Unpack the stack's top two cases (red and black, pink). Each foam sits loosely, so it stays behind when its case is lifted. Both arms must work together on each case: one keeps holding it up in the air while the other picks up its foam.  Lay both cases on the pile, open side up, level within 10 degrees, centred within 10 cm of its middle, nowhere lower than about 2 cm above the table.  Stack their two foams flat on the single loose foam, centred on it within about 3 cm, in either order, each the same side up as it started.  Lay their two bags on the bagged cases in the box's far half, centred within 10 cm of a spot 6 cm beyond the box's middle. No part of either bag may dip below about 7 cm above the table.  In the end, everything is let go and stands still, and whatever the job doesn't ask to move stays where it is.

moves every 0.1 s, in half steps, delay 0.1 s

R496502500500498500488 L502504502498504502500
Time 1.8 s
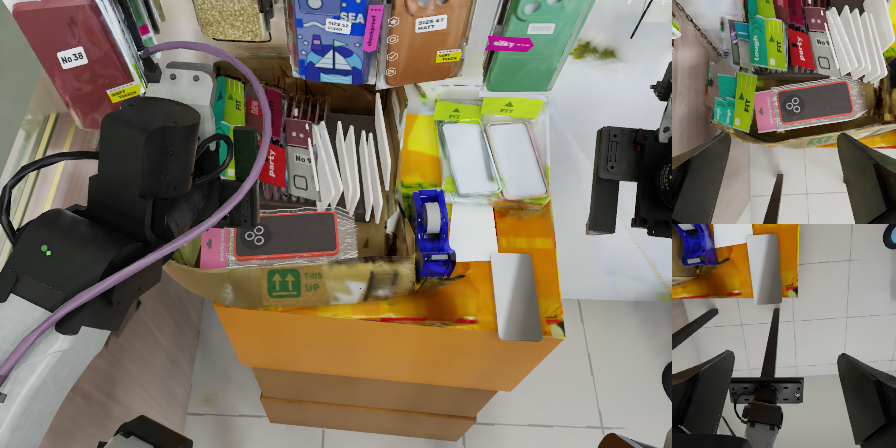C560 R582636329506588547599500487087 L468634342506554584600501492087

R492506501502494500488 L504508504498508502500
R480514501504486502492 L508520507494518506500
R470520500506480504500 L513532513493526510500
R454518501512470503500 L519542519489538515500
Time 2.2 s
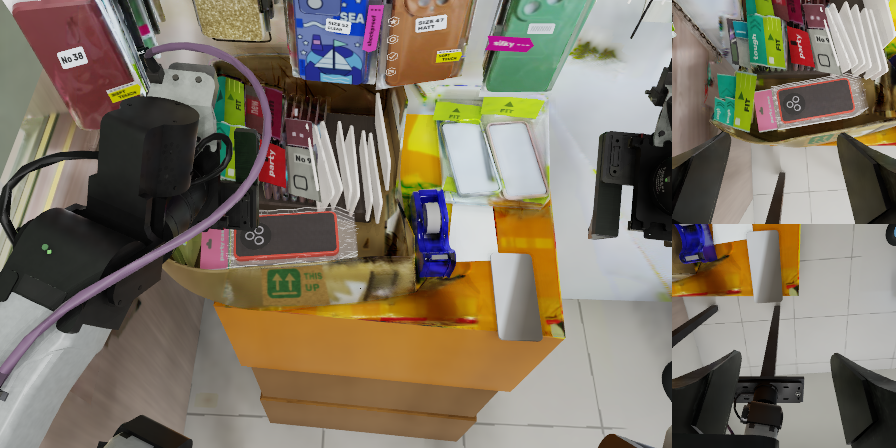C560 R581639329505589545599500489075 L468635342508555583599503489087

R446512503518462503500 L525546522489548517500
R442514506520458505500 L530544524489552517500
R443514510522458505500 L534544524491556517500
R441518512520458505500 L536544524491558515500
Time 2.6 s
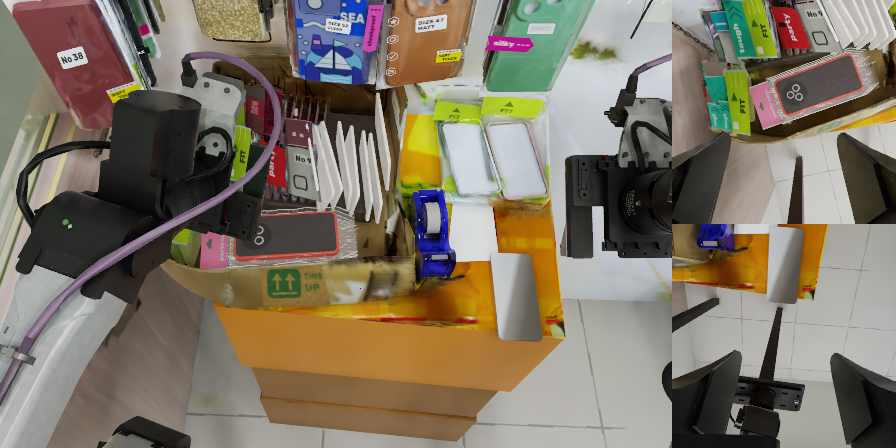C560 R574644328496588548600503504075 L469644345517564575595509471087

R441518514520456505500 L534546524491558515500
R441516514522456507500 L532546524491558515500
R441516512522456507500 L531546522491558515500
R439516512522456507500 L531544522491558515500
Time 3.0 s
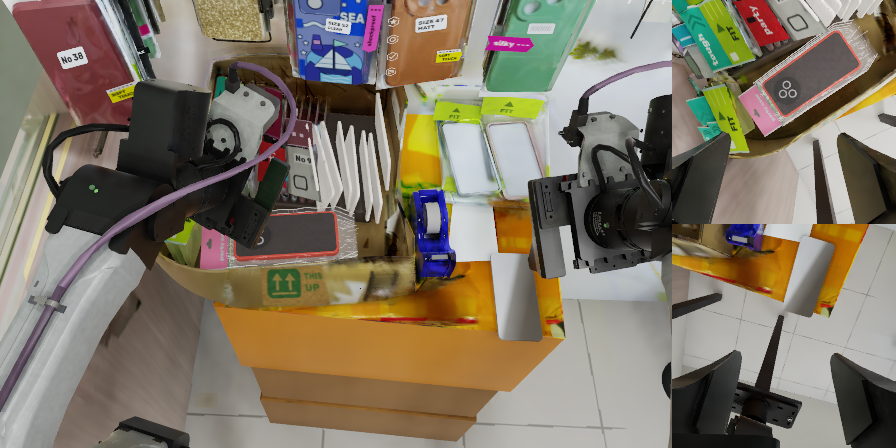C560 R566650328484585550597505523075 L473652348529572563584513447087

R439514512522456507500 L529542520491558515500
R439514512522456507500 L529540520491558515500
R439516510522456507500 L527536520493558514500
R439516510523456509500 L527538520493558512500
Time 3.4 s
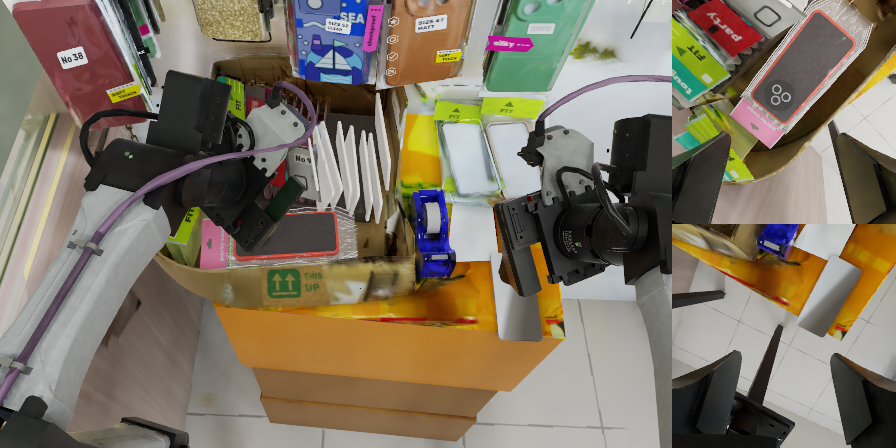C560 R558656328472582550591506541075 L476662352536580548566514426087

R438514508523456509500 L525544520493558512500
R439514510523456509500 L525550518491558513500
R436514508523456509500 L525554518491558513500
R438514508523456509500 L527554516491556513500
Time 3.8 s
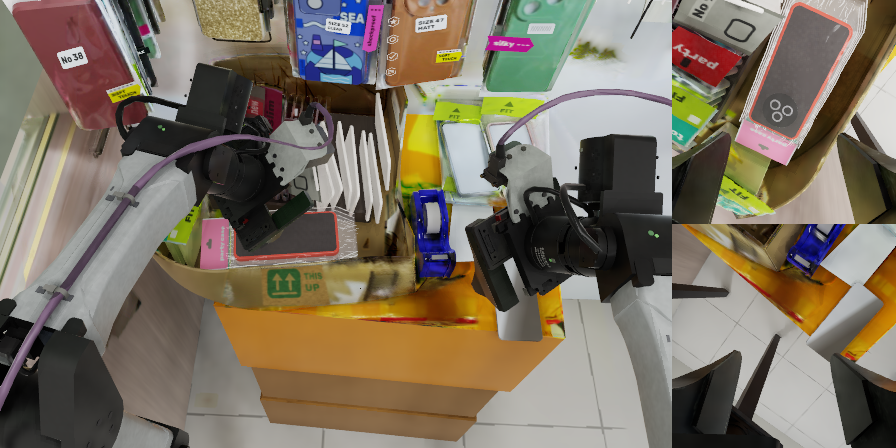C560 R550661328460579547581506558075 L479672356539586534544514411087

R442510508521460509500 L525548514493552510500
R452502507521466509500 L523536509492542507500
R458498507519472509500 L522528503492534505500
R464498504516476507500 L522522499492528503500
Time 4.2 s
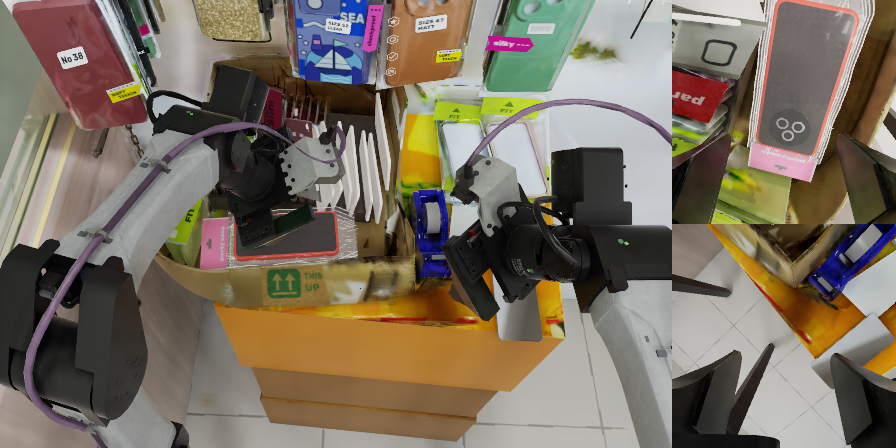C560 R544665329451575544571505570075 L480681360538590522524514404087

R468496502514478507500 L520520497490524501500
R472494502512480507500 L516518495490520501500
R474494500510482505500 L516516493490518501500
R476494500508486505500 L515510489490514499500
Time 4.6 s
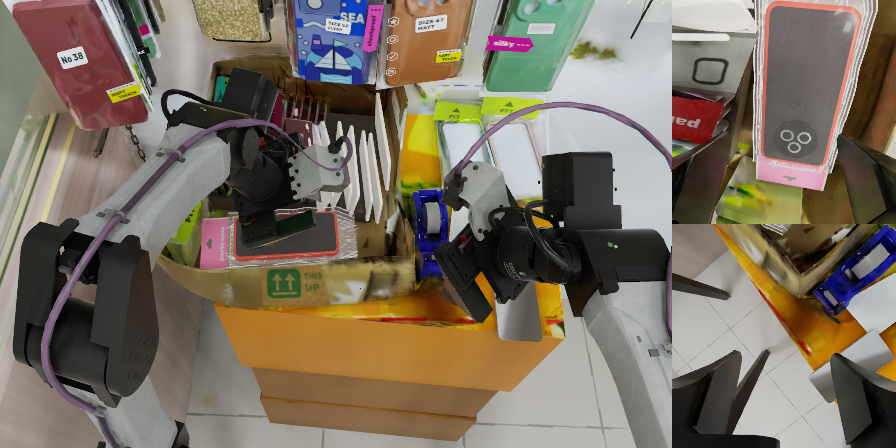C560 R541666330447573543566503575075 L481685362537591518516513402087

R478498497508486505500 L515510489490512499500
R480500497506488506500 L513510489490510499500
R480500497506486506500 L513514489488510499500
R480496497506488506500 L513510489488508499500
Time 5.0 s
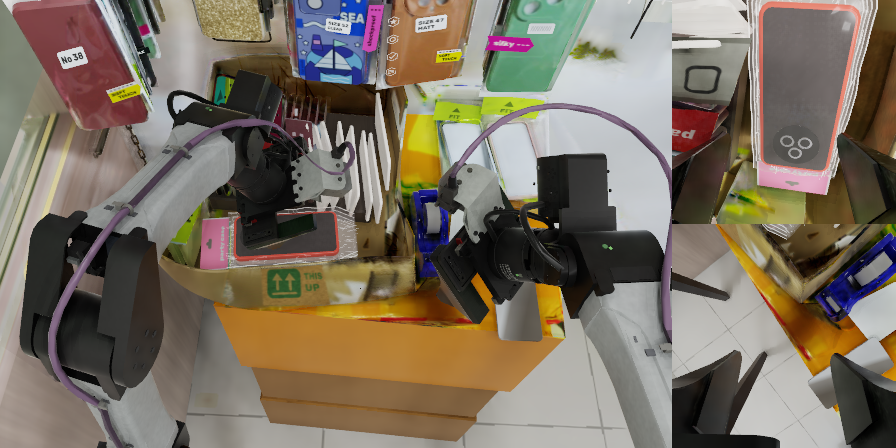C560 R540667330445572542563503577075 L482687362537592515513511401087

R482494497506488506500 L511504489490508497500
R484496497504490506500 L511500487492508497500
R486496497504492504500 L511496487492506497500
R486496497504492504500 L511498487492506497500
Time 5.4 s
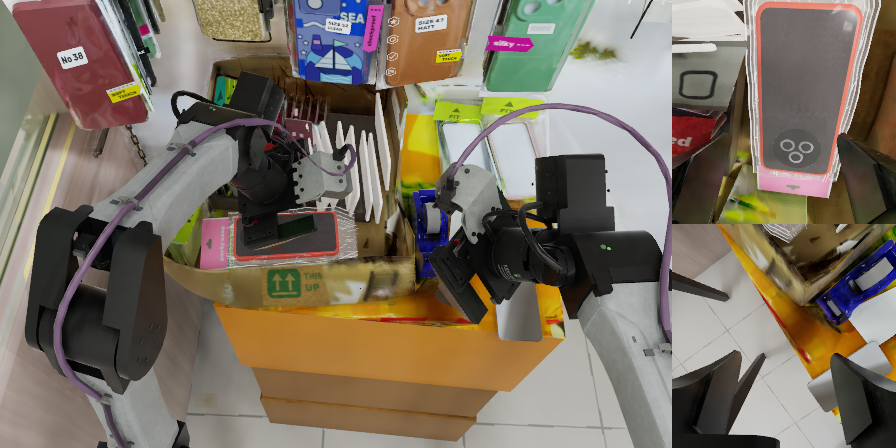C560 R539667330444571542562502579075 L482689362536592514511510401087

R488496497504494504500 L511498487492506497500
R492496497504496504500 L511498487492506497500
R496494498 L507500490494504498500
R498494500 L503502492
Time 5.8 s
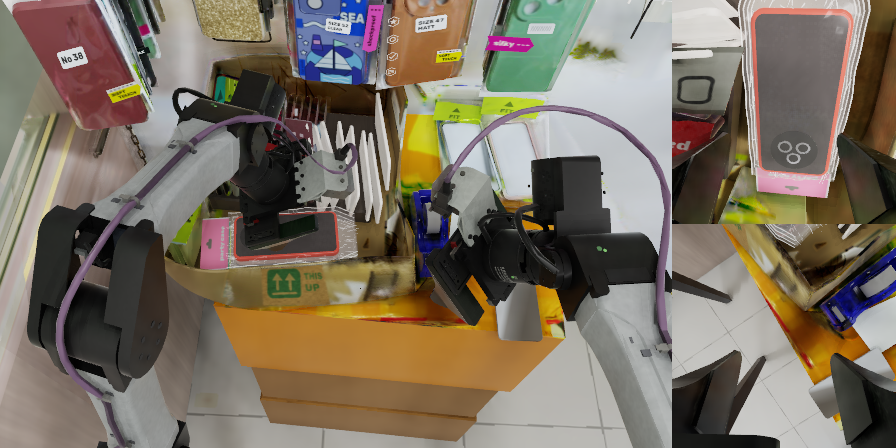C560 R537667329442570541559502580075 L483688361538592510509507401087

R500494500 L502502496
hold
hold
hold
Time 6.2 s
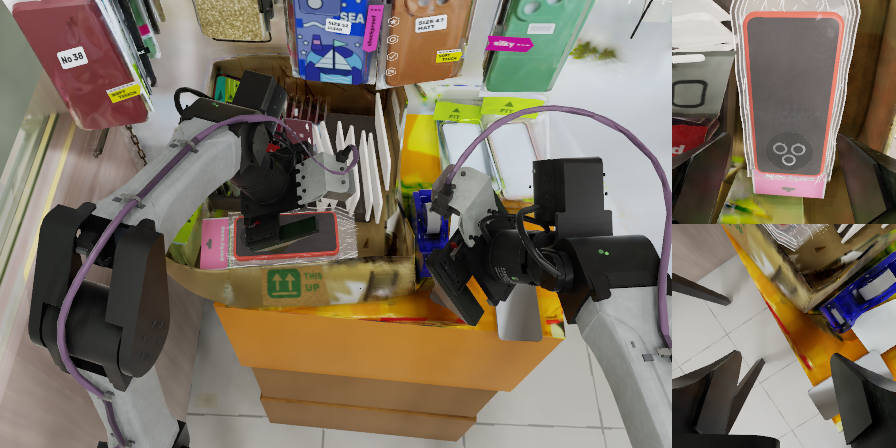C560 R537666329441569542559502581075 L483688360538592509509506401087

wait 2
L496512498498500500500
L494522494496500500500
L492524495494500502500
L492528495494500502500
L492528493492500503500
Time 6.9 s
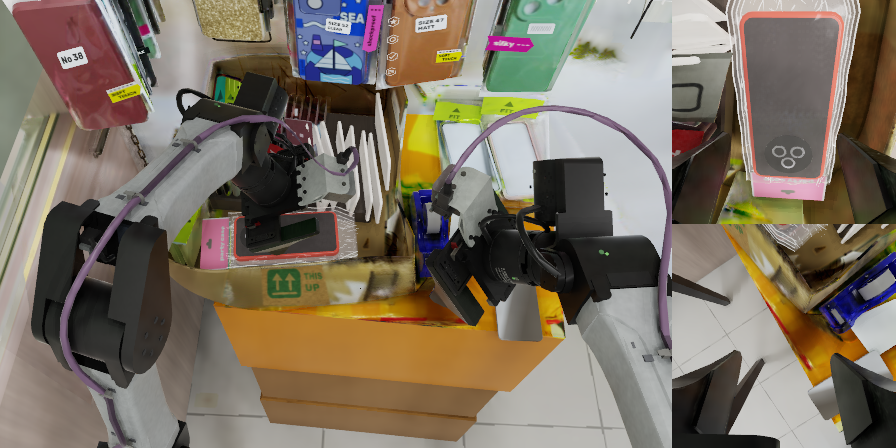C560 R537666329441569542559502581075 L483690360538592508508505400087

L492528493492500503500
L492528493492498503500
L493526492492498503500
L493522492494498502500
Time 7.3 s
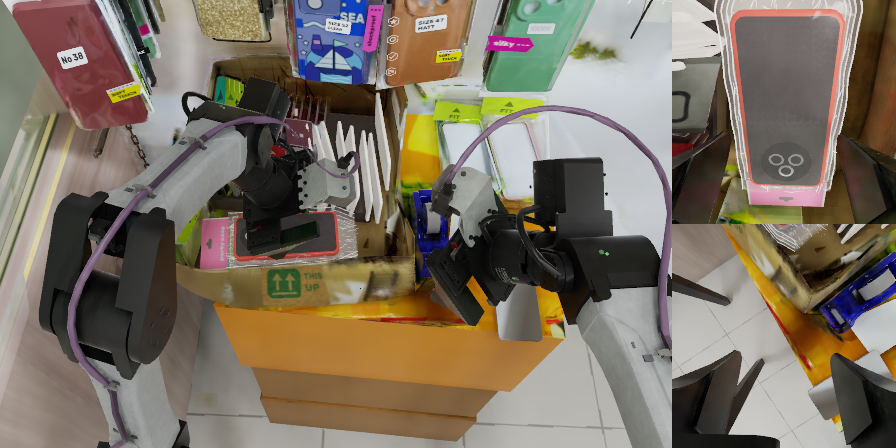C560 R537666329441569542559502581075 L483693360537593504508501400087

L492522493
L492516495
L492516495
L492514495
L492514495
L492516495
L492516495
L494514494
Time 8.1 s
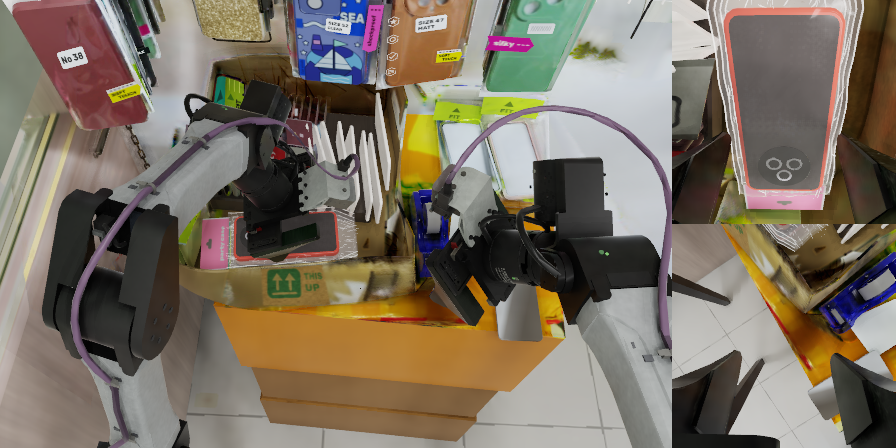C560 R537666329441569542559502581075 L483694359536593503508500400087

L498508498
hold
hold
hold
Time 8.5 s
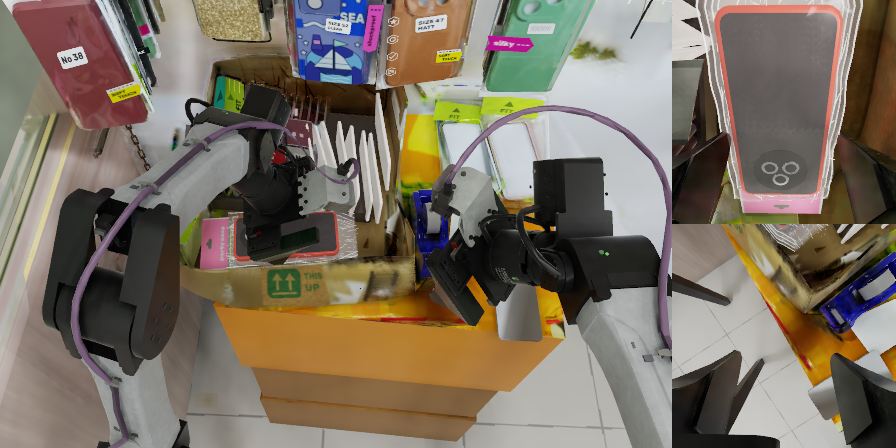C560 R537666329441569542559502581075 L483696359536593503508500400087

hold
L498500498498500500475
L498500498498500500475
L498500498498500500485
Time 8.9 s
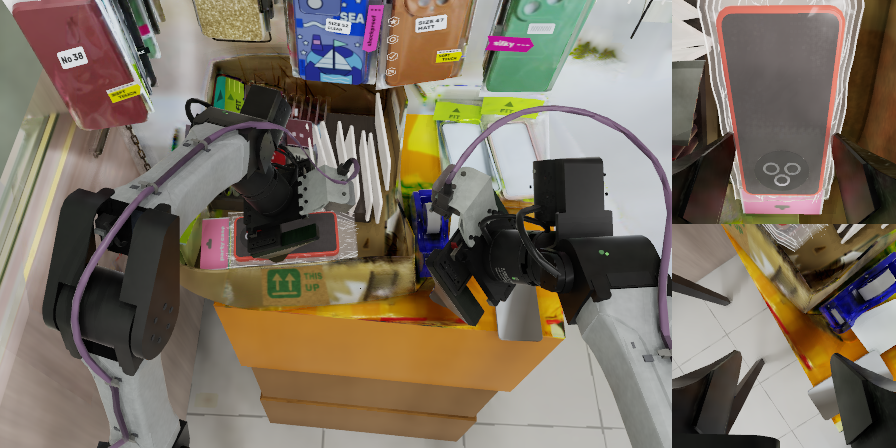C560 R537666329441569542559502581075 L483696359536593503508500400076

L498500498498500500488
L498500498498500500488
L498500498498500500488
L498496500
L498492500502500500490
L500476500506500498490
L500462500510500497490
L500436494516500495490
L497412490522500495490
L497388480528502494490
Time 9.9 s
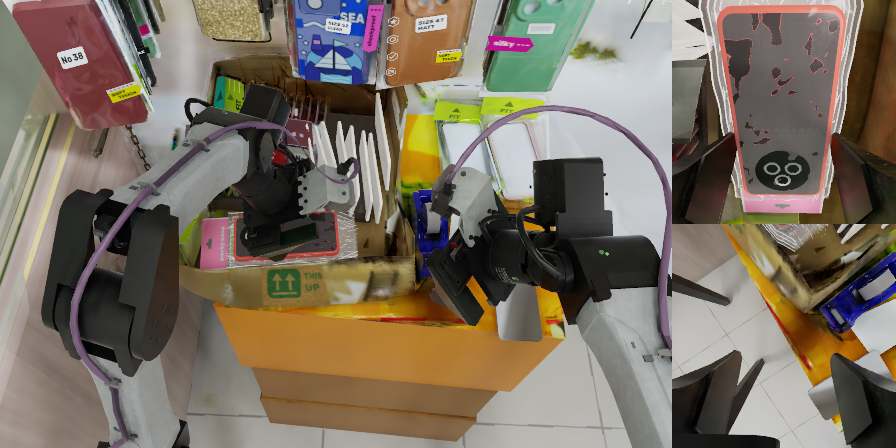C560 R537666329441569542559502581075 L483694359537593504508501400075

L496382470528502494490
L496412470520502497490
L495428456514506499490
L494434440512510499490
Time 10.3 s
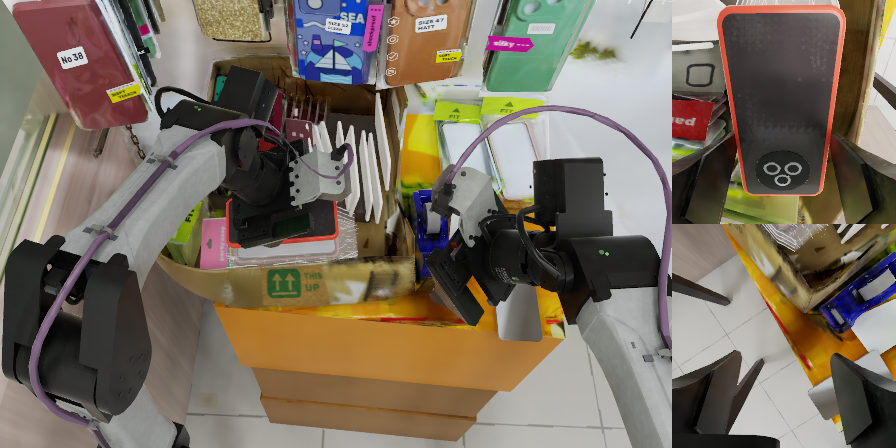C560 R537666329441569542559502581075 L482679357540590515508513401075

L497436420510516499490
L498432410510520497490
L501448428508518497490
R492502505500496496500 L501462422502516496490
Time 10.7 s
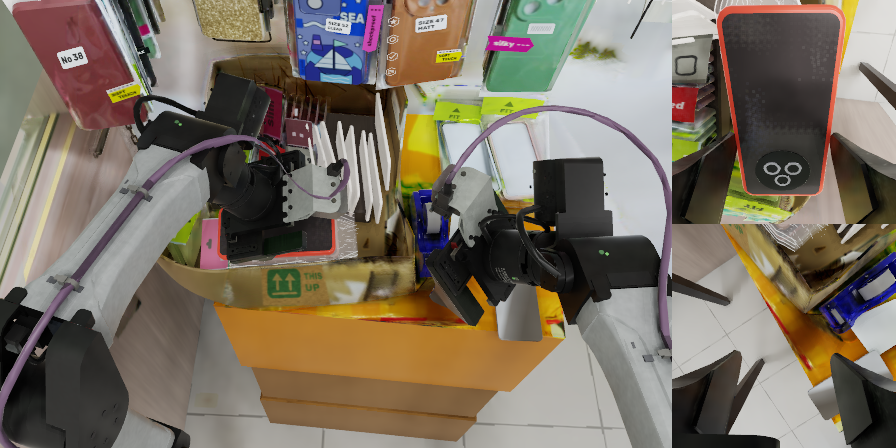C560 R537666329441569542559502581075 L481672347541590516503516401075

R483502511500494494500 L502472414498516494490
R483502511500494494500 L503476424498514494490
R462504529499490488500 L503474420497510490490
R447506544501486484500 L503478416493506488490
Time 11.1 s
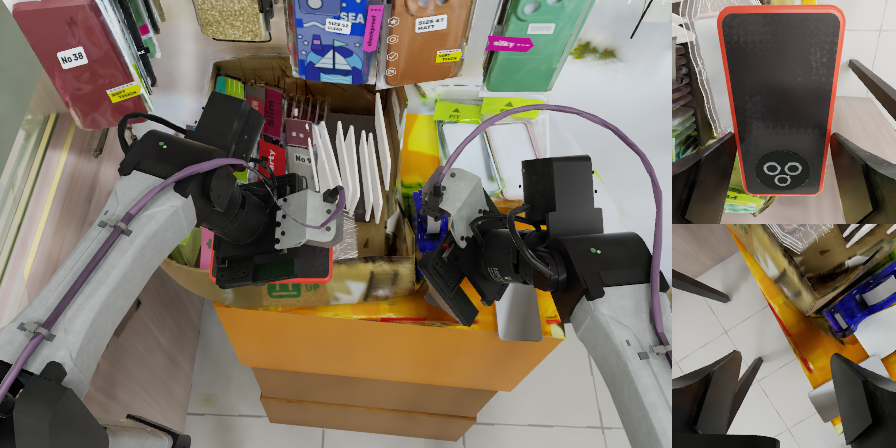C560 R535667329441570540556500583075 L481670337542590511498513401075

R445506546501486484500 L503484422493506488490
R445508552503488482500 L505482424491504489490
R442504558505488480500 L505484426491502489490
R430504565507484478500 L505486420489500487490
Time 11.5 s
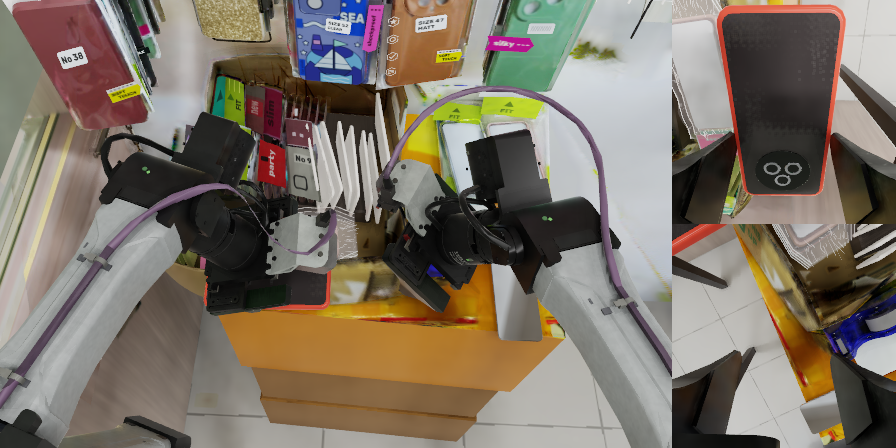C560 R526668334444576532547497588075 L480669327546589506496509400075

R449506551505490484500 L504486436491498489490
R453514545505490482500 L504486440491496489490
R447514546505486480500 L504488444489494489490
R427516553505480478500 L504490436487492487490
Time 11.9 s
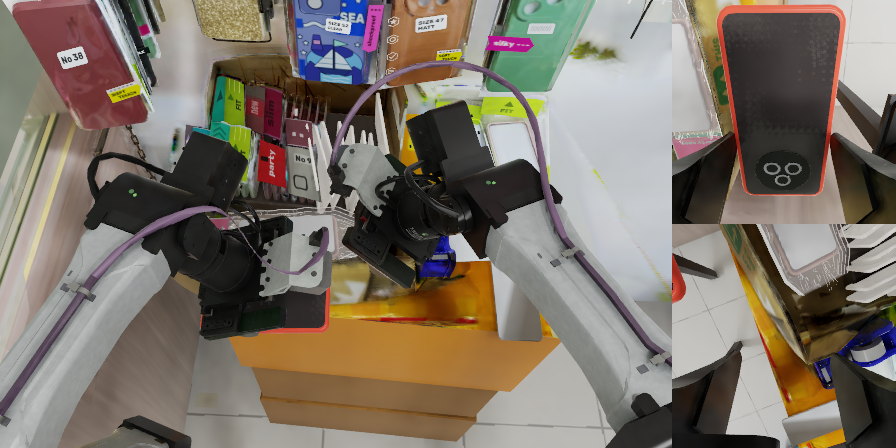C560 R516668341447580530539492592075 L480668319548587502497504400075

R448520537501484480500 L505488448491492489490
R454528529501484478500 L505486454493490488490
R452532525502480476500 L505488460491486489490
R430532533504474474500 L505488458489482487490
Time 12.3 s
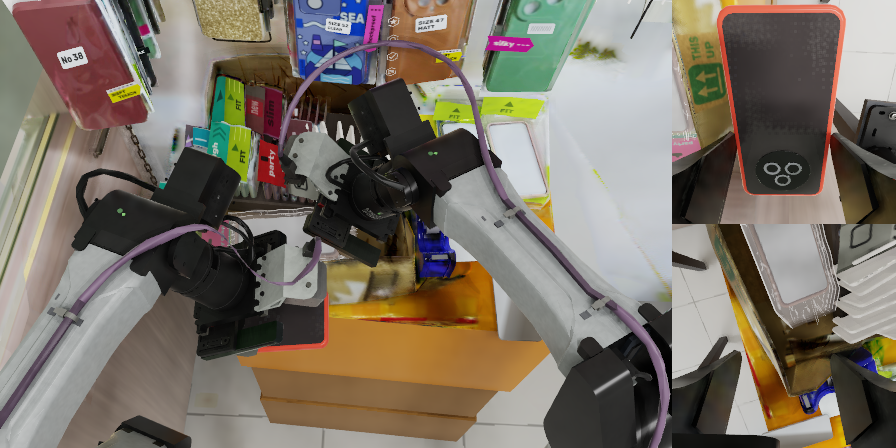C560 R506669347451582527530487595075 L480668314551586501502500400075

R449534521501480478500 L506488466491486489490
R453540521500480476500 L504488468493484488490
R453542521500480476500 L504488468491482487490
R436544528504476476500 L504490466491480487490
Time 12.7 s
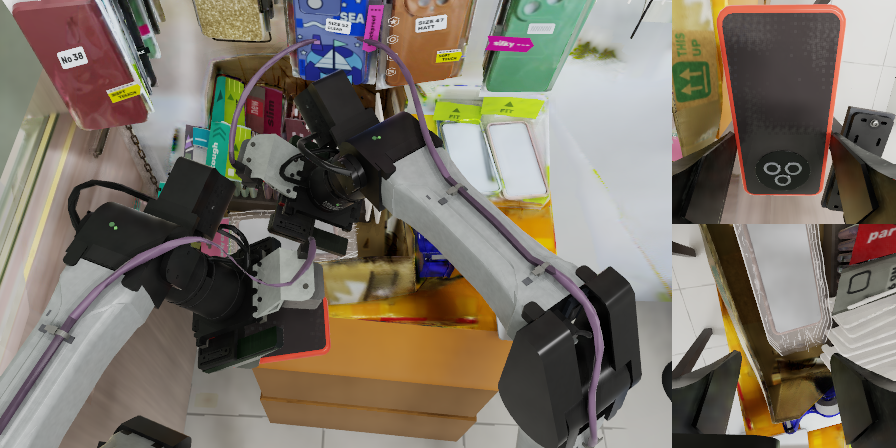C560 R495671352454586524518482597075 L480668310554584500508495400075

R433564522496472476500 L504488464489476485490
R445574518491474479500 L504488466489476485490
R461574517487478481500 L504488468489476485490
R482560505487484485500 L504488476493482488490
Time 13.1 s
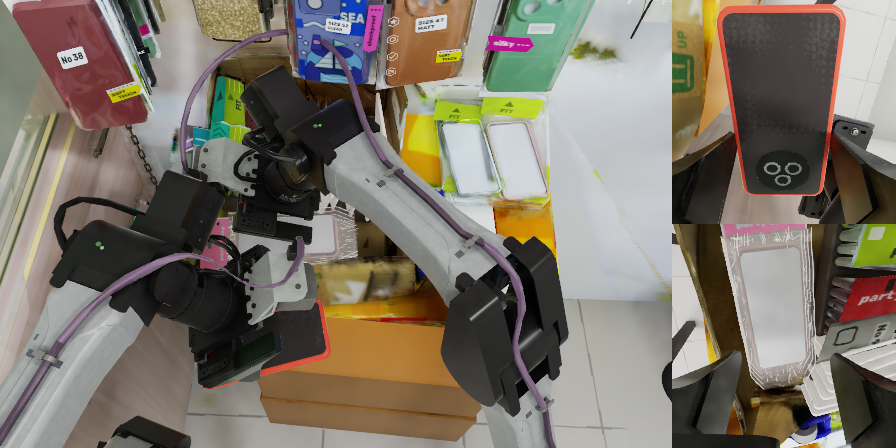C560 R484677357457588520504480598075 L480668306558582502518489402075

R488556497485486489500 L504488476493486488490
R489554491482488493500 L505490478495488490490
R486556493480488497500 L505490478495488490490
R487562491480490497500 L505490478497488490490
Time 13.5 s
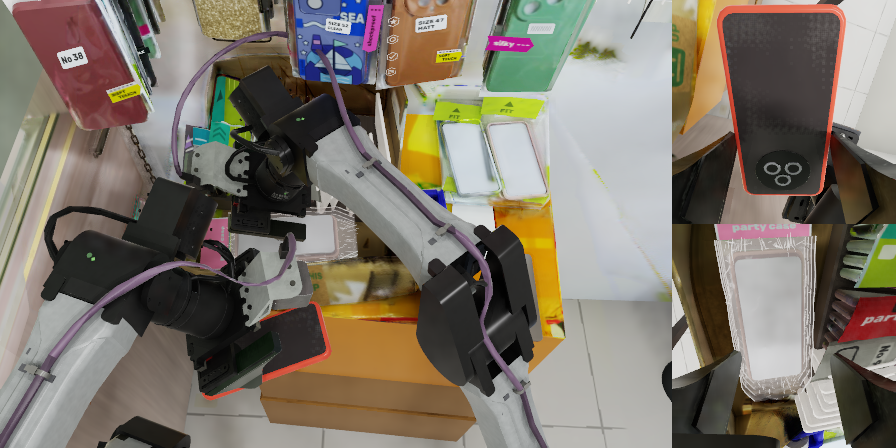C560 R481681359459590515499483599075 L480668304559580503524485404075

R491558489480490497500 L505490482497490490490
R493550488482492497500 L503490484497490490490
R493546492484492499500 L503490486497492490490
R496546494484494499500 L503492484499492492490
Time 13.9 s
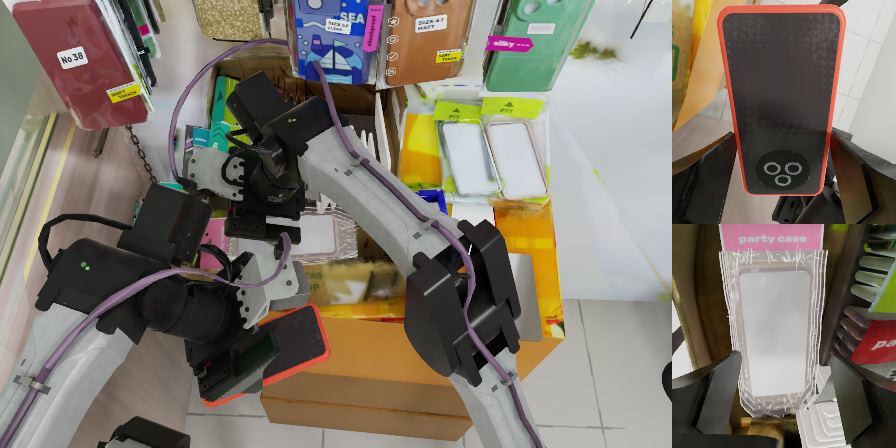C560 R479686359458590510496487599075 L480668303561579504528483406075

R498550494482494499500 L505492482499494492490
R500548496484494497500 L505490484499494492490
R504542494484496497500 L505490488499496492490
R505536492486496497500 L505492488502498494490
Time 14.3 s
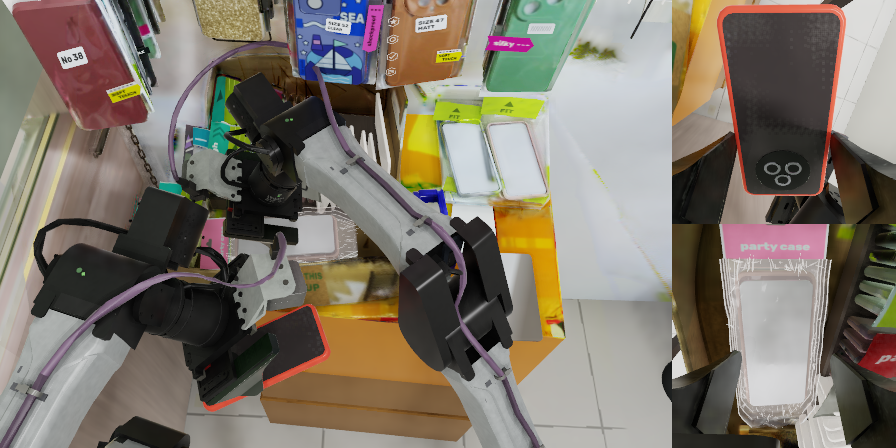C560 R478688359457590506494490599075 L480667302561579504530481407075

R505532492488498497500 L503492488502498494490
R505532492490498497500 L503492490502498494490
R506532494490498497500 L503492492
R506528494490498497500 L504496494
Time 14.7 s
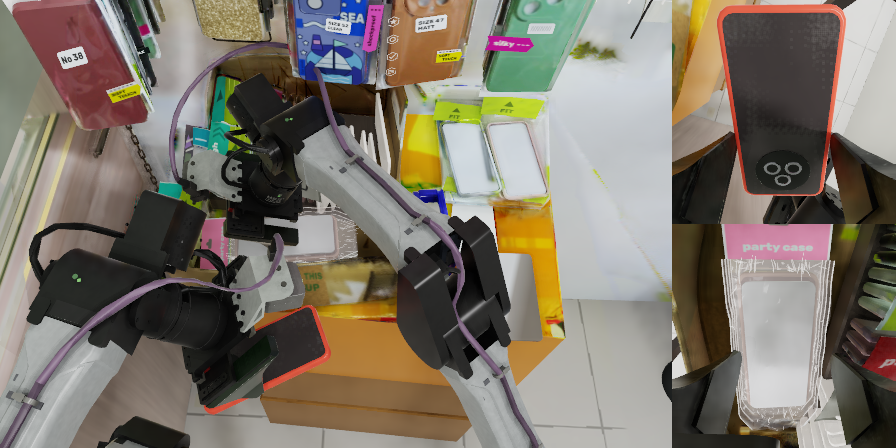C560 R478689359457590505494492599075 L480667301563578505531481407075

R506522496492498497500
R504510496
hold
R498494498
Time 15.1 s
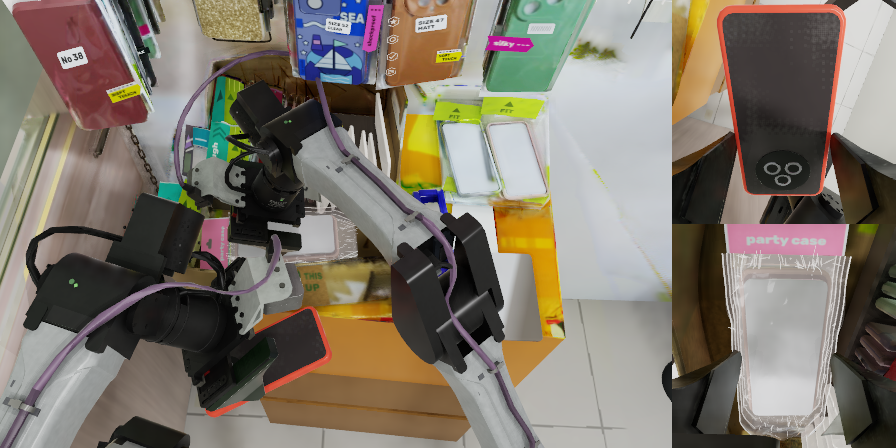C560 R479693358459591500493497600075 L480666301564577505531480407075

R498494500
R498494500
R498494500
R498494500
R498496500
R498496500
R498496500
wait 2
R500504500500500498500
R500510502498500496500
R500514502
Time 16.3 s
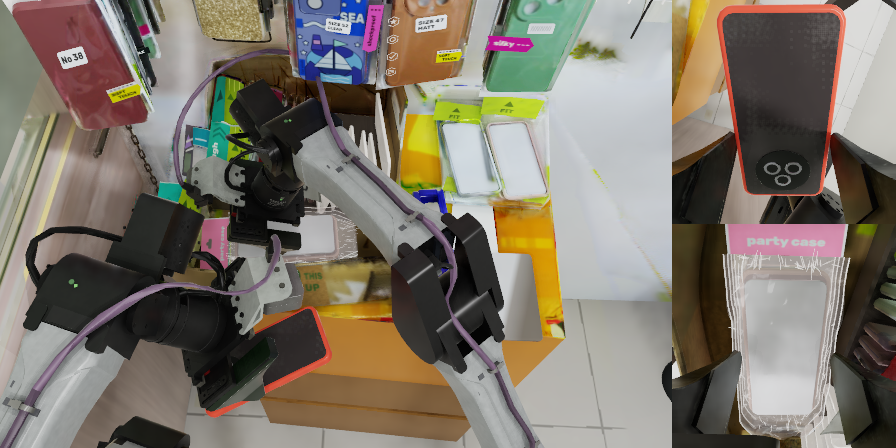C560 R479692358458591500493496600075 L480666301564577505531481407075

R502524502496500496500
R506538496493500492500
R506542496492500493500
R504540496492500493500
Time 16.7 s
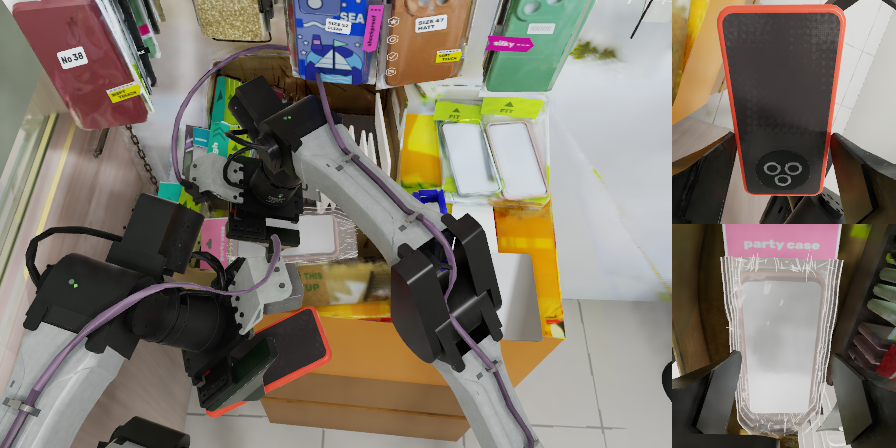C560 R478692359458591500493496600075 L480666301564577505531481407075

R504534498494500494500
R504528496496500494500
R504524496
R504522496
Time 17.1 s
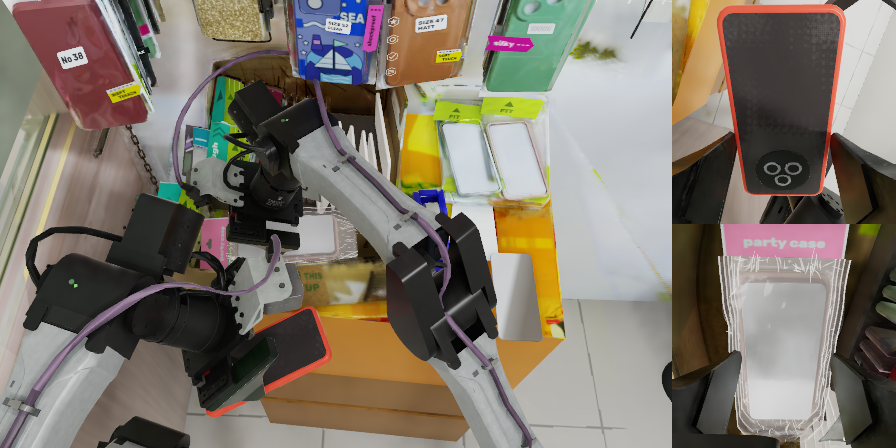C560 R478694359459591499493498600075 L480666301564577505531481407075

R506522498
R506522498
R506522498
R506522498
R506520498
R504514498
R504508498
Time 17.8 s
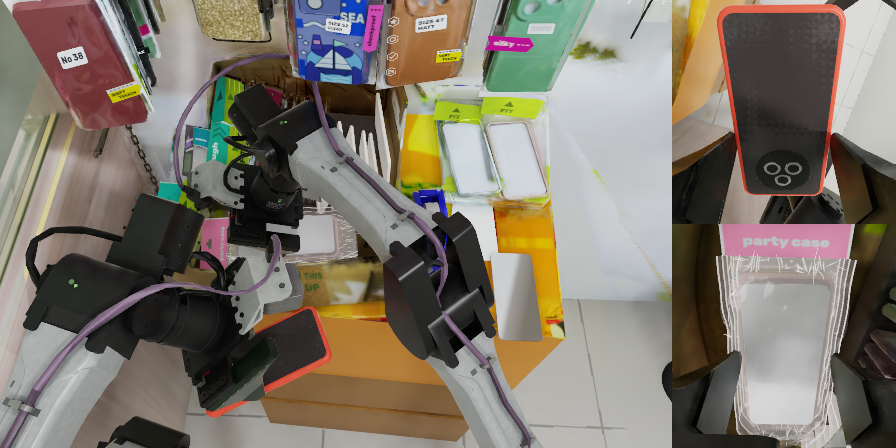C560 R478696358460592498493499600075 L480666301564577505531481407075

R504506500
R504506500
R504506500
R504506498
R502504500
hold
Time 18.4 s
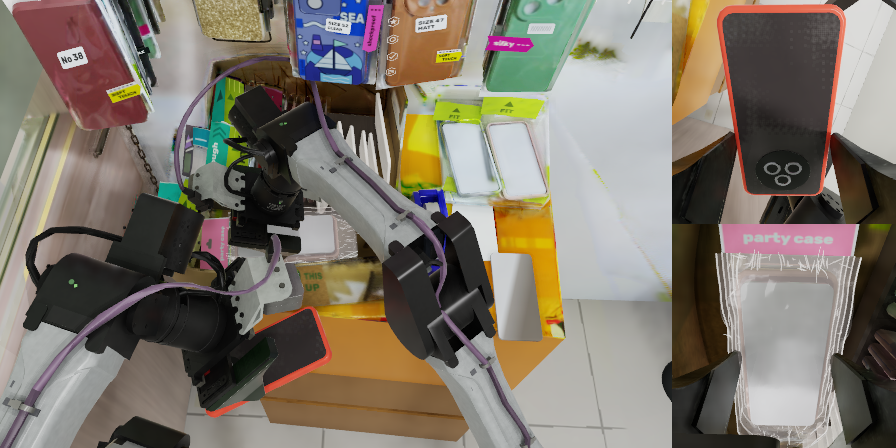C560 R479697358461592497493500600075 L480666301564577505531481407075

R498496502
R498498502
R498496502
R498496502
hold
R498496502
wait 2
R498496502
R498496502
R498498502500500502475
R498498502500500502475
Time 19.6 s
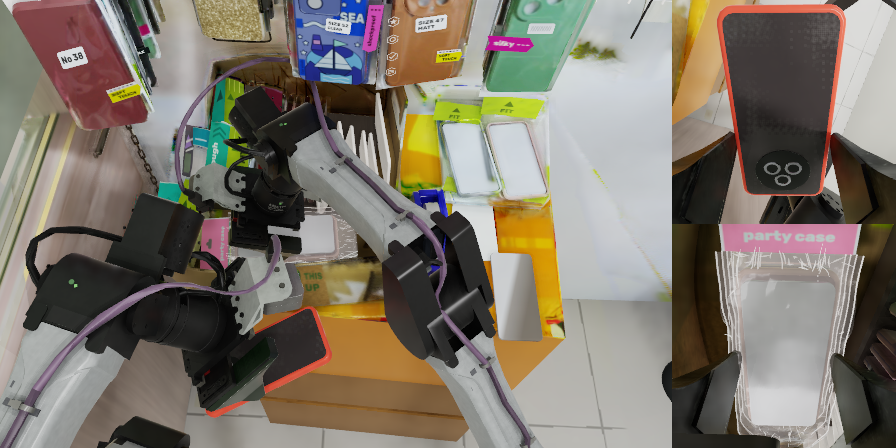C560 R479697358461592497493500600070 L480666301564577505531481407075

R498498502500500502486
R496498500500500502489
R496498500500500502489
R496498500500500502489
R498494502
R496490502
R496482502504500504490
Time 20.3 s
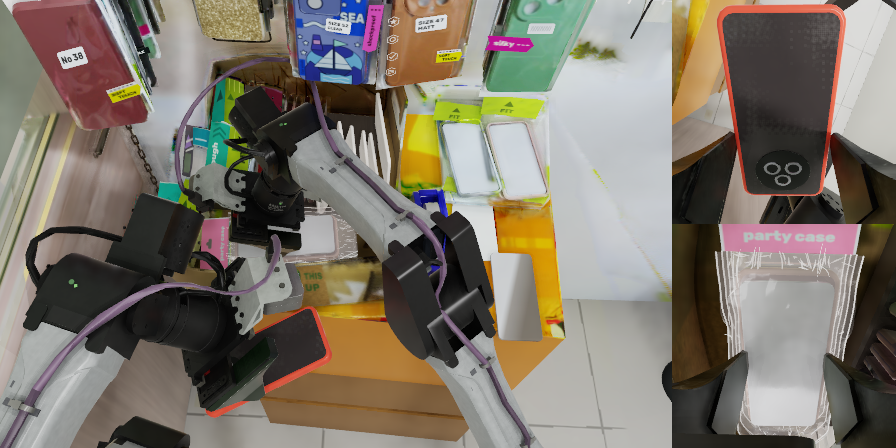C560 R479697358461592497493500600062 L480666301564577505531481407075

R496476500
R500470498504500504490
R500462500506500506490
R502456500508504503490
R506452500510508501490
R514436501514520497490
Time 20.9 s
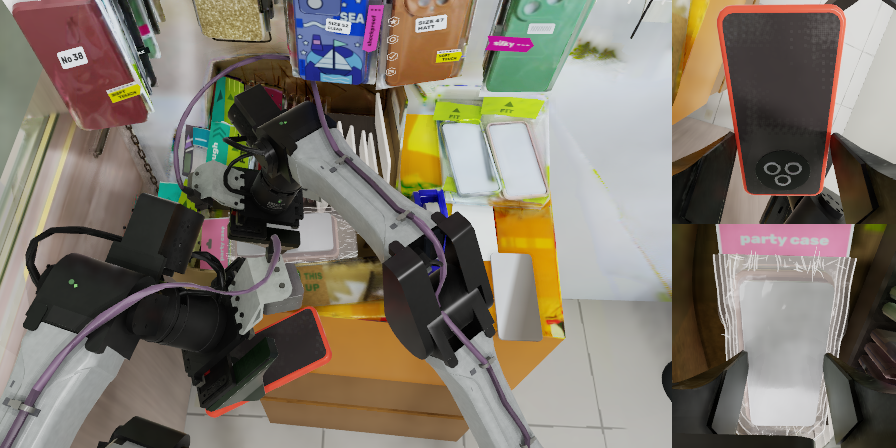C560 R479696359461592498493499600062 L480666301564577505531481407075

R522422503518530495490
R532400498522542495490
R538386494526548496490
R547378489526554500490
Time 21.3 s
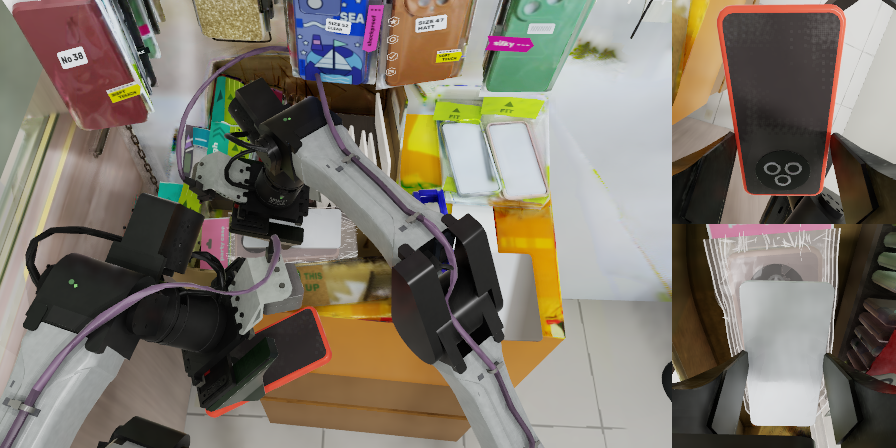C560 R483691359466594507505495600062 L480666301564577505531481407075

R553378489526556504490
R563394486524558504490
R571410481520556505490
R561432486518548505490
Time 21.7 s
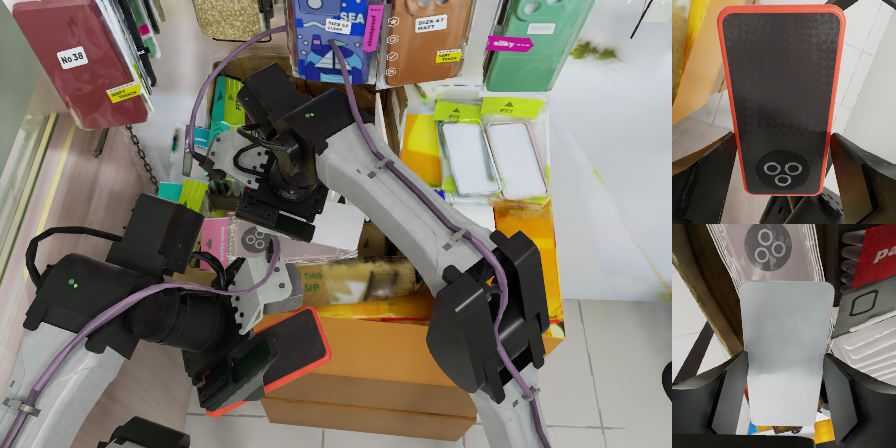C560 R491677355471593521528487595062 L480666301564577505531481407075

R565444486516546505490
R575452485516546507490
R581456485516546507490
R587452484518546507490
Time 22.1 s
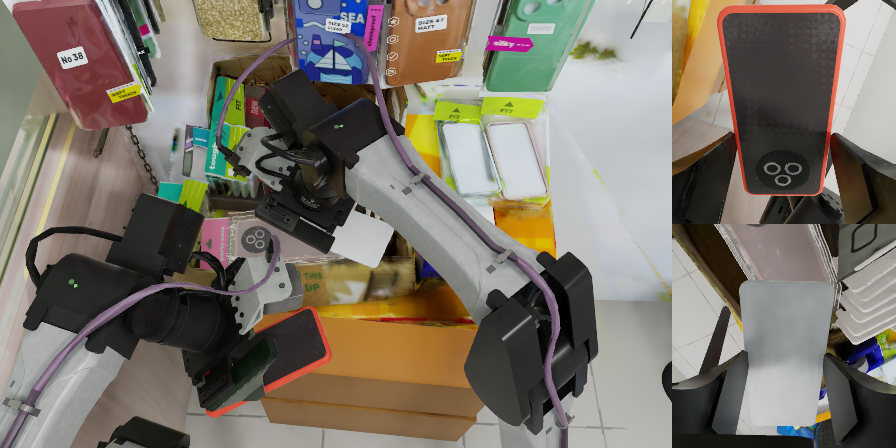C560 R500672349477593528545485588062 L480666301564577505531481407075

R585452487518546507490
R583460485518544507490
R587472488516546507490
R592484492514546507490
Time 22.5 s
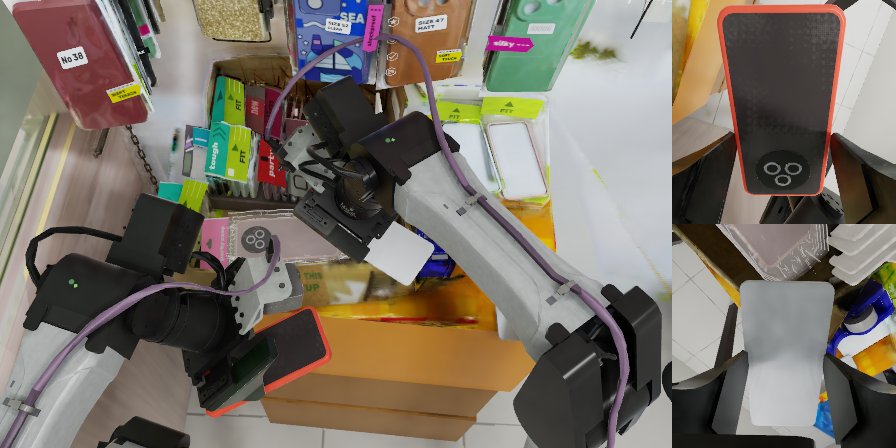C560 R513669345483593534561483578062 L480666301564577505531481407075

R590488496514544507490
R590496500515542509490
R586502502515540509490
R586508504515540509490
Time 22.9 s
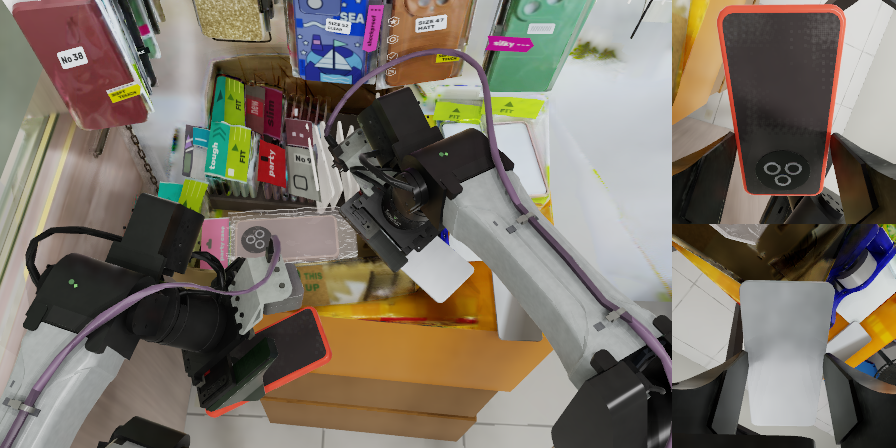C560 R528671342489593536575484564062 L480666301564577505531481407075

R561500508515530509490
R559500508515530509490
R563504508515532509490
R578510505513536511490
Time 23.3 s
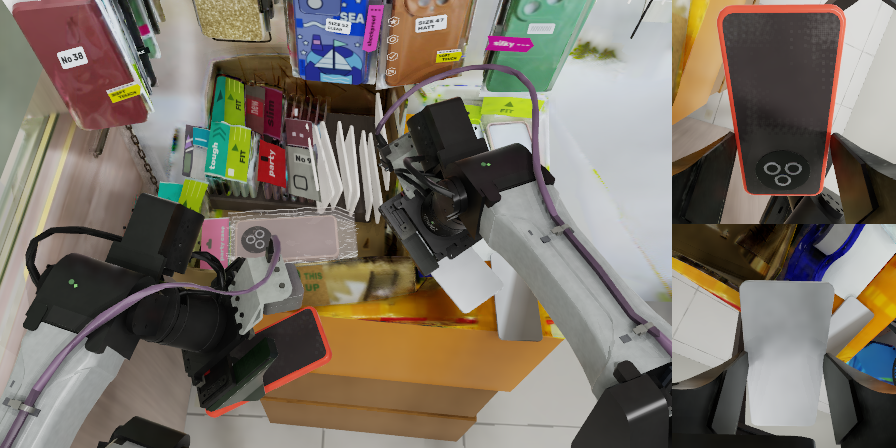C560 R539675342494593537584485552062 L480666301564577505531481407075

R558504504513528509490
R555506507515528509490
R555512509515528511490
R567520506513532513490
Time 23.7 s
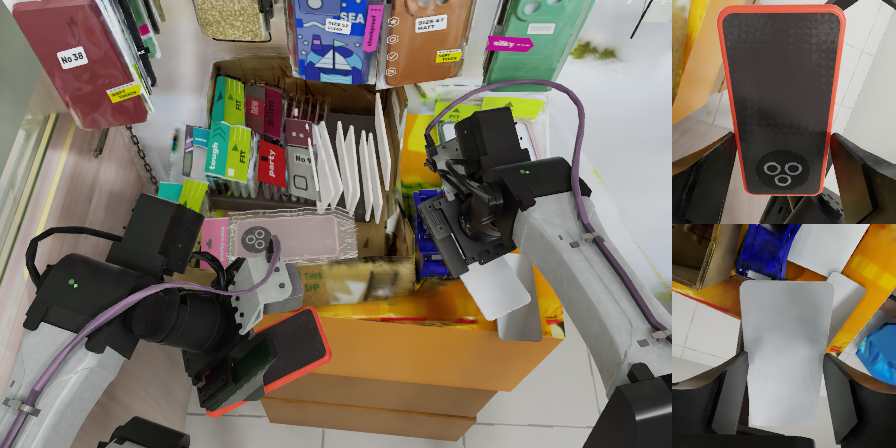C560 R551679342498593537591486538062 L480666301564577505531481407075

R573528511511538513490
R563534516513538515490
R551536519513534515490
R546550523511532515490
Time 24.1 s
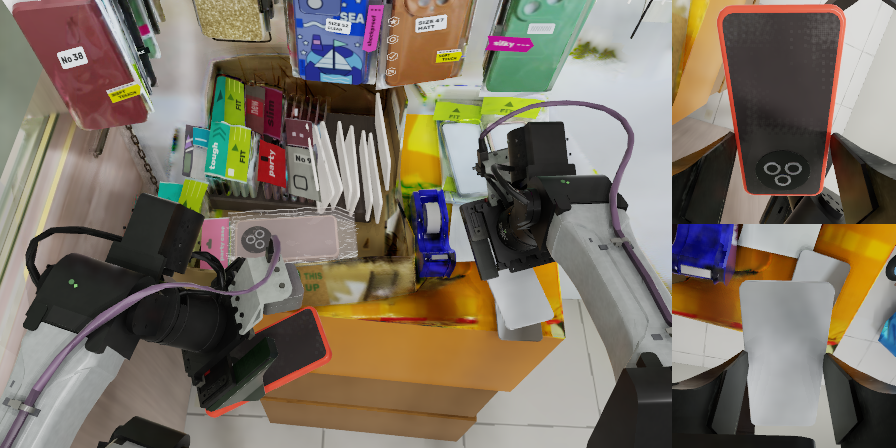C560 R563685341501593537597490520062 L480666301564577505531481407075

R540560528507530516490
R536566526505530514490
R521546521507522512490
R513536519511516509490
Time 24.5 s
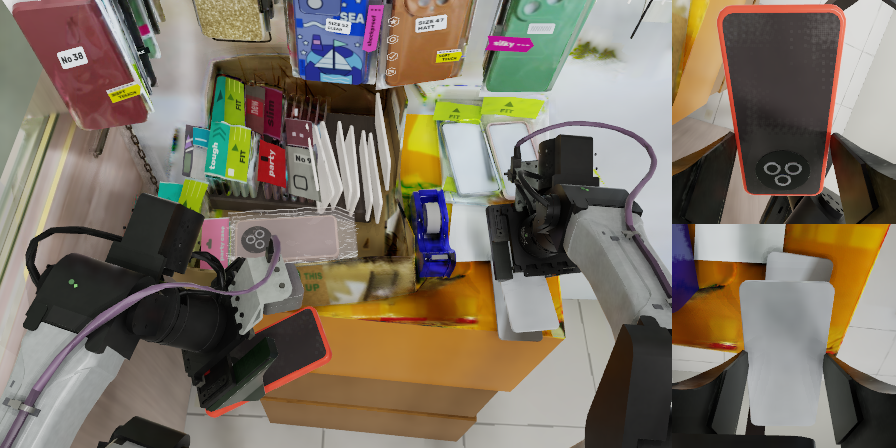C560 R570695343502594535600496506062 L480666301564577505531481407075

R509532519510514507490
R509536517508512505490
R509536511506512506490
R509530509508510505490
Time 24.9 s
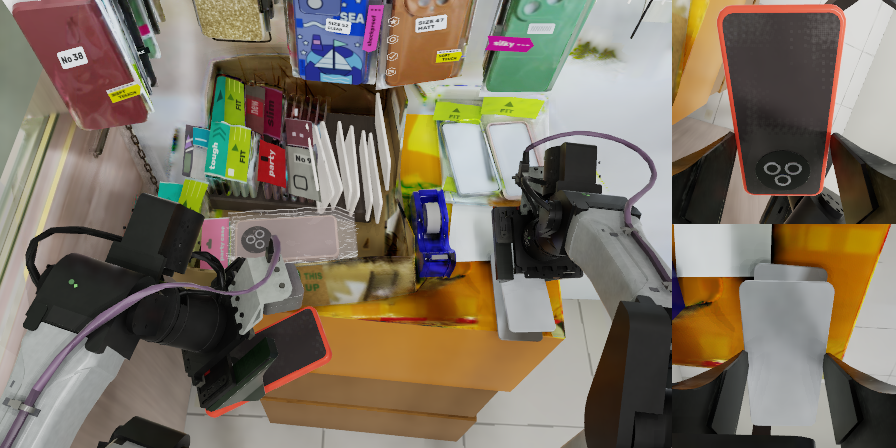C560 R572700345501593536600498501062 L480666301564577505531481407075

R507522510508510503490
R505520510508508503490
R503520508506508504490
R502522506506506504490
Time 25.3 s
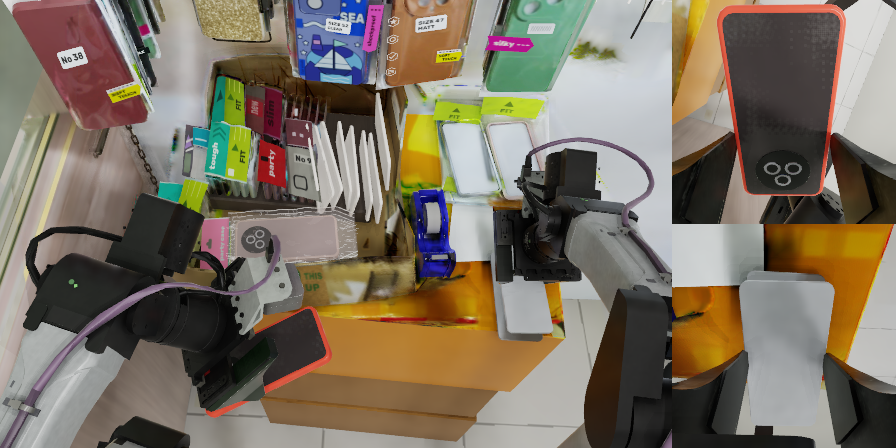C560 R573703346501593536600499499062 L480666301564577505531481407075

R502522504506506504490
R502518504506506502490
R502512502506506502490
R502506502506506502490
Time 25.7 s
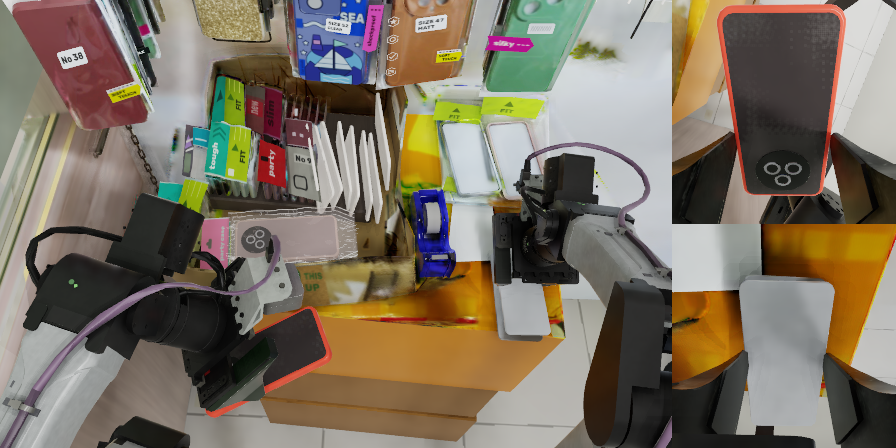C560 R573706346501593536600500498062 L480666301564577505531481407075

R500506502504506502490
R500504500504506502490
R502504500504506502490
R502504500504504502490
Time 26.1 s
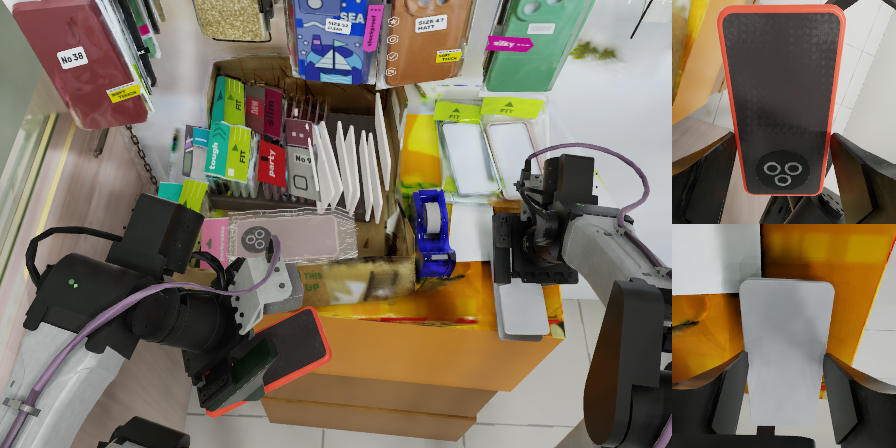C560 R573706347501593537600500498062 L480666301564577505531481407075

hold
R500496504
R498494504
R498494502
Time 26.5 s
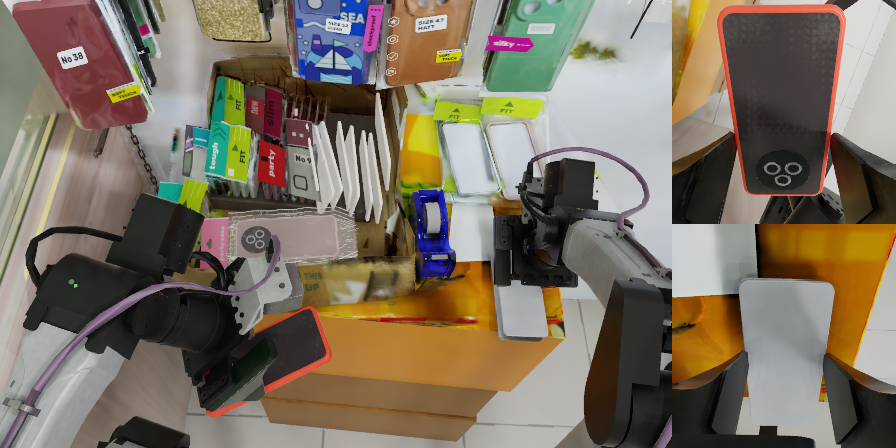C560 R573707346501593538600501496062 L480666301564577505531481407075

R498494500
R500496500
R500496500
R500496500
R500496500
R500496500
R500496500
R500496500
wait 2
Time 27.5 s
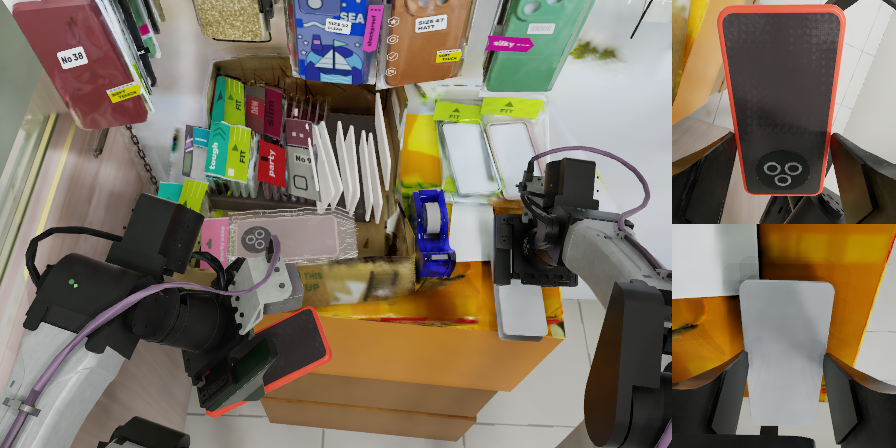C560 R573707347501592538600501496062 L480666301564577505531481407075

hold
hold
R500500498500500500514
R500500498500500500507
hold
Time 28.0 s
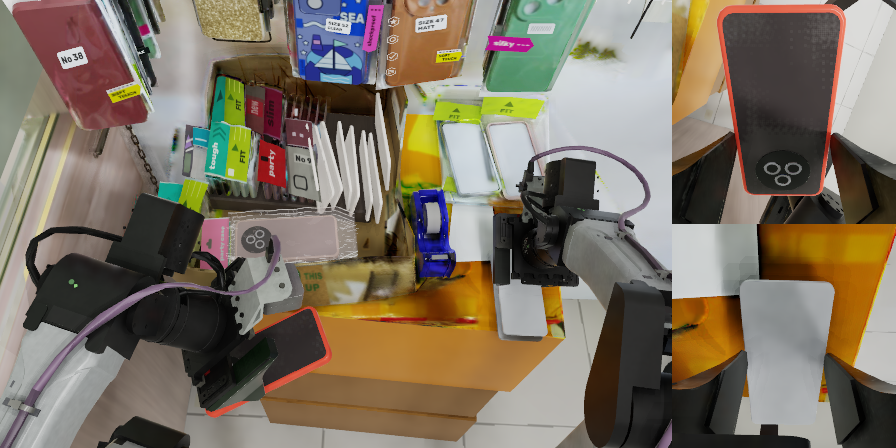C560 R573707347501592539600501496067 L480666301564577505531481407075

hold
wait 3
R500492500 L502500504498498498490
R500482498 L506498506496496496490
R496462496502502504500 L517496515489492489490
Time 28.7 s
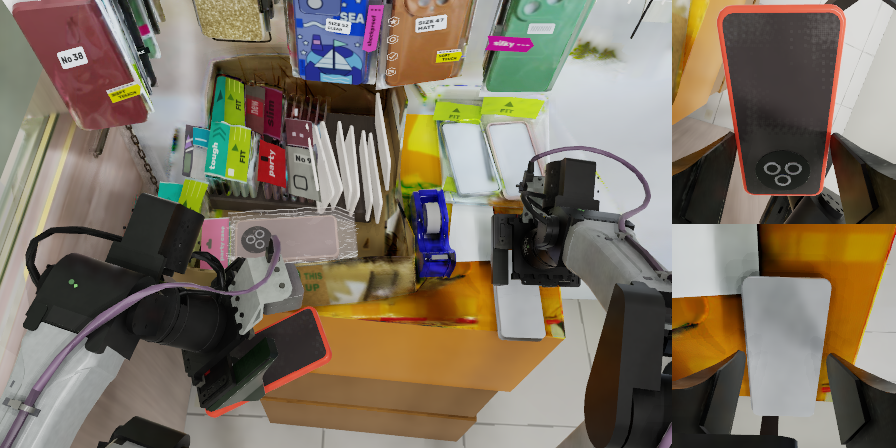C560 R573706347501592539600501496068 L480666301564577505531480407075

R492446493505504510500 L527494522485488481490
R486432493509510519500 L540490533480482471490
R480424495514516529500 L551488543476480465490
R474422500516518537500 L557486544473478462490
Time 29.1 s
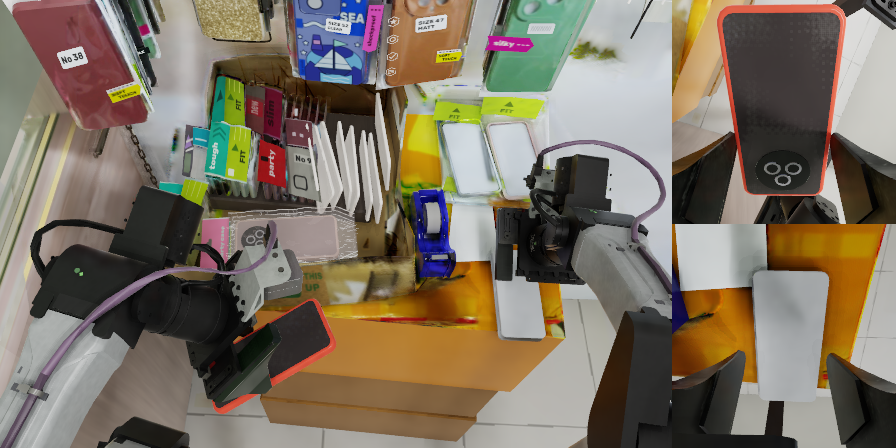C560 R572699346498590544600506494068 L483666303567574504536473411075

R468424500519520543500 L559482546473478460490
R464428500521520547500 L559480546475476458490
R462430500521520549500 L559476548475476458490
R460436497521520549500 L559476548475476456490
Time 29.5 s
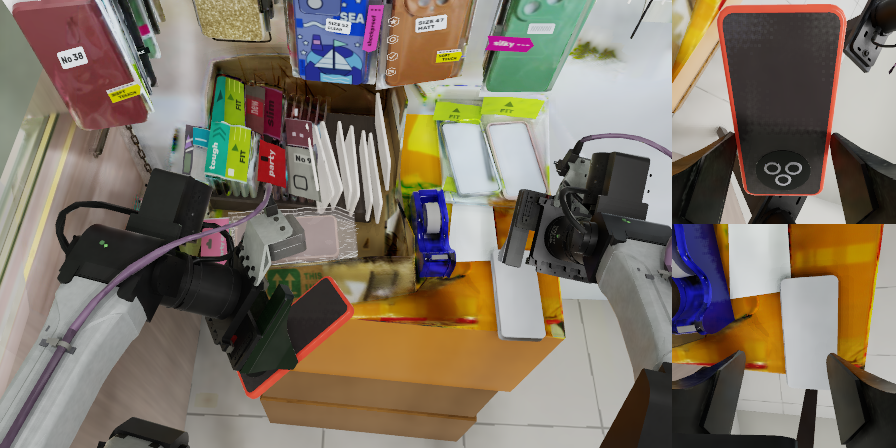C560 R570686347487581557596525486068 L489667309577564503540455420075

R458440499521520551500 L559476552473476456490
R458442505523520551500 L557474552473476456490
R459436513525520550500 L556468555473478458490
R455438517525518552519 L553464553473478458490
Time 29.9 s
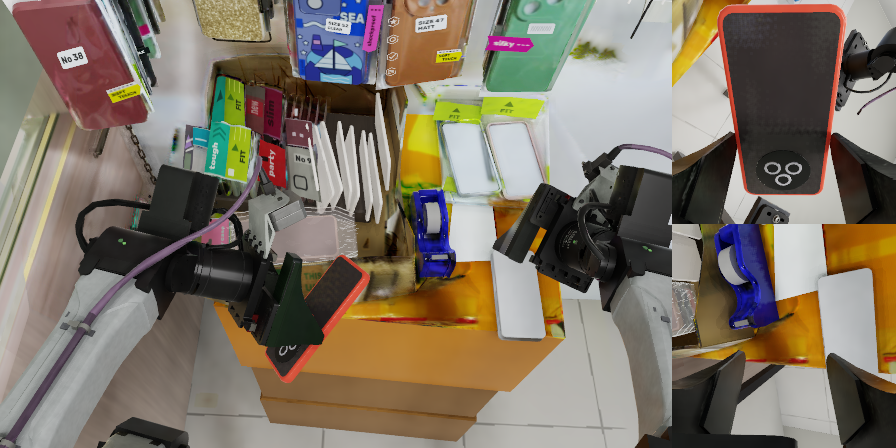C560 R564677344477571567586547480068 L496667315586551506542438433075

R453438519526516554519 L553462553473480458490
R449442521526514554512 L551460549471482458490
R449442521526512554500 L549456551469484460490
R447438521528512554500 L547452549471486460490
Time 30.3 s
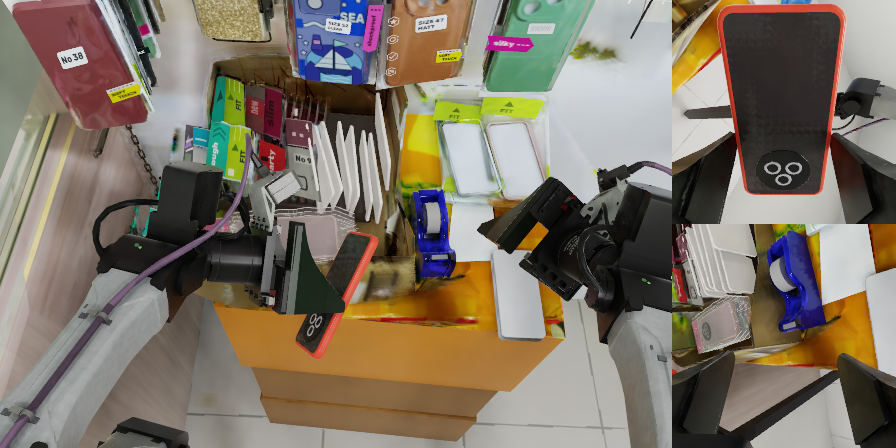C560 R558671344468557576570568478087 L502665322592538512539422450075

R447434521528512556500 L547452547471486460490
R443430522530510556500 L547452543471488460490
R443426524530510556500 L545452543471488462490
R443424524532510554500 L545448545473486462490
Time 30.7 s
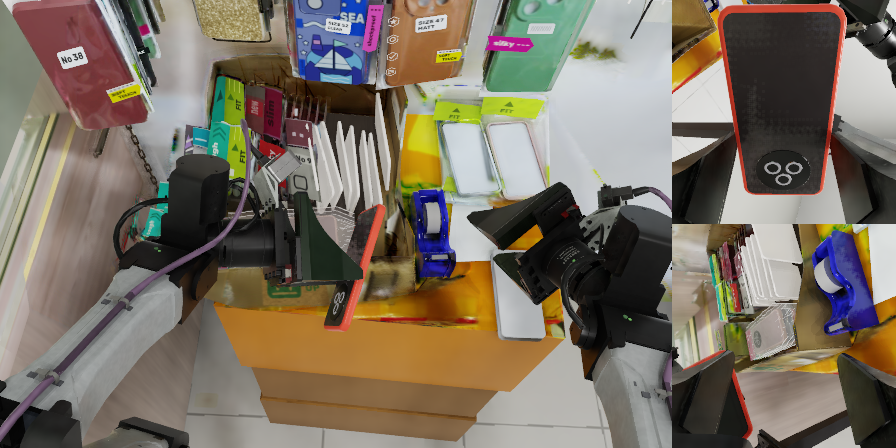C560 R551666345462541583548586480087 L508663329595526516530410469075

R447420521532512554500 L543448545475486461490
R447420521532512554500 L541450547476484463490
R452422525529514550500 L537452550478482465490
R470432526527514538500 L529456540486484473490
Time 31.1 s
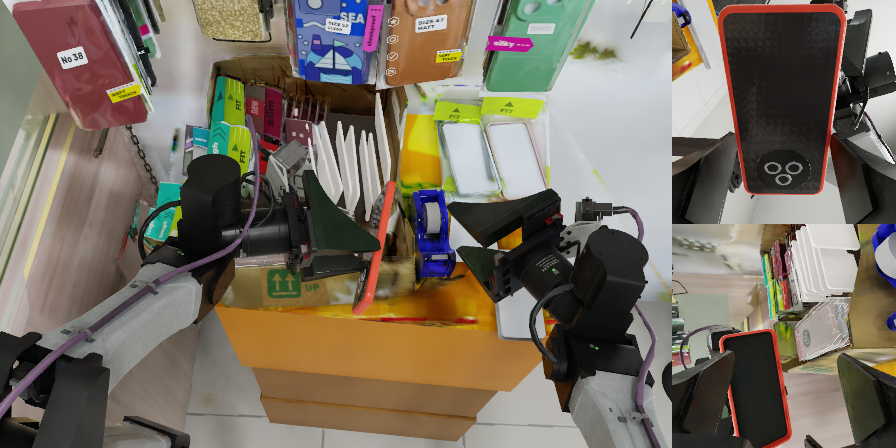C560 R541660345456523587524596487087 L514659334597514519517402487075

R476440526522512531500 L522460533490486477490
R482452525520510525500 L518466529495488480490
R477466523515506521500 L516474527495488482490
R479476521511504517500 L514482523495490486490
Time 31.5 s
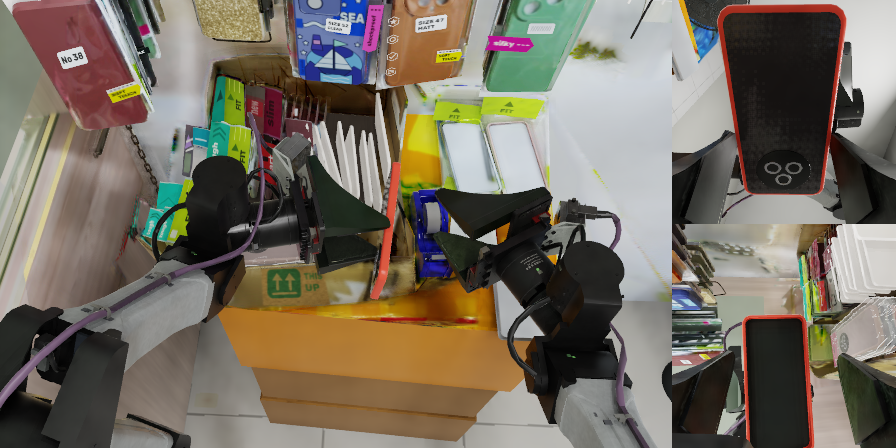C560 R535655346455510589509599493087 L517655338597507523508400496075

R483478519511504515500 L511484521497490488490
R485478517511504511500 L509484519499492490490
R485482517509504509500 L509486517499492490490
R485486517509502509500 L509488515499492490490
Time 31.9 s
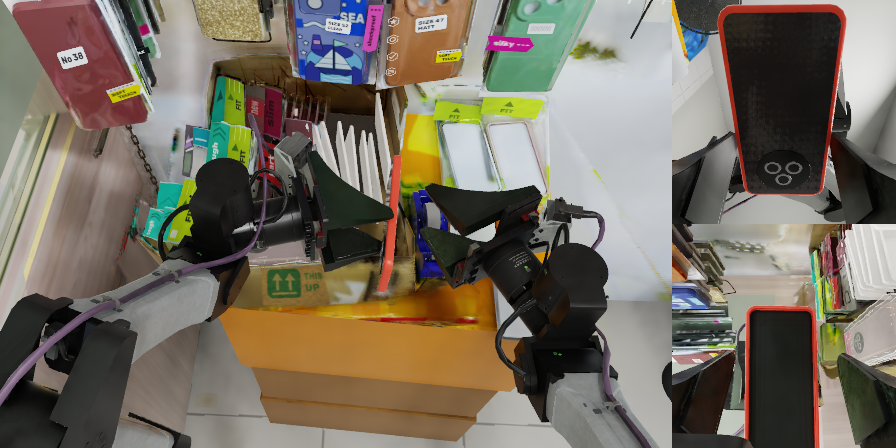C560 R532654347454506588503600495087 L518654339597504525504400501075

R487488517507502508500 L509488515501492492490
R493488514506504506500 L507490514504494494490
R497486512508504503500 L505490514504494494490
R499486512508504503500 L505492512506496494490
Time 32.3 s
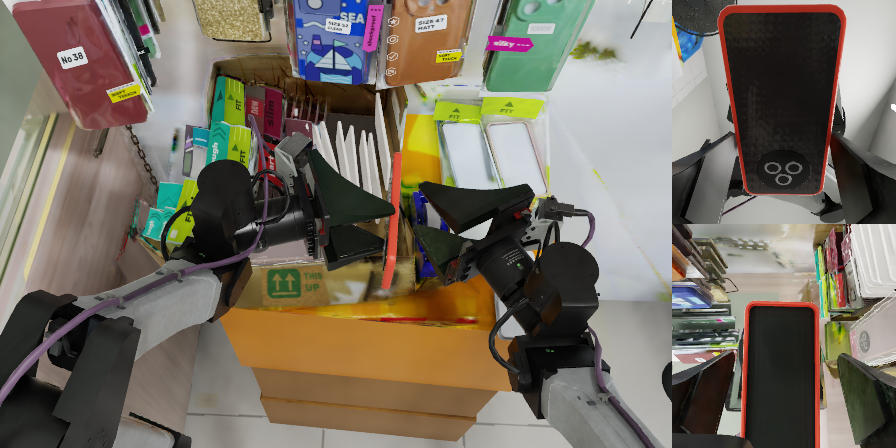C560 R530654348453504588501600495087 L519654340596503527502400503075

R499488512506504504500 L505492512506496496490
R499492510504504504500 L505494510506496496490
R499492510504504504500 L505492510506496496490
R501494510504504502500 L505492508506496496490
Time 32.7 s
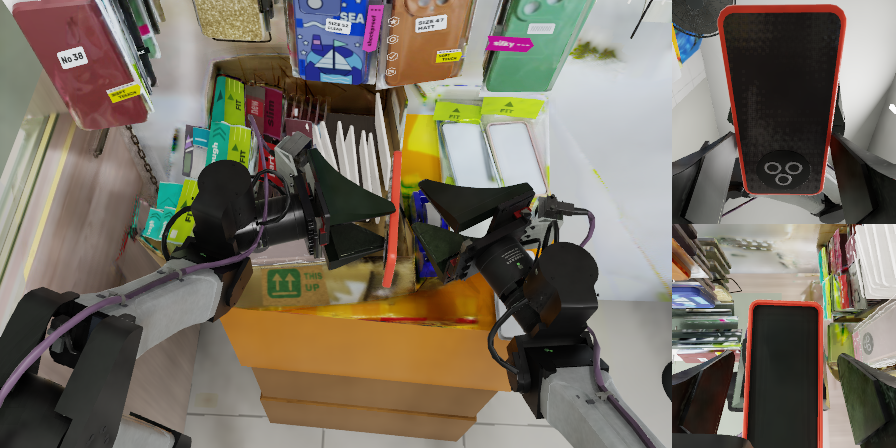C560 R530653348453503588500600497087 L519654340596502527501400503075

R502494506 L502494506
R502494504 L500494504
R500496502
hold
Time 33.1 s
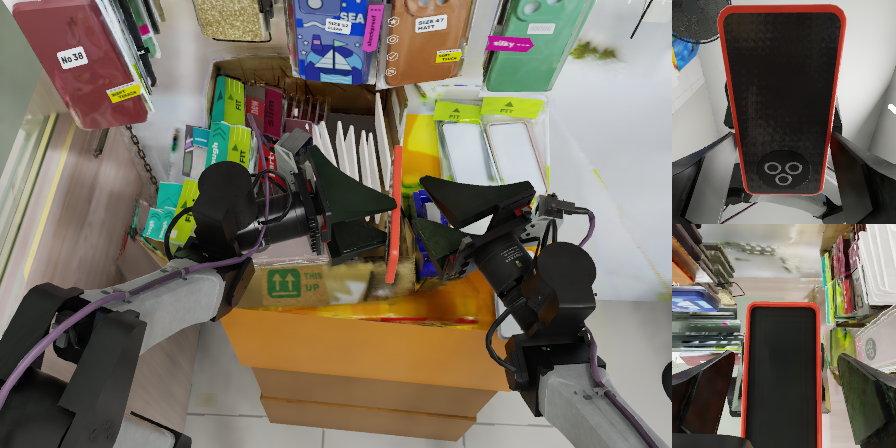C560 R530652349455501589499600498087 L519653341596500529500400501075

hold
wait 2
R488498499
R478496497502500500500
R480496497
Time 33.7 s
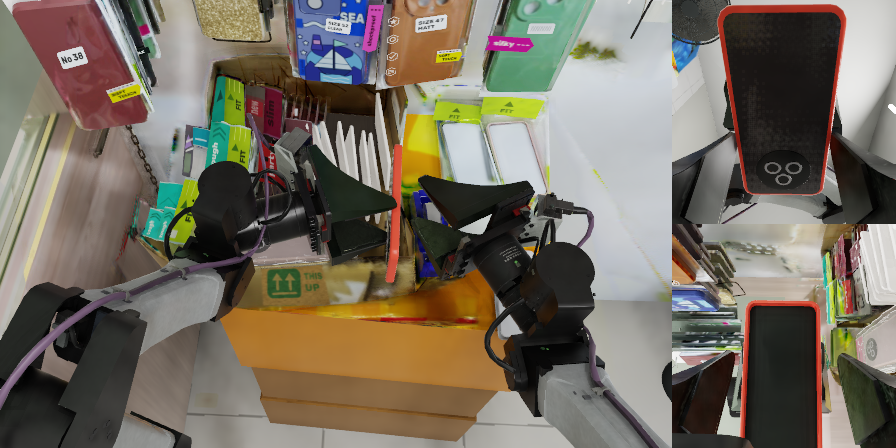C560 R528652349454501589499600499087 L519653341596500529499400500075

R484496499
R490496501
R488496501
R494496500
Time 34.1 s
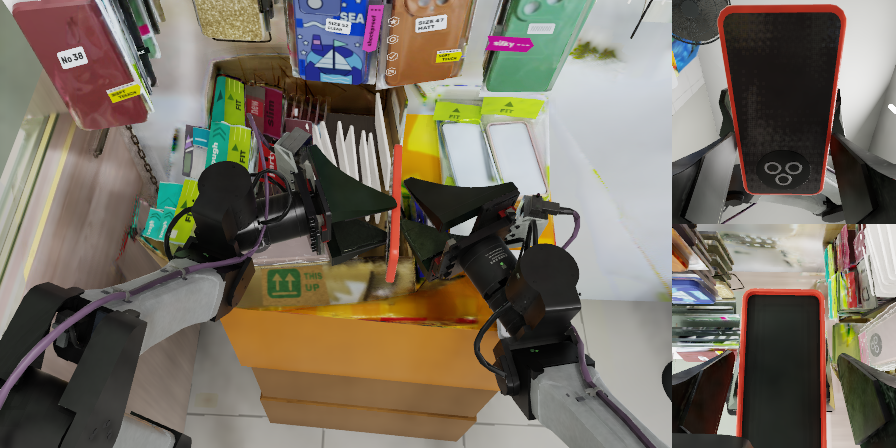C560 R525652348453501588499600499087 L519653341596500529499400500075

R494496500
R492496501
R492496499
R492496501
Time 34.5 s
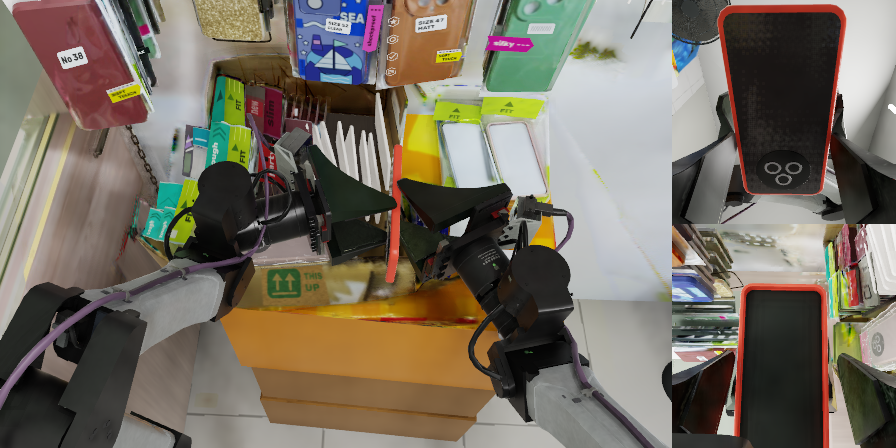C560 R523652348454501589499600499087 L519653341596500529499400500075

R494496500
R496496500
R500496502
R502496502
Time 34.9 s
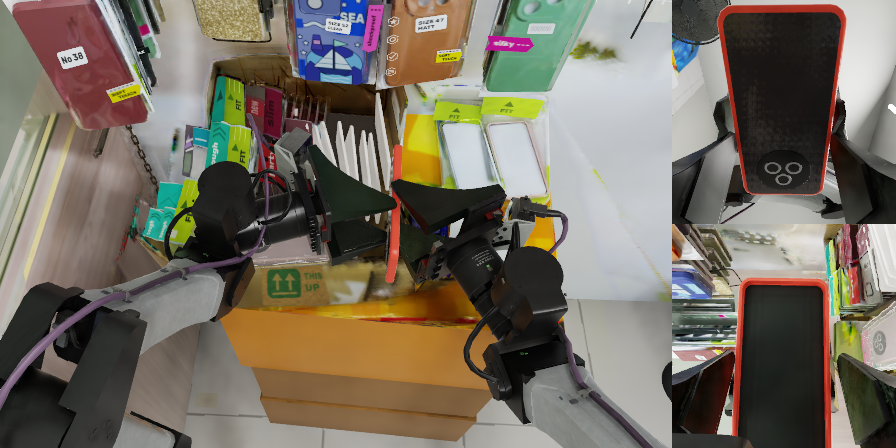C560 R522652348454501589499600499087 L519653341596500529499400500075

R502496502
hold
hold
hold
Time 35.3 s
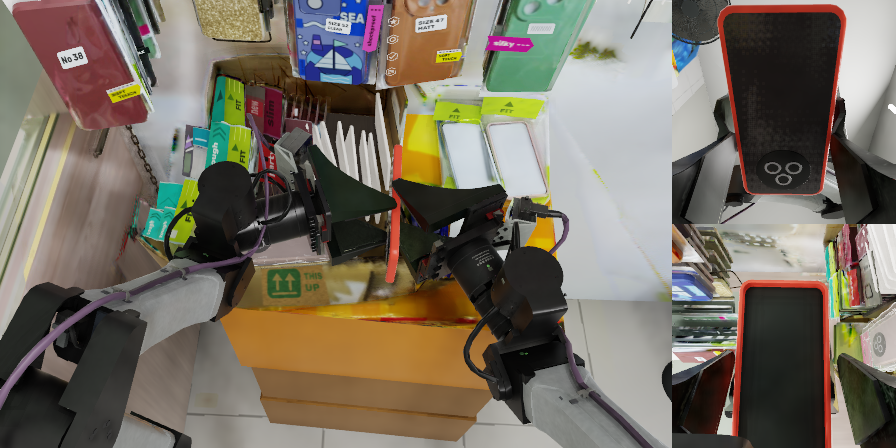C560 R522652348455501589499600499087 L519653341596500529499400500075

hold
R500496500500500500475
R500498500500500500475
R500498500500500500485
R500498500500500500487
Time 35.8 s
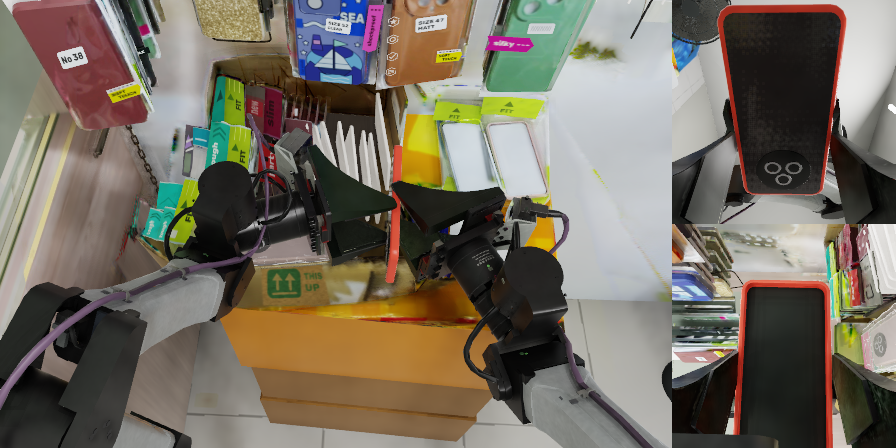C560 R522652348455501589499600499076 L519653341596500529500400501075

R500498500500500500487
R500498500500500500487
L500500498500500500514
L500500498500500500513
L500500500500500500510
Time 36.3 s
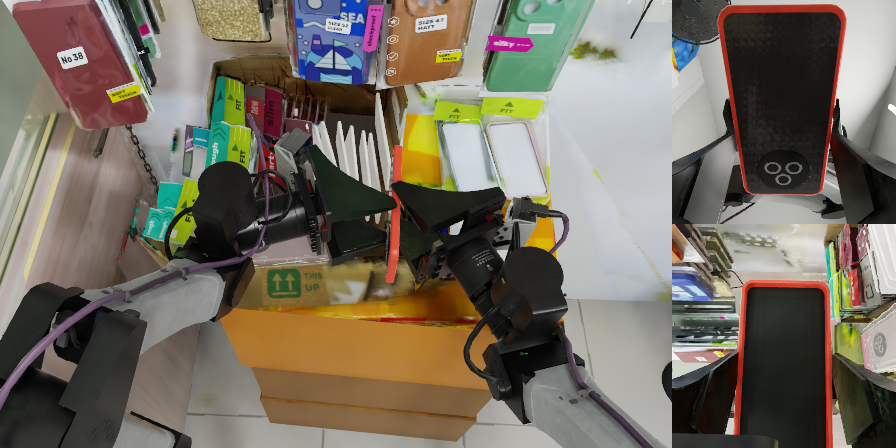C560 R522652348455501589499600499076 L519653341596500529500400501081

L500500500
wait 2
R504498500 L490500501
R506498500 L480500501
R516500499 L464498500506502506500
R522500499 L452496499513504509500
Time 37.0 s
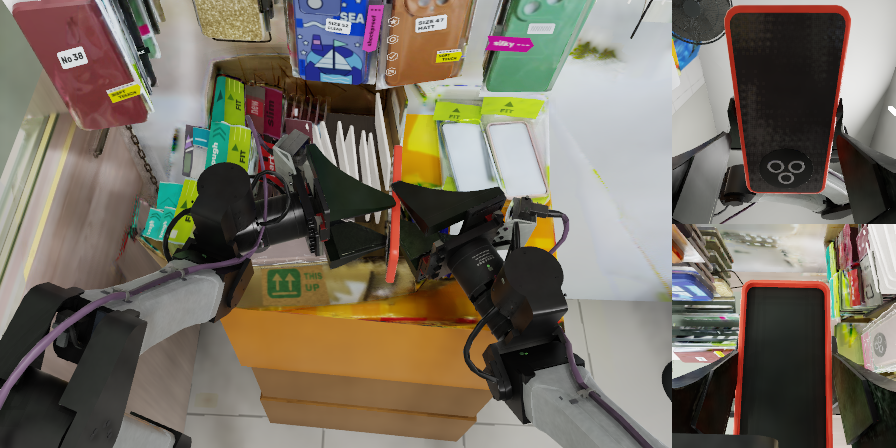C560 R522652348455501589499600499076 L518654342596501530500400502086

R536508502501500492490 L451492491525510518500
R540518505501498484490 L461486480538514524500
R545534511500498472490 L470480476546518529500
R545548517500496462490 L477476479552520531500
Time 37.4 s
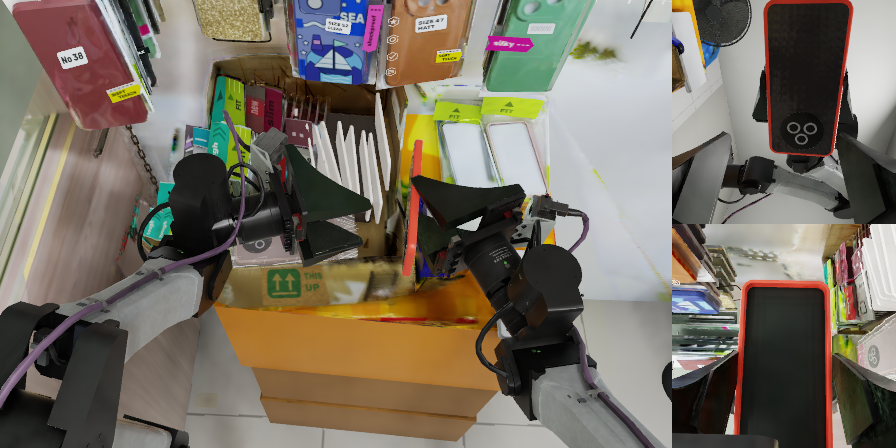C560 R529652350459500591502600501076 L511656342595508529509401496086

R548556523497496454490 L477480479554520533500
R548560529497496450490 L475486480552518535500
R548560531499496448490 L475490478552518535500
R550562531499496448490 L475488478552518535500
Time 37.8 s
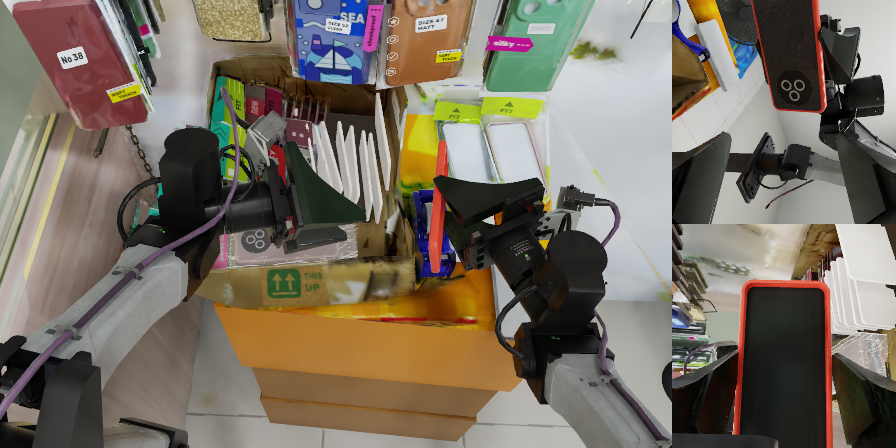C560 R538658354463508593521598500076 L508655341595518526525407474086

R552564531499498448490 L473486478552518535500
R554564529499498448490 L471486480552516535500
R552560531499498448490 L469488488552516537500
R552558535499496448490 L467492492552516537500
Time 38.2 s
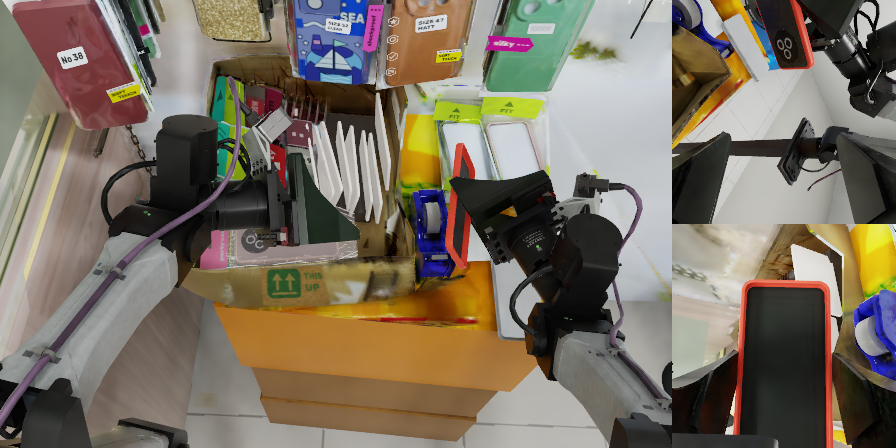C560 R547666360469516594544590499076 L505656338593529523536420453086

R549554539501494448490 L466500502549520539500
R549552543501494446490 L464510508543524539500
R547552545501494446490 L463520518537528542500
R547550547501494446490 L463536524531530544500
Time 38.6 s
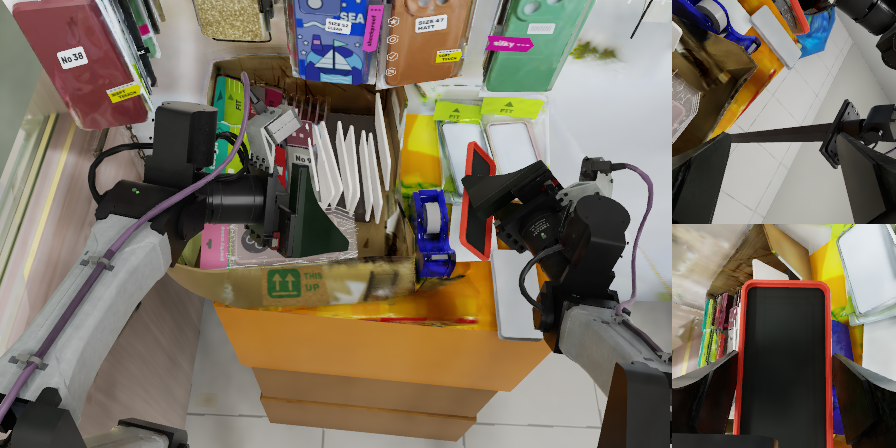C560 R555673367474522594564577500076 L501656339589541522544439434086

R547550551499496448490 L461542525527532544500
R547554551499498448490 L459540523527534544500
R542558555495500448490 L459536525527536544500
R536562556491502446490 L459534525527536544500
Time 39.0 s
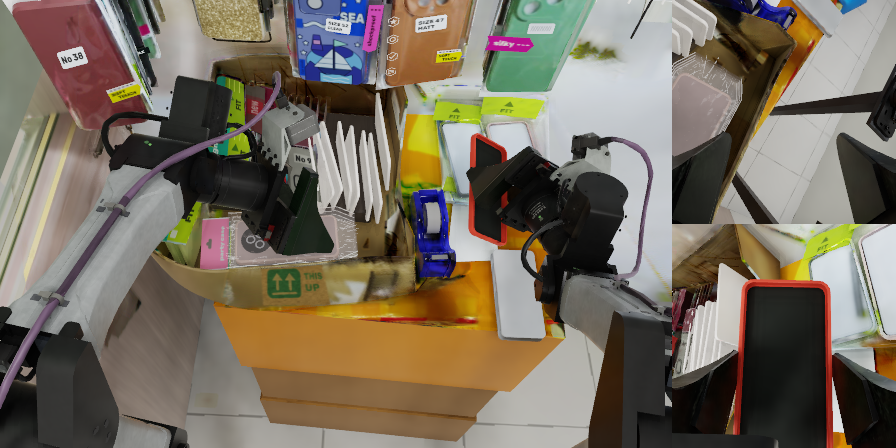C560 R560678375477526594580560503076 L496664345581557515545457422086

R526562560489504447490 L461534525527536544500
R516566561487504447490 L461534523525536544500
R512572561483504447490 L461534525525536544500
R516576559481506447490 L466532526525538542500
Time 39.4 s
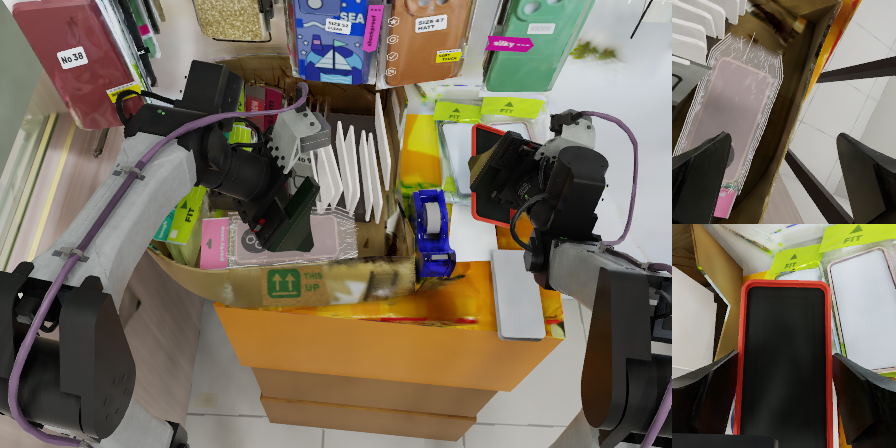C560 R563684386486532594592539500076 L490671350568572512540476412086

R520574557481508449490 L466532526523538543500
R520574557481508449490 L466532530523538545500
R512566557475506456490 L462534533523536543500
R505558554472504464490 L462534531518534537500
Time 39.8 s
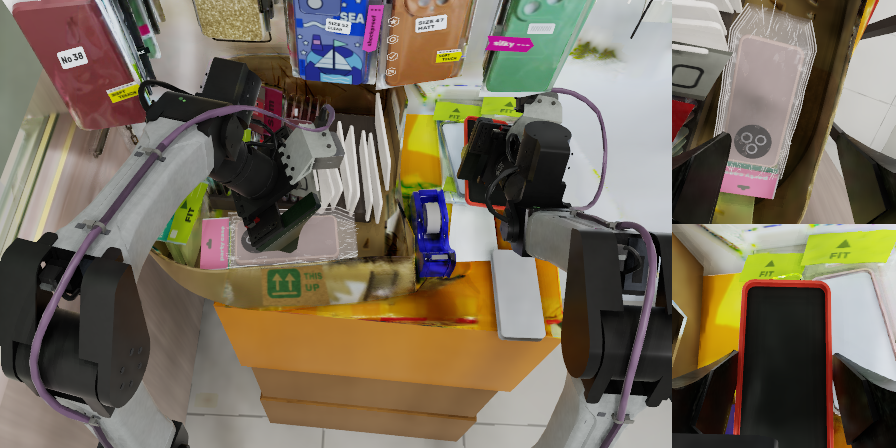C560 R564691398497538592599517496076 L486678355553584510528493404086

R502548536474502472490 L467522524514528527500
R501546520475500482490 L475520522509522519500
R501554508473500488490 L481516519507518514500
R498556506473498492490 L483514517505514510500
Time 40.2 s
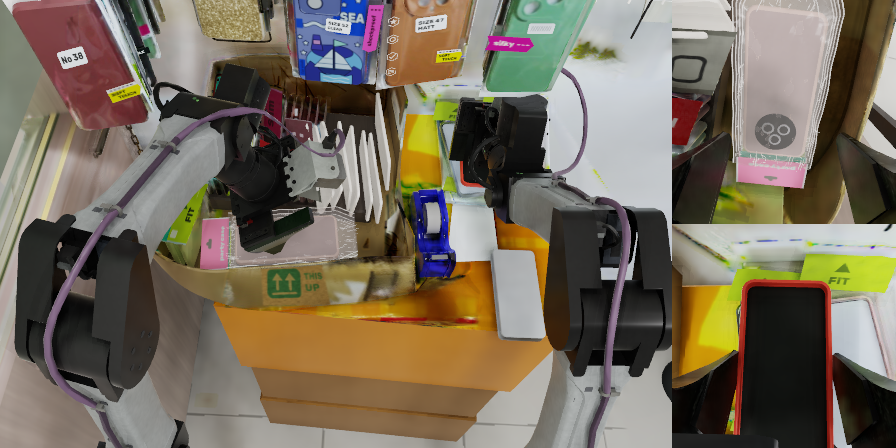C560 R563692406503543590600505494076 L481684358542590509518501402086

R494554504476498494490 L487514517505512508500
R492550503476498494490 L489510517504512506500
R494548498480498495490 L491506515504510504500
R496548496482498495490 L491508513502508502500
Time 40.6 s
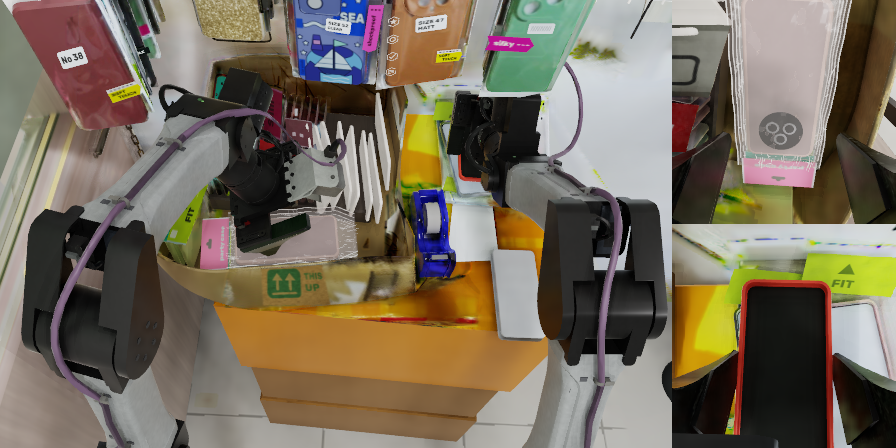C560 R562693409504548588600503494076 L480687358539592507512502401086

R498552494482498495490 L491510513500504502500
R498552498484498497490 L491514511498504500500
R496548498484496497490 L493512508
R496544494486496497490 L495506508
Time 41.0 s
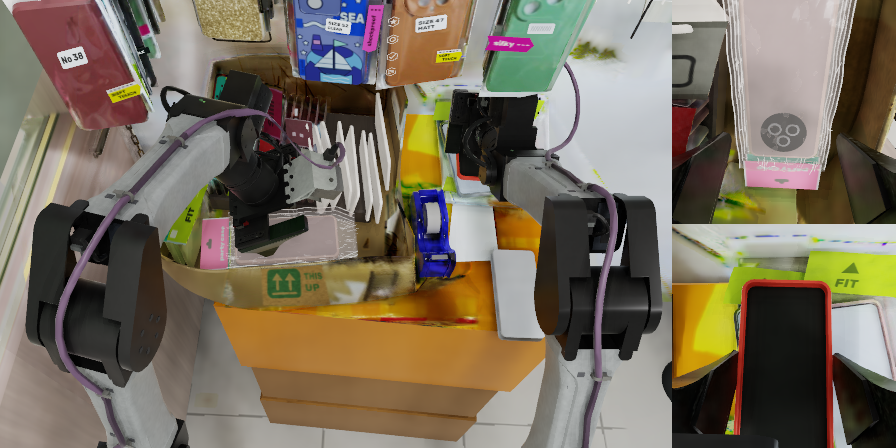C560 R562694410504551586600503494076 L479689359538592506511501401086

R496540494488496497490 L496502506
R495538492488496497490 L498500506
R496538494490496497490 L496500504
R496538494490496497490 L496500504
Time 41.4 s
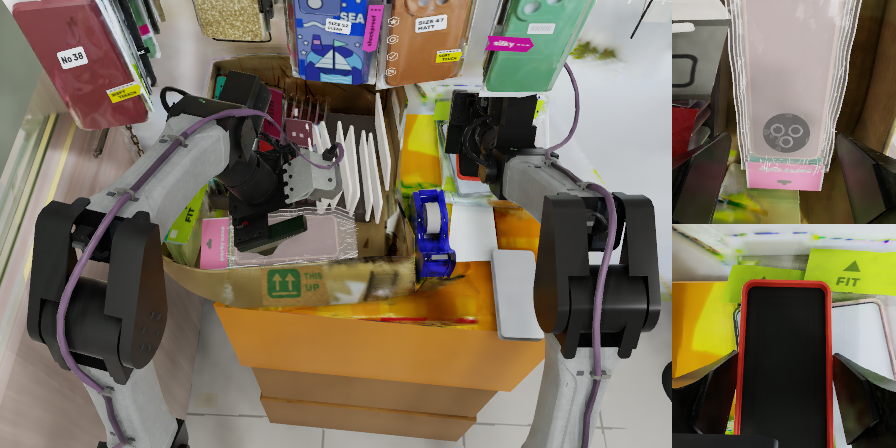C560 R562695410504552585600503494076 L479689360538592506511502401086

R496534494490498497490 L496500504
R498524494492498499490 L498500504
R500508498 L502496504
L504494502
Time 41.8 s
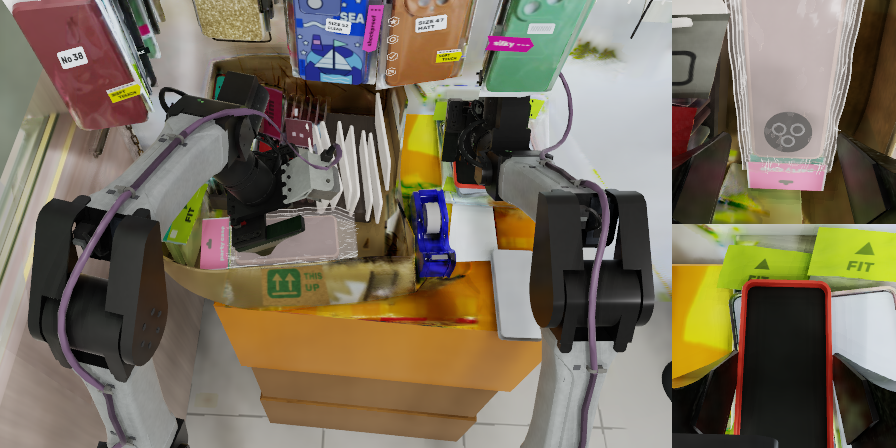C560 R561700409503556583600501495076 L478690360538592505510502401086

R502494502 L504494502
L504494502
L502494502
L502496500
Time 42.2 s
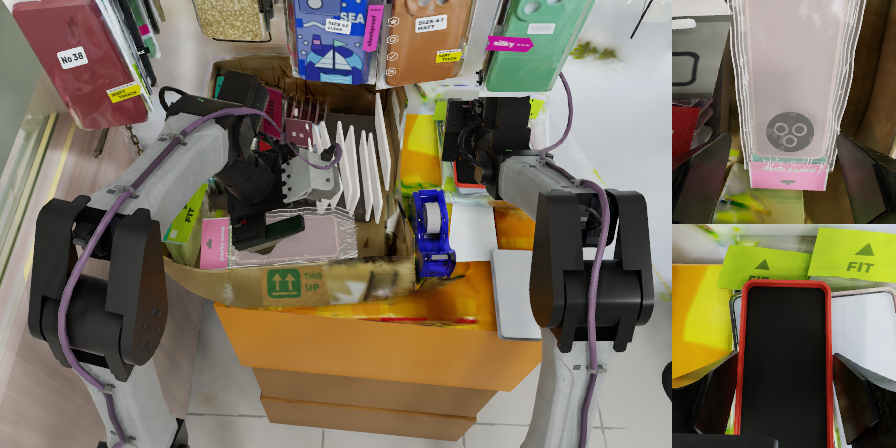C560 R561700409503556583600501495076 L478690360538592506510502400086

L502498498
L502500496
L502500496
L500500496
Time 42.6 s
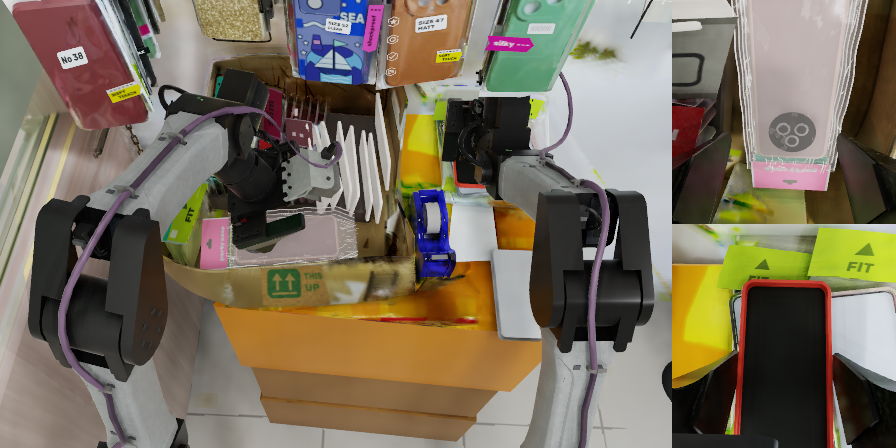C560 R561700409503556583600501495076 L479689361538592506509503400086

L500500496
hold
hold
hold
hold
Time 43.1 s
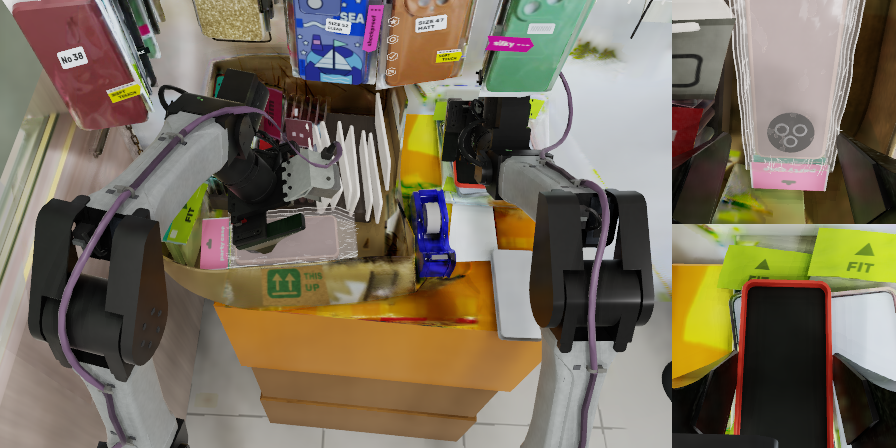C560 R561700409503556583600501495076 L479689360539592506509502400086

hold
hold
R500498500502500500514
R500500500502500500512
R500500500502500500510
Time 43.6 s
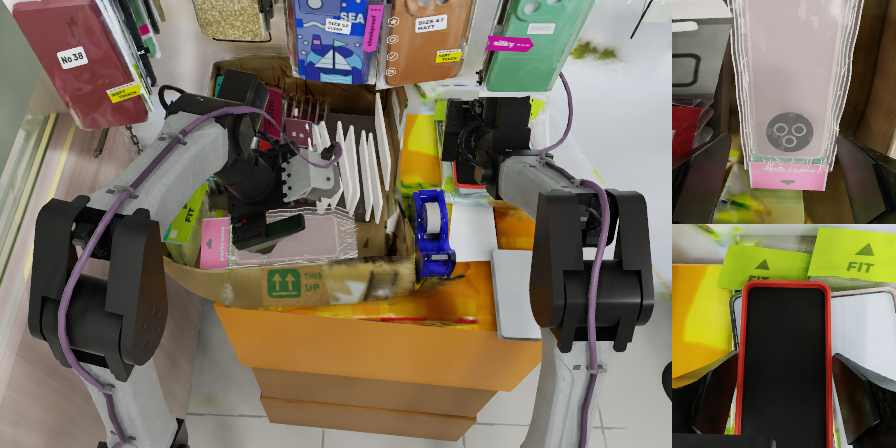C560 R561700409503556583600501495081 L479689360539592505509502400086

hold
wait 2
R500496500 L498514498496498502500
R500494498506500500500 L496526498490498503500
R500486494512500499500 L494534496488496503500
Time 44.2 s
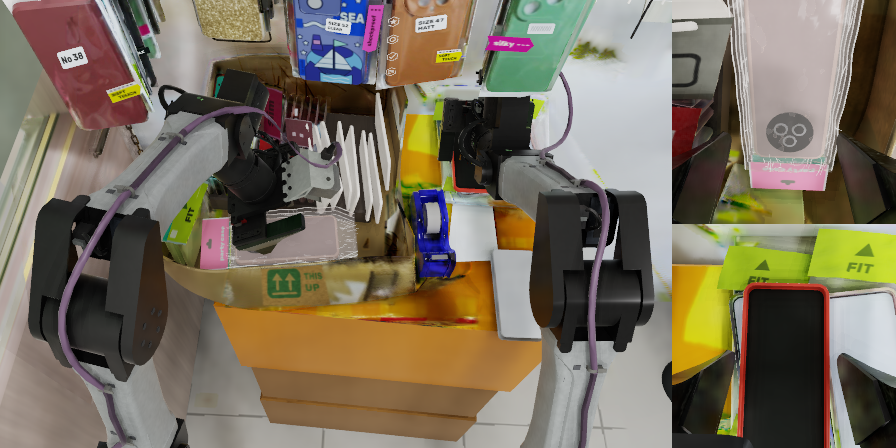C560 R561700409503556583600501495086 L479690360539592505509501400086

R499478490520500499500 L492536497488496503500
R500460472526500498500 L496528494490498503500
R501448454528500498500 L498522494492498503500
R500442438526498498500 L500516494494498502500
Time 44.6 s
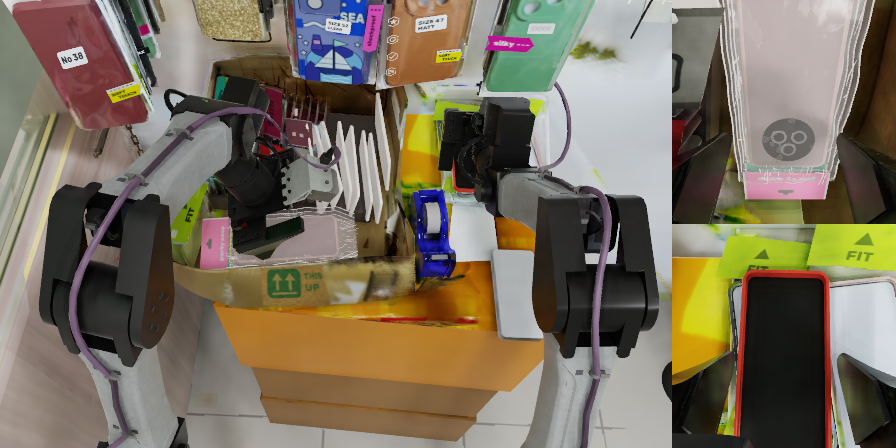C560 R561701405503551586600501495086 L478695360537593500510496401086

R500436434524498498500 L500510494
R498434436524496498500 L500506494
R496434434522494499500 L500506494
R496438432518494499500 L499506492496498502500
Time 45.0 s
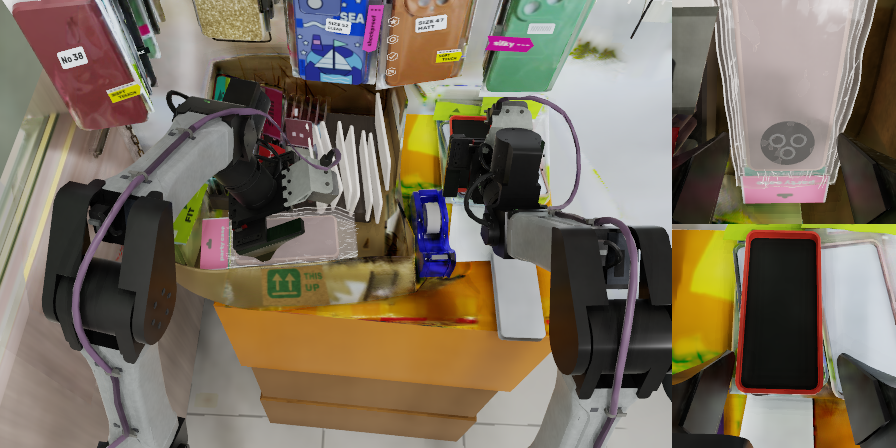C560 R562697391503546589600501496086 L478696360537593499510495401086

R493444428514492499500 L497506490
R493452448512492499500 L497506490
R493456446510490499500 L497506492
R490462437508488499500 L497506490
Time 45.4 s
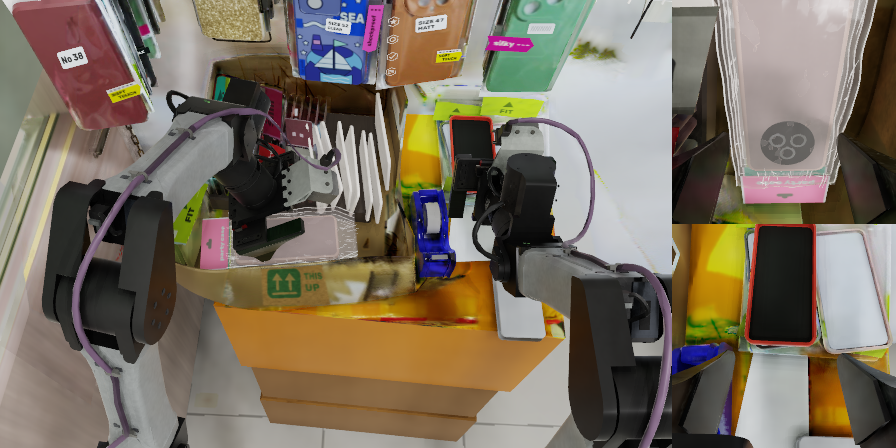C560 R561691380501542591600501498086 L478696360537593499510495401086

R489464419506486500500 L499506490
R490470444506490500500 L497506492
R484472445500484498488 L497506492
R480482433492478495488 L497506492
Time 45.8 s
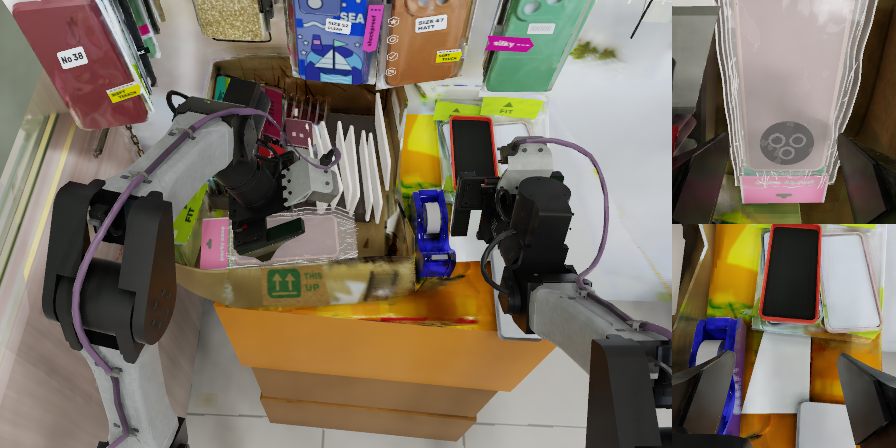C560 R560685371497537593600501503084 L478696360537593499511495401086

R482494431486478495493 L497506492
R473490428482468493500 L497506492
R465498426475460492500 L498504496
R457502417469452488500
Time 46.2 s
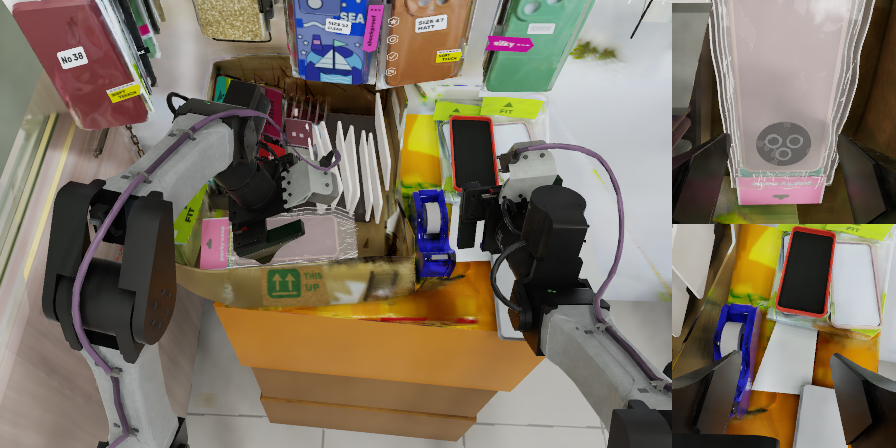C560 R556679363487538592599499514075 L477696359537593498512494401086

R451492417469446488500
R449482419469444488500
R449474419471442488500
R448476413471442488500
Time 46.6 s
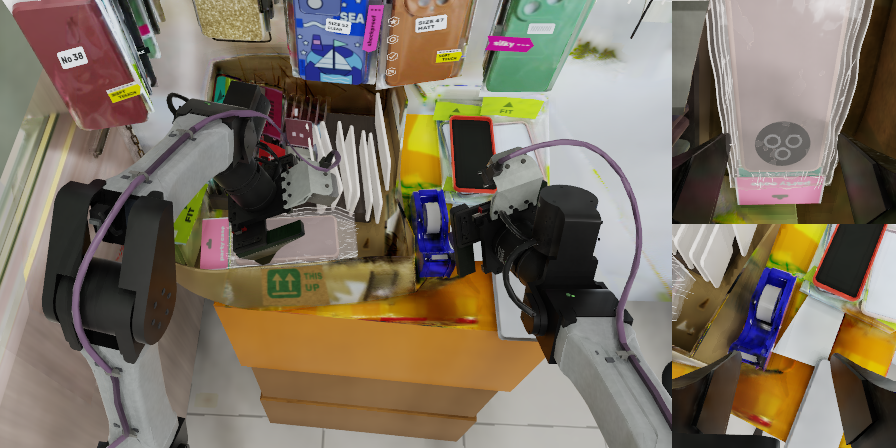C560 R550676352469549582593495537075 L477696359537593498512493401086

R448478407469442488500
R448480409469444490500
R452482415471450492500
R455486421474456494500
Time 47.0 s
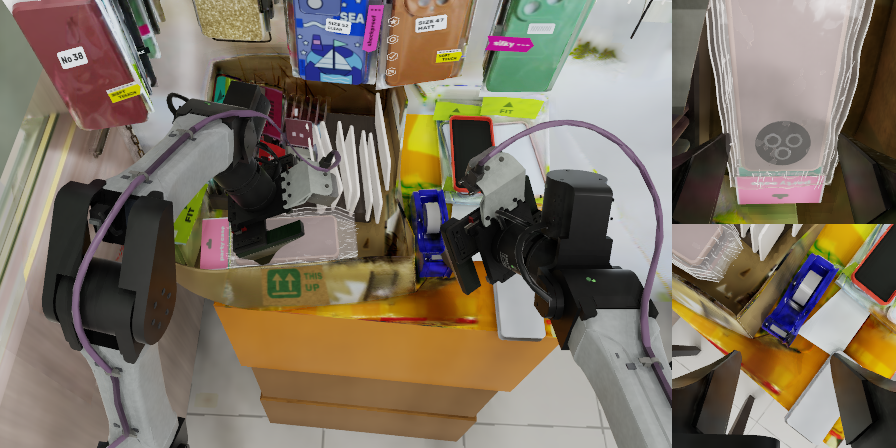C560 R545671344455559567581494559075 L477696359536593498512494401086

R468494434480468497500
R472496442482472497500
R475494448484476497500
R473484454486476499500
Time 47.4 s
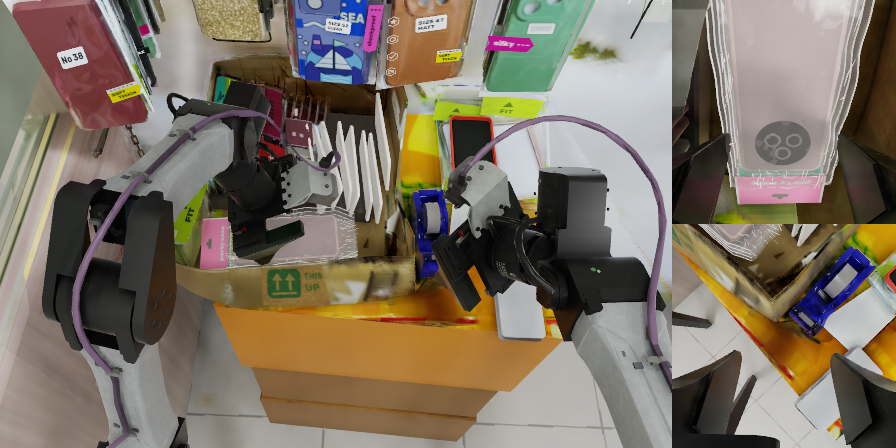C560 R541670337448565556571497570075 L477696359536593498512494401086

R475482459488478501500
R479486461486480501500
R482492463486482501500
R480494463486482501500
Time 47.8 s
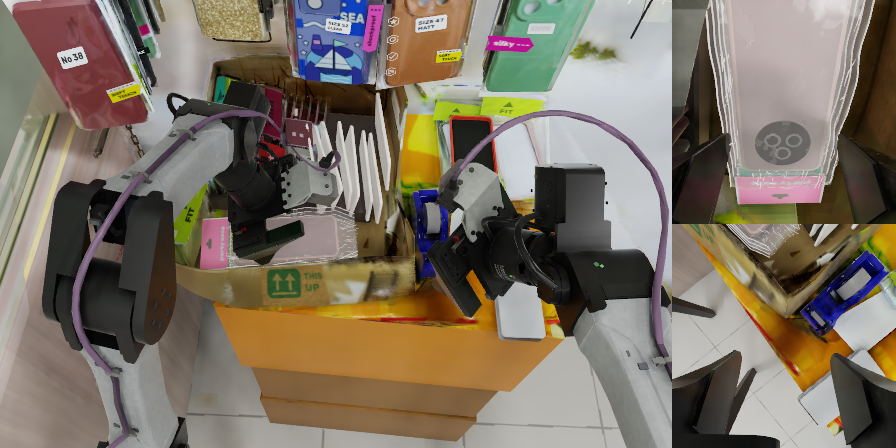C560 R539668334445566551566497575075 L477696359536593498512494401086

R480496463486482501500
R482496467486484501500
R484496471488488501500
R486496475488492503500
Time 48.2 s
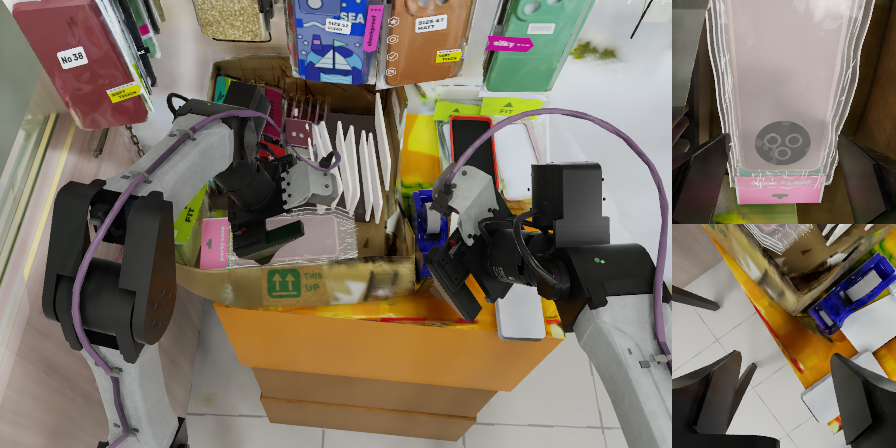C560 R538667332444568547562497578075 L477696359536593498512494401086

R488498477488492503500
R489496479490494503500
R489496481490494503500
R491498483492494503500
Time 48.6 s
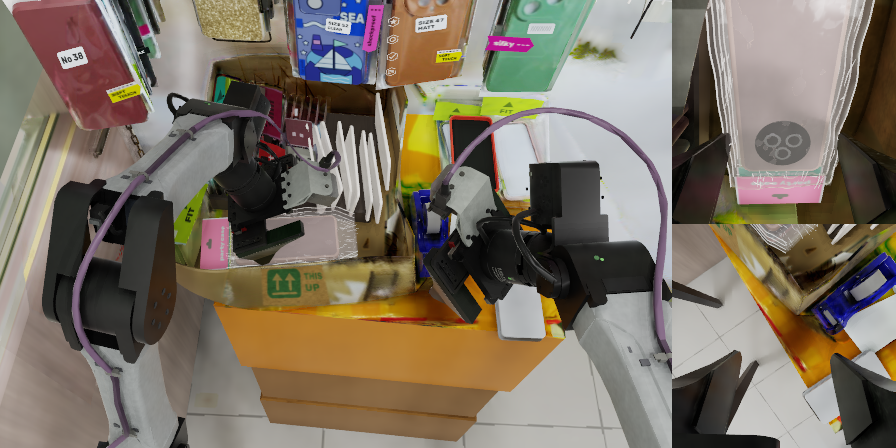C560 R537667331443569545561498579075 L477696359536593498512493401086

R493500486492496503500
R497502490
R500502494
hold
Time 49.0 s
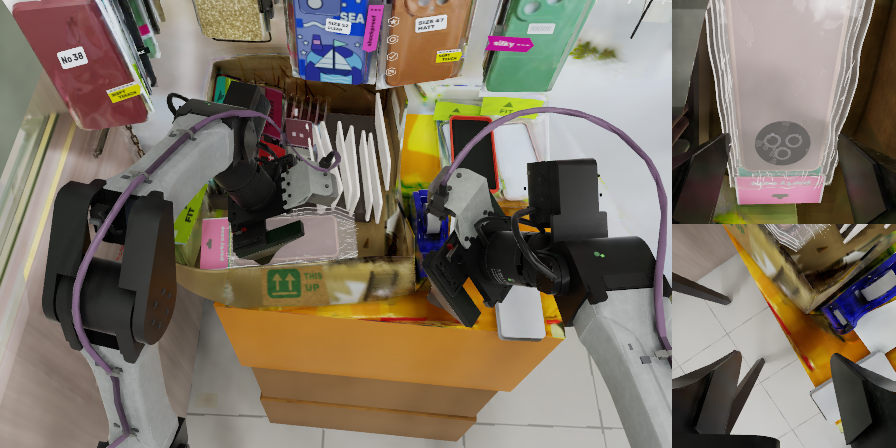C560 R536667329441570541559502581075 L477696359536593498512493401086

hold
hold
L500500498498500500500
L500500496496500500500
L497500492
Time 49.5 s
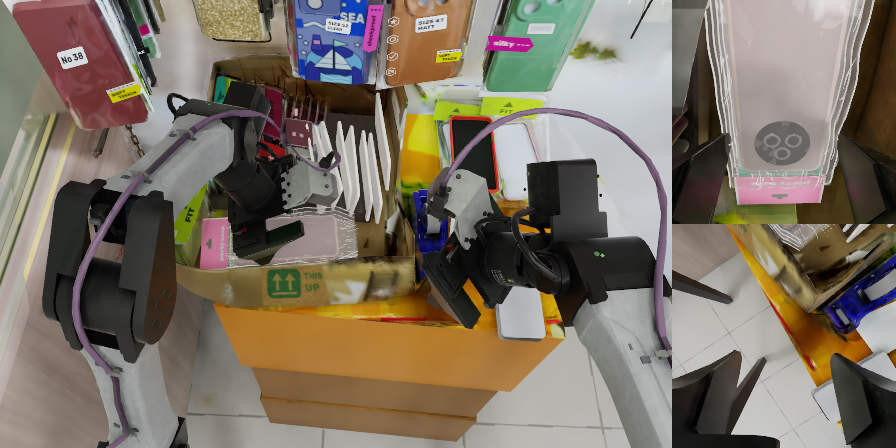C560 R536667328441570541559502581075 L477697359536593498512493401086

L500498494496500500500
L500496496
L500496496
L500498498
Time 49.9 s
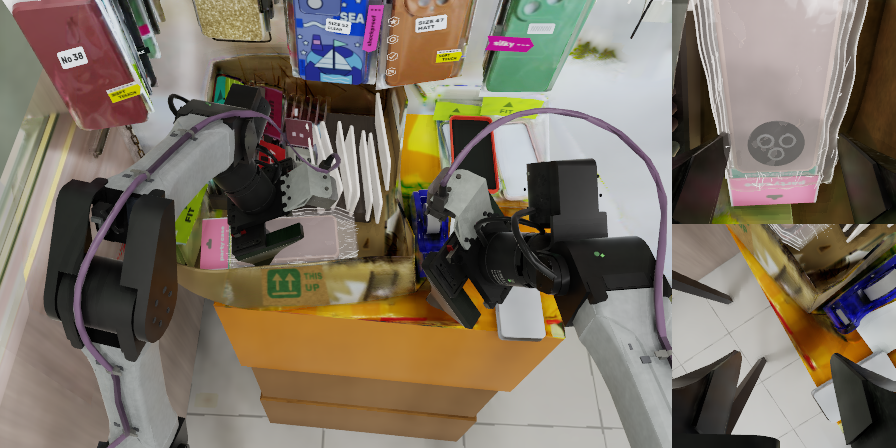C560 R536667328441570541559502581075 L477697358536593495512491401086

L502498498498502500500
L502500498
L500504500
L500504502
L500504504498500500500
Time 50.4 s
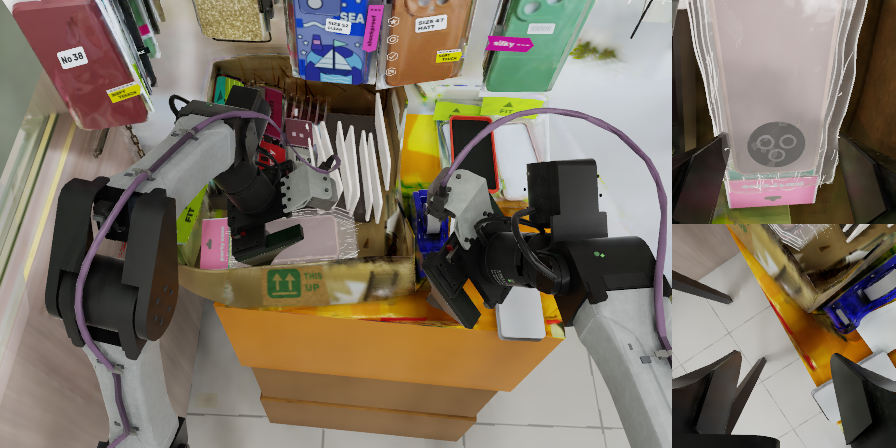C560 R536667328441570541559502581075 L477698357535593494512489401086

L502504504
L502502504
L502500504
L500500504
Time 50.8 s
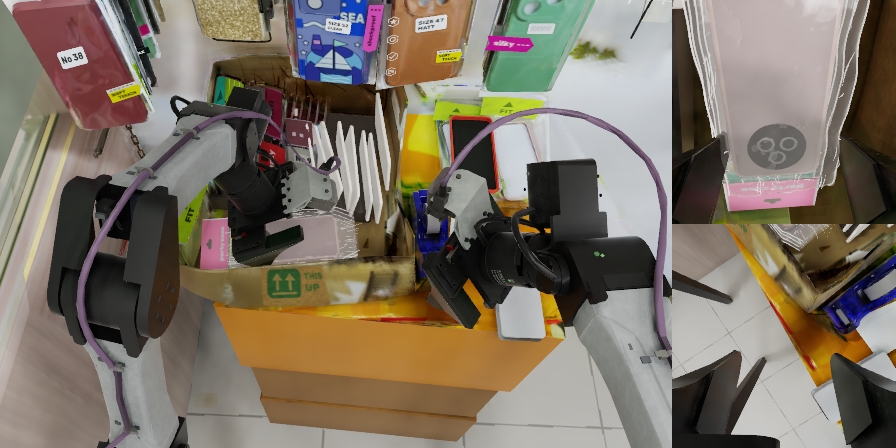C560 R536667328441570541559502581075 L477699357535593493512488401086

L500500504
L502500504
L502500504
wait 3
L500500502502500498495
L500500502502500498495
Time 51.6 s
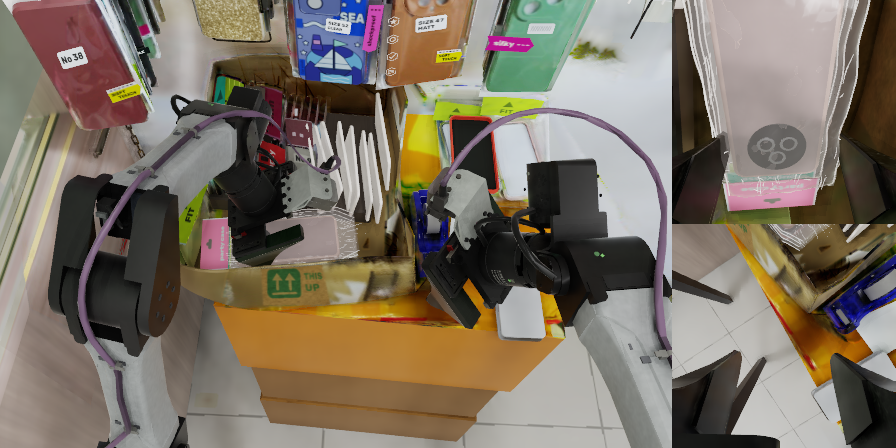C560 R536667328441570541559502581075 L477699357535593493512488401086

L502500502502500498494
L502500502502502498494
L502500502500502498495
L502500500500500498495
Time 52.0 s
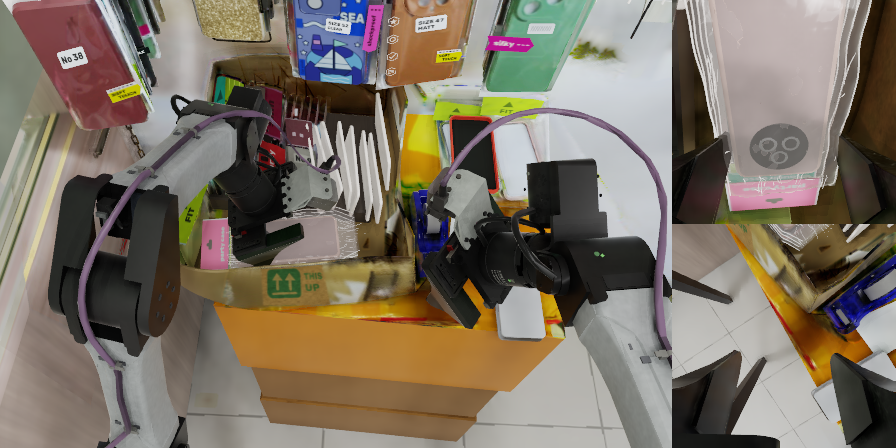C560 R536667328441570541559502581075 L477699357535593493512488401082

L502498502502502498507
L502496502
L504492502504502498500
L504486504506502498500
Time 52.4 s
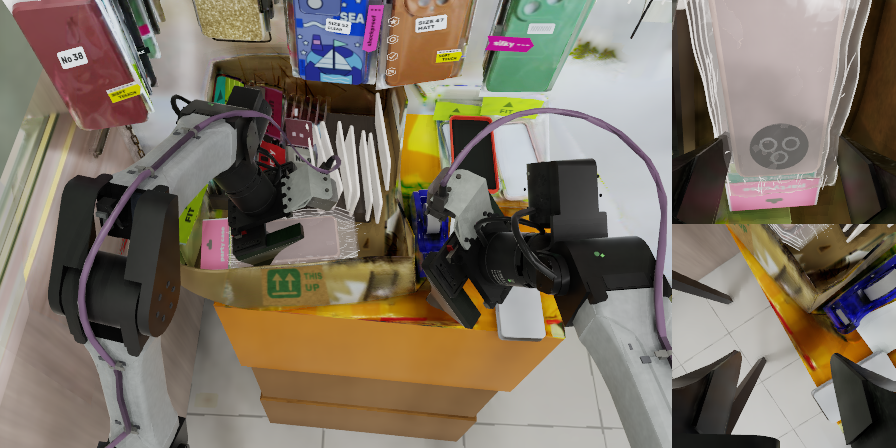C560 R536667329441570541559502581075 L477699357535593493512488401082

L508474505512504497500
L512460505516506497500
L516438507524508494500
L518414507532508494500
L518394507537502488500
L514386505537492484500
L508398501531478478500
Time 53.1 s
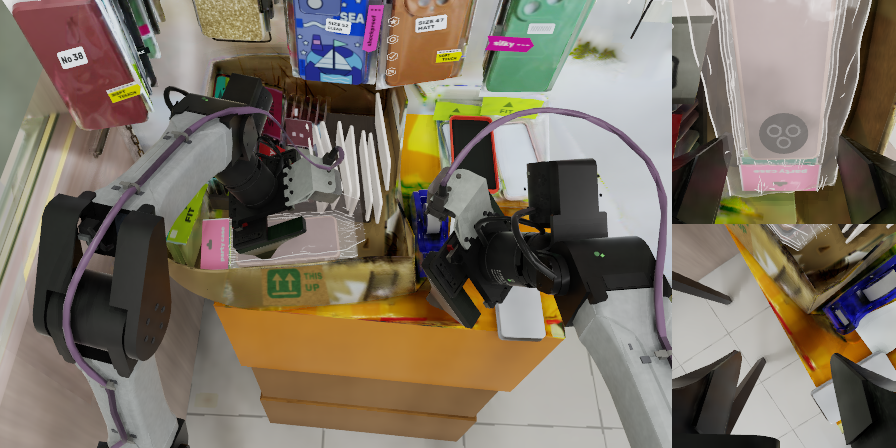C560 R536667329441570541559502581075 L479689358538592503510500400082

L504410498522466475500
L504422496518458473500
L500428500516452471500
L498434504518448469500
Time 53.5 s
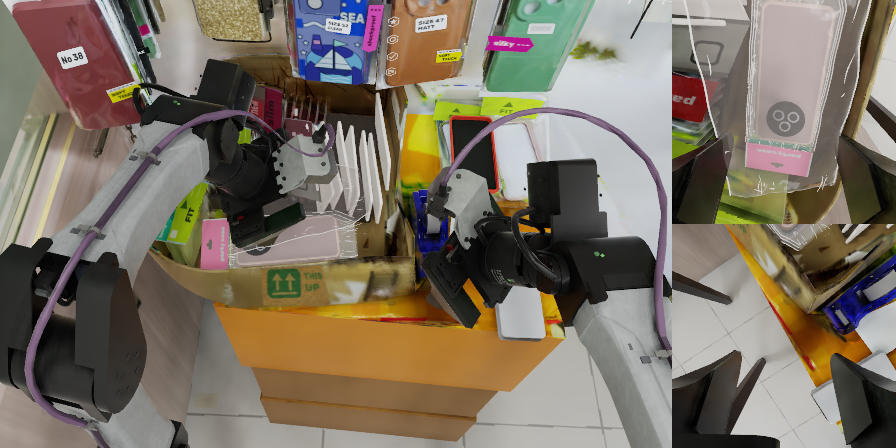C560 R536667329441570541559502581075 L479677357545588518523508403082

L501436508518448469500
L501442516520448467500
L501442522522448465500
L502448528522448465500
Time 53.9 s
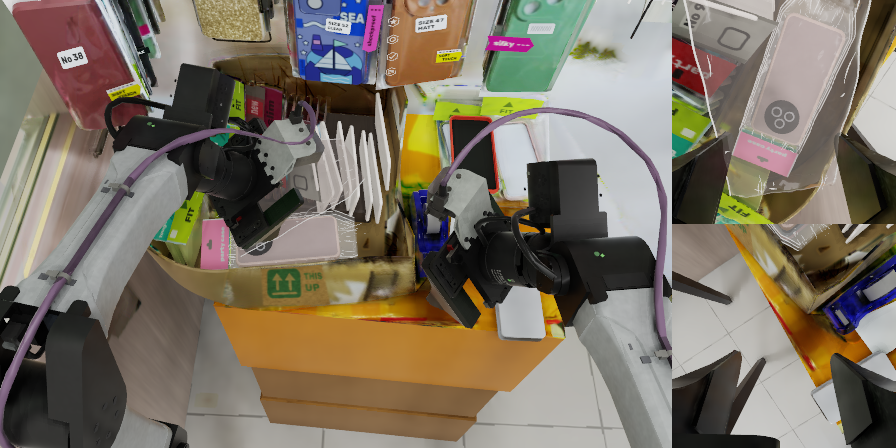C560 R536667329441570541559502581075 L479672357548581533546508412082

L502448534524448464500
L503454542524448466500
L499458550524446468500
L494462559524442470500
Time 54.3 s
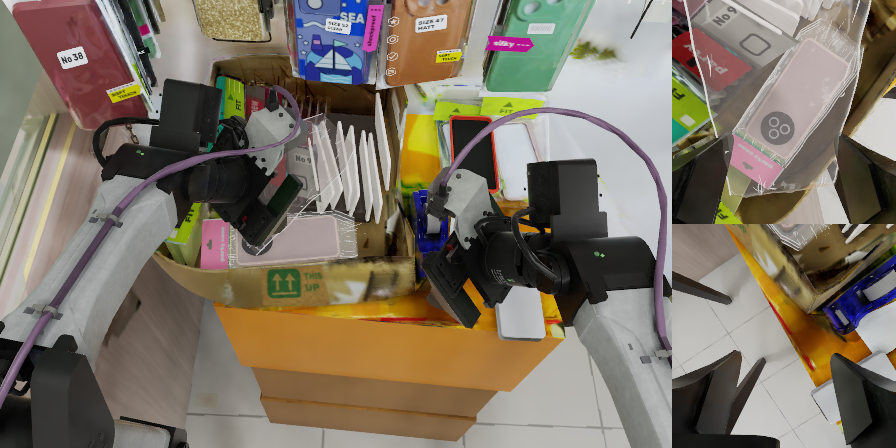C560 R536667329441570541559502581075 L479671358550573547566503425082

L494464563526440472500
L496466566529440476500
L498468570529438478500
L505474580529438480500
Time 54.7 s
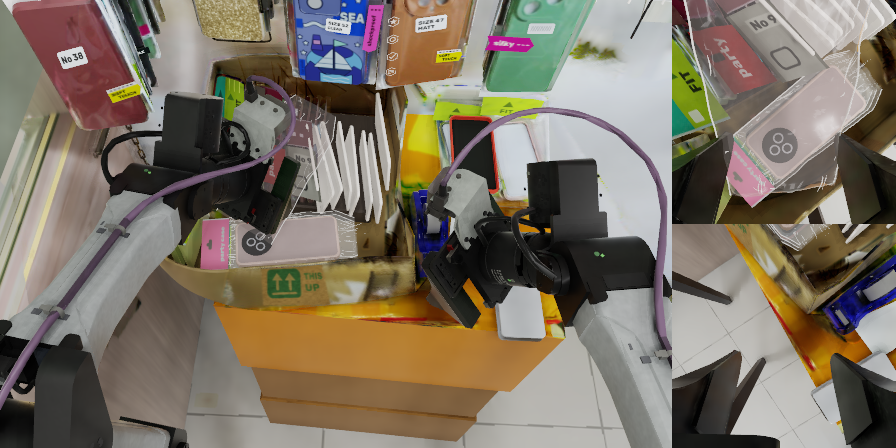C560 R536667329441570541559502581075 L479673364543567560583498444082

L507484584527440482500
L503490574523450486500
L498494564519458491500
L496486558520464493500
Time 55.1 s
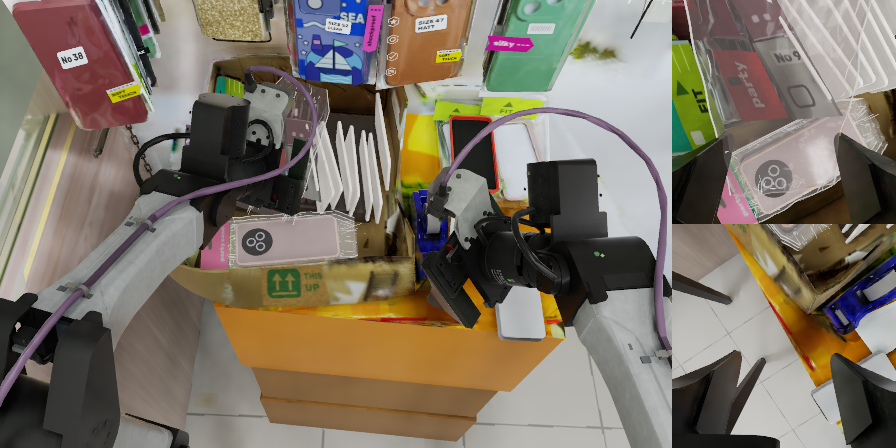C560 R536667329441570541559502581075 L481676372532563571593495463082

L500484556520468493500
L501480552520474493500
L501470550520476493500
L501462544522480493500
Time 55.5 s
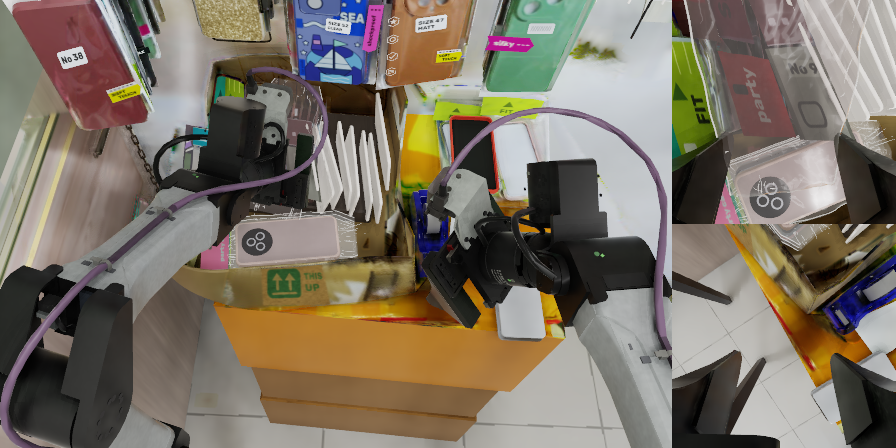C560 R536667329441570541559502581075 L482681376524563574596495473082

L503456546522482495500
L505454548522484495500
L507456548522484495500
L507456548522484495500
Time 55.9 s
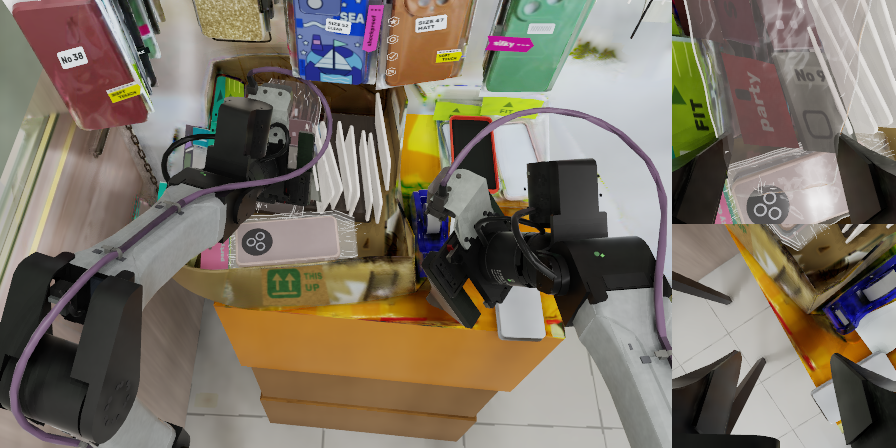C560 R536667329441570541559502581075 L482683378520564574597495478082

L505452542522486495500
L505448540522488495500
L502446536524490494500
L504446536522490495500
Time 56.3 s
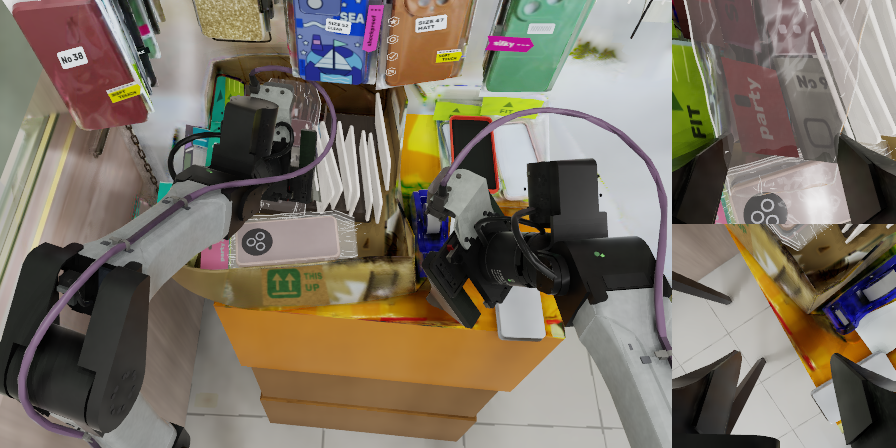C560 R536667329441570541559502581075 L482684380518564575598495480082

L504448534522492495500
L504450532522492495500
L504456528520492495500
L503466520514494495500
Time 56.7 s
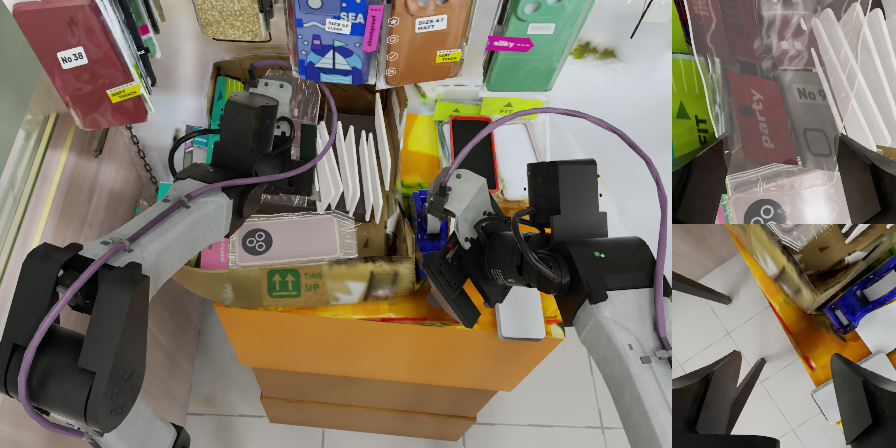C560 R536667329441570541559502581075 L482681382517560578598495482082

L501474512510496497500
L500482506506498498500
L500490500
L500494498
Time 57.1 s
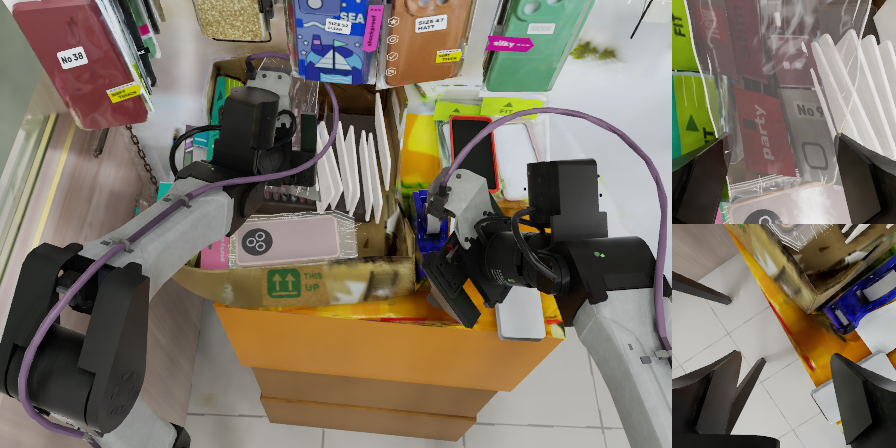C560 R536667329441570541559502581075 L482678384516556581599495484082

L500494496
L500494496
L500494496
L500494496
L500496498
hold
L500504498
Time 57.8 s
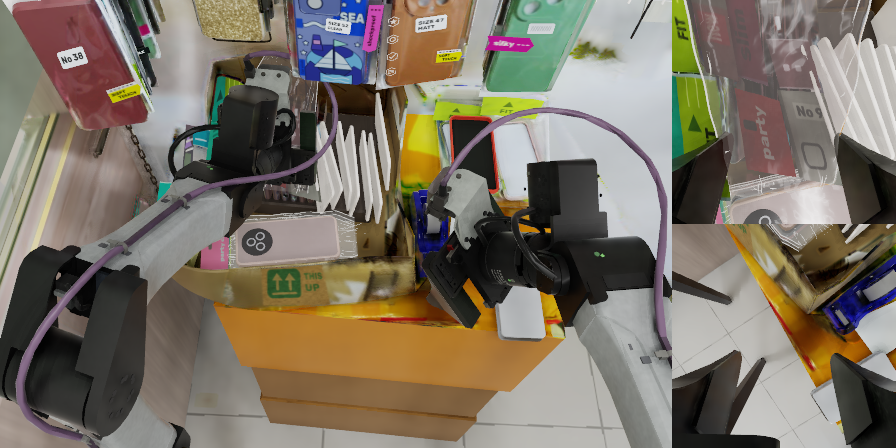C560 R536667329441570541559502581075 L482677384516555582599495484082

L500504498
L500504498
L500504498
L500504498
L500504498
L500504498
L500506504
L501508510
L504512528
L507518548496500502500
L510532561
L510548557492500503500
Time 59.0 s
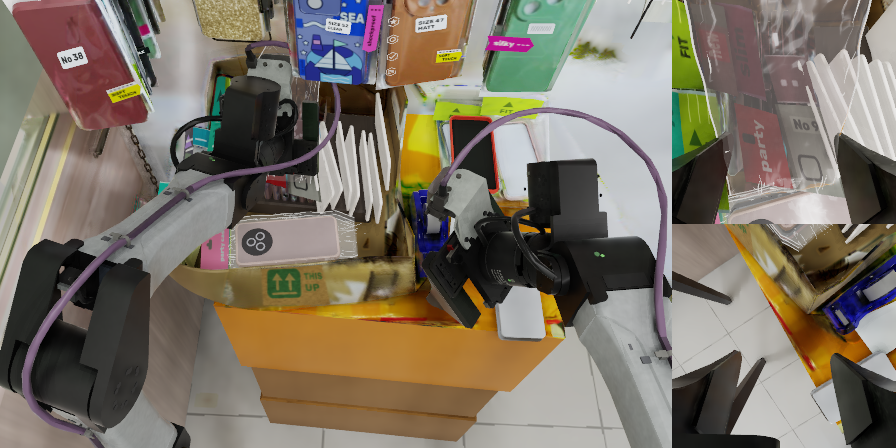C560 R536667329441570541559502581075 L484675389517553583599494484082

L503552546490500503500
L500546538492498503500
L500540534
L500542528
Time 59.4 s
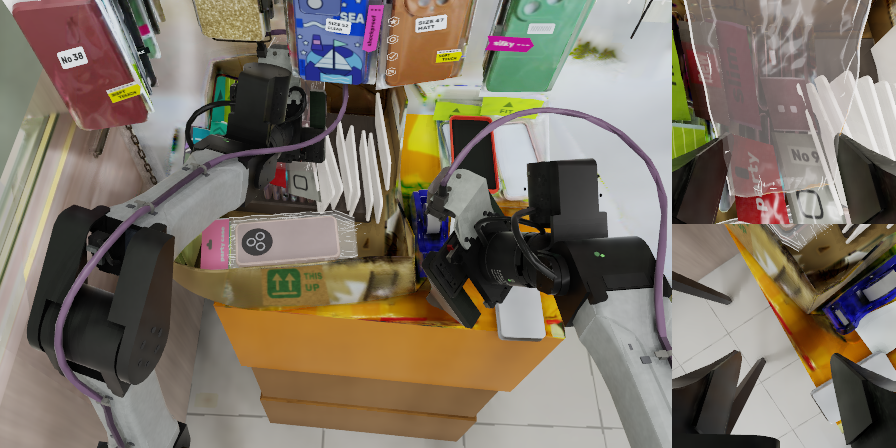C560 R536667329441570541559502581075 L486678395516555582599494485082

L498544524494500502500
L495544522
L495540520
L495540518
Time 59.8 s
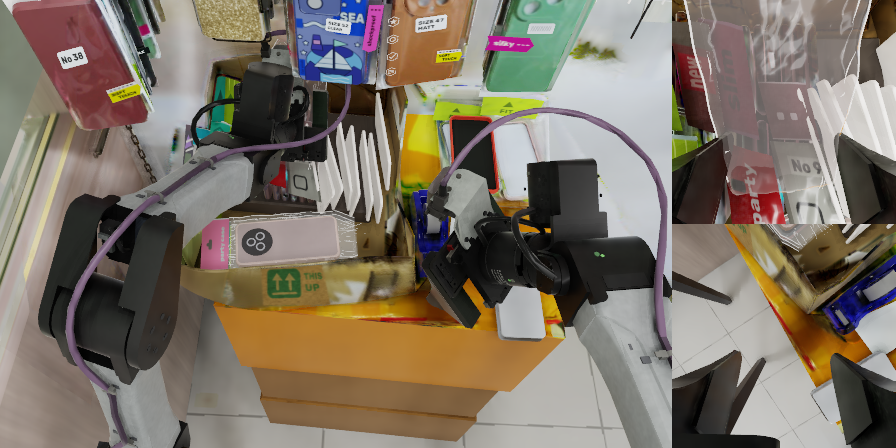C560 R536667329441570541559502581075 L486682397515557581599495485082

L497538516
L497538514
L497538512
L495538510
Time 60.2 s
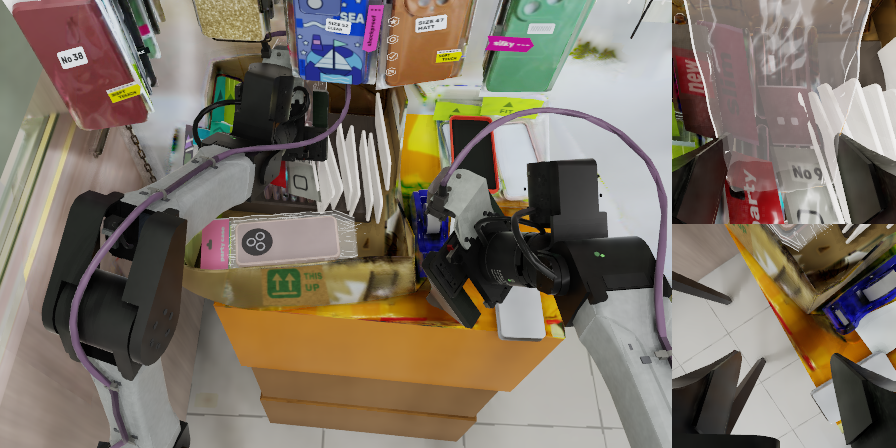C560 R536667329441570541559502581075 L486682398515556581599495485082

L495538508
L495538508
L495538508
L494536504
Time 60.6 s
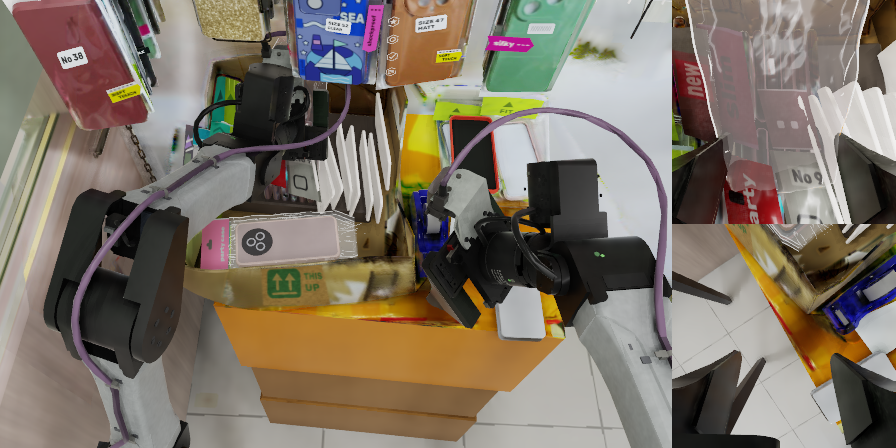C560 R536667329441570541559502581075 L486683399516555582599494485082

L494530498494500502500
L494526494492500505500
L493524492492500505500
L493522490492500505500
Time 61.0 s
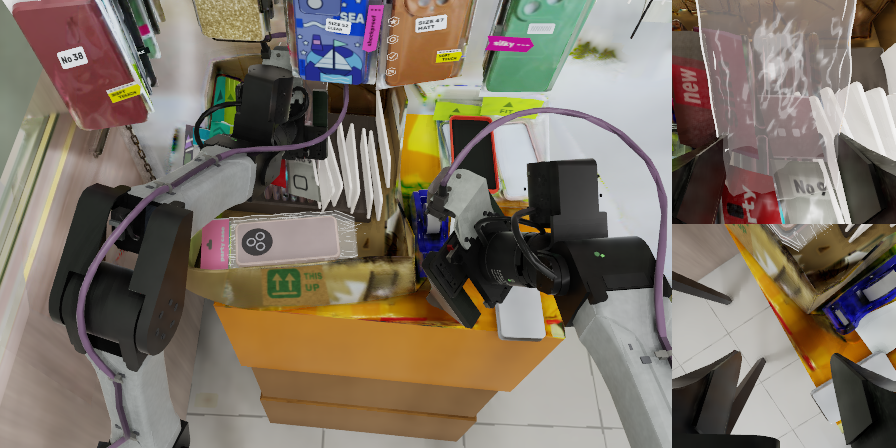C560 R536667329441570541559502581075 L486684400516554582599494485082

L495518490494500504500
L495518490494500504500
L495516490494500504500
L495516490494500502500
L497516490494500502500
L497516490494500502500
L497516490494500502500
L497512492494500502514
L498506494494500502505
L498500496
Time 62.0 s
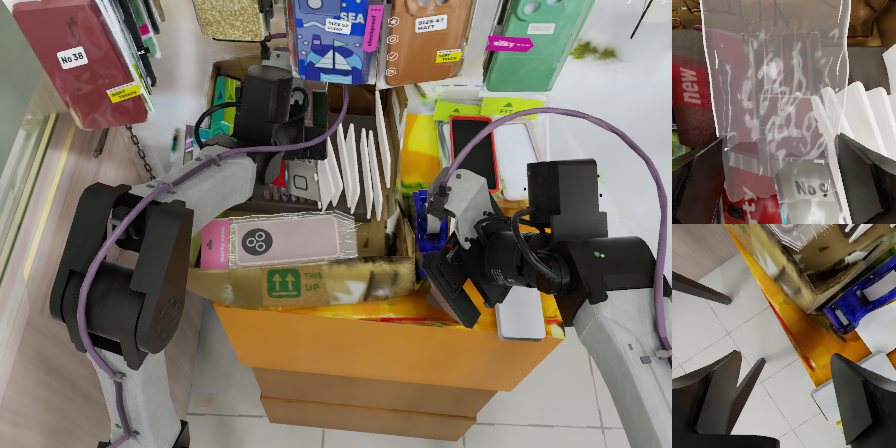C560 R536667329441570541559502581075 L486685400516555582599494485085

L502496496
L499494484
L498494472
L494488444498502502500
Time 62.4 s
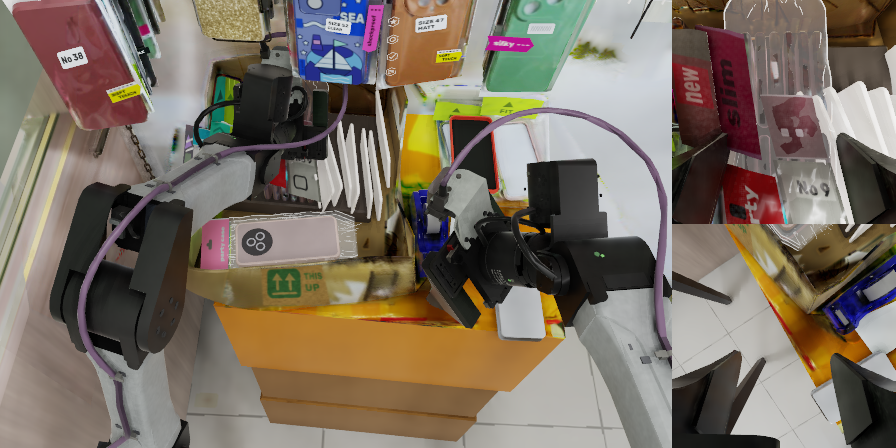C560 R536667329441570541559502581075 L486685400516555582599494485086

L490482414496504504500
L491482416496504504500
L490478414492512507500
L492472412491518509500
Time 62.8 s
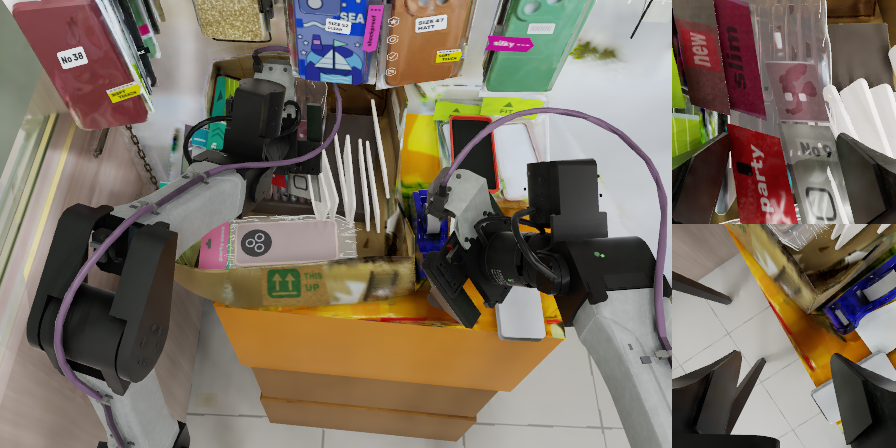C560 R536667329441570541559502581075 L483684392516556581599494484086

L492470412491520509500
L492466410487530511500
L492464414483538511500
L493458416479544511500
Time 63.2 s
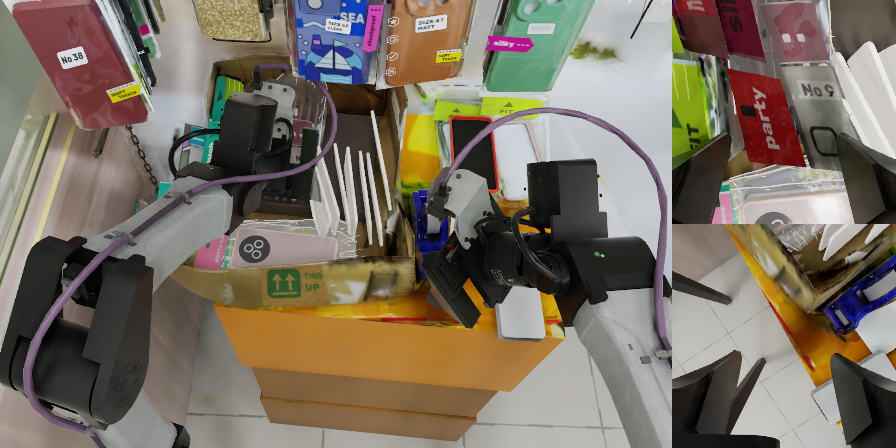C560 R536667329441570541559502581075 L481685379519566573597500475086

L489440429483544509500
L494426442488544507500
L503414456494546504500
L510416467500550504500
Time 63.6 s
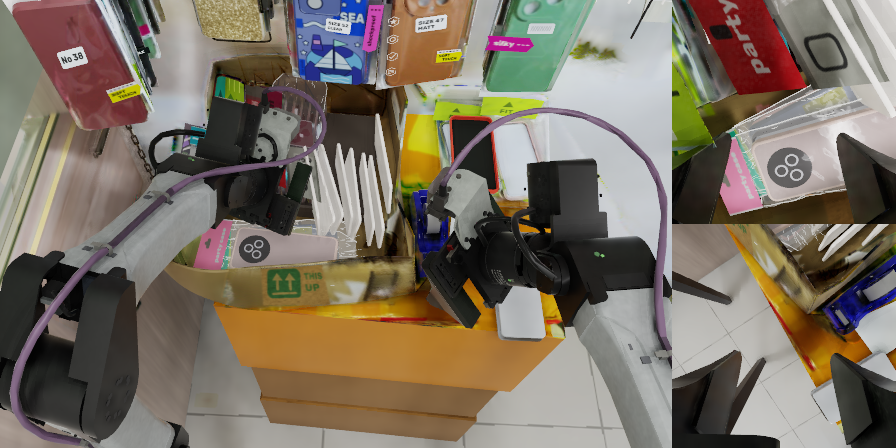C560 R536667329441570541559502581075 L476688366524582552590502456086

L512424473504552504500
L517434485510554503500
L522442493514554503500
L524446500516556503500
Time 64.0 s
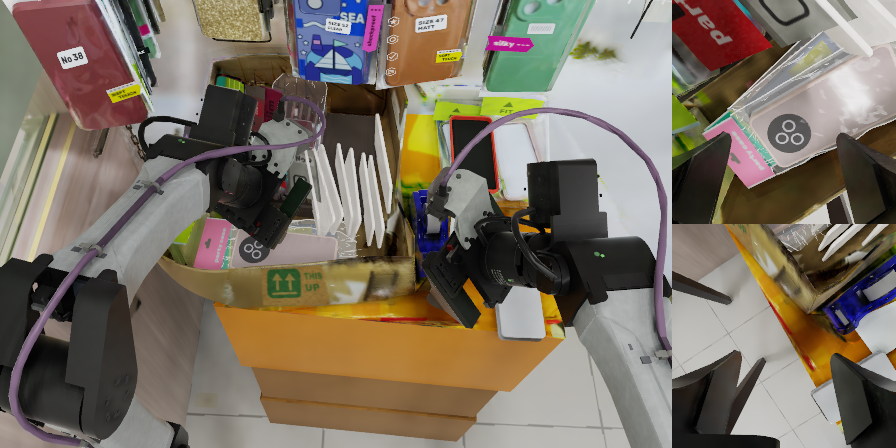C560 R536667329441570541559502581075 L476685360529588538576502435086

L526450506516556503500
L529456508514556503500
L530462506512558503500
L530464506512558503500
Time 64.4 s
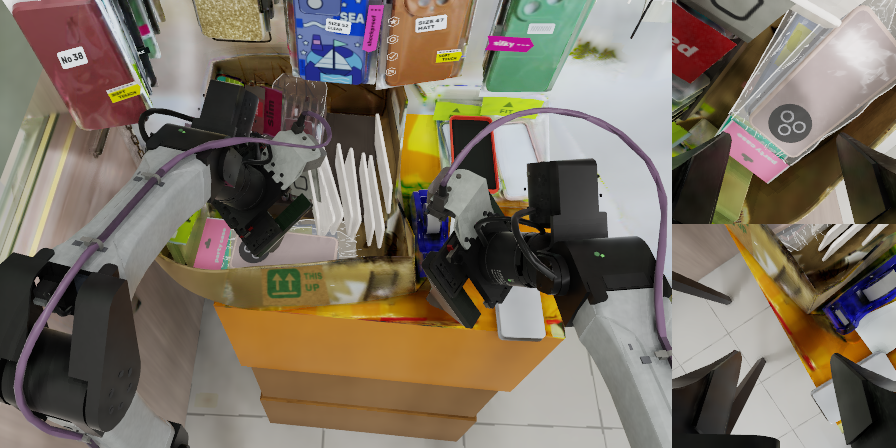C560 R536667329441570541559502581075 L476685358532590528557505418086

L532464506512558503500
L537476510514558501500
L537488514512558499500
L535496518510546495500
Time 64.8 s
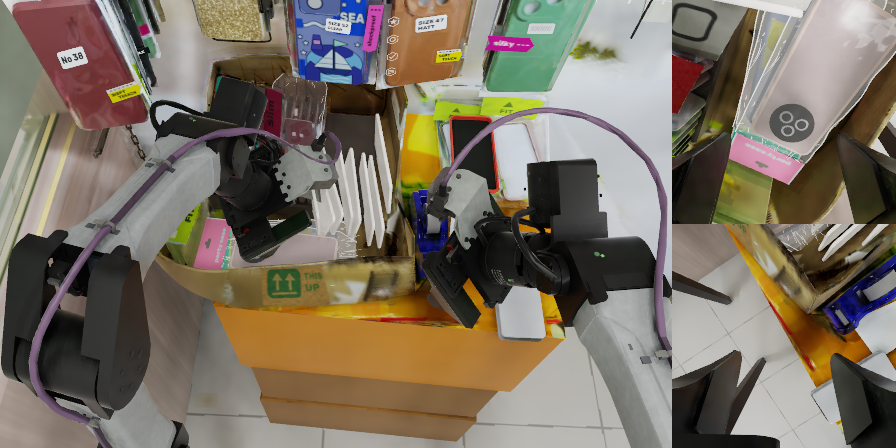C560 R536667329441570541559502581075 L477687357533593518532506406086

L534492524512534493500
L534484524511526489500
L534478524513520489500
L534476526513516487500
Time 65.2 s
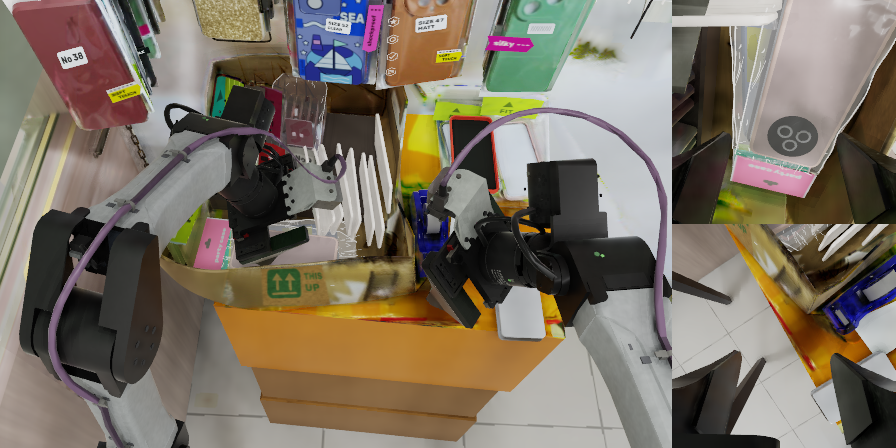C560 R536667329441570541559502581075 L478693357533594509516504401086

L532470524513510489500
L532470524513508487500
L532472524511506489500
L532474524511506489500
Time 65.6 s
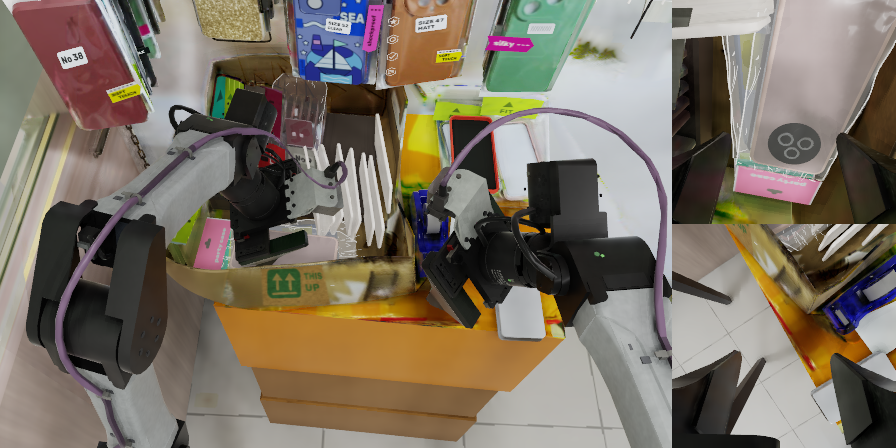C560 R536667329441570541559502581075 L478695357533594506511502401086

L530474524511504489500
L529468522513504487500
L530462524513502487500
L530462524513502487500
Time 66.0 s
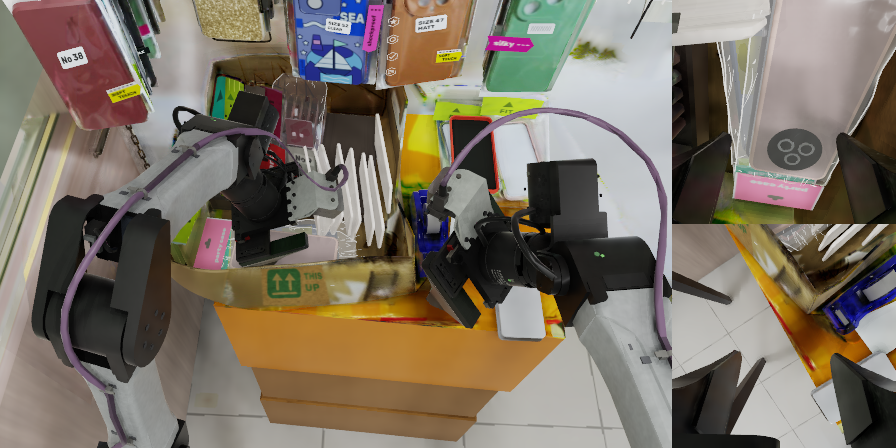C560 R536667329441570541559502581075 L478697357533594504510501400086

L530462524513502487500
L530460524513500487500
L525464520513500489500
L519472515512500493500
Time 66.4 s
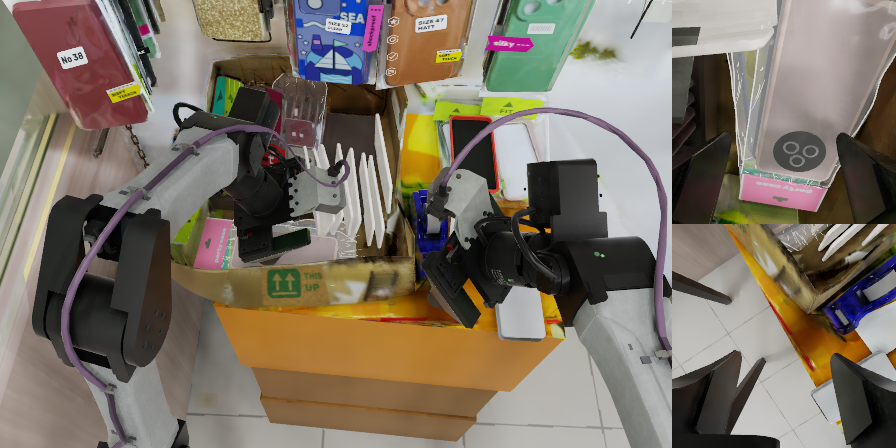C560 R536667329441570541559502581075 L480695359536593505509502400086

L511478511510498495500
L505480510508498495500
L503482508508496497500
L500486506506498498500
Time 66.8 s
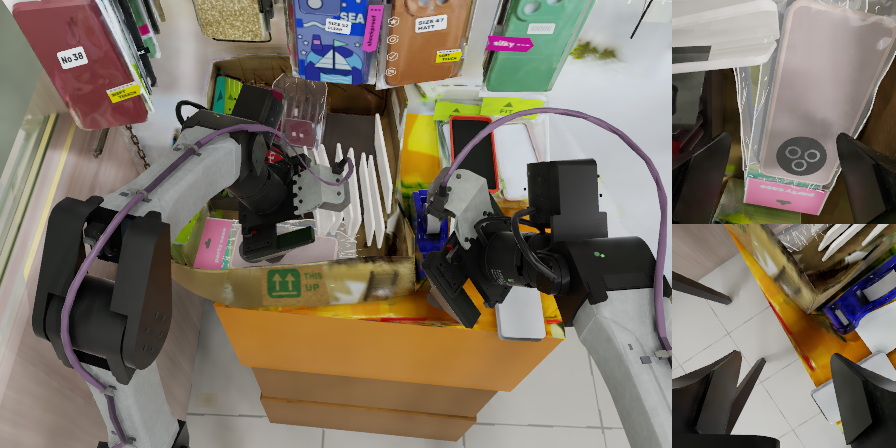C560 R536667329441570541559502581075 L482694359538592507508504400086

L498492504
hold
L498504500
L498504500
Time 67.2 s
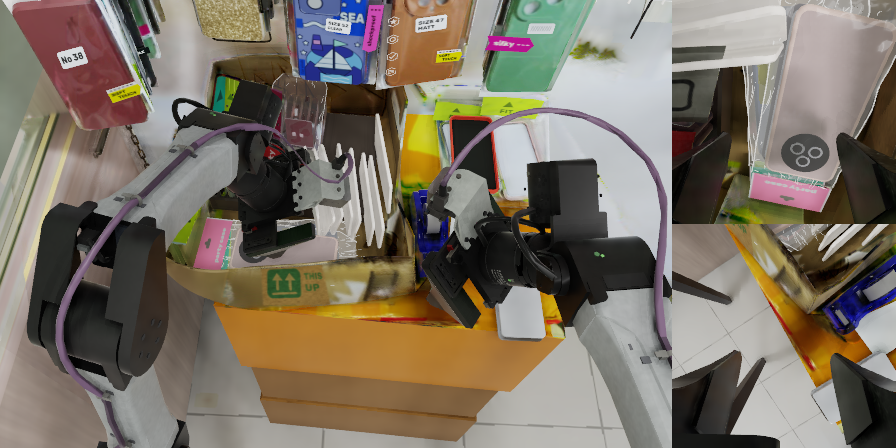C560 R536667329441570541559502581075 L482692360539592509508507401086

L498504500
L498504500
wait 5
L500502498498500502492
L500502498498500502492
L498502500498500502484
L498504500498498500484
L498504498498498502484
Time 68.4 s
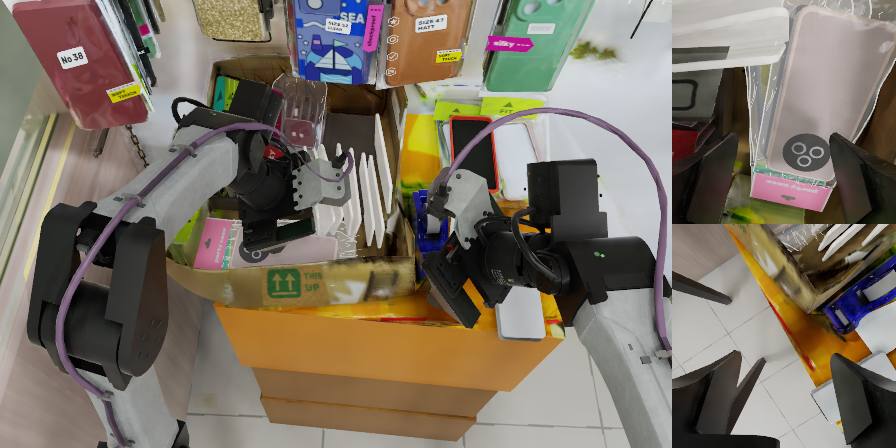C560 R536667329441570541559502581075 L482691360539592510509507401071

L498506498498500502484
L498506498498500502484
L496506498498500502484
L498506498498500502484
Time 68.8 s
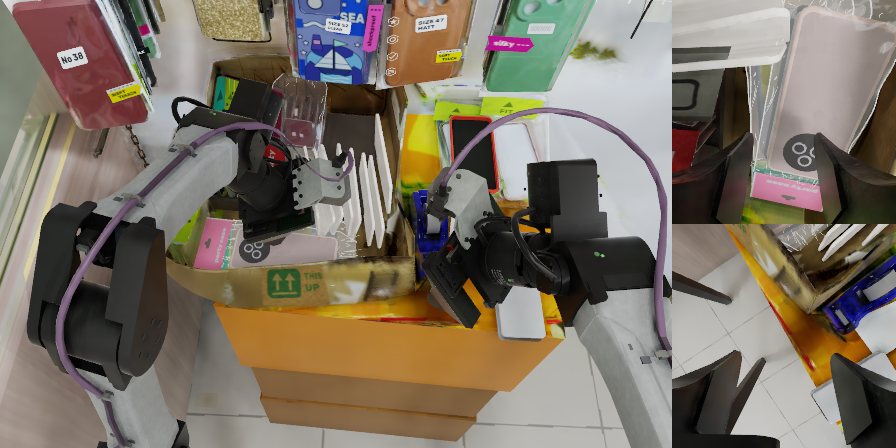C560 R536667329441570541559502581075 L482691360539592510509507401047

L498506498498500500484
L498506498498500500484
L498504498498500500484
L500502498500500500484
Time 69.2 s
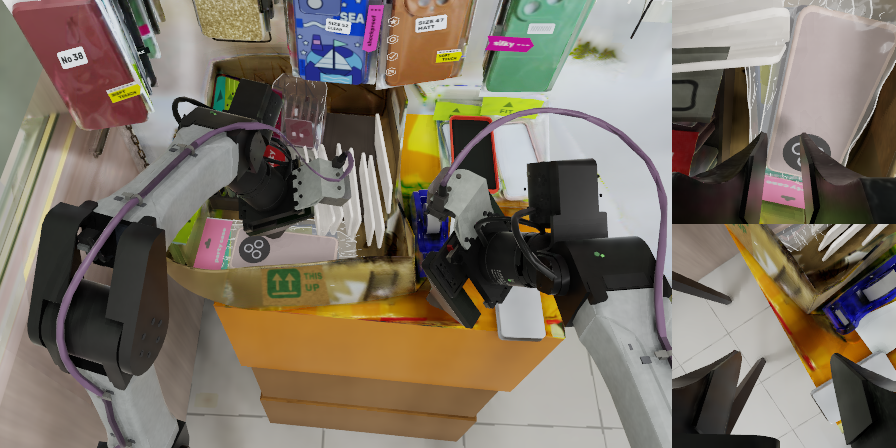C560 R536667329441570541559502581075 L482692360539592510509507401023

L500502498500500500487
L500502498500500500490
L498502498500500500493
hold
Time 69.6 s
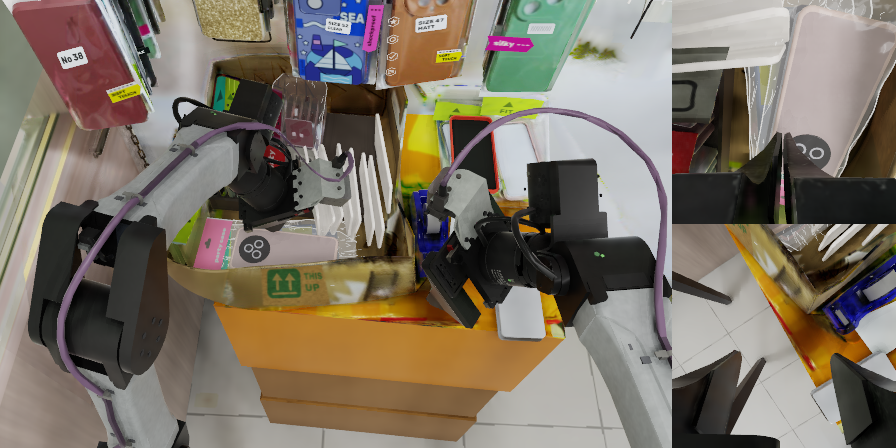C560 R536667329441570541559502581075 L482692360539592510509507401001

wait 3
L508502495498500496500
L513502491498500494500
L535502484495502482500
L553502479492502470500
L571500477492502462500
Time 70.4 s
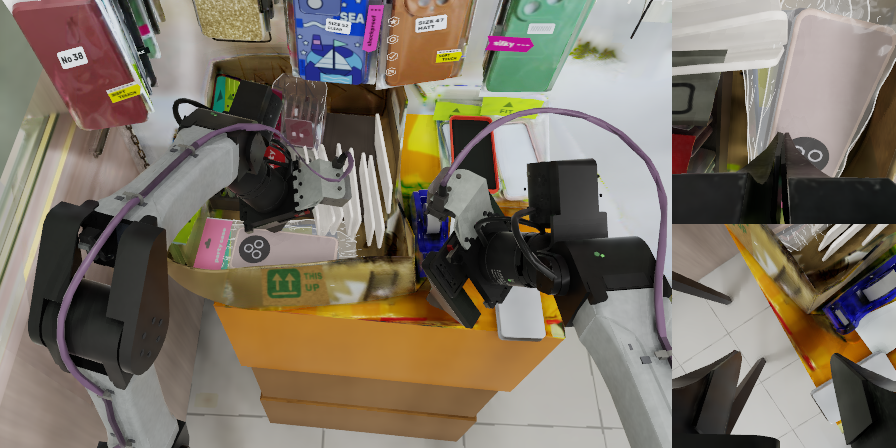C560 R536667329441570541559502581075 L483692360541591509509505401000

L579496481494502462500
L577494485496502464500
L557492490496502472500
L548492495498502476500
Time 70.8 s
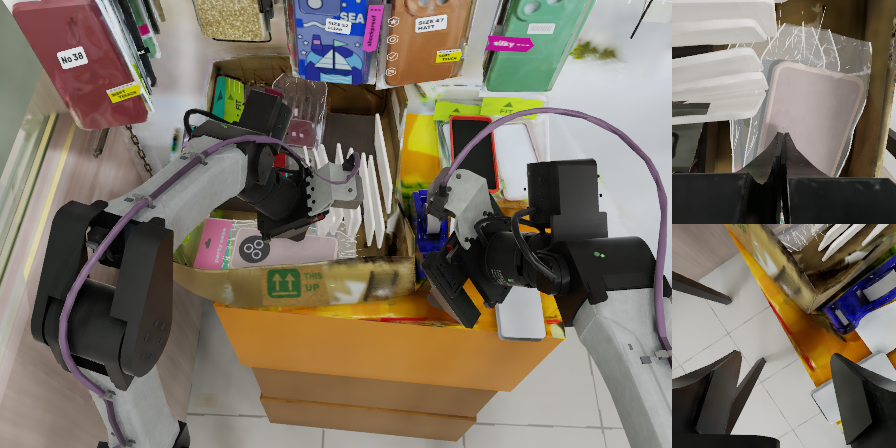C560 R536667329441570541559502581075 L492694357553585505509501400000

L544494497499500480500
L542498495499502482500
L540500493497502484500
L536500496497502484500
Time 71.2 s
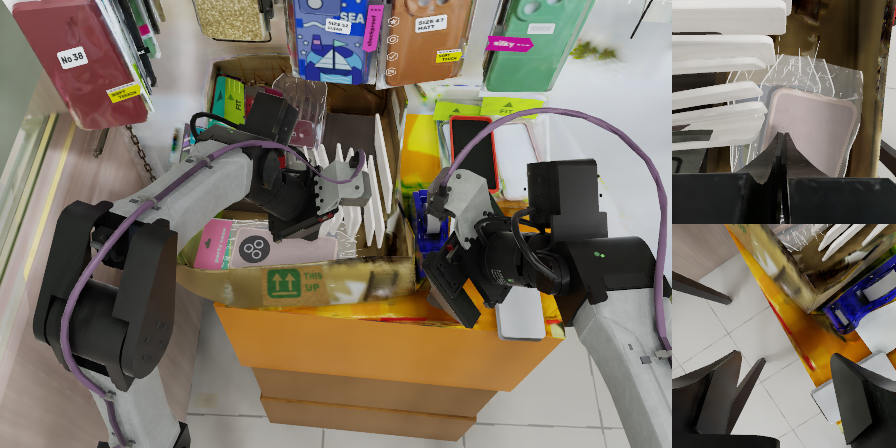C560 R536667329441570541559502581075 L497693357559581506509500400000

L530502494497500486500
L530506494497500488500
L530506492497502488500
L530504494497502488500
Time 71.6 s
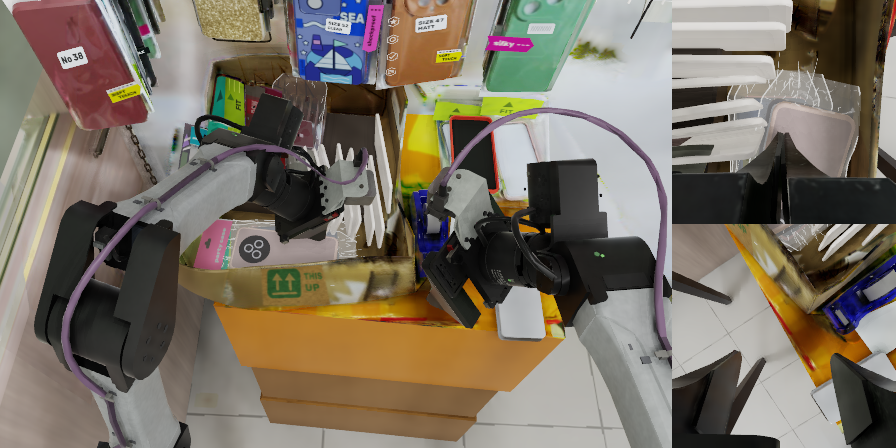C560 R536667329441570541559502581075 L500693357562578506509501400000

L524504494497502490500
L518504495495502492500
L514506493496502494500
L514506493496502494500
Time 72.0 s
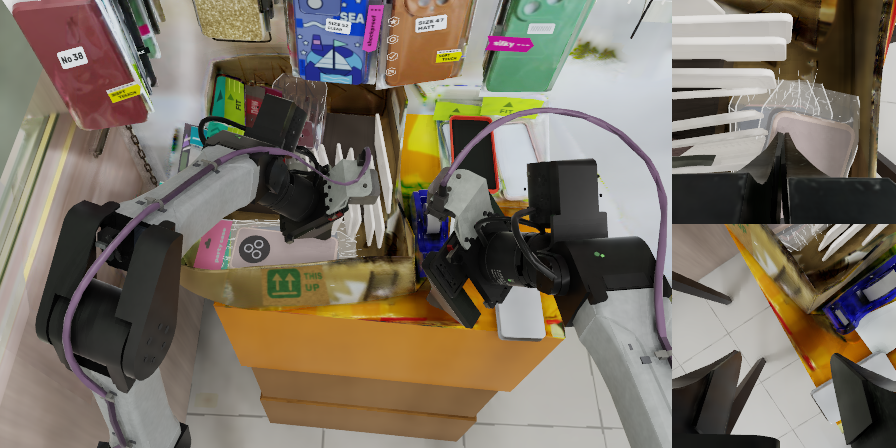C560 R536667329441570541559502581075 L501693358563577506509501400000

L514504493496502494500
L514502493496502494500
L512502493498502494500
L508502495
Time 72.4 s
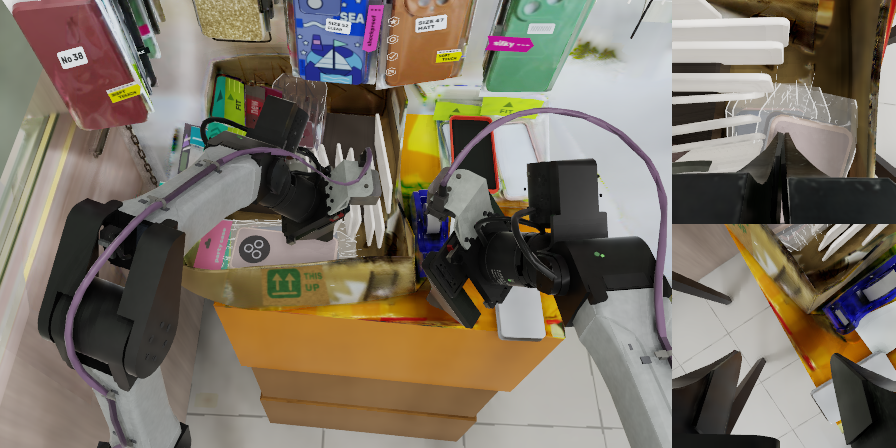C560 R536667329441570541559502581075 L502693357564576505509499400000

hold
hold
hold
hold
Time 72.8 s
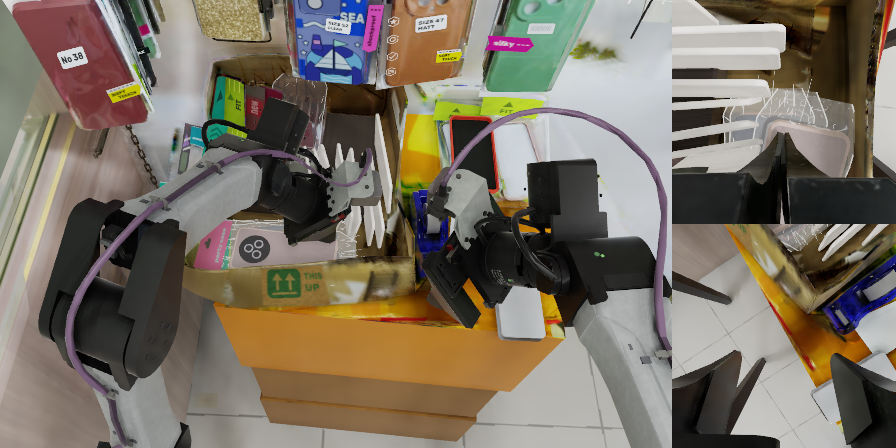C560 R536667329441570541559502581075 L503694357566575505508499400000

hold
L498500502
L498498504
L499498510
L499498516
L497498522
L498492528
L500484530
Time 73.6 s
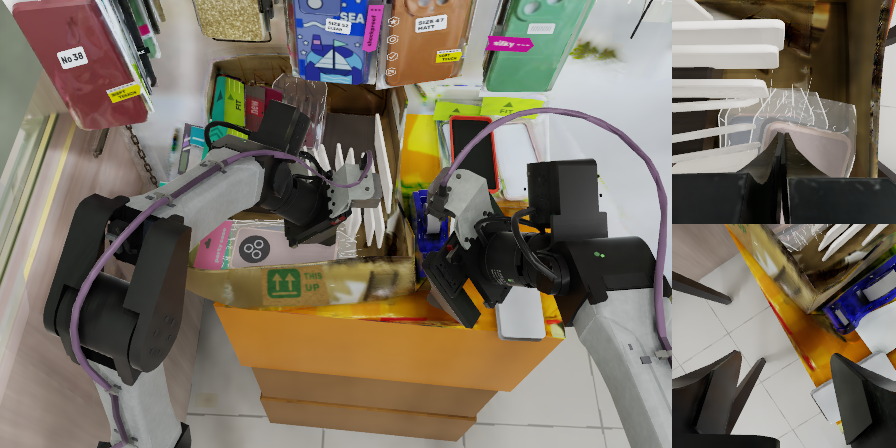C560 R536667329441570541559502581075 L503696357565576503508497400000

L500482530
L498484530
L496486530
L494486528
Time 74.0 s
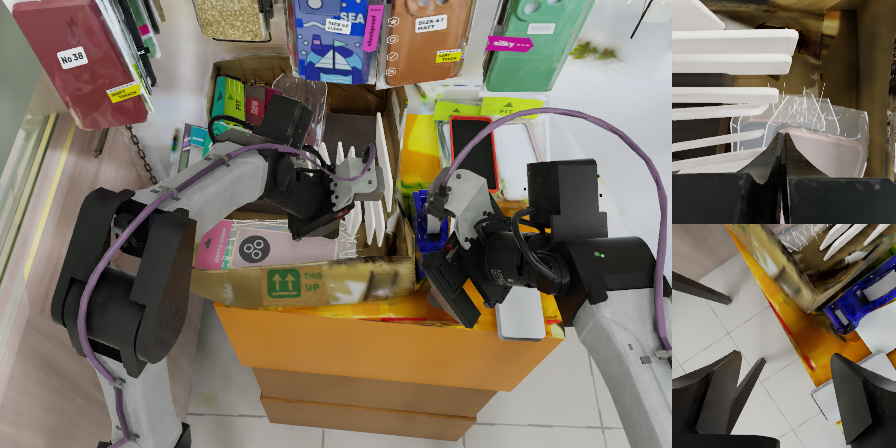C560 R536667329441570541559502581075 L504695360566575504508498400000

L492486531
L490486529
L490486529
L490488529
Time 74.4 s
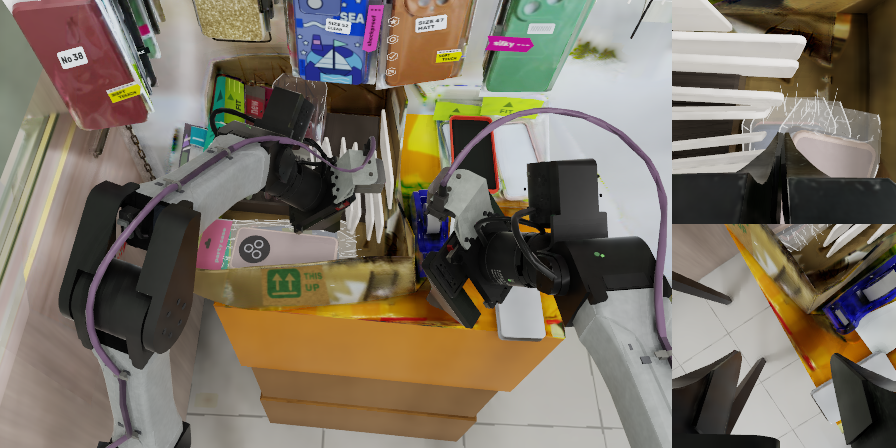C560 R536667329441570541559502581075 L505695363566575504509498400000

L490488527
L490488527
L490488527
L490488527
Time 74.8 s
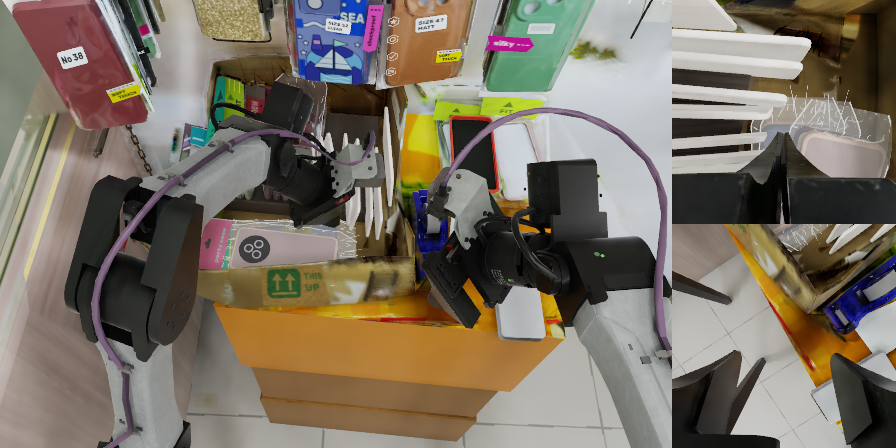C560 R536667329441570541559502581075 L504695365566575504509498400000

L489488523
L489488517
L491488515
L491488515
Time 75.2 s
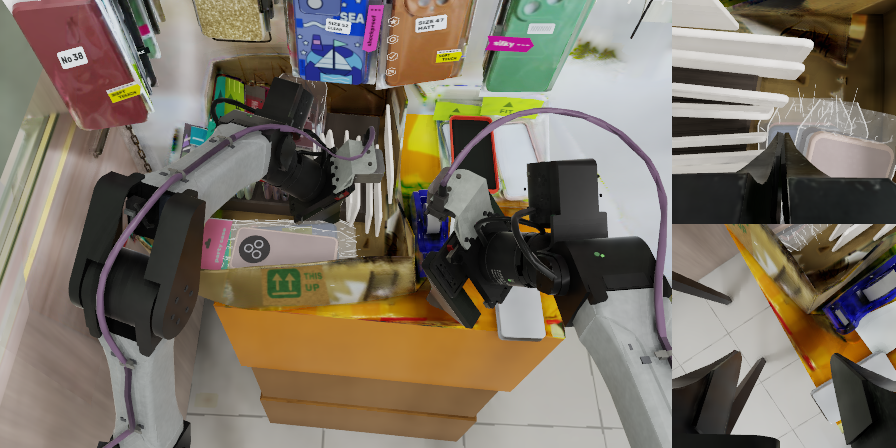C560 R536667329441570541559502581075 L504695366566575504508498400000

L491488515
L491488515
L491490511
L494496504
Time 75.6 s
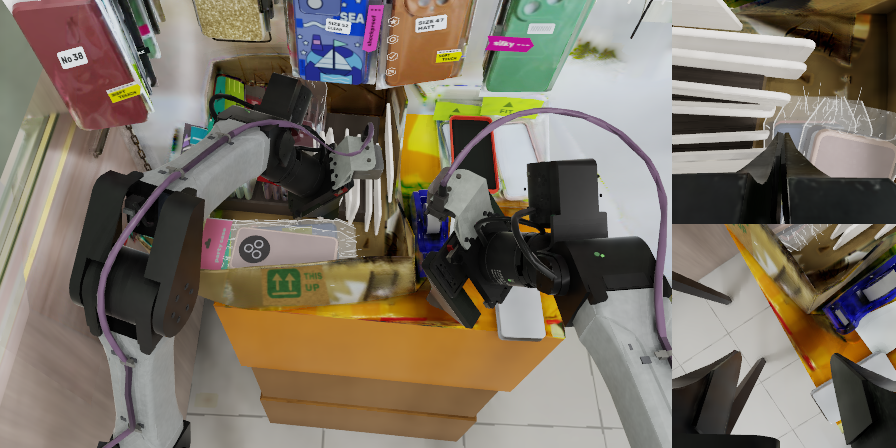C560 R536667329441570541559502581075 L504694368566575505508499400000

hold
hold
hold
hold
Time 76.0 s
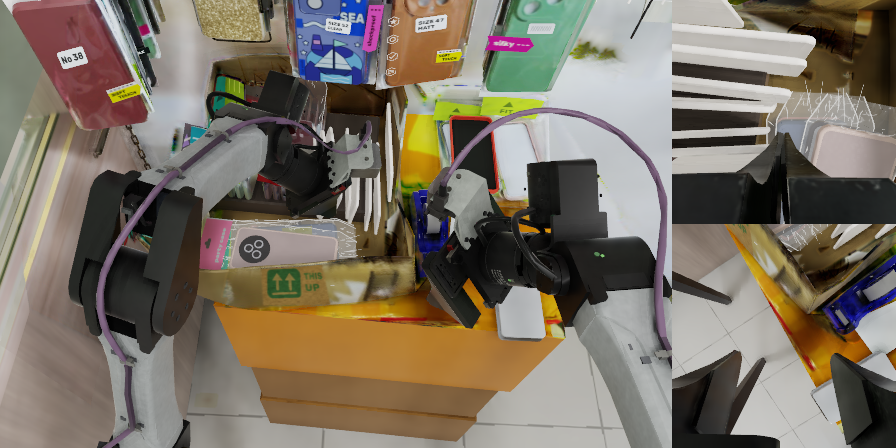C560 R536667329441570541559502581075 L503694368566575504508499400000

L502498494
L503498488500500496500
L512496471499500492500
L519494455501500486500
L535490446503498482500
L551470455509496477500
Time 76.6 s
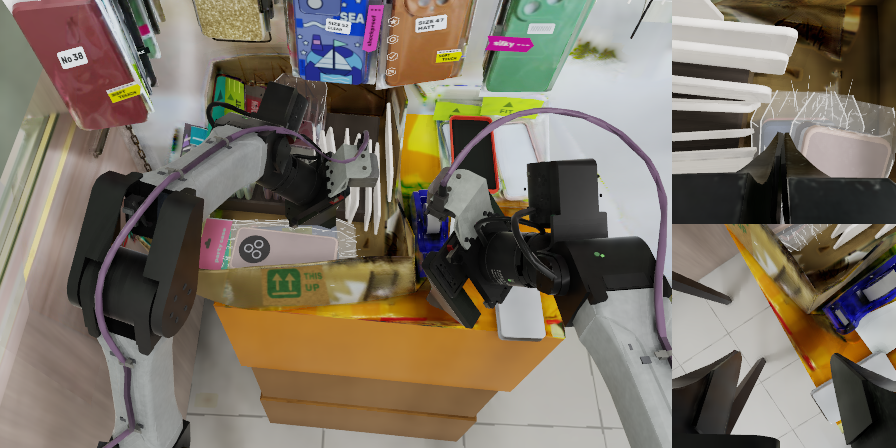C560 R536667329441570541559502581075 L503697364567574501507495400000

L573458477512498475500
L581462481506498476500
L572474493503496480500
L558480502503494484500
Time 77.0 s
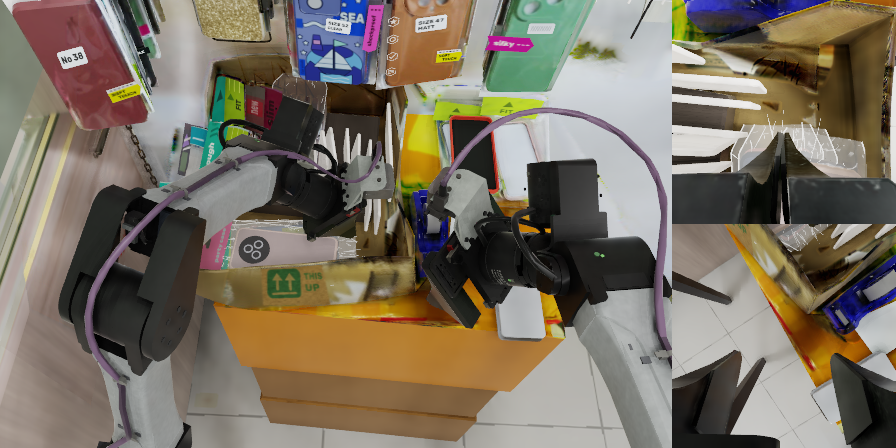C560 R536667329441570541559502581075 L512694360573568503506498400000

L543486511503494488500
L533490516503496490500
L525494522502496494500
L522494527502498494500
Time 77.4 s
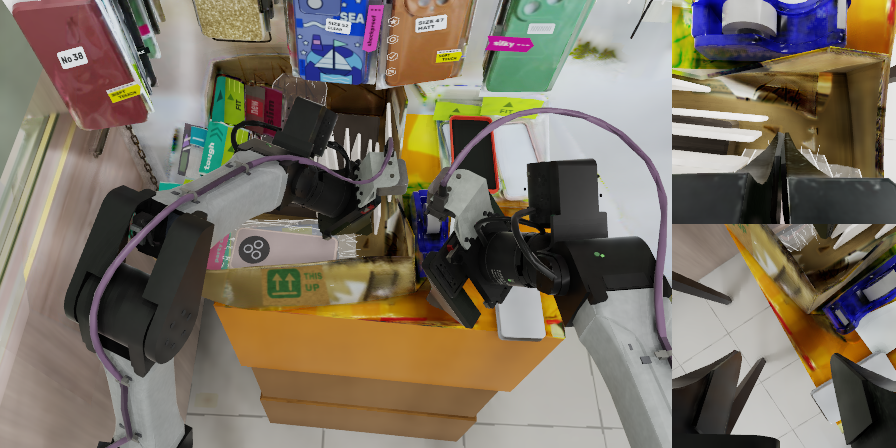C560 R536667329441570541559502581075 L517693360576565504507498400000

L520490529504498494500
L518490523
L513492519
L513492517
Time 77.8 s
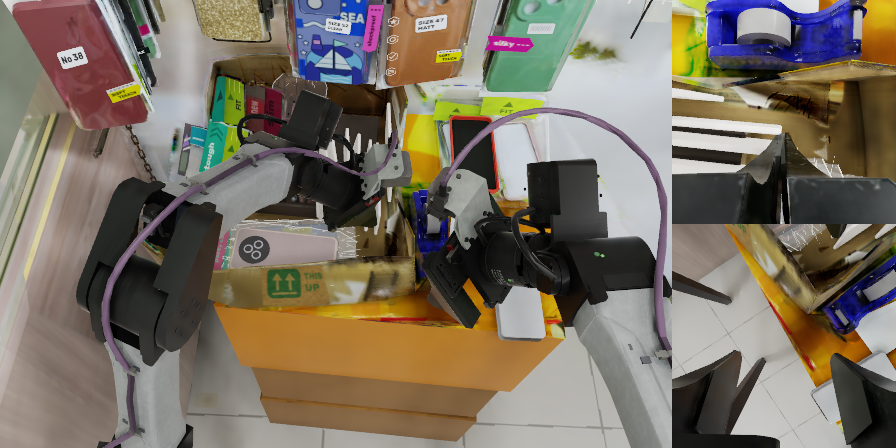C560 R536667329441570541559502581075 L519693364577564505507499400000

L511494517
L511494513
L509496509
L506498506
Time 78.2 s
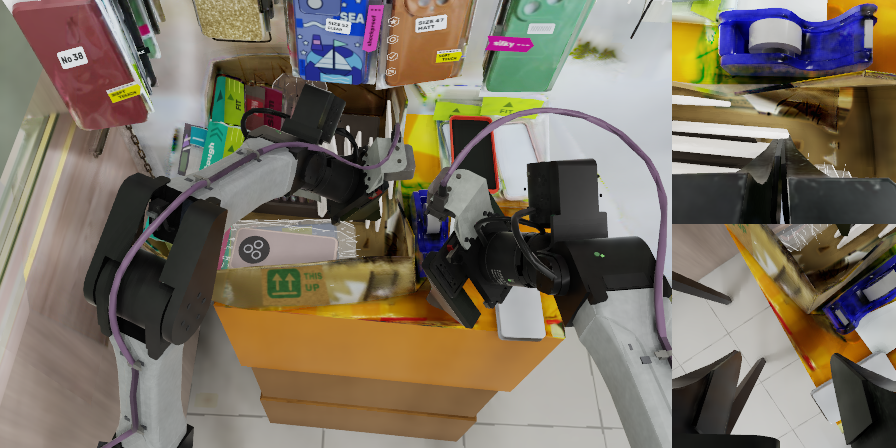C560 R536667329441570541559502581075 L520693366577563505507499400000

L504498502
L504498502
L504498502
L504498502
L504498502
L504498502
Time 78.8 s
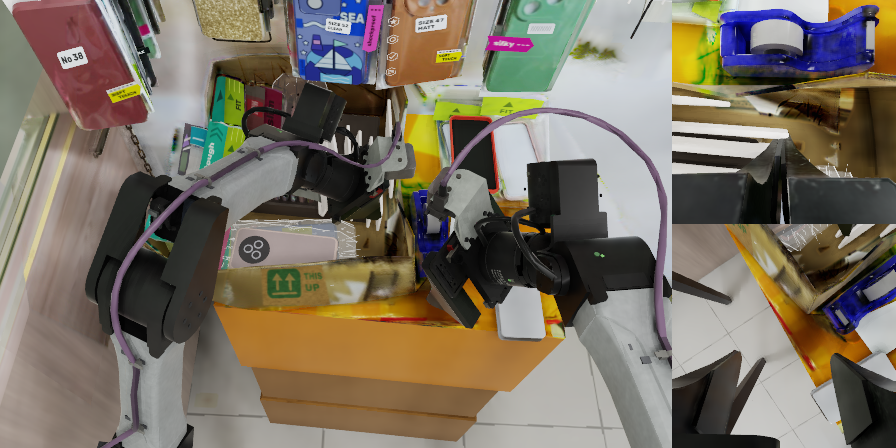C560 R536667329441570541559502581075 L521693367577563505507499400000

L504498502
L502498502
L502498502
L502498502
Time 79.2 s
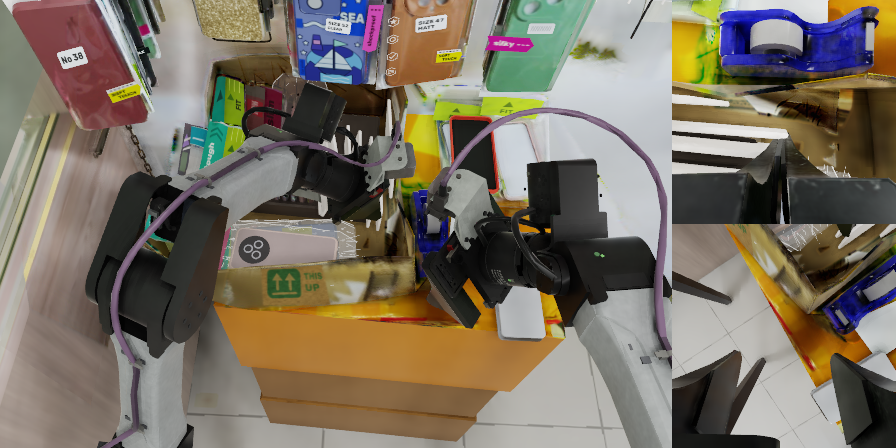C560 R536667329441570541559502581075 L521693367577563505508498400000

L502498502
hold
hold
hold
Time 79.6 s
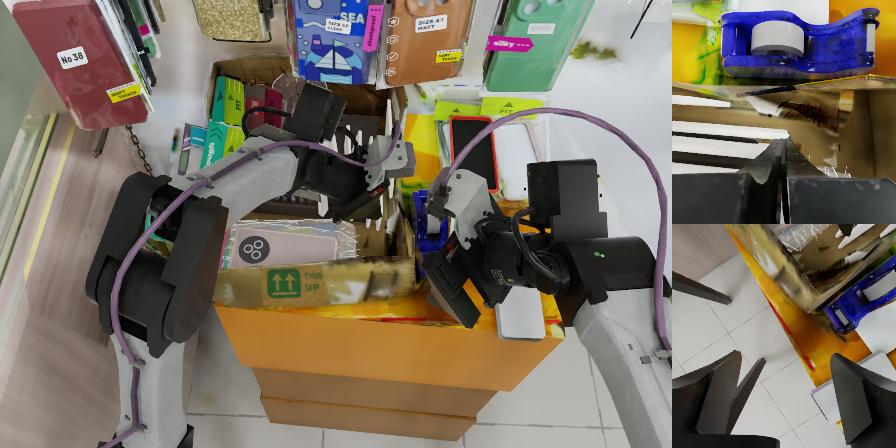C560 R536667329441570541559502581075 L521693367578563505508498400000

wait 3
L500500500
L500500502
L500500506
L501500510
L501500514
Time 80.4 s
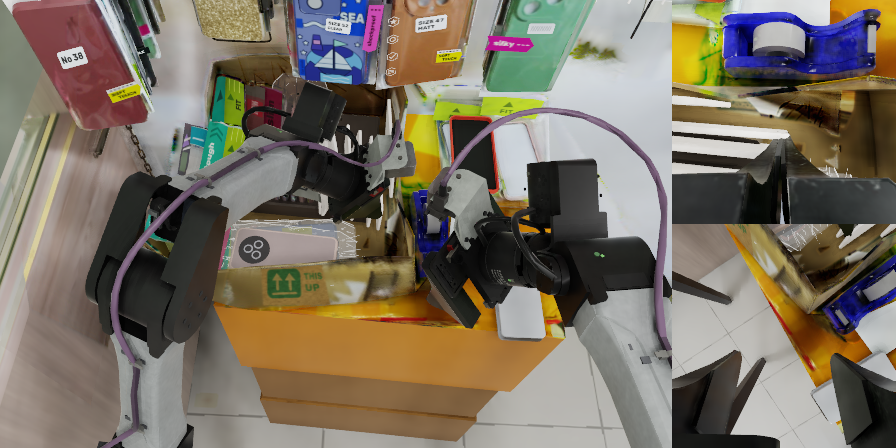C560 R536667329441570541559502581075 L521692367578563505508499400000

L501500516
L499500512
L497500508
L494502504
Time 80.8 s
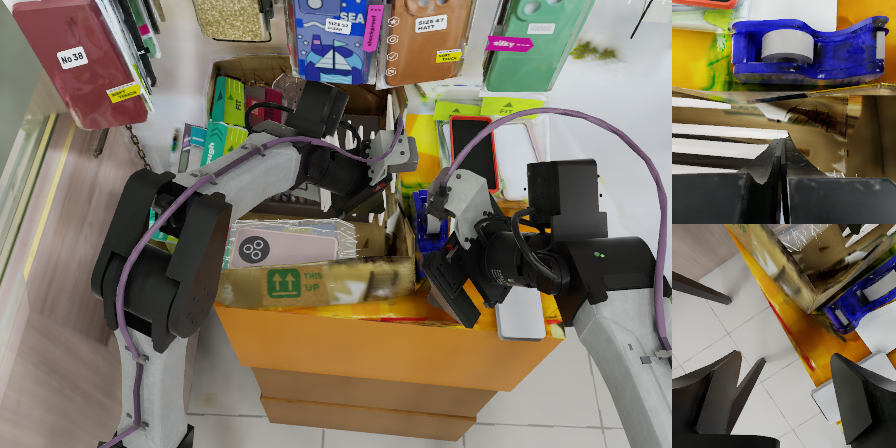C560 R536667329441570541559502581075 L522692369578562506508500400000

L494504502
L492504501
L492504501
L492504501
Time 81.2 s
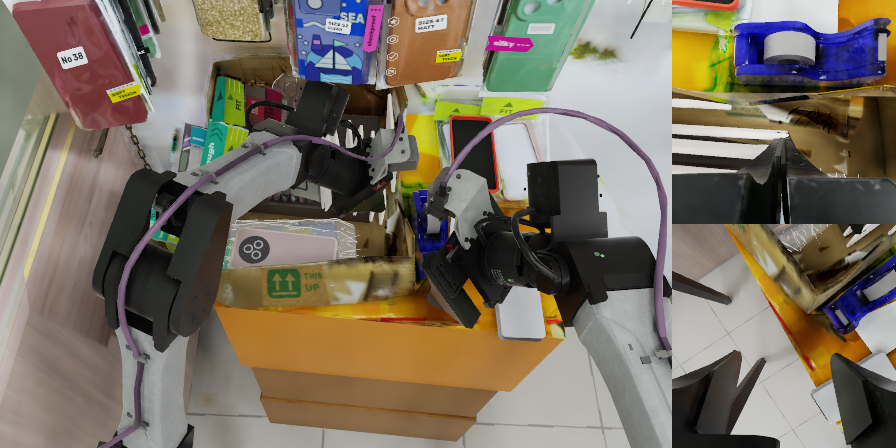C560 R536667329441570541559502581075 L522692370578562506508500400000

L494504498
L498502498
L498502498
hold
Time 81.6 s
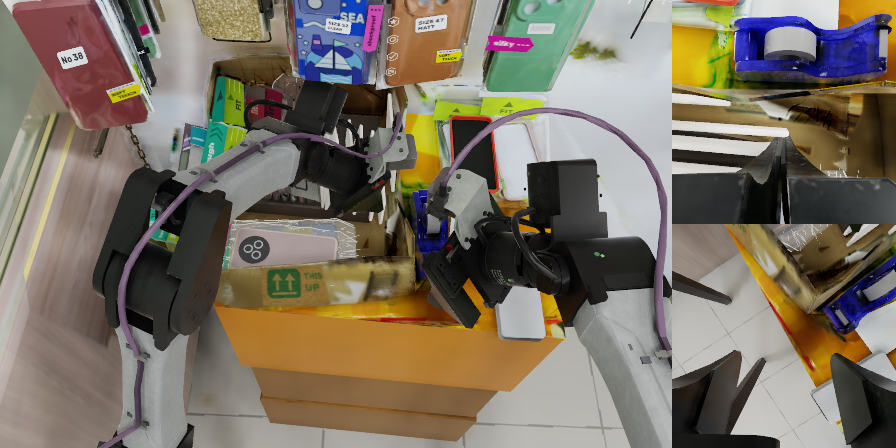C560 R536667329441570541559502581075 L521692370578562505508498400000

hold
hold
hold
L498500494
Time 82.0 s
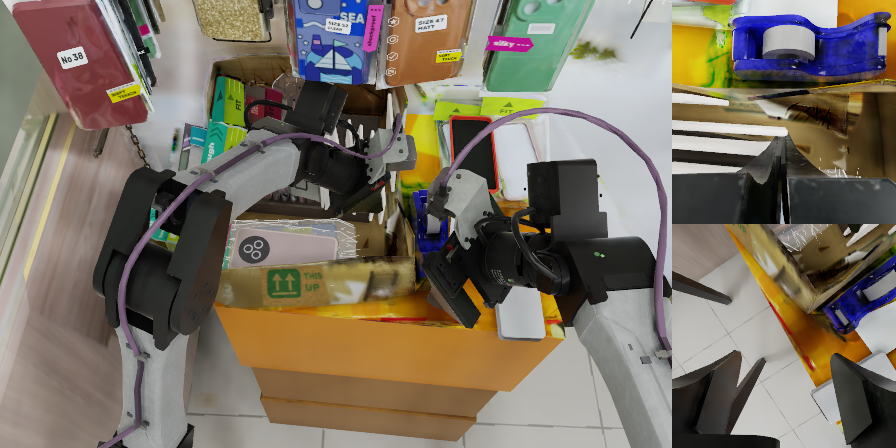C560 R536667329441570541559502581075 L521692370578563505508498400000

L495500488
L478498473500500502500
L463496458500500504500
L439492448501500508500
L425474451505500510500
L440468466507500508500
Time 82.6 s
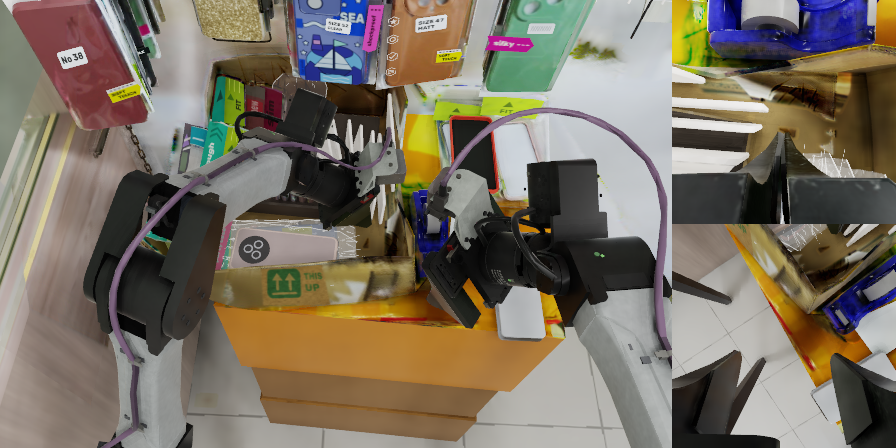C560 R536667329441570541559502581075 L516695365576565503508495400000

L432476468505502516500
L422490465502502524500
L430496464500502524500
L422492469500502534500
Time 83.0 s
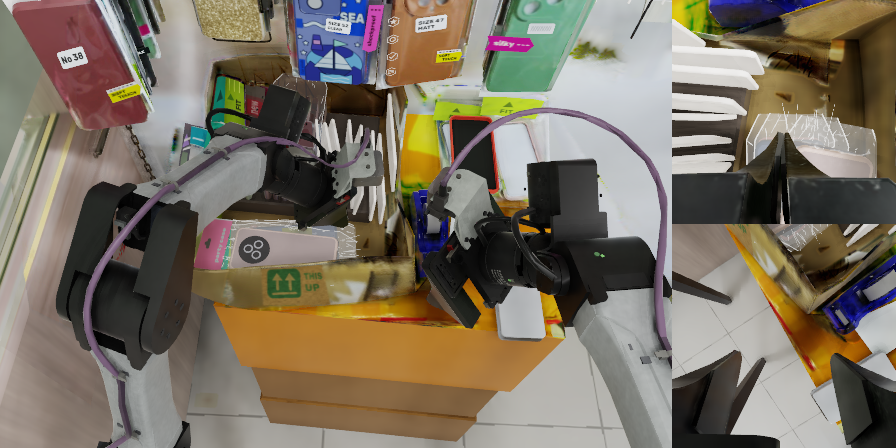C560 R536667329441570541559502581075 L506692363573569504508498400000

L416490469501504542500
L406486474501508552500
L399480482504510556500
L395482481506514558540
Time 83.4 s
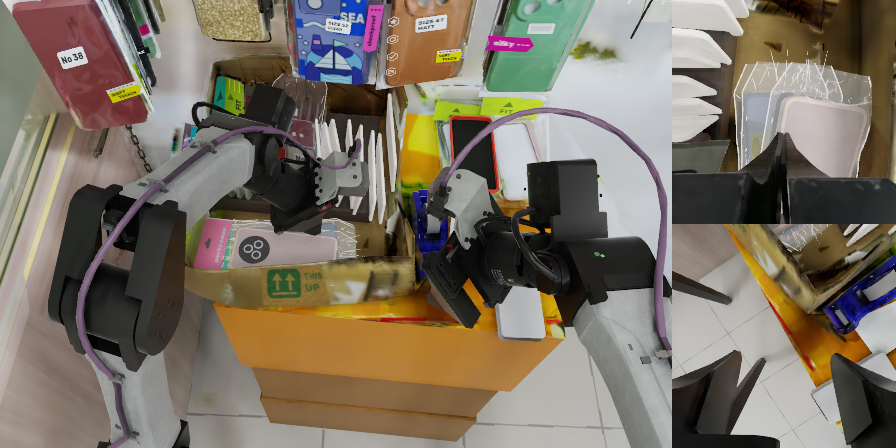C560 R536667329441570541559502581075 L496693360560580501505497400000

L396490475504516558540
L416492473501514546540
L426490479503514540540
L433490484506512534540
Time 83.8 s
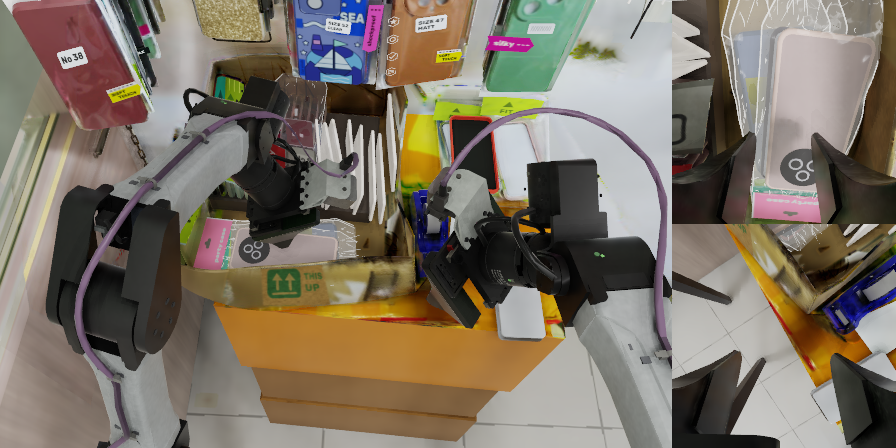C560 R536667329441570541559502581075 L485693359541591498499499400054

L435492486506512532524
L443492486506510528507
L449492483506508524500
L455492481505506522500
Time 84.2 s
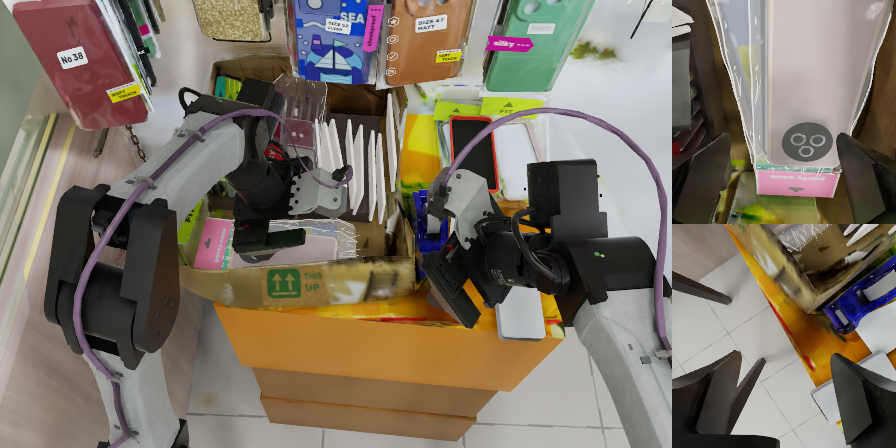C560 R536667329441570541559502581075 L479694359531595498493501400086

L456492477505506520500
L456494475505504518500
L460492476505504516500
L465492480505502514500
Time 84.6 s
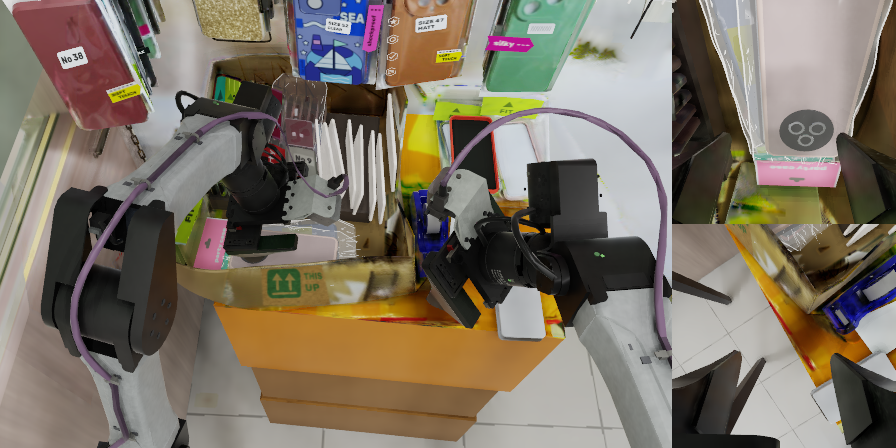C560 R536667329441570541559502581075 L475694359526596499490501400086

L469492484505502512500
L473490484505502510500
L475490486505500510500
L479488485505500510500
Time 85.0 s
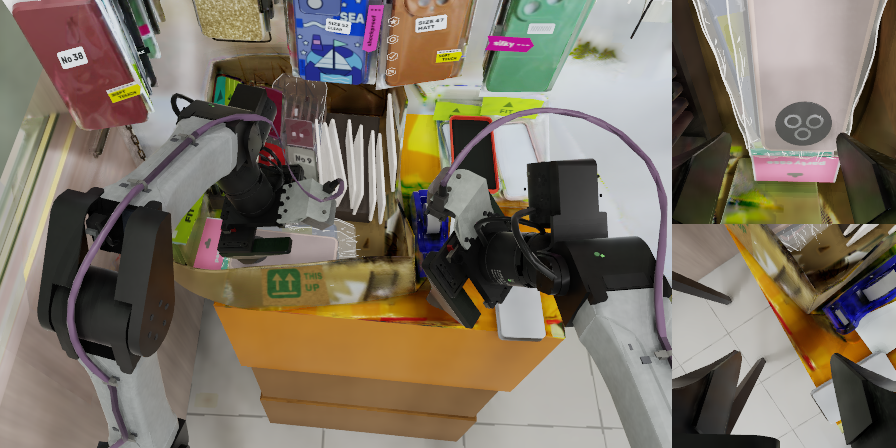C560 R536667329441570541559502581075 L474695358525597499489501401086

L481488485505500510500
L481488485505500510500
L481488485505500510500
L485488489505500508500
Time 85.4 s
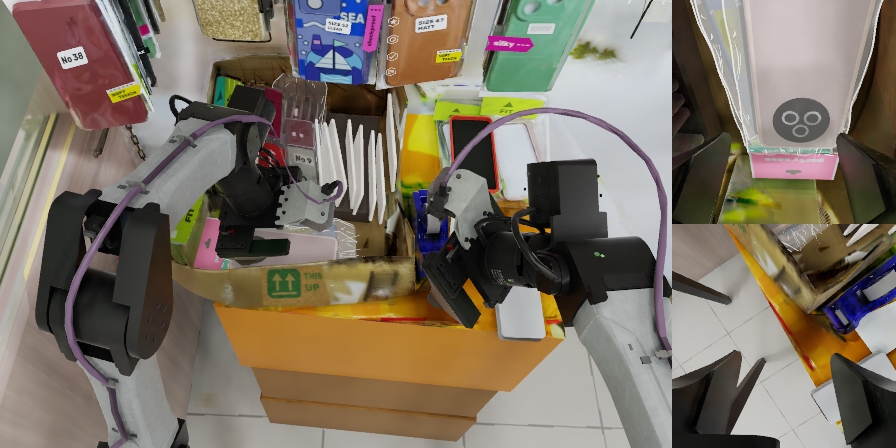C560 R536667329441570541559502581075 L472694357523597499489502401086

L492494493
L496500494
L498504496
hold
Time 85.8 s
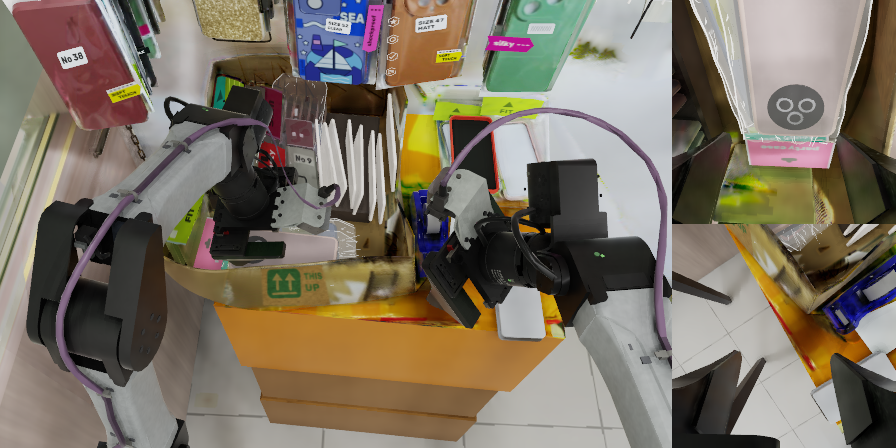C560 R536667329441570541559502581075 L471693357521598501489504401086

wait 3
L500508494496500498500
L497512492492498499500
L497514490490498499500
L497518488488498499500
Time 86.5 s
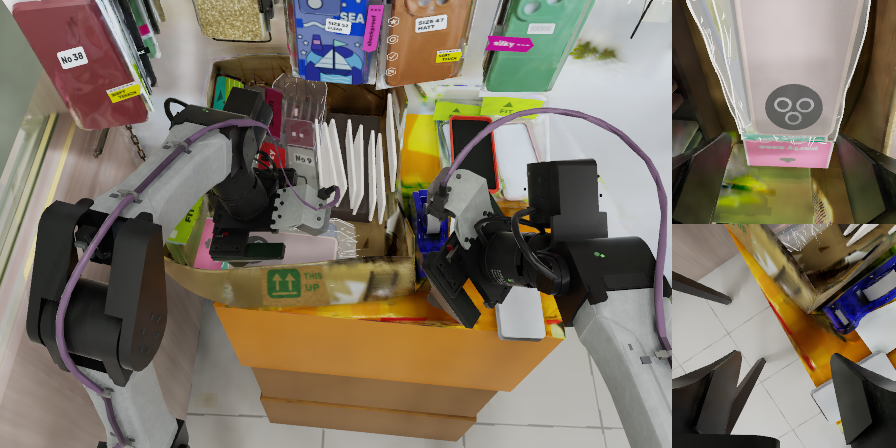C560 R536667329441570541559502581075 L470693356520598501489503401086

L497524486486498501500
L497522486486498501500
L497524486486498499500
L497526486486498499500
L497526488486498499500
L497526488486498499500
L499524488486498499500
L499522488488498499500
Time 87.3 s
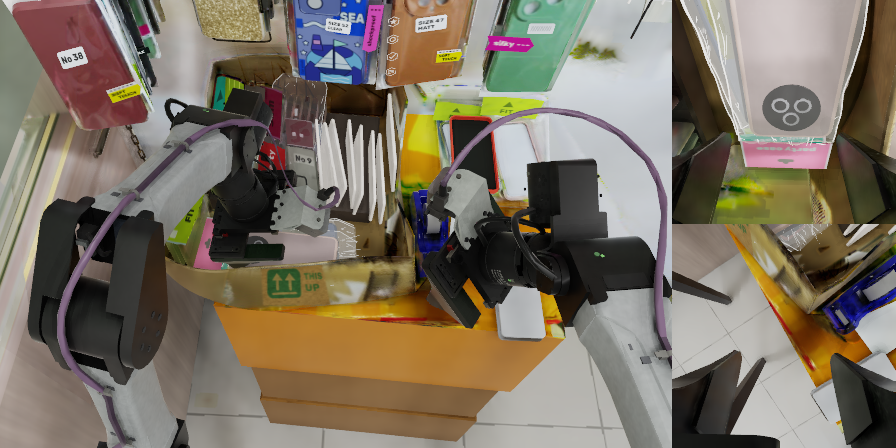C560 R536667329441570541559502581075 L470694356520598500489502401086

L499522488488498499500
L499518490490500499500
L501510492492500499500
L504502494
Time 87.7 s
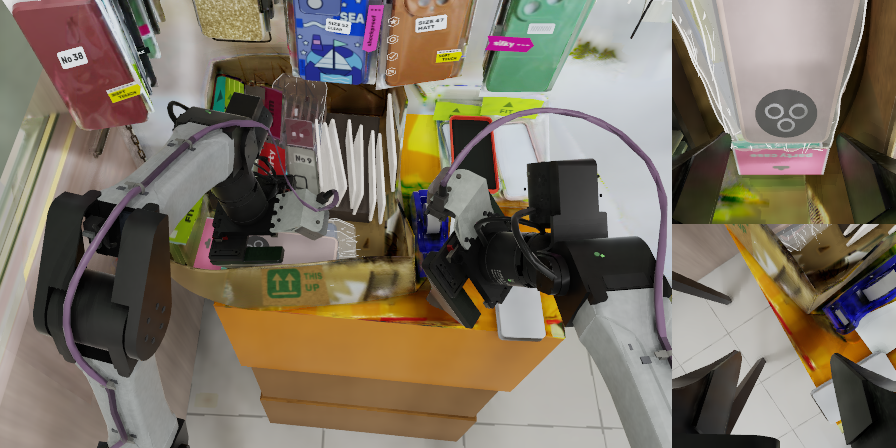C560 R536667329441570541559502581075 L470697355519598496490498401086

L504500496
L504500496
L504500496
L504500496
L504500496
L502498496
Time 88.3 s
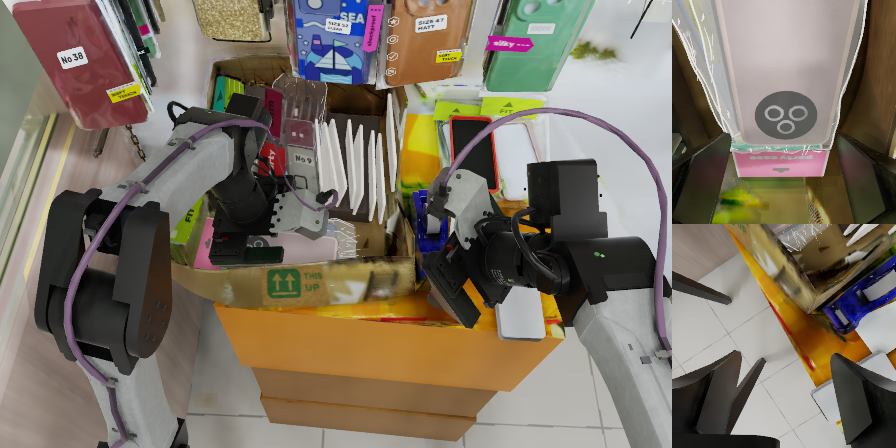C560 R536667329441570541559502581075 L470697355520598495490497401086

L502498496
L502498496
L502498496
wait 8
L498502498
L498504498
L500508498
L500510500
L500512500
L500512502
L500512500
L500512500
L500512502
L500512500
L500512500
L500512502
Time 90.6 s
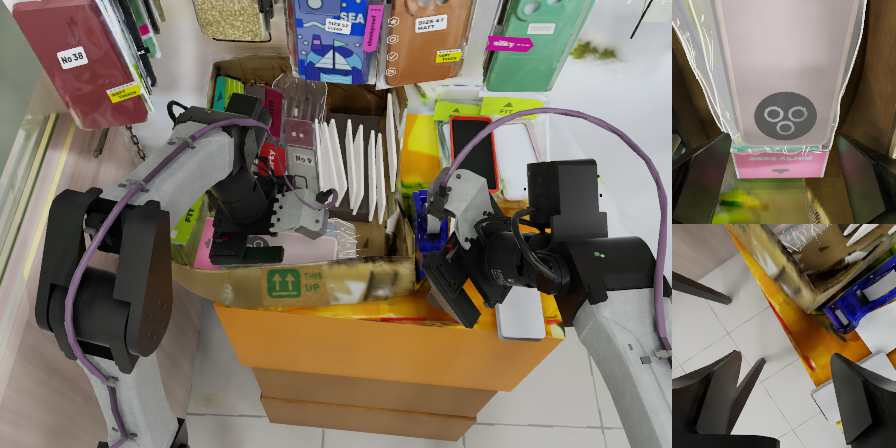C560 R536667329441570541559502581075 L470697355521598494490497401086

L498512502
L498512502
L498510502
L498508500
L498506500
L496504500
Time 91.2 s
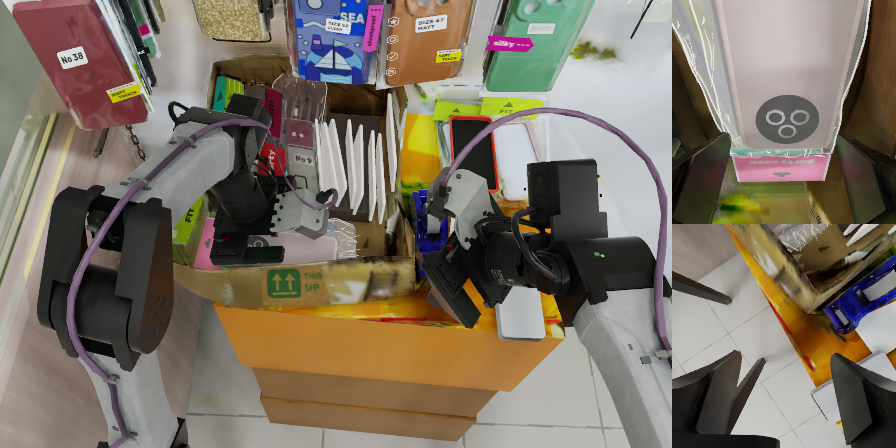C560 R536667329441570541559502581075 L470698355521598494490496401086

L496504500
L496504500
L498504500
L498504502
L498504502
L496504502
L496502502
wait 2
L498502500500500502495
L498502500500500502495
L498500502502500502494
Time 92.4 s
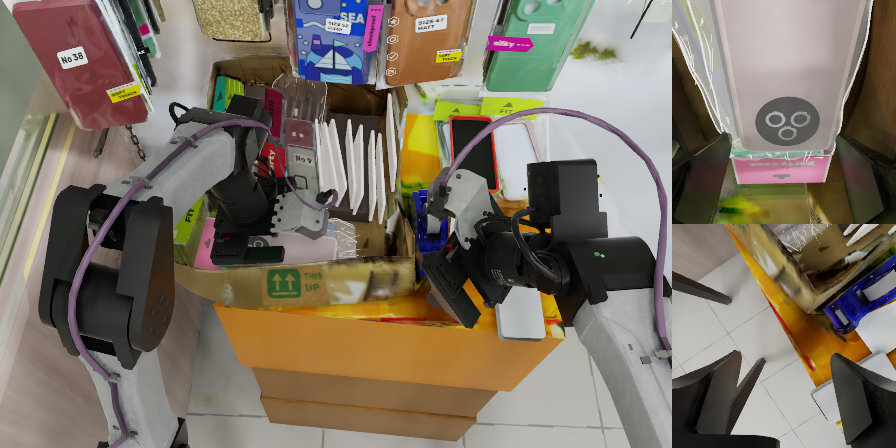C560 R536667329441570541559502581075 L470699355521598493490495401082

L498496504504498502494
L498496506504498500494
L499494508504500500494
L499494510506500500494
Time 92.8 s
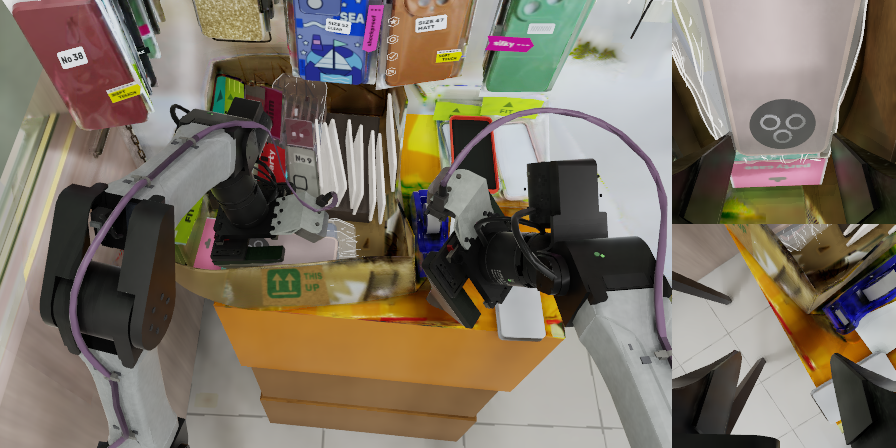C560 R536667329441570541559502581075 L470699354520598492490494401076

L501494508506500500495
L501494508504500500495
L501494508504500500507
L501494508
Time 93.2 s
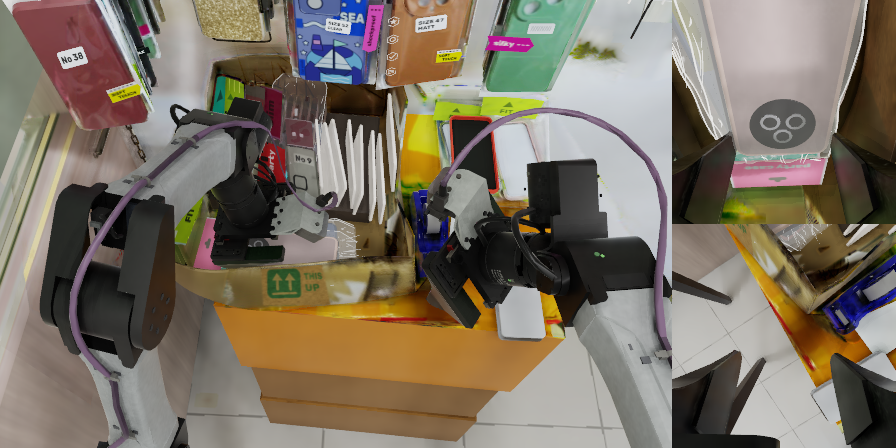C560 R536667329441570541559502581075 L470699354520598492490494401076

L501494508
L501494508
L501494508
L501494508
L501494508
L501494508
L501494508
L501494508
L501496508
L501496508
L501496508
L501496508
L502496506
L502496504
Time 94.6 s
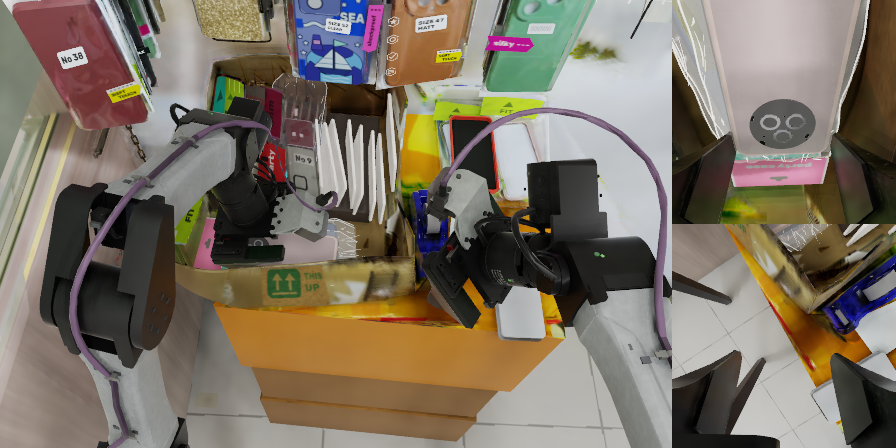C560 R536667329441570541559502581075 L470699355520598492490494401076

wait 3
L500498502502496500500
L502500504502494500500
L500500506502490500500
L500500506502486500500
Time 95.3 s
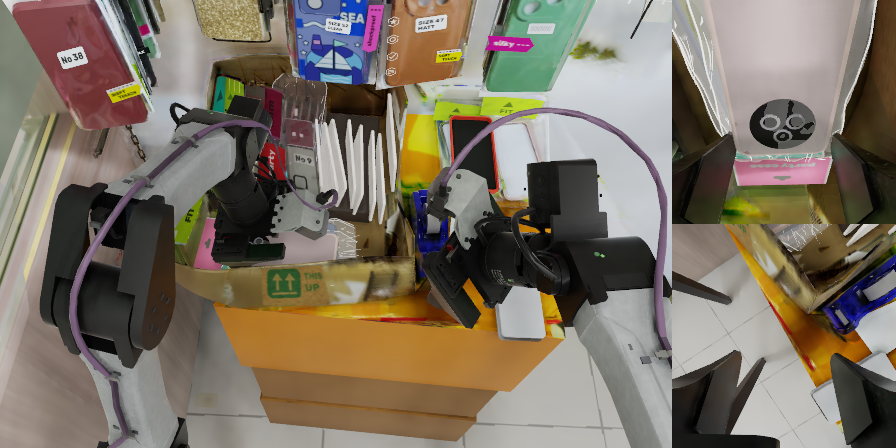C560 R536667329441570541559502581075 L470699356520598494491496401076

L498500506502484500500
L498500506502482500500
L499502508502482500500
L499502508502480500500
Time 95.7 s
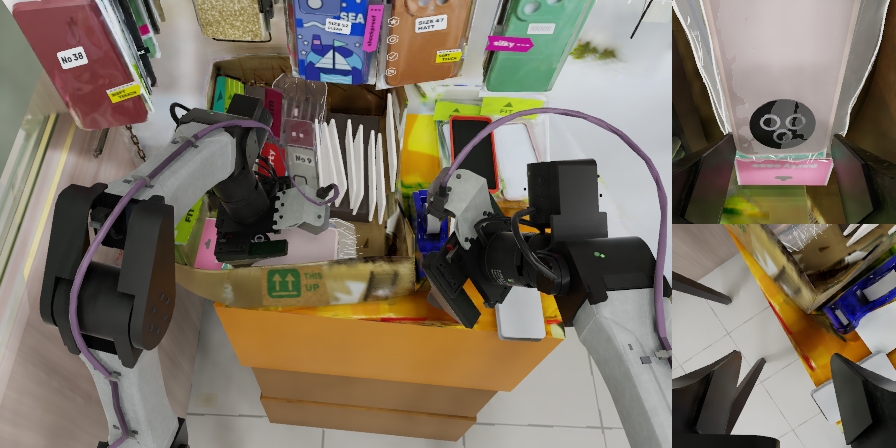C560 R536667329441570541559502581075 L470699356521598496496497400076

L499500508502480500500
L499502508502482500500
L499502508502484500500
L499502508502488500500
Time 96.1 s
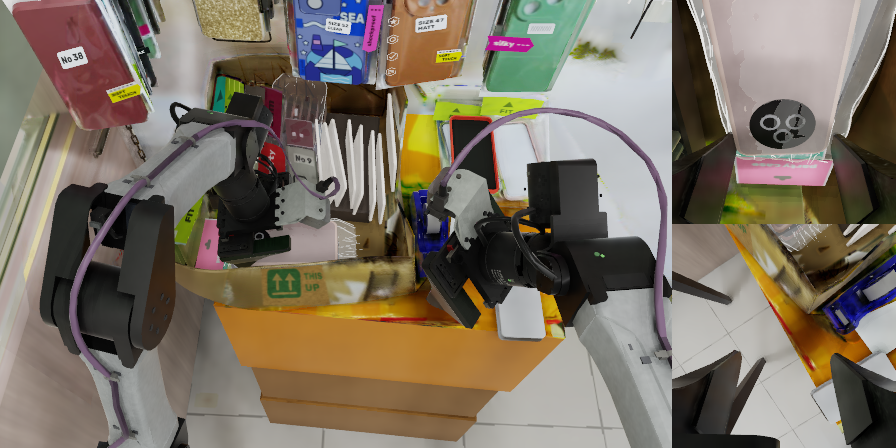C560 R536667329441570541559502581075 L470699357521598498504497400076

L498502506502490500500
L498502504502492500500
L498502504502494500500
L498502504
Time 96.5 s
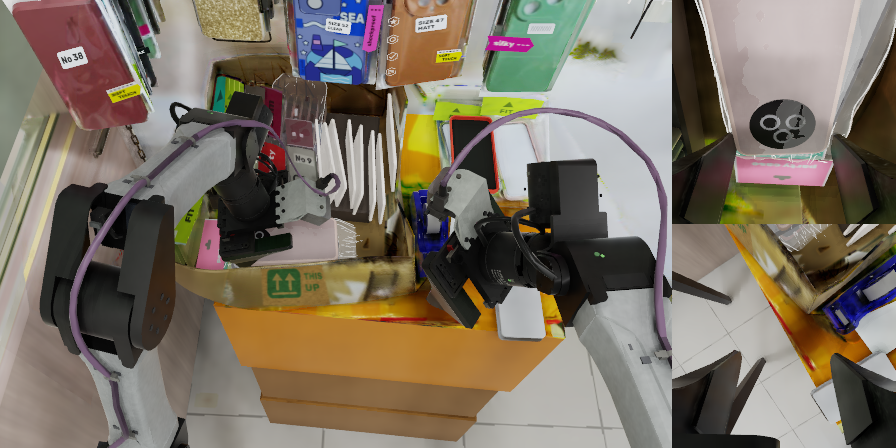C560 R536667329441570541559502581075 L470699357521598499507498400076

L498502504
hold
hold
hold
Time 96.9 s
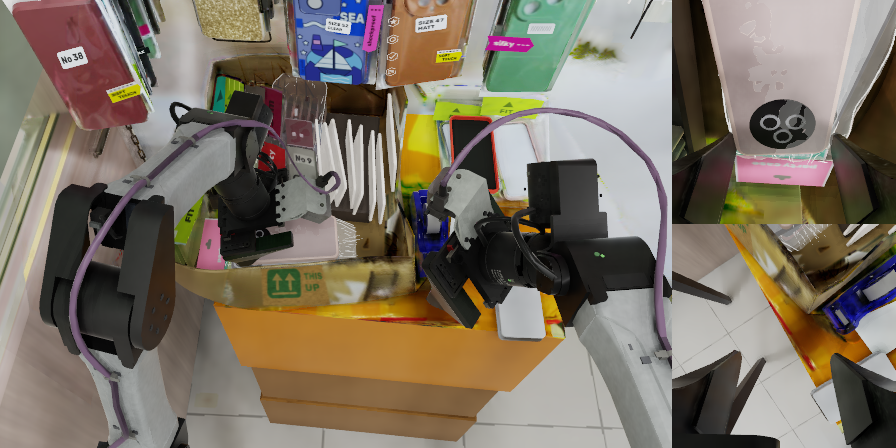C560 R536667329441570541559502581075 L470699358521598500508498400076

hold
L498502498
L498502496498500500514
L498502496498500500512
L498502496498500500508
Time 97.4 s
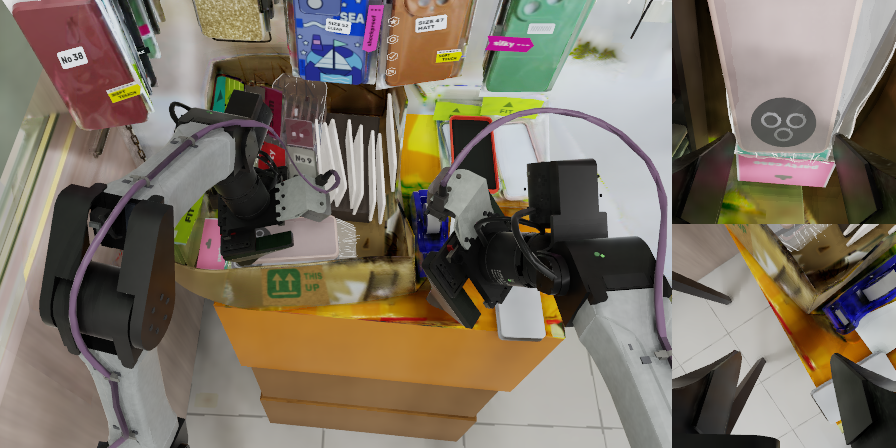C560 R536667329441570541559502581075 L470699359521598501509499400082

L499502492
L499502492
L499502492
L500498494
L500494494500502500500
L506484498504502498500
L510474499508502493500
L526468500509502487500
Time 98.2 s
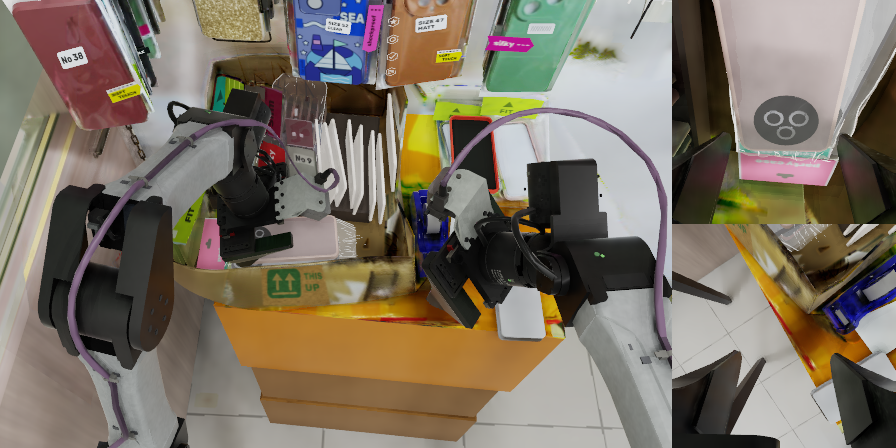C560 R536667329441570541559502581075 L470698359521598503509501400086

L538470502509502483500
L540482499505502484500
L544490499503502482500
L548492499503504480500
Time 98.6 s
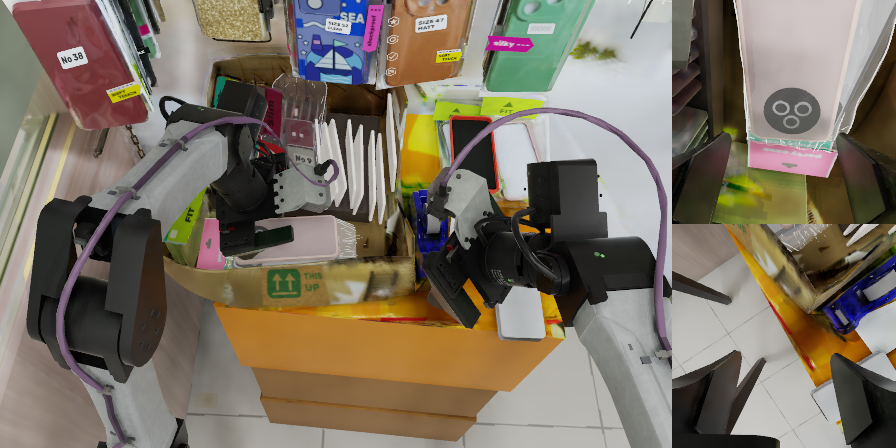C560 R536667329441570541559502581075 L472693360525597508510505401086

L550492499503504480500
L546492499503504482500
L544492499503502482500
L542494497501502484500
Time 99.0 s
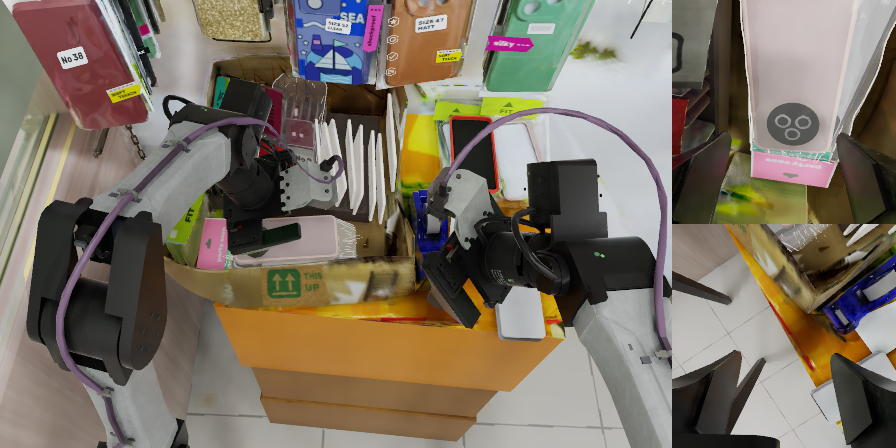C560 R536667329441570541559502581075 L475692360530595509509506401086

L542494497501502484500
L540496495501504484500
L534498496501504486500
L528500496499504488500
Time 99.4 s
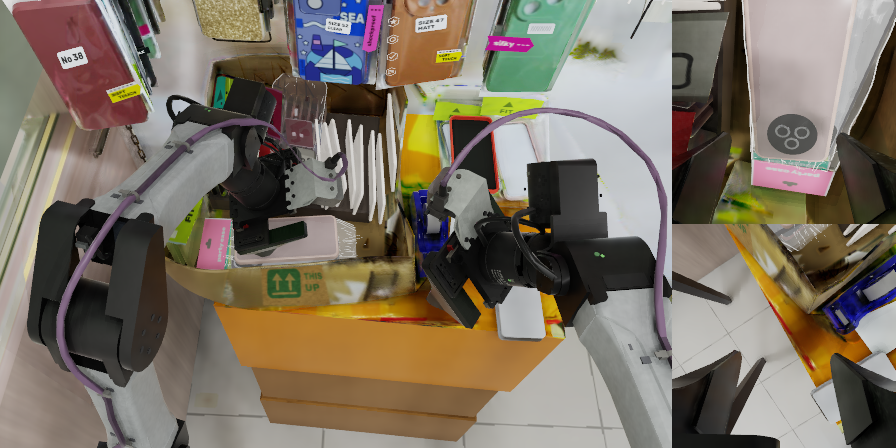C560 R536667329441570541559502581075 L478692361534594510510507401086

L524500494499502490500
L524500494499502492500
L522500495499502492500
L522500495499504492500
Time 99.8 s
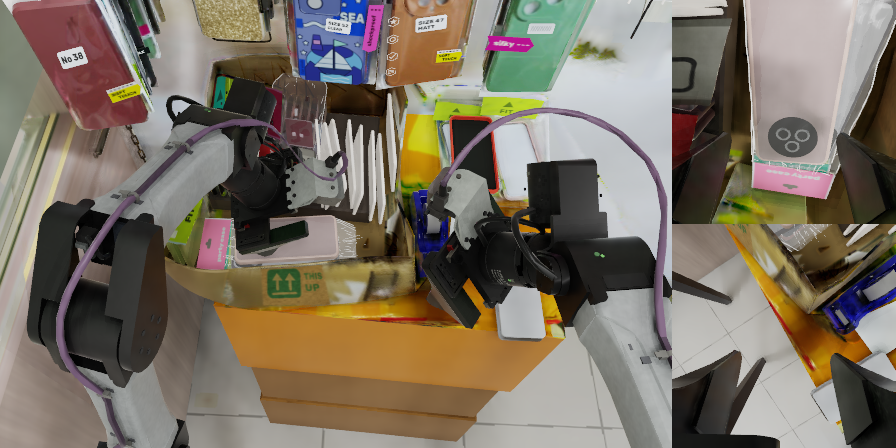C560 R536667329441570541559502581075 L479692361535593510510507401086

L518500495499504492500
L512498497
L506498498
hold
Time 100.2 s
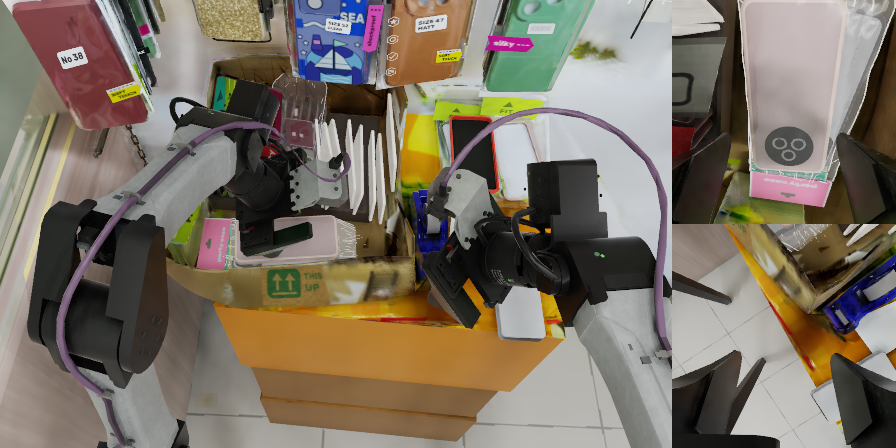C560 R536667329441570541559502581075 L481692360538592509509506401086

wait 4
L500512500496500502500
L502522500492500505500
L502524500492500505500
L500530498490500505500
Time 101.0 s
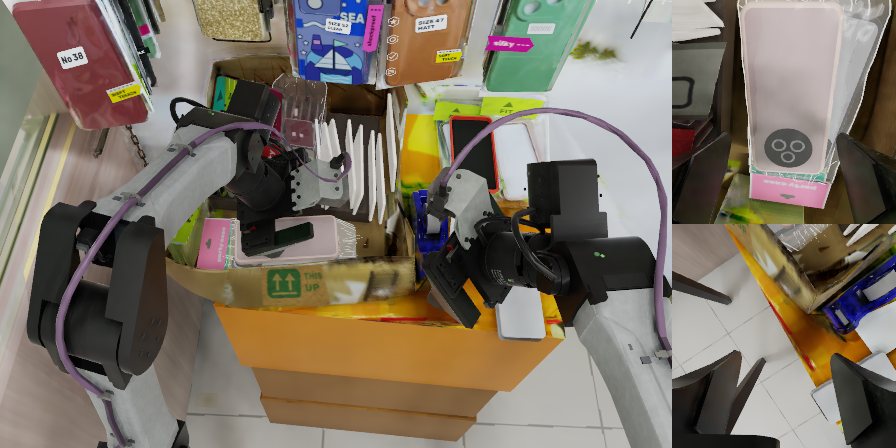C560 R536667329441570541559502581075 L482692360539592509508506401086

L496536500488498505500
L494540498488498505500
L494540498486498505500
L494540498488498505500
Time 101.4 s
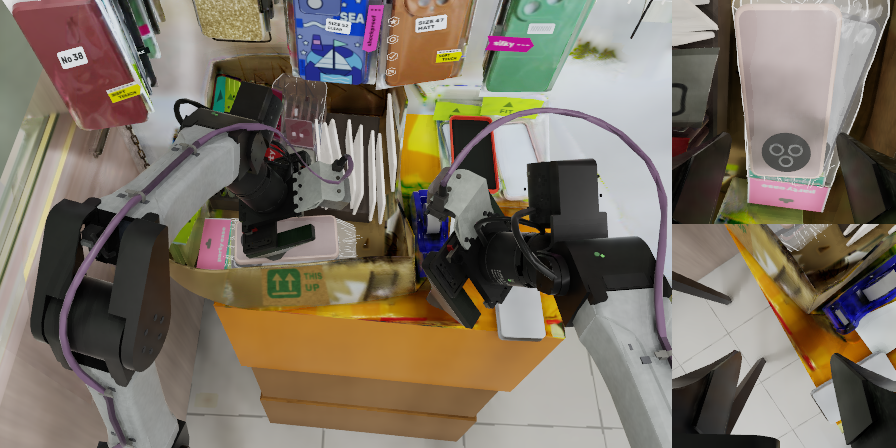C560 R536667329441570541559502581075 L482693360538592507508505400086

L494540498488498505500
L494538498488498505500
L494534498488498505500
L494532498490498505500
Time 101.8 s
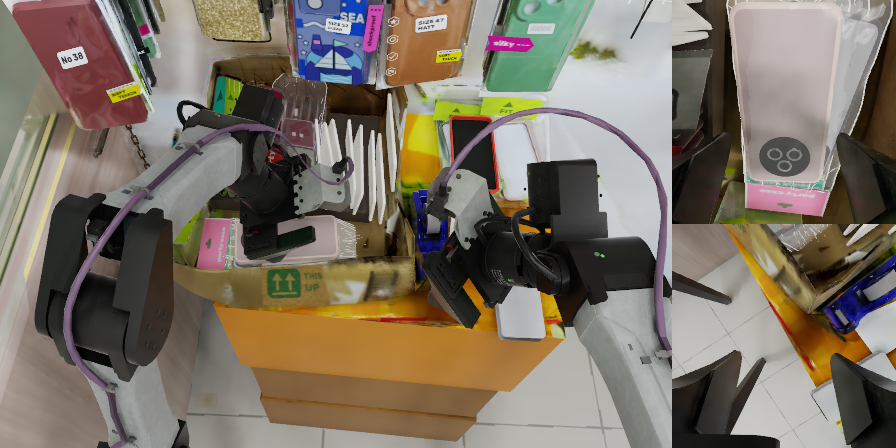C560 R536667329441570541559502581075 L482695359538592506508503400086

L496528500490498505500
L496526500492498505500
L496526500492498505500
L496526502492498505500
L496522502494498502500
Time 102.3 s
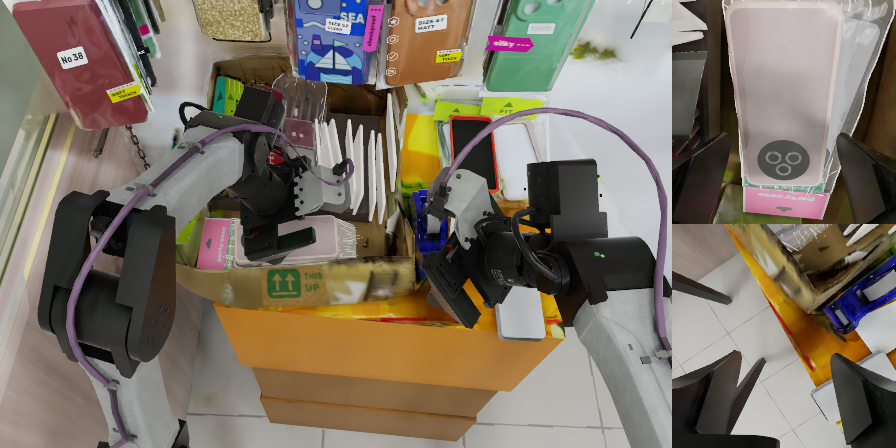C560 R536667329441570541559502581075 L482697359537593504508501400086

L496510504
L496498506
L496496506
L498496504
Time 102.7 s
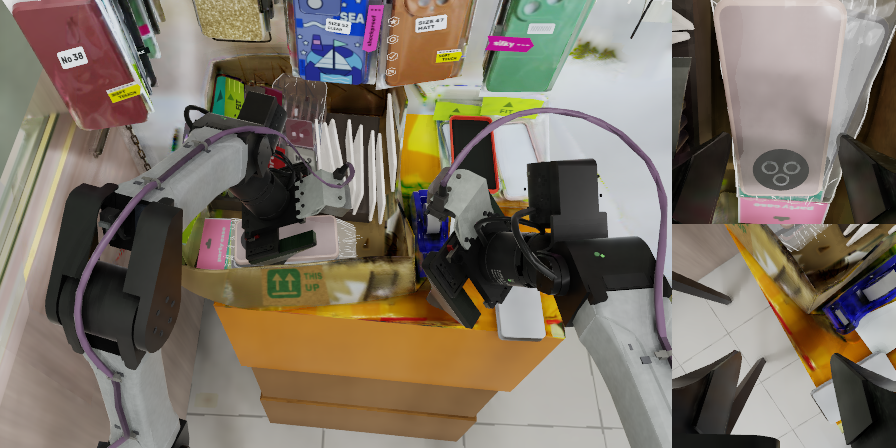C560 R536667329441570541559502581075 L482699359537593502508499400086

L498496504
L498496504
L498496504
L500496504
L500496504
L500496502
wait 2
L498498500500500502476
L498498500500500502476
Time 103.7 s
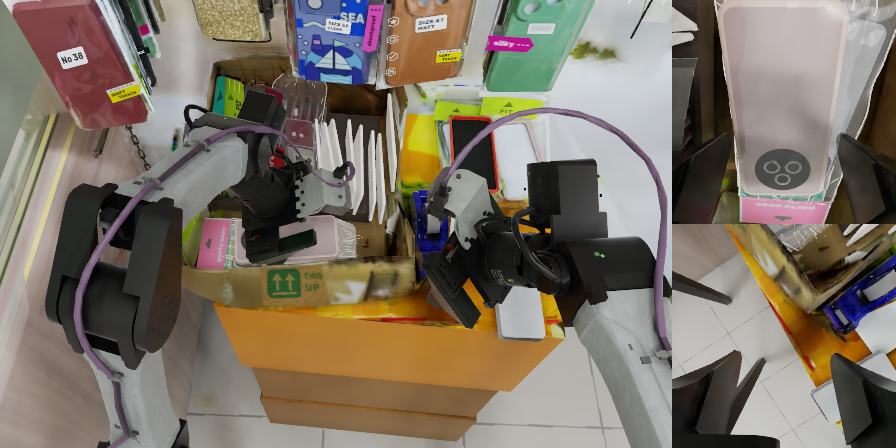C560 R536667329441570541559502581075 L482699359537593502508499400082

L498498500500500502485
L498500500500500500488
L500500498500500500488
L500500498498500500488
L502496498500500500490
L500492500
L500478500506500498490
L500462500510500497490
L501438492516500497490
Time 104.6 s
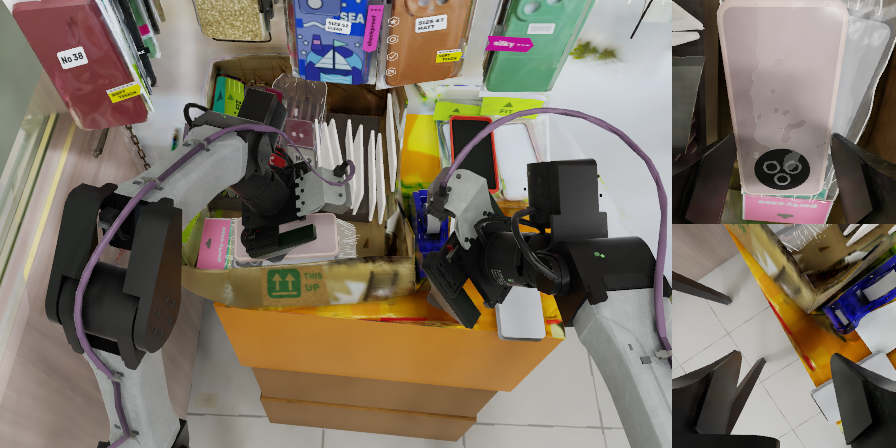C560 R536667329441570541559502581075 L482698360536593503508500400075

L501412488520502495490
L498398476522502495490
L500400464518502497490
L500428464510502499490
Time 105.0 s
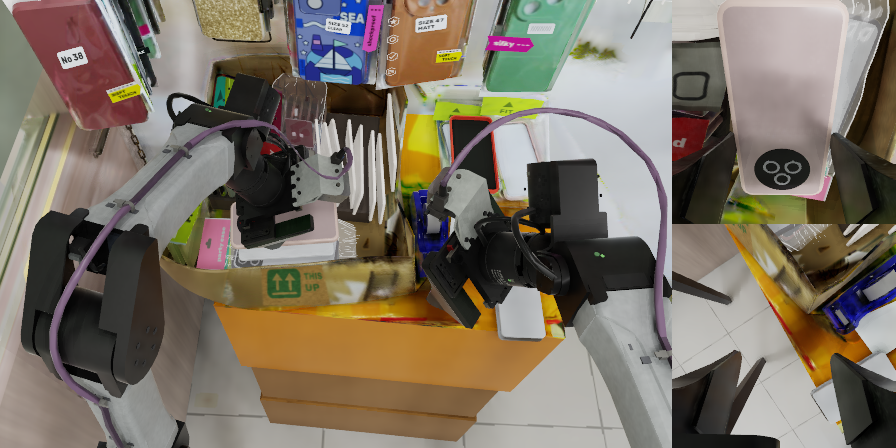C560 R536667329441570541559502581075 L482686360539591514508511401075

L499436452508504499490
L498438444506508500490
L497448450506506500490
L498454436504512498490
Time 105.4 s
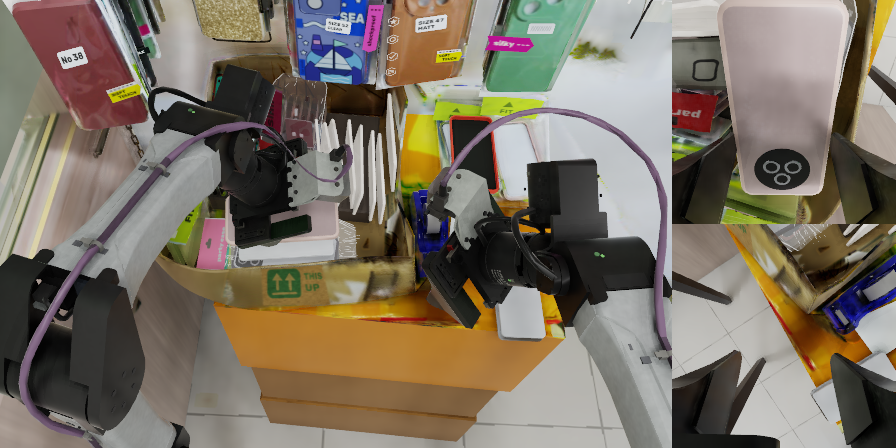C560 R536667329441570541559502581075 L482676355540590518507517402075

L497464422500516498490
L497478426498516500490
R490500507502498498500 L498486412494518498490
R483502511502494494500 L500492402490520497490
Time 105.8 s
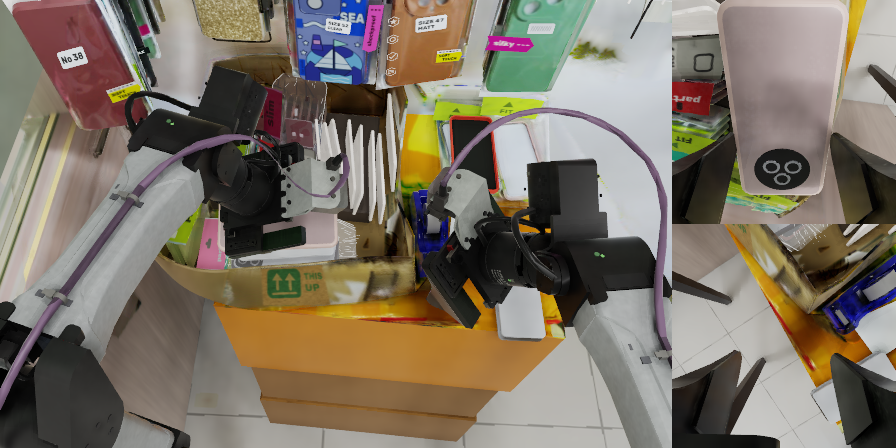C560 R536667329441570541559502581075 L482668348541589520504521402075

R483502513502494494500 L500500412488518497490
R464502532501490488500 L502500406486516493490
R447498549505486484500 L504504400483512489490
R447494551507486484500 L504508408481510489490
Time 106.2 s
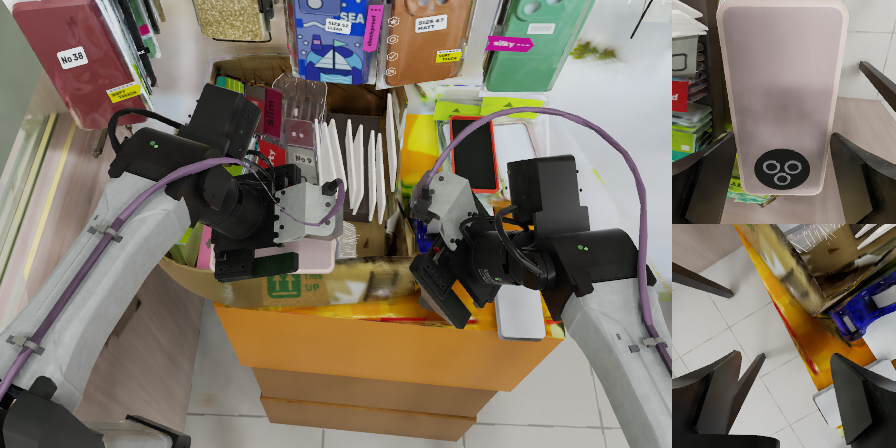C560 R532669329441573536554502584075 L481666338543589516499518402075

R447496555509488481500 L504508410481508489490
R446496560509488479500 L506510413479506487490
R432496568509484477500 L504514406477504487490
R451498553507490482500 L505510422481502489490
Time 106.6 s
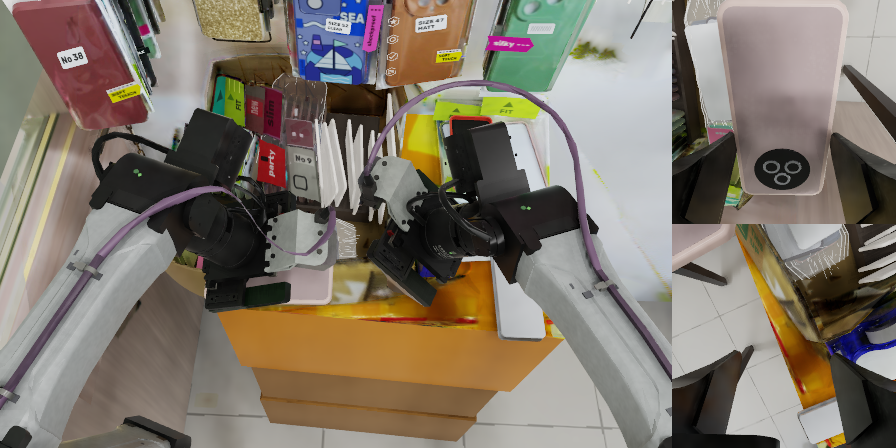C560 R521669336444577530544497590075 L480666327546588511498513401075

R455504547507488482500 L505508428481500489490
R453506543507486478500 L507510429479498487490
R435508550506478476500 L505514422477496487490
R454514533505484478500 L506512433479496489490
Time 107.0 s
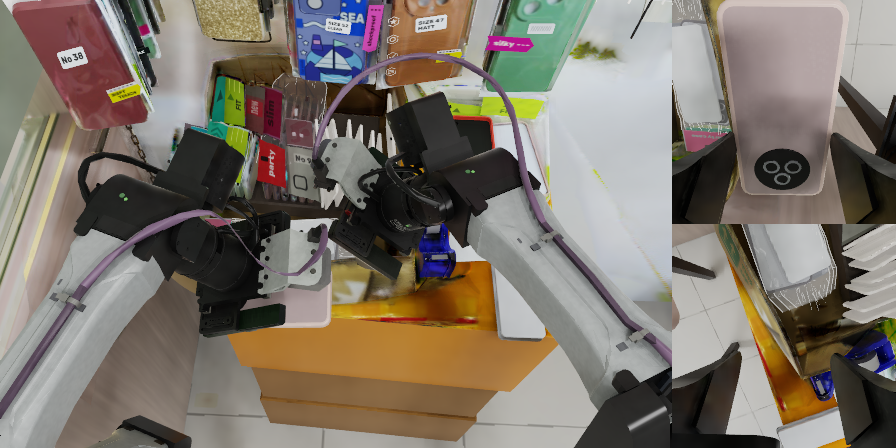C560 R511669344447580529536491593075 L480666320549587507499509400075

R459522525502484476500 L506508441481494487490
R455524523504482474500 L507508447479490487490
R436524534506476474500 L507510445477486485490
R455524523503480478500 L505510454481490487490
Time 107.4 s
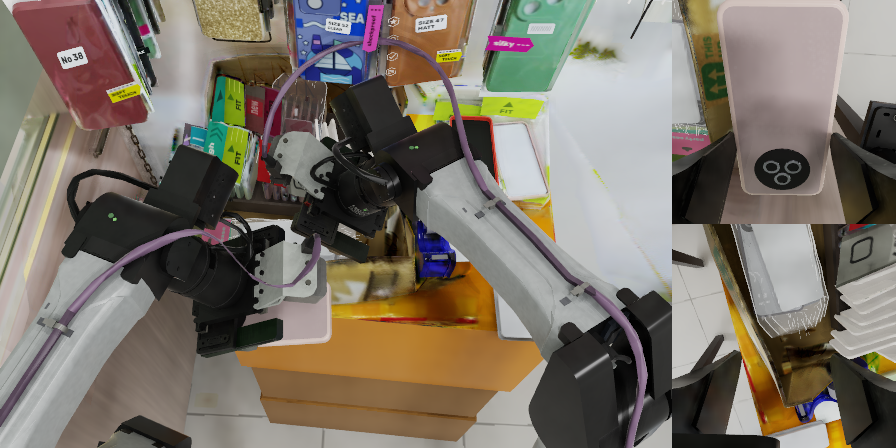C560 R501670349451583526526485595075 L480666314552585505504504400075

R461530519503480478500 L505510454481488487490
R457532521502480476500 L505508456481484487490
R438534526504474474500 L505508456479480485490
R435556522498472476500 L505506456479478483490
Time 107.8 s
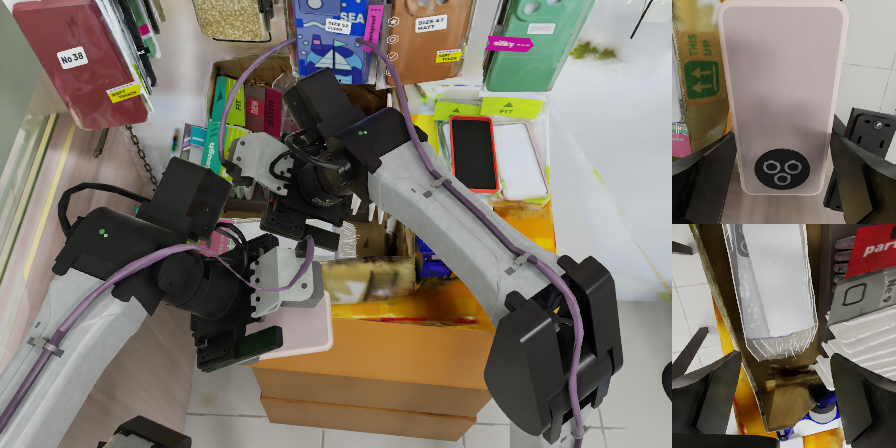C560 R492673354455586524515481597075 L480666310555584505510499401075

R449570517491474479500 L505508456477476483490
R467572514489478481500 L505508456477478483490
R481568509485482485500 L505508460479482485490
R488562499483484491500 L506508464481486487490
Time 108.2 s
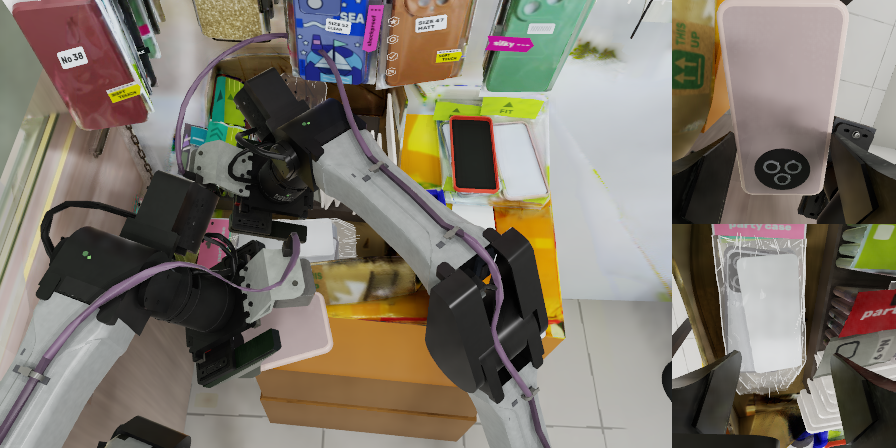C560 R482681359458589518502482598075 L480665307558581507522493403075

R490556493482486495500 L506510468483488487490
R491548491482490497500 L506510470483490489490
R492542493482490497500 L506510472485492489490
R495540490484492497500 L508508473487494491490
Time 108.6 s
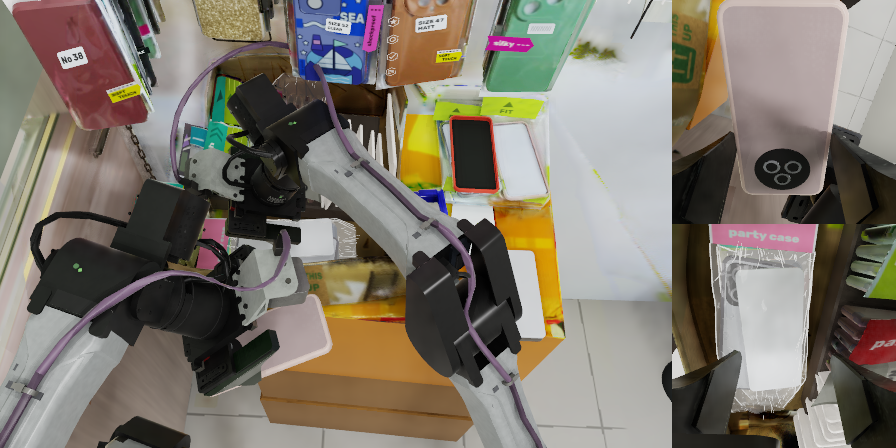C560 R479687360458590511497486599075 L480665305560580508528488405075

R499534490486494497500 L506508476489496491490
R505534490486494497500 L506508476489498491490
R503536492486494497500 L506510476489498491490
R504538494486494497500 L506510476487496491490
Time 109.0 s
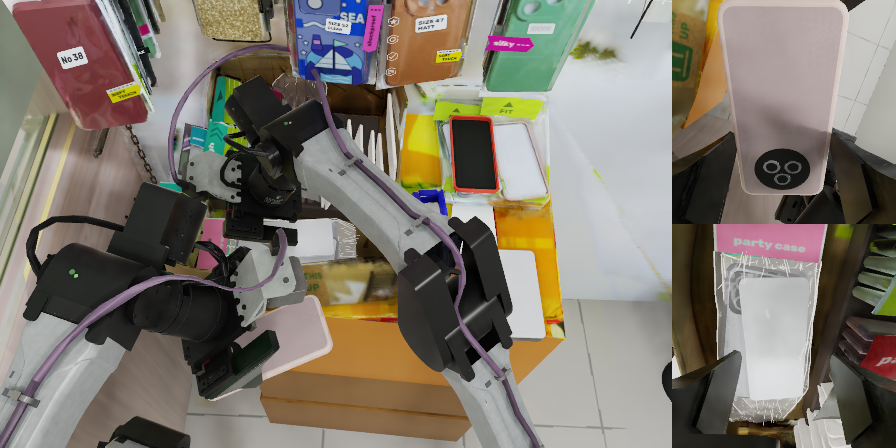C560 R478689360457590508495489599075 L480665304561579508530487405075

R506540496486496497500 L504510476490496493490
R508534493486496497500 L505510478490498493490
R508528493488498497500 L505510480490500493490
R508522493490498497500 L507510480490500493490
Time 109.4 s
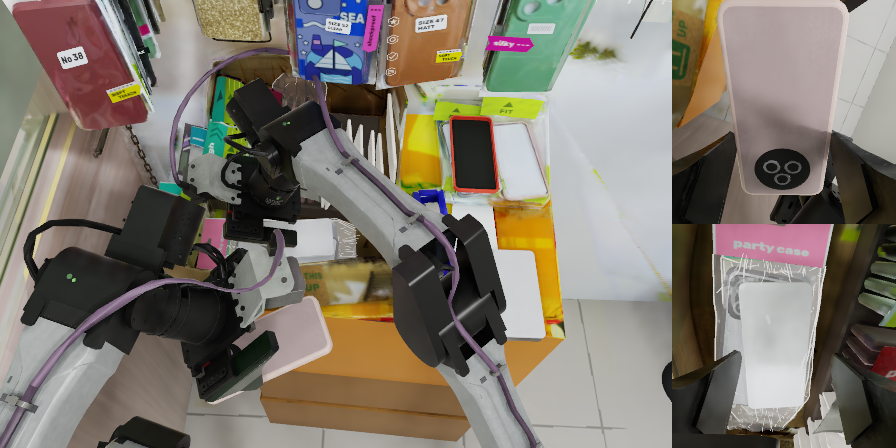C560 R477692360457590505494492599075 L480665303561578509532486406075

R507522492492498495500 L507510480492500493490
R508522493492498495500 L505508484494500494490
R508522493492498495500 L503502490
R508520493492498497500 L504500496
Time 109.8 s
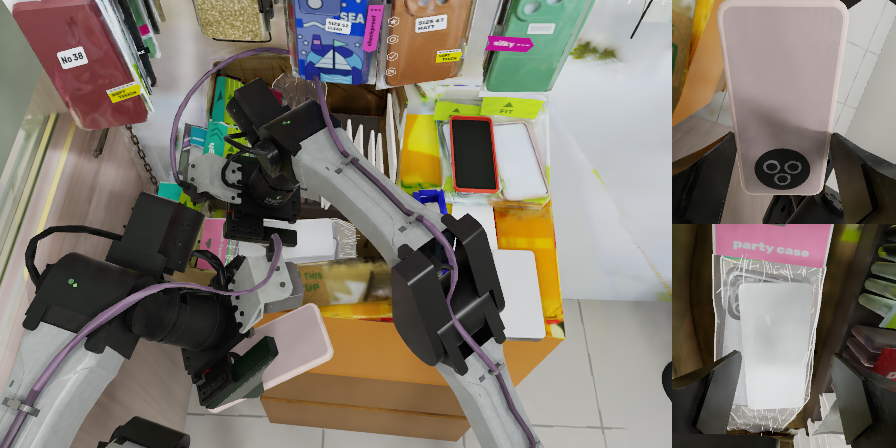C560 R477693360457590504494493600075 L480666301563577506531482407075

R508514493494498496500
R506506496
hold
hold
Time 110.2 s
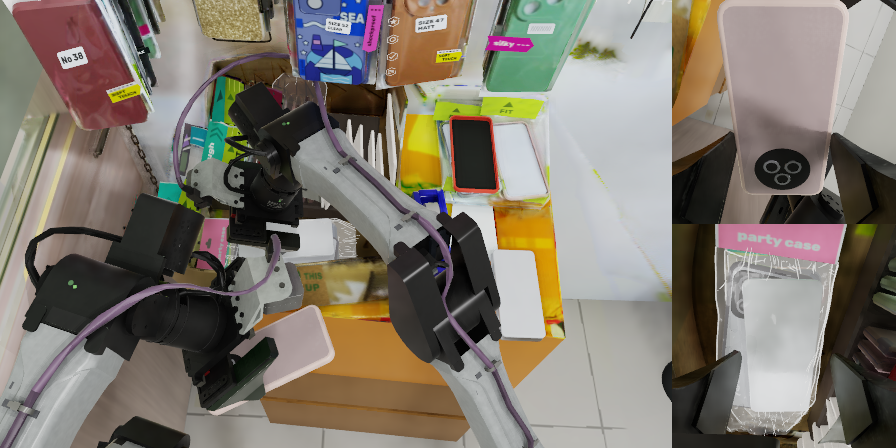C560 R478695359459591501493496600075 L481666301564577506531481407075

hold
R498506500498500500500
R498514500
R498516500498500498500
R500520500
R500524500496500496500
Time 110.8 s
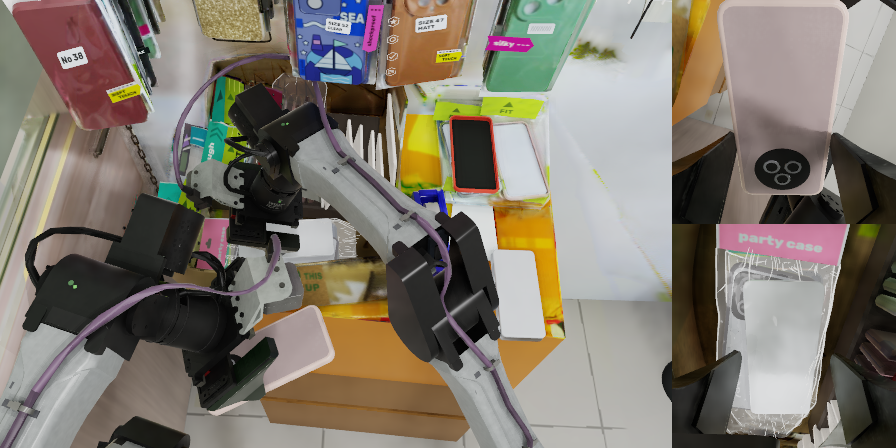C560 R478696359459591500493497600075 L481666301564577506531481407075

R500520500
R500518500
R502516498
R502512498498500498500
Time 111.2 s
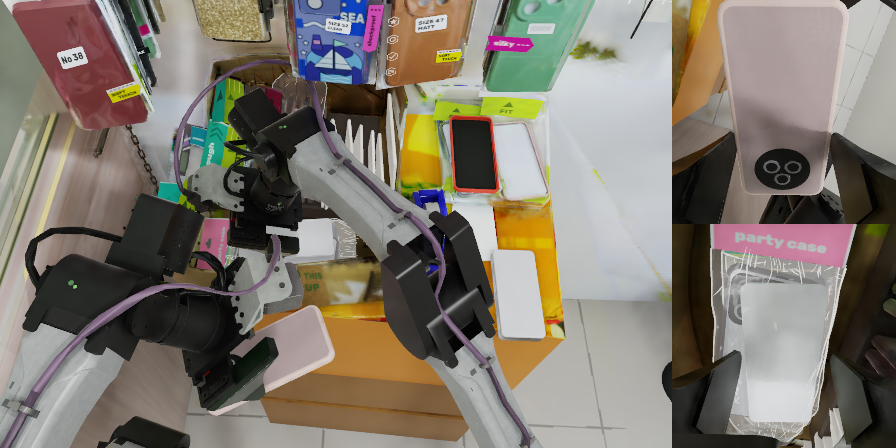C560 R478698359460592498492498600075 L481666301564577506531481407075

R502514498
R502514498
R502514498
R502512498
R502512498
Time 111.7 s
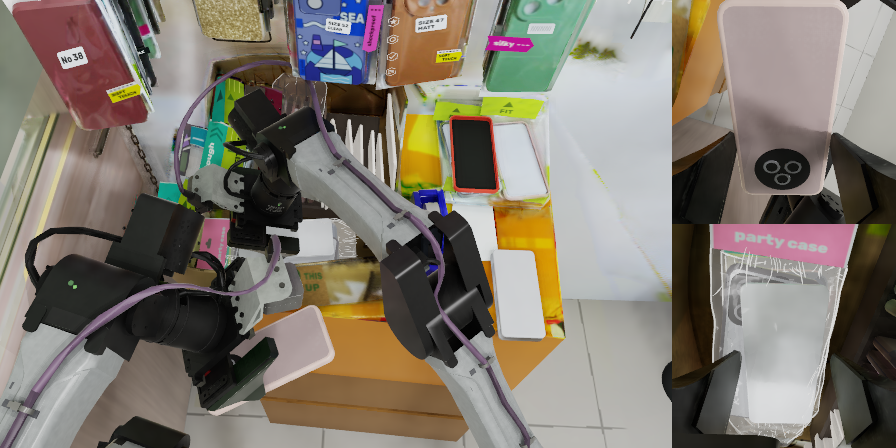C560 R478699359460592498492499600075 L481666301564577506531481407075

R502512498
R502512498
R502512498
R502510498
R502510498
R500508498
R500506500
hold
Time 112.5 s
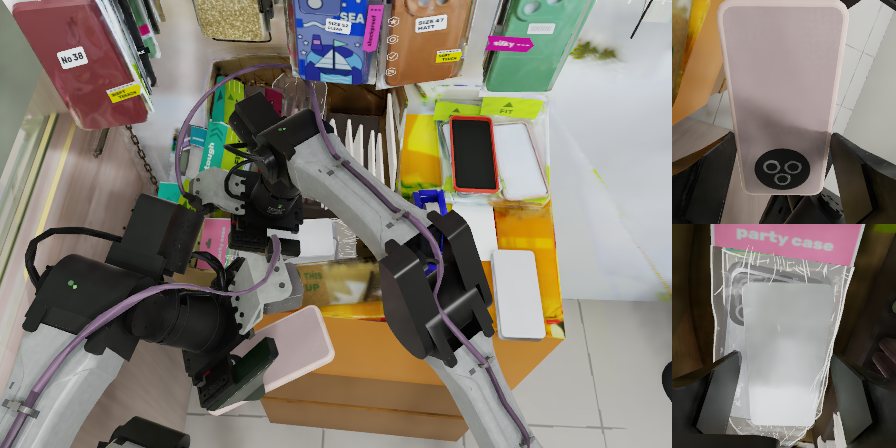C560 R478700358461592497492500600075 L481666301564577506531481407075

hold
hold
R500498500500502500475
R500498500500502500475
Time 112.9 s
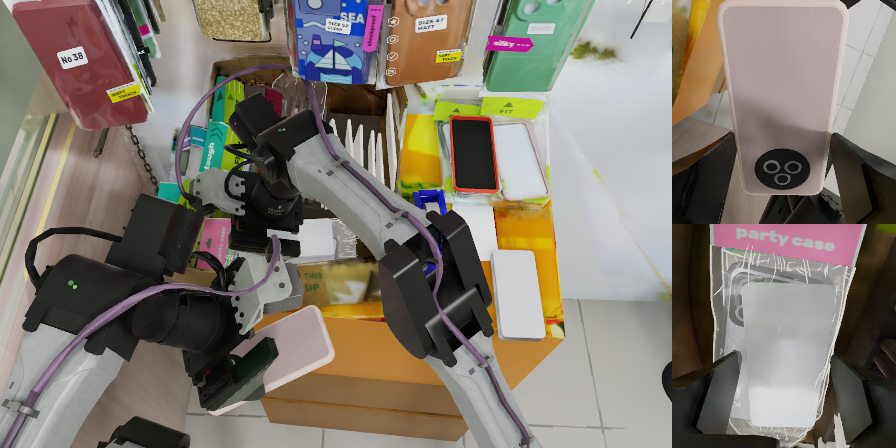C560 R478700358461592497492500600070 L481666301564577506531481407075

R500498500500502500485
R500498500500502500489
R500498500500502500489
R500498500500500500489
R500494500
R500492500
R498482502504500502490
R496472504506500504490
R496464506506500506490
R496456504508500505490
R500446504510504503490
R504438504512510501490
R512416503516520497490
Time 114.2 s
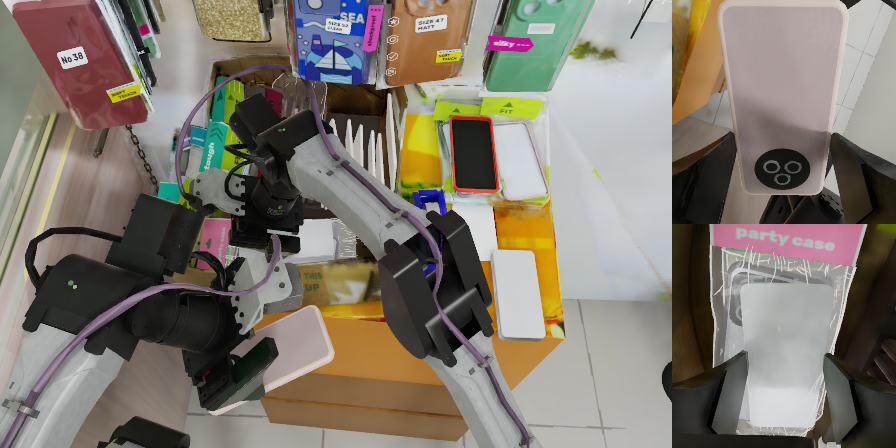C560 R479700358461592497493500600062 L480666301564577506532481407075

R520394505522530495490
R532372504528540494490
R540358499530546496490
R550360493530552498490
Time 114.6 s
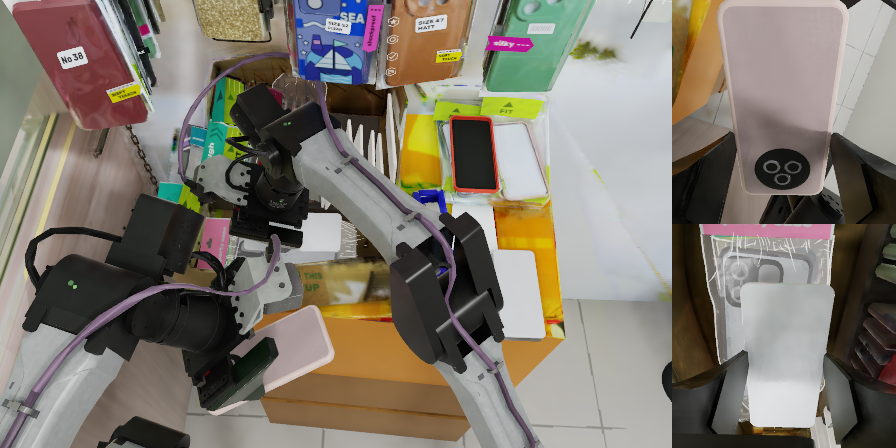C560 R482693359465593507506495600062 L480666301564577506532481407075

R555366486528554500490
R565386480524554500490
R567400482524554502490
R556418490522546505490
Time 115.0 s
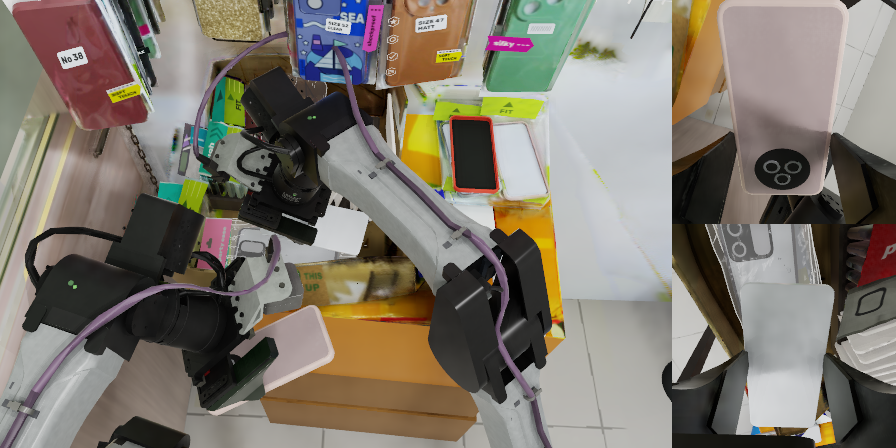C560 R491679354471594520529489595062 L480666301564577506532481407075

R562428492522544505490
R568434492522542507490
R575438489520542505490
R582434493522544507490
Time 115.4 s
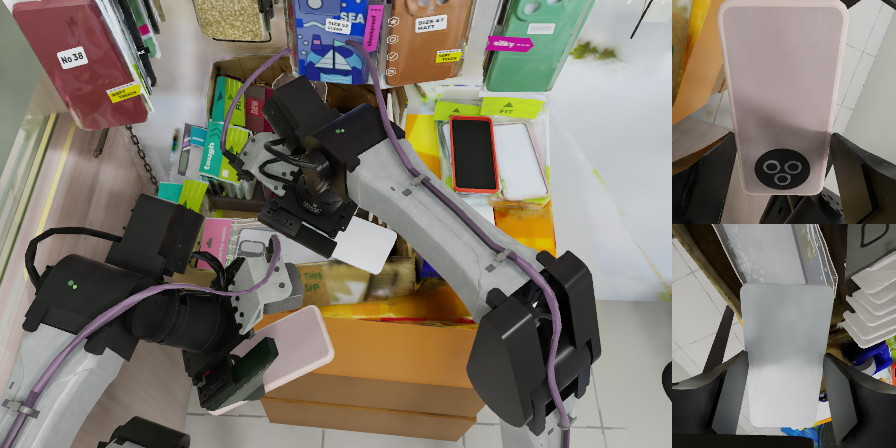C560 R501675348477594526546487588062 L480666301564577506532481407075

R582436493524544506490
R582444491522544505490
R584454495520544505490
R586466500520542507490
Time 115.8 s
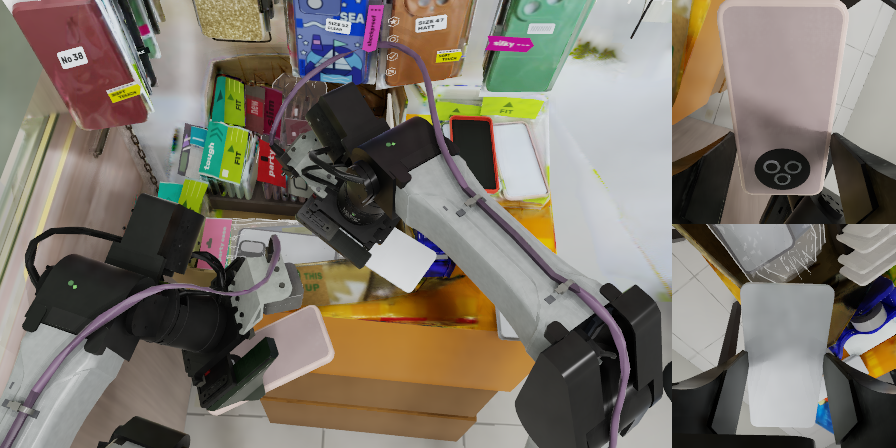C560 R514671344483593532562485577062 L480666301564577506532481407075

R588474500518542507490
R589480506518540507490
R583484513520540507490
R583490515520538507490
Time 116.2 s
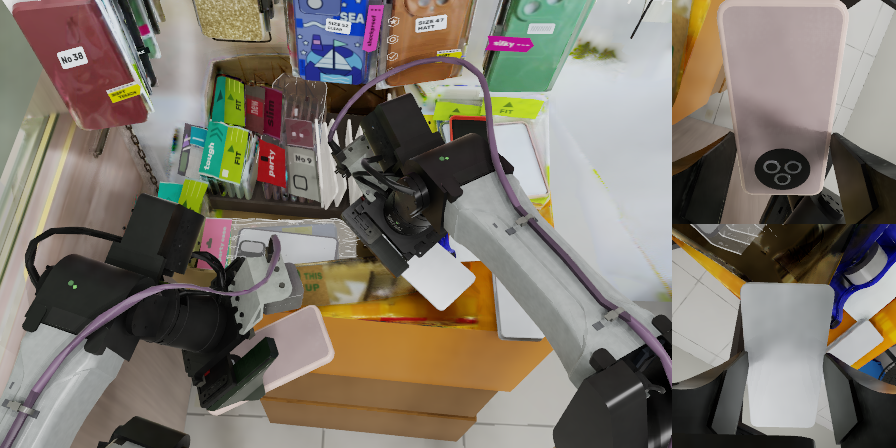C560 R528673341489593534576486564062 L480666301564577506532481407075

R559484516520528507490
R559482518520528507490
R563484520520528507490
R577492517518534507490
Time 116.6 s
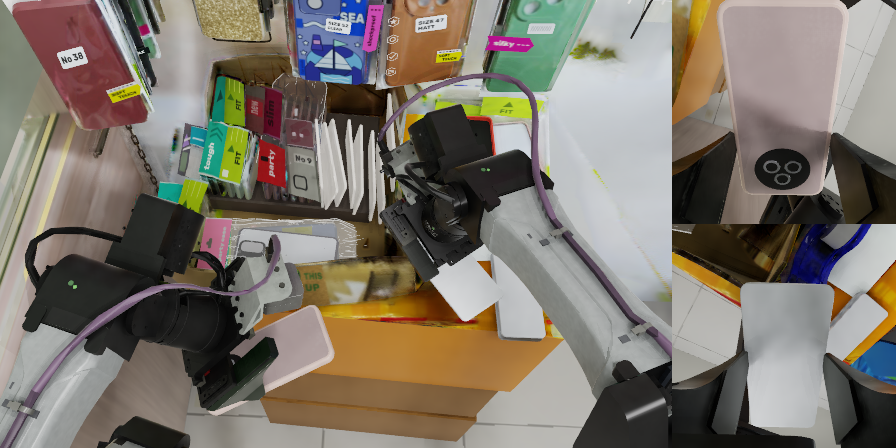C560 R539677340493593536585487551062 L480666301564577506532481407075

R557486516518526507490
R553490517518526507490
R555494518519526509490
R567502518517532509490
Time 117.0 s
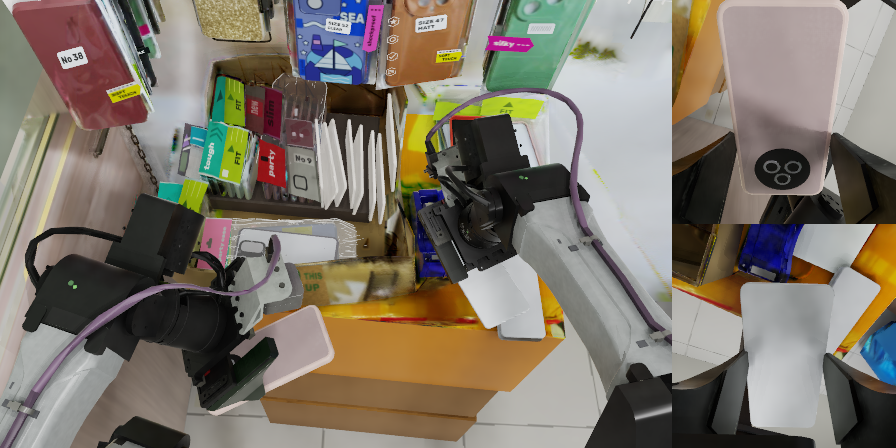C560 R551681340497593536592488538062 L480666301564577506532481407075

R572510523515536511490
R564516528515536511490
R554518531515532511490
R546532535513530511490
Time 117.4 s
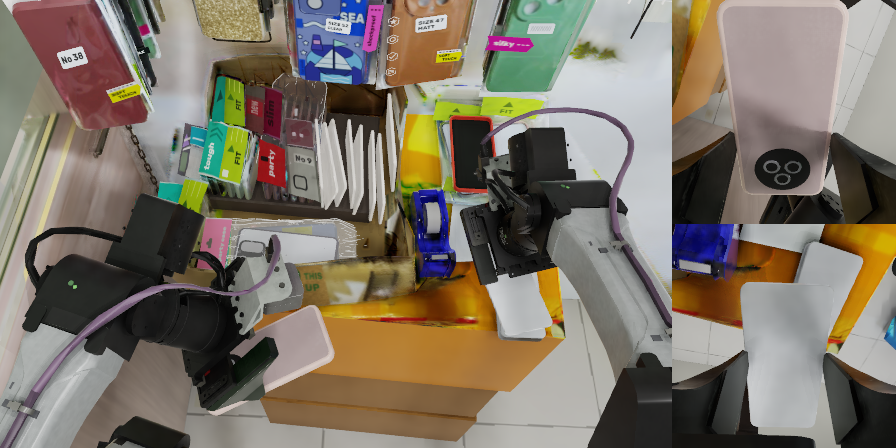C560 R563687340500593536598492519062 L480666301564577506532481407075

R542544537511528511490
R538548536509528511490
R524524533510520507490
R514516535514514505490
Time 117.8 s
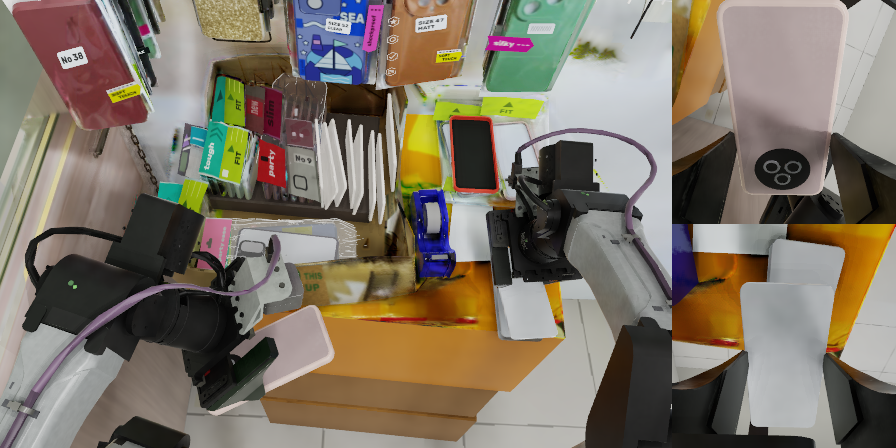C560 R570696341500594533600498505062 L480666301564577506532481407075

R510514533514510503490
R512520529512510501490
R514520525510510501490
R512512525510508501490
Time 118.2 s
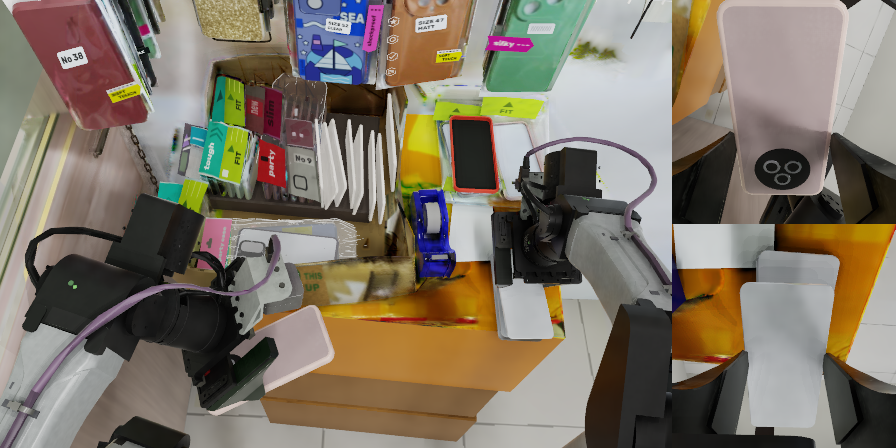C560 R571701343500594534600500500062 L480666301564577506532481407075

R512506525512508501490
R510504525512506499490
R507506522510504499490
R505508522510504499490
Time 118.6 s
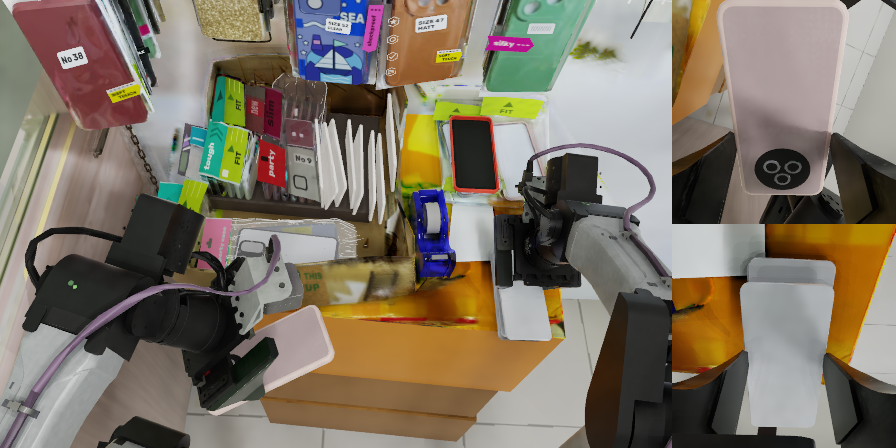C560 R572704344500594535600501498062 L480666301564577506532481407075

R505508520510504499490
R505502520510504497490
R505494520510504497490
R505490522510504497490
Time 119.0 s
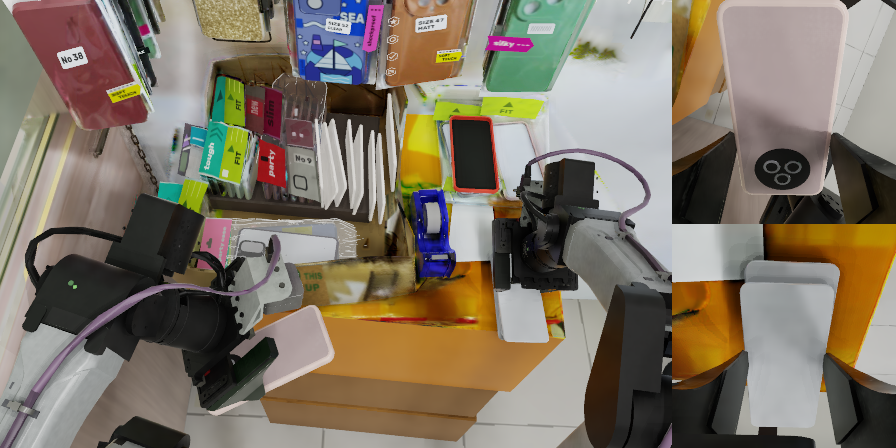C560 R572706344499594535600502497062 L480666301564577506532481407075

R505490520508504497490
R505490518508504497490
R505488518508502497490
R505488518508502497490
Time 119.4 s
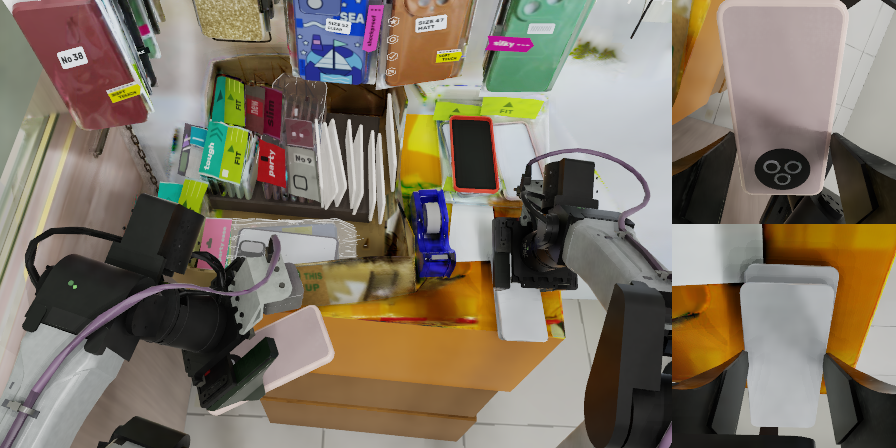C560 R572707345500594535600502497062 L480666301564577506532481407075

R505490514506502498490
R505490512506502498490
R505490508
R502492506
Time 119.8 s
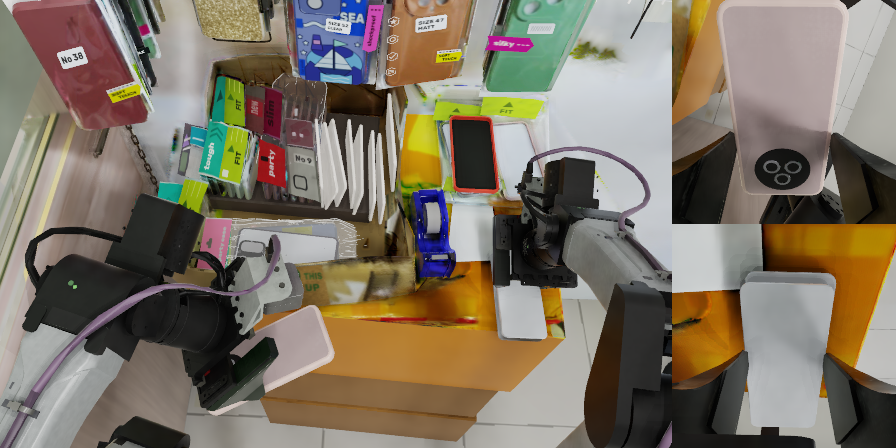C560 R573706346500593537600502496062 L480666301564577506532481407075

R502492506
R502492504
R502492504
R502492504
R502492504
R502492504
R502494504
R502494504
R502494504
R502494504
R502494502
hold
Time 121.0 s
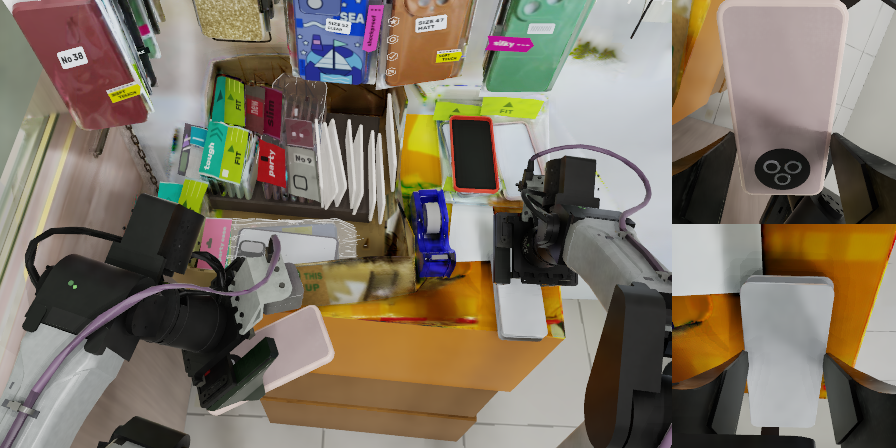C560 R573705347500592538600501496062 L480666301564577506532481407075

hold
hold
hold
R500502498498500500514
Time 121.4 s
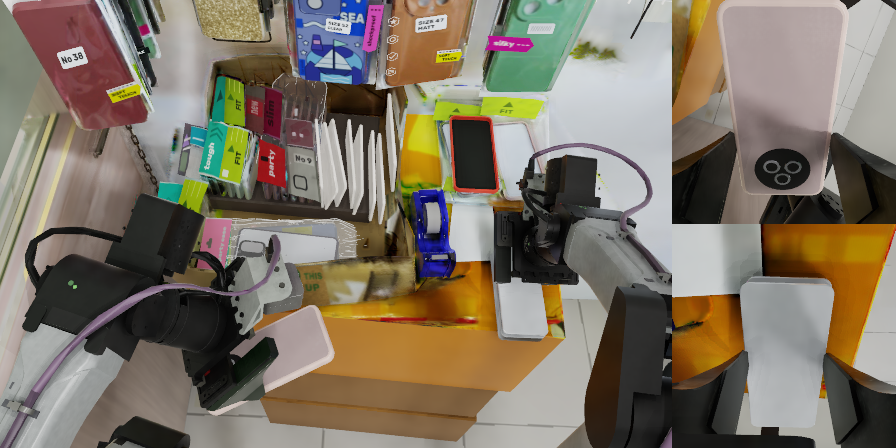C560 R573705347500592539600501496062 L480666301564577506532481407075

R500502498498500500507
hold
R500504496
R500504496
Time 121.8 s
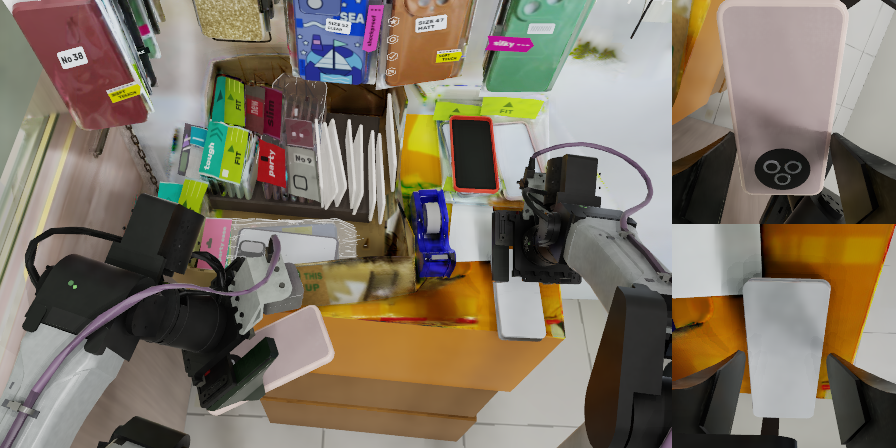C560 R573705347500592539600501496068 L480666301564577506532481407075

R500504496
R500504496
R498494496 L502500502498500498490
R498486494 L506500506496498494490
R493466492500502506500 L517498515489494489490
R489450487505504510500 L527494522485488481490
R483434485509508519500 L540492531478484471490
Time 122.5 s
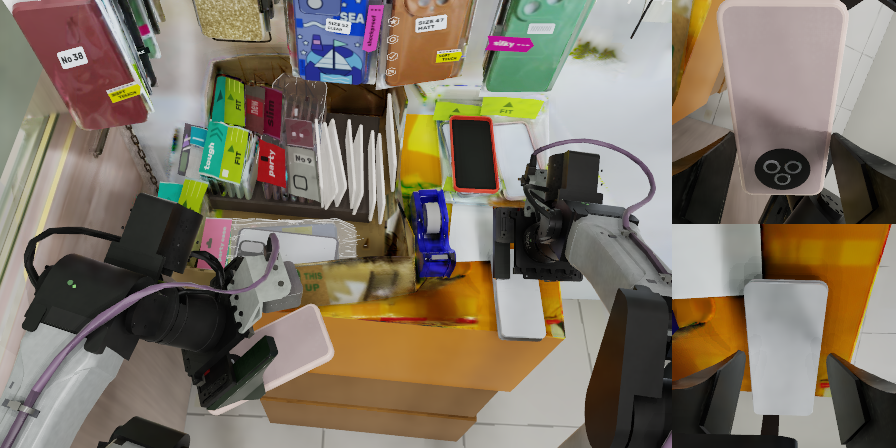C560 R573702347501592540600501495068 L481666301564576506533479408075

R475428488514512529500 L551488541476480465490
R465432490519516541500 L555486547475478461490
R457440489521516547500 L559482548475478459490
R451442489521516551500 L559482548475476459490
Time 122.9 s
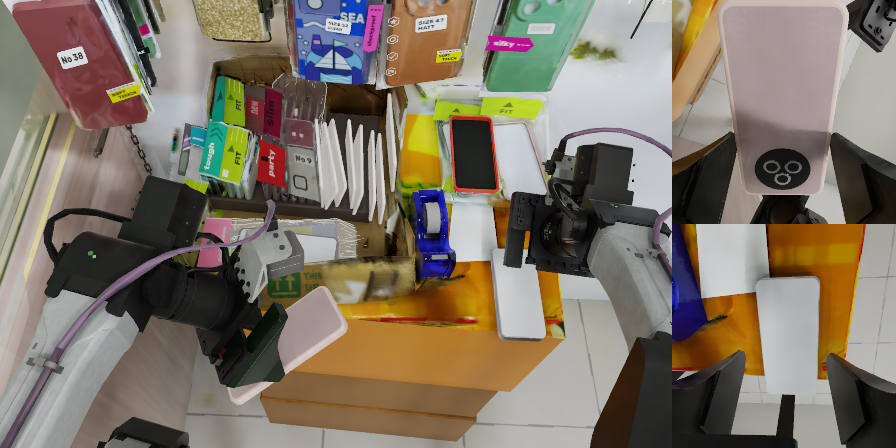C560 R573690348496586550599512488068 L486667306572569503538463415075

R445450487521516553500 L559478548475476458490
R443458486520514555500 L557478550475476458490
R445458489522514557500 L557476552475476458490
R446452499526514556500 L555474553473478458490
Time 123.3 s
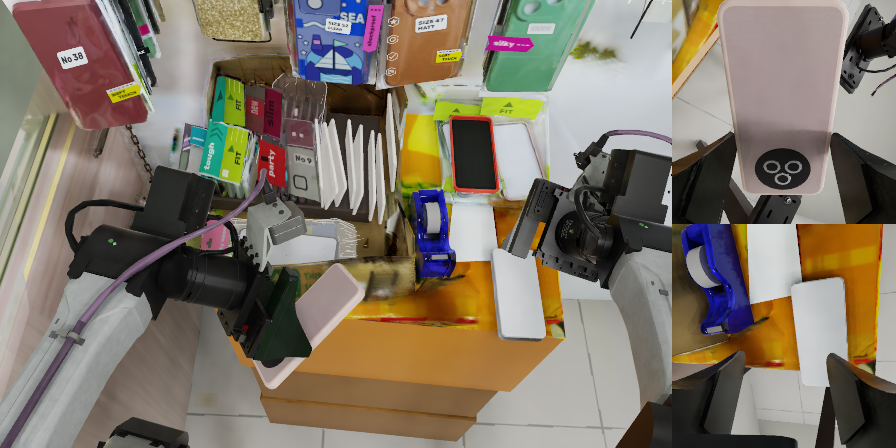C560 R569680346485577561592533480068 L493667312582557504541446427075

R444448504528514556500 L556470555475478458490
R438450506528512556519 L553466553473480458490
R436452508528510558519 L551464553473480458490
R435454510526508558512 L549460551471482460490
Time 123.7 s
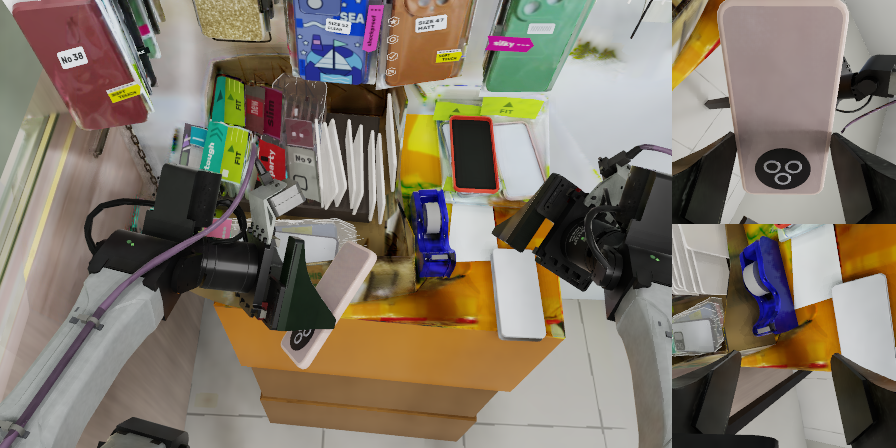C560 R563672346475565572579556477081 L499666319589544509540430441075

R435454510526508560500 L547458551471484460490
R435452512528506560500 L547454549471484462490
R433448510528506560500 L547454547471486462490
R433444510530504558500 L547452545473486462490
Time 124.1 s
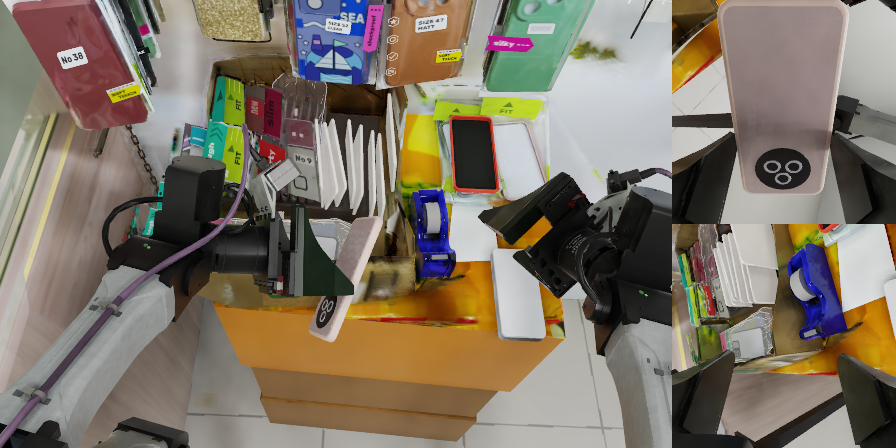C560 R557667346468549581560577477087 L505663326594532514535415459075

R428438509530504558500 L545452545473486462490
R430438508532504556500 L543452545473486462490
R434436506532504556500 L543450547475484461490
R436438508532506556500 L541452547476482463490
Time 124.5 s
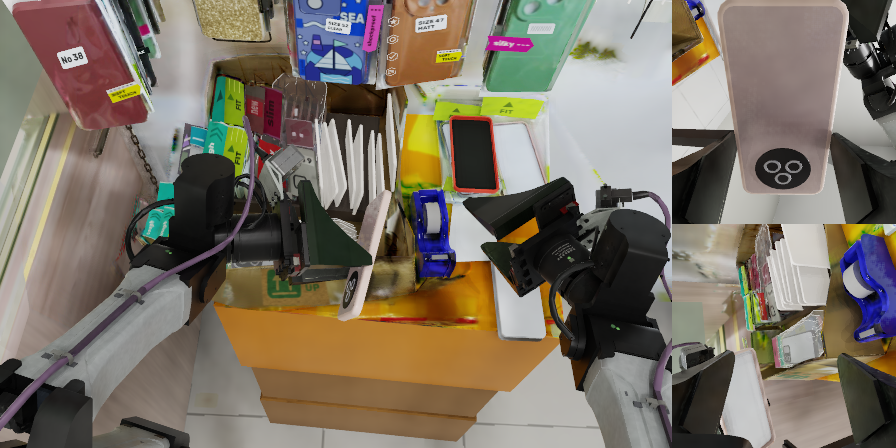C560 R547661347461531587536592483087 L511661331597520517523405479075

R441440510529506552500 L537452548478480465490
R456448509525506541500 L527456540486484473490
R464454508522504531500 L520460537492486476490
R468468508518502525500 L518466531495486480490
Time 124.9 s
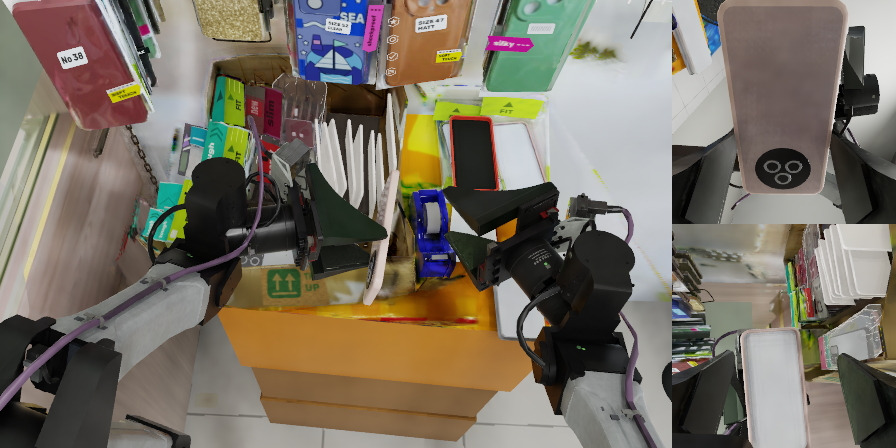C560 R539655347458514590514599491087 L516657336597510521511401494075

R464486506513498521500 L516474527497488484490
R468496504509498517500 L514480525497488486490
R474498502509498515500 L512484523499490488490
R476496500509498511500 L509486521499490490490
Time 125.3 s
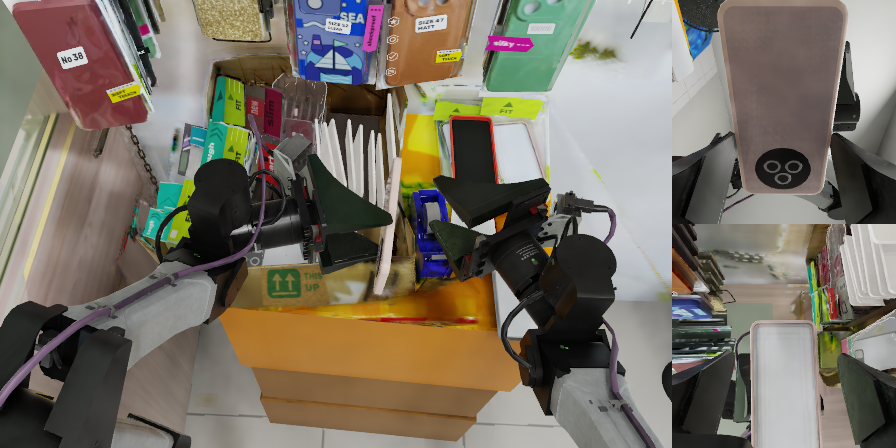C560 R534652349457507590505600495087 L518655338597505524505400500075

R476500500509496509500 L509488517501492490490
R474504498507494508500 L509488517501492492490
R476506496507494508500 L509490517501492492490
R482506493504496506500 L507490516504494494490
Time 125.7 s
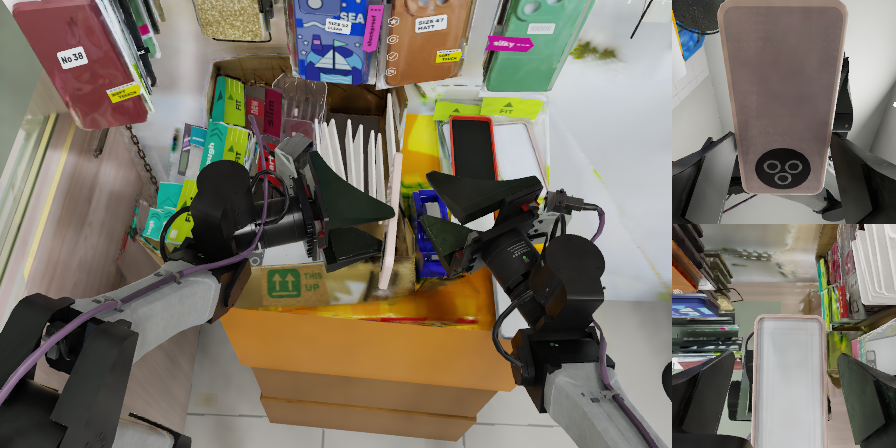C560 R532651350456504590501600496087 L519654339597503526503400503075

R488506493504496504500 L505490514506494494490
R490506493 L505492512506494496490
R490506493 L505492512506494496490
R490508493 L505492512506494496490
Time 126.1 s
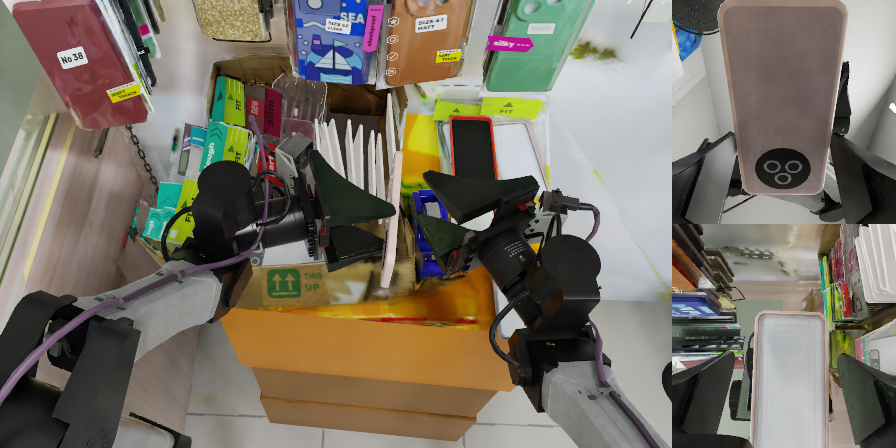C560 R531651350455503589500600497087 L519654340596503526502400504075

R492506495 L503494510506496496490
R496502496 L501494508506496498490
R498496498 L500496504
R498494498
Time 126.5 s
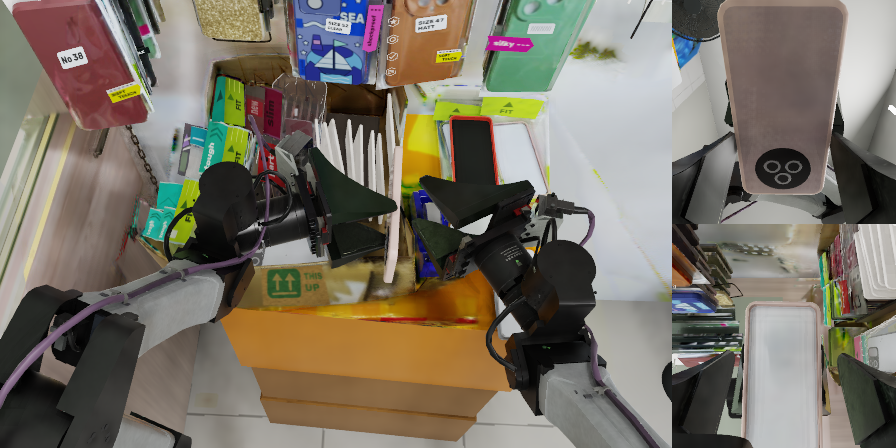C560 R530653349455502589500600497087 L519653341596501529500400502075

hold
hold
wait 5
R490502499
R480504497
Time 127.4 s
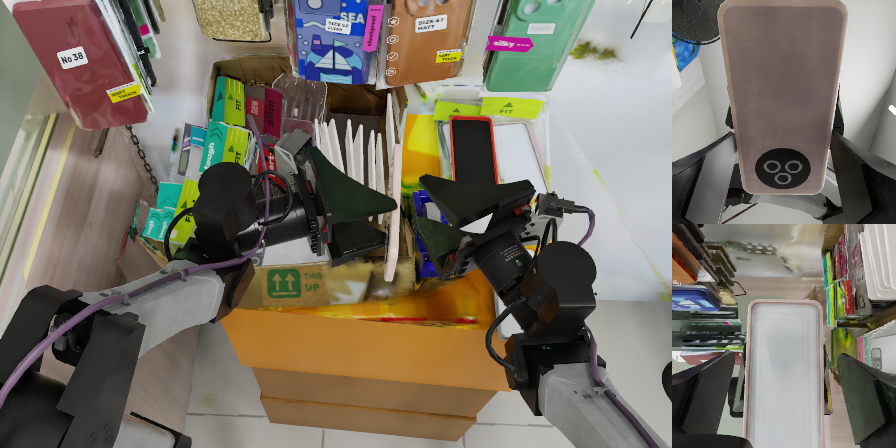C560 R530652349454501589499600499087 L519653341596500529500400501075

R482504499
R486504501
R490502503
R488502501
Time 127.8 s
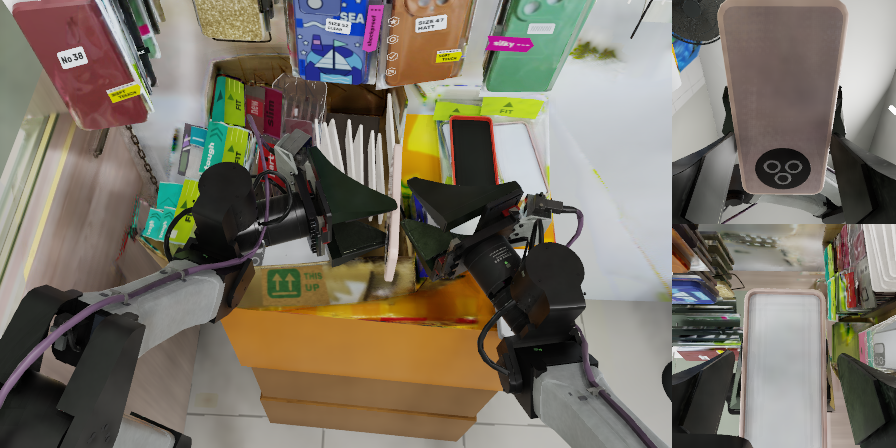C560 R526652348453501588499600499087 L519653341596500529500400501075

R488502501
R490502503
R494502502
R496502502
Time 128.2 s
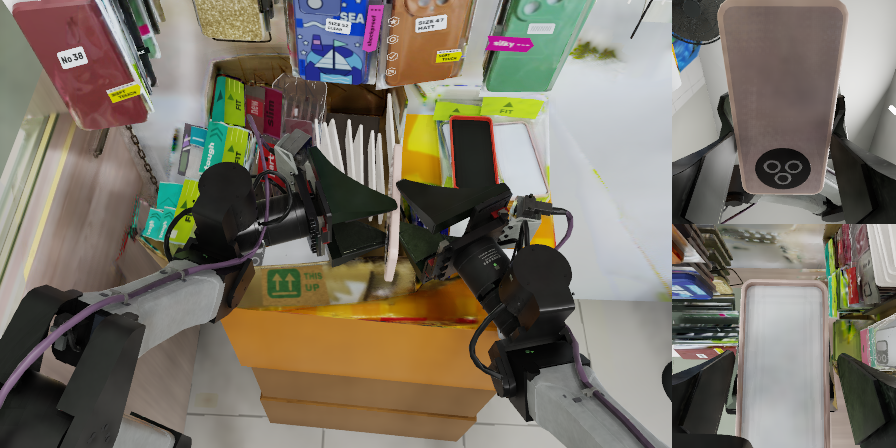C560 R523652348452501588500600499087 L519653341596500529500400501075

R496502502
hold
hold
R504500504
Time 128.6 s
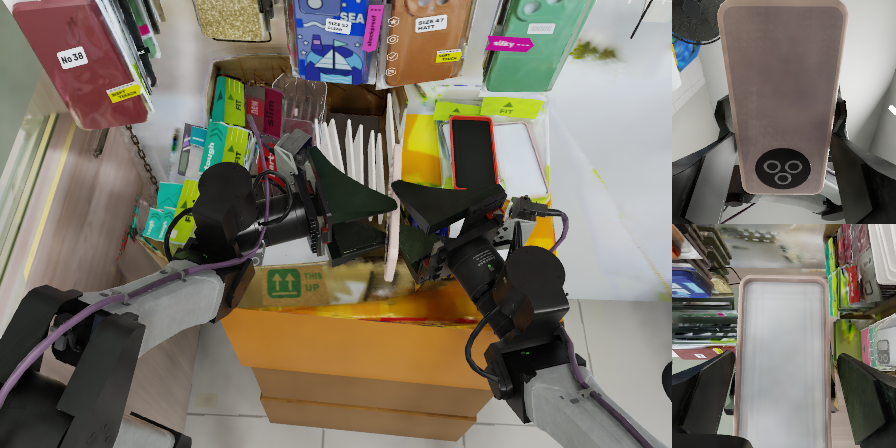C560 R522652347453501588500600498087 L519653341596500529500400501075

R504500504
hold
hold
hold
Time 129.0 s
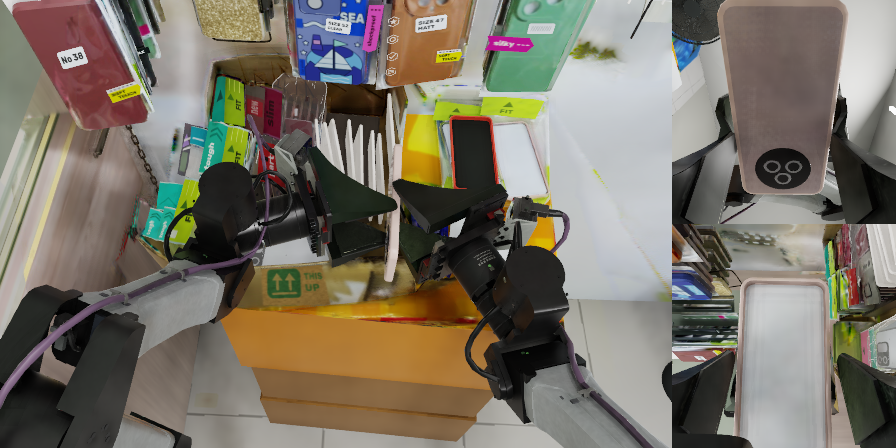C560 R522652348454501589500600498087 L519653341596500529500400501075

R500500502500502500475
R500500500500500500475
R500500500500500500485
R500500500500500500487
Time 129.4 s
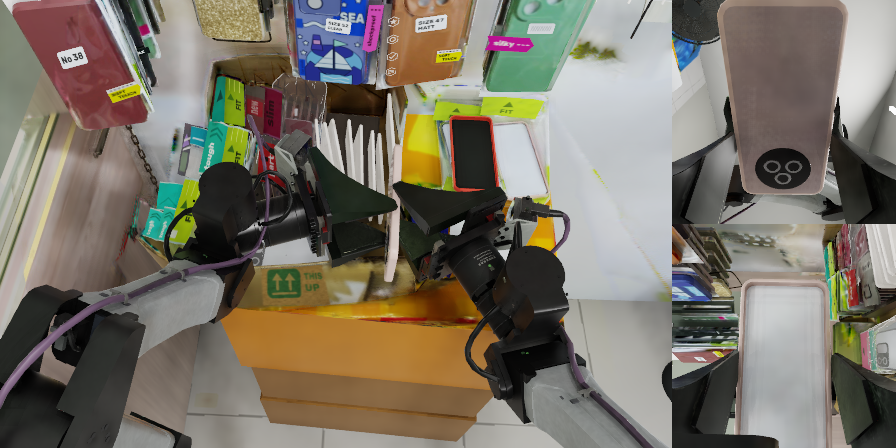C560 R522652348454501589500600498075 L519653341596501529500400501075

R500500500500500500487
R500500500500500500487
L500498500500500500514
L500498500500500500513
L500498500500502500510
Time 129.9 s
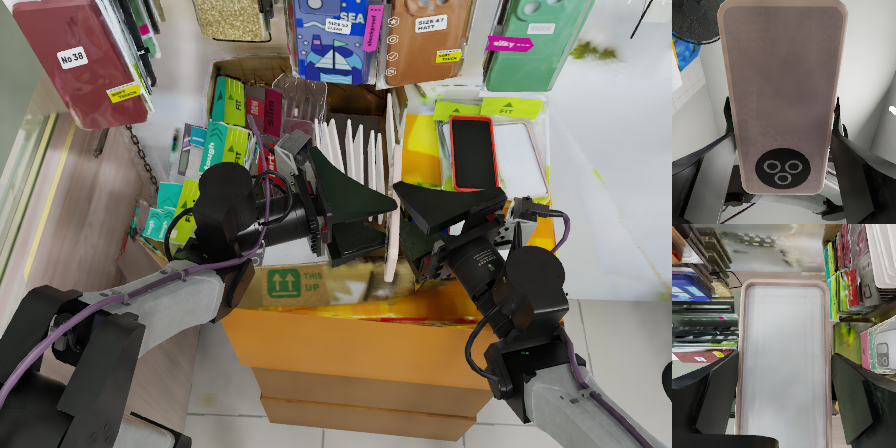C560 R522652348454501589500600498075 L519653341596501529500400501081

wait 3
R502500500 L490498501
R506500500 L478498501
R514500499 L462498500506502504500
R522500499 L448498499513504509500
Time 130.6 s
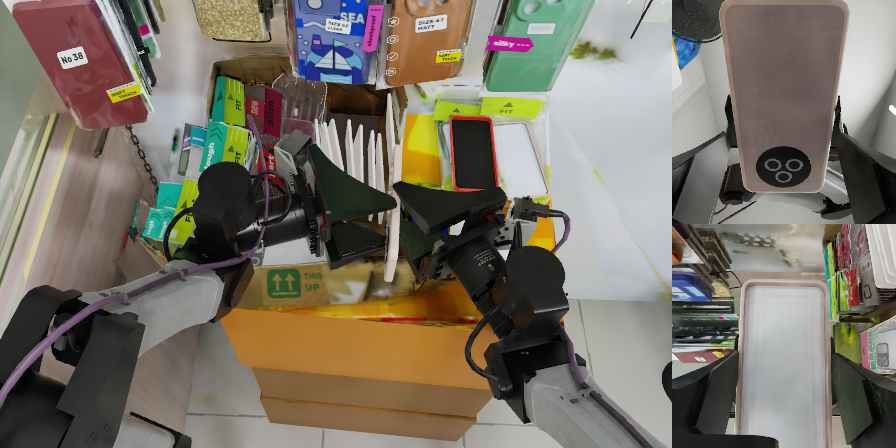C560 R522652348455501589500600498075 L518653341596501529501400502086

R536506502500500494490 L449498493523506517500
R544512503499498488490 L459500485532512524500
R553522511500498476490 L469500482538514530500
R557530516500496466490 L473496488542516531500
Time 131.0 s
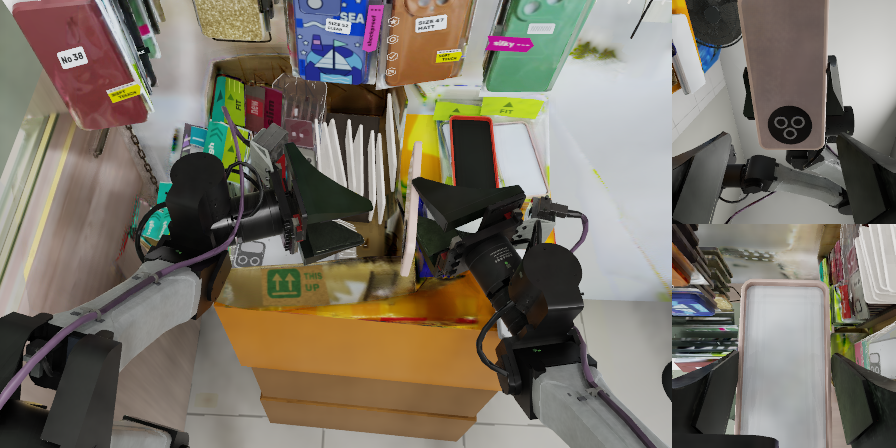C560 R530653350459503591501600498075 L511654341596506529509401491086

R560534524499496460490 L475496488544516533500
R560534532499494456490 L475500488542514535500
R538516524502492466490 L479504487530512526500
R538514524504492464490 L477504487530512526500
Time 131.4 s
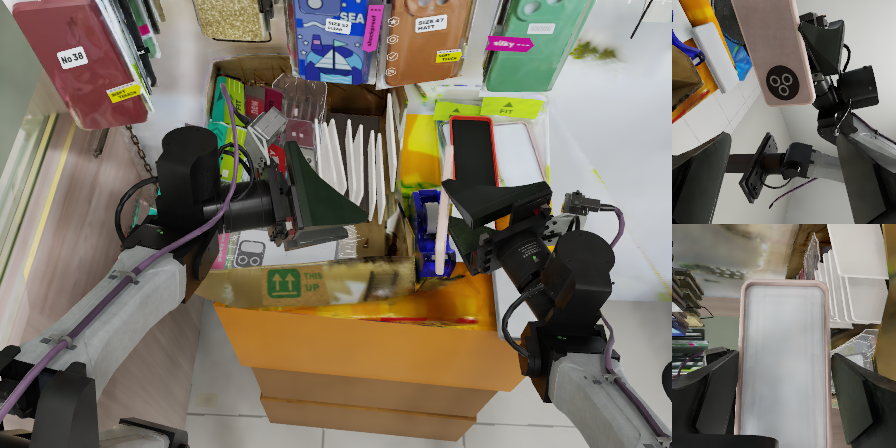C560 R541660354464512592517598494075 L508653340595516525524408469086

R546518525504492462490 L475504488532512528500
R542512525504494468490 L481496491527510520500
R546516529502494466490 L479490491531508522500
R548518531502492462490 L476494494536508526500
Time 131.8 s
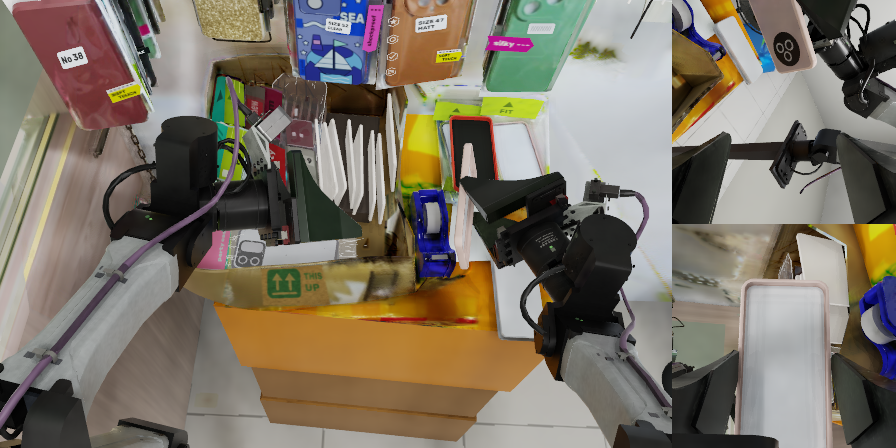C560 R549664358467517593531595494075 L506654338594525523532416456086

R542510527502494468490 L478492499529504522500
R544512535502494464490 L476494504532506524500
R543516543502492462490 L474502504532508528500
R537510540502492468490 L478500505525506522500
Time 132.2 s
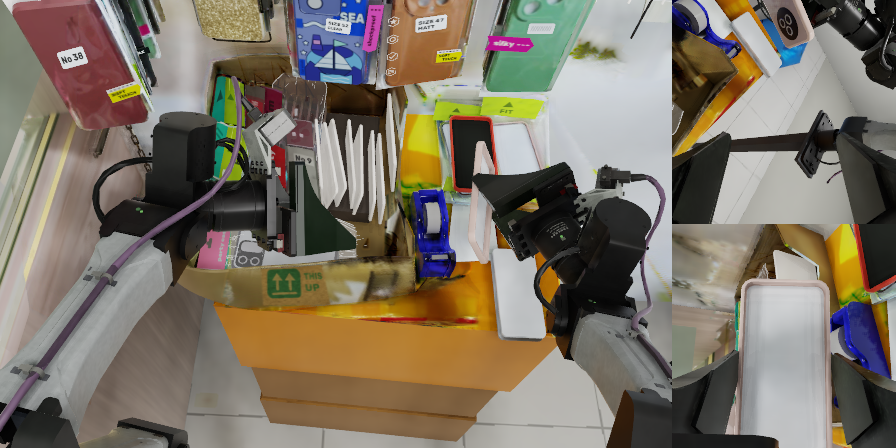C560 R555668363470523593546589493075 L503655337592532522539428443086

R541514543500492466490 L475508514526512526500
R541514551500492462490 L471520518524516531500
R537508546500494468490 L475516520518514527500
R543514551500494466490 L471532524514516531500
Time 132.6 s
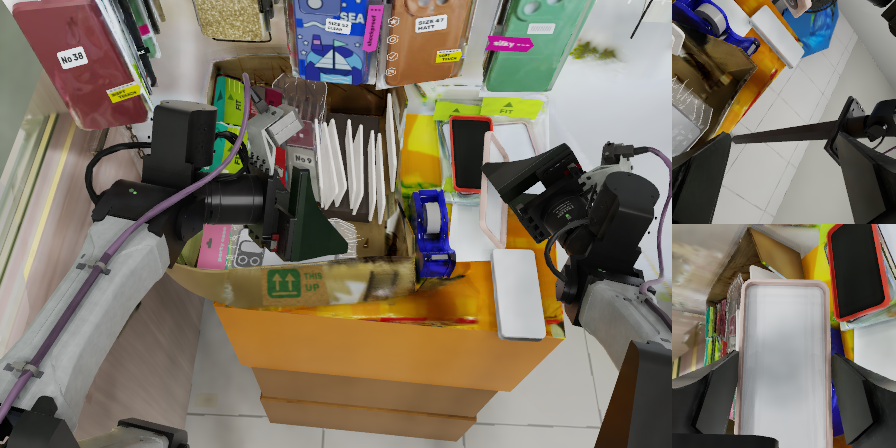C560 R561671371472528592559581493075 L501655338589540521543442430086

R550520555500496462490 L467542524514520535500
R545514549500498468490 L473532522510516527500
R549516551498498466490 L469536522512518531500
R554518557498498462490 L467538522512522533500
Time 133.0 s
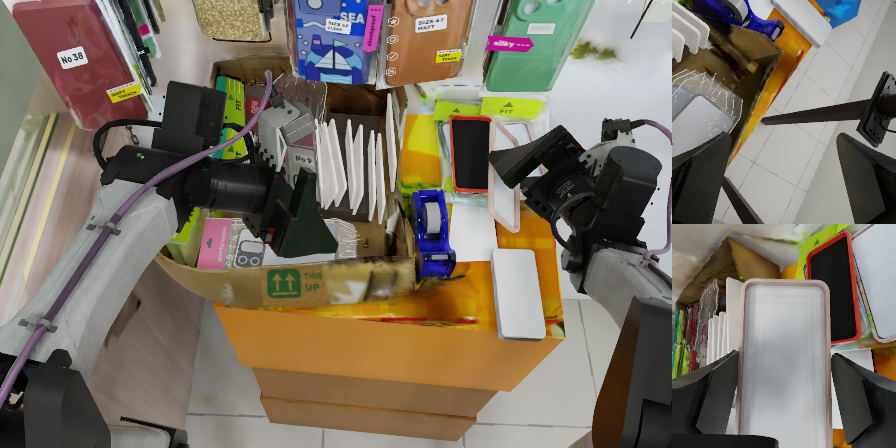C560 R566674378475532591570571495075 L498660342584552517544454422086

R547514549498500468490 L471530522510518527500
R549524551496500464490 L469536522510520531500
R549530553493500460490 L467542522512522535500
R555534569493498454490 L464544530517526541500
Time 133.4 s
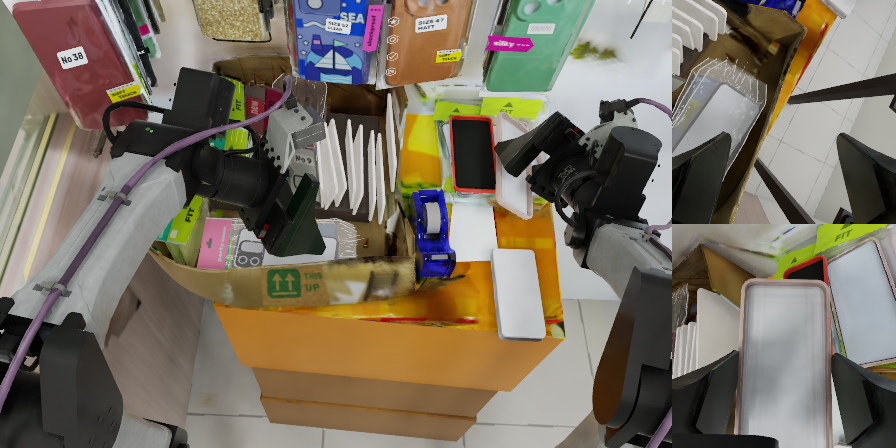C560 R571677386479536591580560494075 L494664346577562513542467415086

R553538569493498452490 L462550531517530543500
R548544563491496452490 L460552529515530545500
R544546561491496450490 L462552529515532545500
R536546554489494451490 L462550529515532547500
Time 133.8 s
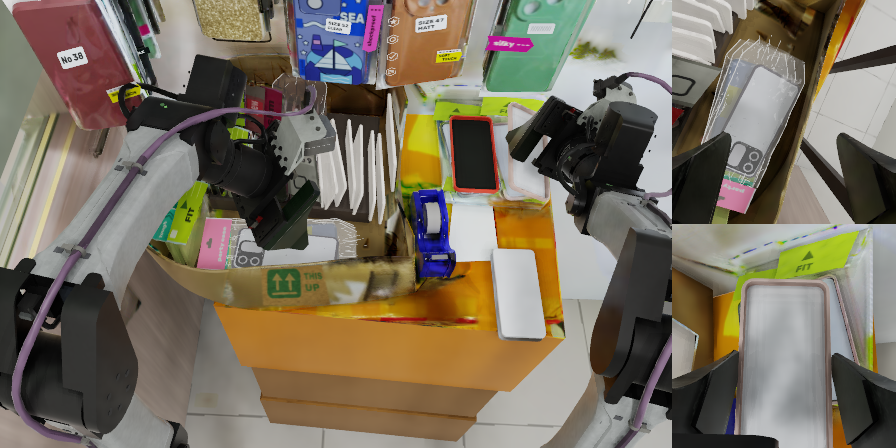C560 R579683397488541590590542492075 L489671352565575512535485407086

R529546546487494451490 L462550531517532547500
R524548533483494453490 L460556529515530543500
R521546523483494455490 L458560527513528539500
R517538513484494465490 L463550520508520530500
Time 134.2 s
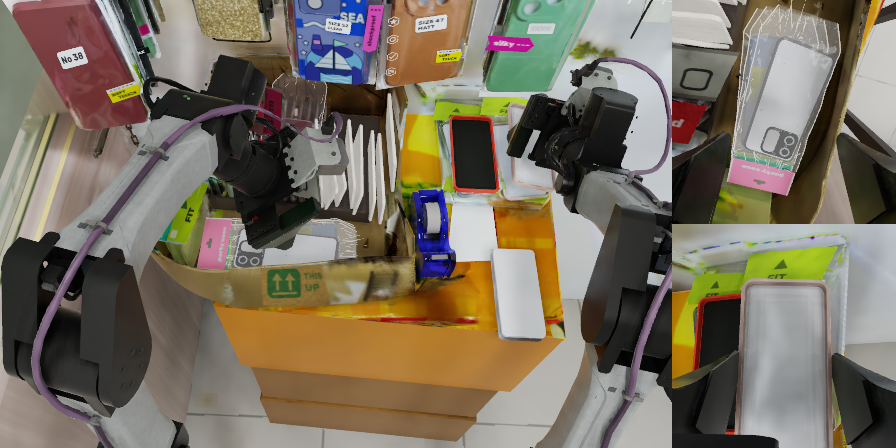C560 R583690404496548588597522493075 L485678356549586511522500402086

R515532509486494473490 L471550514503514520500
R513526509491496479490 L476552508499510514500
R511524509493496482490 L480558503495508510500
R505522510493496484490 L482556503493506508500
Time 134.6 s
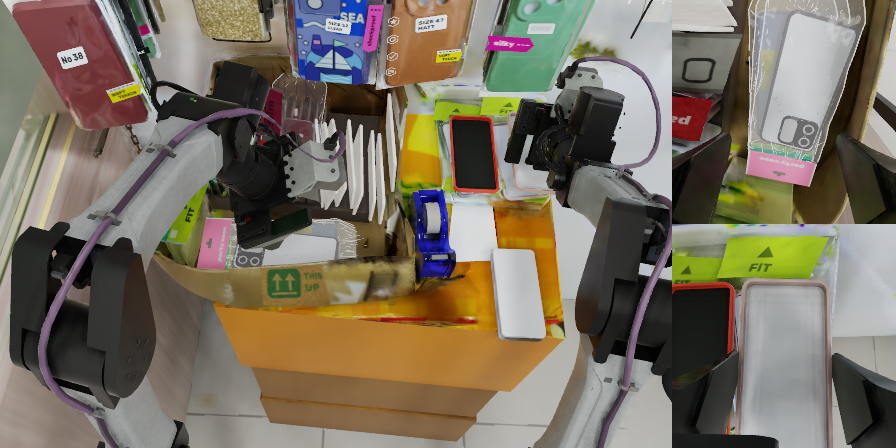C560 R585695404501552585599510493075 L481682358542590511513506401086

R505518512493494486490 L486550503492506507500
R503512512495496490490 L486540501494502506500
R503510512495496492490 L486540499492500505500
R503510512495496492490 L486540497490500505500
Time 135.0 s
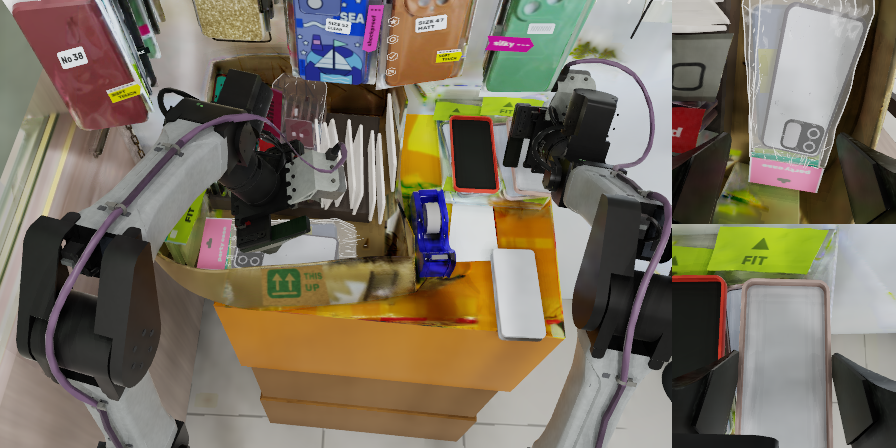C560 R585698405503554584600505493075 L481686359540591510509507401086

R501514512495496492490 L486542497488498505500
R501516510496496494490 L484544495488498505500
R501512508496496494490 L486538495488498503500
R501508510498496496490 L486532495490498503500
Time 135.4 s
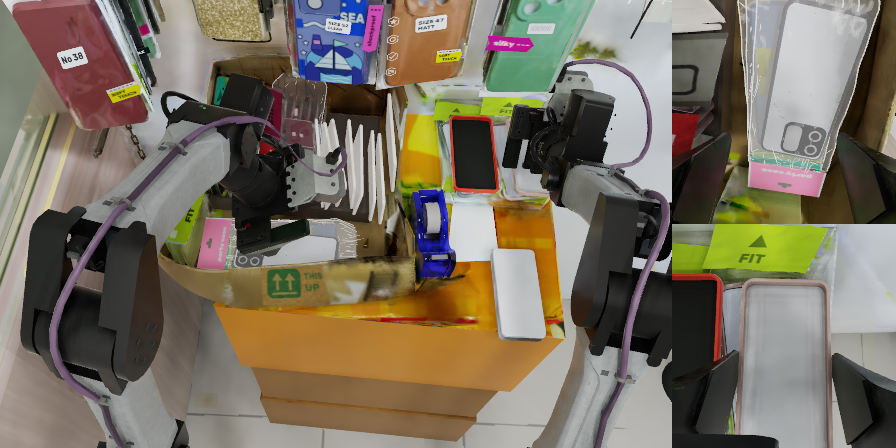C560 R585699405503555584600504493075 L480689359540591508508505400086

R501504510498496496490 L488528495490498503500
R501504510498496496490 L490526495492498503500
R501504510498496496490 L490526493490496503500
R501502510498496496490 L490526493490496503500
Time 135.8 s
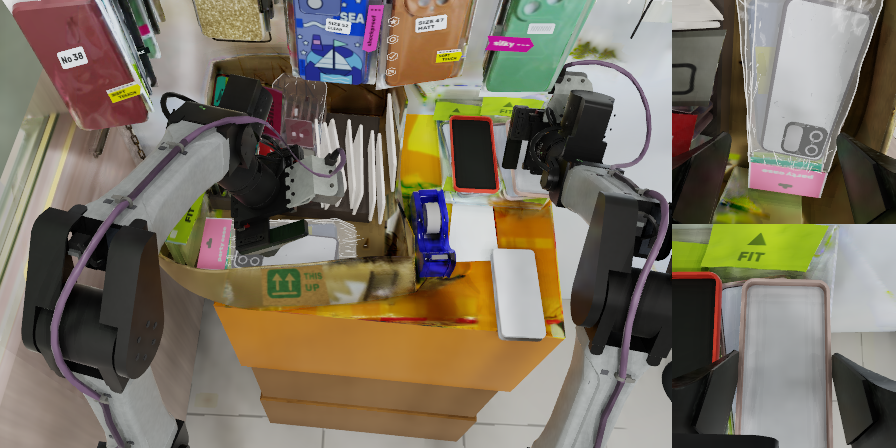C560 R585699405504555584600503494075 L480689359540591508508505400086

R498504506 L490522493492496503500
R498504502 L494514494494498502500
R498504498 L498504496
L500500500
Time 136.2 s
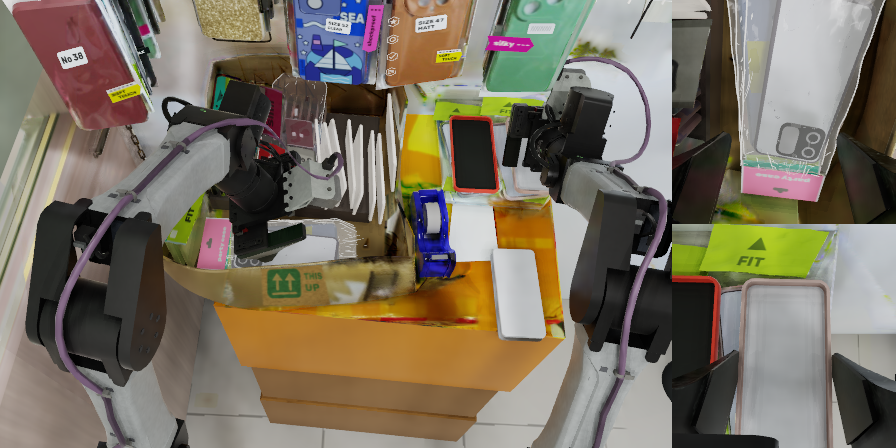C560 R586700406503555583600502495075 L479692358539592505509502400086

hold
hold
hold
hold
R498498502502500500514 L500498502500500500492
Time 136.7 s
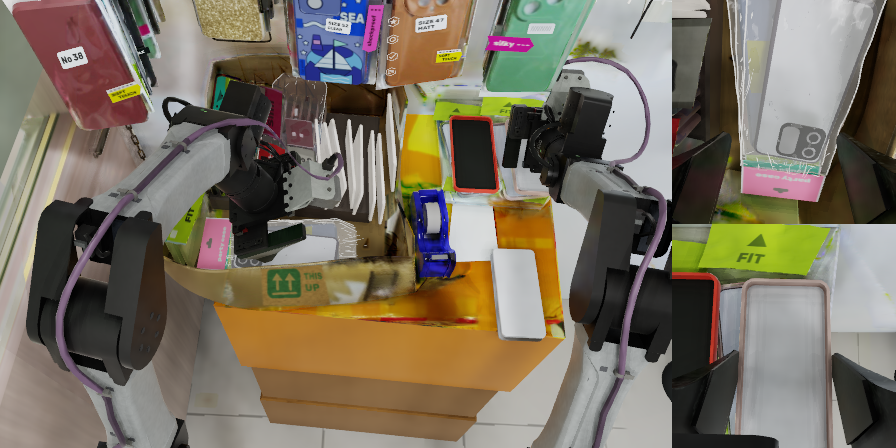C560 R586700406503556583600501495075 L479693358538592505509502400086

R500498502502500500513 L500498502500500500492
R500498502502500500510 L500498502500500500484
R500498502 L500496502502500498484
L500496502502500498484
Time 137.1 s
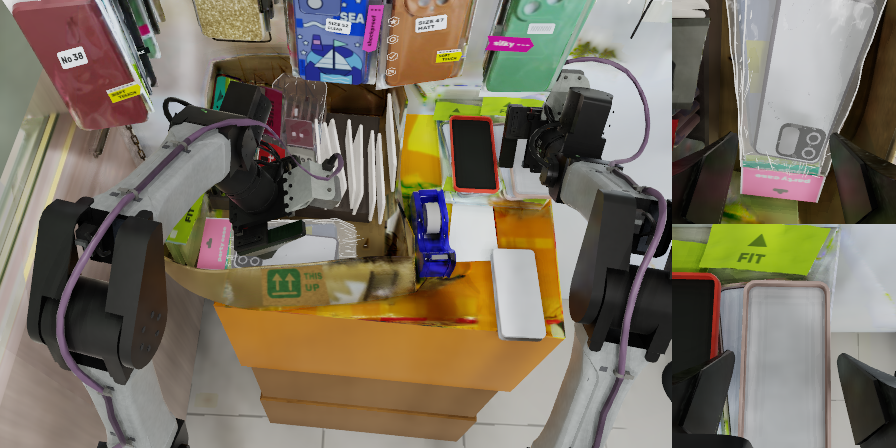C560 R586700406503556583600501495087 L479693358538592505509502400071

L502496502502500498484
L500496502502500498484
L500496502502500498484
L502496502502500498484
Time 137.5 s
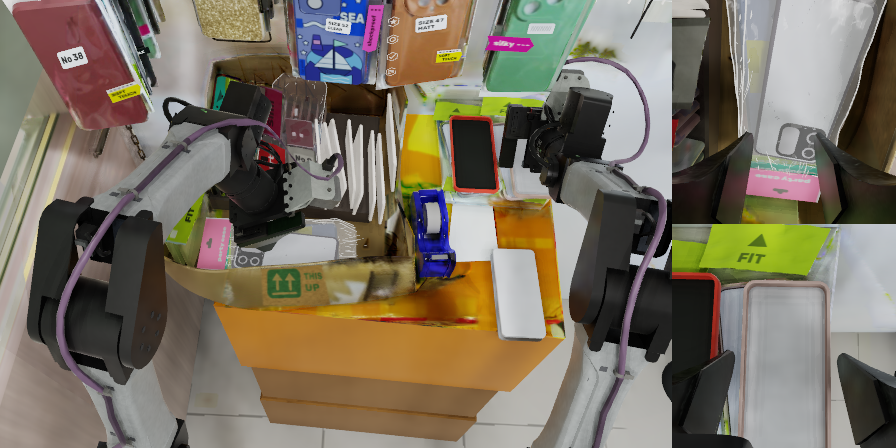C560 R586700406503556583600501495087 L479693358538592505509502400047

L502496502502500498484
L504496500502500500484
L504496500500500500484
L502496500500500500484
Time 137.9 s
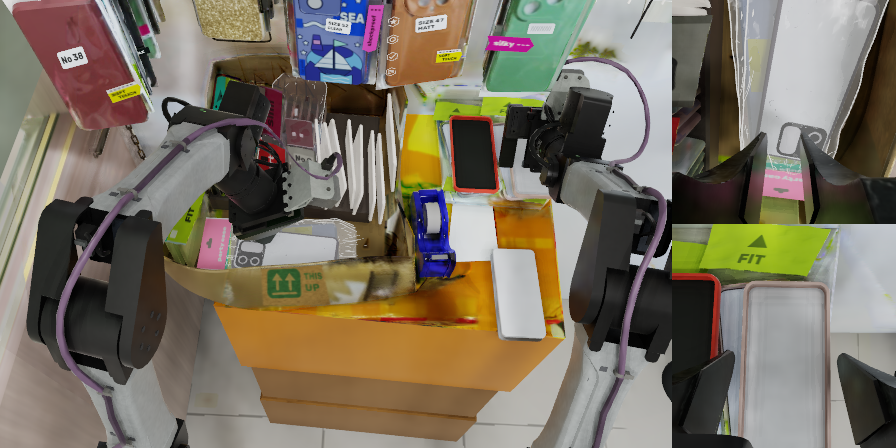C560 R586700406503556583600501495087 L479693359538592505509502400023

L502496500500500500487
L502496500500500500490
R500504498 L502496500500500500493
R500504498 L502496500
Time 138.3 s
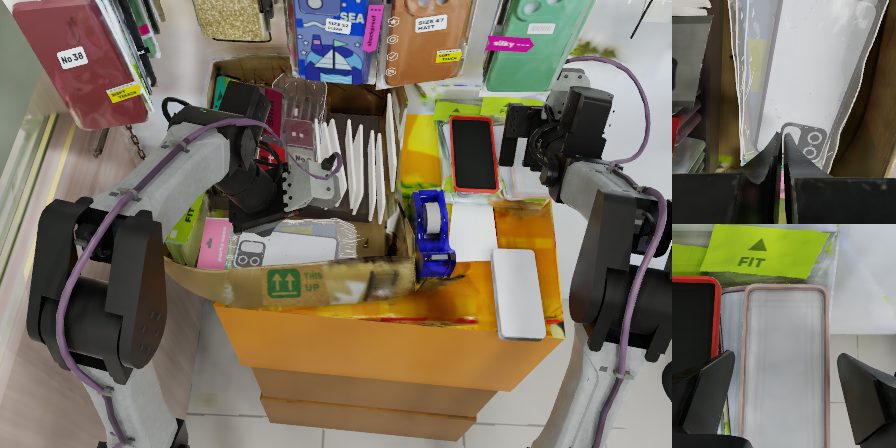C560 R586699407503555584600501495087 L479693359538592505509502400001

R500504496
R500504496
R500504496
R500502496 L504496496498500500500
R500498496502500500500 L508498493496500500500
R499490492510500499500 L515498483488500499500
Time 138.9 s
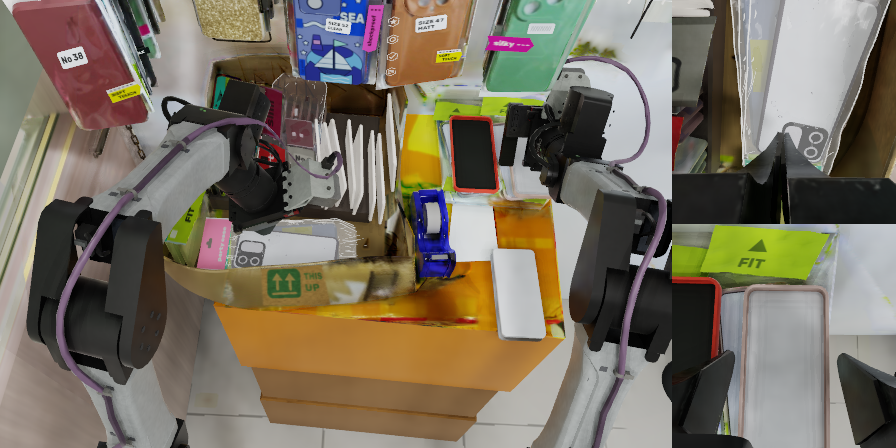C560 R586699407503555584600501495087 L479692359538592506509502400000

R499482490516500499500 L522500473480500499500
R497464478518498501500 L533502460470502500500
R496448464518496501500 L541510447462502500500
R492442440508494505500 L538516441458502501500
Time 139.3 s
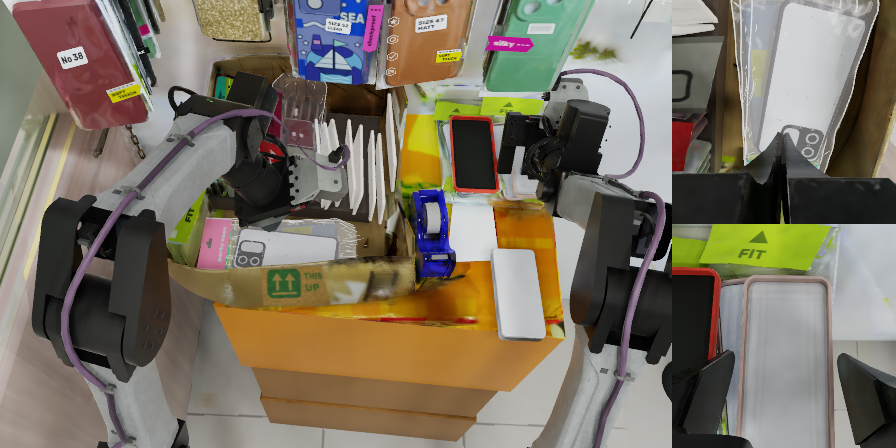C560 R585701403503551586600501496087 L483690358538592501508497400000

R487436429504490506500 L534516438460500499500
R490434437504490506500 L527514446464500498500
R491436428502490506500 L523514450468500498500
R489448421496490506500 L525514454472500496500
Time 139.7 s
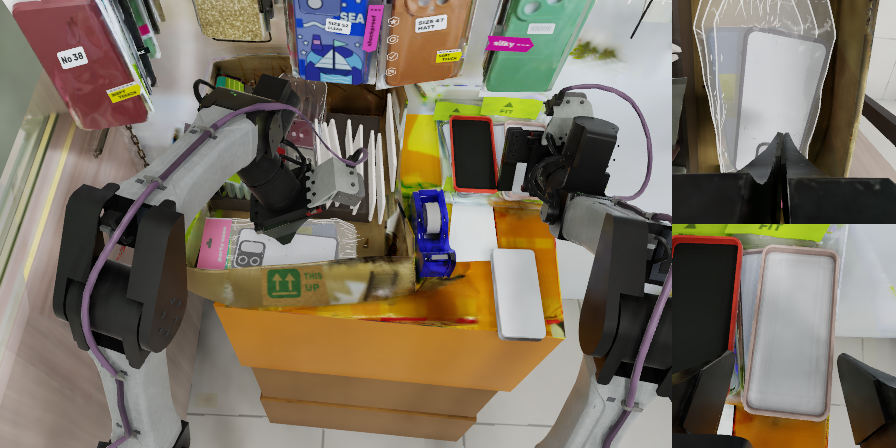C560 R582697394499550587600503499087 L487690354539592490507486401000

R486458409492490507500 L525514454472500496500
R484462405492492505500 L525514456474500494500
R482464401494492504500 L523516458474500494500
R480466403496494502500 L520518461476498496500
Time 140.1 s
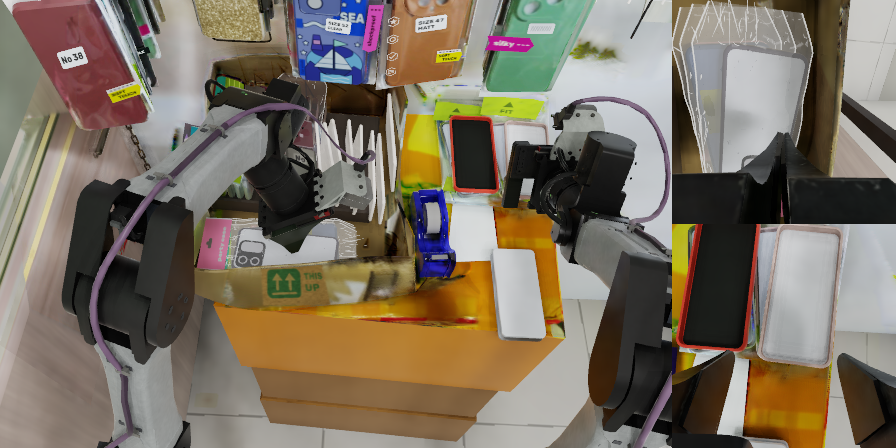C560 R580691382496551586600505502087 L490691350541590483506479402000

R480464405 L516520463478498497500
R478462407 L514520465478500497500
R478466411498496500500 L510524467478500499500
R484476431 L506524468480500501500
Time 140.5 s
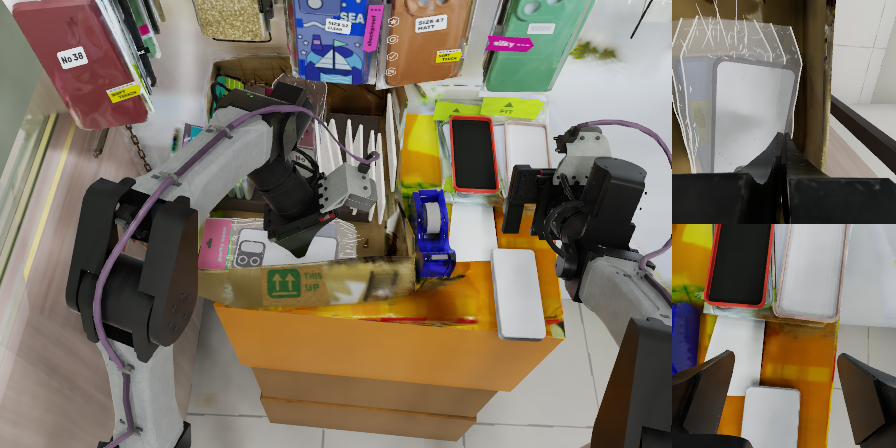C560 R577686369495550586600505503087 L492691349543588480506475403000

R484482441496498498500 L504522470480500501500
R485488447 L504518470482500501500
R486490445494498498500 L502520470482500501500
R489488451 L502520472482500501500
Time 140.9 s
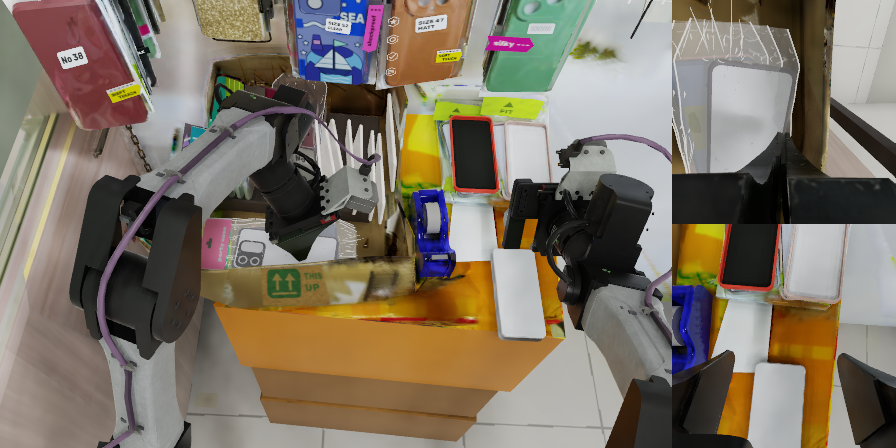C560 R575682361495549587600505503087 L493692348543588479506474404000

R489490457496498496500 L502520472482500501500
R489494461494498496500 L502522470482500501500
R490500467494500496500 L500520472482500501500
R492498468494500496500 L500520472482500501500
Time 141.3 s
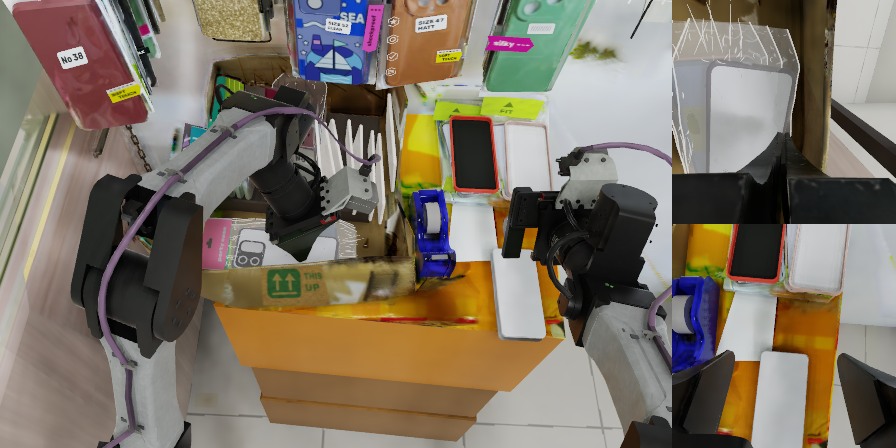C560 R574680357495548587600504504087 L493692348543588478506473404000

R494498468494500496500 L500520470482500501500
R494496466494500496500 L500520470482500501500
R494494468496500496500 L500518472482500501500
R496498472494500496500 L500518472482500501500
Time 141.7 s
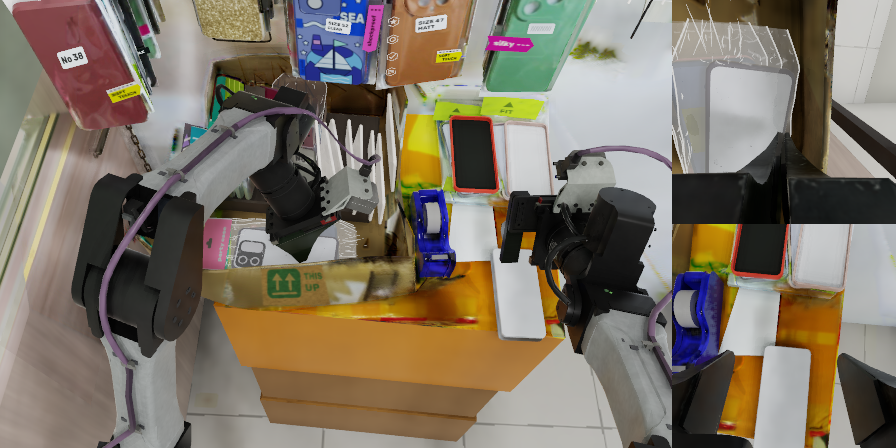C560 R573679355495548587600503505087 L493693348543588478506473404000

R498502476494502496500 L500518472484500501500
R501504480494502498500 L500518472484500501500
R499502480 L500514474486500503500
R499502480 L499512478488500503500
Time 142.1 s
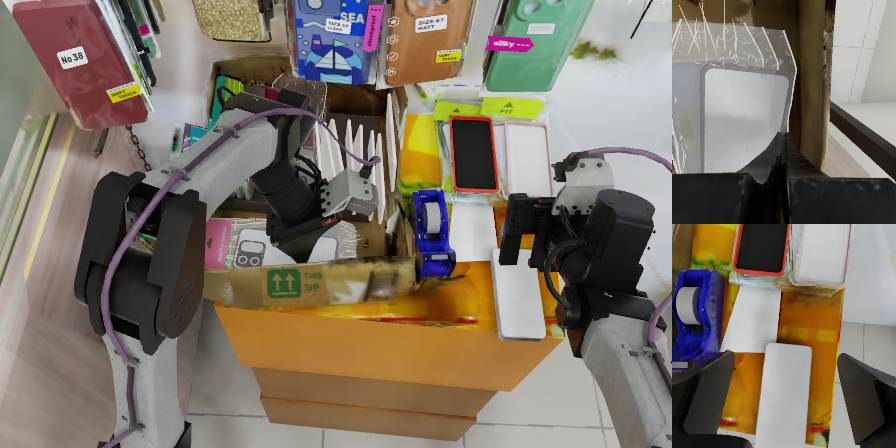C560 R572679355495549587600502504087 L493694347543587475506470405000

R501502482 L499508482492500503500
R499500484 L497506488
R499502490 L498504494
R500504494
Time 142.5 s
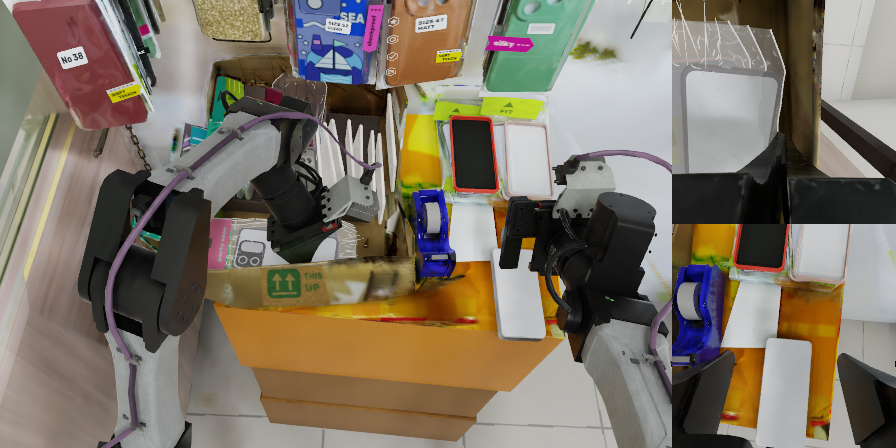C560 R572679353496550587600502504087 L493695345542586472506466406000

R500504498
hold
hold
hold
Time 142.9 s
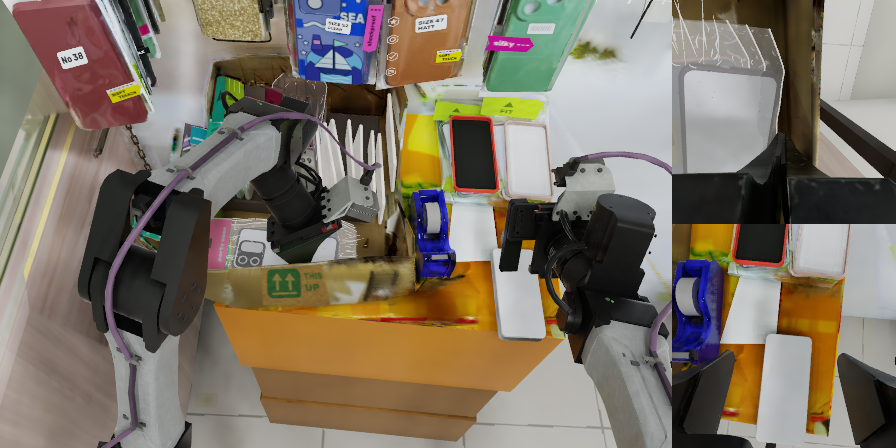C560 R572679352496551586600502504087 L493695344542586471506466406000

L500510498494498498500
L500518494488496497500
L498518494490496497500
L498516494490496497500
L498512496492496497500
L498514498490496495500
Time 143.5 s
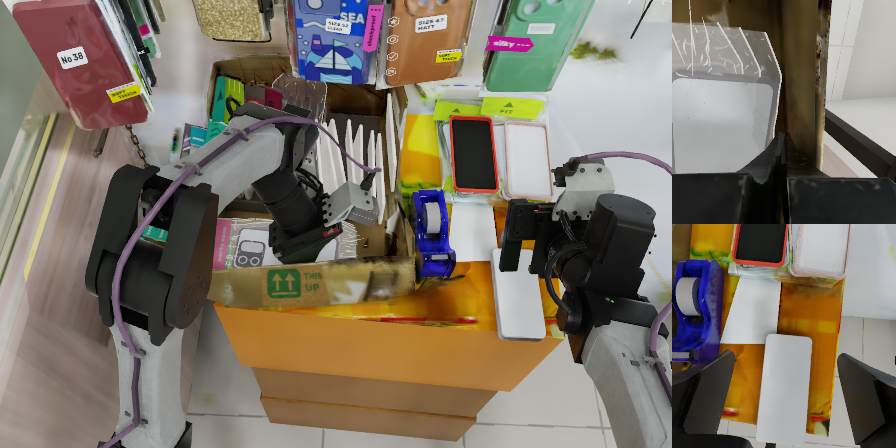C560 R572679352496551586600502504087 L493698343542584467506461408000

L496512498492498497500
L496512498492498497500
L496510498492498497500
L496508500494498496500
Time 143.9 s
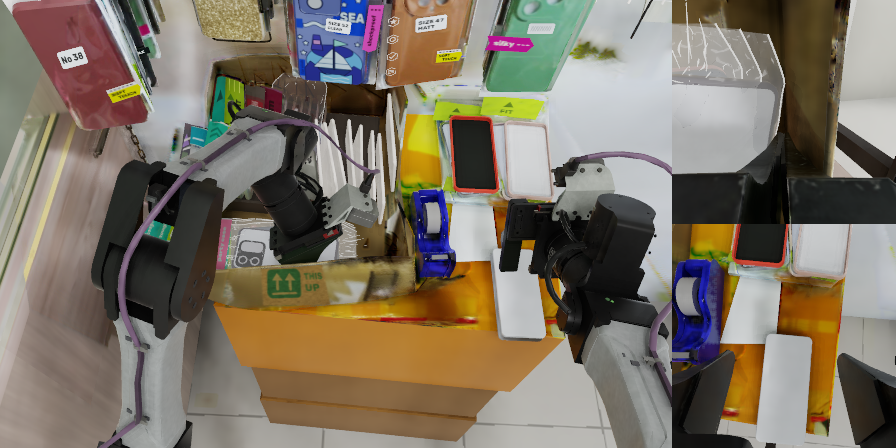C560 R572679352496551586600502504087 L493700343543583464507458410000

L496508500494498496500
L494502502
L494498502
L494498502
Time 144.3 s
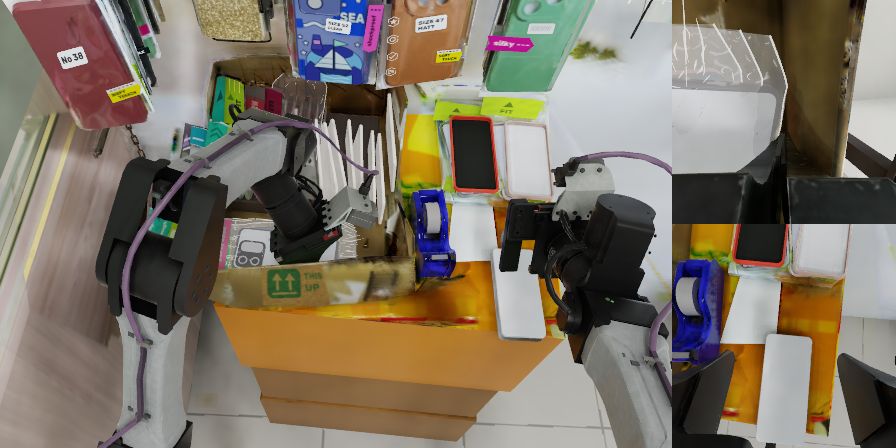C560 R572679352496551586600502504087 L494702342544582463507455411000

L494498502
L494498502
L494498502
L496498502
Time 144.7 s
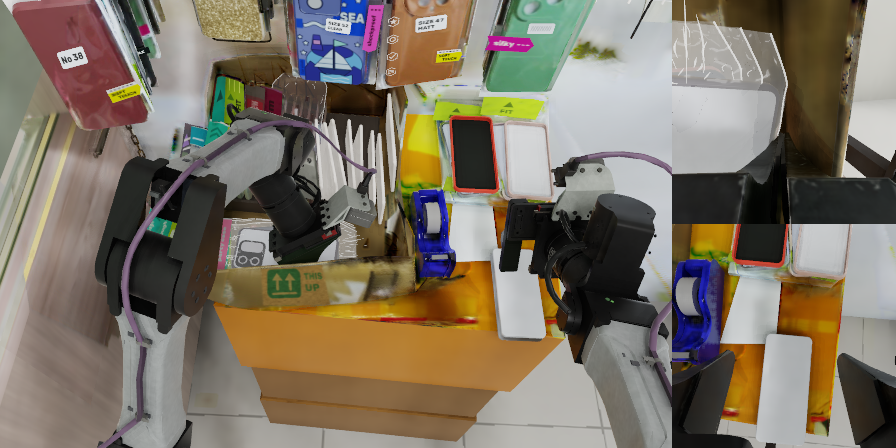C560 R572679352496551586600502504087 L493702342545581462508454411000

hold
hold
hold
L500500504
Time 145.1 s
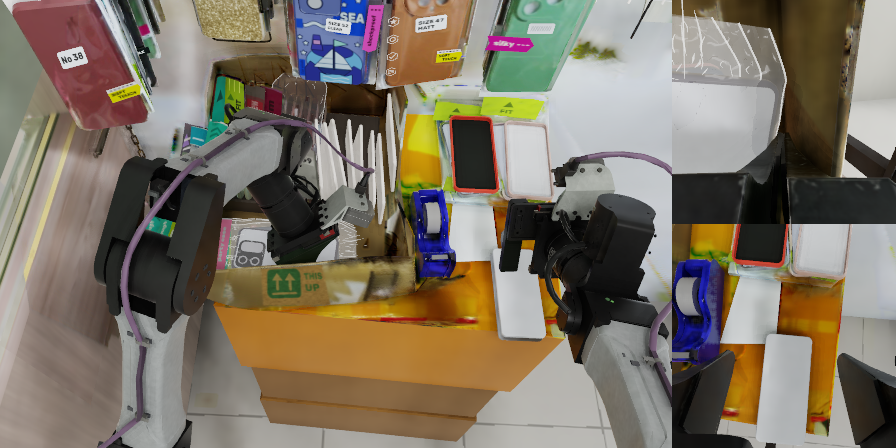C560 R572679352496551586600502504087 L493702342545581462507454412000

L500500504
L500500504
L500498504
L500498504
L500498504
L502498504
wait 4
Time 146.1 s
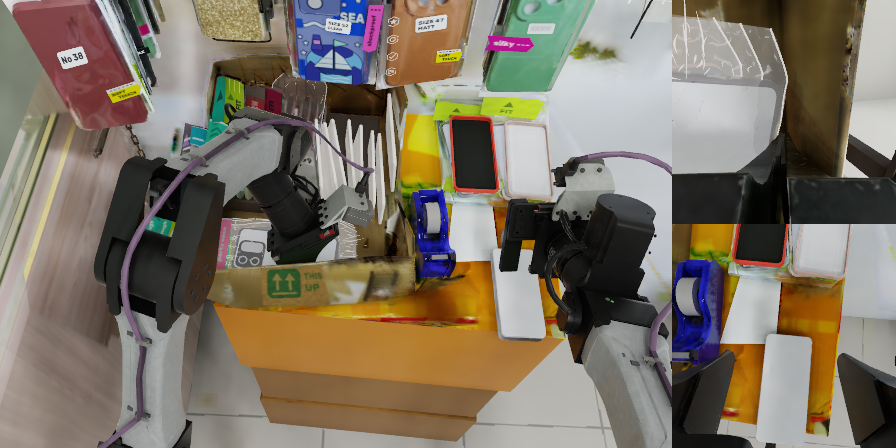C560 R572679352496551586600502504087 L493702342545581462507454411000

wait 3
L500500502502500502500
L500498504504500502500
L503498508508500501500
L503498512510502503500
L503498518512502503500
L501498522516500505500
L502498526518500505500
L502498528520500507500
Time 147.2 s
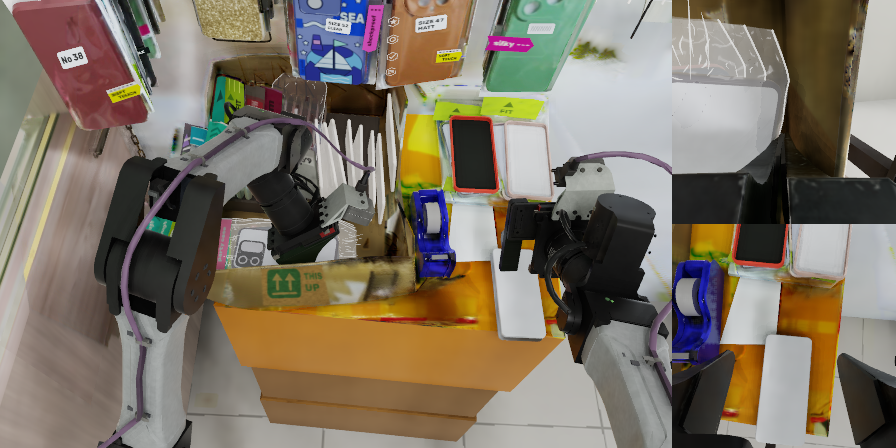C560 R572679352496551586600502504087 L493702343545581463507455411000

L504498528520502507500
L504496530522502505500
L504494528520500505500
L504492528520500505500
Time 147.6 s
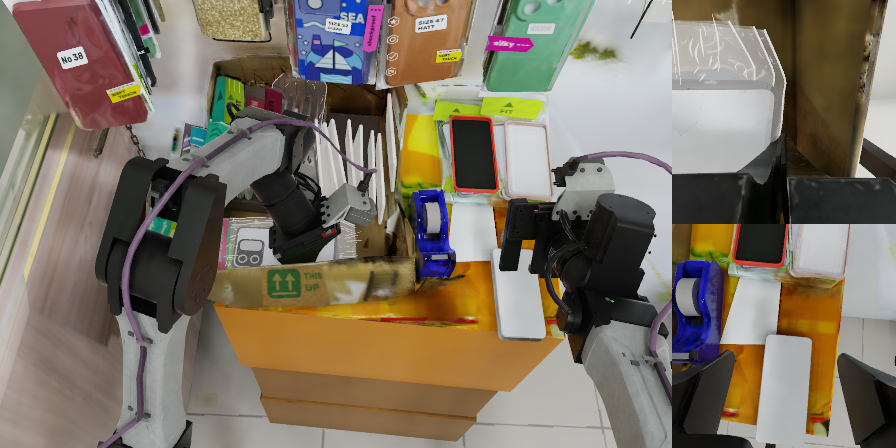C560 R572679352496551586600502504087 L493702345544583465507458409000

L504490524518500503500
L503490522516500503500
L503490520516500503500
L503488520516500503500
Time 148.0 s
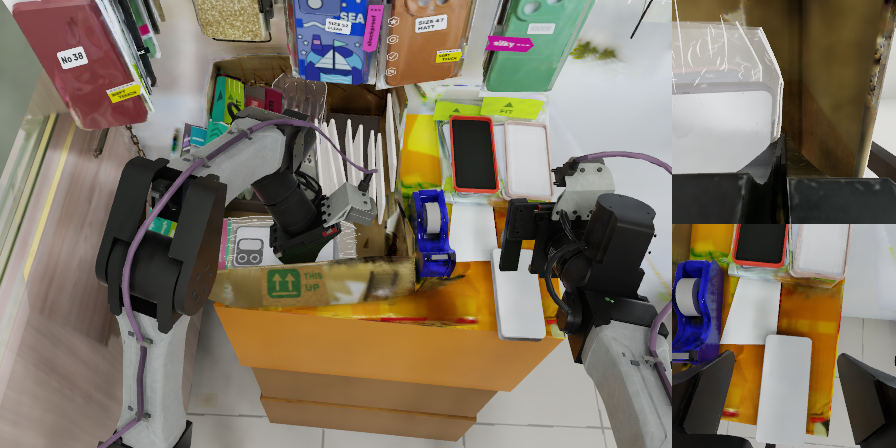C560 R572679352496551586600502504087 L493703346543584467507460409000

L503488518514500501500
L503488512510500501500
L500490506506498500500
L500496502
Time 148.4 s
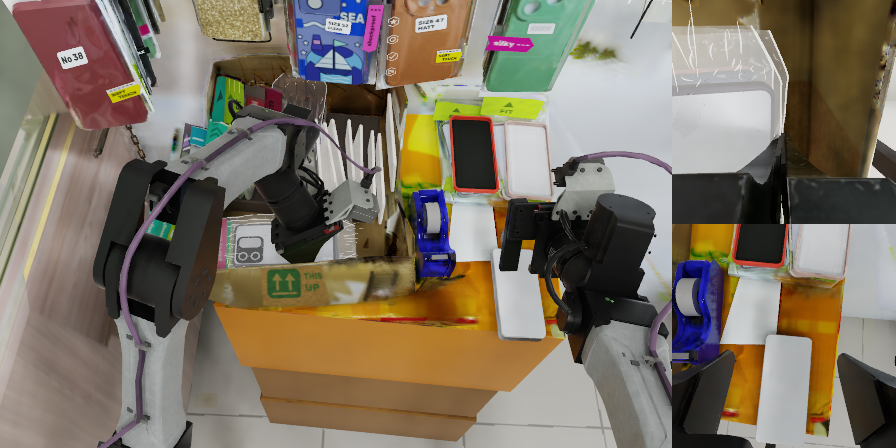C560 R572679352496551586600502504087 L493702348542586472508466406000

hold
L500502496
L500502496
L498502496
L498502496
L500502496
L500502496
L500502496
L500502496
L500502496
L500502496
L500502496
L500502496
L500502496
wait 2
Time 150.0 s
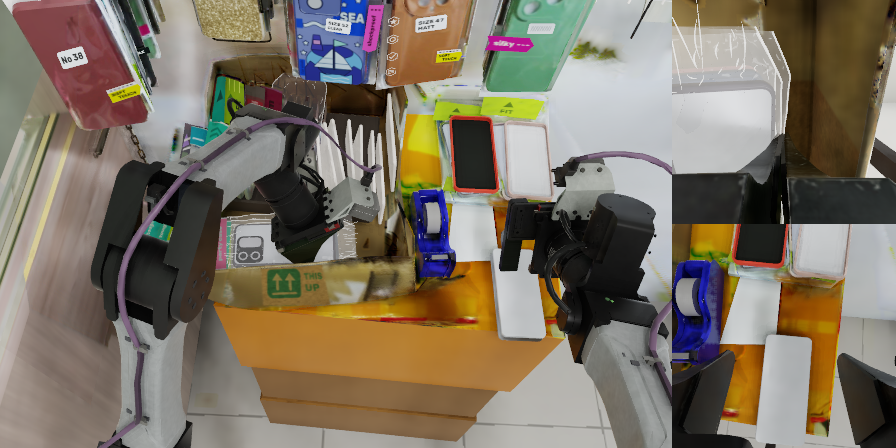C560 R572679352496551586600502504087 L493701348542586473508467406000

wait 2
L500496496
L500494494
L499484492500502500500
L498472494504502500500
L498460496508502501500
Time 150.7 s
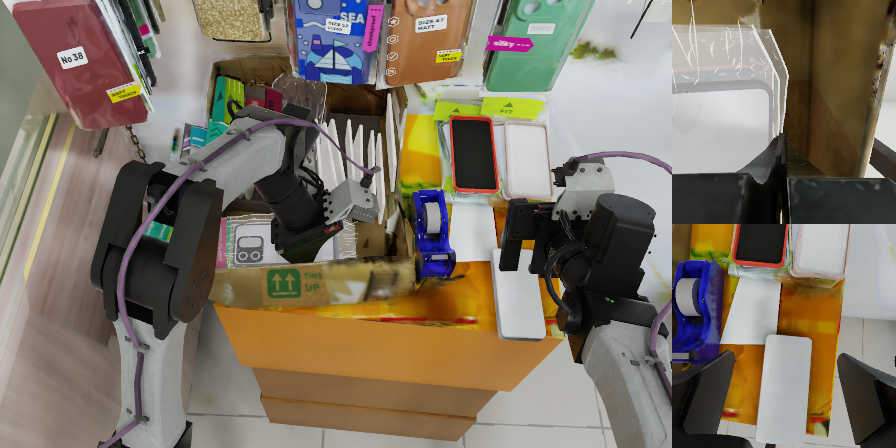C560 R572679352496551586600502504087 L493701348542586473508466406000

L496454496512502503500
L481462509516500505514
L461472523520498507513
L444482538527496508537
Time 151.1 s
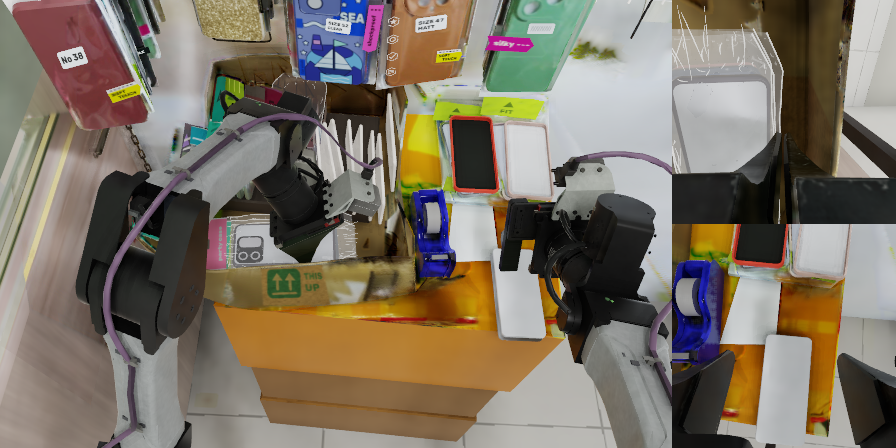C560 R572679352496551586600502504087 L493695348543588479507473404008

L437486550533496508527
L449490551530500506515
L457488553532502506527
L463490550530504506526
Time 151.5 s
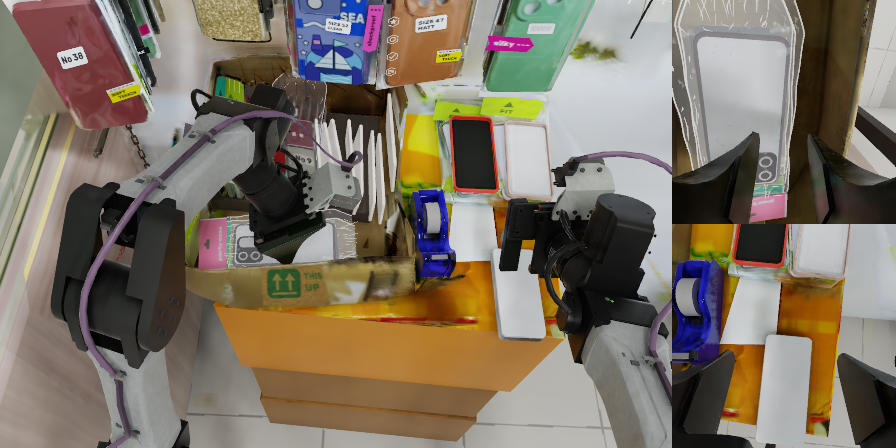C560 R572679352496551586600502504087 L486693352542590489511483402044

L461490549530502506515
L467490544526502504500
L471490542524502504523
L474492538522502505523
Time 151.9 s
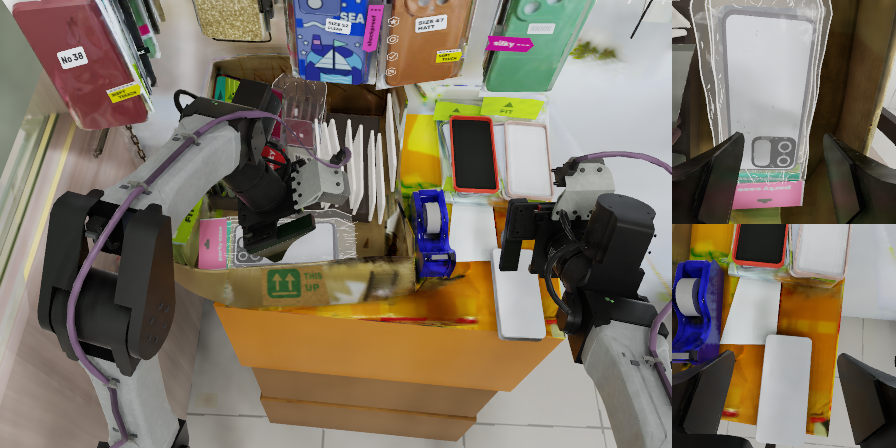C560 R572679352496551586600502504087 L482692356541591497512492401069

L476492536520502505513
L476492536520502505500
L478496533516502503500
L480502529514502503500
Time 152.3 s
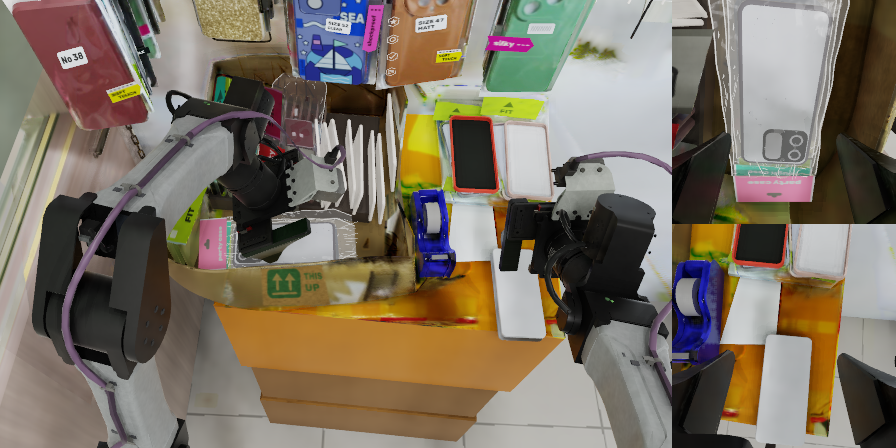C560 R572679352496551586600502504087 L480691358540592502512497401086

L484506525510502503500
L485506521508502505500
L487504521508502505500
L489504521508502503500
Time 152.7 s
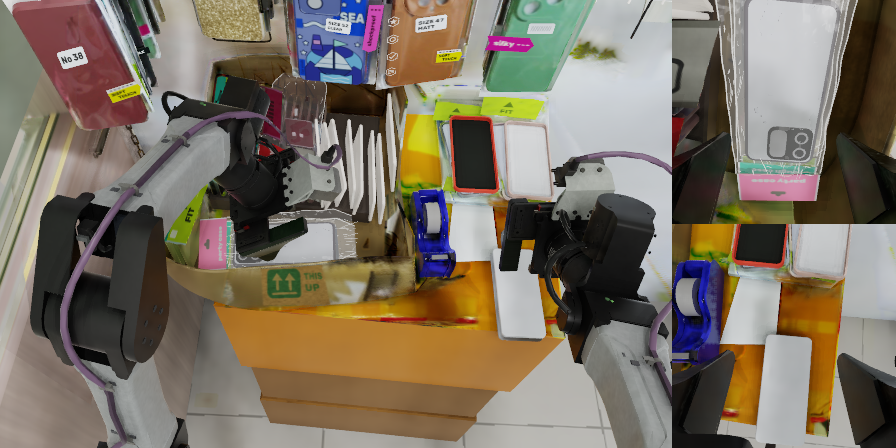C560 R572679352496551586600502504087 L479692359540592503512498401086

L489504521508502503500
L489504521508502503500
L489504521508502503500
L489504517506502504500
L493504512
L496504506
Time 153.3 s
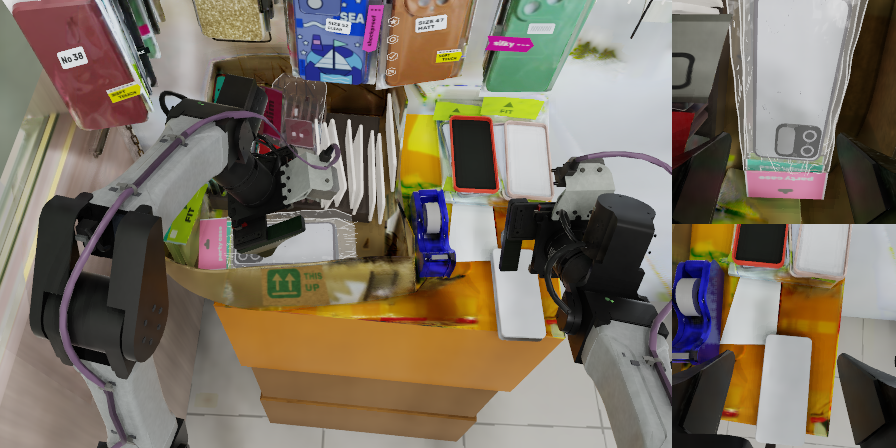C560 R572679352496551586600502504087 L478692360539592505512501401086

L500504504
hold
hold
hold
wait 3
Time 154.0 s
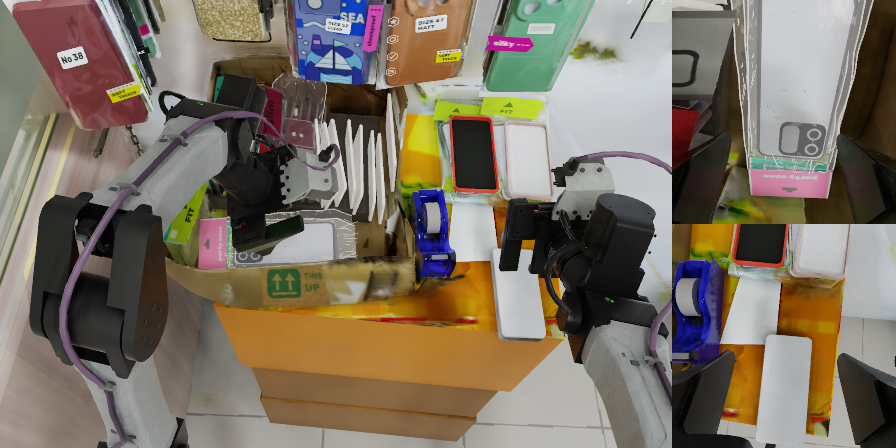C560 R572679352496551586600502504087 L478692361538592506511502401086

hold
hold
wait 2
L500510500496500500500
L500520498494500500500
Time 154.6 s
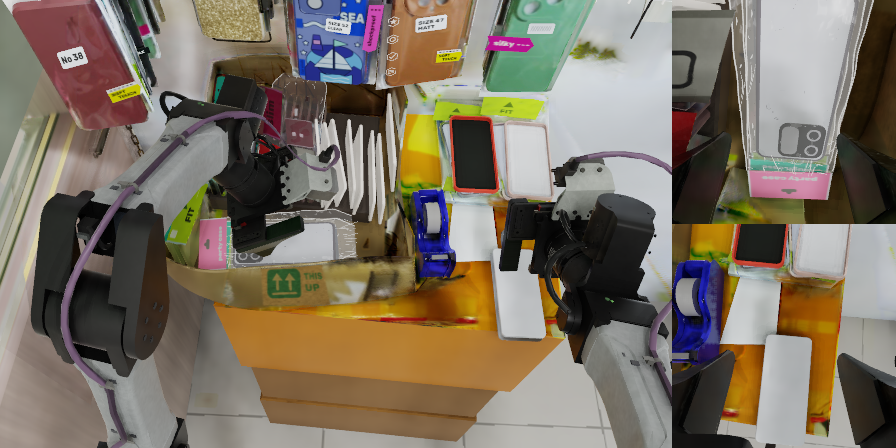C560 R572679352496551586600502504087 L478693361538592505511501401086

L500522498494498500500
L500518498494498500500
L500516498494498500500
L498518498494498500500
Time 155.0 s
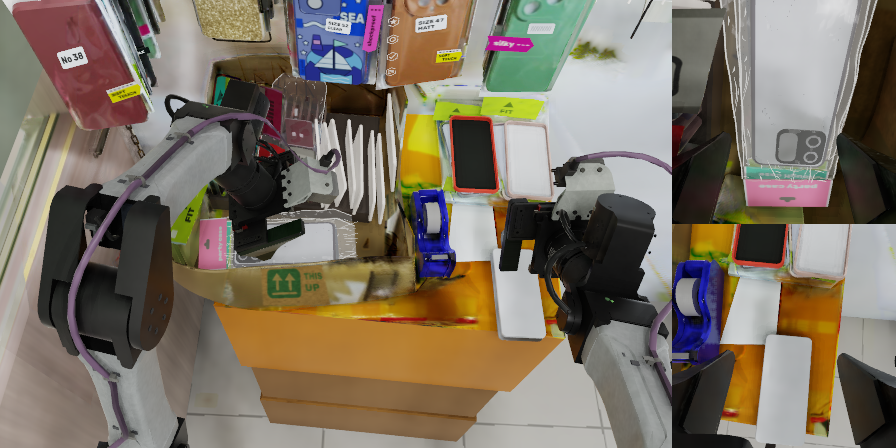C560 R572679352496551586600502504087 L478696361538593502511498401086

L500514498
L500510498496498500500
L498510498
L498510496496498500500
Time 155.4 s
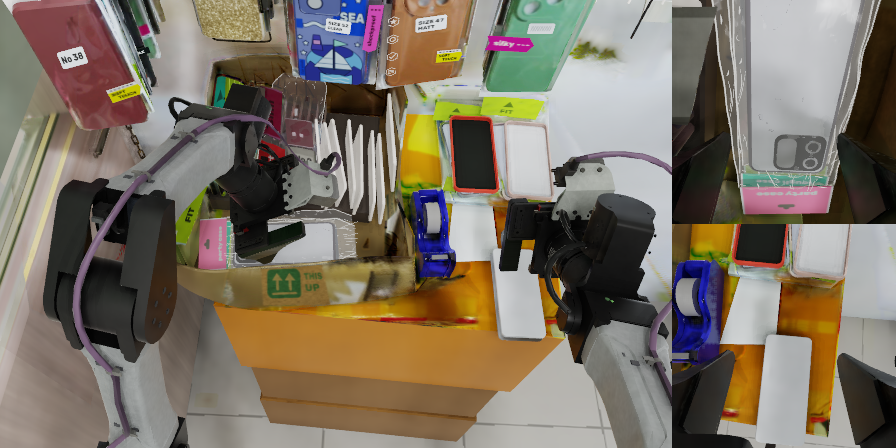C560 R572679352496551586600502504087 L478698360537593500511496401086

L498510496
L498506494496498500500
L497504492494498500500
L497504492
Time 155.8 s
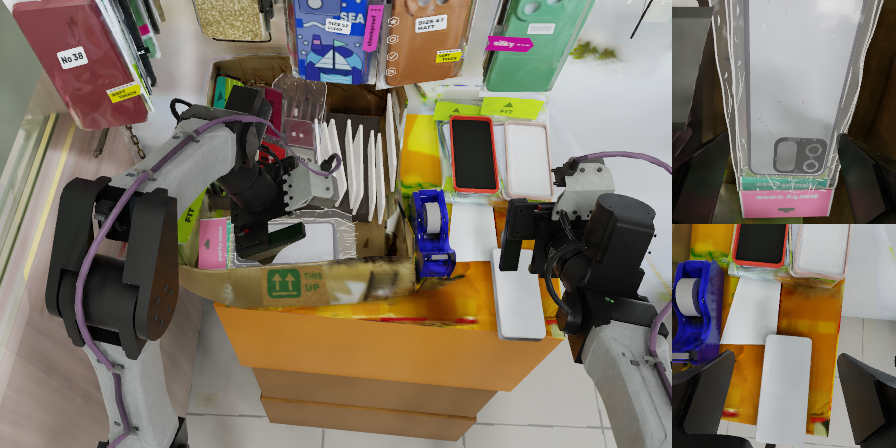C560 R572679352496551586600502504087 L478699360537593500511495401086

L497502492
L497500492
L498498494
L498498494
L498498494
L498498494
L500500494
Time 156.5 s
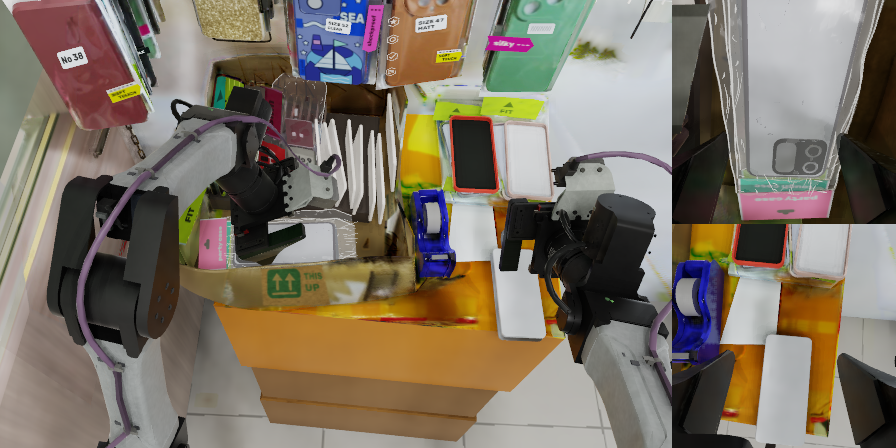C560 R572679352496551586600502504087 L477700360537593499511494401086

L500500494
hold
hold
hold
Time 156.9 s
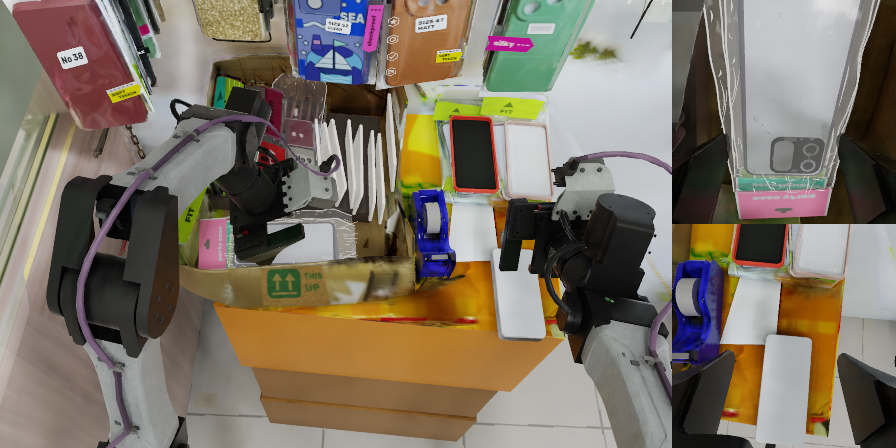C560 R572679352496551586600502504087 L477700360537593498512493401086

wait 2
L500500494498500500500
L499500488496500500500
L497500486494500502500
L497500486494500502500
L497500488
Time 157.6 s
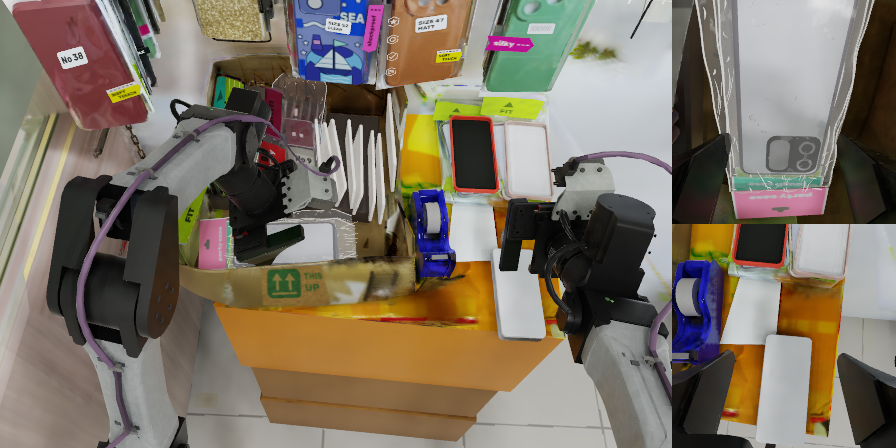C560 R572679352496551586600502504087 L477700359536593496512491401086

L499502490
L499502492496500500500
L500502494
L500504494
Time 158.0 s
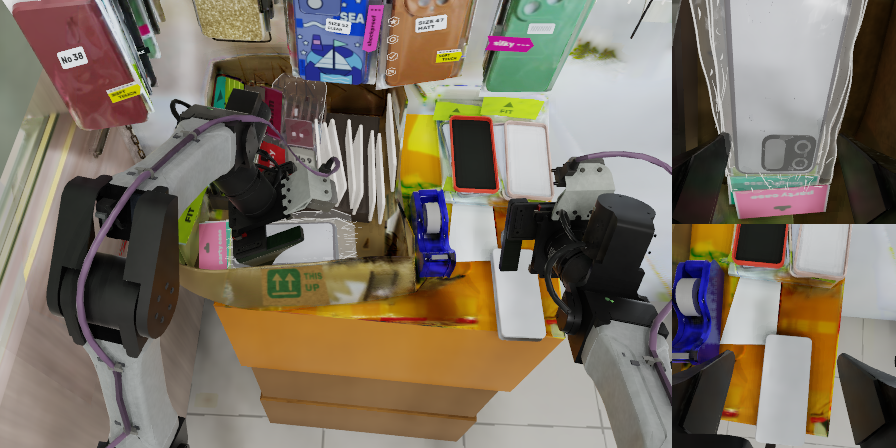C560 R572679352496551586600502504087 L477700358536593495512490401086

L500508496
L500510498
L500512498496500500500
L500512498
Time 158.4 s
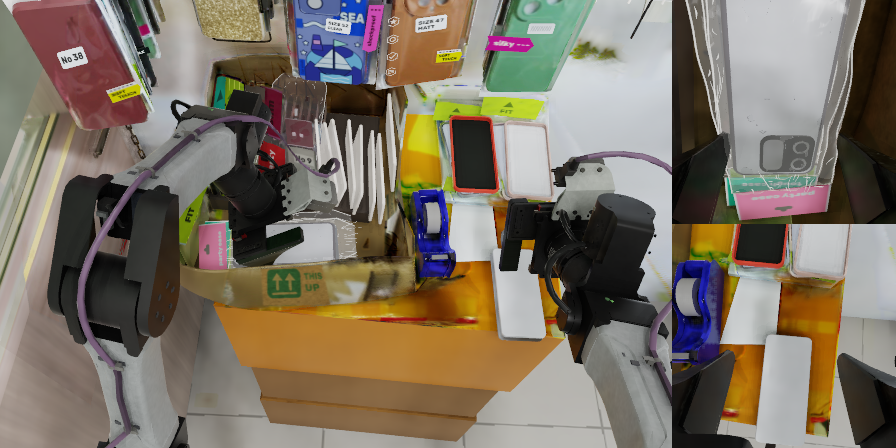C560 R572679352496551586600502504087 L477700357536593494512489401086

L500508498
L502502500
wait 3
L500502500500500500495
L502502500500500500495
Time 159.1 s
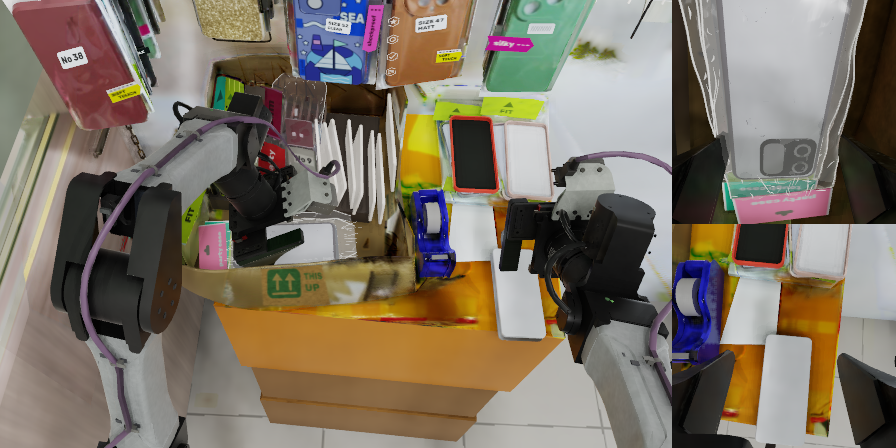C560 R572679352496551586600502504087 L477702357535593493512488401086

L502502500500500500494
L500502500500500500494
L500502500500500500495
L500502500500500500495
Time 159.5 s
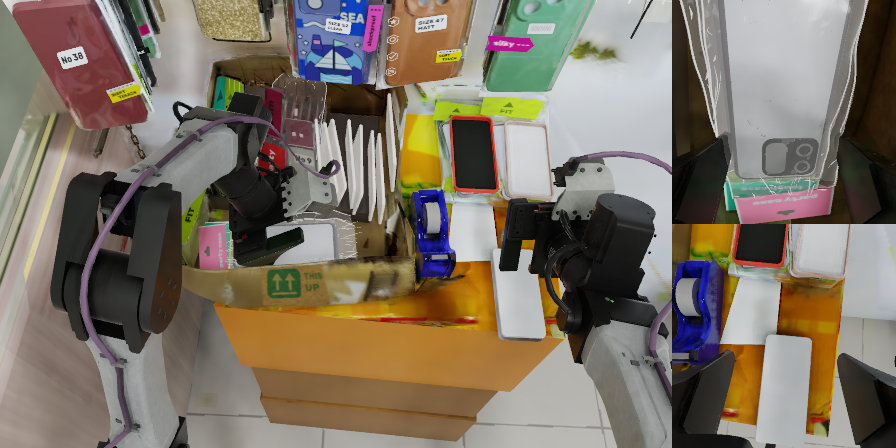C560 R572679352496551586600502504087 L477702357535593493512488401083

L502500502502500500507
L502498502
L506492502504502500500
L510488503506504498500
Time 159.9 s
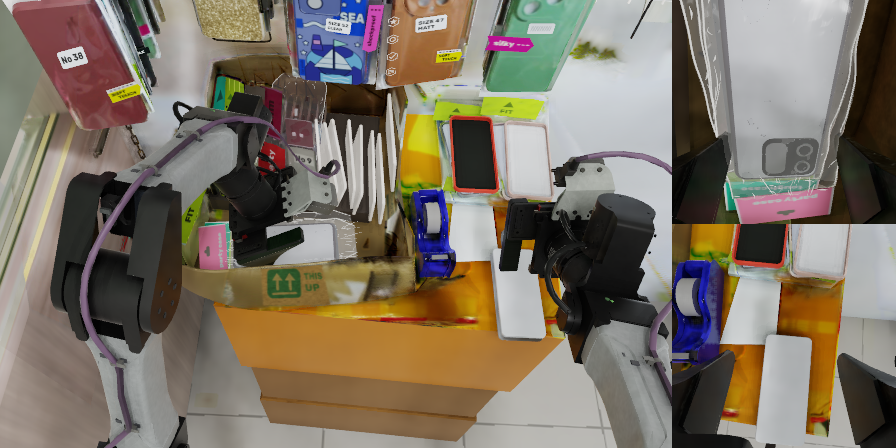C560 R572679352496551586600502504087 L477702357535593493512488402083

L516474507512506497500
L523460509518510497500
L533432510528512496500
L539406514538514496500
L529376516546502493500
L515364517548490491500
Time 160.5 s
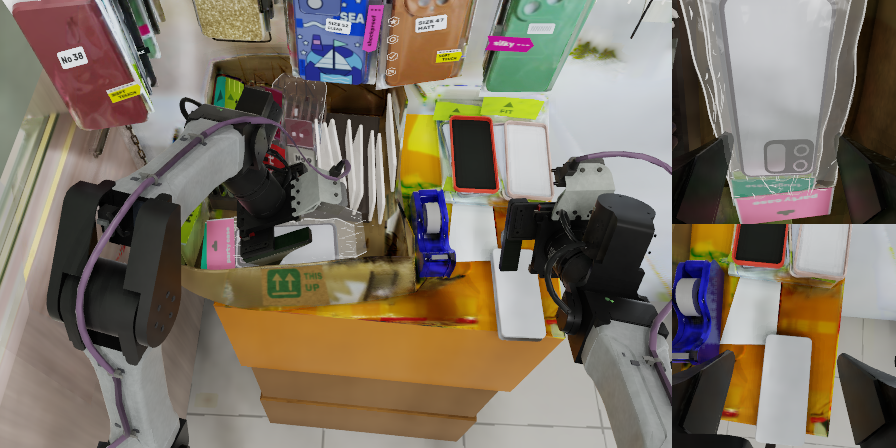C560 R572679352496551586600502504087 L481695357537593498508495400083

L499372514543474489500
L493386508539464489500
L488410503531458486500
L486426499525452484500
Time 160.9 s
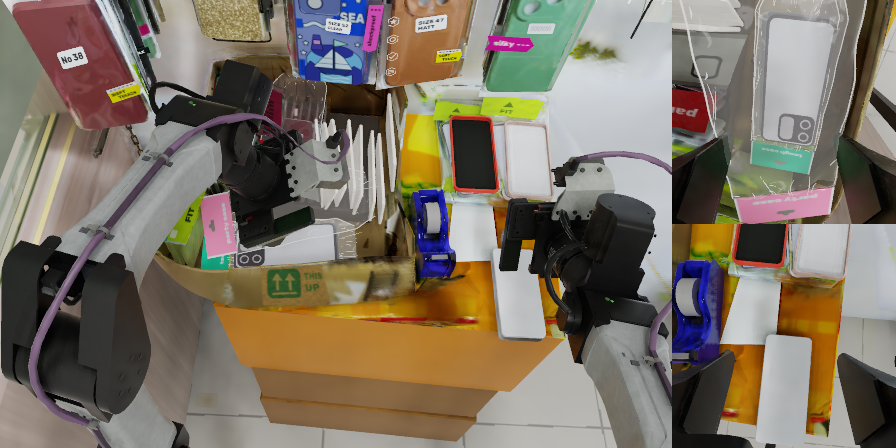C560 R572679352496551586600502504087 L482677357541589519519511402083

L488438503523450480500
L490444507525450476500
L489448515526450472500
L487448521528450470500
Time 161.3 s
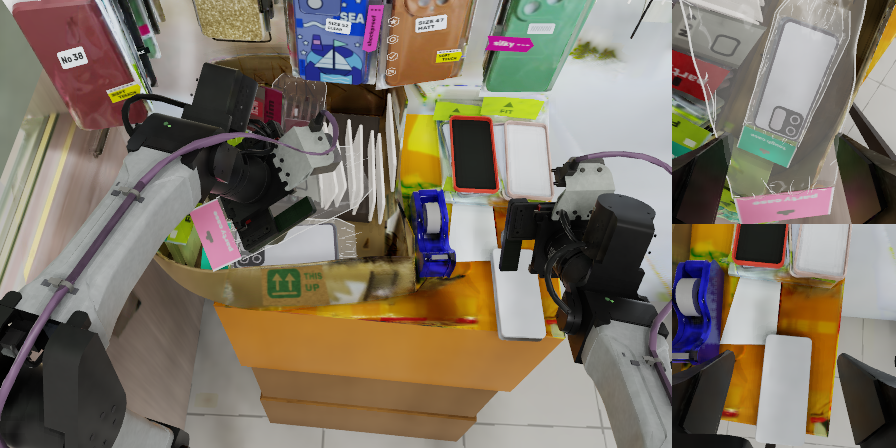C560 R572679352496551586600502504087 L481670354544584532541513410083

L486450535528448470500
L489452543530448468500
L490454557528448468500
L488456565528446468500
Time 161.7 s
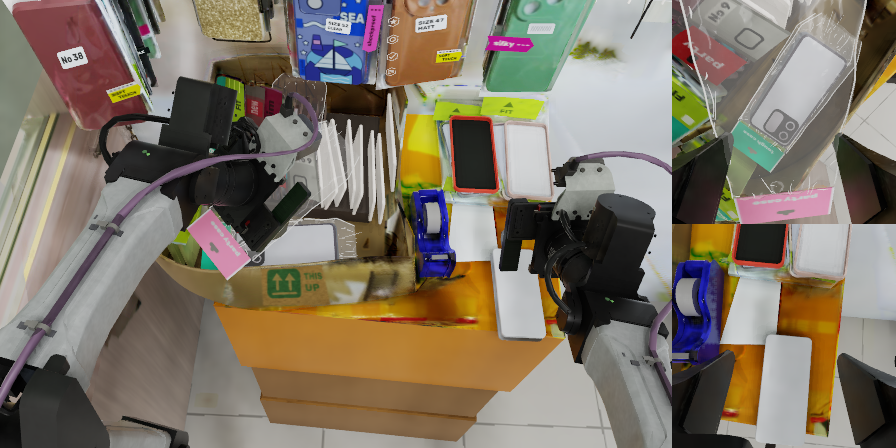C560 R572679352496551586600502504087 L480668355545577546563510423083

L489456573528446468500
L489460575528446468500
L491470577528444470500
L495480578528442472500
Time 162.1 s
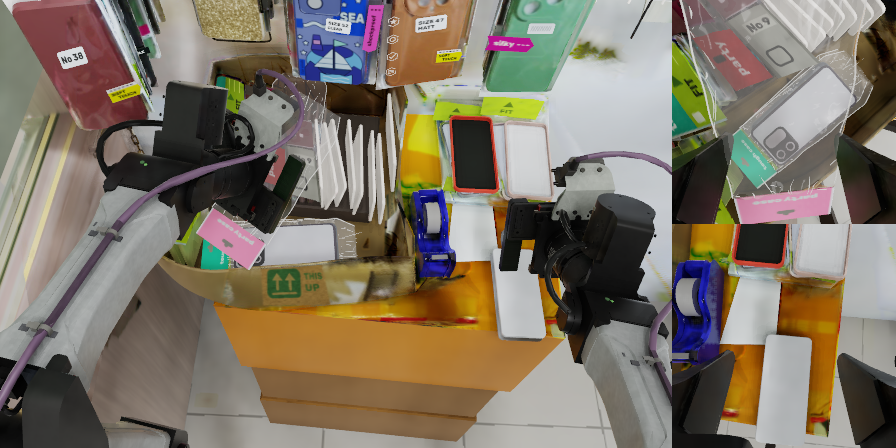C560 R572679352496551586600502504087 L479667362542569559580502441083

L501500584527442476500
L508512586525446480500
L511508575523456486500
L508500568523464490500
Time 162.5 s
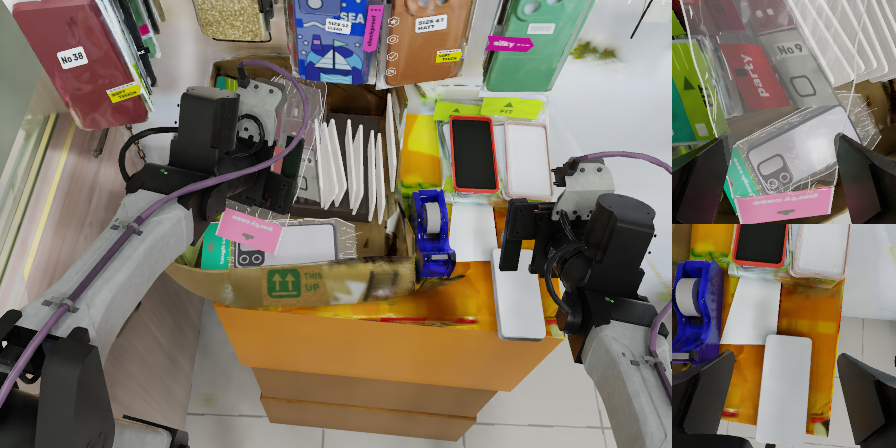C560 R572679352496551586600502504087 L480673370532564570592495462083

L504488564526470492500
L504488558524474494500
L505488552522478497500
L505484546522482497500
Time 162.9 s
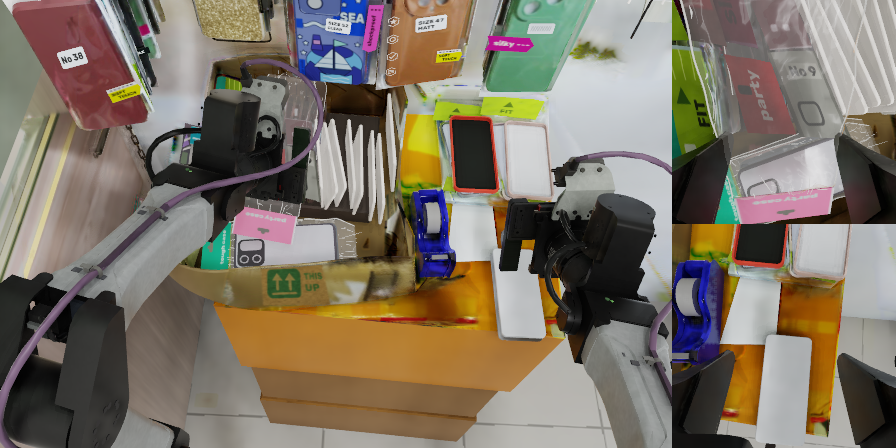C560 R572679352496551586600502504087 L481678376524563574596493474083

L505476540522484497500
L503470540522486499500
L505470540522488499500
L505472542522488499500
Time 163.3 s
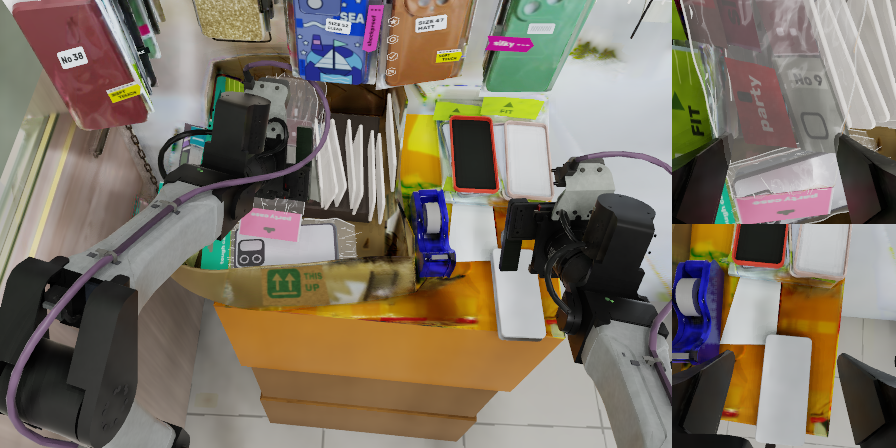C560 R572679352496551586600502504087 L482681378521563575597493479083

L507468544522488499500
L507460540522490499500
L506454538524492498500
L504446538526494498500
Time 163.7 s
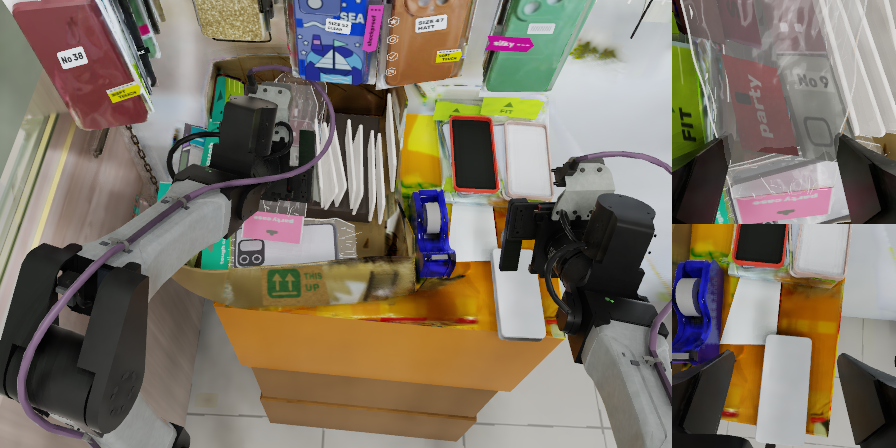C560 R572679352496551586600502504087 L482684379518565574598494482083

L504446536526494498500
L506448536524494496500
L506448536524496496500
L506452532522496497500
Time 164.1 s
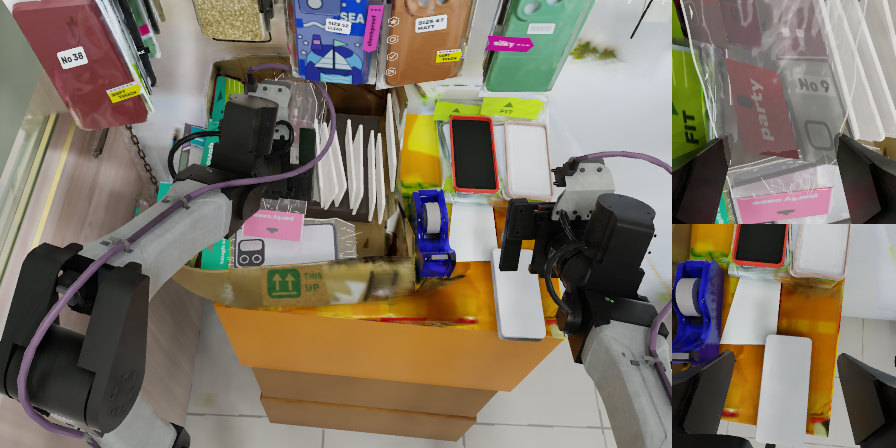C560 R572679352496551586600502504087 L482683380517563576598494482083

L504462524518498497500
L503474514512498499500
L501482508508500499500
L500486502
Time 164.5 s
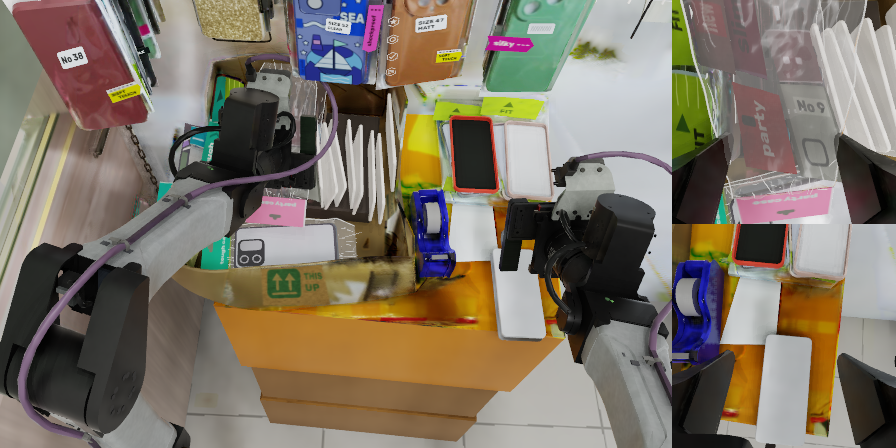C560 R572679352496551586600502504087 L482679384516557580599495484083

L500490500
L500492498
L500494498
L500494498
L500494498
L500494498
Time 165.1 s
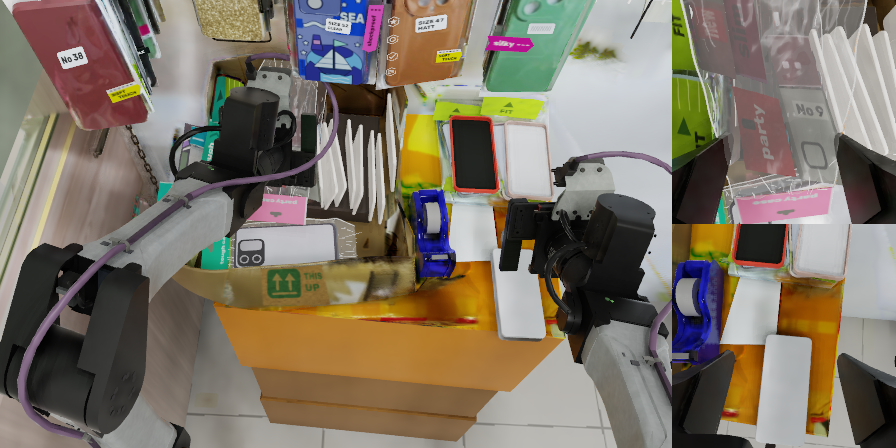C560 R572679352496551586600502504087 L483678384516556581599495484083

hold
hold
hold
hold
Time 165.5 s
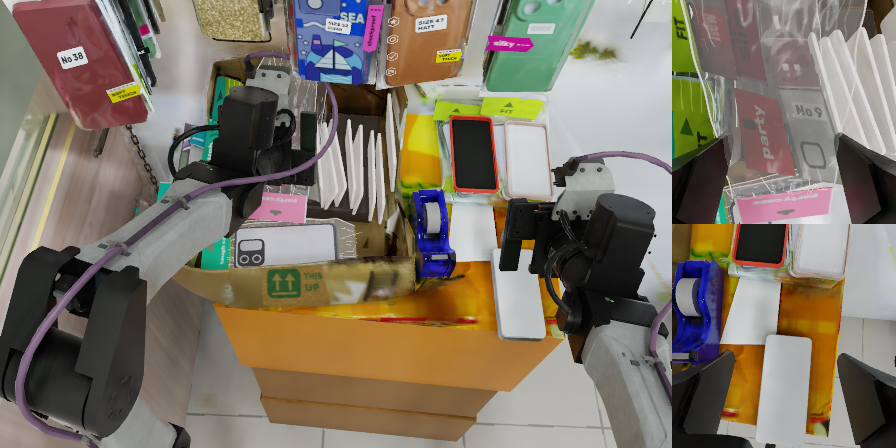C560 R572679352496551586600502504087 L483677384517555582599495484083

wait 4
L500506502
L500508506496500498500
L501514516494500496500
L502520526492498495500
L504538530488498495500
L502560526482498495500
L497564518480498495500
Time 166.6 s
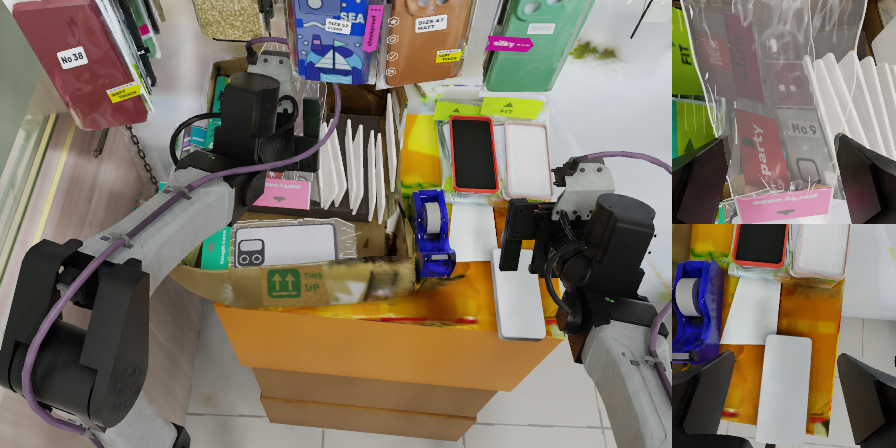C560 R572679352496551586600502504087 L484674388517553583598494483083

L497560512480498493500
L499554510480498493500
L501554508480498493500
L498554502482498493500
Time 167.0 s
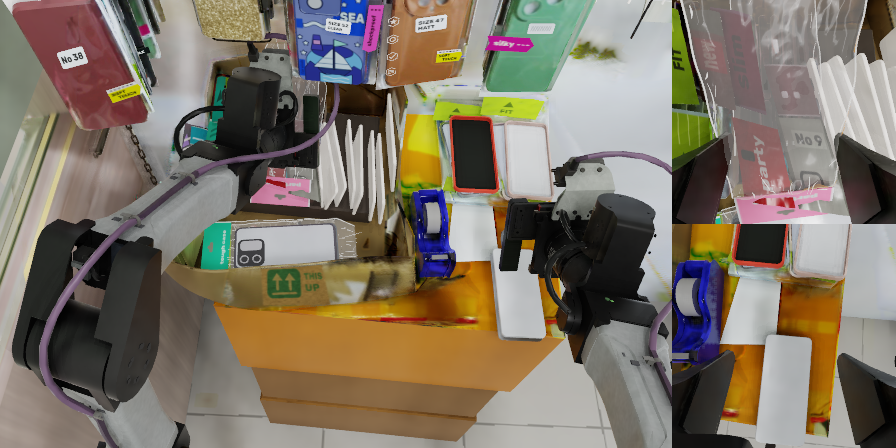C560 R572679352496551586600502504087 L484677391518556581598493484083

L498558496480498493500
L496560494480498495500
L498558494480498495500
L498554494482498495500
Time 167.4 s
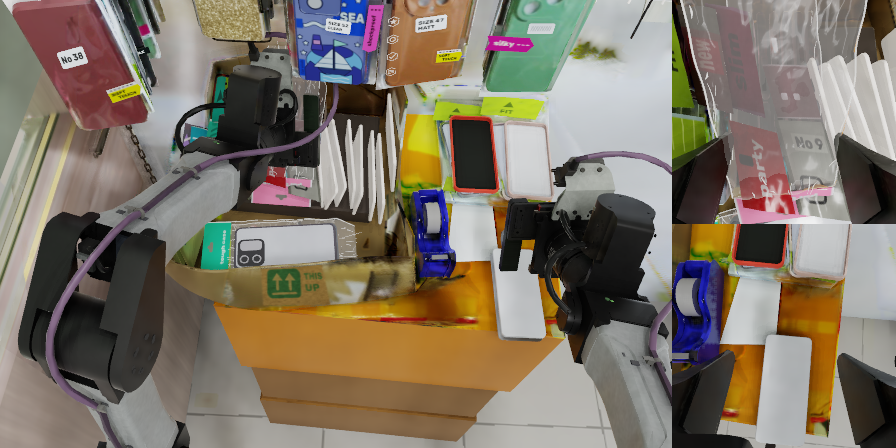C560 R572679352496551586600502504087 L484679392518558580598492484083

L498550496482498495500
L496546496484498495500
L496546496484498495500
L496546494484498495500
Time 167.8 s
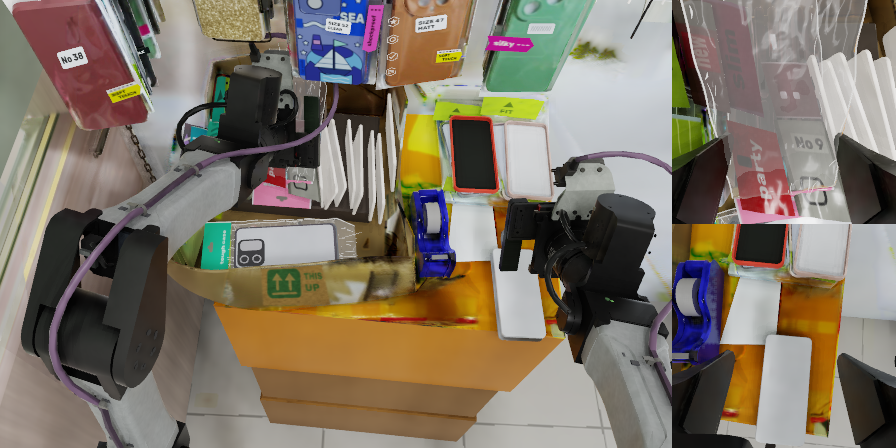C560 R572679352496551586600502504087 L484680392519559579598491483083

L496546494484498495500
L498546494486498497500
L498540494488498497500
L498526494492498499500
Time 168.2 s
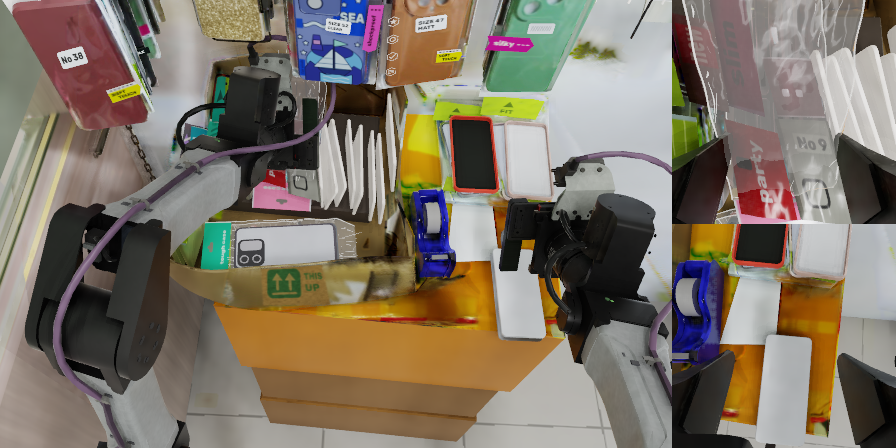C560 R572679352496551586600502504087 L484683392519561577598489484083

L498518494494498500500
L498512496
L498508496
L498506498
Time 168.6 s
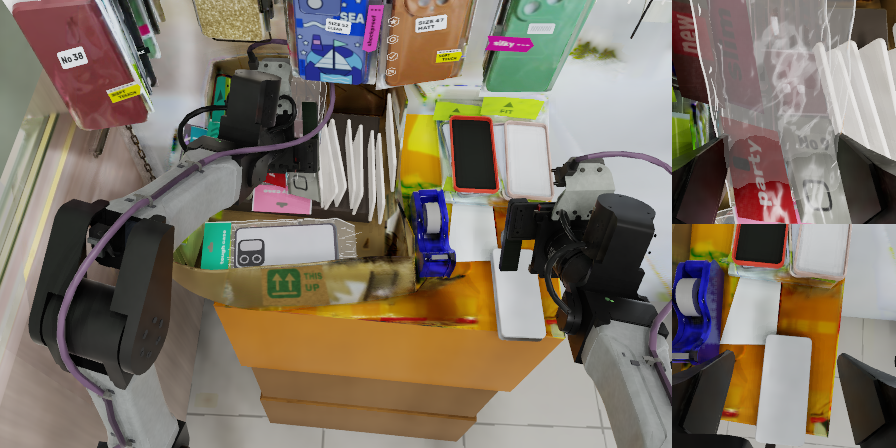C560 R572679352496551586600502504087 L484685392519563575598488485083

L498502498
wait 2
L498502500500500500514
L498502500500500500505
hold
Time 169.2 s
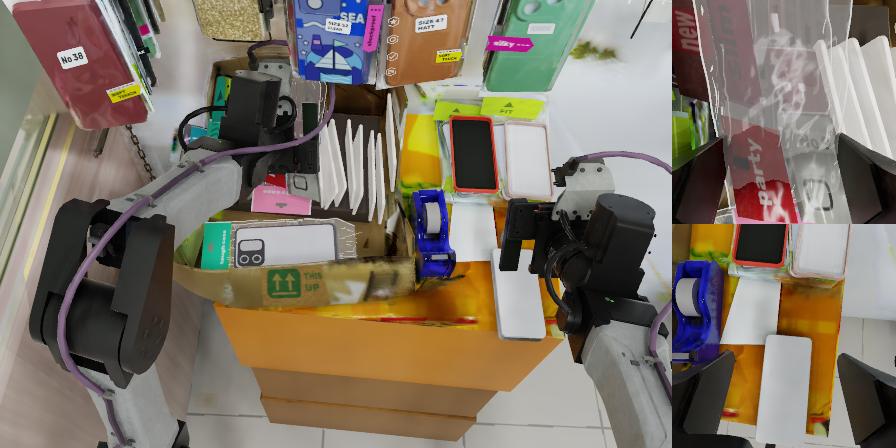C560 R572679352496551586600502504087 L484686391519564575598488485085

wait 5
L500496498
L500494498
L500486494504500500500
L497480492
L496470476506500500500
L498458462508500499500
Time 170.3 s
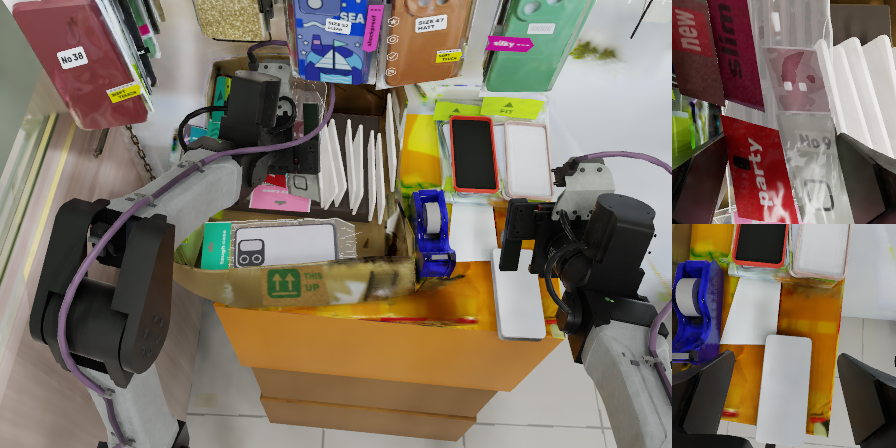C560 R572679352496551586600502504087 L484686391519564574598488485086

L494448438510502501500
L495440424512504503500
L496448440510502503500
L496452436508506507500
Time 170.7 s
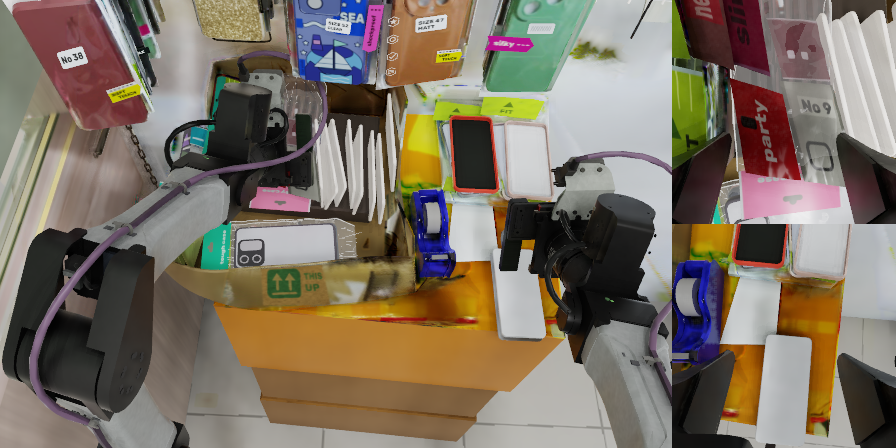C560 R572679352496551586600502504087 L481682383519562576598488485086

L492460432505508510500
L485466423503508514500
L490468444505506512500
L493472454505506512500
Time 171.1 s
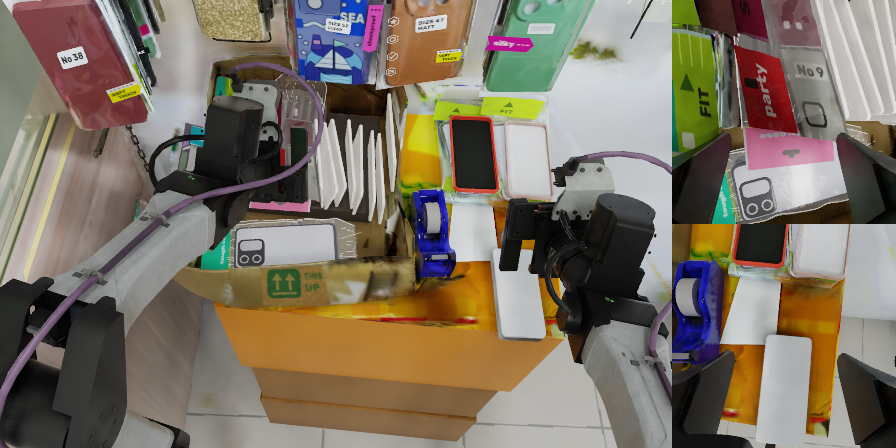C560 R572679352496551586600502504087 L480677374520562576598490483086

L491482456501508512500
L487484453501508512500
L489478457503508510500
L491478460503506510500
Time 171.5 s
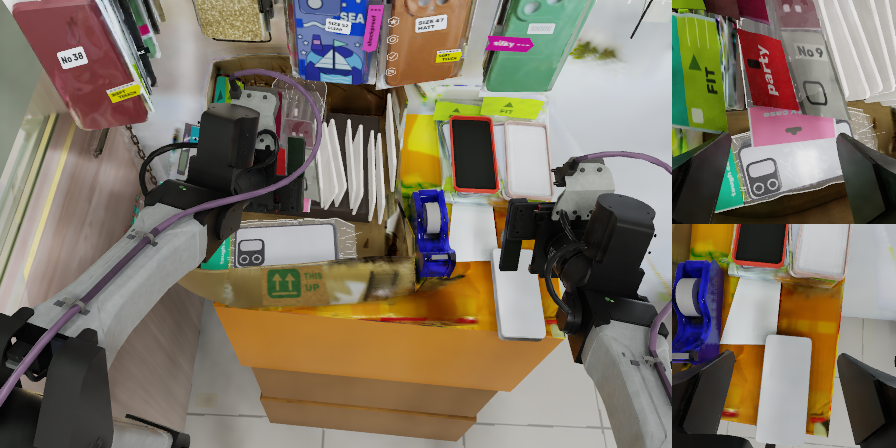C560 R572679352496551586600502504087 L479675369519563576598494481086

L494482466503506510500
L496488472503506508500
L496488472503506508500
L496486472503504508500
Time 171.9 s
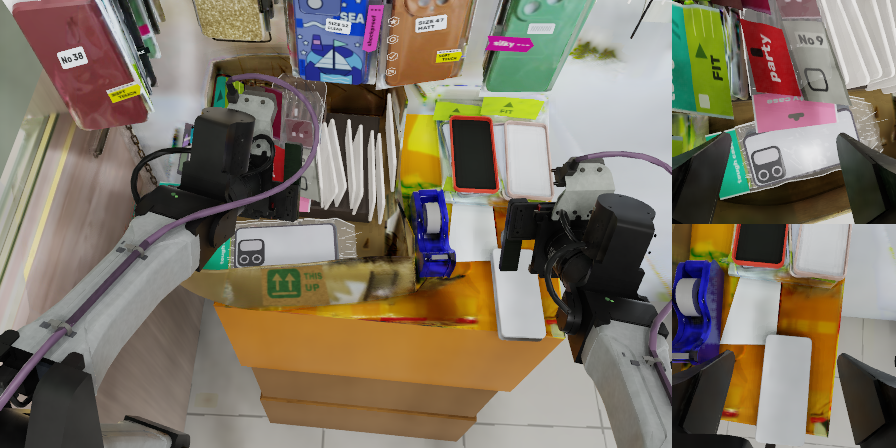C560 R572679352496551586600502504087 L477674366519564575598496479086

L496482470505506508500
L496482474504504506500
L497486478504504506500
L499488484504504506500
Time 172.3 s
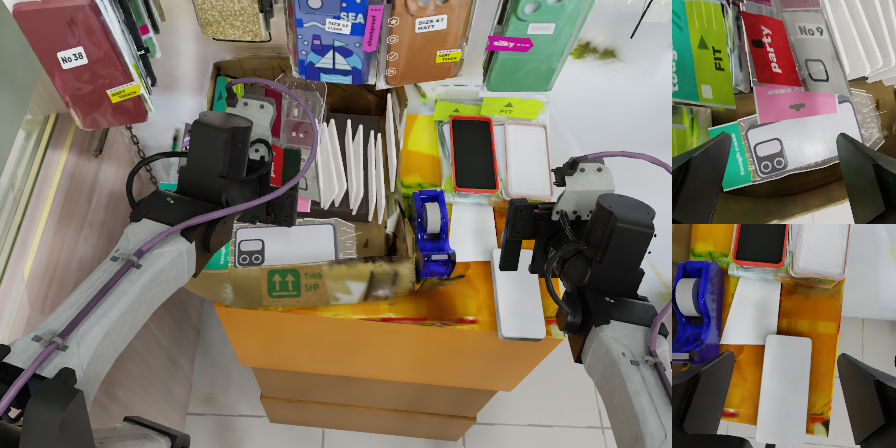C560 R572679352496550586600502504087 L477673364519564575598497478086

L499490486504504506500
L499490486504504504500
L501488488504502504500
L501488490
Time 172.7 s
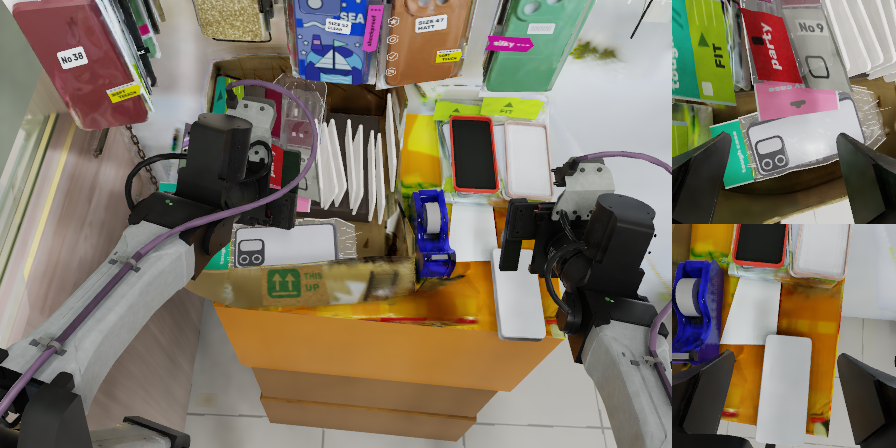C560 R572679352496550586600502504087 L477673363518564575597498477086

L502492496
L498496498
L498496498
L500496498
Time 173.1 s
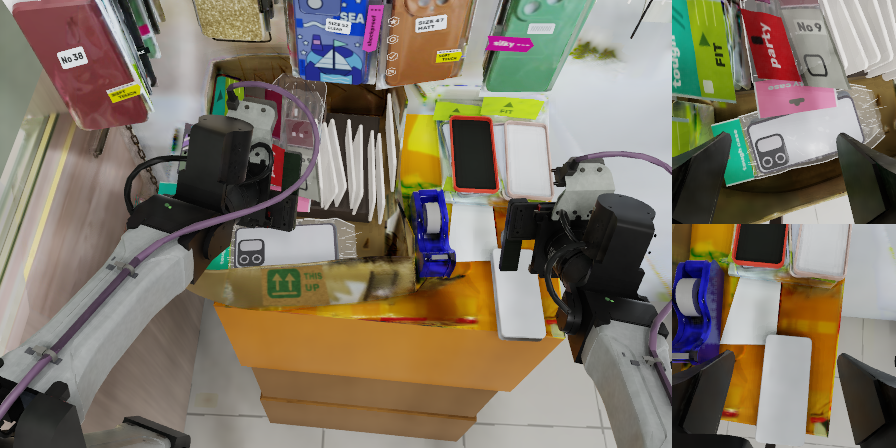C560 R572679352496550586600502504087 L477672362518563575597499477086

hold
hold
hold
hold
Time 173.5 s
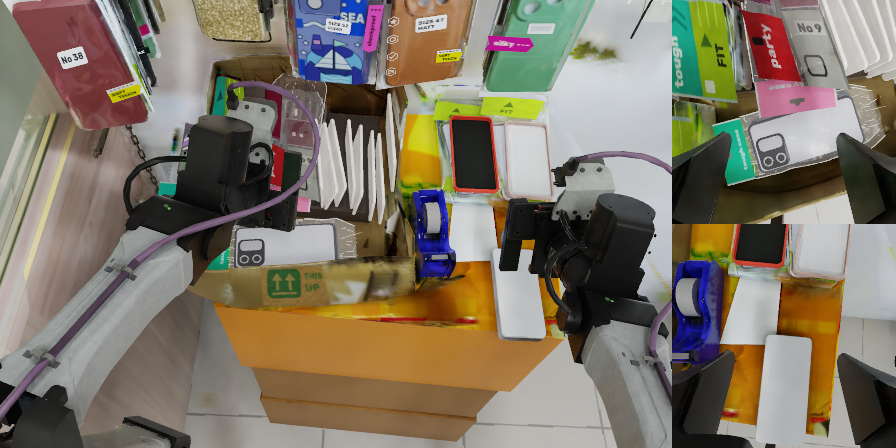C560 R572679352496550586600502504087 L477671362518563576597500477086

hold
hold
hold
hold
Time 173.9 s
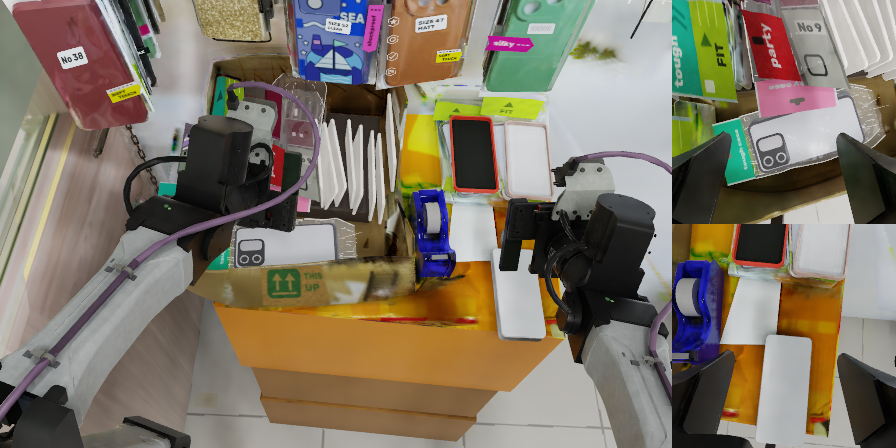C560 R572679352496550586600502504087 L477671362518563576597500477086

hold
hold
hold
hold
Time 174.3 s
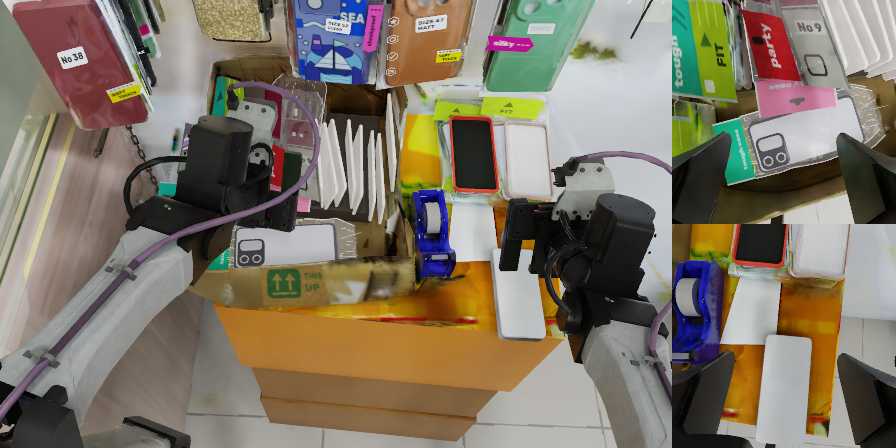C560 R572679352496550586600502504087 L477671362518563576597500477086

hold
hold
hold
hold
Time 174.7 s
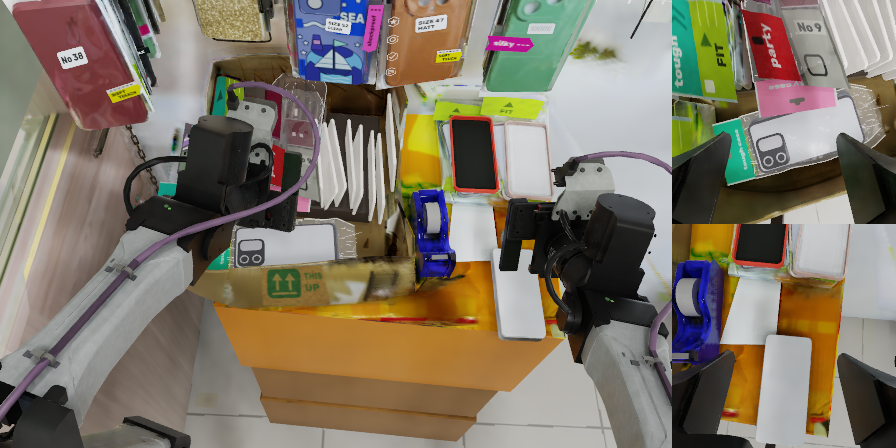C560 R572679352496550586600502504087 L477671362518563576597500477086

done
